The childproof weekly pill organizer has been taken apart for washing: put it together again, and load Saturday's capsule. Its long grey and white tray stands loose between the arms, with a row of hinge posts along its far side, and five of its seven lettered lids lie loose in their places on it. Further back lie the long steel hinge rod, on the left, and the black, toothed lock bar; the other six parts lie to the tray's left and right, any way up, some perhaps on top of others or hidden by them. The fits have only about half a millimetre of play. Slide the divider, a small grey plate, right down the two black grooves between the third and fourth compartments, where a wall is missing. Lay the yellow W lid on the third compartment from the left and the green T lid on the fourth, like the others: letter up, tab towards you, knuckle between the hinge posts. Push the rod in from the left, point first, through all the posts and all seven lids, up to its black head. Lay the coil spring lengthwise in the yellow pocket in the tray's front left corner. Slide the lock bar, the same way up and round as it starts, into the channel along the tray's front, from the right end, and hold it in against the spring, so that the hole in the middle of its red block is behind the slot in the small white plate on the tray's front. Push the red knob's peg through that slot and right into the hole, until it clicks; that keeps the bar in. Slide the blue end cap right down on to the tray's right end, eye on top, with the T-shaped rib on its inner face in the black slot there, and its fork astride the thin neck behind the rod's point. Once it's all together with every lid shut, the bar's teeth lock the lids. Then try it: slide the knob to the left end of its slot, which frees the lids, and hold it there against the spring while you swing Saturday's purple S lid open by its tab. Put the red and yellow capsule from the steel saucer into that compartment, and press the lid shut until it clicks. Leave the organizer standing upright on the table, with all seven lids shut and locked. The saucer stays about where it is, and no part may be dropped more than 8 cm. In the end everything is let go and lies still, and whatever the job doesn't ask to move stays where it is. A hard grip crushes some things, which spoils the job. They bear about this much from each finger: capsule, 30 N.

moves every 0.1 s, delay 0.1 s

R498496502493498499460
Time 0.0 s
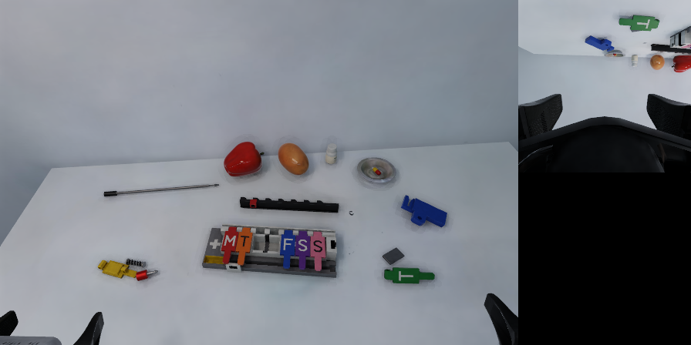C544 R575599295494530595400502493100 L428598292496536593401489500100

R495492505487497498460
R491487515476494495465
R487485524468491493484
R481491541461488490495
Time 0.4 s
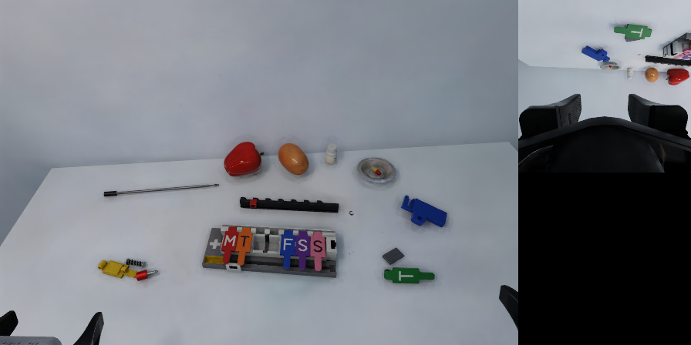C544 R572596299491552585401504487050 L428598292496536593401489500100

R476498554458486488500
R471518560457486488500
R470535560458486488500
R472552552461486488500
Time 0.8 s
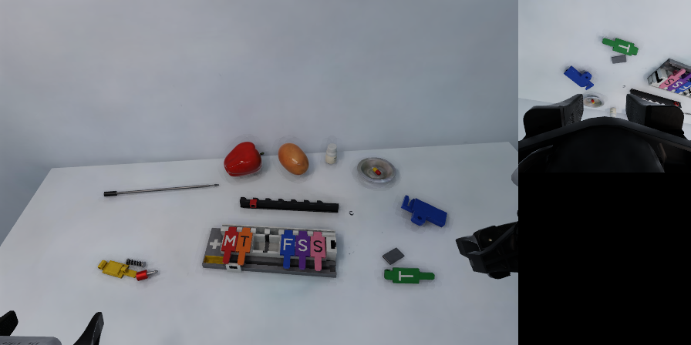C544 R563599318489587548405504470050 L428598292496536593401489500100

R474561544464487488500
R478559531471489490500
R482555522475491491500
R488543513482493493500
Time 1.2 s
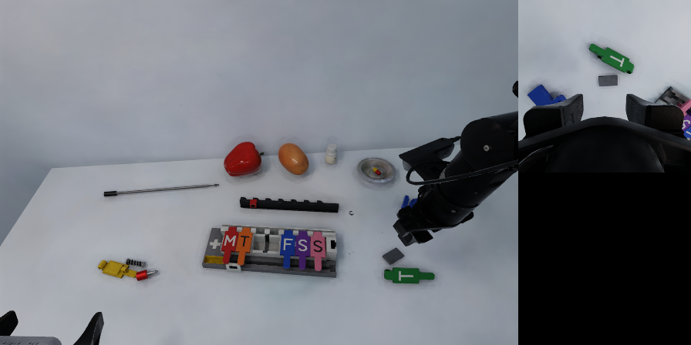C544 R554619331495599512410501457050 L428598292496536593401489500100

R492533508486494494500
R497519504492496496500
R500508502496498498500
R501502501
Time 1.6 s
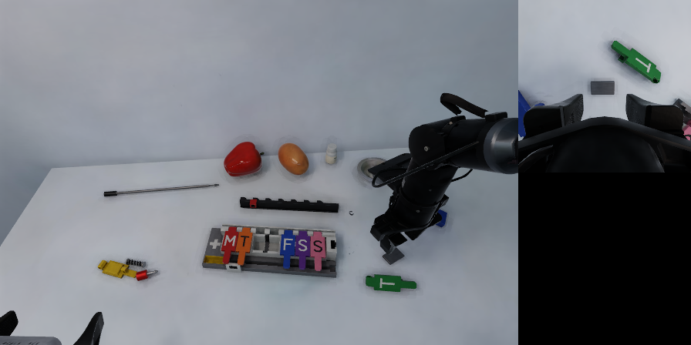C544 R552627333499600501411499454050 L428598292496536593401489500100

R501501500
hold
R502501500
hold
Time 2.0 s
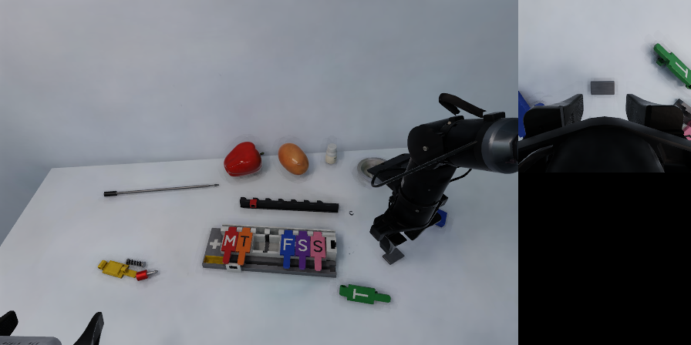C544 R552627333499600500412499453050 L428598292496536593401489500100

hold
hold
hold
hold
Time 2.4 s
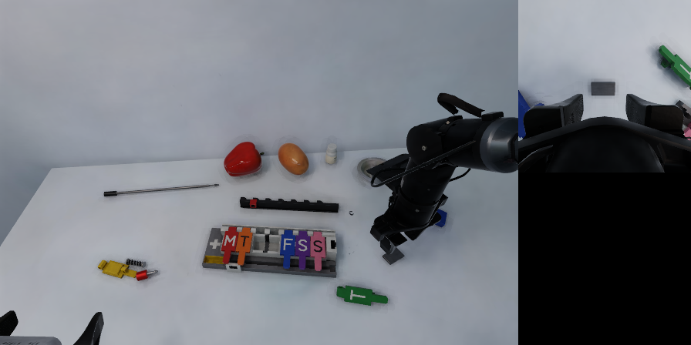C544 R552627333499600500412499453050 L428598292496536593401489500100

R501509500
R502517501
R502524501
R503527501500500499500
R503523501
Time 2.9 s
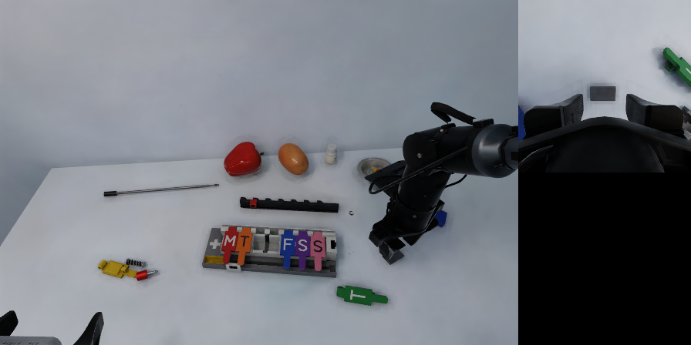C544 R553633332500600498412499452050 L428598292496536593401489500100

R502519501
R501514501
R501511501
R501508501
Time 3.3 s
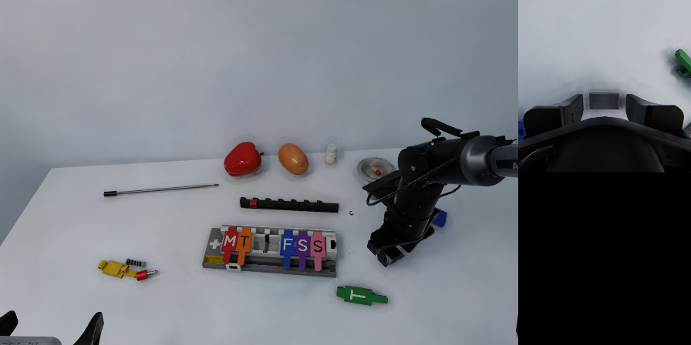C544 R553638332501600498413500451050 L428598292496536593401489500100

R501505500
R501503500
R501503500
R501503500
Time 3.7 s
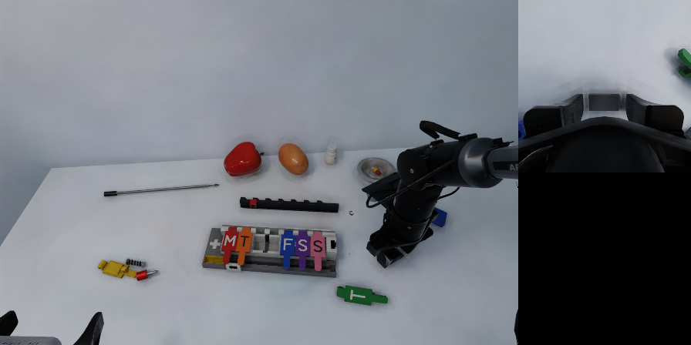C544 R553638332501600498413500451050 L428598292496536593401489500100

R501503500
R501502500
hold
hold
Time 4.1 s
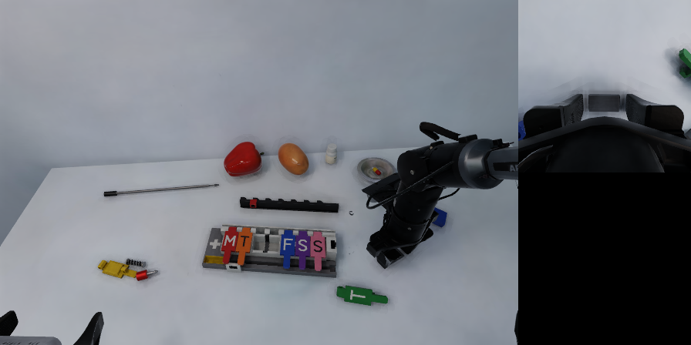C544 R553639332501600498413500451050 L428598292496536593401489500100

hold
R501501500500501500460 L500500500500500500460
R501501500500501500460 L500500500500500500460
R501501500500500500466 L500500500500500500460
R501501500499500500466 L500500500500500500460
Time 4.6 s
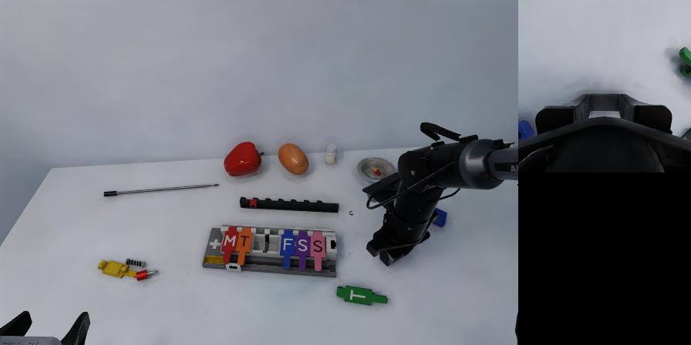C544 R553639333500600499412500452035 L428598292496536593401489500053

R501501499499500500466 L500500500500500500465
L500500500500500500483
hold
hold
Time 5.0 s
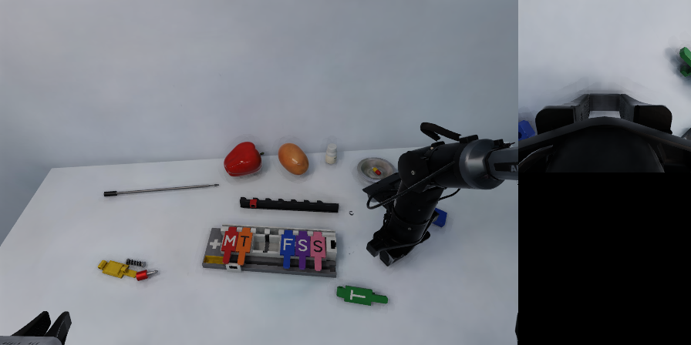C544 R553639333500600499412500452035 L428598292496536593401489500018

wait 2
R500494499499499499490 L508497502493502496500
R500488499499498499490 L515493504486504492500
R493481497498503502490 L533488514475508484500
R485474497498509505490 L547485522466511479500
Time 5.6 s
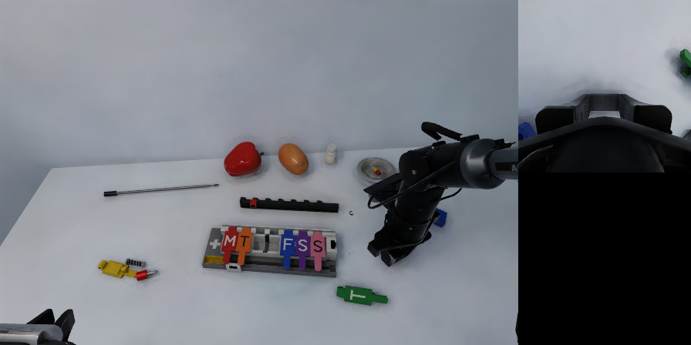C544 R554638332501600497412499453035 L432596294503549587400496505018

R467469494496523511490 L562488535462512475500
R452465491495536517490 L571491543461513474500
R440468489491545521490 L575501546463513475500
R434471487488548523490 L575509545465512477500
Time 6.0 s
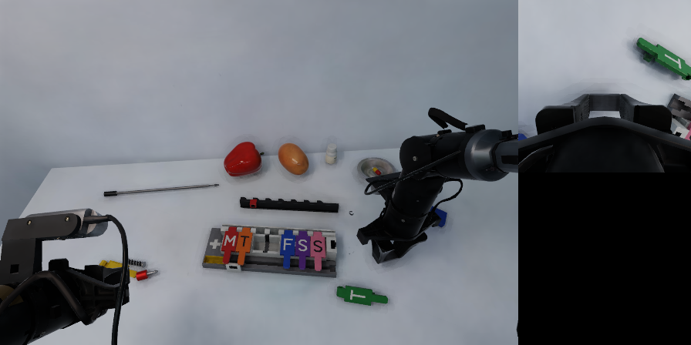C544 R544632329486599492402485486035 L452592308530577556405528512018

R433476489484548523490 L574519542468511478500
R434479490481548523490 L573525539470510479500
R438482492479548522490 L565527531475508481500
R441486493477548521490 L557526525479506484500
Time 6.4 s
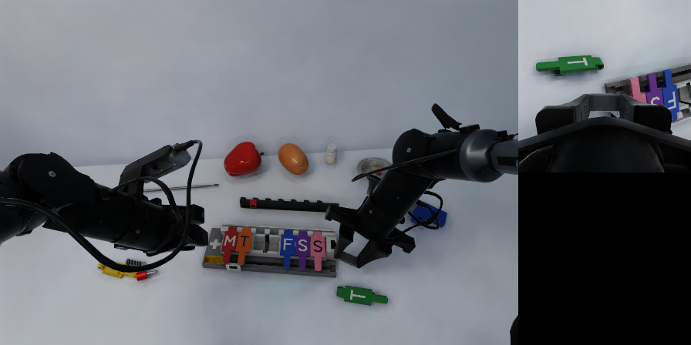C544 R524627325458590488417467544035 L474601323552582523415553506018

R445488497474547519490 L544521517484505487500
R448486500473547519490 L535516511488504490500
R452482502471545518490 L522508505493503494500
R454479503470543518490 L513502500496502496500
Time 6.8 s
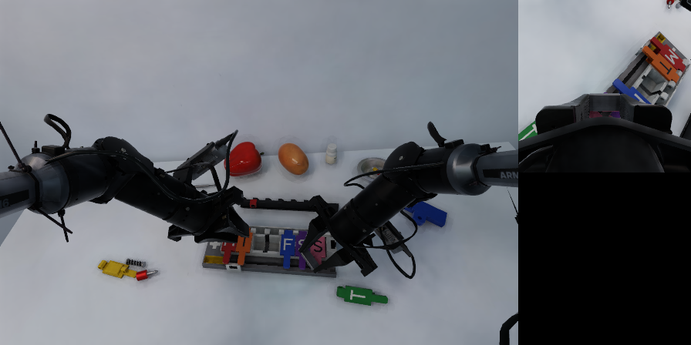C544 R508625325436577493460475588035 L485608329561578510421562500018

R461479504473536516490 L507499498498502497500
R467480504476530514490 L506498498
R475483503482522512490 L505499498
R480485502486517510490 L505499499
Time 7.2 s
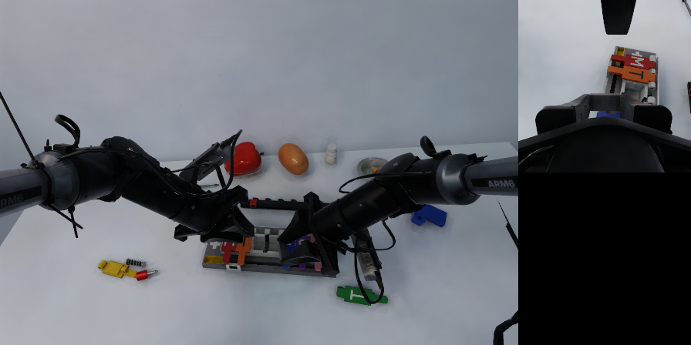C544 R499621328425566499498499600035 L486608328562578509422563500018

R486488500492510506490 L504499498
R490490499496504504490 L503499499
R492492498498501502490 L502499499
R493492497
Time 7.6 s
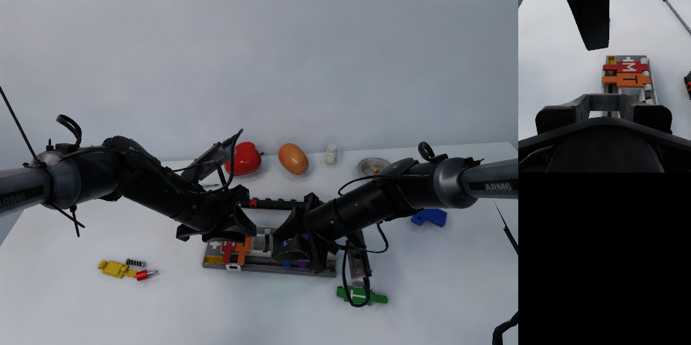C544 R497620328423563502507506600035 L487608328563577508423564500018

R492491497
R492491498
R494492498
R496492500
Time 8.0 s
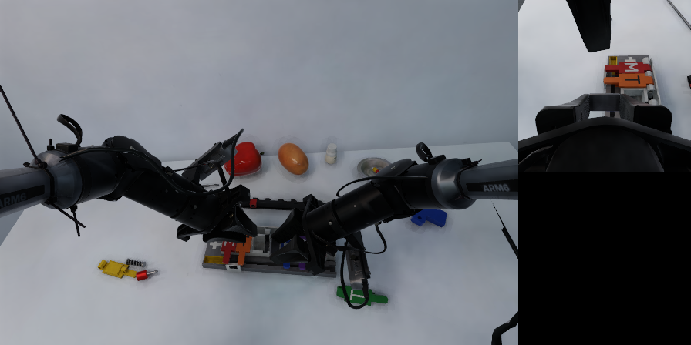C544 R496620327423563501507507599035 L487608328563577507423564500018

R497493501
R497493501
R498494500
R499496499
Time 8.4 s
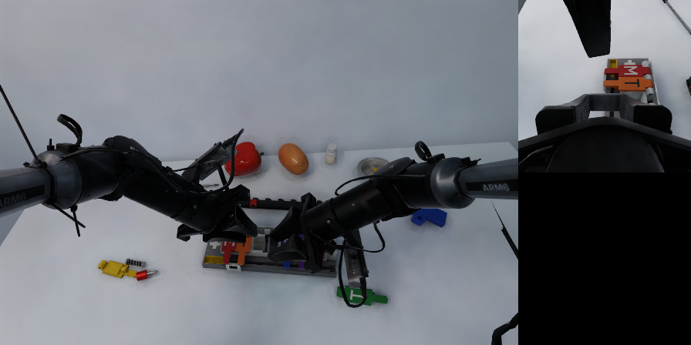C544 R496619328422563502507506600035 L487608328563577507423564500018

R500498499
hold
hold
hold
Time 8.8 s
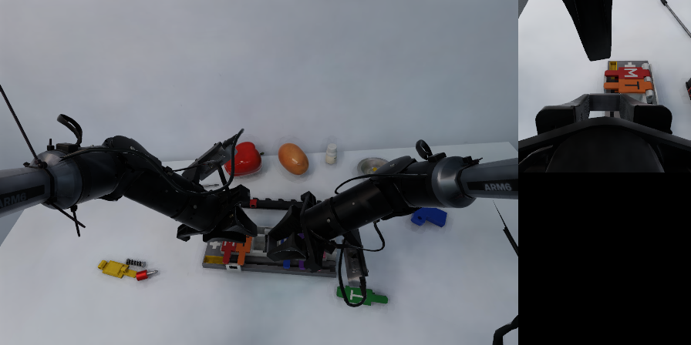C544 R495619328422562501507507600035 L487608328563577507423564500018

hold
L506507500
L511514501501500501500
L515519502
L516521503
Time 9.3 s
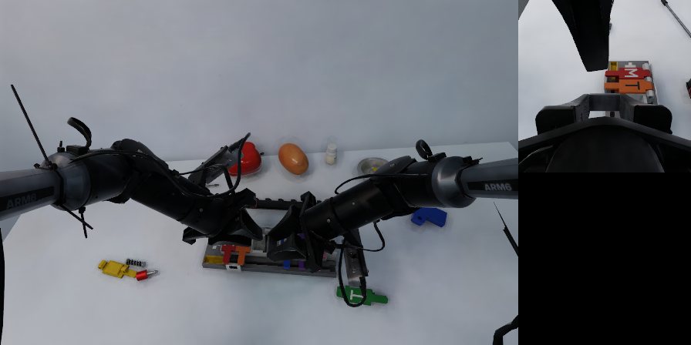C544 R495619328422562501507507600035 L491611327564577506423564501018

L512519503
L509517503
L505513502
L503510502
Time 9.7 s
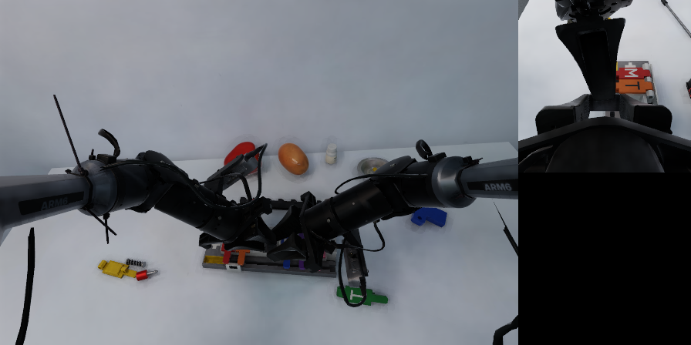C544 R495619328422562501507507600035 L495616328563577507423564501018

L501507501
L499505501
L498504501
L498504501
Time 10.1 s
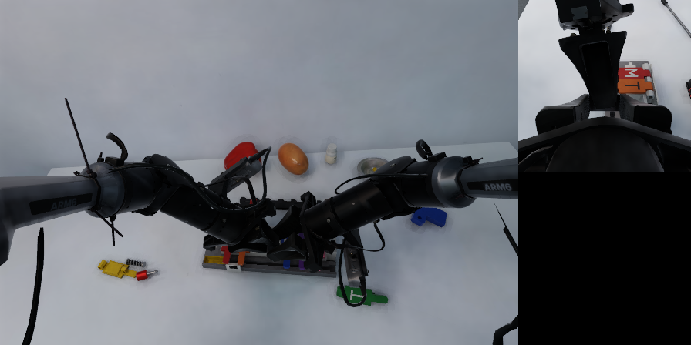C544 R495619328422562501507507600035 L496617328564577507423564501018

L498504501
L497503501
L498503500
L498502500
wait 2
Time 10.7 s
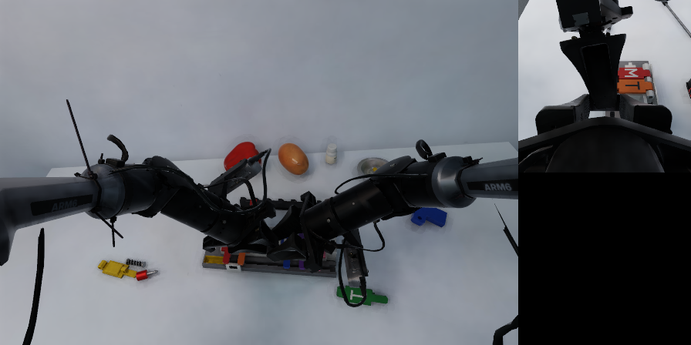C544 R495619328422562501507507600035 L496618328563577508422563501018

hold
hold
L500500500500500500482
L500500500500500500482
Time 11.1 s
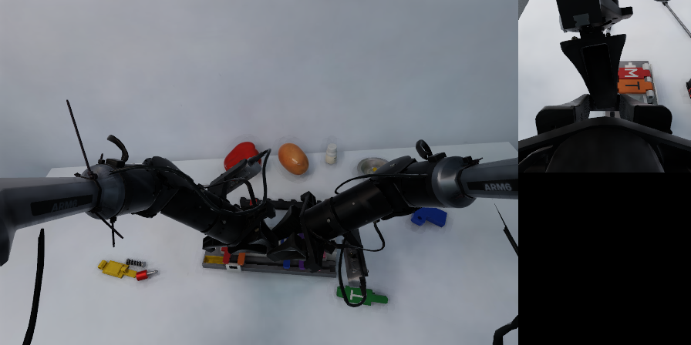C544 R495619328422562501507507600035 L496618328563577508422563501005

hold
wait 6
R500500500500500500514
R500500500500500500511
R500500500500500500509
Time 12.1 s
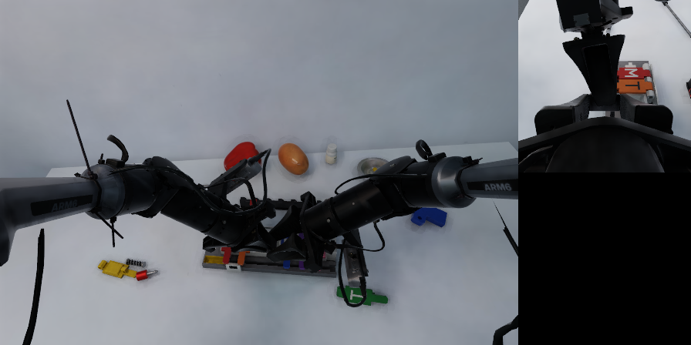C544 R495619328422562501507507600045 L496618328563577508422563501004

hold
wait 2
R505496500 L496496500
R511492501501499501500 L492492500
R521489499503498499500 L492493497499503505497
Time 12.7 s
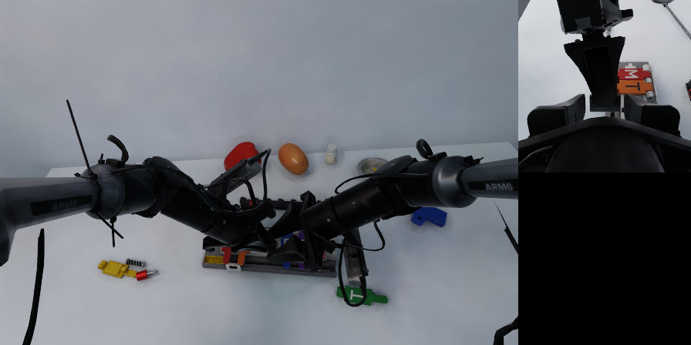C544 R496617328421561501506506600045 L495617329563577508422563501004

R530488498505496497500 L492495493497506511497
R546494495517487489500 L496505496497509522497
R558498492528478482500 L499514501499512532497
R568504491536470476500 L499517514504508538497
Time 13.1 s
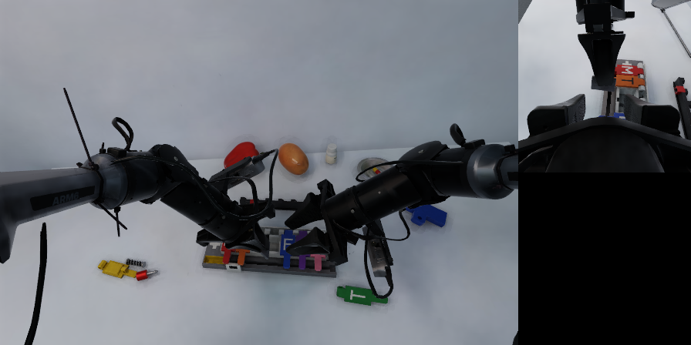C544 R508612327426567503495490599045 L494619329547588502412547508004

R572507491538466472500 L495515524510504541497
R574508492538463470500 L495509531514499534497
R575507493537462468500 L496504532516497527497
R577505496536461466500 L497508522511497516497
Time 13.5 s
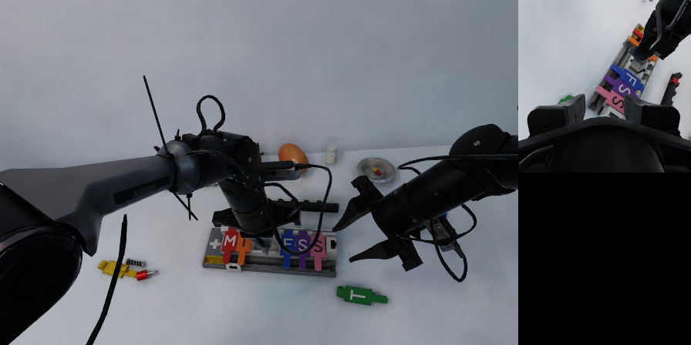C544 R531612322446584508450461577045 L493624336509599512401507514004

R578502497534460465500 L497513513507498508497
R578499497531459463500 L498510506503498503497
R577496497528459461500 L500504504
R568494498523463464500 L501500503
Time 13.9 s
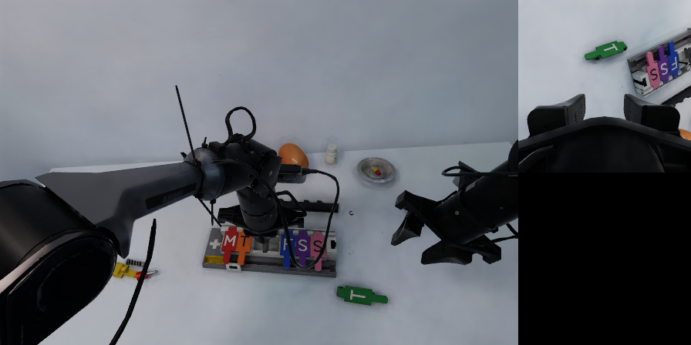C544 R555612319474594520410468530045 L492627339502599516401500513004

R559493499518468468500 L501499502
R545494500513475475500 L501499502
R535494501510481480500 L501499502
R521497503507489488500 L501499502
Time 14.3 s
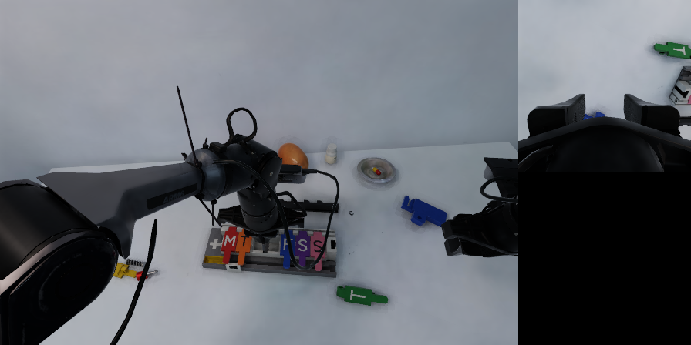C544 R571609317493595529400494497045 L493627339502599517401500512004

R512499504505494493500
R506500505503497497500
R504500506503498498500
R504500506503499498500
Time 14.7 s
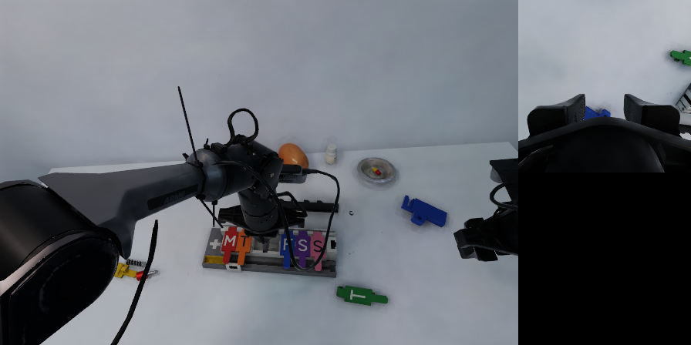C544 R573609317496595531400498492045 L493627339501598517401499512004

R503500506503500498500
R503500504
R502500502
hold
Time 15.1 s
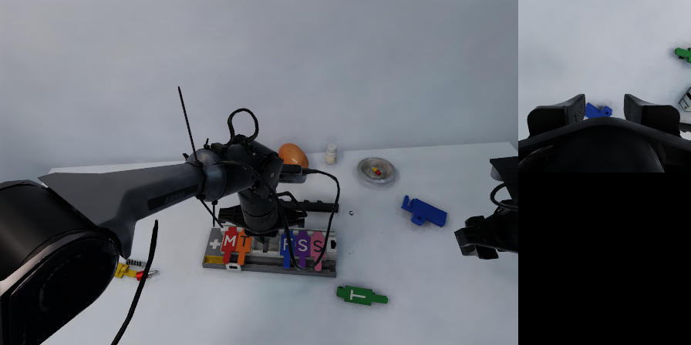C544 R574609318498594533400500491045 L493627339502598517401499512004

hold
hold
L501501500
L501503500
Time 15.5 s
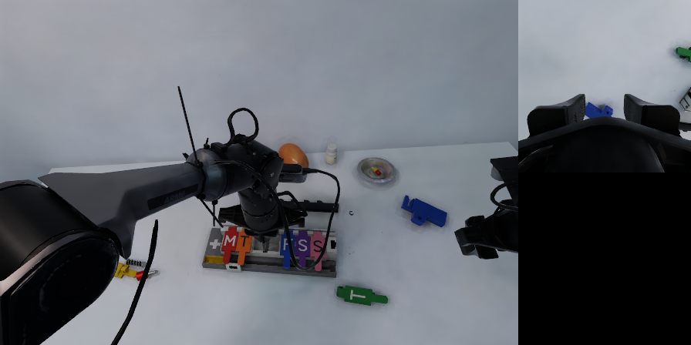C544 R574609318498594533400501492045 L493627339502598518401499512004

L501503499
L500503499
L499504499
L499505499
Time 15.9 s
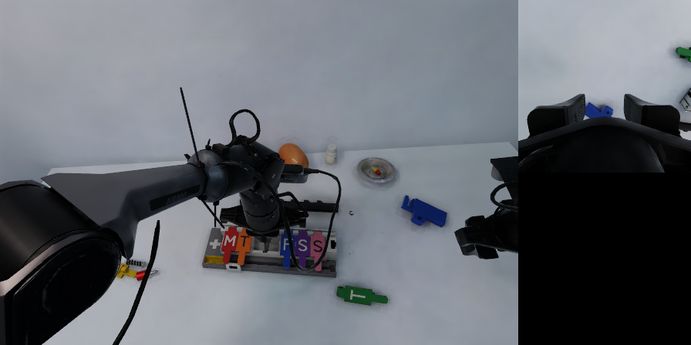C544 R574609318498594533400500492045 L493628340502598518401500512004

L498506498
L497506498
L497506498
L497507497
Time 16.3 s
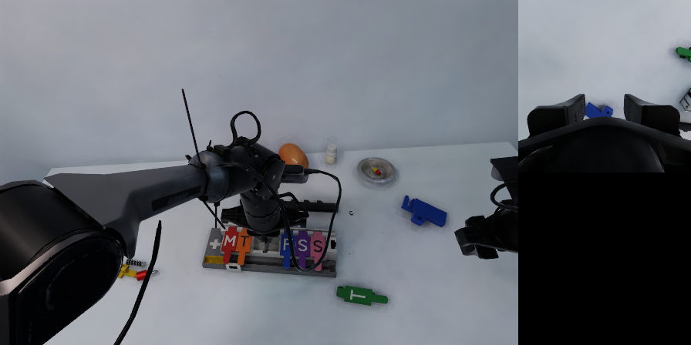C544 R574609318498594533400500492045 L494628340503598519401500513004

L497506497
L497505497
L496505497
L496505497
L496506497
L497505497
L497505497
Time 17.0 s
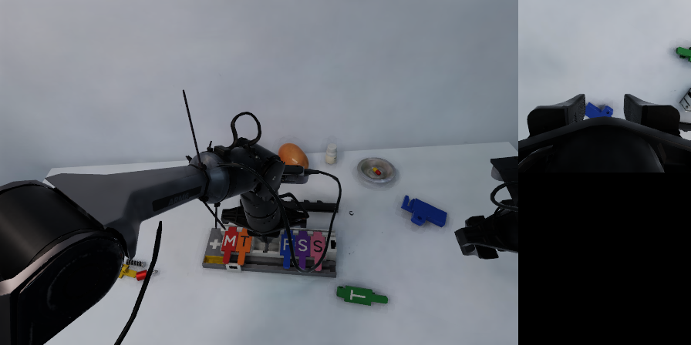C544 R574609318498594533400500492045 L494629340503598519401500513004

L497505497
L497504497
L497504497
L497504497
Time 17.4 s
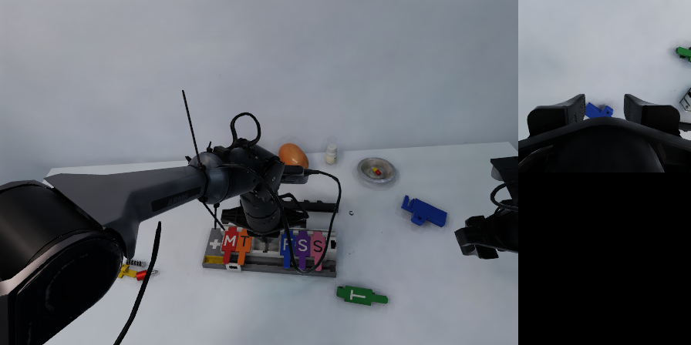C544 R574609318498594533400500492045 L494629340503598519401501513004

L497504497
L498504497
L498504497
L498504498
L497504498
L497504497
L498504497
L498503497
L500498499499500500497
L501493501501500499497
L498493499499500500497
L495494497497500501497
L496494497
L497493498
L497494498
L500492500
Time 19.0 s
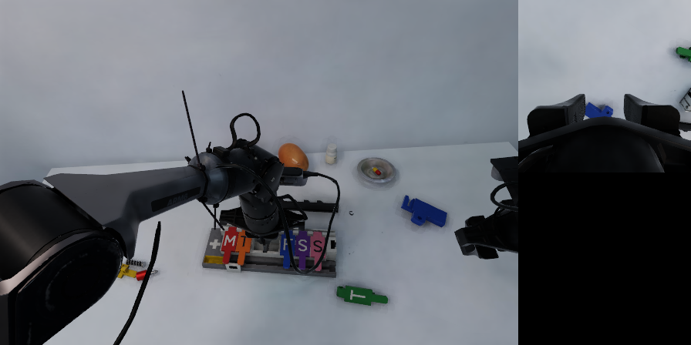C544 R574609318498594533400501492045 L493629339502598518401499513004

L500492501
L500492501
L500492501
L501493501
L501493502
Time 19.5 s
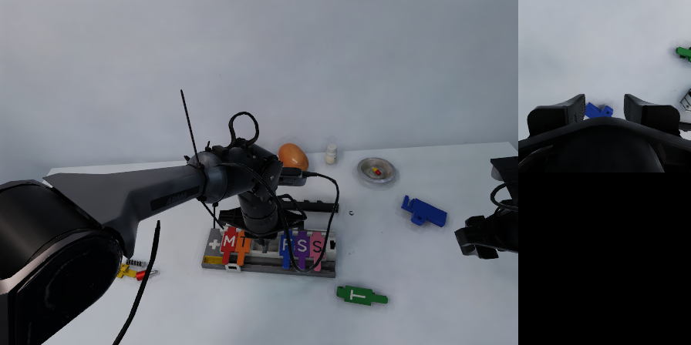C544 R574609318498594533400501492045 L492629339501599516401499513004

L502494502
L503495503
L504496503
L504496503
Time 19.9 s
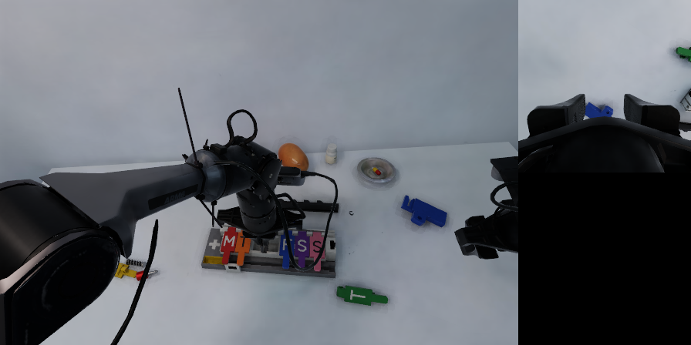C544 R574609318498594533400501492045 L492628339501599516401499513004

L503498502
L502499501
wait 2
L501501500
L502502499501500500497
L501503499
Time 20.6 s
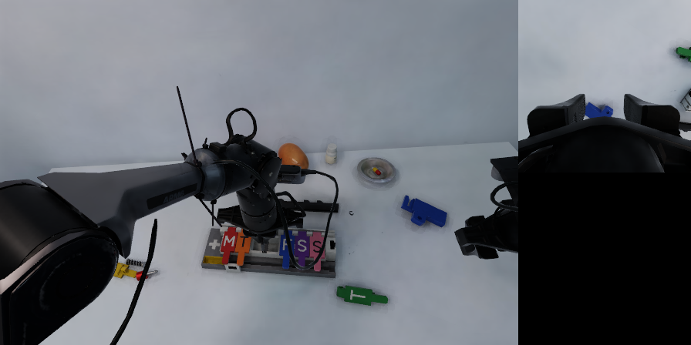C544 R574609318498594533400501492045 L492628339501599516401499513004

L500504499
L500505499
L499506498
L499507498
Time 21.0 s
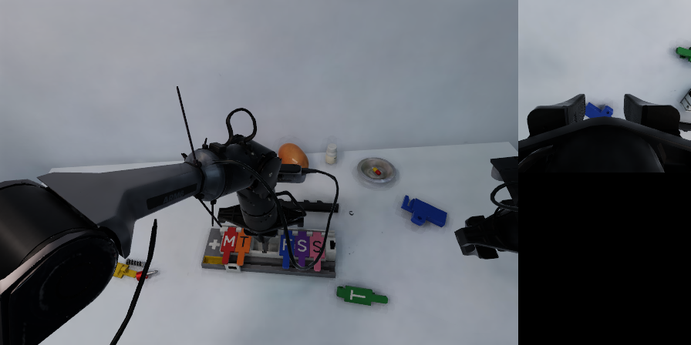C544 R574609318498594533400501492045 L492627340502598517401500513004

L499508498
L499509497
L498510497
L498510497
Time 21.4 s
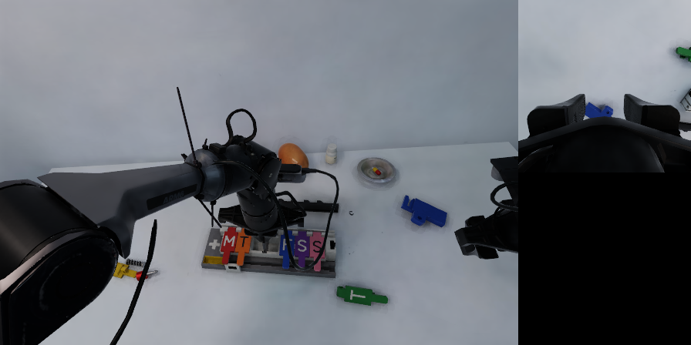C544 R574609318498594533400501492045 L493628340503598518401501513004

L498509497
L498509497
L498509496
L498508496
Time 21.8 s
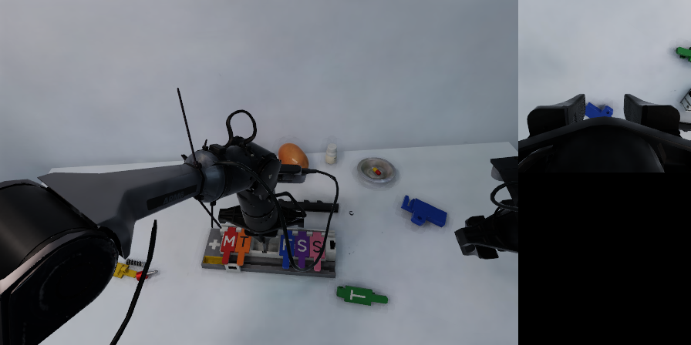C544 R574609318498594533400501492045 L493628340503598518401501512004

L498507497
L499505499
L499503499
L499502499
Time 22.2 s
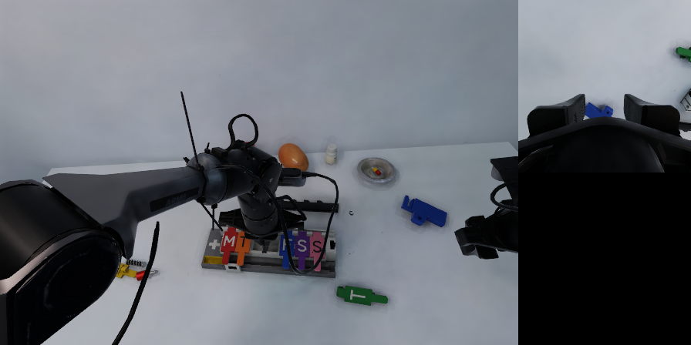C544 R574609318498594533400501492045 L493630339502598517401500512004

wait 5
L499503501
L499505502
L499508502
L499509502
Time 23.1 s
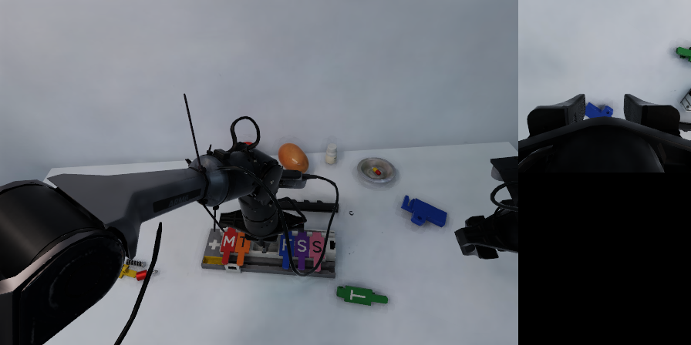C544 R574609318498594533400501492045 L492631339502599517401499513004

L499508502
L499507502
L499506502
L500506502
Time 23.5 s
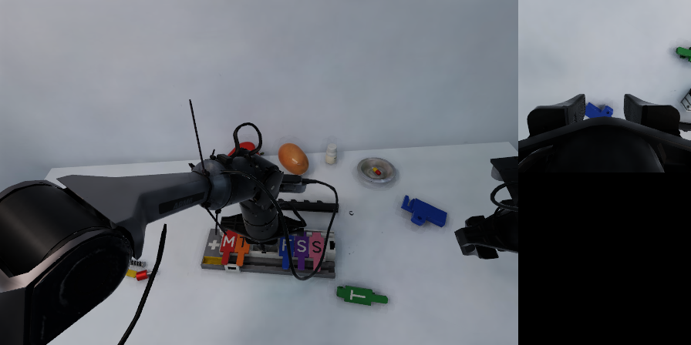C544 R574609318498594533400501492045 L492634339501599517401499513004

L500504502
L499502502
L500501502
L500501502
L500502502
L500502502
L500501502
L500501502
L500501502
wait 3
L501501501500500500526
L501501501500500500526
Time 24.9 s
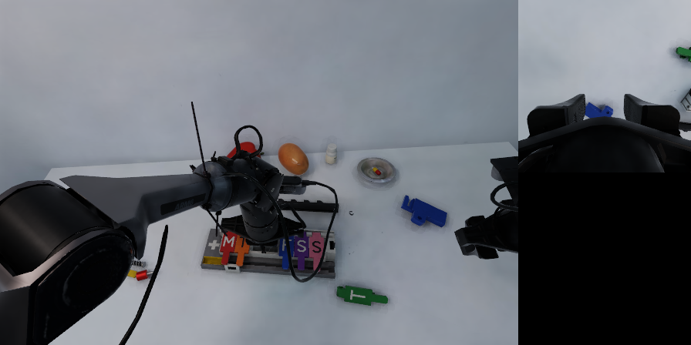C544 R574609318498594533400501492045 L492635339501599517401499513012

L501500500500500500517
L501494501
L501493501
L500494501
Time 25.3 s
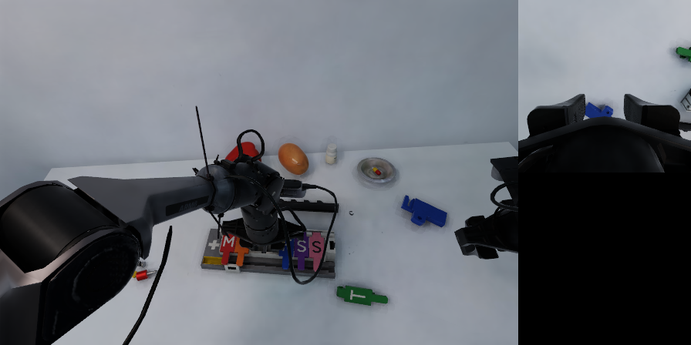C544 R574609318498594533400501492045 L492636339501599516401499513029

L500494501
L500488500
L500482499
L496474498500499501500
L492469498500497501500
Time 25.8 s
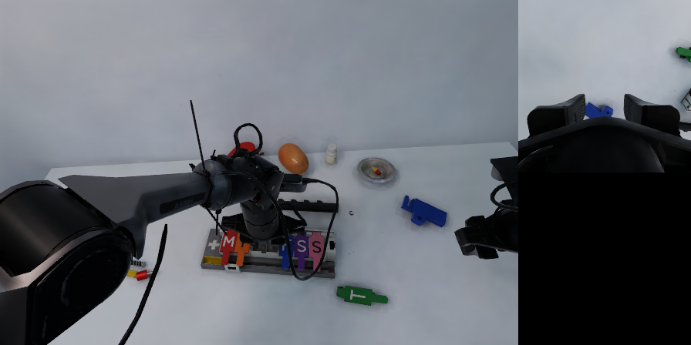C544 R574609318498594533400501492045 L493631340502598518401500513029

L470475504500486502500
L448484511501476503500
L427497514501467504500
L417506512501462505500
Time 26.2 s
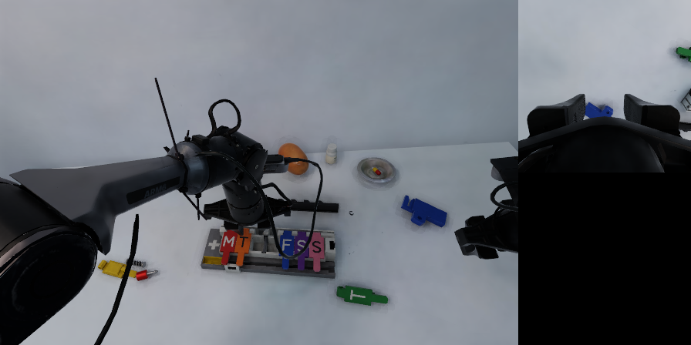C544 R574609318498594533400501492045 L480624343496598520400498491029

L414510507502460504500
L415510504504460504500
L415510498505460503500
L416509494506460503500
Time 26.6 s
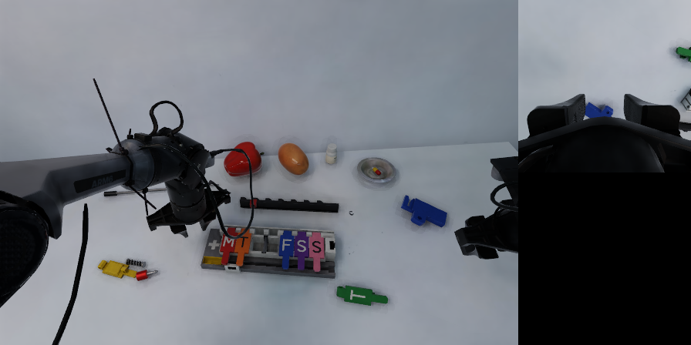C544 R574609318498594533400501492045 L451626345482597517415494447029

L417509486506460503500
L419508481506460503500
L430507478505464503500
L441507478505469502500
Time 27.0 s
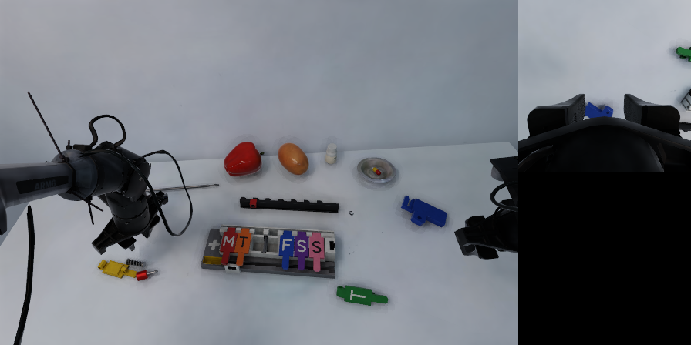C544 R574609318498594533400501492045 L424628340471595513448496415029

L457506480504477502500
L467505483503482501500
L482503489502490501500
L491503494501495500500
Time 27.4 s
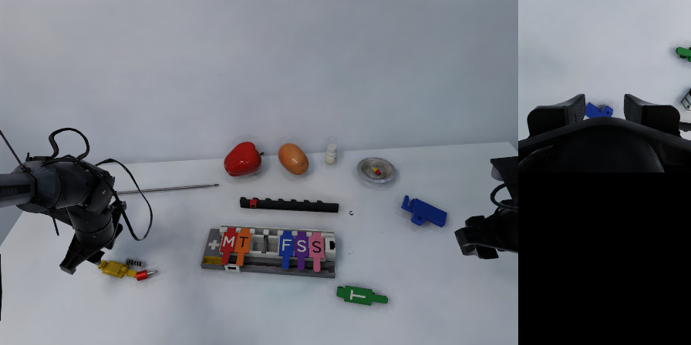C544 R574609318498594533400501492045 L412629335467594510470499405029

L497502496
L499502496
L499503496
L499503496
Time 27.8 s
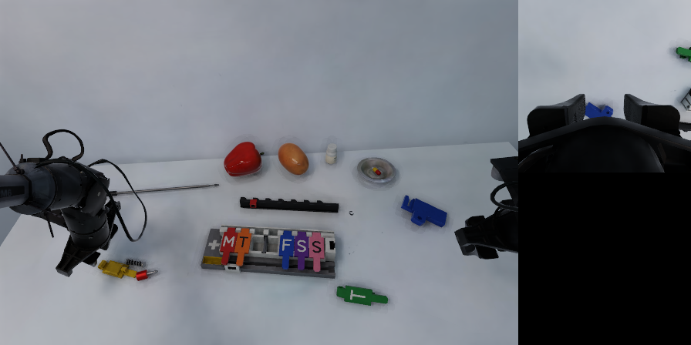C544 R574609318498594533400501492045 L411629334467594510470500404029

L499502497
L499502498
hold
hold
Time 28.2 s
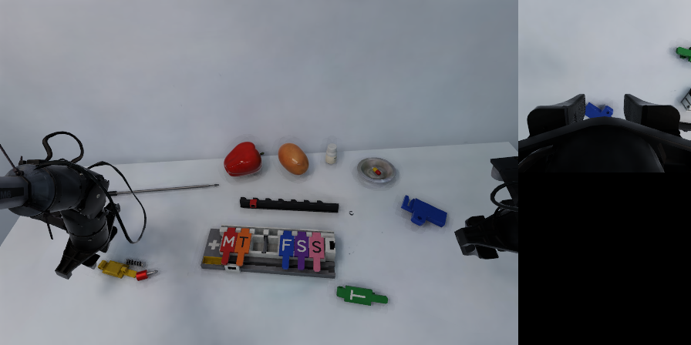C544 R574609318498594533400501492045 L411630334467594510471500404029

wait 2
L499507500
L498515501
L498518501
L497518501498501500500
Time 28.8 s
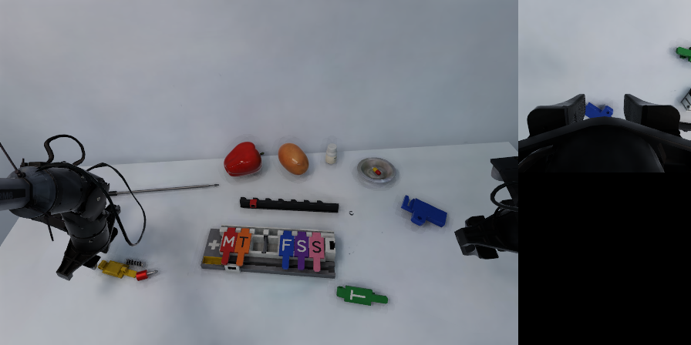C544 R574609318498594533400501492045 L411633334467594510471500404029

L498515500
L498512500
L499508500
L500505499
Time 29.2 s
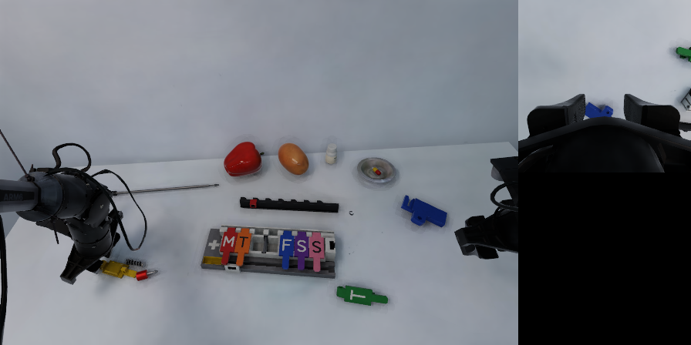C544 R574609318498594533400501492045 L410636334467594510470499405029

L500504499
L500504499
L500504499
L500504499
L500503499
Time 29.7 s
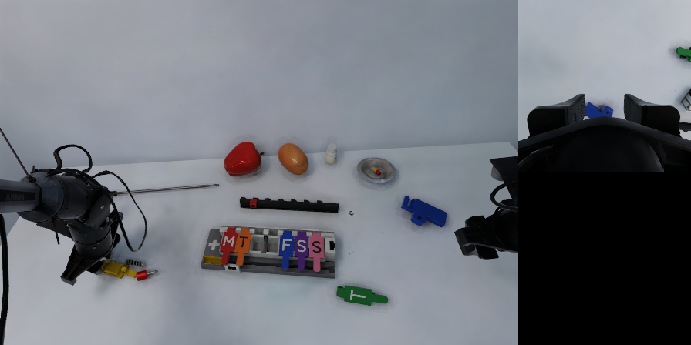C544 R574609318498594533400501492045 L410637334467594509470499405029

hold
hold
hold
hold
R500500500500499500479 L500500500500500500472
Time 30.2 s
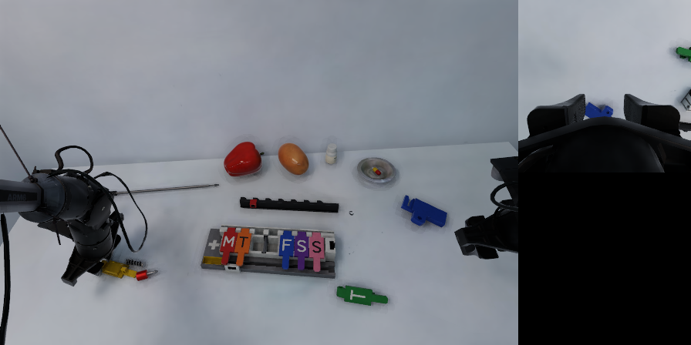C544 R574609318498594533400501492045 L410637334467594509470499405029

R500500500500499500479 L500500500500500500472
R500500500500500500490 L500500500500500500486
L500500500500500500486
L500500500500500500486
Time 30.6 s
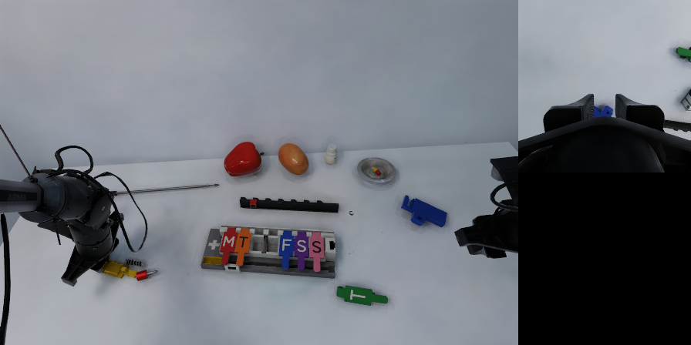C544 R574609318498594533400501492025 L410637334467594509470499405015

hold
R487502502497493503500 L500493500
R474504504495486505500 L500487500
R451505508493474509500 L505482493498497497490
R435505510492466513500 L511478487496494493490
R421501509494459517500 L529482474492490484490
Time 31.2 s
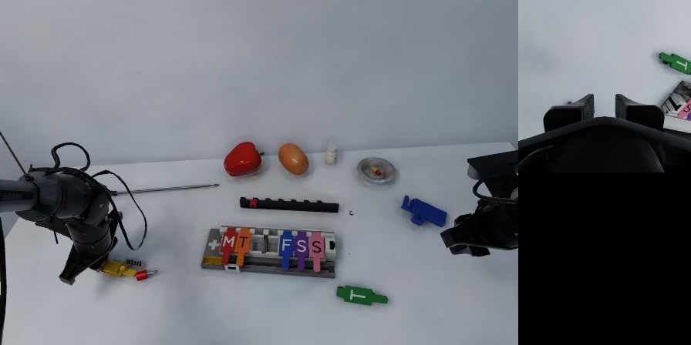C544 R562610321484595526405492469025 L411634332469595507472498404015

R413498508496456521500 L544488464489487476490
R409494506500455524500 L563493461487485467490
R408491505503456526500 L574497461486485461490
R409486503508457528500 L583495468489485457490
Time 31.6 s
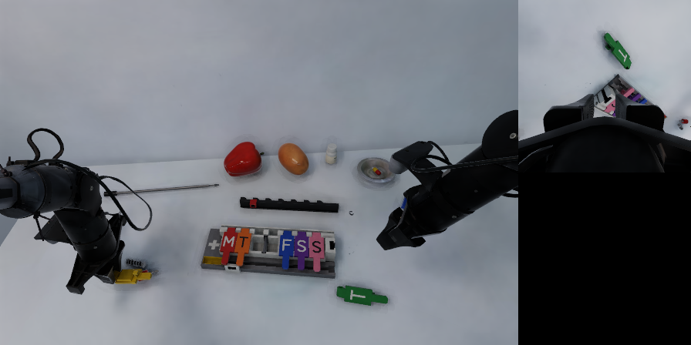C544 R534610324452587508436472429025 L427632322499600492486492401015

R409482502511459531500 L587492476491484455490
R410477501516461534500 L587479491496482453490
R411473501519463536500 L584468502500481453490
R422473500520470534500 L569462511504483458490
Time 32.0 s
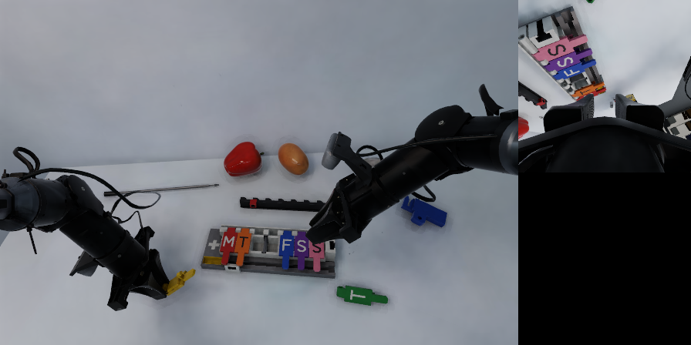C544 R505605326425565492484471406025 L454629316548587490501488401015

R433473500519475532500 L556459517506485464490
R449477499515482527500 L539463517506489473490
R460481499513487522500 L528467515506491479490
R476487498507492514500 L517477509504495487490
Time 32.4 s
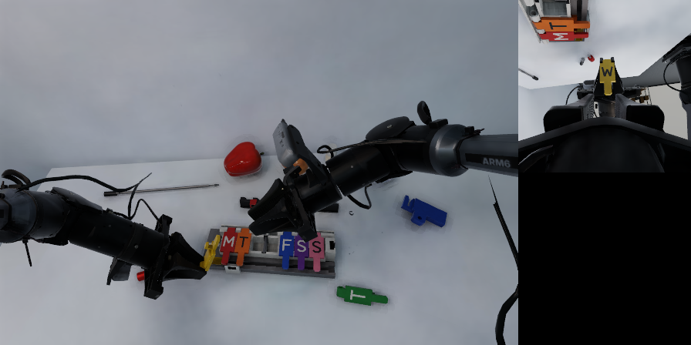C544 R486599327411543484512489401025 L468620321573568504514491401015

R488492499503496508500 L510484504503498492490
R495494498500497505500 L506489501502500495490
R497495498500498503500 L505491500502500496490
R497496498500498503500 L504491500501500496490
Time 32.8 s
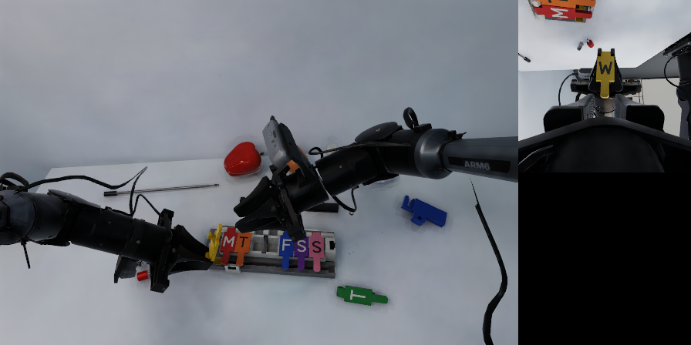C544 R483598327409539483515493401025 L469618322576565506515492402015

R497496498499498503500 L504491500501500497490
R498497498 L503493500
R499498498 L503495500
L502498500
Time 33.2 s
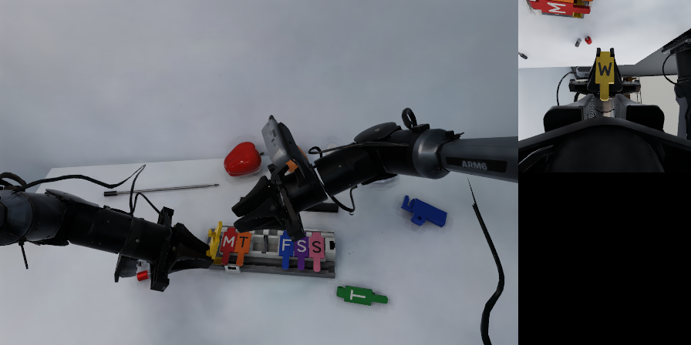C544 R483597326409537482517493402025 L470616322577563507515492402015

hold
hold
hold
R491503500
R482506499
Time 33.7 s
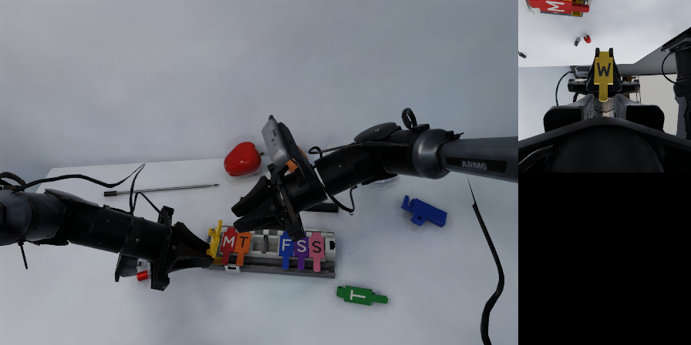C544 R482597326409536481517493402025 L470616323578563507515492402015

R480507498
R483508499
R488507502500503498500
R491505503501503498500
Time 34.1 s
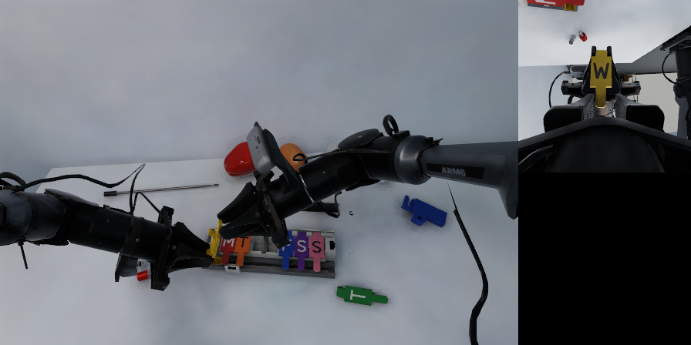C544 R476599324409536479519492402025 L470616323578563507515492402015

R495504504501503499500
R497503504
R499502504
R500503504
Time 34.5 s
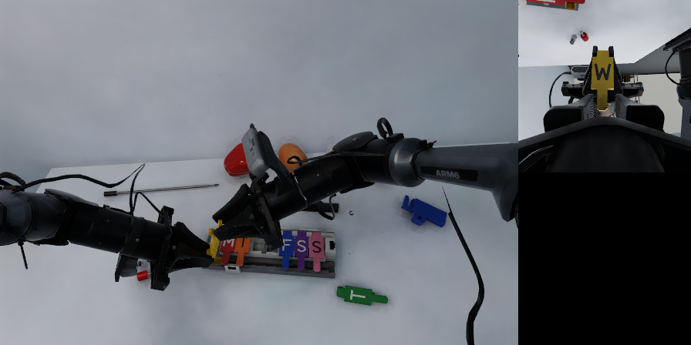C544 R475599324409536480518493402025 L470616323578563507515492402015

R500503504
R500503504
R500502503
R500501502
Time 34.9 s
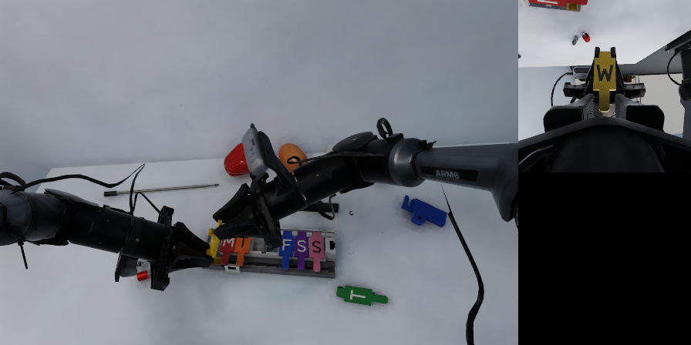C544 R475599325409536482517493402025 L470616323578563507515492402015

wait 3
R500501499
R500501498499499500500
R500501498
R500500498
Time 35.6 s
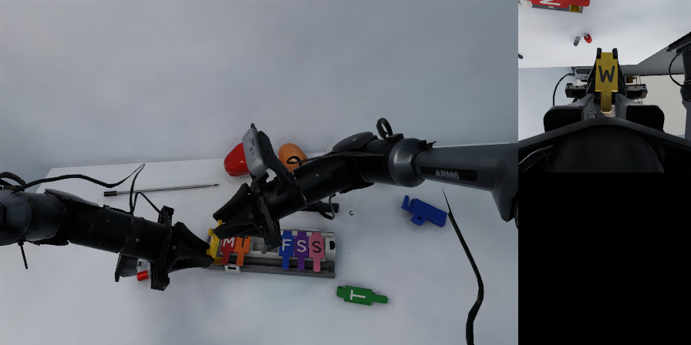C544 R475600326409537482516493402025 L470616323578563507515492402015

hold
R500499498
hold
hold
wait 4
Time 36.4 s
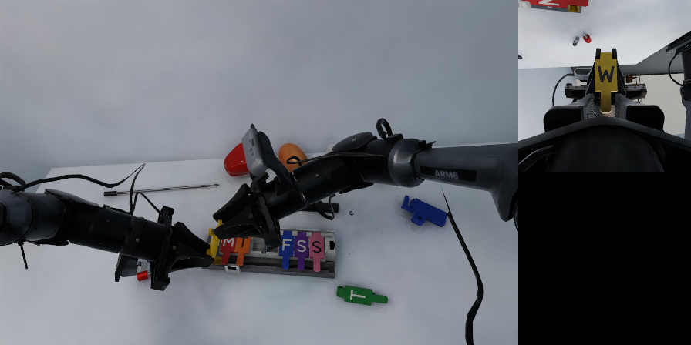C544 R475599325409536482517492402025 L470616323578563507515492402015

hold
hold
R500501500500500500476
R500501500500500500476
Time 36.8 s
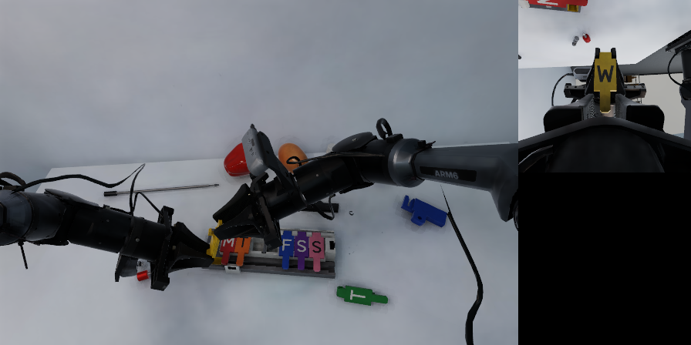C544 R475599325409536481517492402011 L470616323578563507516492402015

R500501500500500500490
R500501500500500500490
R500501500500500500490
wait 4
L500500500500500500514
L500500500500500500511
L500500500500500500507
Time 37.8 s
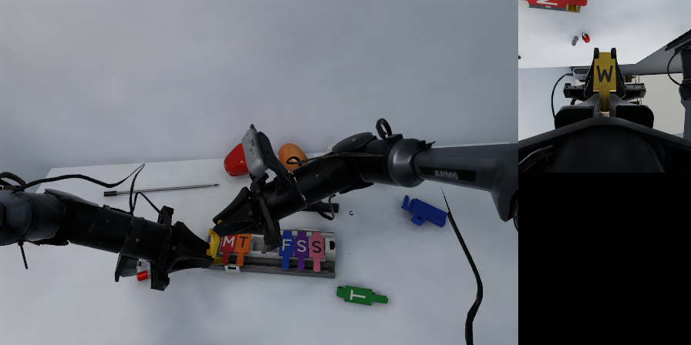C544 R475600325409536481517492402011 L470616323578563507515492402025

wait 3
R506496502 L495496500
R513493504 L490493500
R515496492503495495490 L482489496503504503500
R517499480505490490490 L476487493507508507500
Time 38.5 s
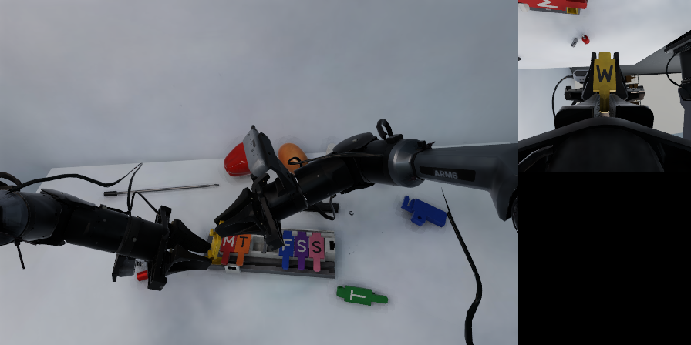C544 R477600325409537480519493402011 L468614322577563507515493401025

R518508462511481480490 L471494487516519516500
R519517449515475472490 L469502482524529524500
R525524450522471464490 L467507483530537529500
R531527459528470461490 L465510487532540531500
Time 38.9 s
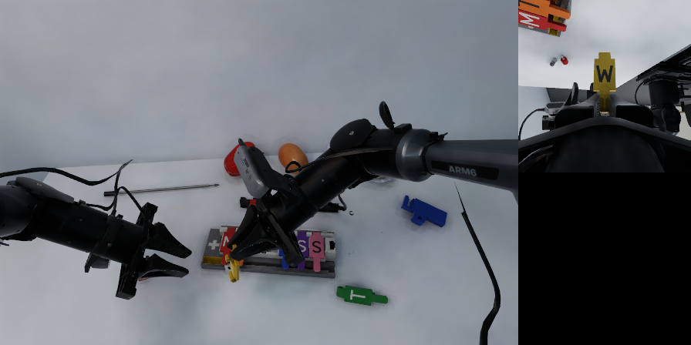C544 R483605311431564467543499410011 L458613317564577503487515402025

R537523481534473461490 L464509491532542531500
R539518498537475462490 L464507495531543531500
R535509519542477465490 L463502501530544532500
R531501533545478467490 L463498505529545532500
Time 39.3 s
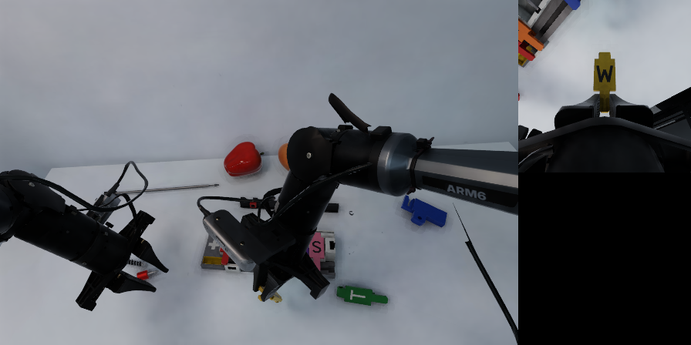C544 R495613306476596483572506431011 L448615313538592507437532429025

R518498545547479470490 L464492509528545532500
R507497553549479472490 L466488512527545532500
R487509553547476476490 L472486514524540529500
R472523551544472478490 L477486514520535525500
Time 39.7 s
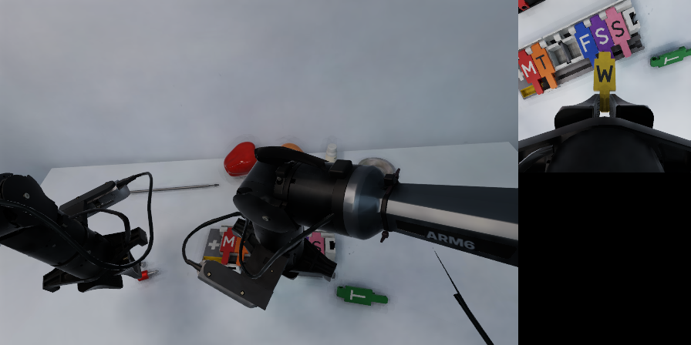C544 R500614319510595531591505458011 L438612314513597522404518478025

R464529538534474484490 L483487513515526520500
R463528526526476489490 L487488512512521516500
R475524515515485496490 L492491509509512510500
R485522509508492499490 L496494508506506505500
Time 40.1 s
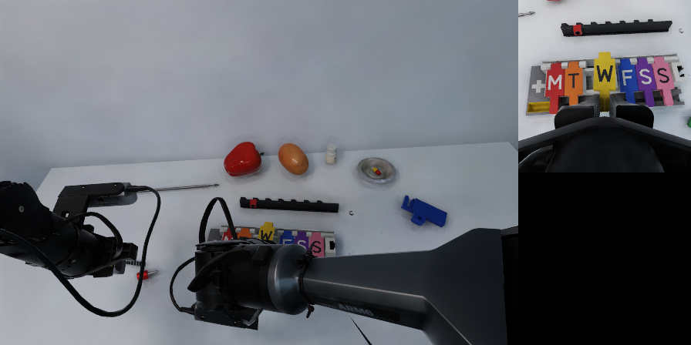C544 R489624328511578562599497485011 L433609317503595531400502504025

R493514505504497501490 L498497506504503502500
R497508503 L499497506503502501500
R498503502 L499497506503501501500
R497501502 L499497506503500501500
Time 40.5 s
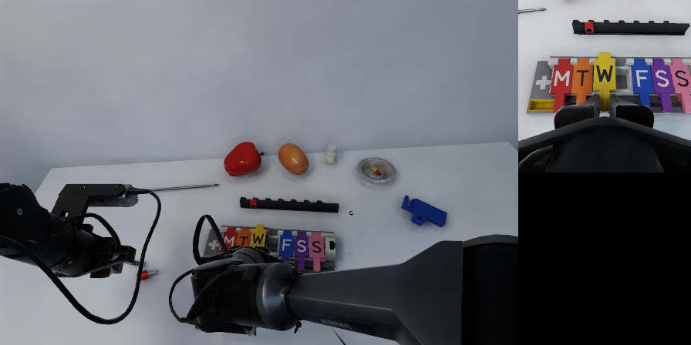C544 R488628329511576564599497487011 L433609317503595532400500507025

R498501502 L499497505503500501500
R498501502 L499498504
R498501501 L500498502
hold
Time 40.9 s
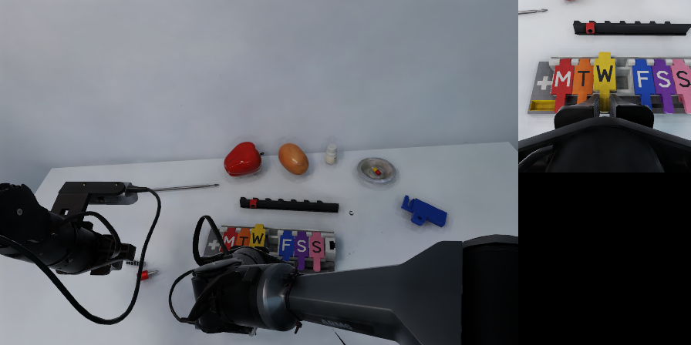C544 R488628329509576564599498488011 L433608318502594534400499507025

hold
hold
hold
R501503500
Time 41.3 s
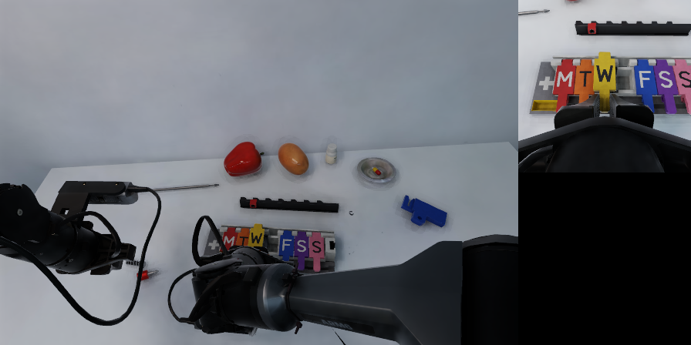C544 R488628329509576564599499488011 L433608318502594534400499507025

R502506501
R502506501
R501504500
R501503501
R500503501
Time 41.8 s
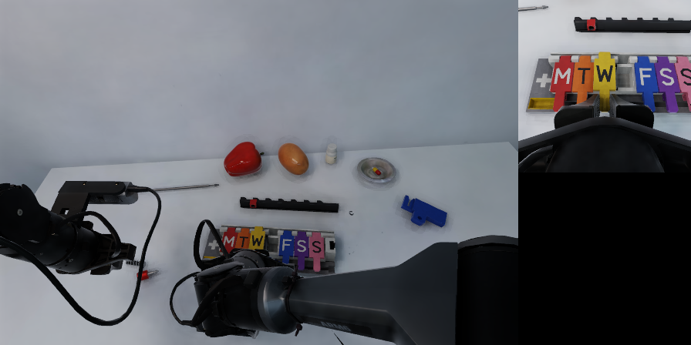C544 R488630329509576564599499488011 L433608318502594534400499507025

R500503501
R501504501
R501503501
R501504501
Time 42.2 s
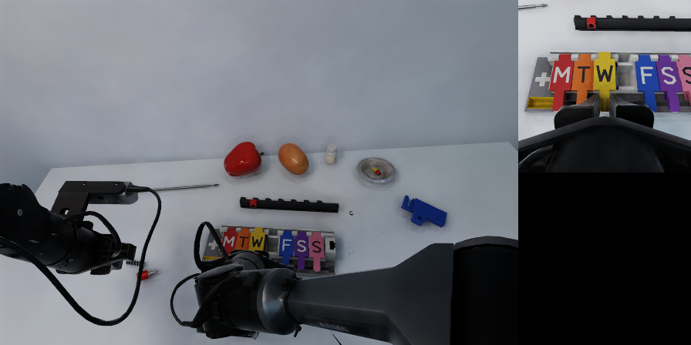C544 R488631329509576564599499488011 L433608318502594534400499507025

R501502501
hold
hold
hold
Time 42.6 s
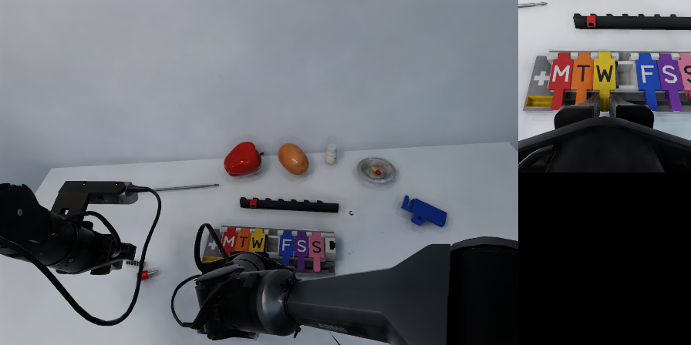C544 R488631329509576564599499488011 L433608318502594534400499507025

R501502503
R501504504
R500505504
R500505503
R500504502
R500503502
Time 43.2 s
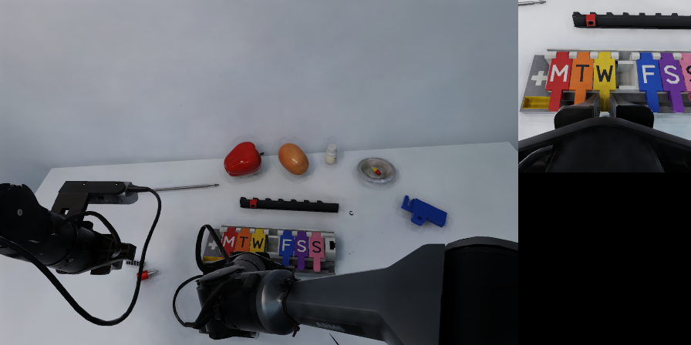C544 R488633330509576565599498489011 L433608318502594534400499507025

R500503502
R501503502
R501503501
R501503502
R501503501
R501503501
R501503501
R501502501
R501502501
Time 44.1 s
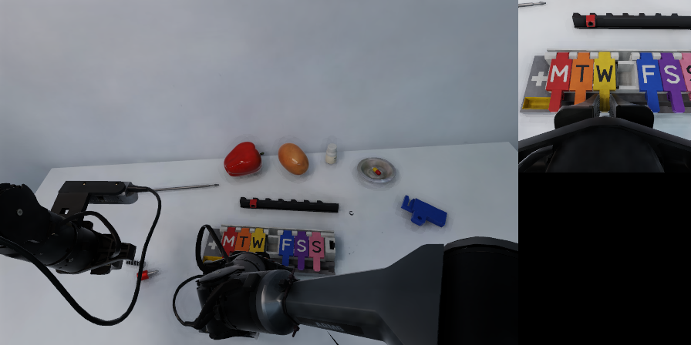C544 R488633330509575565599499488011 L433608318502594534400499507025

R501502500
R501502500
R501502500
R501502500
R501502500
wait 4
R501501500499501500514
R501501499499501500508
hold
R499497498
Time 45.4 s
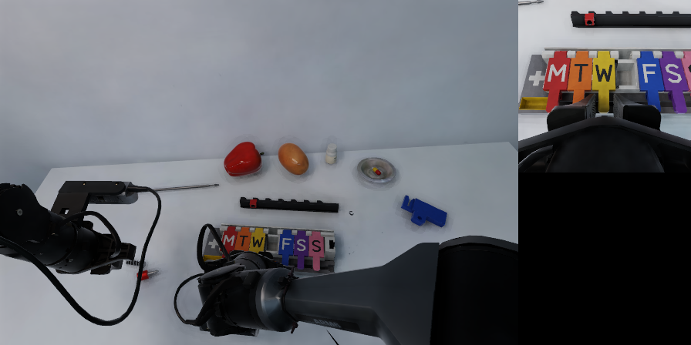C544 R488634331509576564599499488019 L433608318502594534400499507025

R499497498
R499497498
R498497498
R498491496501499500500
R497484494
R498475490
R499466488
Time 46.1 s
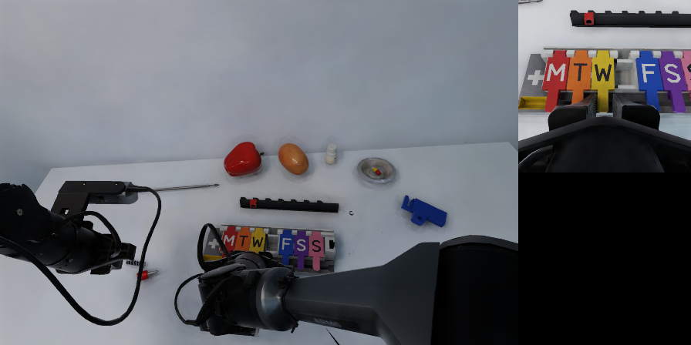C544 R489633330510577563599498487019 L433608318502594534400499507025

R518465487503501501500
R537468487504502501500
R557482485503503501500
R565492485503503502500
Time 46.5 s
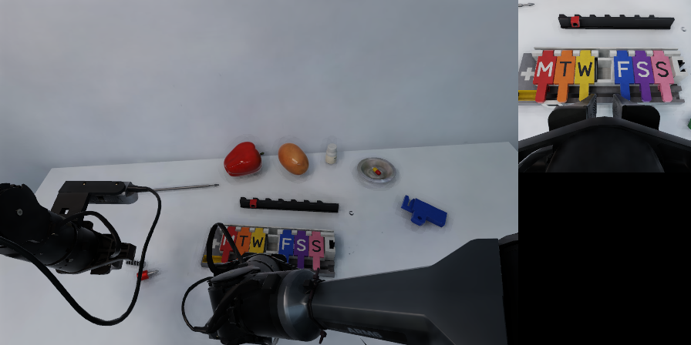C544 R500627323513577563599496485019 L433608318502594534400499507025

R567500483501503503500
R565503480501503504500
R553502481500502504500
R542501483500501504500
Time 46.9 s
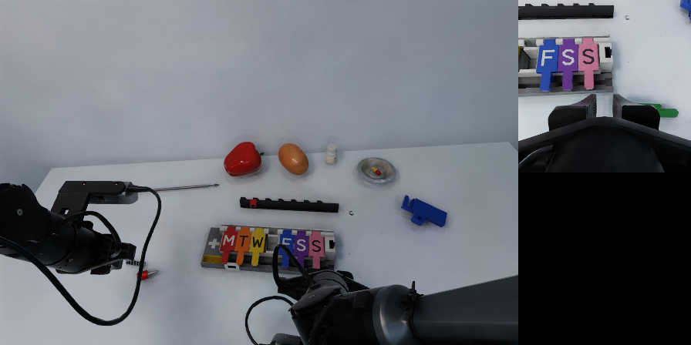C544 R524630316517578560598495480019 L433608318502594534400499507025

R528498487500500504500
R520497490501499504500
R509495496502499504500
R501494500502498503500
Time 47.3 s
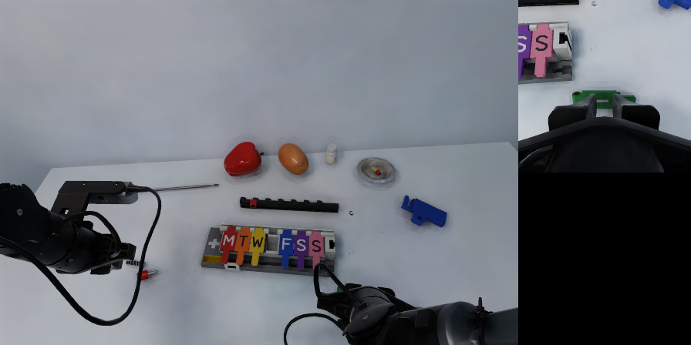C544 R534632311517580558597495478019 L433608318502594534400499507025

R496492503502498503500
R495492503503498503500
R495492503503498502500
R495492503502498502500
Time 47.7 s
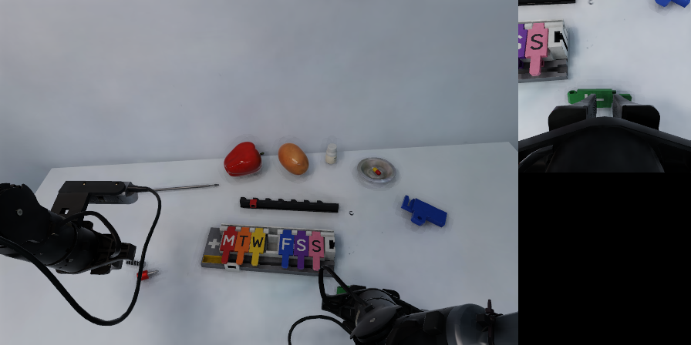C544 R534632311516580558598497478019 L433608318502594534400499507025

R496494502502498502500
R497496502
R498498501
hold
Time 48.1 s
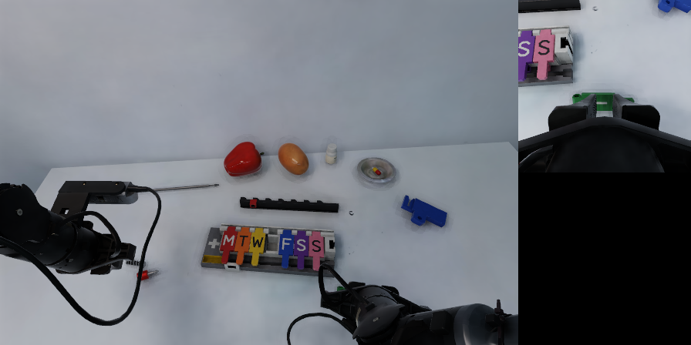C544 R533630312514579560598499480019 L433608318502594534400499507025

hold
hold
R500502501500500500540
R501504502500500500540
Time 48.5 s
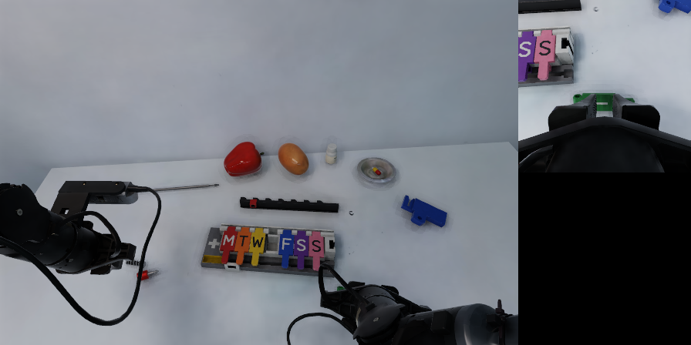C544 R533630312513579560598499480034 L433608318502594534400499507025

R501506502500500499540
R501509502500500499540
R503511502499501499530
R503511502499501499513
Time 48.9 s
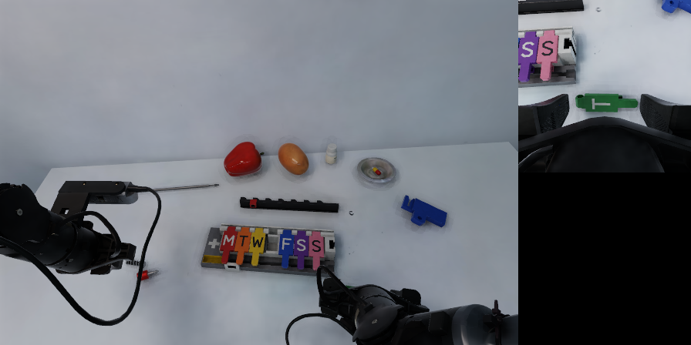C544 R532631312512578561598500480094 L433608318502594534400499507025

R504513503
R504515504
R504515504
R504513503
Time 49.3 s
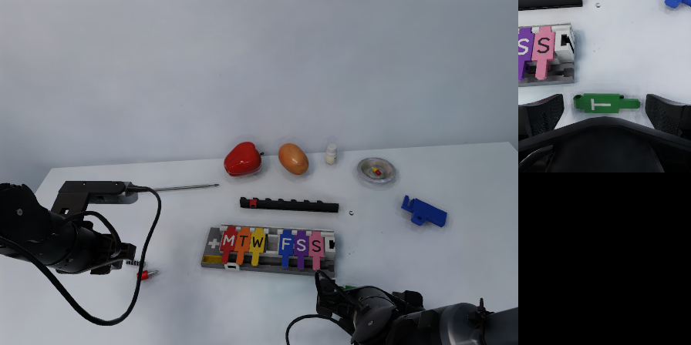C544 R533634313512579561598500480096 L433608318502594534400499507025

R504509502
R504507501
R503505500
R503505500
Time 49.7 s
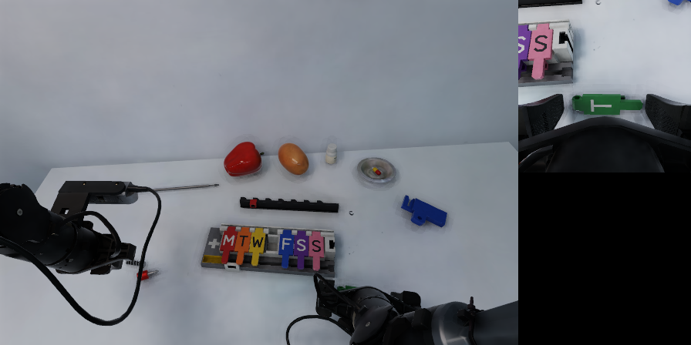C544 R533635314512578561598500480096 L433608318502594534400499507025

R504505500
R504505500
R503504500
R502502500
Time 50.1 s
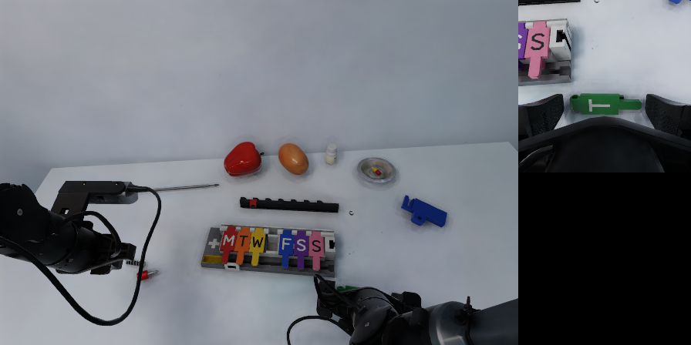C544 R533636314513579560598499480096 L433608318502594534400499507025

hold
hold
hold
R500500500500500500460
R500500500500500500460
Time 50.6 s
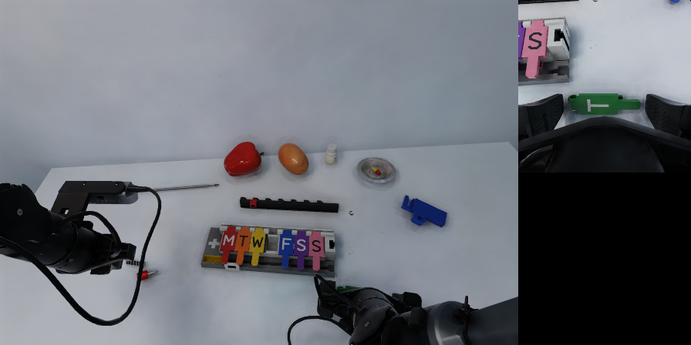C544 R534636314513579560598499480083 L433608318502594534400499507025

R500500500500500500460
R500500500500500500460
R500500500500500500460
R500494501
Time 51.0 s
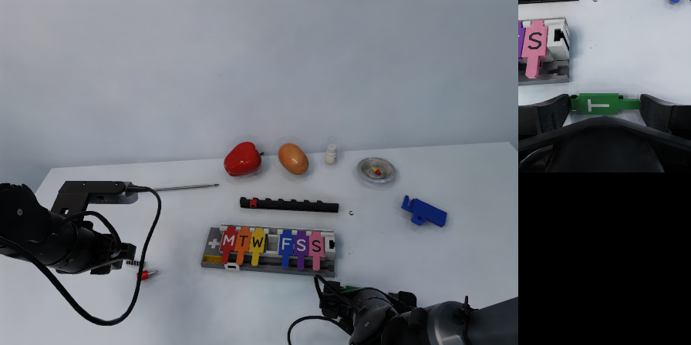C544 R534636314513579560598499480083 L433608318502594534400499507025

R500487502501500499490
R507482505499507500490
R512477509498515502490
R523483515494530505490
R532492517490542507490
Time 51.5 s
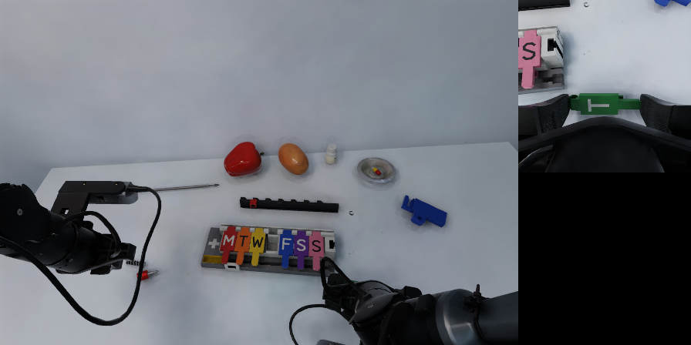C544 R537633316520581555594499467083 L433608318502594534400499507025

R532499514485549510490
R529505509482551512490
R517506506479549517490
R507504506478548522490
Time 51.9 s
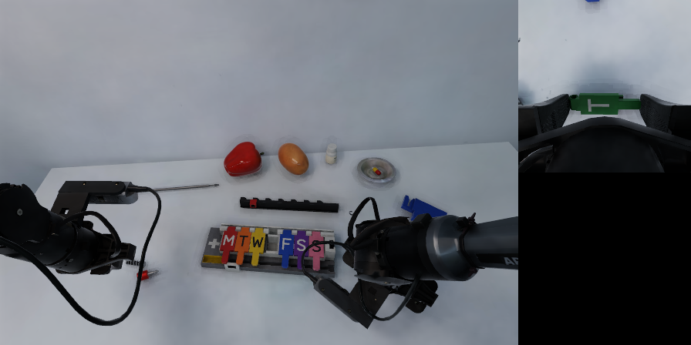C544 R548634321532592523560499420083 L433608318502594534400499507025

R495499512480544528490
R487494517482541531490
R483490521486533531490
R482487523490527529490
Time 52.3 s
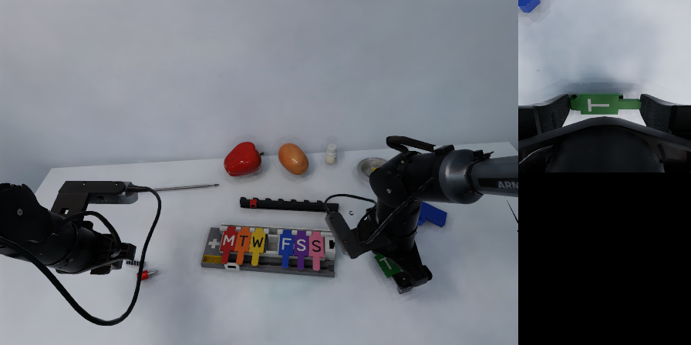C544 R547634327505600494516493401083 L433608318502594534400499507025

R485494518494517521490
R488501513497510514490
R491505506498504508490
R493505504500501504490
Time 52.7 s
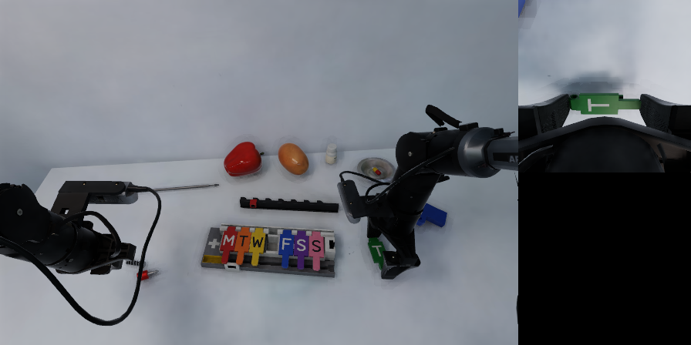C544 R545635330486598488501488401083 L433608318502594534400499507025

R494503505
R495502505
R495501504
R495500504
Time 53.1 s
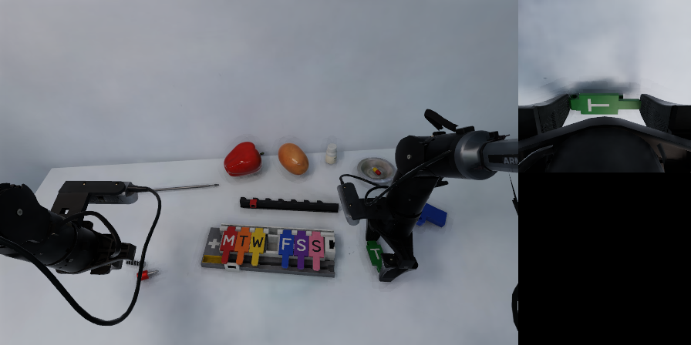C544 R544636331486598488501488401083 L433608318502594534400499507025

R495499503
R495499503
R495499503
R495499502
R496499502
R497499502
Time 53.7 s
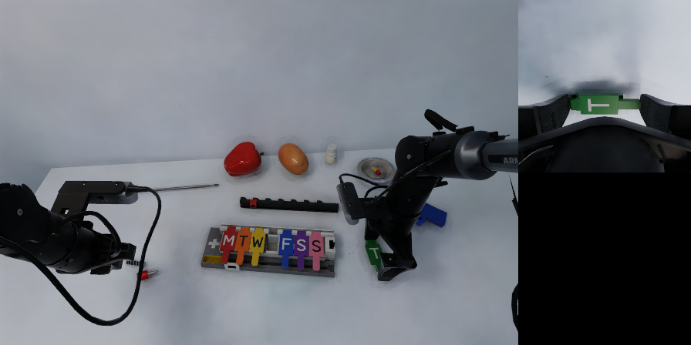C544 R544636331485598489501489401083 L433608318502594534400499507025

R498499501
hold
hold
R500500501500500500515
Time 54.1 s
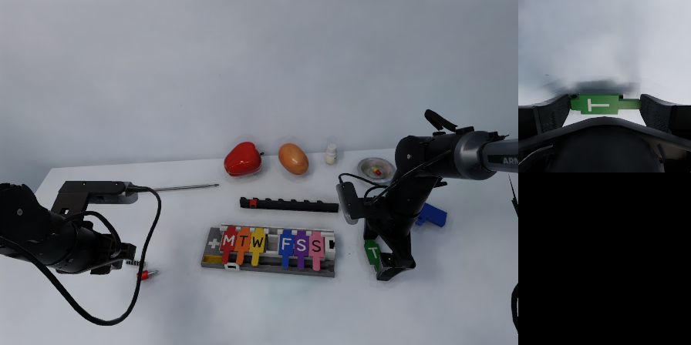C544 R544636331484598489501489401083 L433608318502594534400499507025

R500500501500500500515
R500499500500500500512
R500499500
hold
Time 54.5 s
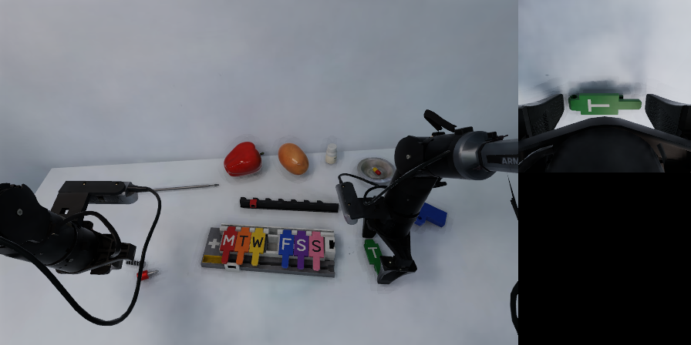C544 R544637331484598489501489401096 L433608318502594534400499507025

hold
R501493500 L506500506499508503500
R502487500 L513499512499517507500
R507476501501504499500 L525500523498531512500
R512466500502508499500 L534502529497541517500
R528456496507524499500 L545504533497550520500
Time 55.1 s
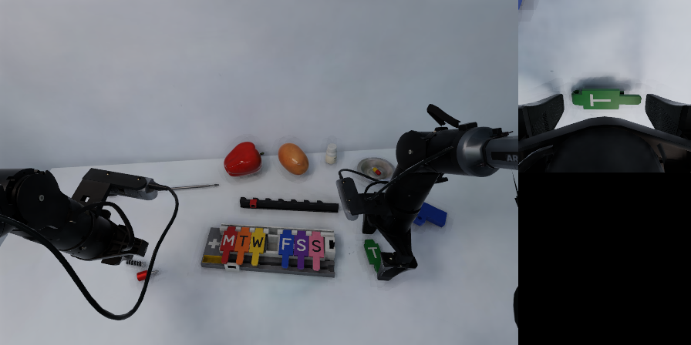C544 R544632332483598491498490400096 L440607325502594533407489535025

R543450492512538499500 L551506533497554522500
R554451483516550501500 L559509530498556524500
R557454479519556503500 L563511528499557524500
R556460472520558507500 L568514522500557525500
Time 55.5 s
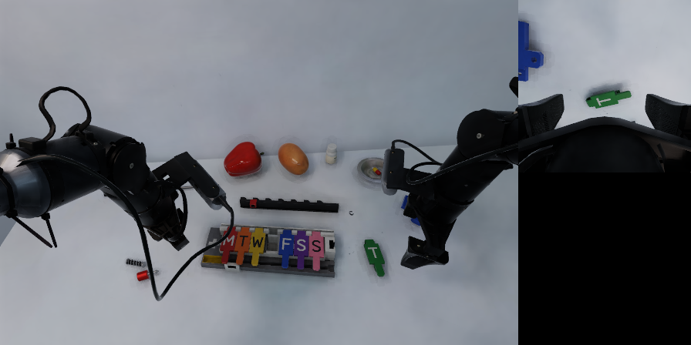C544 R558615327484598514452505413096 L460608336499595532451472583025

R554465468521558509500 L571515518500556525500
R550474463523557512500 L575517511501556525500
R547480461524556514500 L577519506502555525500
R539489464522548514500 L577520498503553525500
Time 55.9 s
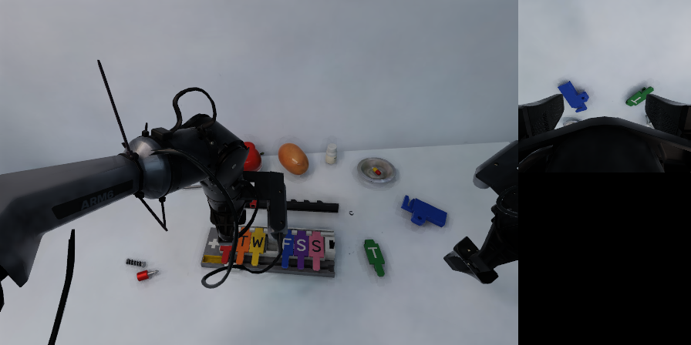C544 R574605314493588546408512463096 L487612341497593536520465592025

R532495468520541514500 L577521493504551525500
R523500476516530511500 L575522485505549525500
R517501481513523508500 L574522480506548524500
R510500490509514505500 L571522473507546524500
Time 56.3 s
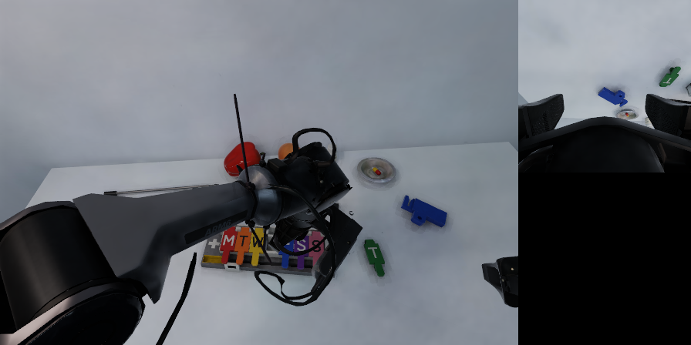C544 R582604305503578563400502502096 L514619337496590544574473561025

R507499496505508502500 L570522469508545524500
R505499500503503500500 L559520469508539521500
R504499500 L550519470507534519500
R503500500 L536515476506525515500
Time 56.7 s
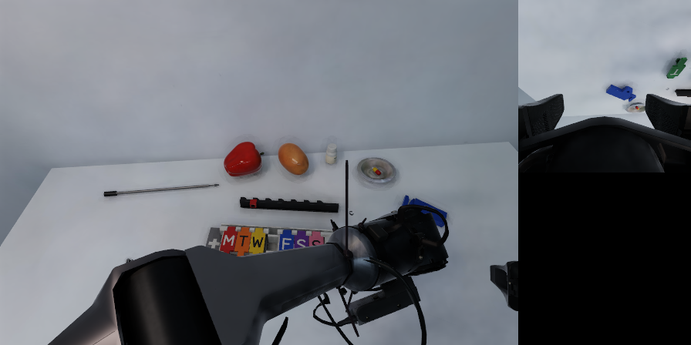C544 R583604304505576565400499508096 L537625326500585553598489518025

R502500500 L527512480505520513500
L513508489503512509500
L503506496502506505500
L498504501501502503500
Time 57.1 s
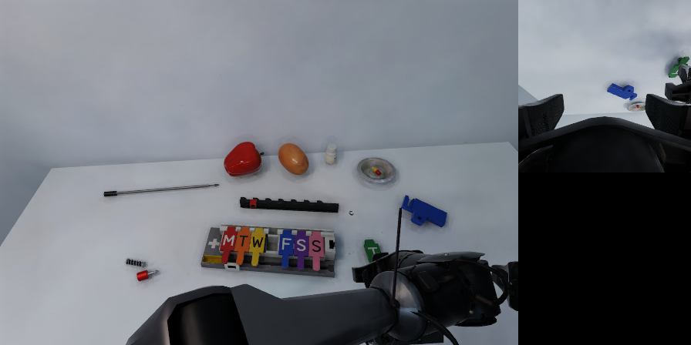C544 R584604304505575566400499509096 L544628321502583556600497500025

L497504502
L497504501
L497505501
L497505501
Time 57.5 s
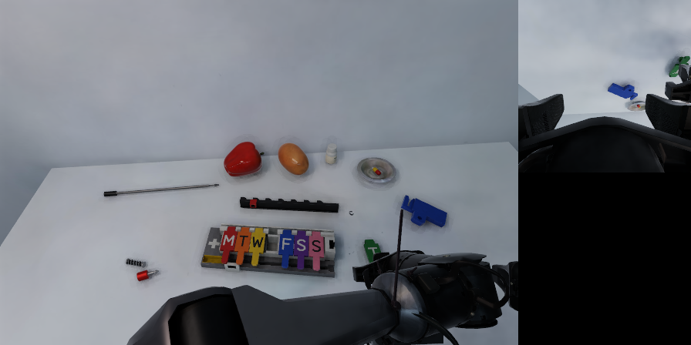C544 R584604304506575566400500509096 L544628321502583556600498500025

L497504501
L497503500
L498502500
L499501501
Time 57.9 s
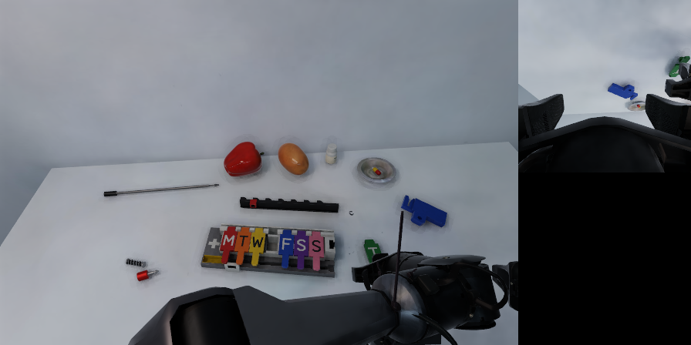C544 R584604304506575566400500509096 L544629321501583556600499499025

L499500501
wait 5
L500506503
L499513507
L500516507
L501517507
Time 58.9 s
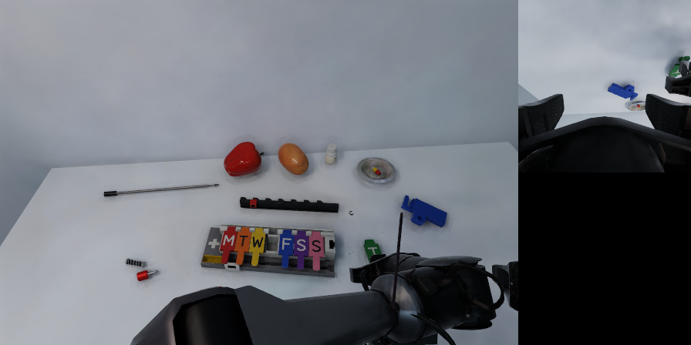C544 R584604304506575566400500509096 L543631322499583556600501500025

L503513505
L503510504
L504506501
L504503500
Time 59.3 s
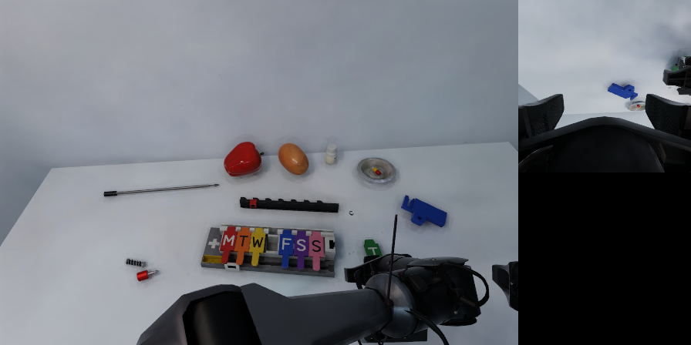C544 R584604304506575566400500509096 L542635324499583556600502500025

L504502500
L503502500
L503502500
L503501500
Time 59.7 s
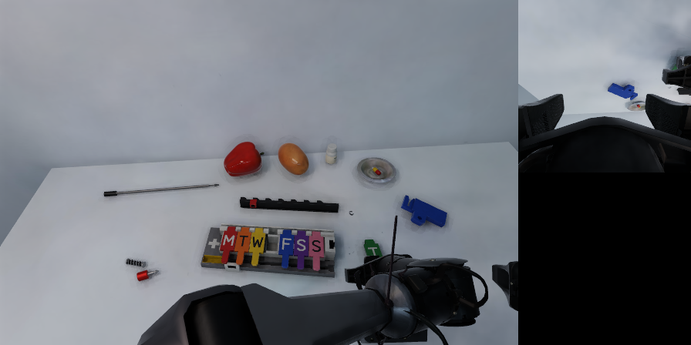C544 R584604304506575566400500509096 L543635324499583556600501500025

hold
hold
hold
hold
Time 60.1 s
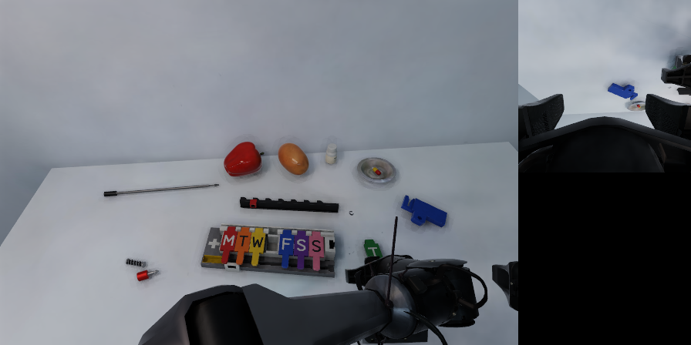C544 R584604304506575566400500509096 L543635324500583556600501500025

hold
L500499500500499500475
L500499500500499500475
L501499500500499500489
L501499500500500499490
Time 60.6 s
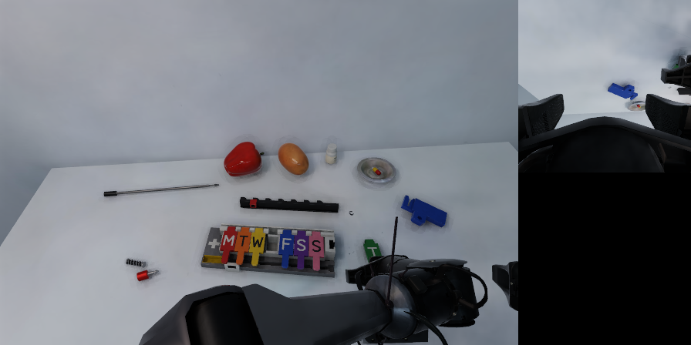C544 R584604304506575566400500509096 L543636324500583556600500500011

L500499500500500500490
L499493500
L498486500
L492477505501500500490
L486469510503500500490
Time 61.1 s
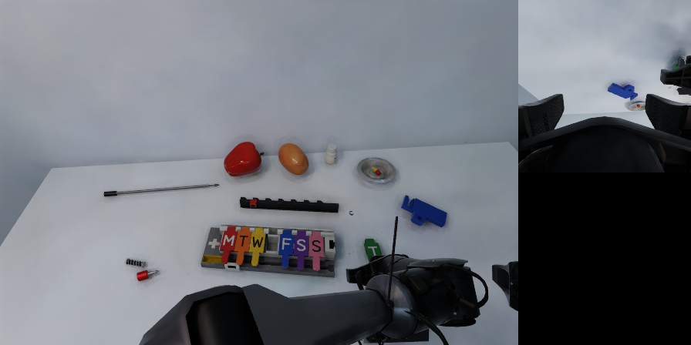C544 R584604304506575566400500509096 L543633324501583557600500500011

L466469521506500500490
L448472530509501501490
L431478530510503500490
L424481524509505499490
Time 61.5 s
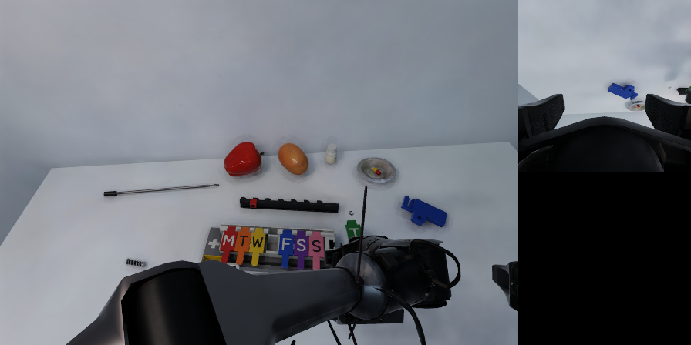C544 R584604304506575566400500509096 L528625331499578562600502499011

L424488507505507499490
L426494494502509499490
L438502486500508499490
L450507482498507499490
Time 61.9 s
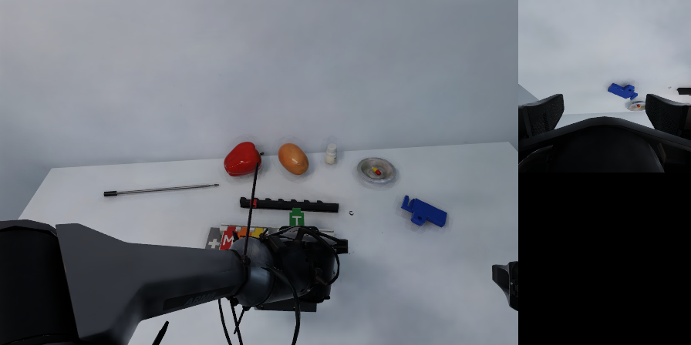C544 R584604304506575566400500509096 L502622332504576565600502491011

L472514487498505499490
L486519492499503499490
L496513497
L498508498
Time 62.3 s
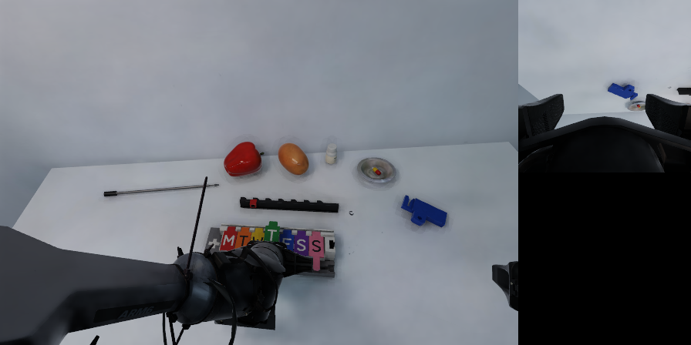C544 R584604304506575566400500509096 L495626329508576564599499488011

L498505498
L497505498
L497505498
L497505498
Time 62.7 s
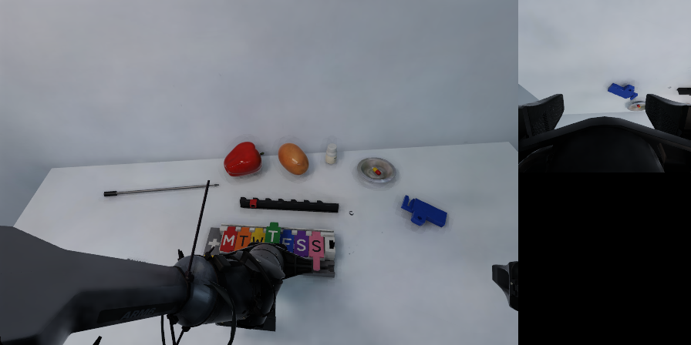C544 R584604304506575566400500509096 L495627329509576564599499487011

L497504498
L498502499
hold
hold
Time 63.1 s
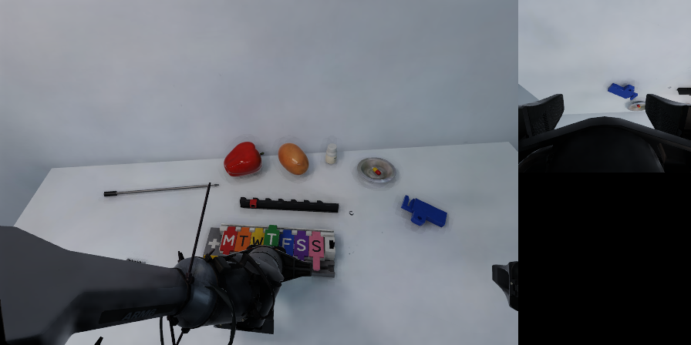C544 R584604304506575566400500509096 L494627328508577563599500487011

hold
L500501500
L500503500
L500504500
L500503500
L501503500
L501503500
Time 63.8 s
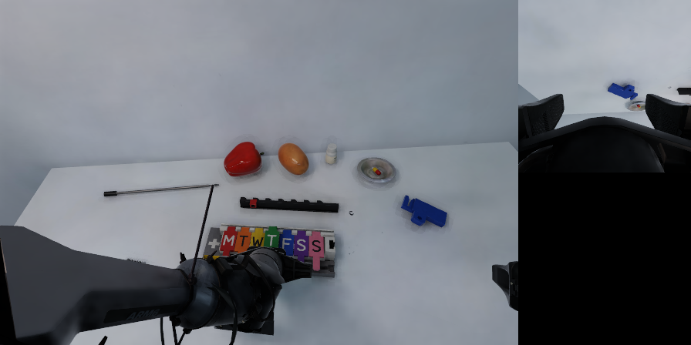C544 R584604304506575566400500509096 L494629328508577563599500487011

L500503500
L500503500
L500503500
L500504500
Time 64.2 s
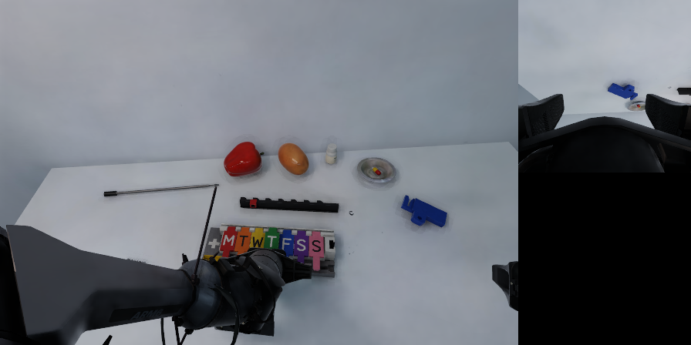C544 R584604304506575566400500509096 L495630328508577563599500487011

L500503500
hold
hold
hold
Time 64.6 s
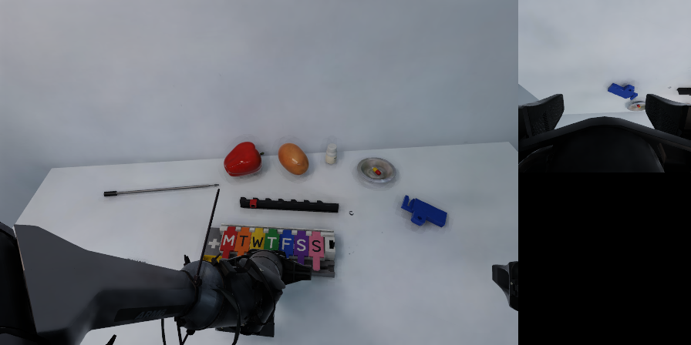C544 R584604304506575566400500509096 L495630328508577563599500487011

hold
L500502502501500500490
L499504505
L499504504
L500504502
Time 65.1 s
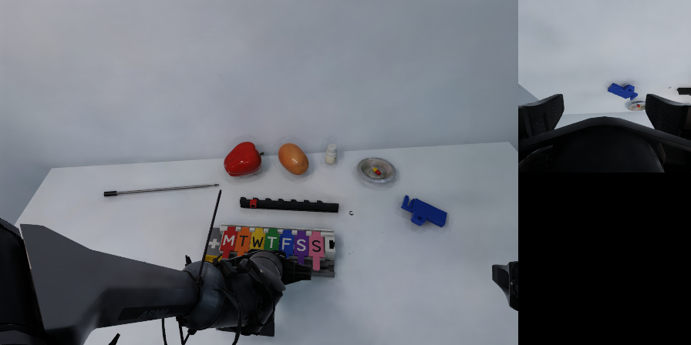C544 R584604304506575566400500509096 L494631329508576564599500487011

L501504501
L501504500
L501503500
hold
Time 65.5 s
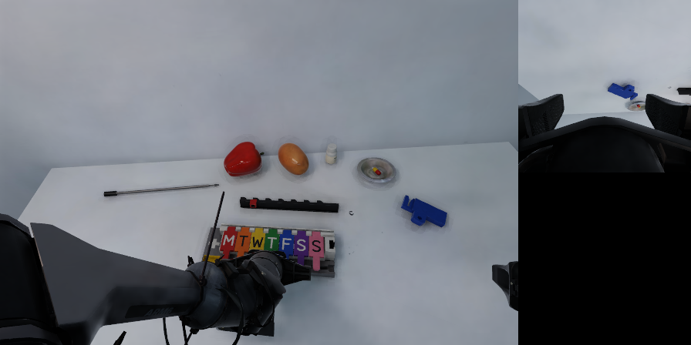C544 R584604304506575566400500509096 L495632329508576564599500487011

hold
hold
L500501500500500500514
L500501500500500500508
hold
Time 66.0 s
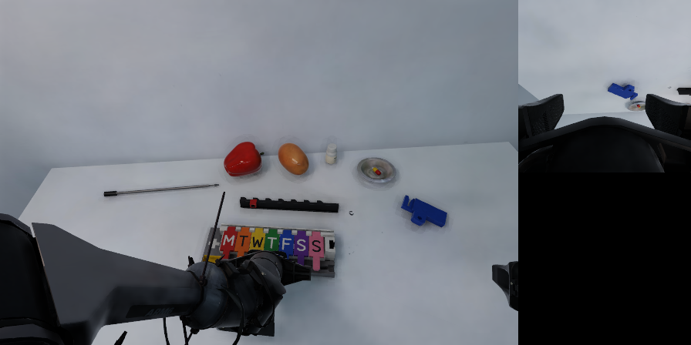C544 R584604304506575566400500509096 L495633329508576564599500487021

hold
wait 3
L500491500501499499500
L500484499502499500500
L500473497
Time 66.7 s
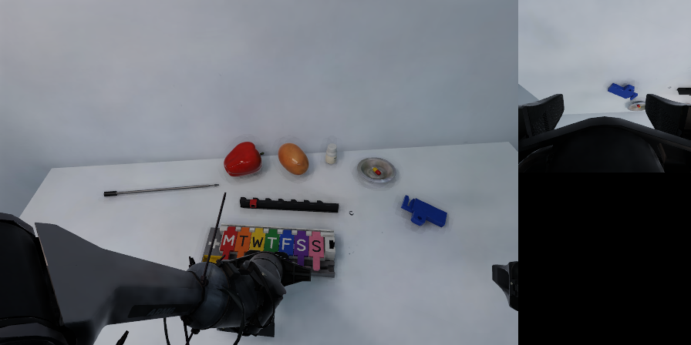C544 R584604304506575566400500509096 L495632329509576564599500487019

L499465495503498500500
L495450488502496499500
L492438482501493497500
L479439487497477489500
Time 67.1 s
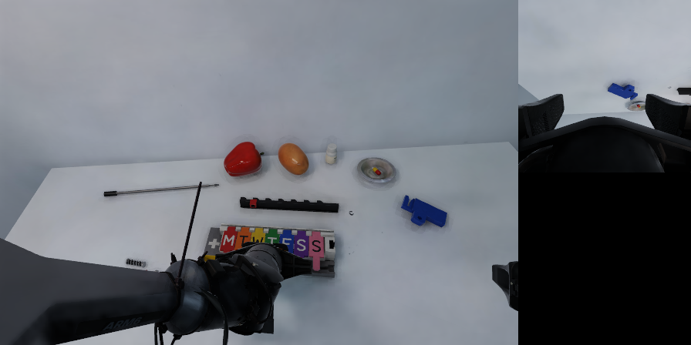C544 R584604304506575566400500509096 L494618326508575566599499490019

L468446494492462481500
L462461502490451475500
L460472507490447473500
L462482510492446473500
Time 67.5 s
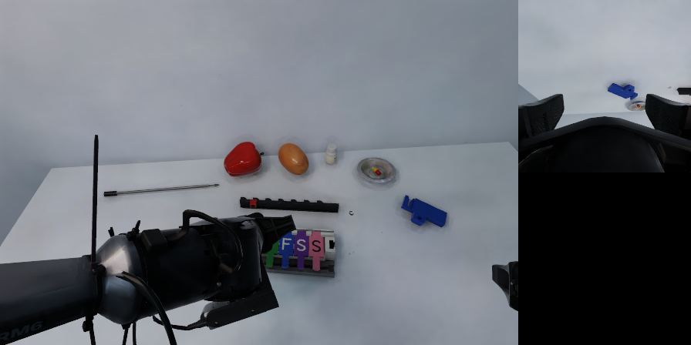C544 R584604304506575566400500509096 L483603326496579561591477536019

L464486510494445473500
L466489509496444473500
L467490508497443473500
L468493506497443474500
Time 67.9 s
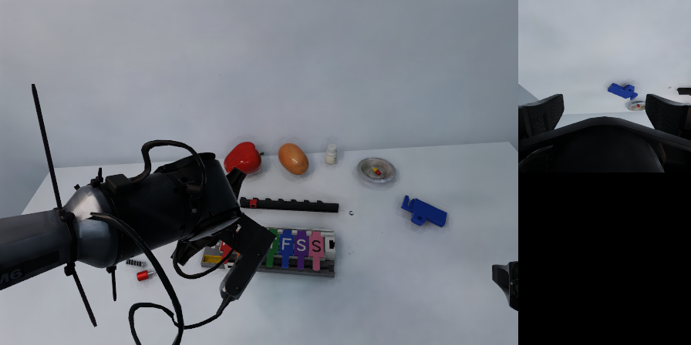C544 R584604304506575566400500509096 L471600330485585551543459581019

L469495505498443475500
L470498504498443476500
L471499504499442477500
L471500503500442478500
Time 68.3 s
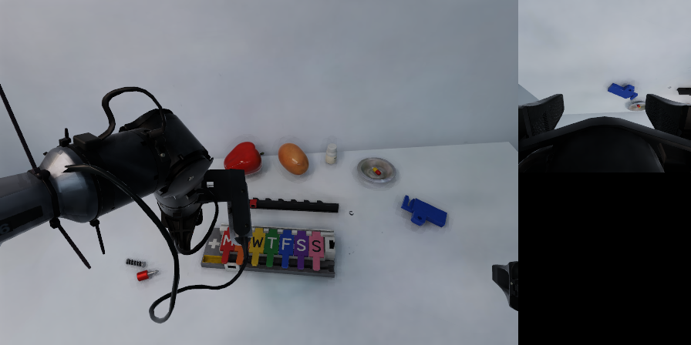C544 R584604304506575566400499509096 L460598333479590538475457587019

L472500502500441479500
L474503502501441480500
L475505502501441480500
L476509502501441481500
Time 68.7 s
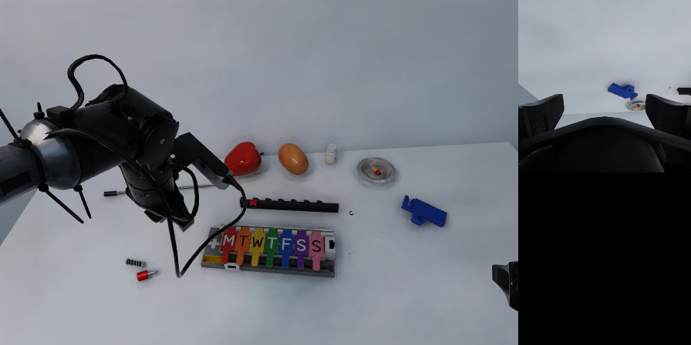C544 R584604304506575566400499509096 L449599334477594525419468549019

L477512502501441482500
L479518502501440483500
L480522503501440483500
L480530504501440484500
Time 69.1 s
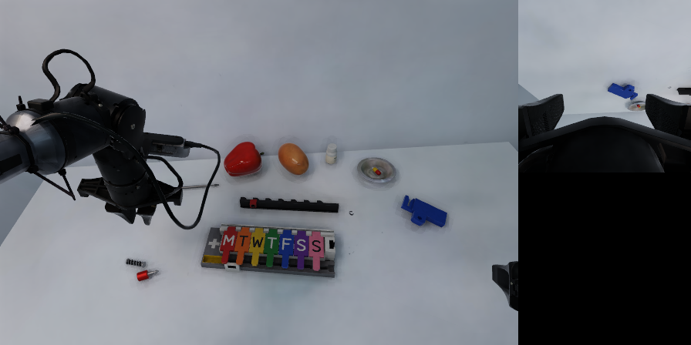C544 R584604304506575566400499509096 L440605335482598511403484485019

L480536504501440485500
L480544503501440486500
L480548501500440487500
L483543500500447489500
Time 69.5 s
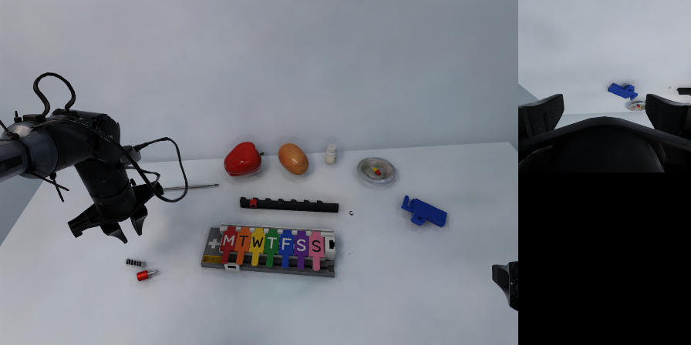C544 R584604304506575566400499509096 L431619335491600502433495426019

L486537500500454491500
L491527500501466493500
L493520500501473495500
L498511501501484496500
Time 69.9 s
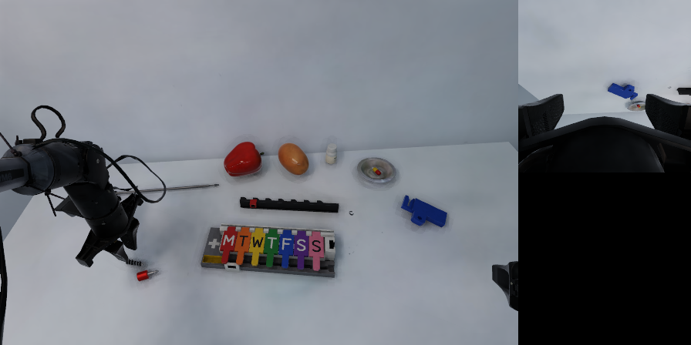C544 R584604304506575566400499509096 L426629334497600499470498405019

L500505501501492498500
L502502501501497498500
L502501501
L502500501
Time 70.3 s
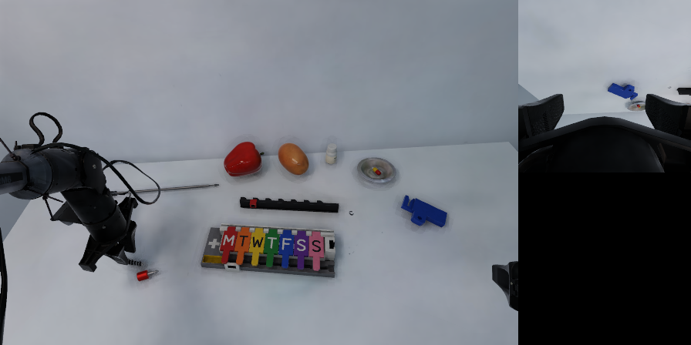C544 R584604304506575566400499509096 L426630334498600499476499403019

L502500501
L502500501
hold
hold
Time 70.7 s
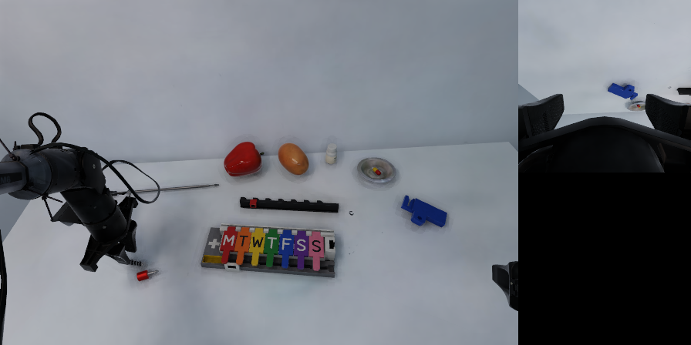C544 R584604304506575566400499509096 L426631334499600499477499403019

hold
hold
L501507500500501500506
L501514500500501500506
L501517500
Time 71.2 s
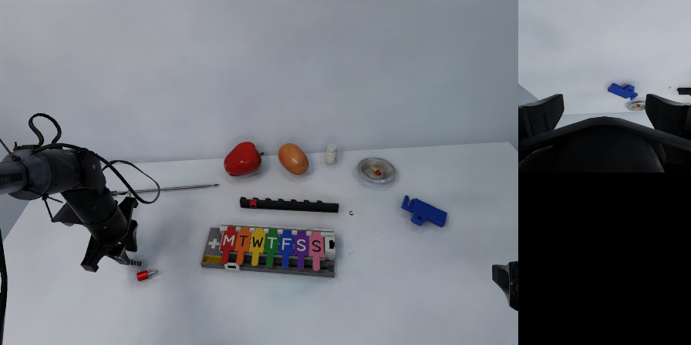C544 R584604304506575566400499509096 L426632334499600500478500403024

L501517500
L502513501
L502510501
L502506500
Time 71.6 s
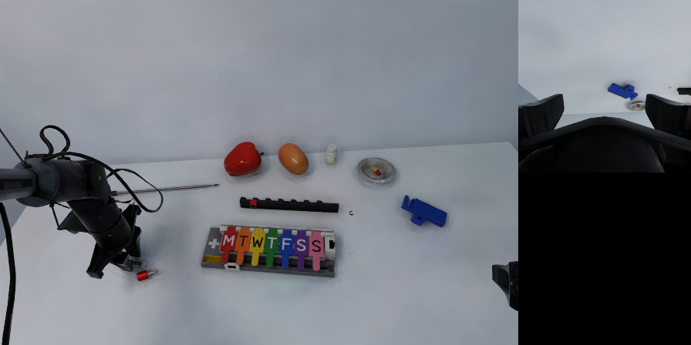C544 R584604304506575566400499509096 L426637334499600500478500402024

L502503500
hold
hold
hold
L501501500499501500476
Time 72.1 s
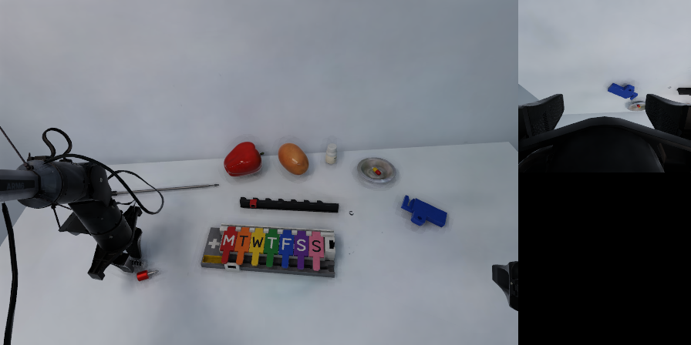C544 R584604304506575566400499509096 L426637334499600500478500402024

L501500500500501500476
L501500500500501500490
L501500500500501500491
L501500500500501500491
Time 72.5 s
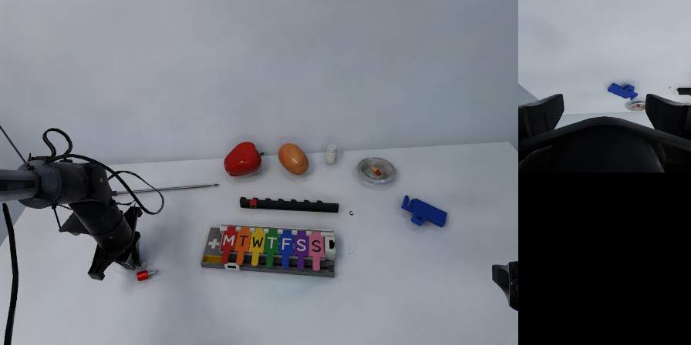C544 R584604304506575566400499509096 L426638334499600499477499403011

L499493500
L498486500500499501491
L508480502
L518474505501498500491
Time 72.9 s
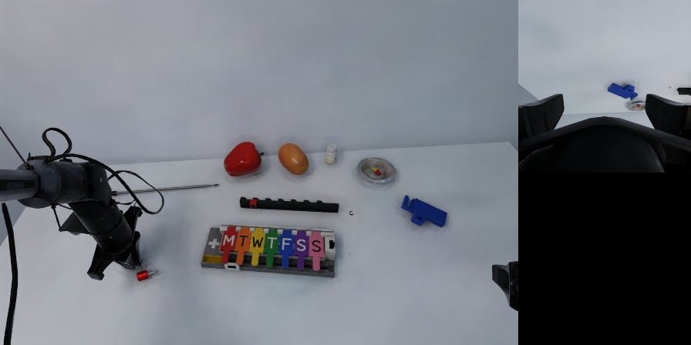C544 R584604304506575566400499509096 L427636334500600499477499403011

L540476506501497500491
L557481505500495500491
L570485501500494500491
L573486497500493501491
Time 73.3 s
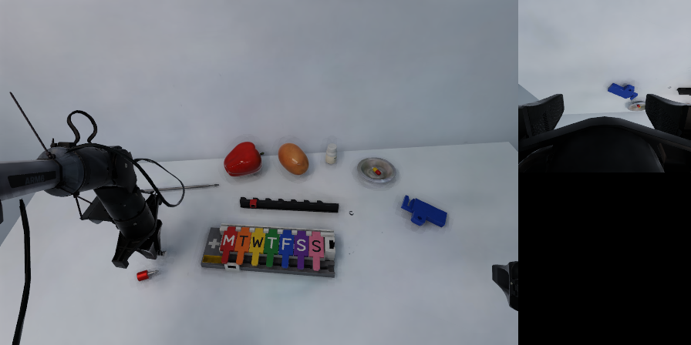C544 R584604304506575566400499509096 L445630336501600500480500402011

L562491494500494501491
L550496492500494501491
L528506494500496502491
L512514497500497502491
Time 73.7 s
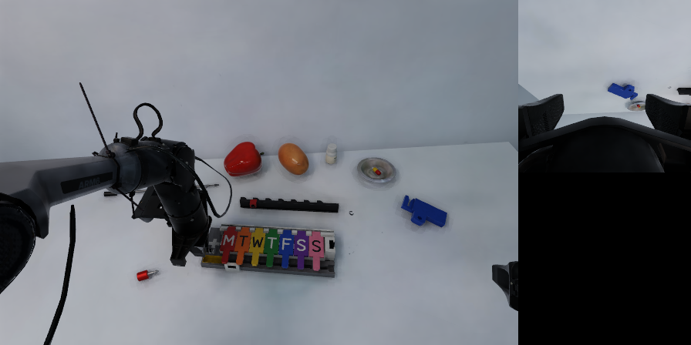C544 R584604304506575566400499509096 L465629333501600500485500401011

L502512501
L498506503
L497502502
L497500501
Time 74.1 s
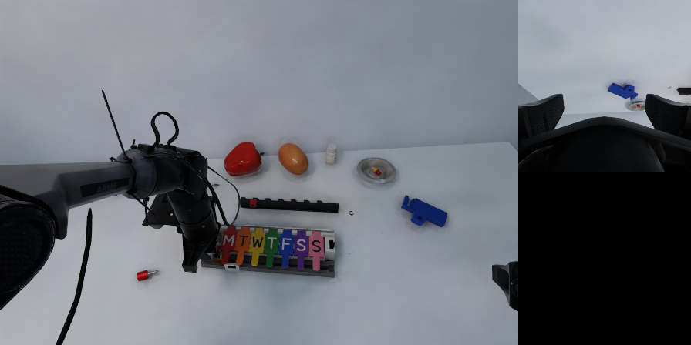C544 R584604304506575566400499509096 L465632333500600499486499401011

L497500501
L497500501
L497500501
L498500500
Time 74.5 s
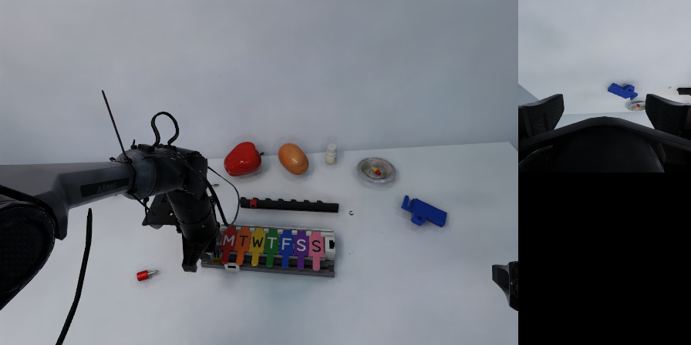C544 R584604304506575566400499509096 L465632333499600500486500401011

hold
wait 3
L500501501
L499503501
L500504500
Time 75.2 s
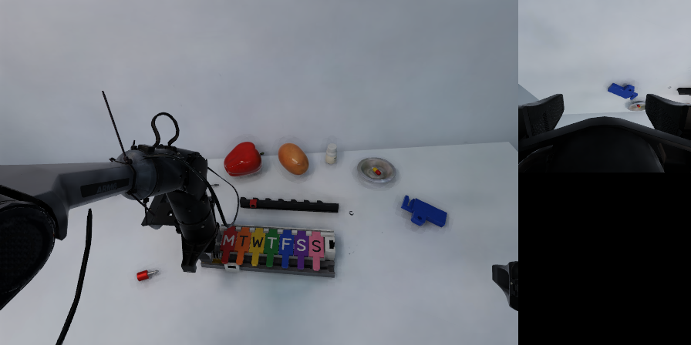C544 R584604304506575566400499509096 L465633333499600500487500401011

L501505500
L502505499
L502505499
L502503499
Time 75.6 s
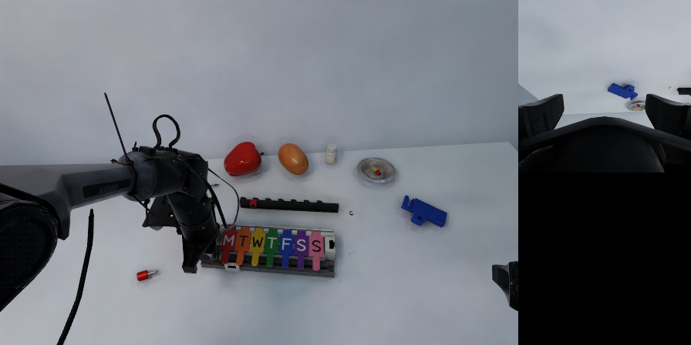C544 R584604304506575566400499509096 L465634334499600500487500401011

L502502499
L501502499
L501502499
hold
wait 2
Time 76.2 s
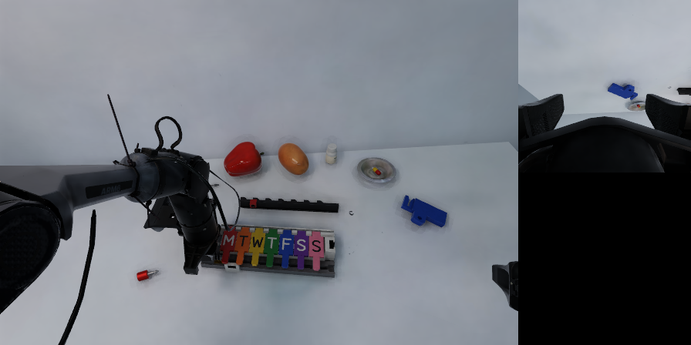C544 R584604304506575566400499509096 L465634333499600500487500401011

hold
hold
L500500500499500500514
L500500500499500500509
L500499501500500500505
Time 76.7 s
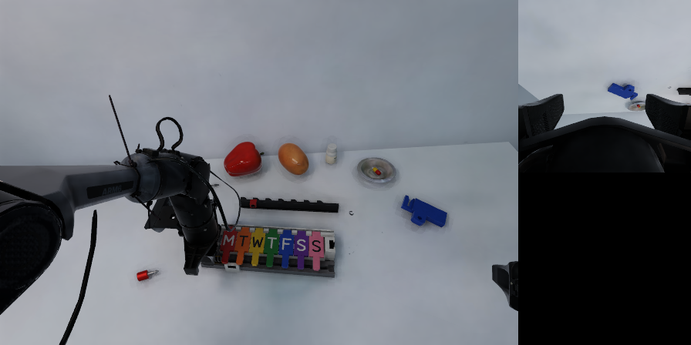C544 R584604304506575566400499509096 L465635333499600499487499401020

L501498502
L501498502
L501498502
L500492502
L499486502
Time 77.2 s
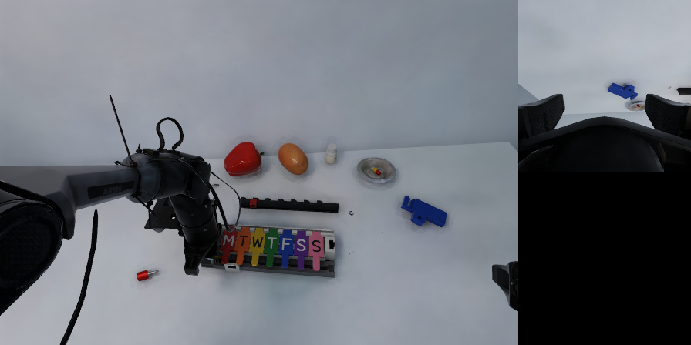C544 R584604304506575566400499509096 L465634334499600500487500401019

L495480507501499499500
L492475512
L480480530502497499500
L470487544503496499500
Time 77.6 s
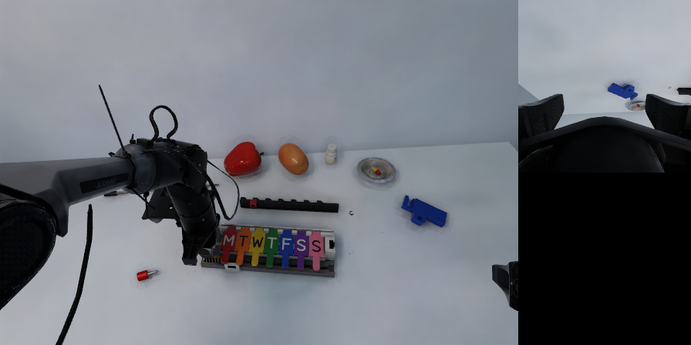C544 R584604304506575566400499509096 L464628339500600502488502401019

L457495553504495499500
L449501555503495499500
L441502552503495499500
L438502549504495499500
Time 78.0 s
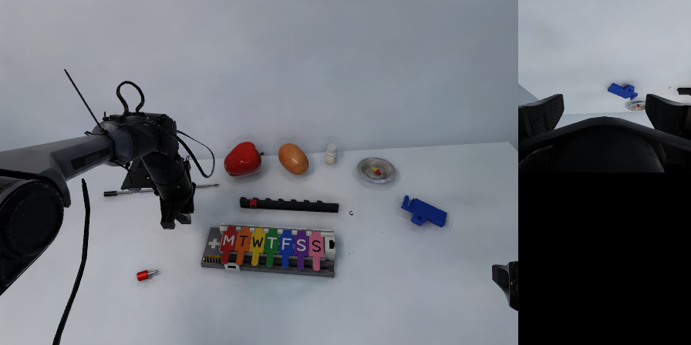C544 R584604304506575566400499509096 L448628358500600509494509401019

L434502543504495499500
L432502540505495499500
L429502533504496500500
L427502529504496500500
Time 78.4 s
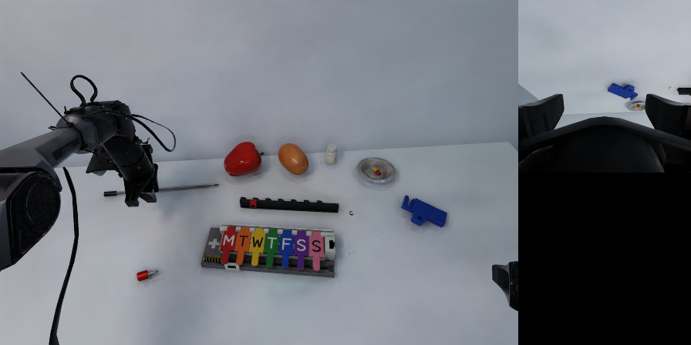C544 R584604304506575566400499509096 L424629374499599515500515401019

L435502520504497500500
L444501514503497500500
L459501508502498500500
L469500505501499500500
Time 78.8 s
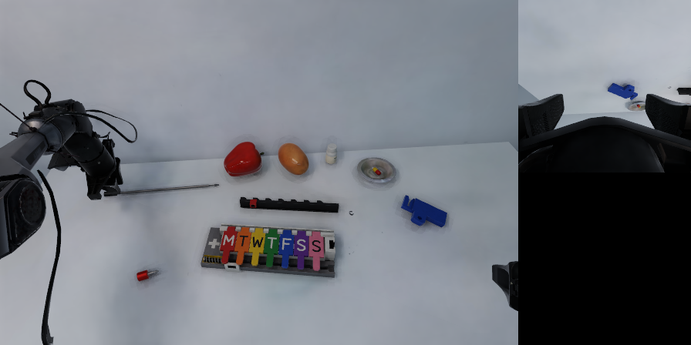C544 R584604304506575566400499509096 L404630380497598520504520402019

L483500502
L493499500
hold
L501499499
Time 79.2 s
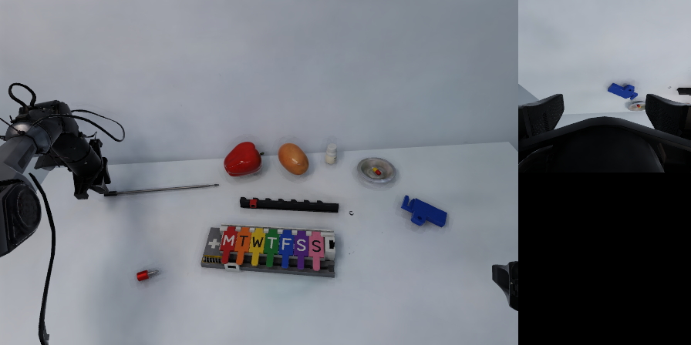C544 R584604304506575566400499509096 L399630381496598520504520402019

hold
hold
hold
hold
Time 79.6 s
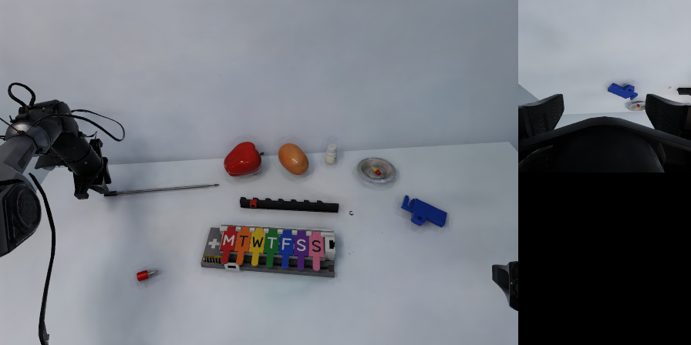C544 R584604304506575566400499509096 L400630381497598520504520402019

hold
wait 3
L500507502501499500506
L499515503501499500506
L500518503
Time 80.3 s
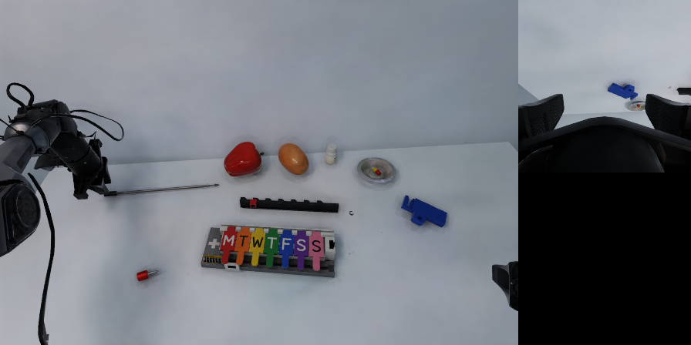C544 R584604304506575566400499509096 L399631381497598520504520402024

L501519504
L501515504
L502512504
L502507504
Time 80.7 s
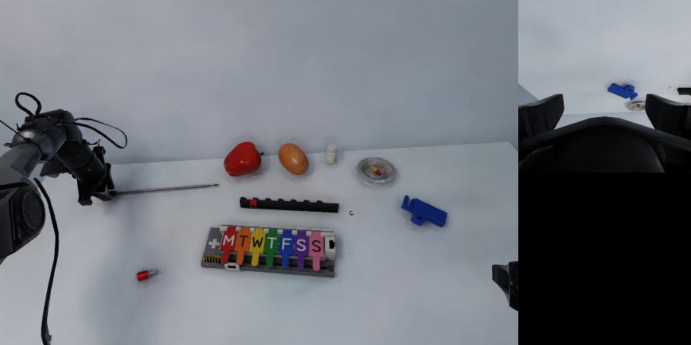C544 R584604304506575566400499509096 L399637380497598518505518402024

L502503504
L502501504
L502501503
L503501503
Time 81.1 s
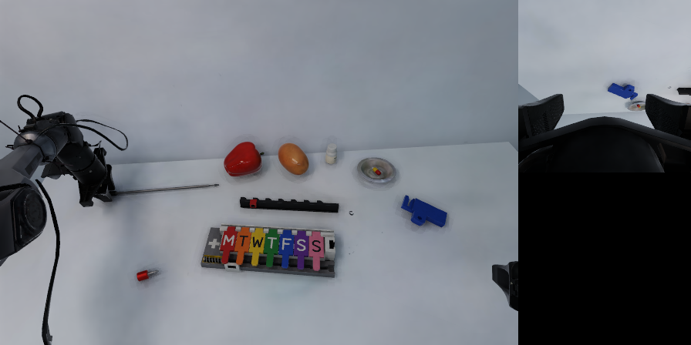C544 R584604304506575566400499509096 L399637381497598519505519402024

L502501503
L502501502
L501501501
hold
hold
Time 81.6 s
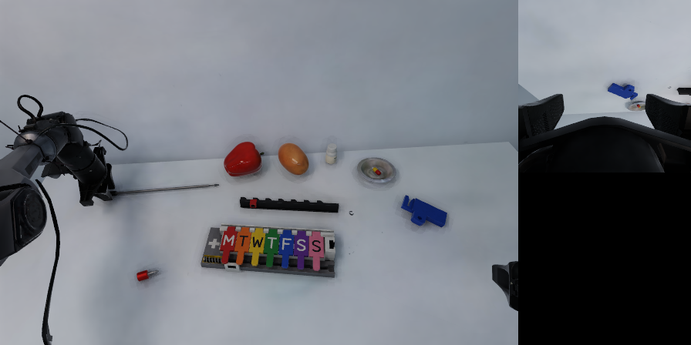C544 R584604304506575566400499509096 L399637382497598520505521402024

L501502499
hold
hold
hold
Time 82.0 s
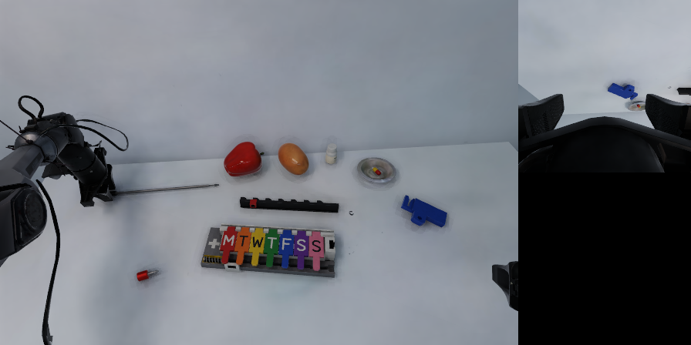C544 R584604304506575566400499509096 L399637381497598520505520402024

hold
L500500500500501500476
L500500500500501500476
L500500500500501500489
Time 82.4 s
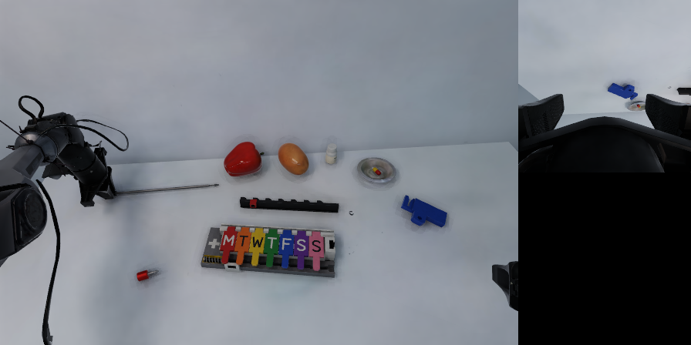C544 R584604304506575566400499509096 L399637381497598520505520402012

L500499500500500500489
L500499500500500500489
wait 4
R492501507496492497460 L499493499
R484503515492483495460 L498487499
R474502528489472492460 L498481490497501500490
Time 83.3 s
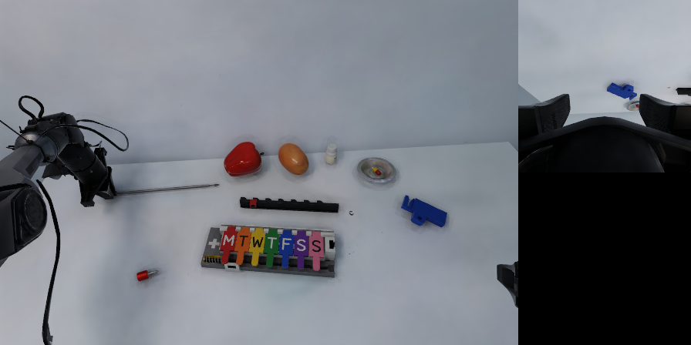C544 R582604306503576565400502503062 L399637381497598520505520402012

R466503536486464490460 L498475483496504501490
R454510542485456489470 L497479464492509501490
R447517543484451489487 L495487448489512501490
R441527539485450490500 L495495444488512501490
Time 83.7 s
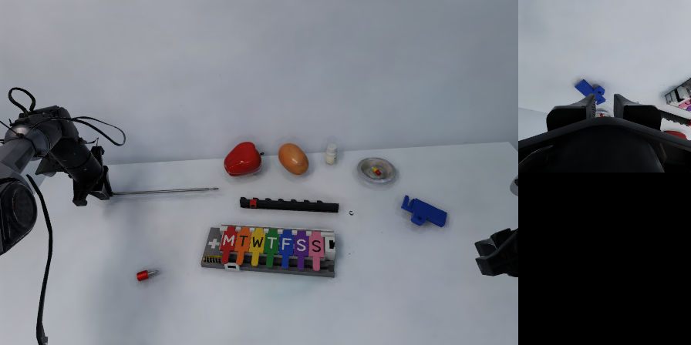C544 R570607320487586549410510458019 L400632372499599512497512401012

R439532534487450492500 L496498448490511500490
R438537527489452495500 L504498466494508500490
R438541522489453496500 L511499481498505501490
R441542514491457498500 L508498494
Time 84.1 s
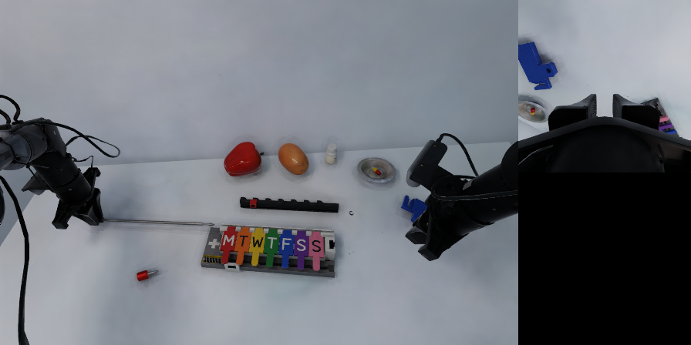C544 R550618332474593525445507417019 L401633357501600501488501401012

R444542509492460500500 L504497499
R453537503494468501500 L500495501
R460532500495474501500 L498495501
R468523498496484501500 L497495501
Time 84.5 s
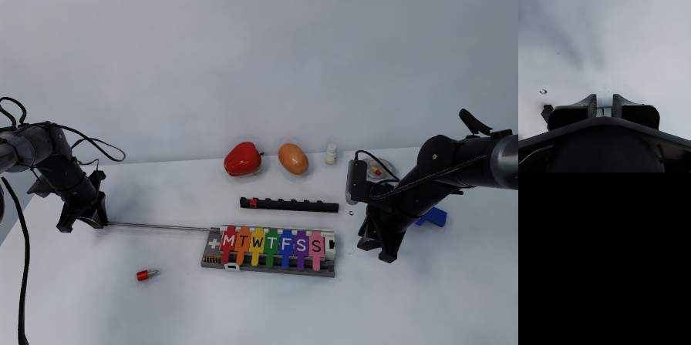C544 R535631335468594509480502402019 L404634357501600502486502401012

R474517498497491501500 L497495501
R484510498498496501500 L498496500
R491505498 L498497500
R495502498
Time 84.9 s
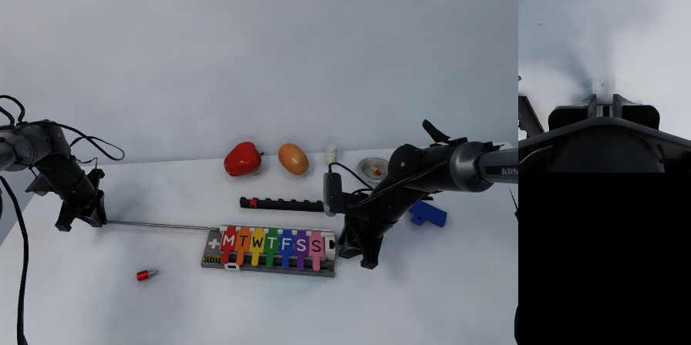C544 R529635335467594504487500401019 L403632357500600503486503401012

R496502498
R496502499
R497501499
R498501499
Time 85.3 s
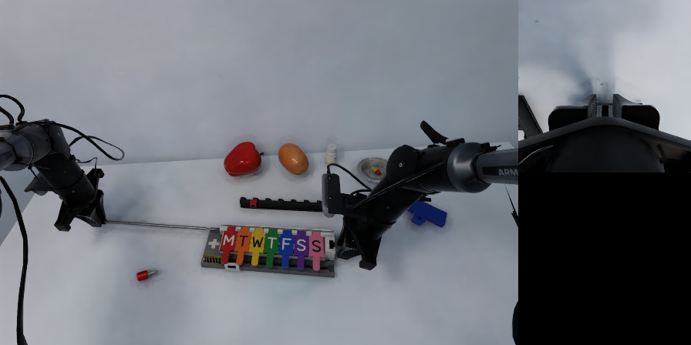C544 R529636335466594504487500401019 L403632357500600503486503401012

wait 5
R499500499 L501500500
L503501500499500500490
L504500501
L505500501
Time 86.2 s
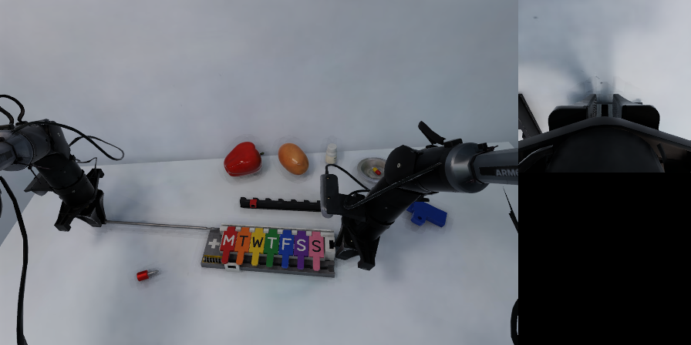C544 R528636335466594504488500401019 L403632357500600503487502401012

L505500502
L506500501
L508500501
L508500501
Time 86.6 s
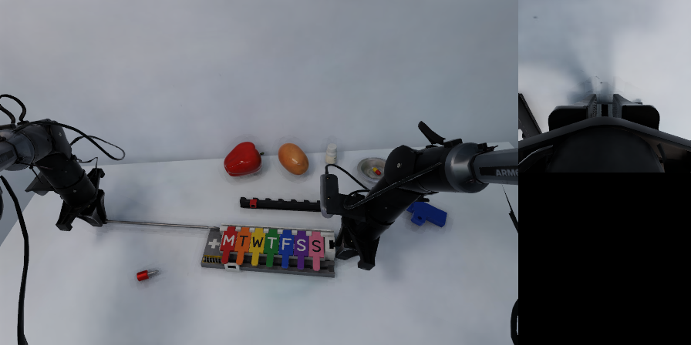C544 R528636335466594504488500401019 L404632358500600503487502401012

L510500500
L511500498
L510501498
L507501499
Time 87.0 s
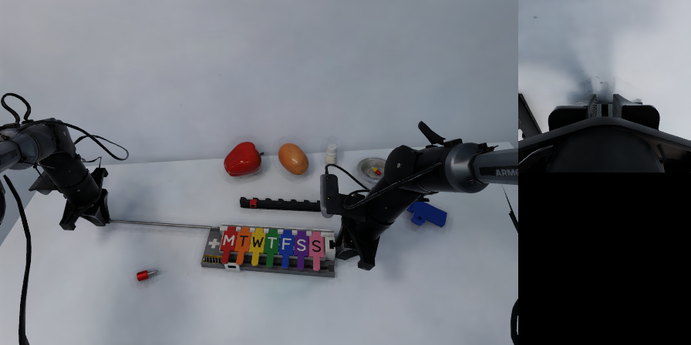C544 R528636335466594504488500401019 L406632357500600502487502401012

L504501500
L503501500
L502500500
L502500500
L502501500
L502500500
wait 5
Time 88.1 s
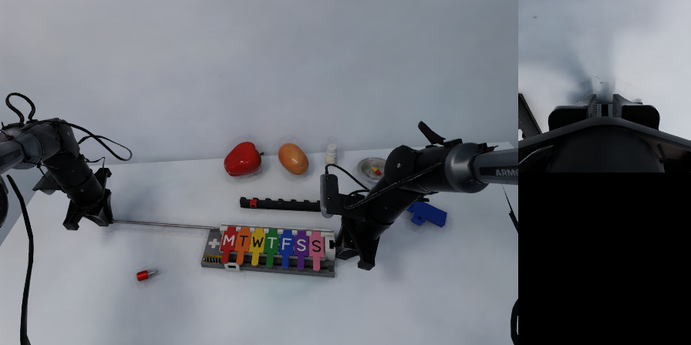C544 R528636335466594504488500401019 L407632357500600502486502401012

hold
L505501498
L511501497501499499490
L521501496
L529500497
L537500497
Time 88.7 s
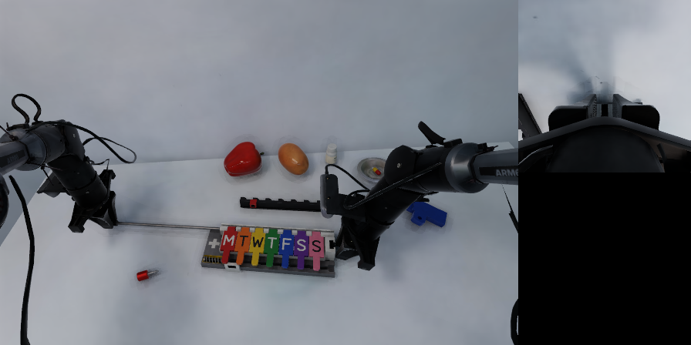C544 R528636335466594504488500401019 L412632355500600502488502401012

L542500497
L541500497
L541500497
L541499496
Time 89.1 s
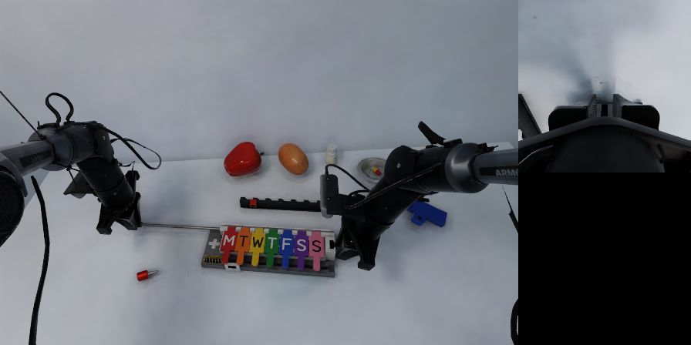C544 R528636335466594504488500401019 L427633354500600502488502401012

L542499496
L529500498
L528500498
L532500498
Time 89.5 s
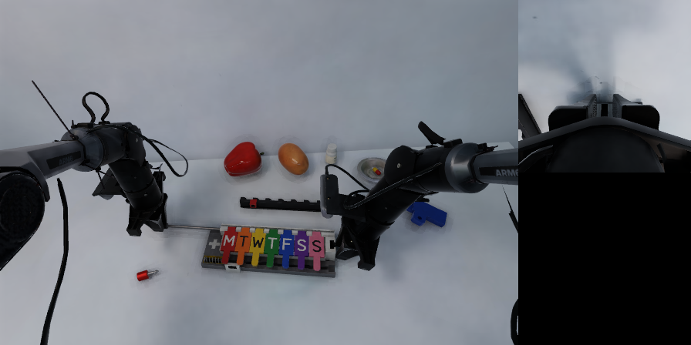C544 R528636335466594504488500401019 L439632352500600502488502401012

L537499497
L529499498
L528500498
L528500498
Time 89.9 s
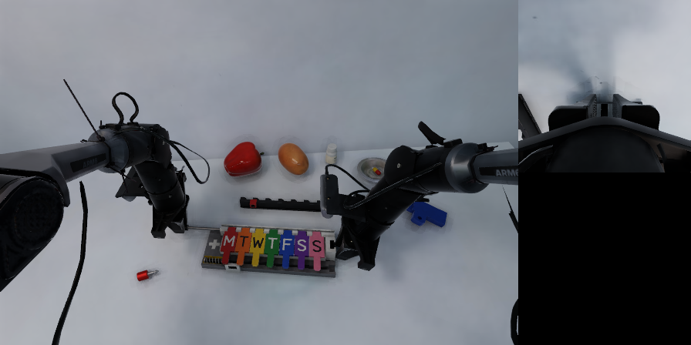C544 R528636335466594504488500401019 L450633350500600502488502401012

L527500498
L520500499
L516500501
L514500502
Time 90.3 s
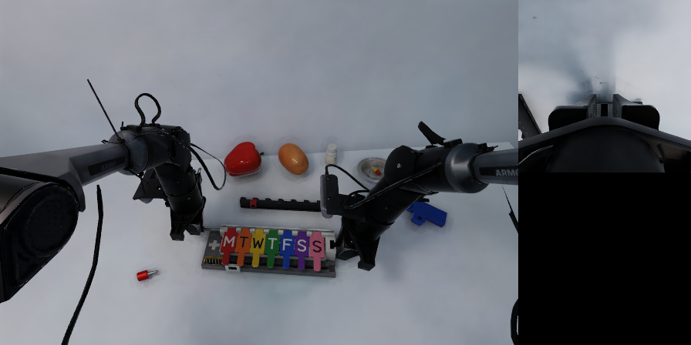C544 R528636335466594504488500401019 L458632349500600502488502401012

L514500502
L513500502500502500490
L511500502
L509500501
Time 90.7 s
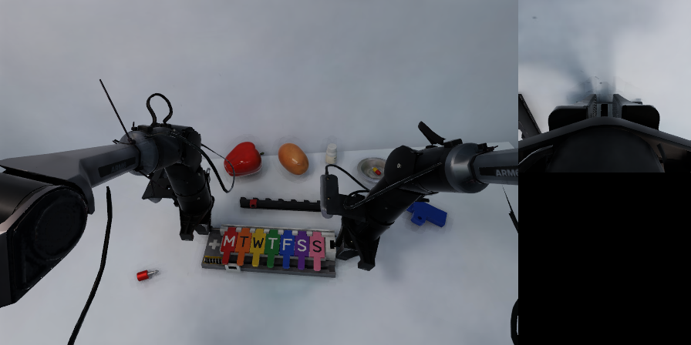C544 R528636335466594504488500401019 L462632349500600503488503401012

L509500501
L508500501
L508500501
L508500501
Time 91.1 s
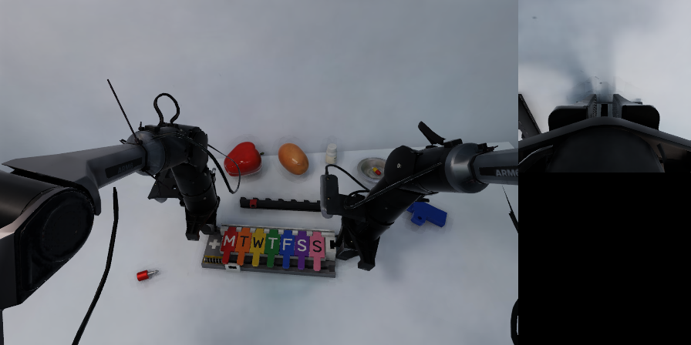C544 R528636335466594504488500401019 L465632349500600503488503401012

L506500501
L504500501
L502500501
L501500502
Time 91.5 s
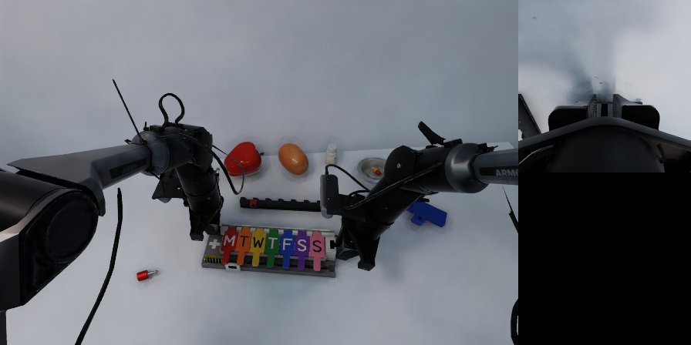C544 R528636335466594504488500401019 L466632349500600503488503401012

hold
hold
hold
hold
hold
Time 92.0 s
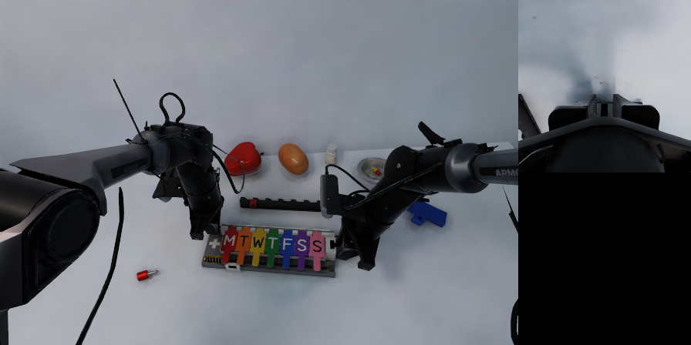C544 R528636335466594504488500401019 L466632349500600502487502401012

hold
hold
L501500500500500500518
L500501500500500500518
L500501500500500500513
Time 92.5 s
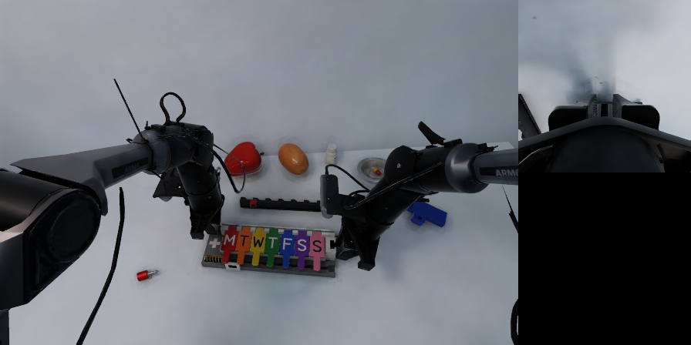C544 R528636335466594504488500401019 L467632350500600503486503401028

L498502499
L498501499
L498501499
R503494500 L497495499
R506489500 L497488499
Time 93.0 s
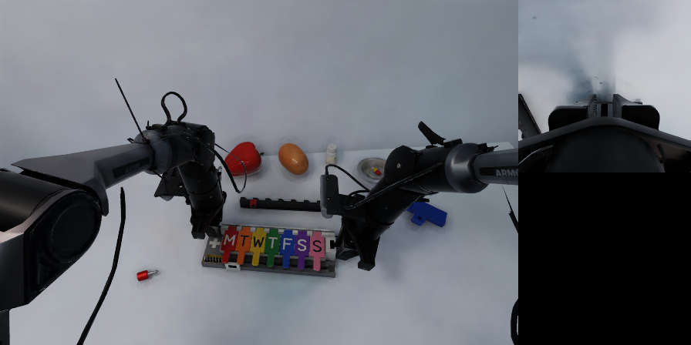C544 R528636335466594504488500401019 L467632350500600503486503401029

R508481506 L493482498500507501500
R509476513 L490476497500514501500
R507479536500499497500 L482482496500531501500
R503484554501498496500 L476489494500544502500
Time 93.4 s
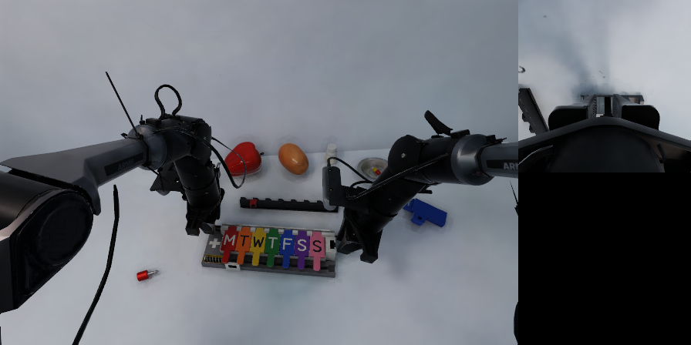C544 R529630339465594504488500401019 L465627349500600503473503404029

R505493558500499494500 L472497490499553503500
R508500553499500493500 L472502488499557503500
R511503540498501493500 L473502487499558502500
R512504531498501494500 L474502488500559501500
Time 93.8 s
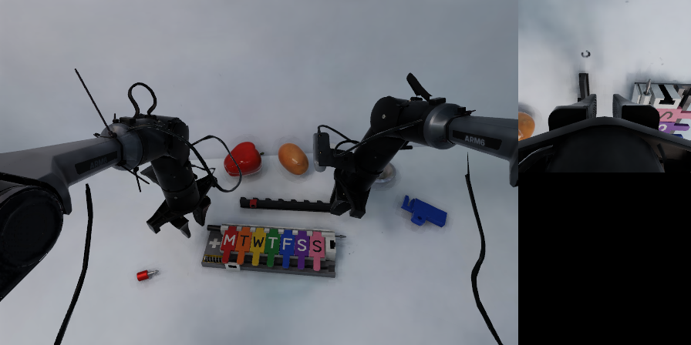C544 R528628358470595505489502401019 L455627345498600500422499438029

R510503517499501496500 L475502488501559501500
R508502507499501497500 L476502487501558501500
R506502502 L477502486500558500500
R506501501 L478502485500558500500
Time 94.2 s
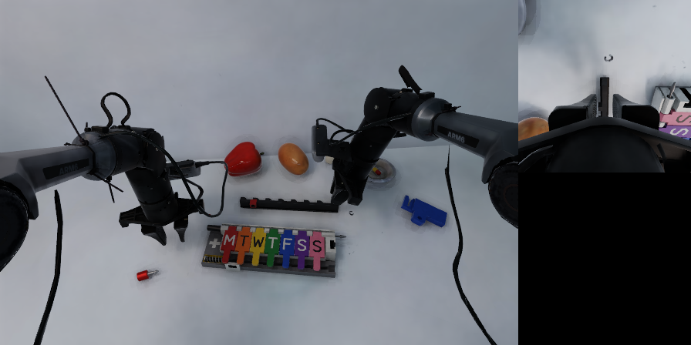C544 R530629362473596504488501401019 L446628340498600500400498499029

R505501501 L479502483500558500500
R505501501 L480503482501558500500
R504501501 L480503481500558499500
R503500501 L481503481500557499500
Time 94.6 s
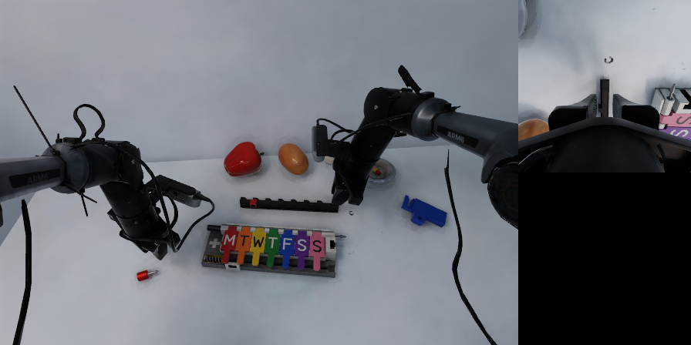C544 R530629362474596504488501401019 L439629333498600499421499561029

R502500501 L484503482500550499500
L487502484501543499500
L491501488501532499500
L494501491501524498500
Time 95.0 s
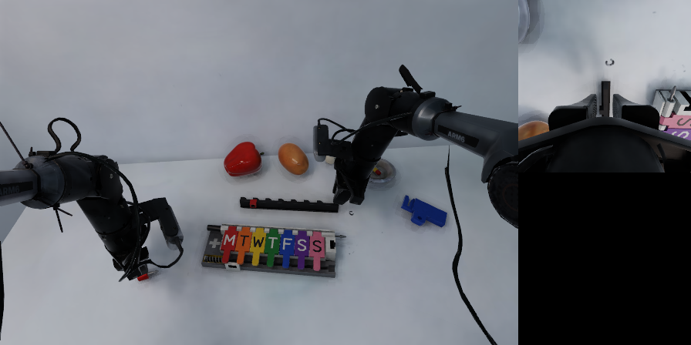C544 R531629362474597504488501401019 L434630327499600499463500593029

L497500495501514498500
L499500498501506499500
hold
hold
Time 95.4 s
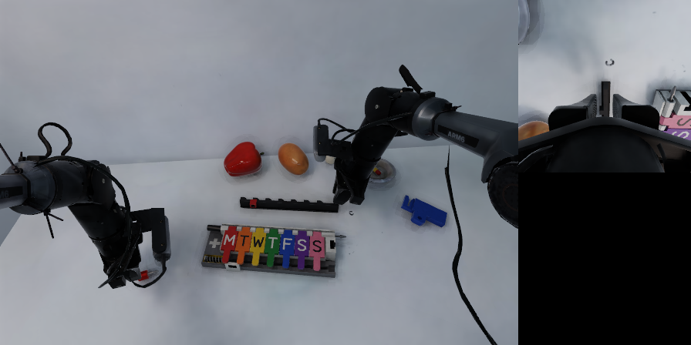C544 R531629362474597504488501401019 L433630327499600499474500597029

hold
R498507500499500500500 L501507499
R496514500 L501515499
R496517500 L501517499
R495516500499499500500 L502518499
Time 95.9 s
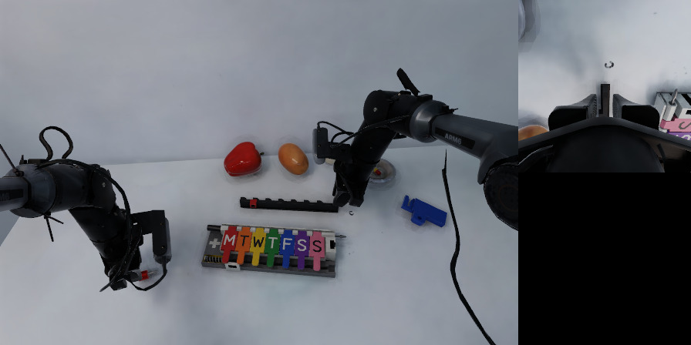C544 R531632362475597502488499401019 L433633327499600501474499597029

R495513501 L502516498
R495510502 L501513498
R495504503 L501510498
R495501504 L501507498
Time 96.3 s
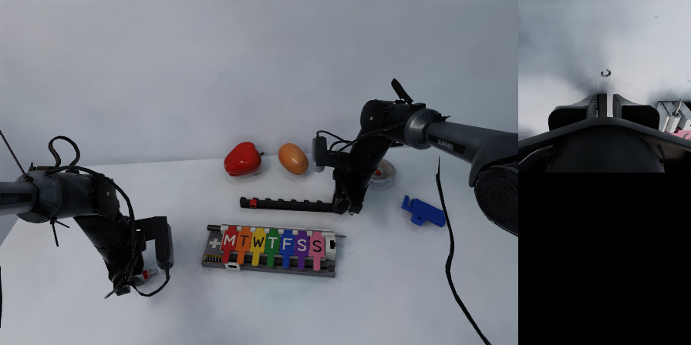C544 R531636361476597499488496401019 L433636327499600501474499596029

R495500503 L501505498
R495500503 L501504498
R495500503 L502504498
R495499503 L501503498
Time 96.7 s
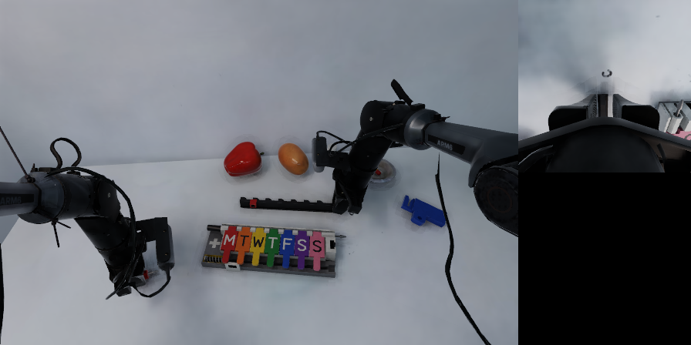C544 R531636362475597500488497401019 L433637327500600501473499596029

R496500502 L501502499
R496500501
R497500500
hold
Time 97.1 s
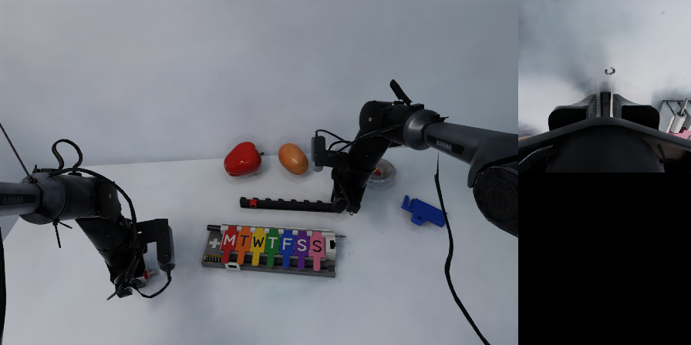C544 R530636362475597502488499401019 L433637326500600500473500596029

hold
hold
hold
R500500499500500500482 L500500500499500499472
R501500499500500500482 L500500500500500499472
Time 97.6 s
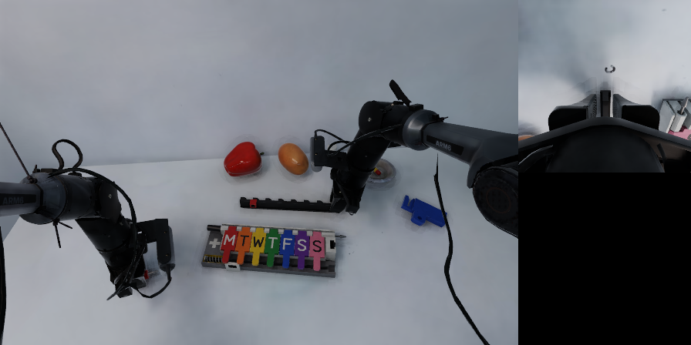C544 R530636363475597502489499401006 L433637326500600500473500596015

R500500499500500500495 L500499500500500500486
R501500499500500500495 L500500501500500500486
R501500499500500500495 L499500500500500500486
hold
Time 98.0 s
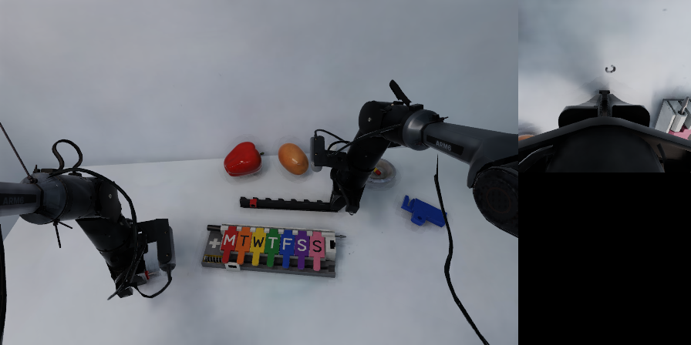C544 R530636363475597502489499401006 L433637326500600500473500596015

hold
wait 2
R501495500 L500493500
R501489500 L500486500
R504478500 L507481504501489500490
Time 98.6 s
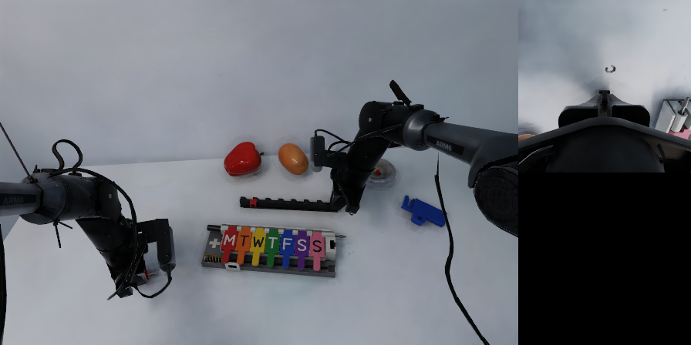C544 R530636362475597502489499401006 L433637326500600500473500596015

R508468500501500500495 L514477509501478500490
R519452498504500501495 L525483514501460500490
R531442498507501502495 L533491517500448500490
R545440489508501502495 L538497517500441500490
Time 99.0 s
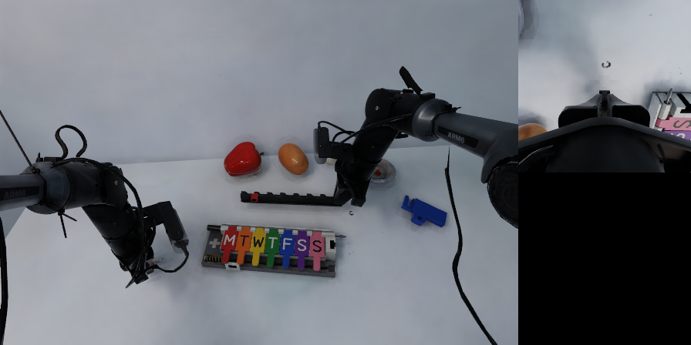C544 R534625361474596504489501401006 L440632330501600502441499581015

R553442482508500501495 L539502515499438500490
R558453471506500501495 L536503511499445500490
R561464464504500500495 L532503509499452500490
R561483455500500499495 L525507505500469500490
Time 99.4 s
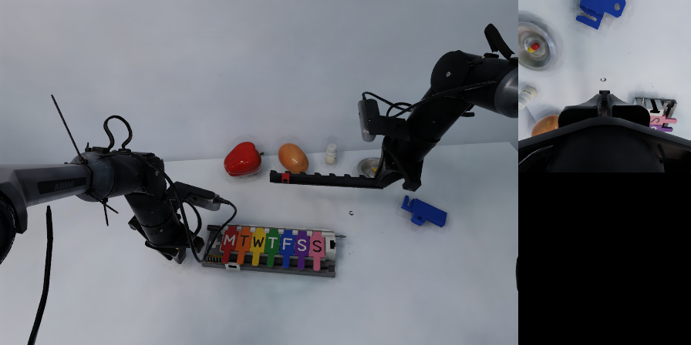C544 R553609353473596511488508401006 L453634335501600501404501528015

R559497451 L520511503500482501490
R551518450497500499495 L512508502501493501490
R543532452497500500495 L506503503501497501490
R533543458498500500495 L502498505
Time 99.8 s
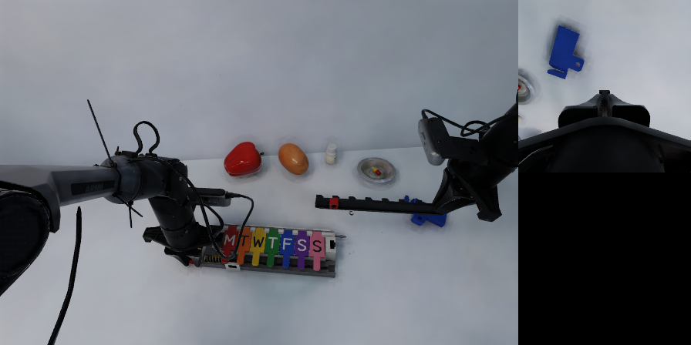C544 R571614334473596505489501401006 L458637334500600498401500513015

R527548462498501499495 L501498505
R519541470 L501497505
R514533476500501499495 L500497505
R505525487 L500498503
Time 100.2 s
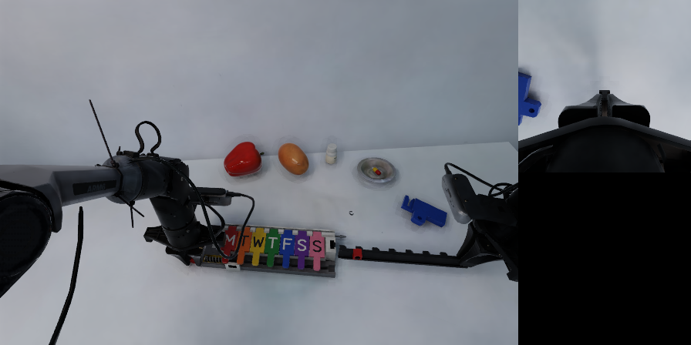C544 R577629320473596501488498401006 L458637335500600499401500513015

R498520495 L500499502
R497513501
R498507502
R499503502
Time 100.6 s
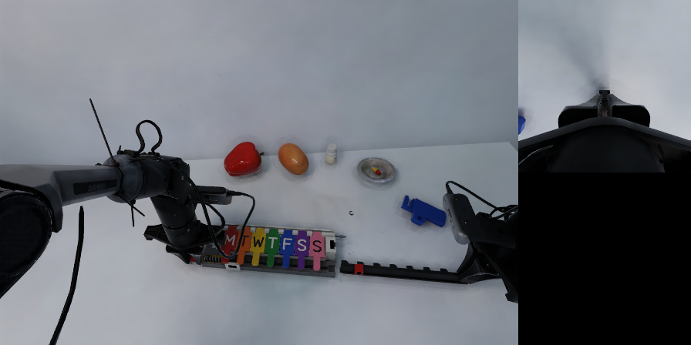C544 R577634319474596503487500401006 L458637335499600500401499513015

R499501502
R499501501
hold
hold
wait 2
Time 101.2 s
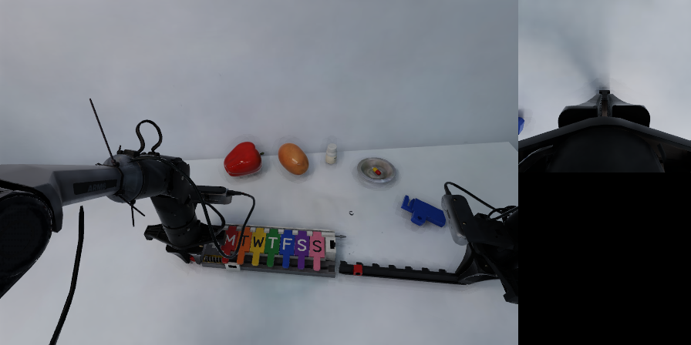C544 R577634319474596502487499401006 L458637335499600500401499513015

R500499502
R501499502
R501499502
hold
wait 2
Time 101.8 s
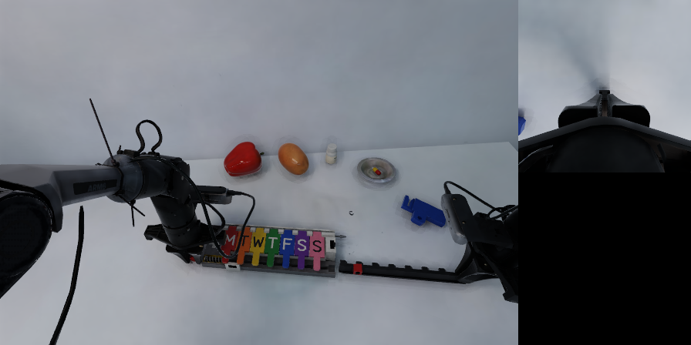C544 R577634319474596503487500401006 L458637335499600500401499513015

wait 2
R497501500 L501500500
R495502500 L503500500
R494502500 L503499500
R494502500 L501500499
R496502501
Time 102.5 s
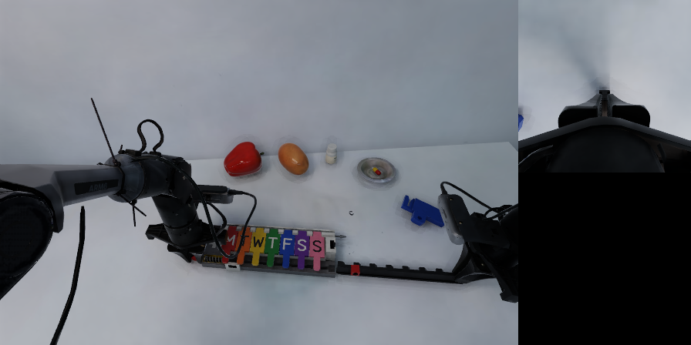C544 R575634319473596502489499401006 L458637335500600500401499513015

R497502501500501498495
R497502500
R498501500500501497495
R499501500
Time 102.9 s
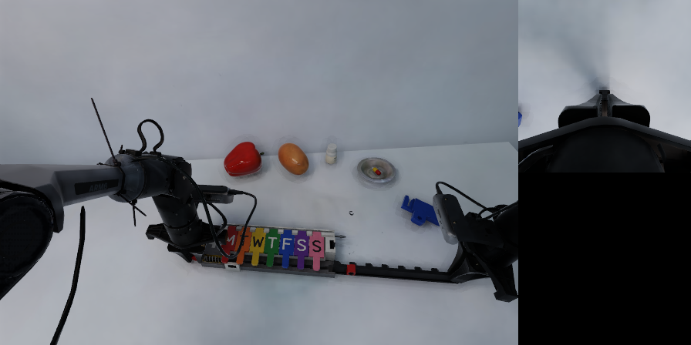C544 R574635319474596502488499401006 L458637335500600500401499513015

R499501500
R497500501
R495500501
R496500500
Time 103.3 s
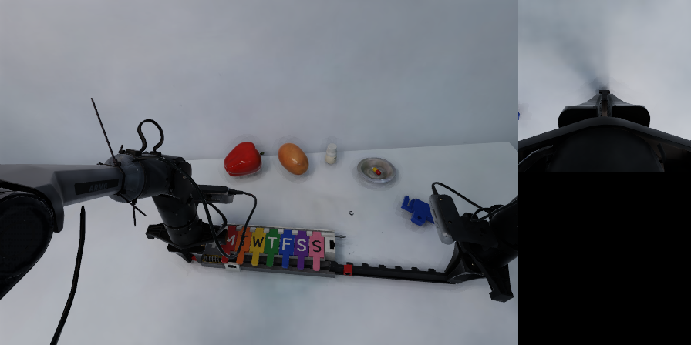C544 R572635319475597501487498401006 L458637335500600500401499513015

R496500501
R495499501
R497499501
R497499501
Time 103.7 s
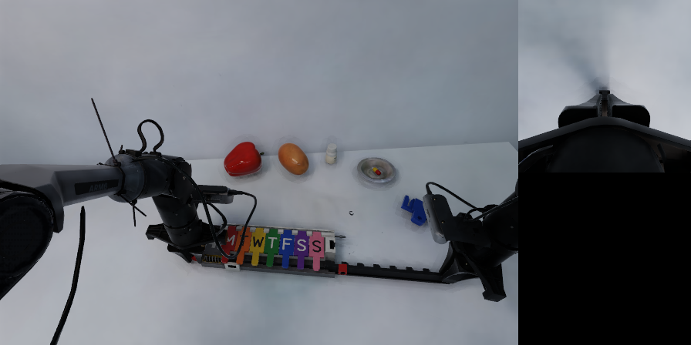C544 R570635320475597501487498401006 L458637335499600500401499513015

R497499502501500499495
R498499502
R500499502
R501499502
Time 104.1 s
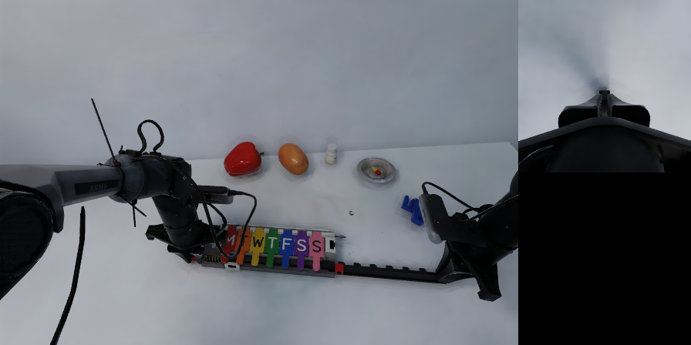C544 R569635320475597501487498401006 L458637335499600500401499513015

R501499502
R501499501
hold
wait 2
R496499501501500501508
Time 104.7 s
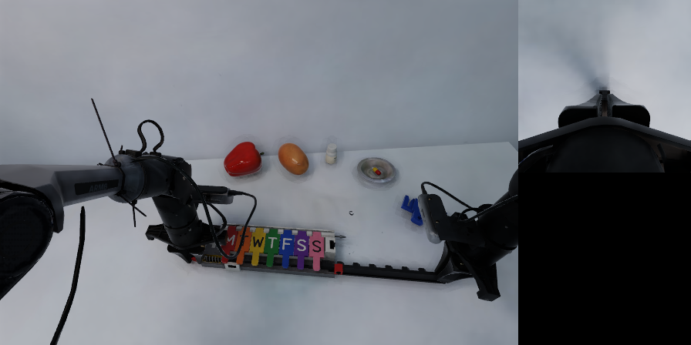C544 R569635320475597501487498401006 L458637335499600500401499513015

R491499500
R487499501
R483499501
R480499501
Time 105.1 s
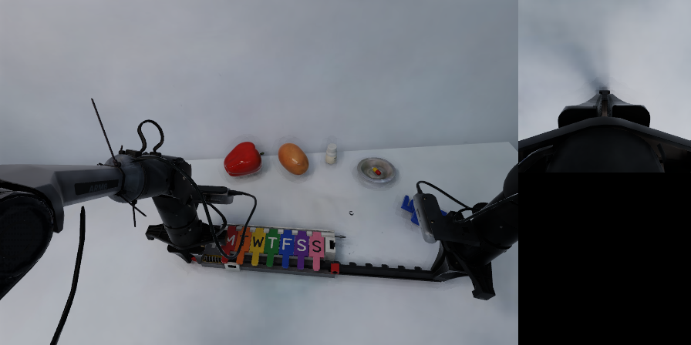C544 R566635321476597503488500401006 L458637335499600500401499513015

R478499502
R474499503
R472499504
R466500504
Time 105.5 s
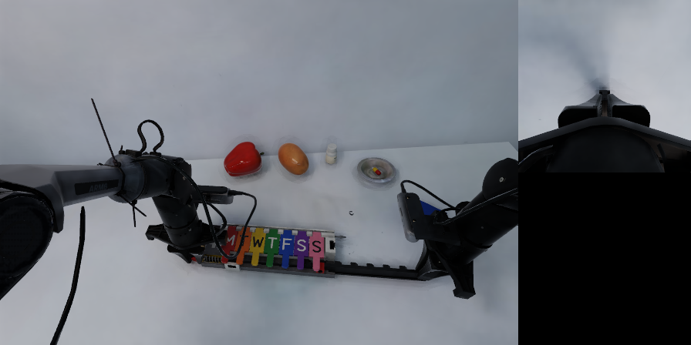C544 R559634321476597503488500401006 L458637335499600500401499513015

R462501504
R455501506 L504500499
R452501506 L505500499
R461501505 L505500499
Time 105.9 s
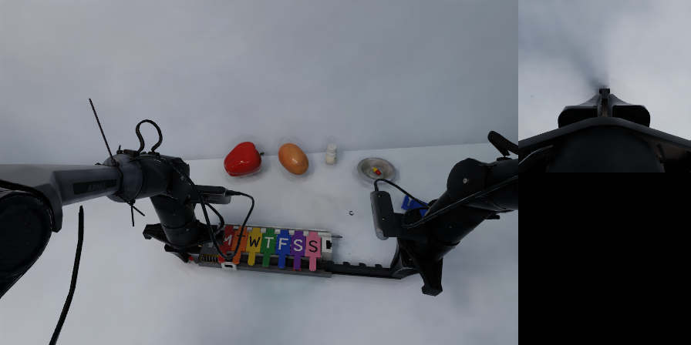C544 R546634323476597503487500401006 L457637335498600500401498514015

R462502504 L505500499
R462502505 L504500500
R464502505 L503500500
R469503504
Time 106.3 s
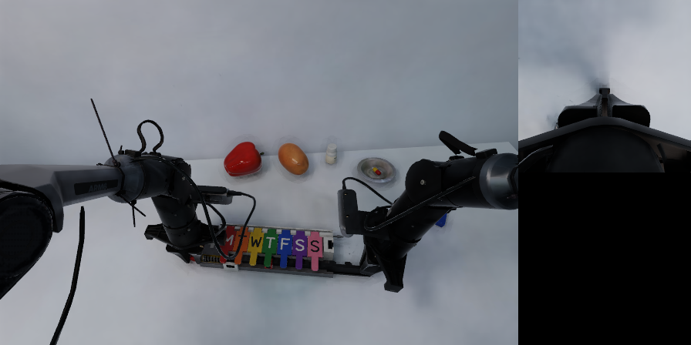C544 R534634325476597503488500401006 L458637335499600500401499514015

R474503502
R478503502
R482503501
R488503500
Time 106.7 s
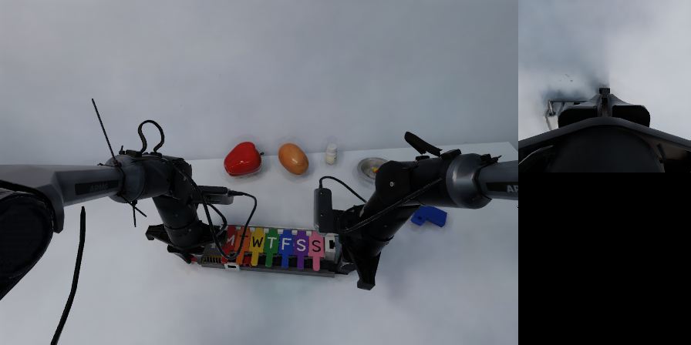C544 R526634326475597504488501401006 L458637335499600500401499513015

R491503500
R492503500
R491503500
R491503500498500501500
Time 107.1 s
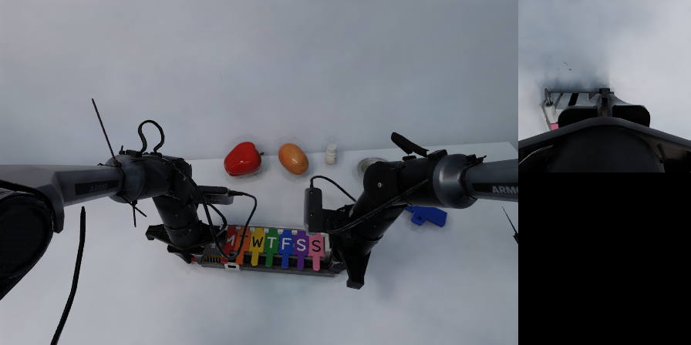C544 R523634326475597504488501401006 L458637335499600500401499513015

R492503499
R494503499
R494503499
R495503499
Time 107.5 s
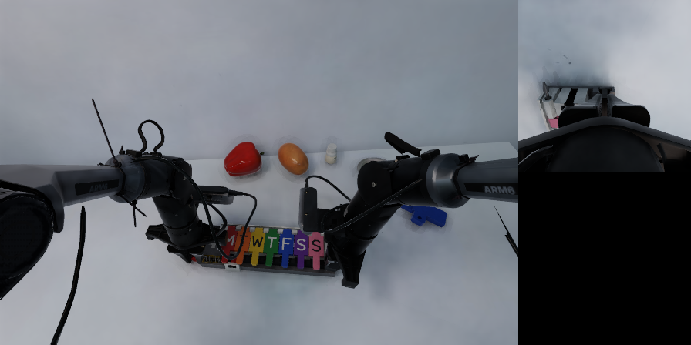C544 R521634327475597504488501401006 L458637335499600500401499513015

R496503499
R497503498
R498503498
R498503498
R498503498
R498503498
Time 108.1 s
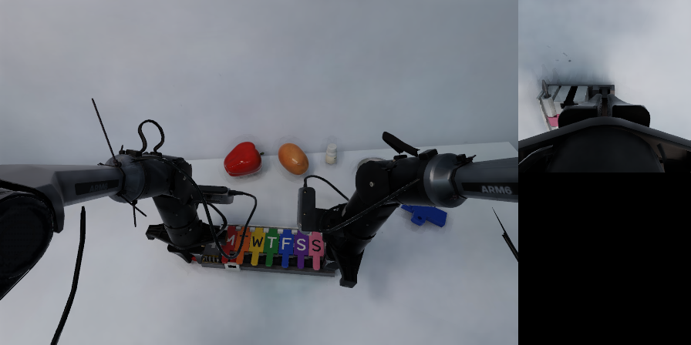C544 R521634327475597503488500401006 L458637335499600500401499513015

R498503498
R499503498
R499502499
R500502498
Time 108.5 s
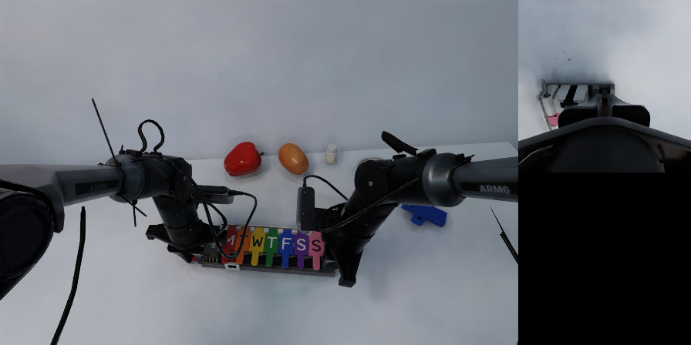C544 R520634327475597503488500401006 L458637335499600500401499513015

R500502498
R500502499
R500502499
R501502499
R501502499
R500502499
R500502499
R501502499
hold
R501502499499500499490
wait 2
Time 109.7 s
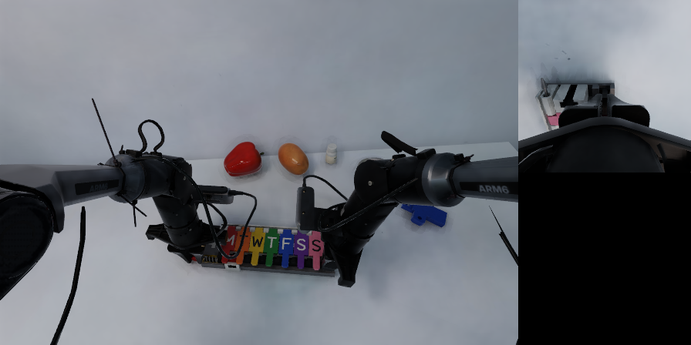C544 R520634327475597503488500401006 L458637335499600500401499513015

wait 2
L497496496
L494493492
L497485487
L500478483
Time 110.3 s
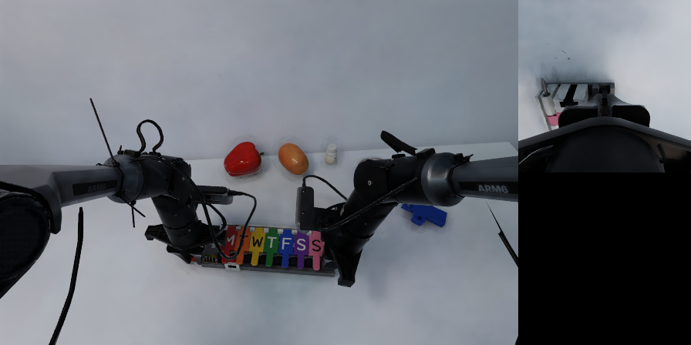C544 R520634327475597503488499401006 L458635334499600500401499513015

L512470478
L523465473
L536479465
L541494459
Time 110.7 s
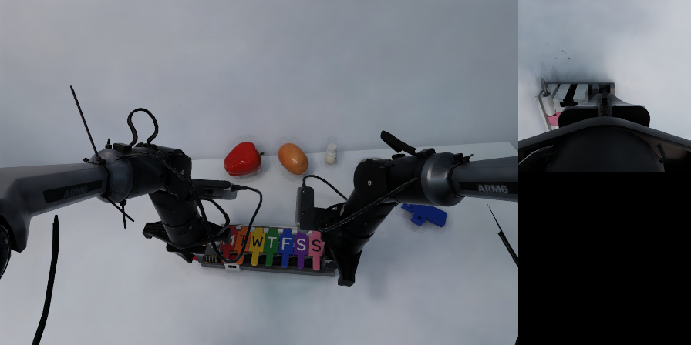C544 R520634327475597503488499401006 L465626327500600501401500514015

L533513464
L524522472
L513523490
L506523501
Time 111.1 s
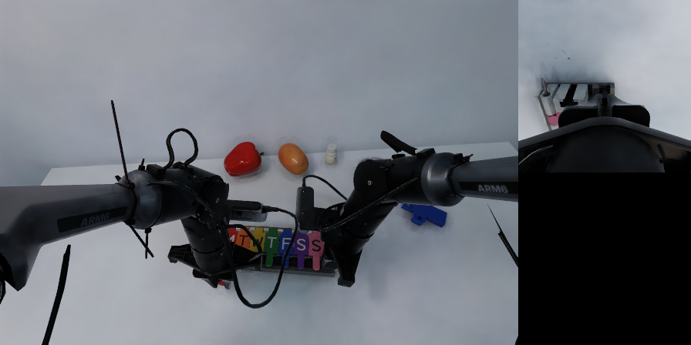C544 R520634327475597503488499401006 L475630317499600499401500513015

L501516503
R501501499 L499508501
L499503500
R501501499 L499502499
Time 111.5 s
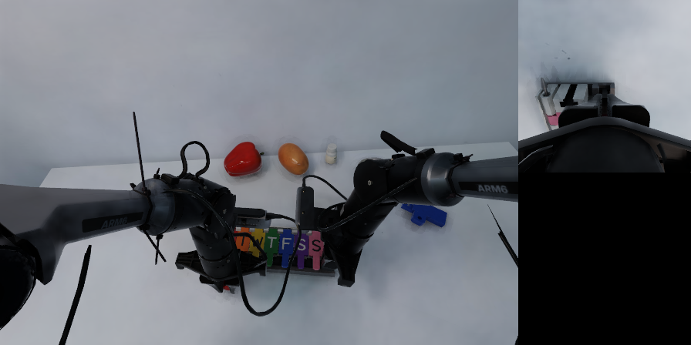C544 R520634327475597502488499401006 L476634318499600500401500513015

R501501499 L499502499
L499502499
R501501499 L499502499
R501501499 L499501499
R501501499
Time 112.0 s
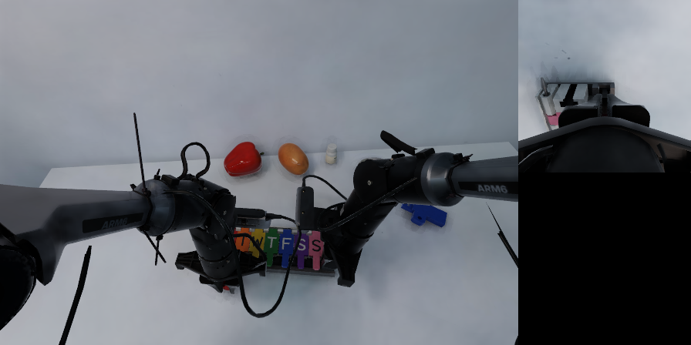C544 R520634327475597502488499401006 L475634318499600500401499513015

R501501499
R501501499
R501501499
R501501499
R501501499 L500500501500499499490
R501501499 L500501502
R501501499 L500500504
R501501499 L500500506
R501501499 L501499507
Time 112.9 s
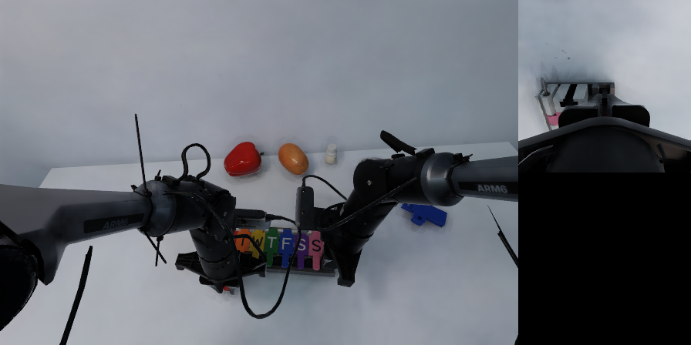C544 R520634327475597502488499401006 L475635318499600500401499513015

R501501499 L502498509
R501501499 L502497509
R501501499 L501497508
R501501499 L501497508
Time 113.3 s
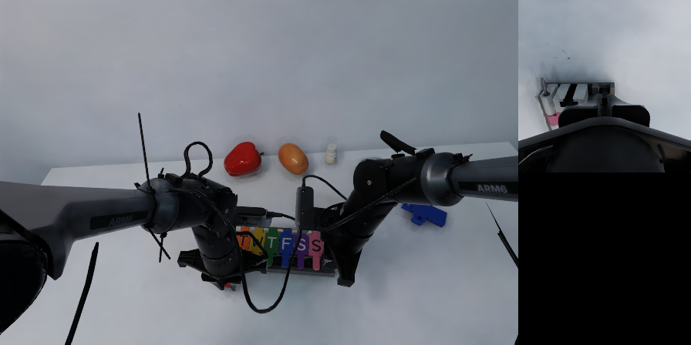C544 R520634327475597502488499401006 L476635320499600500401499513015

R501501499 L501497510
R501501499 L500498508
R501501499 L500498506
R502501499 L500499504
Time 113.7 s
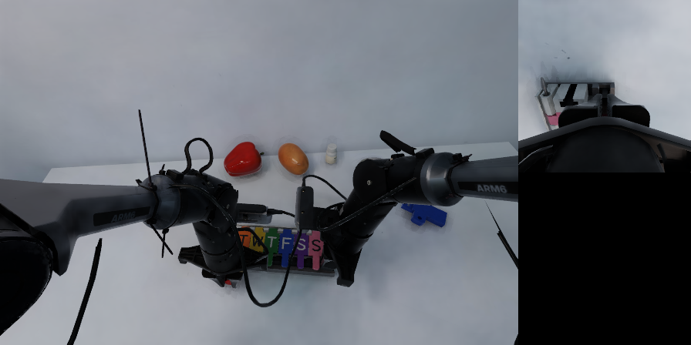C544 R520634327475597502487499401006 L476635321499600500401499513015

R502501499 L500499504
R502501499 L500499504
R502501499 L500499504
R501501499 L500499503
R501501499
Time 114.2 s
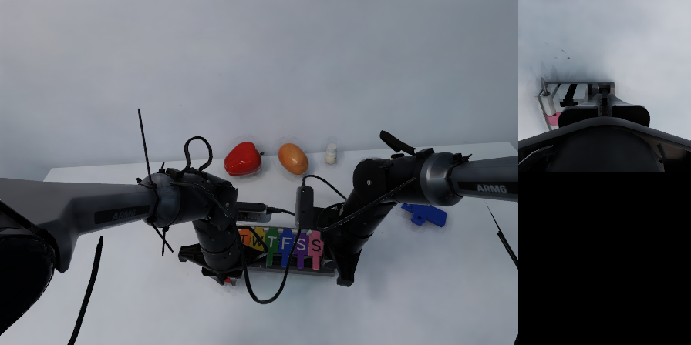C544 R520634327475597502487499401006 L476635322499600500401499513015

R501501499
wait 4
L501499502
L501499505500501500490
L501500506
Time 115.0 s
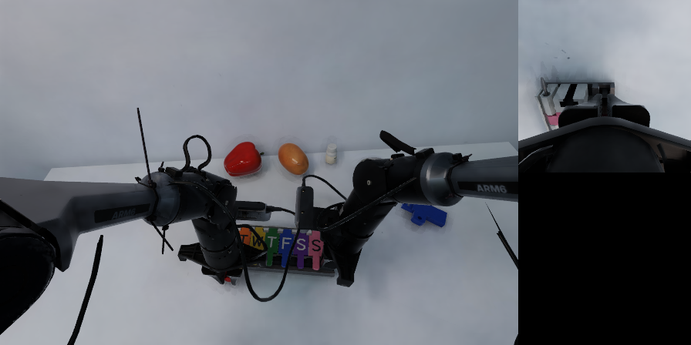C544 R520634327475597502487499401006 L476634323499600500401499513015

L501500507
L501500506
L501500505
L501500504
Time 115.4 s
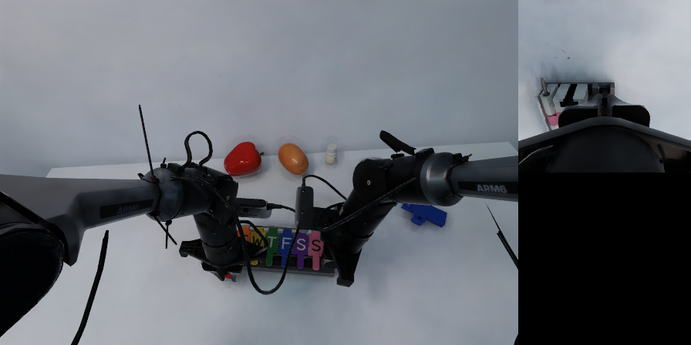C544 R520634327475597502487499401006 L476634325499600500401499513015

L501500503
hold
hold
hold
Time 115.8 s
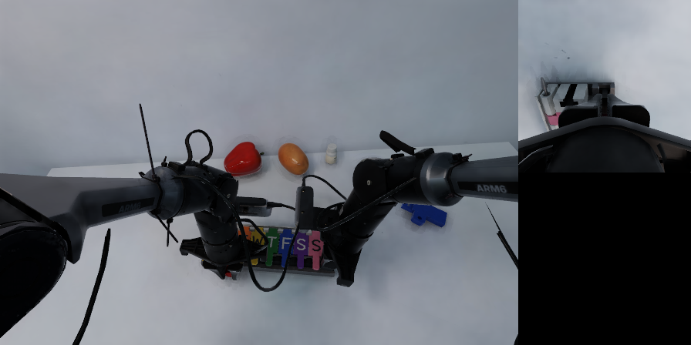C544 R520634327475597502487499401006 L476634325499600499401499513015

hold
R501501499500500500514 L501500501500500500514
R501501499500500500507 L500500501500500500510
L500500501500500500507
R501496502
R501497502
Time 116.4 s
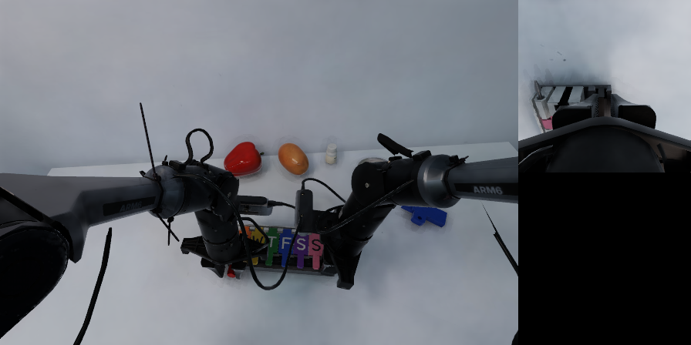C544 R520635326475597501488498401014 L476634325499600500401499514025

R500497502
R504491503 L499495498
R508485504 L499489497
R509478509504510503500 L495480498
R508470513506520506500 L492471500501499499500
R502467522510536514500 L476466502505499498500
R495466532513548520500 L462465504508499496500
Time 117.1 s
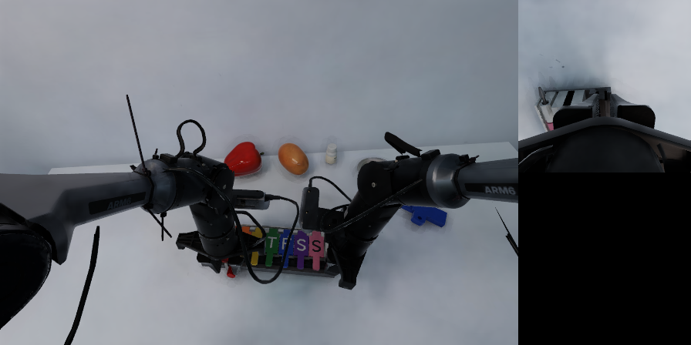C544 R522633326474596506473498404013 L474627326501600502401500513025

R494467541516556526500 L445466500511498496500
R496466544517558530500 L436467497513498496500
R514468545520559528500 L434468491515498497500
R533469546522561524500 L435470487517498499500
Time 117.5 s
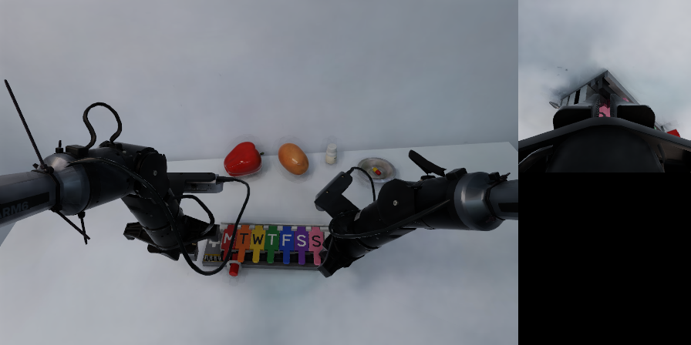C544 R521630334465587536423495437012 L453616326505599515400503509025

R559477537522562516500 L445477484515498501500
R578484528520563510500 L454482483513499502500
R589488514519559505500 L466488485510499502500
R591488505521556503500 L475491487509500502500
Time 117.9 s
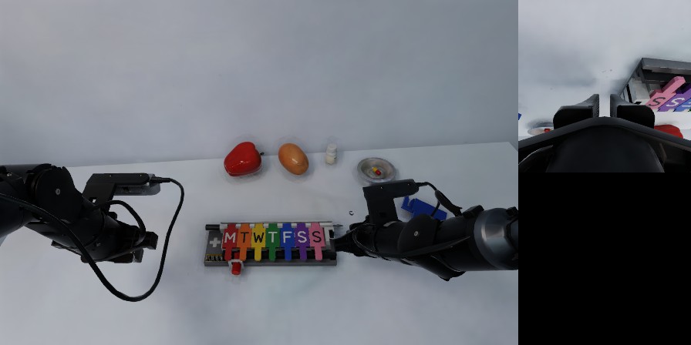C544 R542631341493575566400492498012 L436609320503595530400501507025

R580484499524547503500 L486495492506500501500
R570482497526539503500 L494497496503500500500
R552479497524528504500 L499499499
R539477499523521504500 L500499499
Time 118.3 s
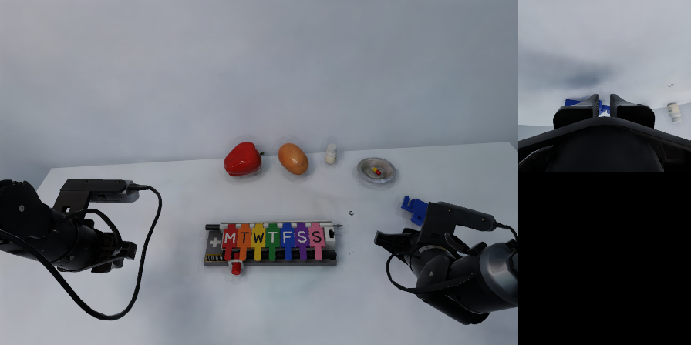C544 R566631337526560576410487541012 L433608319502594534400500508025

R521479503516511503500
R510481505511506502500
R504484506507502501500
R503486506506501500500
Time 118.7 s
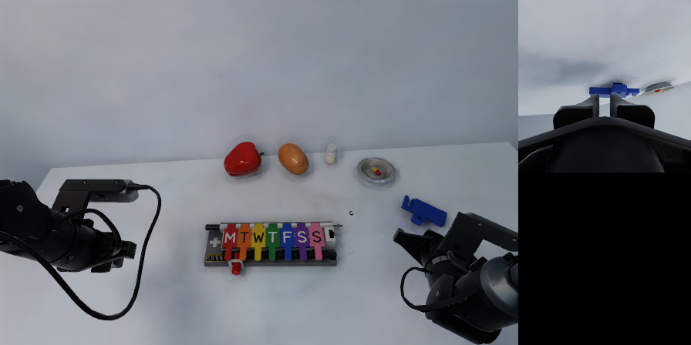C544 R570629337532553579414481547012 L433608318503594534400500507025

R503486506506501500500
R503486506505502500500
R503488505504501500500
R501490504503501501500
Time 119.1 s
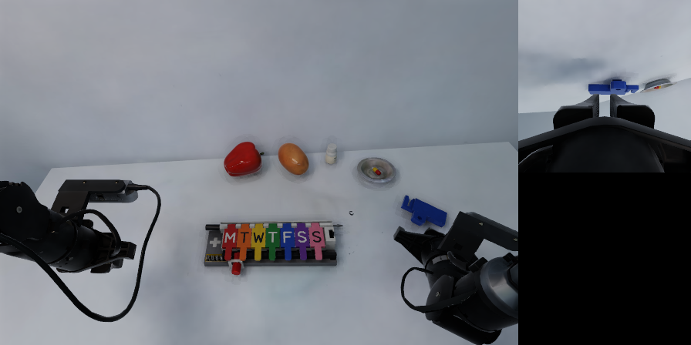C544 R570628337532551580414480547012 L433608318503594534400500507025

R501493503
R501496502
R501497502
R501498501
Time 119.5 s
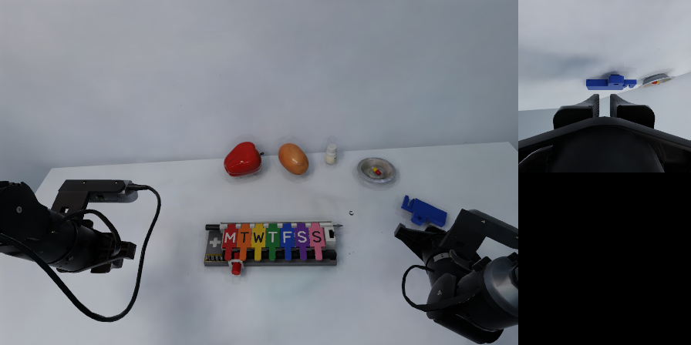C544 R570626338532549581414479547012 L433608318503594534400500507025

hold
hold
hold
hold
R501505509500500500525
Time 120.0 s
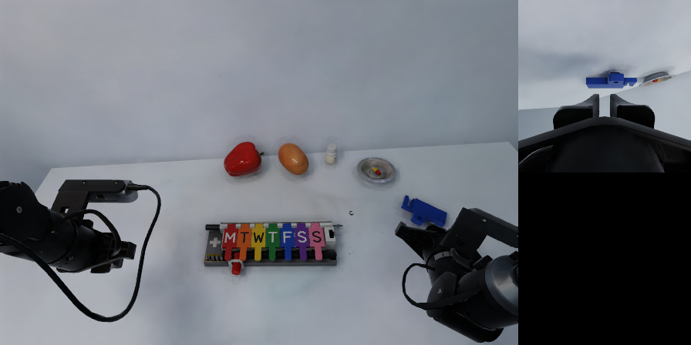C544 R570626338532549581414479547012 L433608318503594534400500507025

R502509518500500500525
R501512524500500500512
R499515525
R498517525
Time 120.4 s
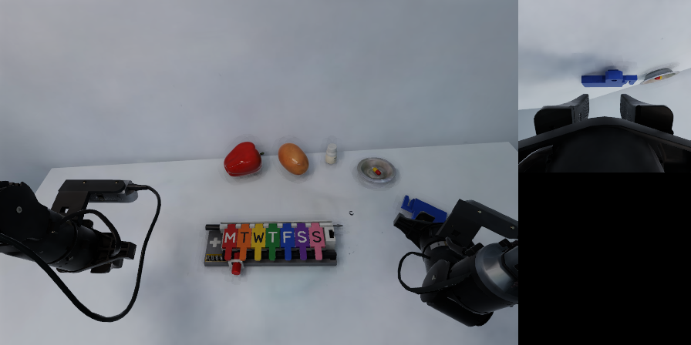C544 R572627345534547581415478548036 L433608318503594534400500507025

R498518524
R498519517497498500500
R498519511497498500500
R498517506497498500500
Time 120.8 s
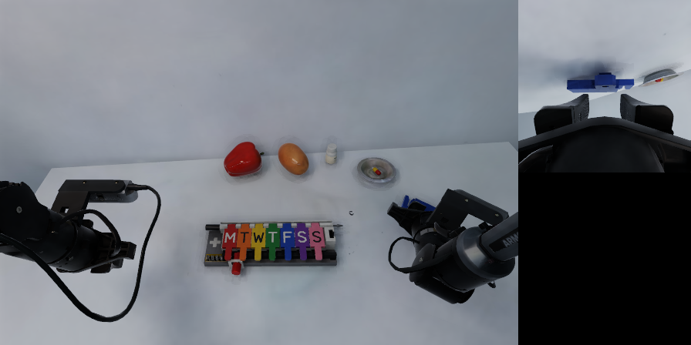C544 R572630352534547581415478548036 L433608318503594534400500507025

R498516504
R497512502
R497510500
R497508499
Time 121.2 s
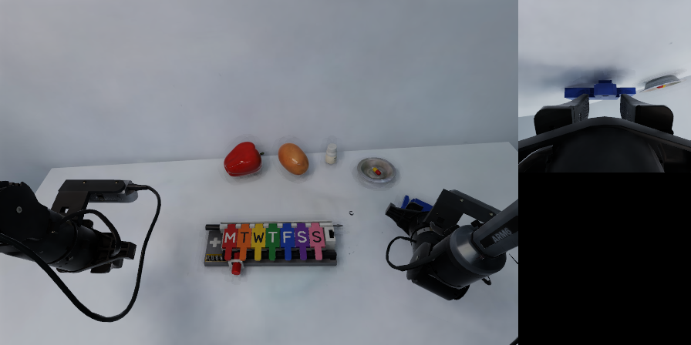C544 R572632354534547581415478548036 L433608318503594534400500507025

R497508499
R497508499
R497508499
R498507499
R498505499
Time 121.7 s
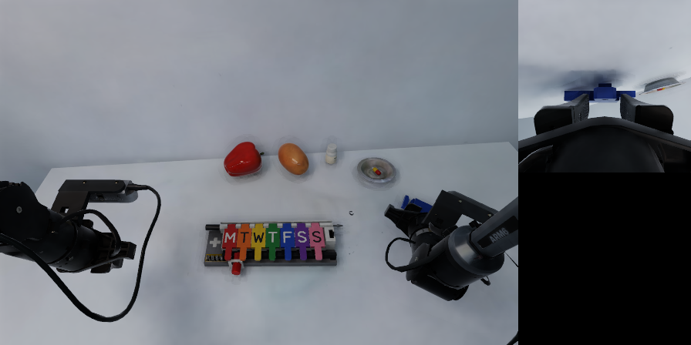C544 R572633354533548581415479548036 L433608318503594534400500507025

R499502499
hold
hold
hold
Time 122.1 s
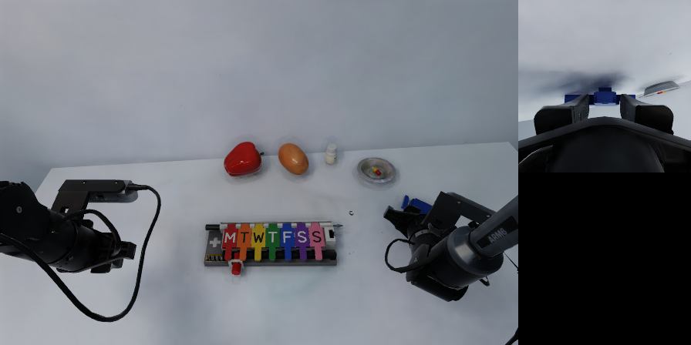C544 R572634353533549581415479548036 L433608318503594534400500507025

hold
R500500500500500500464
R500500500500500500464
R500500500500500500472
R500500500500500500472
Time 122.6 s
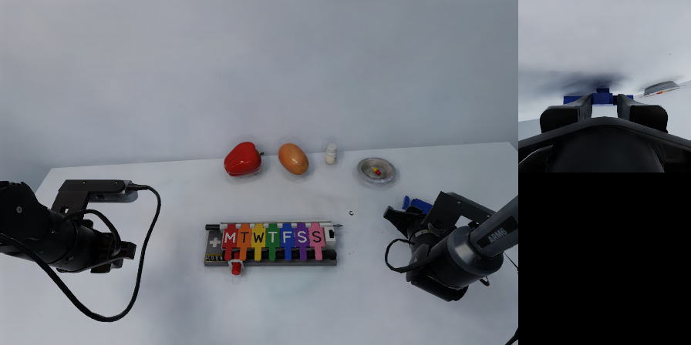C544 R572634353533549581415479548029 L433608318503594534400500507025

R500500500500500500472
R501494500
R501488500
R499480500496505507490
R498474501493509514490
R479470506492509529490
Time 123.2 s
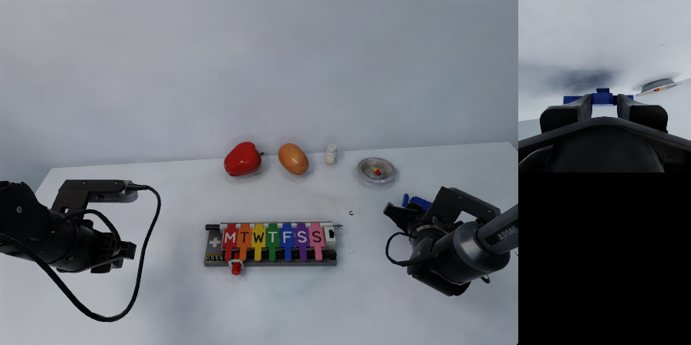C544 R571630354532554578418475551029 L433608318503594534400500507025

R461468512492507541490
R442463519496501547490
R431459524501496549490
R426457521501493549490
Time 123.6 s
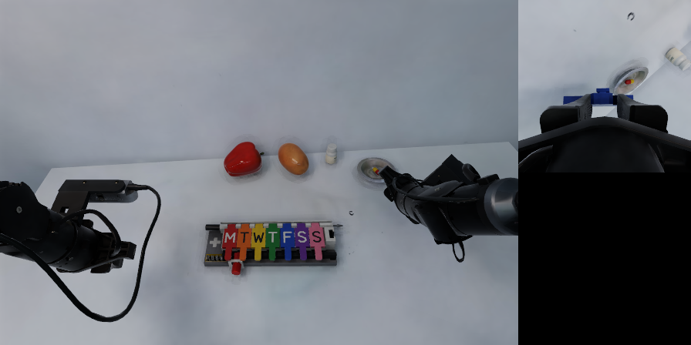C544 R555619359506569573440444557029 L433608318503594534400500507025

R424456517498492550490
R438465509496492540490
R457478499490495529477
R463488491482496526477
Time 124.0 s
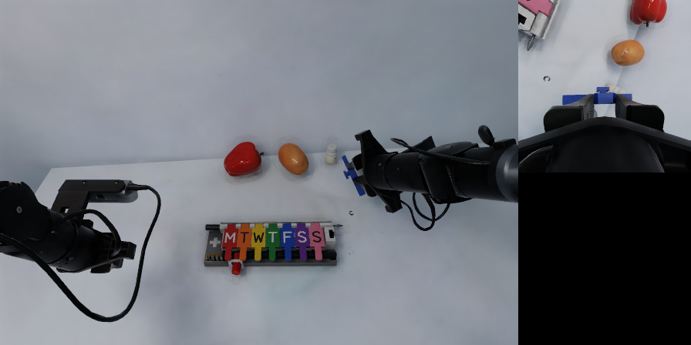C544 R534609363468565569468424557025 L433608318503594534400500507025

R474502480469501523477
R481513470459504520490
R497523459451511513490
R507525453446515508490
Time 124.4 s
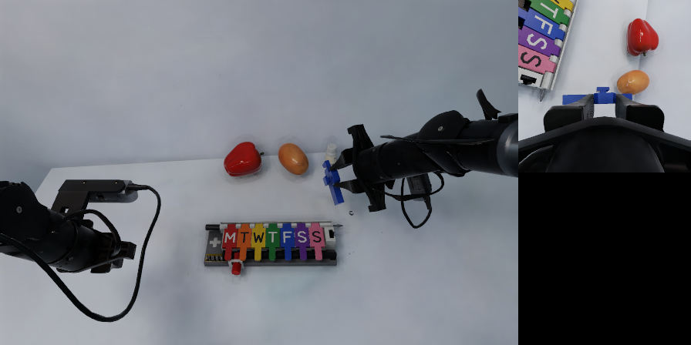C544 R527611355454578542486447584025 L433608318503594534400500507025

R506519455450514507490
R502512458456512508490
R498513471471508507490
R497517484484504504490
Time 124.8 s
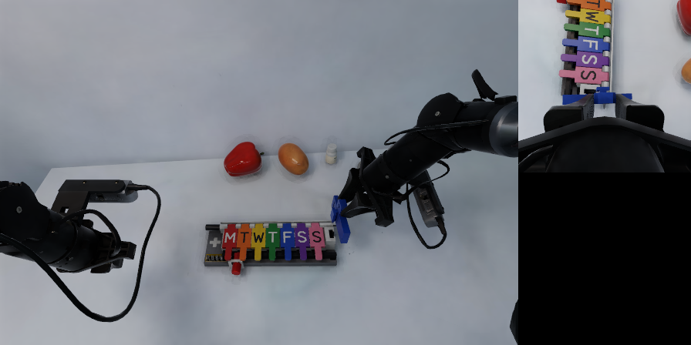C544 R529617342452588506502493600025 L433608318503594534400500507025

R496512494493502503490
R497506498497501502490
R498502499
R498500499
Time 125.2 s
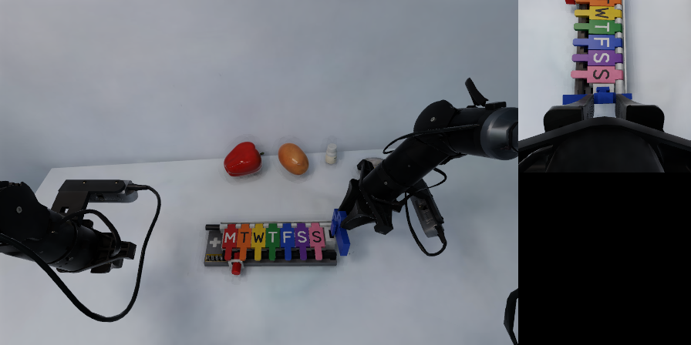C544 R529620341452587503503498600025 L433608318503594534400500507025

R498500499
R498500499
R498500499
hold
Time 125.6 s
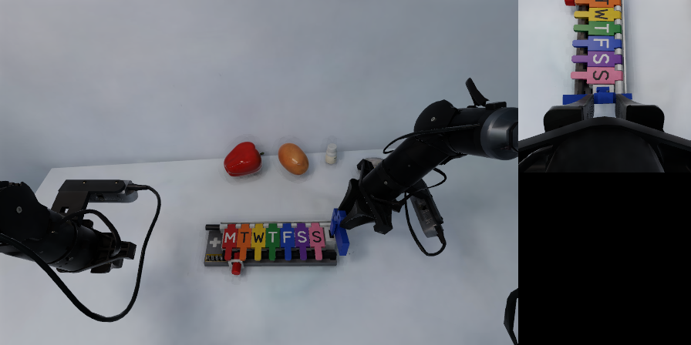C544 R529620341451587503503499600025 L433608318503594534400500507025

hold
hold
hold
R501499499500502497490
R501497499501503495490
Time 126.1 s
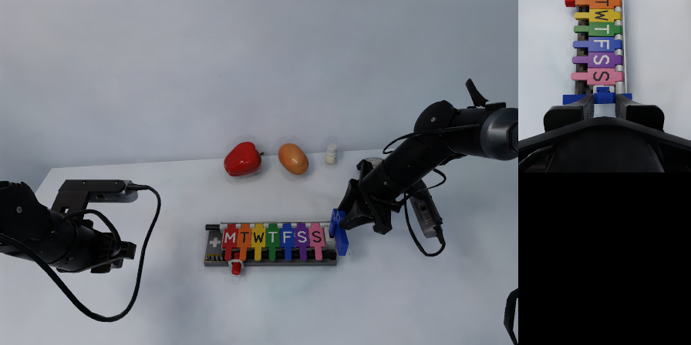C544 R529620341451587503504499600025 L433608318503594534400500507025

R501497499501503495490
R501496500502501496490
R501496501502500498490
R501497501
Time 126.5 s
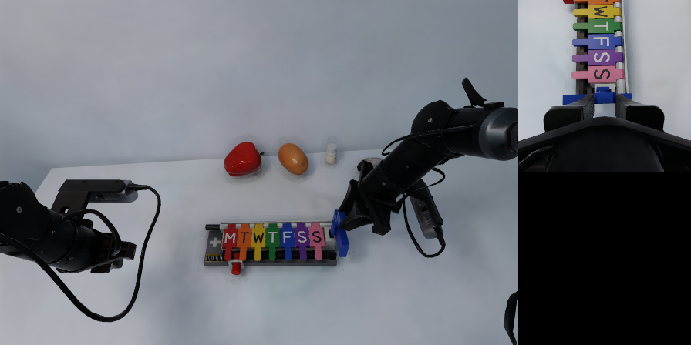C544 R529620341454589503506500600025 L433608318503594534400500507025

R500496501
R500496501
R500496502
R499497502
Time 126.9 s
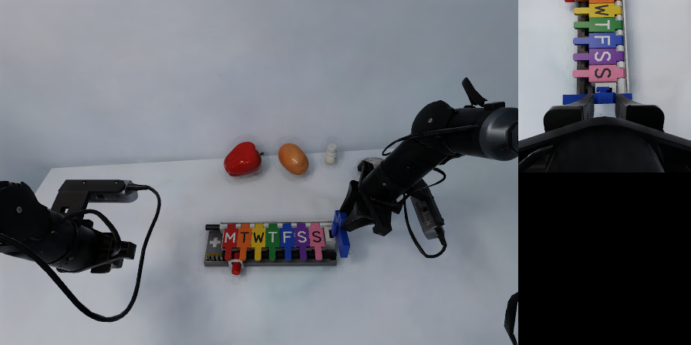C544 R529620340454589503505499600025 L433608318503594534400500507025

R499498501
R500498501
hold
hold
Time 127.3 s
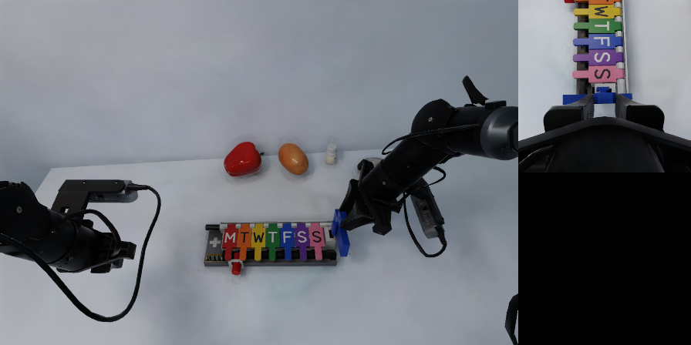C544 R529619341454589504505499600025 L433608318503594534400500507025

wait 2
R500502501501501499490
R500503501
R499504500
R499504499
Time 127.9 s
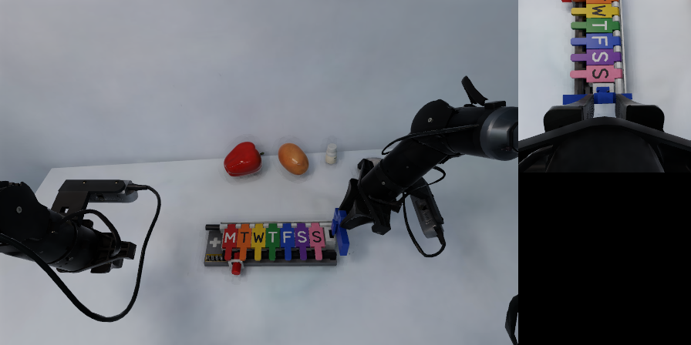C544 R529620341455589505506497600025 L433608318503594534400500507025

R499505499
R500505499
R499506498
R499507498
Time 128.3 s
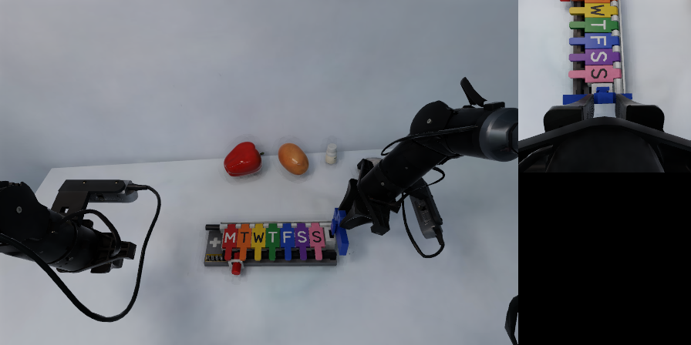C544 R529620341455589506507497600025 L433608318503594534400500507025

R498508498
R498508498
R498508498
R498507498
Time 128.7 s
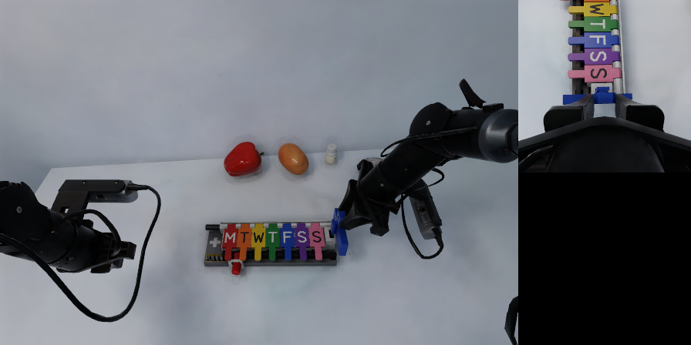C544 R529620342455589507507496600025 L433608318503594534400500507025

R498507498
R498507497
R499507498
R499506498
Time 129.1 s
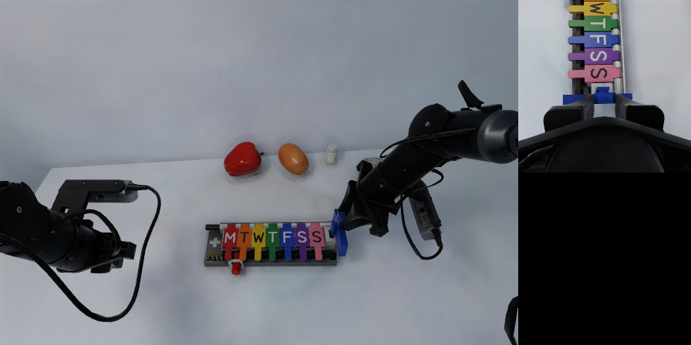C544 R529621341456589506507497600025 L433608318503594534400500507025

R499503499
R499502499
R499502498
hold
hold
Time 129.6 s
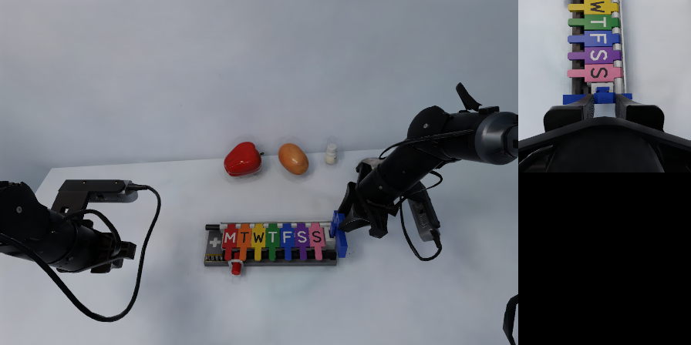C544 R529622341455589506507497600025 L433608318503594534400500507025

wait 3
R500503500500500499490
R500507500
R499509500
R499510500
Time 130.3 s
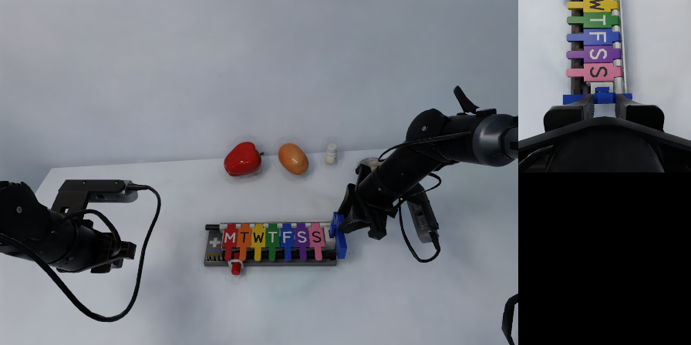C544 R529624341456590506507497600025 L433608318503594534400500507025

R500510500
R500509500
R500510500
R500513499
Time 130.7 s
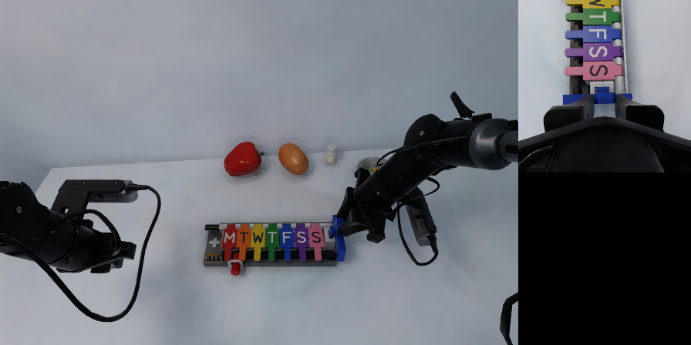C544 R528625341455589506507496600024 L433608318503594534400500507025

R500514499
R501515499
R501514499
R501514499
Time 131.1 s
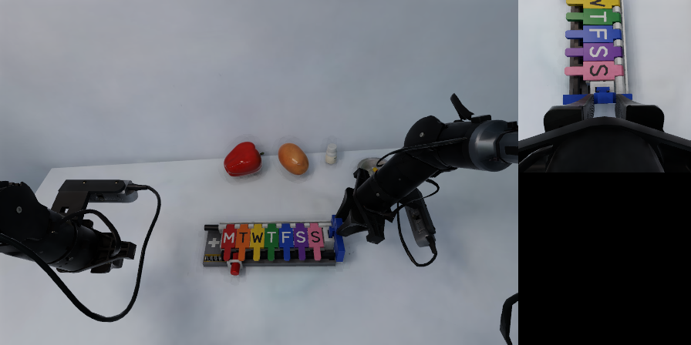C544 R528626341455589507506495600024 L433608318503594534400500507025

R501514499
R502513499
R502513499
R502513499
R502513499
R502513498
R502513499
R502513499
R502512499
R502512499
R502512499
R502512499
R502512499
R502512499
R502511499
R502511499
R502511499
R502511499
R502511499
R502511499
R502511499
R500509499500501498490
R499507499
R499510499
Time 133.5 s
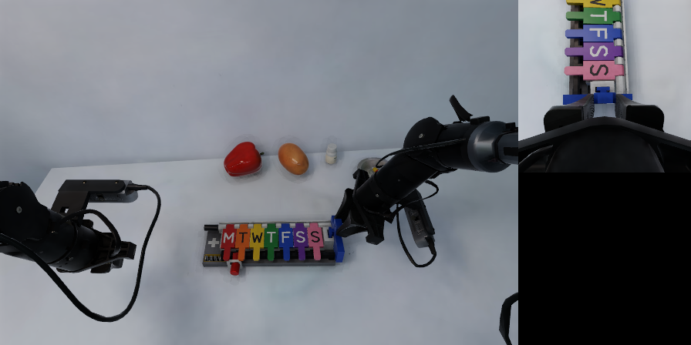C544 R528626342455589507506495600024 L433608318503594534400500507025

R500512499
R500511499
R500510499
R501509499
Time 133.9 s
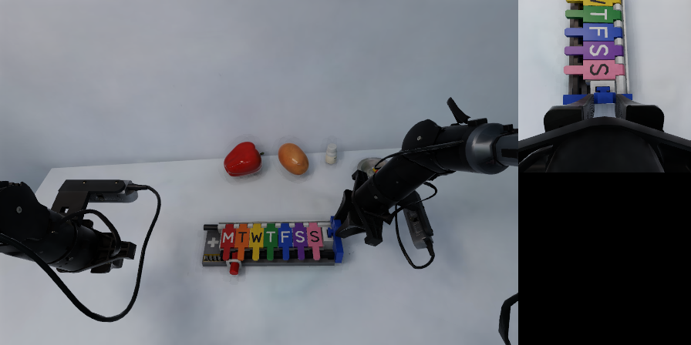C544 R527627342455589507506495600024 L433608318503594534400500507025

R501509499
R500509499
R500508499
R501507499
R501507498
R501507498
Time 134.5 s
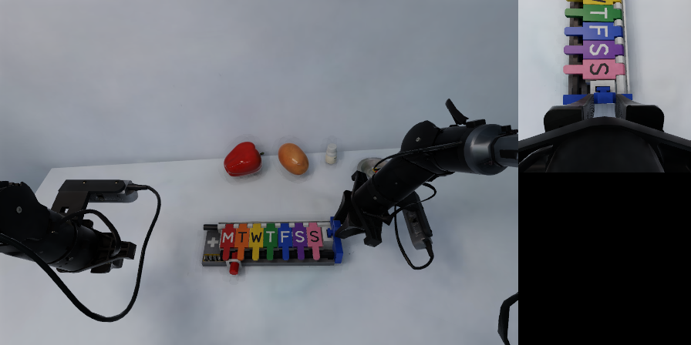C544 R527627342455589508506494600024 L433608318503594534400500507025

R501507499
R501506499
hold
hold
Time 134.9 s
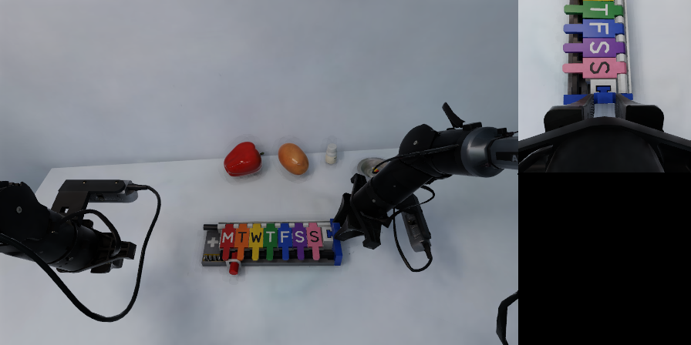C544 R527629341456589507506495600024 L433608318503594534400500507025

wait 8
R501501499500500500514
R501501499500500500509
R501501500500500500506
R501497501
R501497501
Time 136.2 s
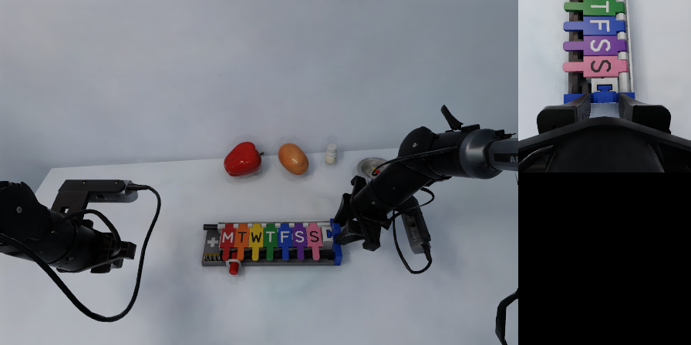C544 R527630341456590507506496600033 L433608318503594534400500507025

R501497501
R502490501 L511506502498501496500
R504483501 L523511505497503492500
R503473495502494496500 L543520509494504485500
R502464489504488492500 L559526513492505480500
R501458482509475481500 L572531515491504475500
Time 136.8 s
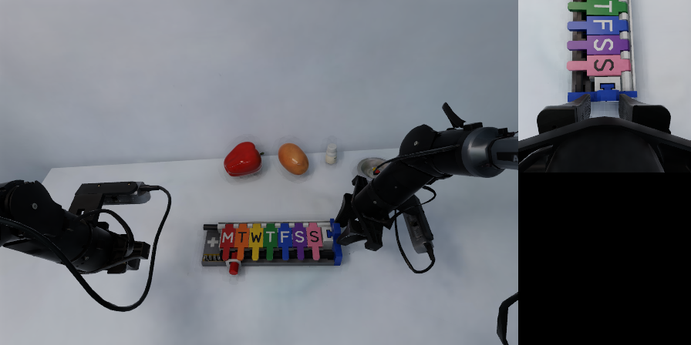C544 R528627339459591505502496600033 L444614320516595528401514509025

R500458474513464471500 L578533517491503473500
R500466477517458466500 L572531515492500476500
R501474485521456465500 L563528514493498480500
R497482496525455467500 L547522511494498486500
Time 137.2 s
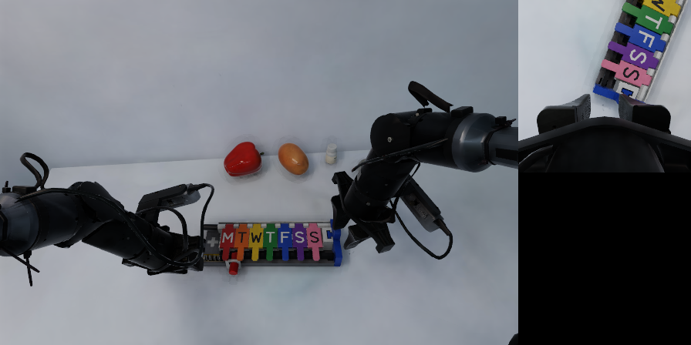C544 R527619330489599507455489589033 L467625324542589518409542507025

R491485503527453469500 L536517509496498489500
R481495507528452471500 L521510506498499494500
R471502511530451474500 L512504504499500497500
R463510509526455481500 L506501503
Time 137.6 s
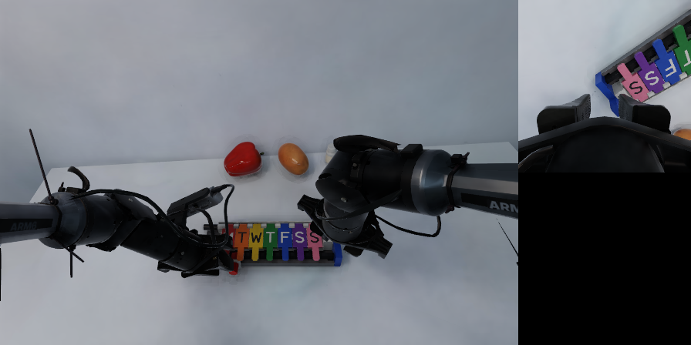C544 R522620329512593535412493547033 L474629326549586516413549503025

R460518504522460487500 L504501502
R465516499515469492500 L503501501
R471511497511476496500 L503501501
R482502500507487499500 L503501501
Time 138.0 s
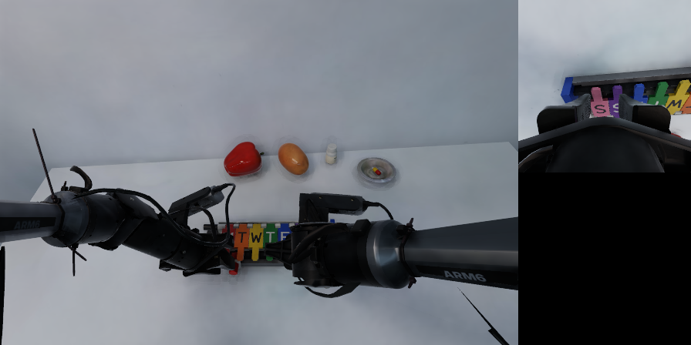C544 R511628328504584554400500508033 L475629326549586516413549503025

R491496503504494500500 L502501501
R496493505503498501500
R498492505
R498492505
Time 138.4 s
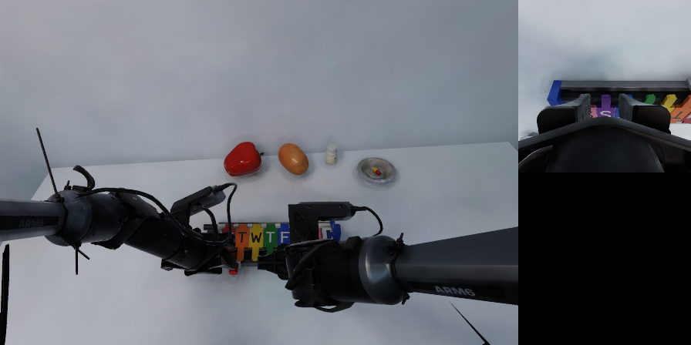C544 R509629328502583556400500503033 L475629326549586516413550503025

R498493505
R498493504
R498494503
R498494503
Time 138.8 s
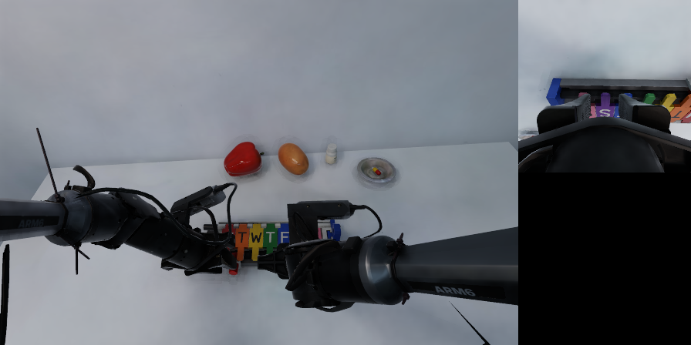C544 R509628328502583556400501502033 L475629326549586516413550503025

R499495502
R499495502
R499496502
R499498502
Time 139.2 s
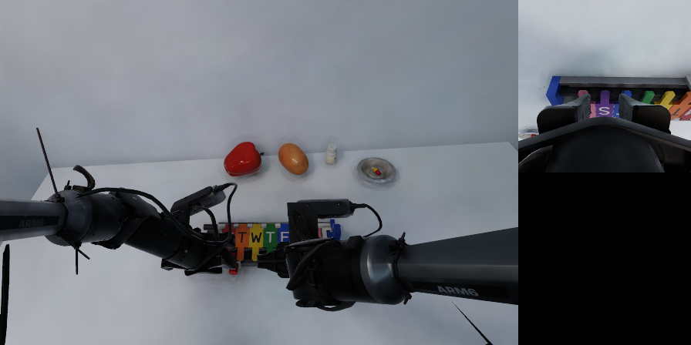C544 R509628328501582557400500502033 L475629326549586516413550503025

hold
hold
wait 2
R501504501500501500490 L502503500
R501508503500501500490 L504507500
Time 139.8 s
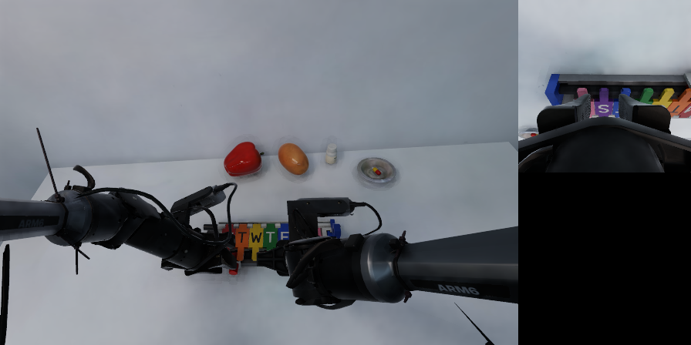C544 R509627329501582557400500503028 L475630326550586515413550503025

R501510504500501500495 L505509500
R501513503 L504508501
R501513502 L503507501
R501512501 L502506500
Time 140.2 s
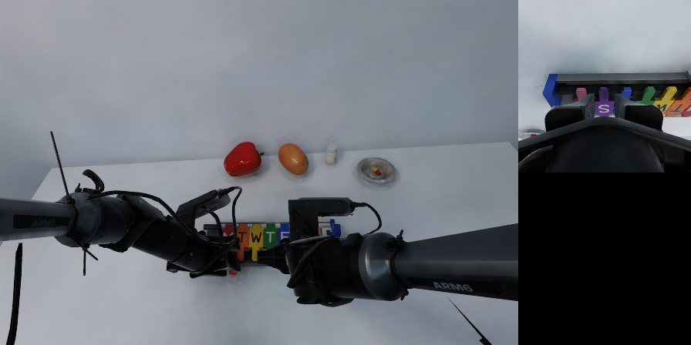C544 R509629330501581558400498504023 L477632327550585515413550503025

R501512501 L502505500
R501512500 L502505500
R501511500 L502505500
R501511500 L502504500
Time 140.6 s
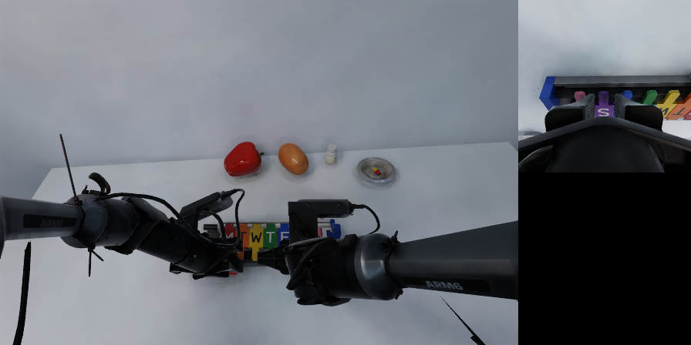C544 R509630331501581558400498503023 L478634327550585515413550503025

R502510500 L501503500
R502508499
R502507499
R502507498
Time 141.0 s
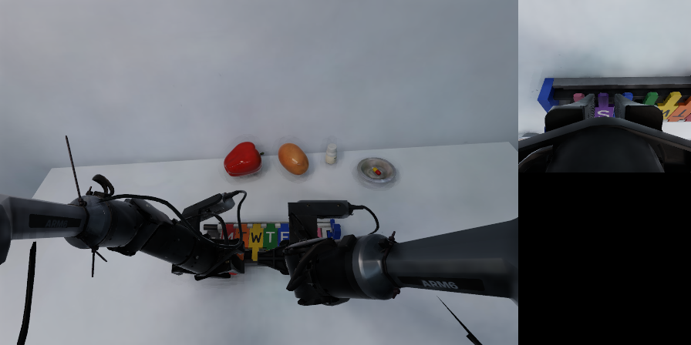C544 R509631331501581558400498503023 L478634327550585515413550503025

R502507498
R502507498
R501506498
R501504499
R501503499
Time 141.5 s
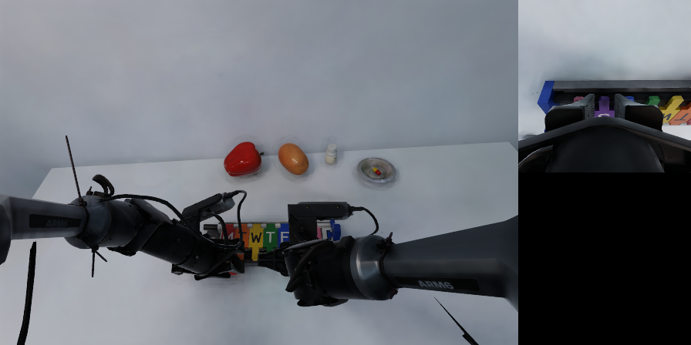C544 R509632331501582558400499503023 L478634327549586516413550503025

hold
hold
hold
R501500499499500499488 L500500500500500500489
R500500499499500499488 L500500500500500500489
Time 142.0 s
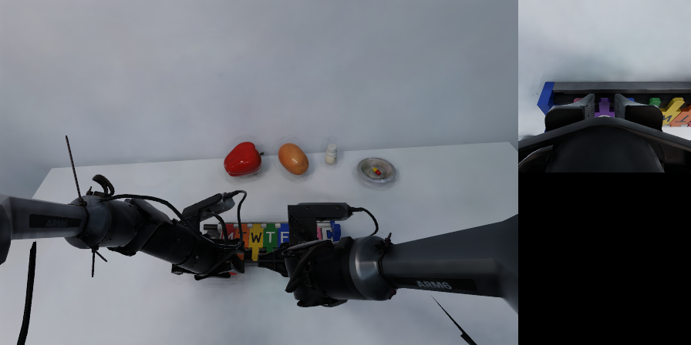C544 R509632331501582558400499503017 L478634327549586516413550503020

R500500500500500499494 L500500500500500500494
hold
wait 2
L498500500
L496500500
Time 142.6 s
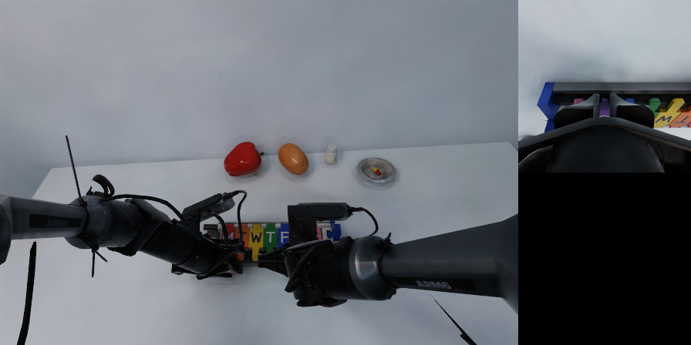C544 R509633331502582557400500503012 L478634327549586516413549504017

L494500500
L494499500
L493499500
L493499500
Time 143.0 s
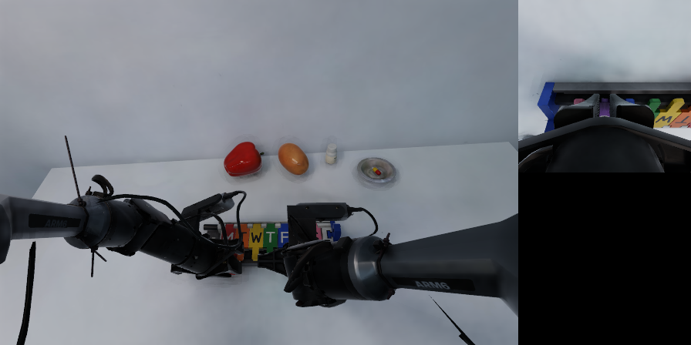C544 R509633331502582557400500504012 L478634327549585516413549504017

L494499499
L495499499
L496499499
L496499499
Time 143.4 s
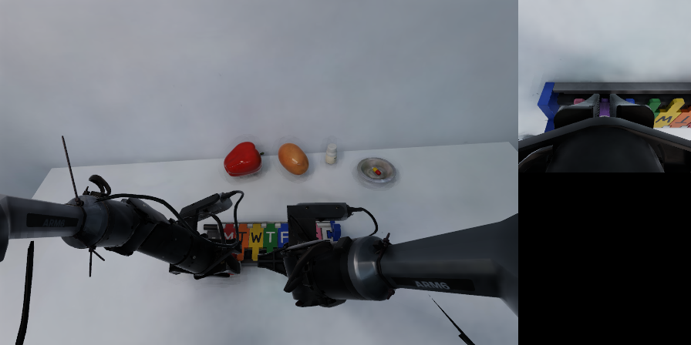C544 R509633331502582557400500504012 L477635327550585516413550504017

L496499499
L497499499
L498499499
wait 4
R500498499 L500500501
R499496498499500500500
R500492498
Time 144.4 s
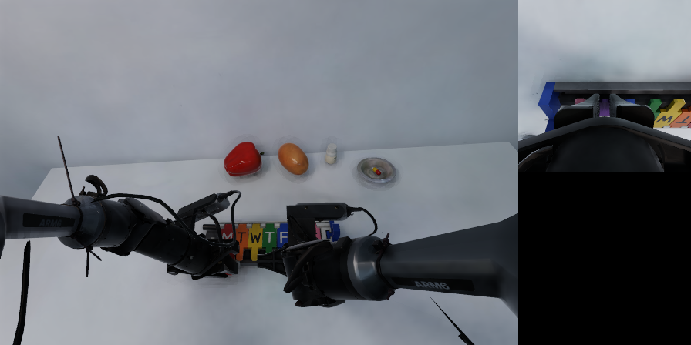C544 R509632331502582557400500503012 L476634327550585515413550504017

R501488499498501501500
R501483501
R501478503498501501500
R501473507498501501500
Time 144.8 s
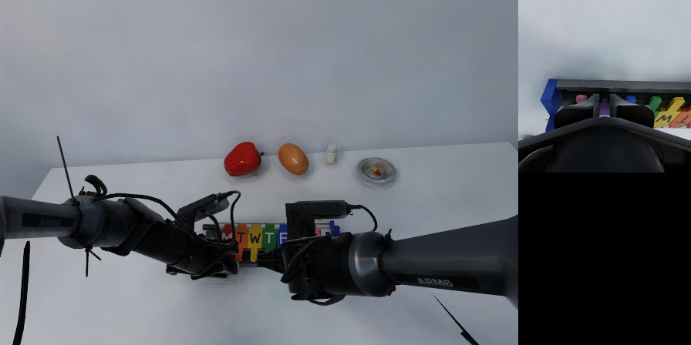C544 R509630330503584555400501503012 L476634327549586515413549504017

R501470509498501502500 L501500501
R501470513498501502500 L501500502
R502471517498500502500 L501500502
R502473521498500502500 L501500502
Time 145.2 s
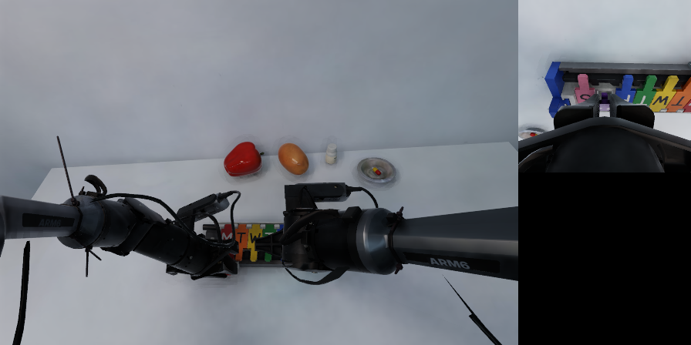C544 R508623333503586551400501504012 L476634327549586515413549504017

R503475524498500501500 L501500502
R503479526498500501500 L501501503
R503484527497500501500 L501501503
R503491526496500501500 L501500503
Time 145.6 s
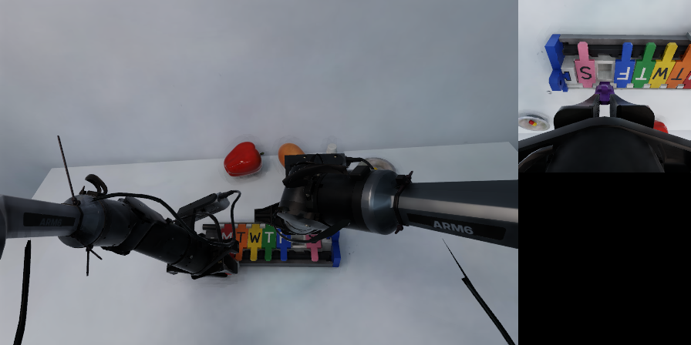C544 R509616341502587549400500504012 L476634327550585515413550504017

R503495525496500501500 L500500503
R503499524497500500500 L500501502
R502501523497500500500 L500500502
R502504520 L500500502
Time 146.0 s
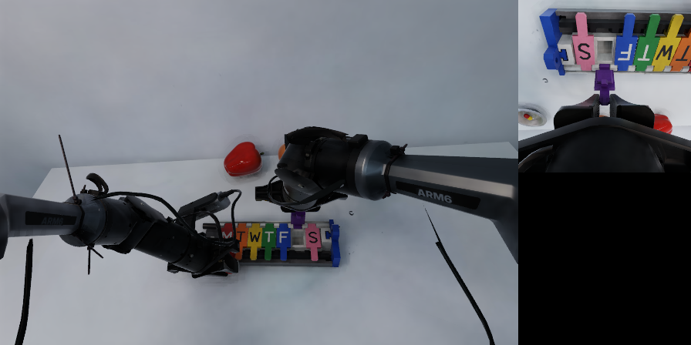C544 R509615350502589545400500503012 L476634328550585515413550504017

R502505517498500501500 L500500502
R502506513 L502500502
R503506510498501500500 L504500502
R502505505 L505500501
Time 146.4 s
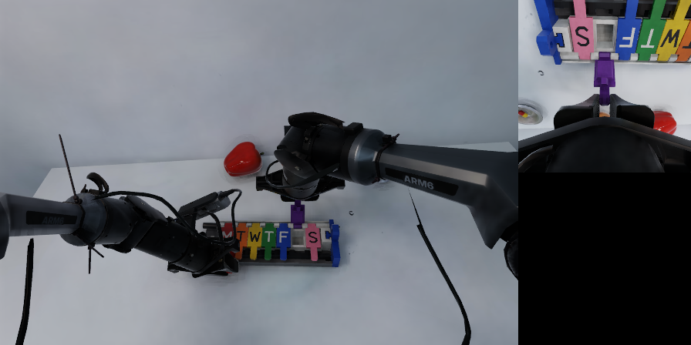C544 R509616354501590544400500503012 L476634328550585515413550504017

R501504502 L505500501
R501503500 L503500501
R501503500 L502500501
R501503500
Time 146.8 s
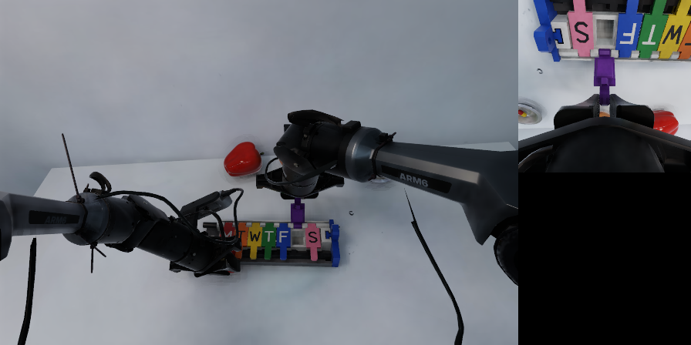C544 R509616355501590544400500504012 L477634328550585515413550504017

R501503500
R501503499
R501502499
R501502499
R501502499
R500502499
R500502499
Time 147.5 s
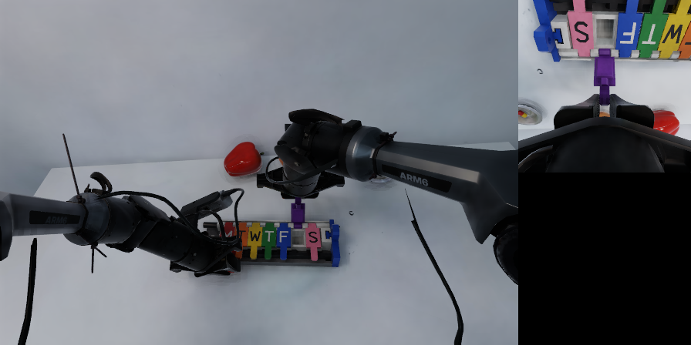C544 R510616355501590543400500504012 L477634328550585515413550504017

R500502499
R500502499
R500502499
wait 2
R500502499499499500508 L500500500500500500510
R500501499499499500508 L500500500500500500510
L500500500500500500506
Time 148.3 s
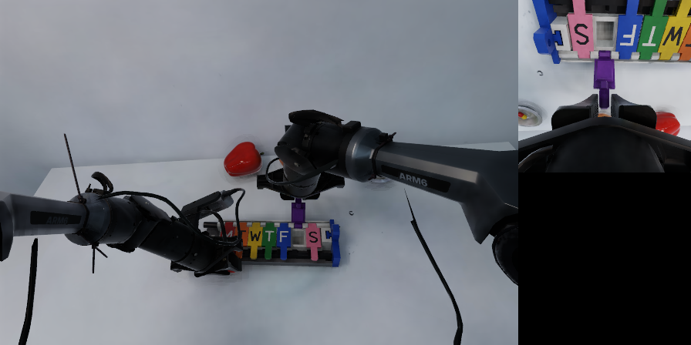C544 R510619354502591541400500504019 L478634328549586516413549505025

R500493503
R500492504 L498501500
R500492504 L498501500
R499485503503500501500 L495495499
R498478502503501501500 L493490498
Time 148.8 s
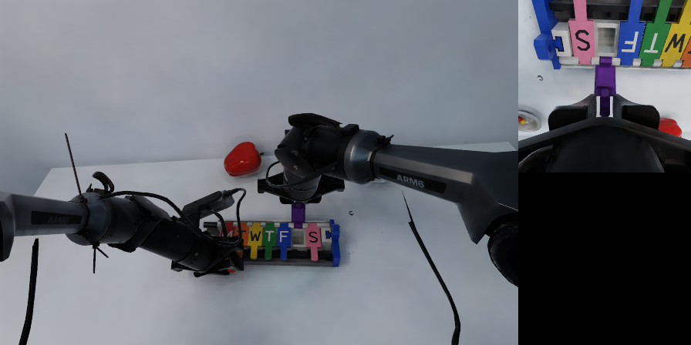C544 R510619354502591541400500504019 L478634328549586516413549505026

R499469500 L488484497
R500463497502499500500 L483479495501501502500
R515477511498494498500 L470474491503503507500
R530493526494490497500 L460472487504504511500
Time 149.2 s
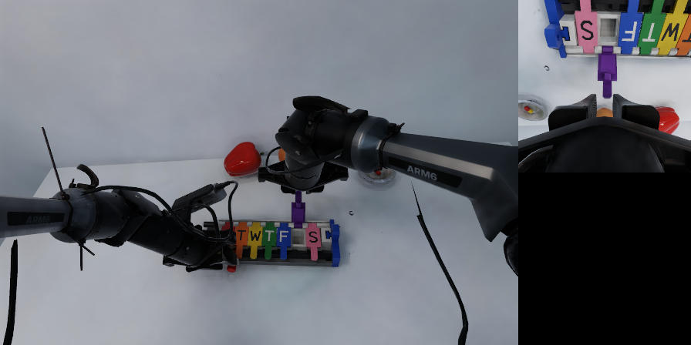C544 R511610355502591542400501503019 L473628329548586519412548505026

R545512540492486497500 L445472482505503517500
R553526546491485497500 L436472479506502522500
R556533545492483498500 L432473478507500524500
R556533542494483499500 L431474478507498525500
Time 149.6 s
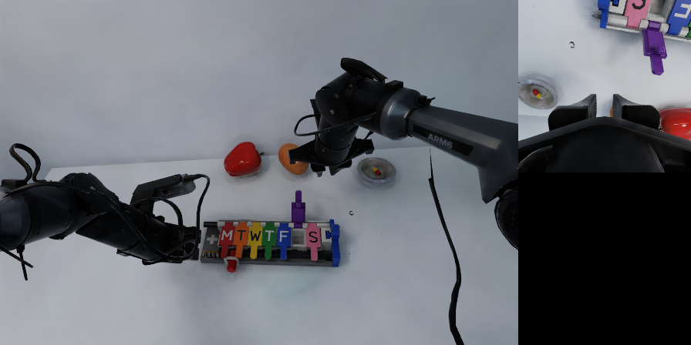C544 R529615369499594533401504487019 L454616325529592526404527511026

R557530539496483501500 L440479481506497522500
R558528537498483502500 L448483483504497519500
R551522531500485503500 L460488486503497515500
R544518525501487503500 L469490488502497512500
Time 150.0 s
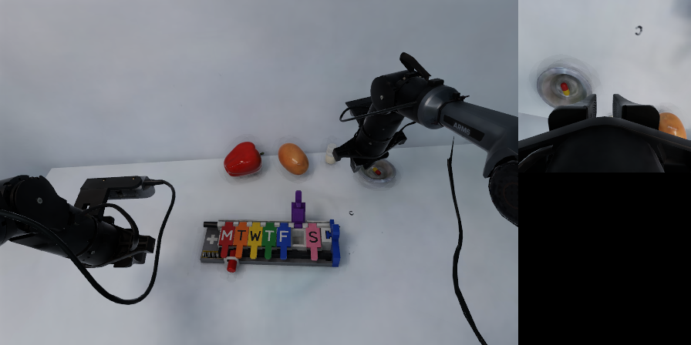C544 R550625381493596527405502470019 L438609320508594534401506509026

R531513518502490502500 L481496491501498507500
R522510513502492502500 L489500493499499504500
R511505508502495502500 L494502494
R502502506501497502500 L496502495
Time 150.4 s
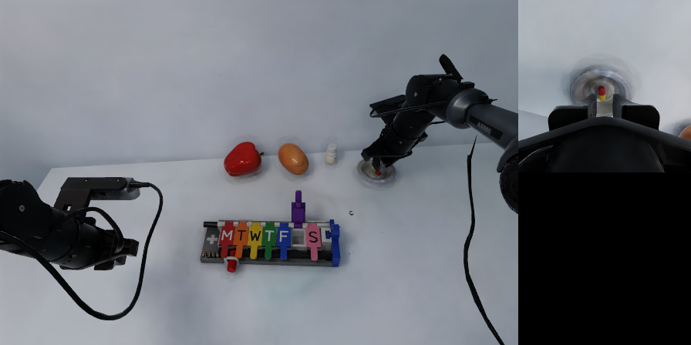C544 R560629385489596527408500461019 L434607319503593536400501507026

R498500504 L496502495
R496500503 L496502495
R497501502 L497501496
R497501502 L498501497
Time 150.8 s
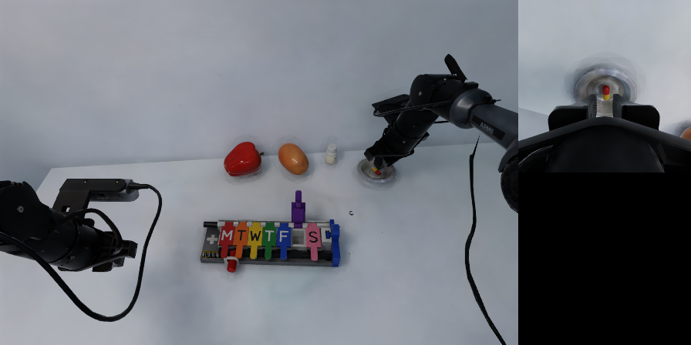C544 R560629386488595527408500460019 L433608319502594535400500507026

R498501501
hold
hold
hold
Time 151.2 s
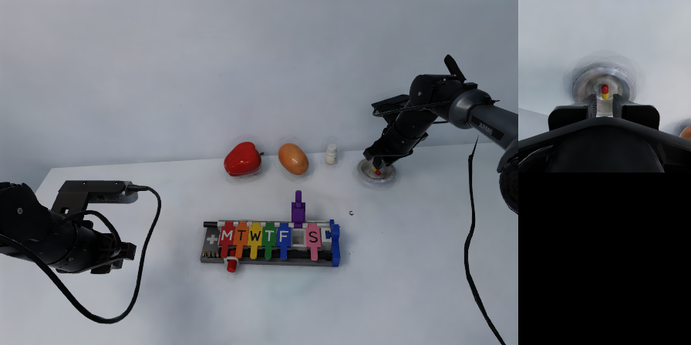C544 R560630386487595527408499460019 L433608318502594534400500507026

hold
R498507501
R497514503501499500500
R497517504
R497517504
R498514503
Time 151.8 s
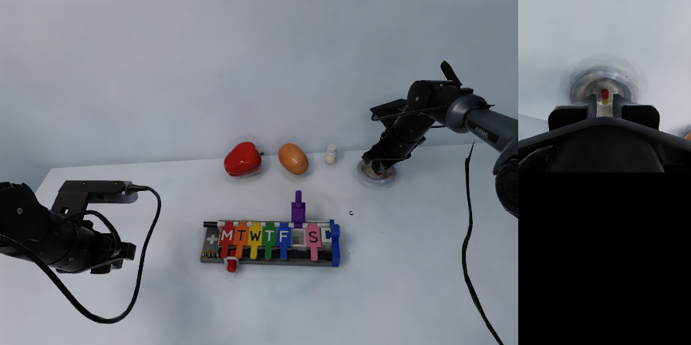C544 R560634387487595527409499459019 L433608318502594534400500507026

R498511503
R498507502
R498504502
R498502502
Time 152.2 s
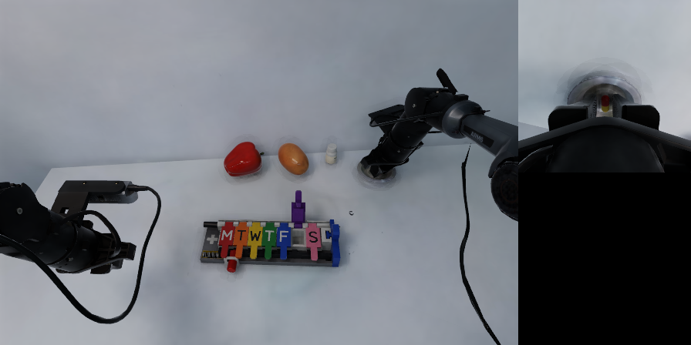C544 R559636387487595527409499460019 L433608318502594534400500507026

R499502502
R499502502
R499501502
hold
hold
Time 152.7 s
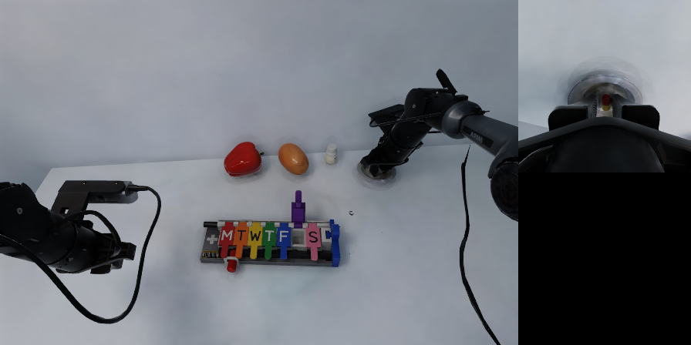C544 R559636388487595528408499460019 L433608318502594534400500507026

hold
hold
hold
hold
R500499500
R500498500
R500498500
R500498500
R500498500
R500498500
R500498500
R500498500
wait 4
R500499500500500499490
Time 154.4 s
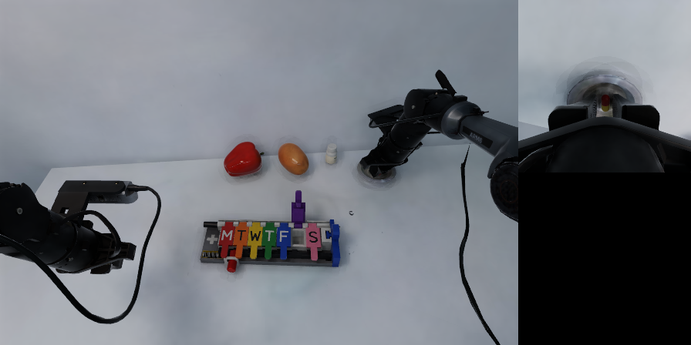C544 R559636388487595528409499460019 L433608318502594534400500507026

R500498500500500499490
R500499500500500499495
hold
hold
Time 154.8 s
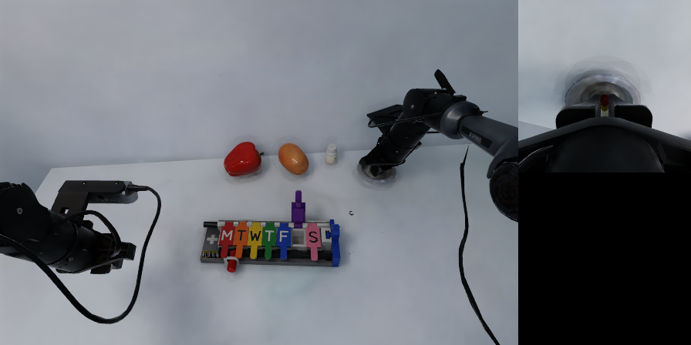C544 R559636387487595528409499459009 L433608318502594534400500507026

hold
R502493500
R501488499
R497479494499501500500
R494471490
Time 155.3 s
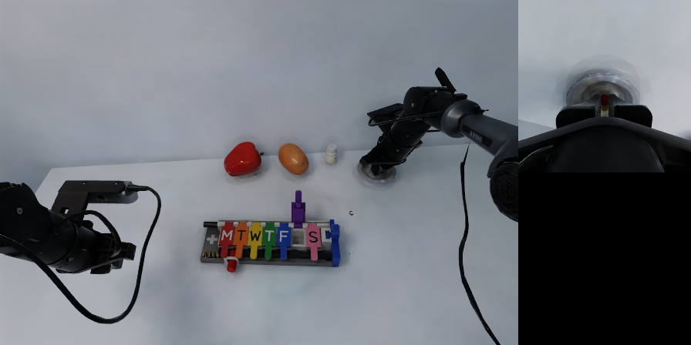C544 R559634387487596527409499460009 L433608318502594534400500507026

R483466475499504500500
R474467460498507500500
R466472444497510500500
R463475438498512500500
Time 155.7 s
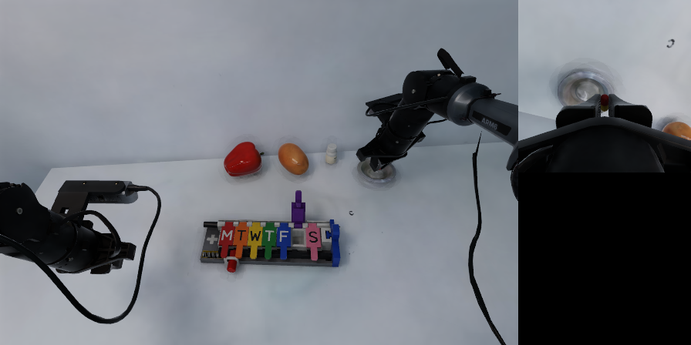C544 R552622375490596524406499465009 L433608318502594534400500507026

R460481436499514499500
R457487437500516499500
R450495441501518500500
R445502445502520500500
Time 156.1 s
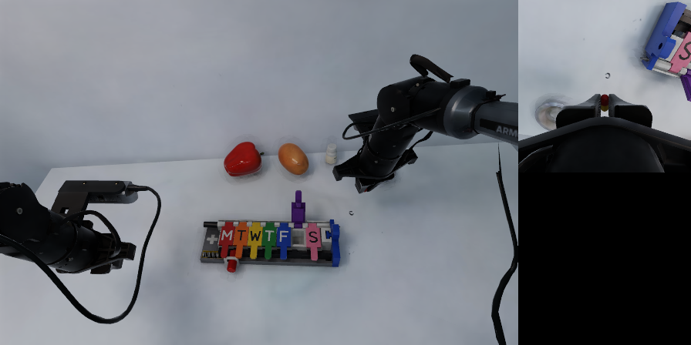C544 R537616352496597523402500481009 L433608318502594534400500507026

R439512462504519501500
R435519477505518502500
R445524490505514502500
R455528498504511502500
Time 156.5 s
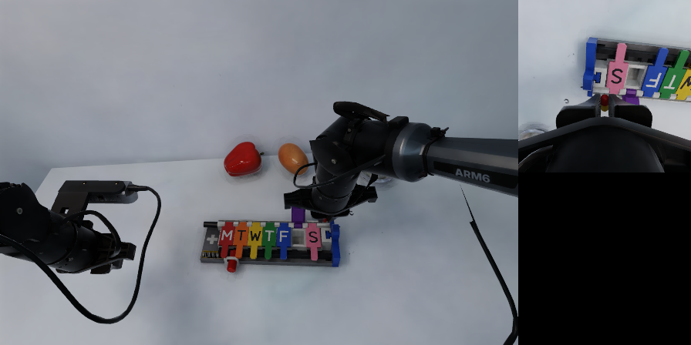C544 R515620341501596528400501501009 L433608318502594534400500507026

R474528502503507501500
R487527503502503501500
R496519503
R499512503
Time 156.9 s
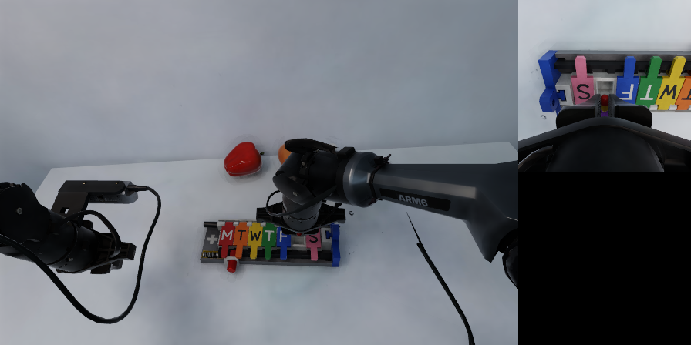C544 R509627341501595530400499507009 L433608318502594534400500507026

R501509501
R501508500
R501508500
R502508500
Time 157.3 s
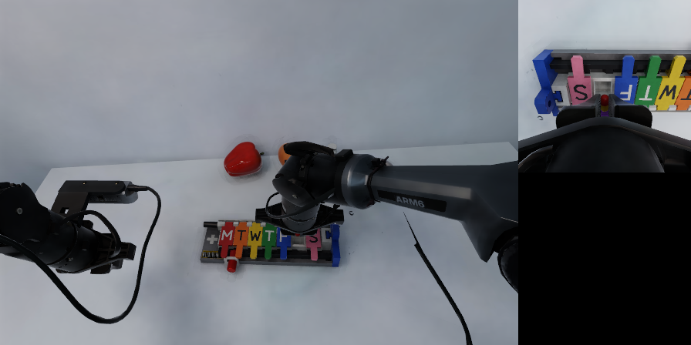C544 R508628341501595531400499506009 L433608318502594534400500507026

R502507500
R501504500
hold
hold
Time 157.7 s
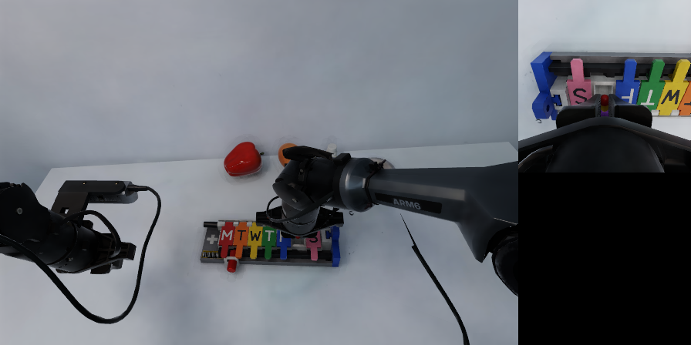C544 R508629341501595530400500506009 L433608318502594534400500507026

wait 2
R501502500
R501504500500501500500
R501505500
R501505500
R501504500
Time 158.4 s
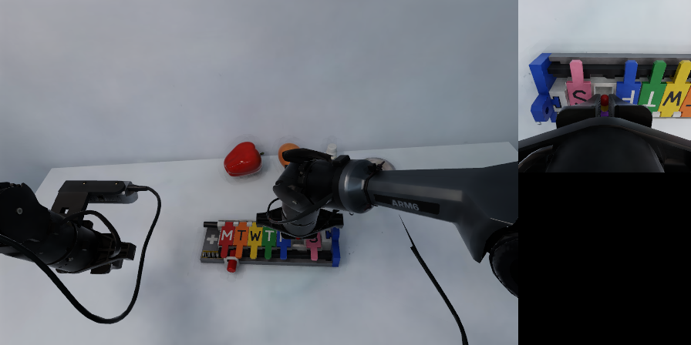C544 R509631341502595530400500506009 L433608318502594534400500507026

R501503500
hold
hold
hold
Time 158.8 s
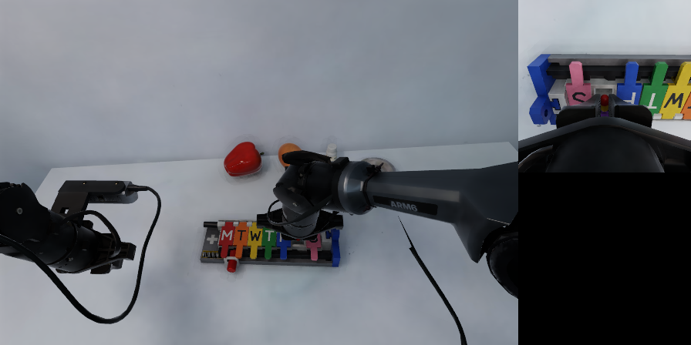C544 R509631341502595530400500506009 L433608318502594534400500507026

hold
R500501500500500500507
R500501500500500500507
hold
hold
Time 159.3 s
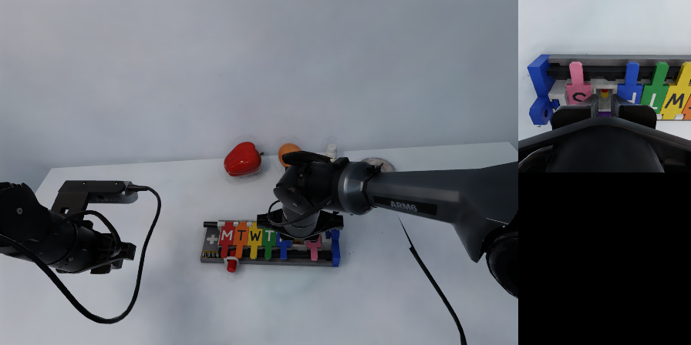C544 R509631341502595530400500506015 L433608318502594534400500507026

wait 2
R500494499
R499488498
R499479497
R499470496
R499459506503500500500
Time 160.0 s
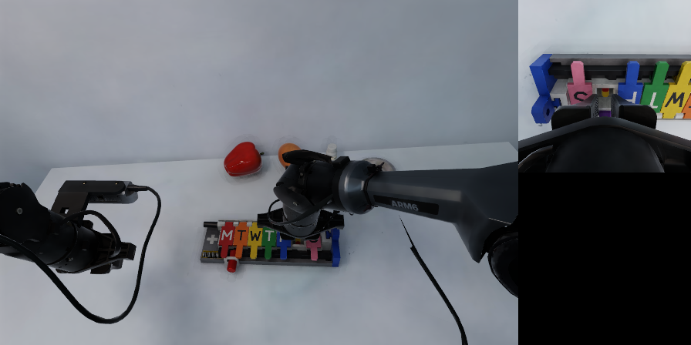C544 R509629341502595531400500507015 L433608318502594534400500507026

R499452516505500500500
R500457525507500500500
R504464531508500499500
R506473529508500499500
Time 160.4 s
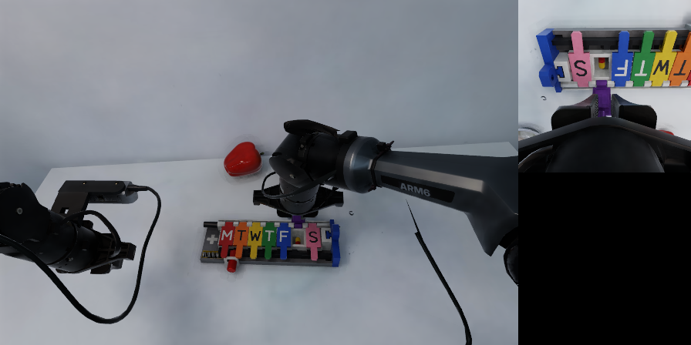C544 R508617349501593537400498508015 L433608318502594534400500507026

R506481524506500498500
R505490513503499498500
R503495505
R502496501
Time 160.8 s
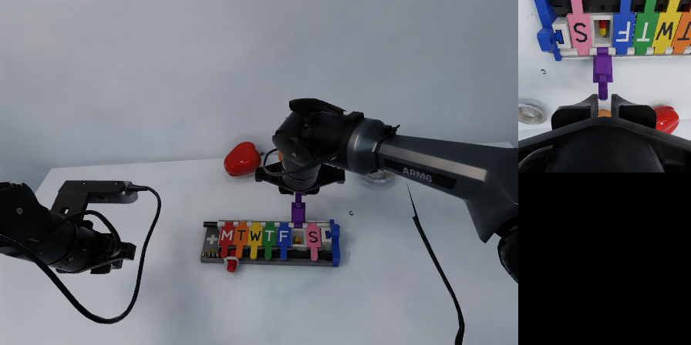C544 R510613355502591542400499508015 L433608318502594534400500507026

R501497500
R501497500
R501497500
R501497500
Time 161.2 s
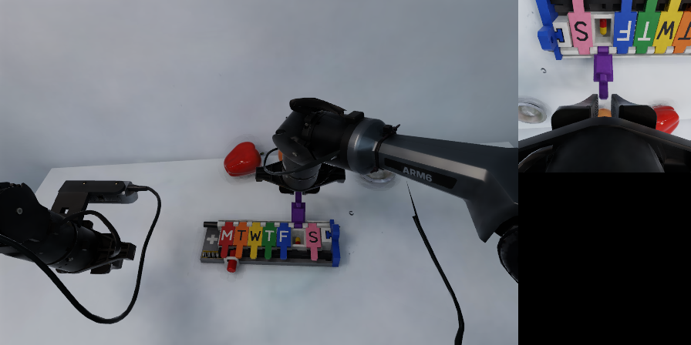C544 R510612355502591542400499507015 L433608318502594534400500507026

R501498500
hold
hold
hold
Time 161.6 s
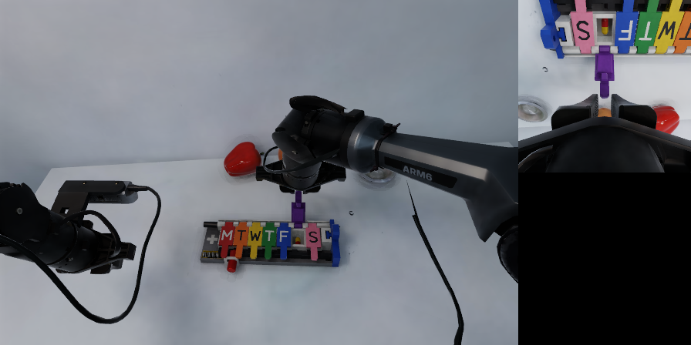C544 R510612355503591542400500507015 L433608318502594534400500507026

hold
R500503502500500500507
R499506503500500500507
R500509504
R500511504
R499509505
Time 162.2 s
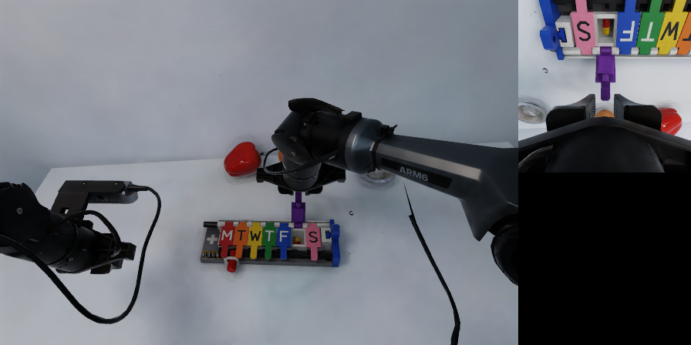C544 R510614355504591541400501507021 L433608318502594534400500507026

R498507505
R497504504
R497502504
R497501504
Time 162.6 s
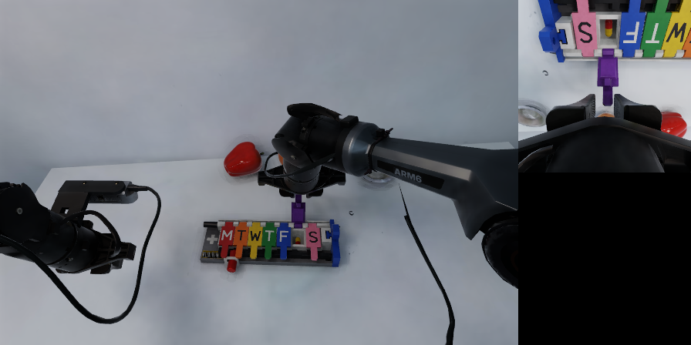C544 R511616356504591541400502507021 L433608318502594534400500507026

R497501503
R497501503
R497500503
R498500502
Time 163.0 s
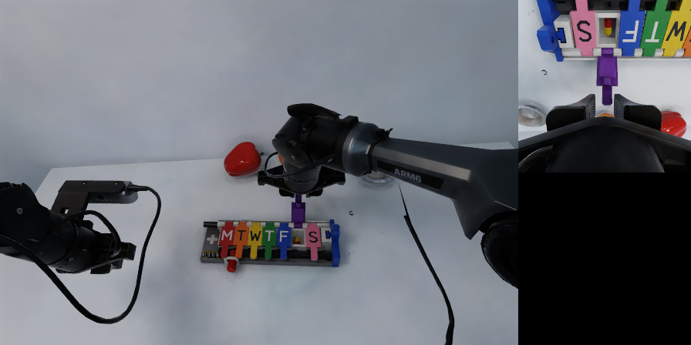C544 R510616356504591541400501507021 L433608318502594534400500507026

hold
hold
hold
hold
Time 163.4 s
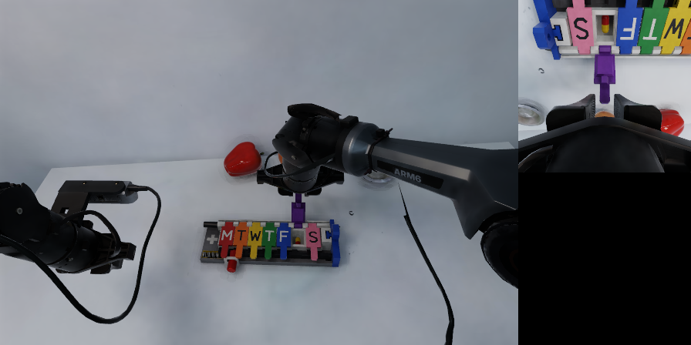C544 R510616357503591542400500507022 L433608318502594534400500507026

R500501499500501500489
R500501499500501500489
R500501499500500500495
hold
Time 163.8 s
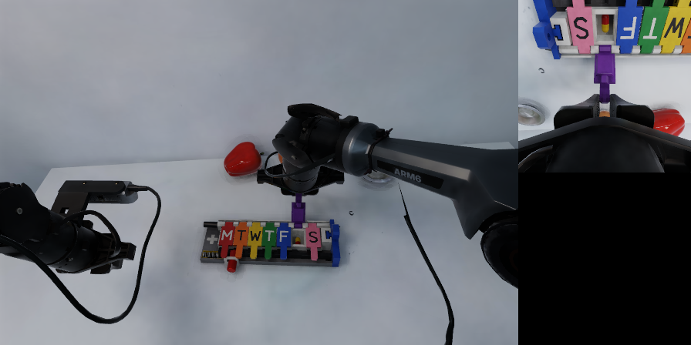C544 R510616357503591542400500507012 L433608318502594534400500507026

hold
hold
R499499494
R498496490501500500500
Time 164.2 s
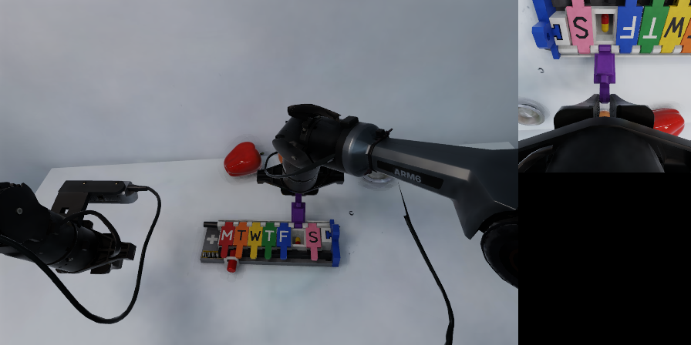C544 R510616357503590542400500507012 L433608318502594534400500507026

R498495483
R498494478502500500500
R497495473503500500500
R497497471503500500500
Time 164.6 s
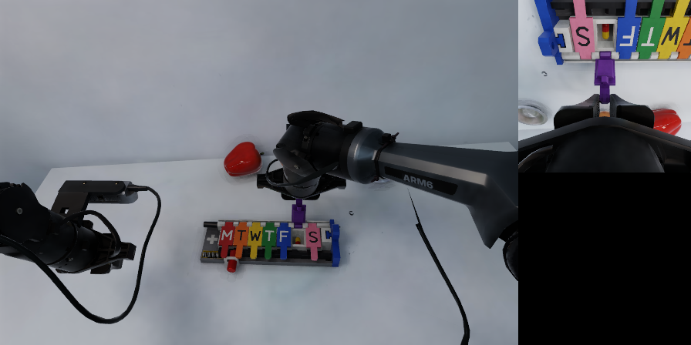C544 R510615351503589545400500507012 L433608318502594534400500507026

R497501470503500499500
R498503470503501500500
R498506471504501500500
R498509473505501500500
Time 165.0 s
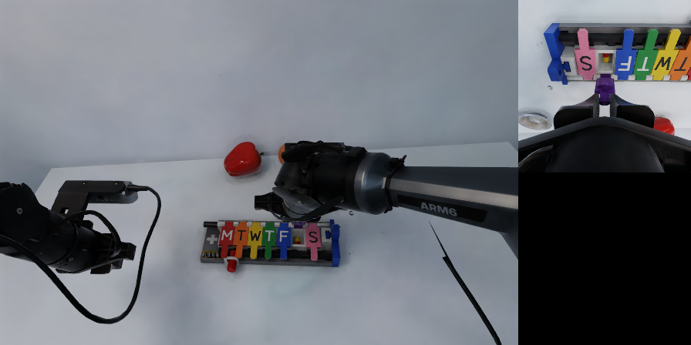C544 R509617341504588548400501507012 L433608318502594534400500507026

R497511476505500500500
R498513479505500501500
R498514483504501501500
R498515486504501501500
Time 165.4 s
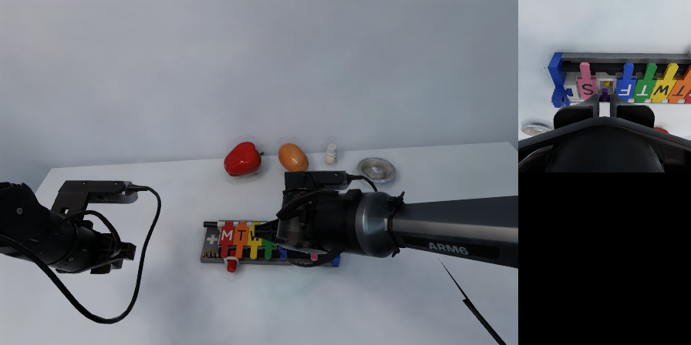C544 R509623334504585552400501507012 L433608318502594534400500507026

R498514489504501501500
R498515491503500500500
R498516493502500500500
R498516494502500499500
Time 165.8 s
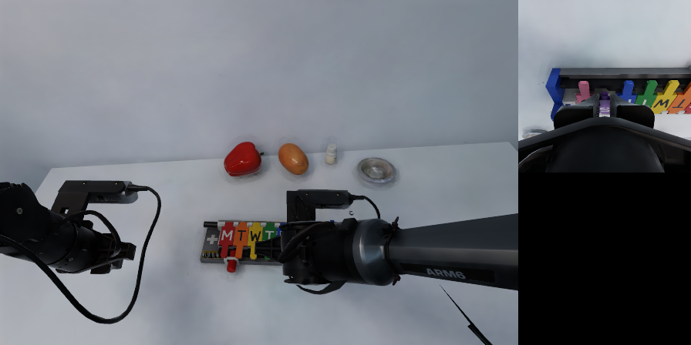C544 R508628331504583555400500507012 L433608318502594534400500507026

R499514496
R499512497
R500513497501500499500
R501514497
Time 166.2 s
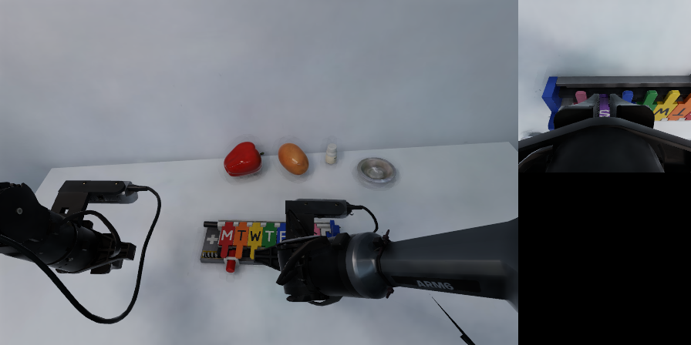C544 R508631330504582557400499507012 L433608318502594534400500507026

R500509498
R501509498
R501509497
R501508497
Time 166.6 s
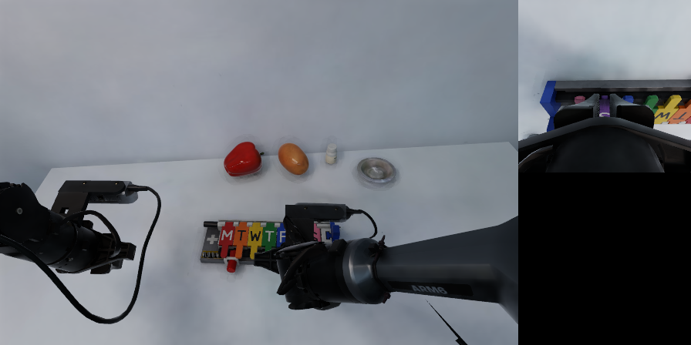C544 R508631330504581558400499508012 L433608318502594534400500507026

R501506497
R502503497
R502503497
R502504497
R501504497
R501504497
R501504497
R501504497
R501504497
R501503498
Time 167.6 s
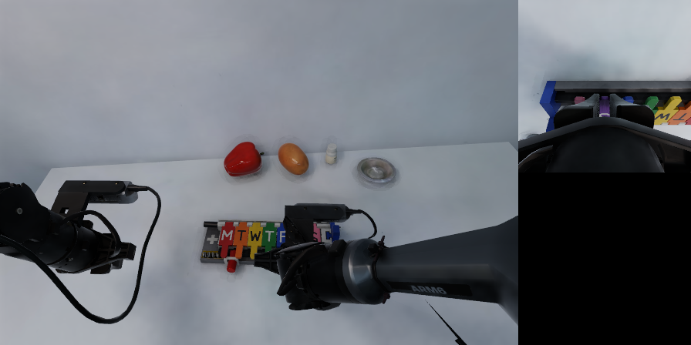C544 R508631330504581558400500507012 L433608318502594534400500507026

R501503498
R501503498
R501502499
R501502499
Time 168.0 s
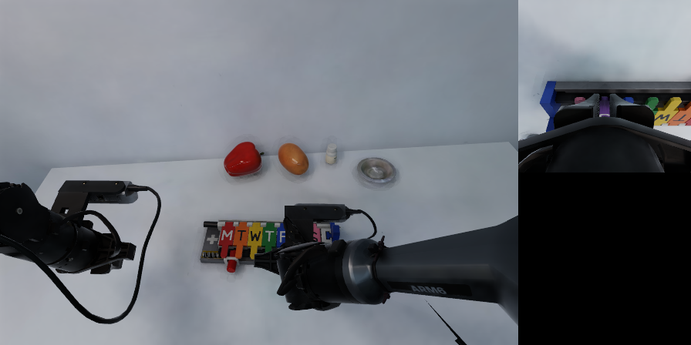C544 R508632330504582558400500507012 L433608318502594534400500507026

R501502499
R501502499
hold
R501501499500501500509
R500501500500501500509
R499498501
R497492504
R497492504
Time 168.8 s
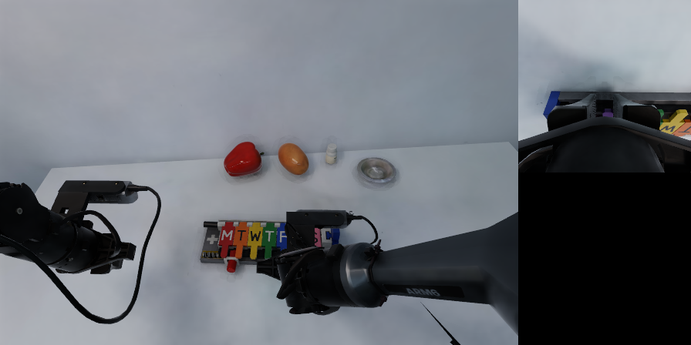C544 R509635329505583556400501508020 L433608318502594534400500507026

R497492504
R497486503
R497479501
R505472499
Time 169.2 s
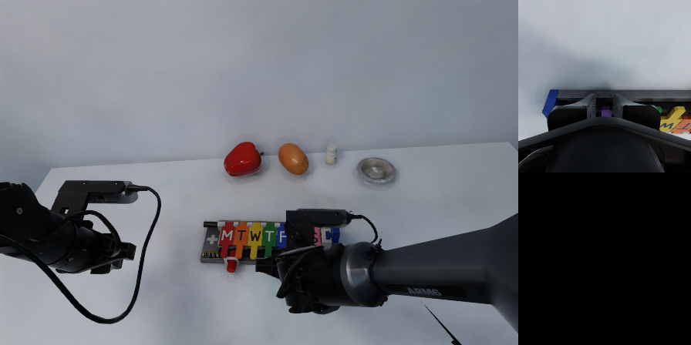C544 R508632329504582557400500508020 L433608318502594534400500507026

R513469497499501498500
R538472502495501495500
R559478506490501492500
R579484508487501491500
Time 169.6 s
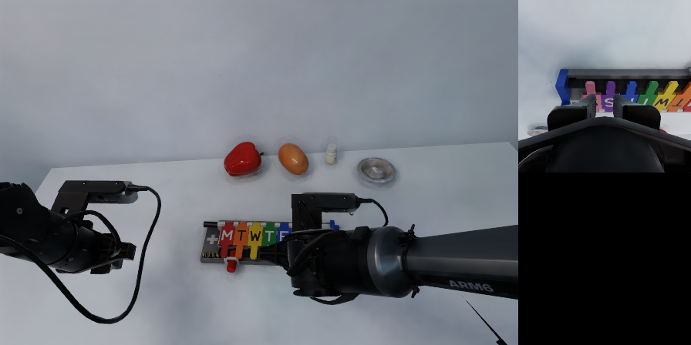C544 R515622330505584554400501507020 L433608318502594534400500507026

R587487504485500491500
R588487495484498494500
R587487489485496497500
R583485480487493501500
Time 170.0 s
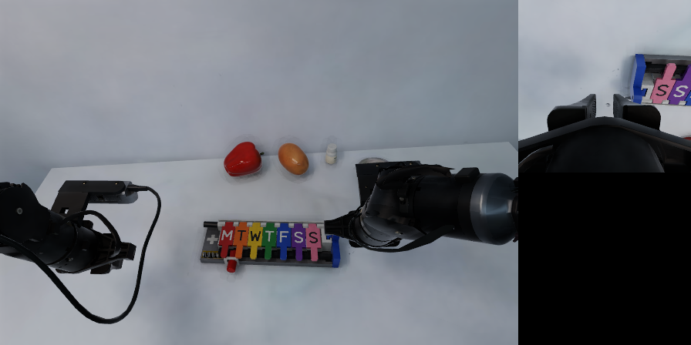C544 R544617331511591540401509507020 L433608318502594534400500507026

R580484474489491504500
R564485472494490506500
R550487473497490506500
R533490478500492505500
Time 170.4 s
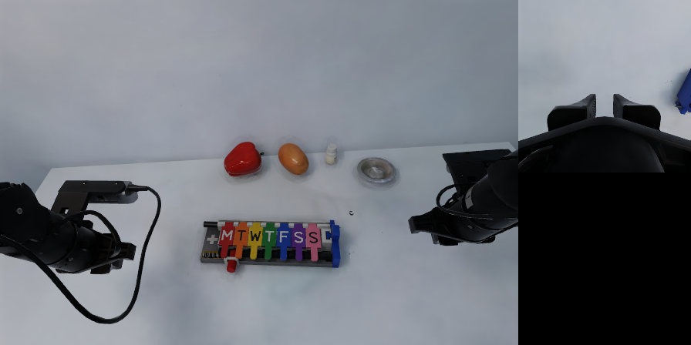C544 R568611323503595532400503498020 L433608318502594534400500507026

R523492484502493504500
R512496490501496503500
R505499494
R501500497
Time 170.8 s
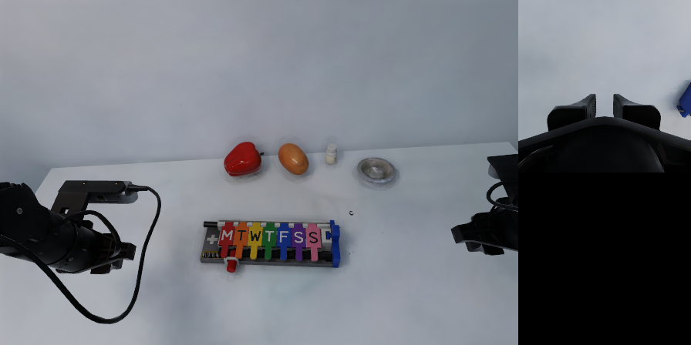C544 R574609319498594534400500493020 L433608318502594534400500507026

R500501497
R500501497
R500501497
R501501497
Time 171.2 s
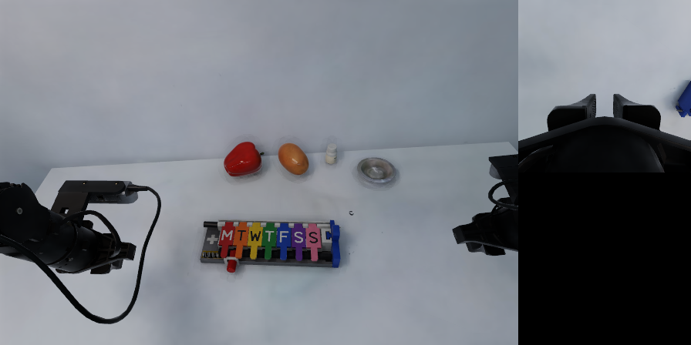C544 R574609319497594534400500492020 L433608318502594534400499507026

R501500498
hold
hold
hold
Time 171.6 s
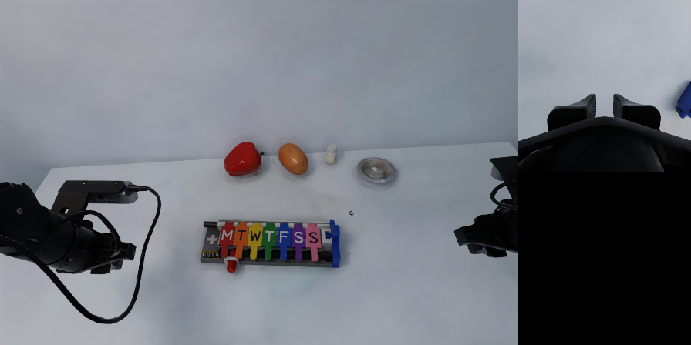C544 R574609319497594533400499492020 L433608318502594534400499507026

hold
hold
hold
hold
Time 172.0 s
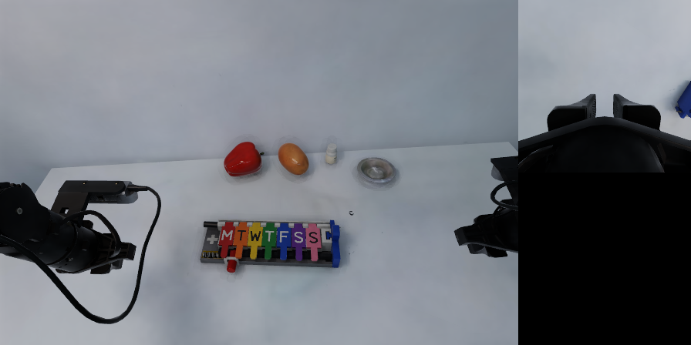C544 R574609319497594533400499492020 L433608318502594534400499507026

hold
hold
hold
hold
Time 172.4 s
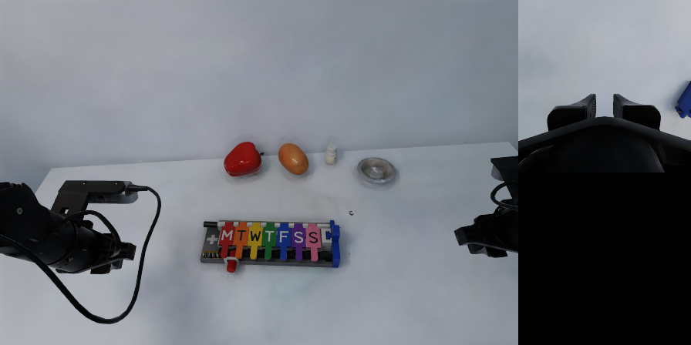C544 R574609319497594533400499492020 L433608318502594534400499507026

hold
hold
hold
hold
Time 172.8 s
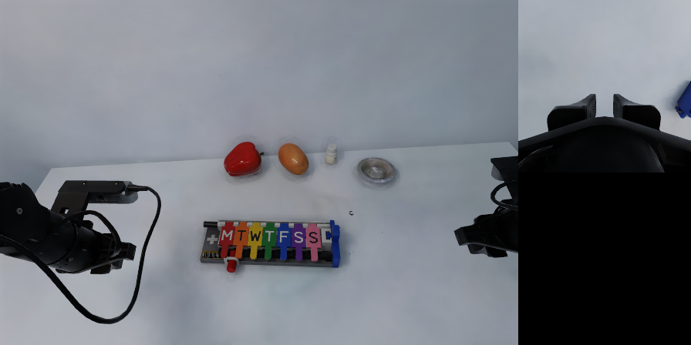C544 R574609319497594533400499492020 L433608318502594534400499507026

done
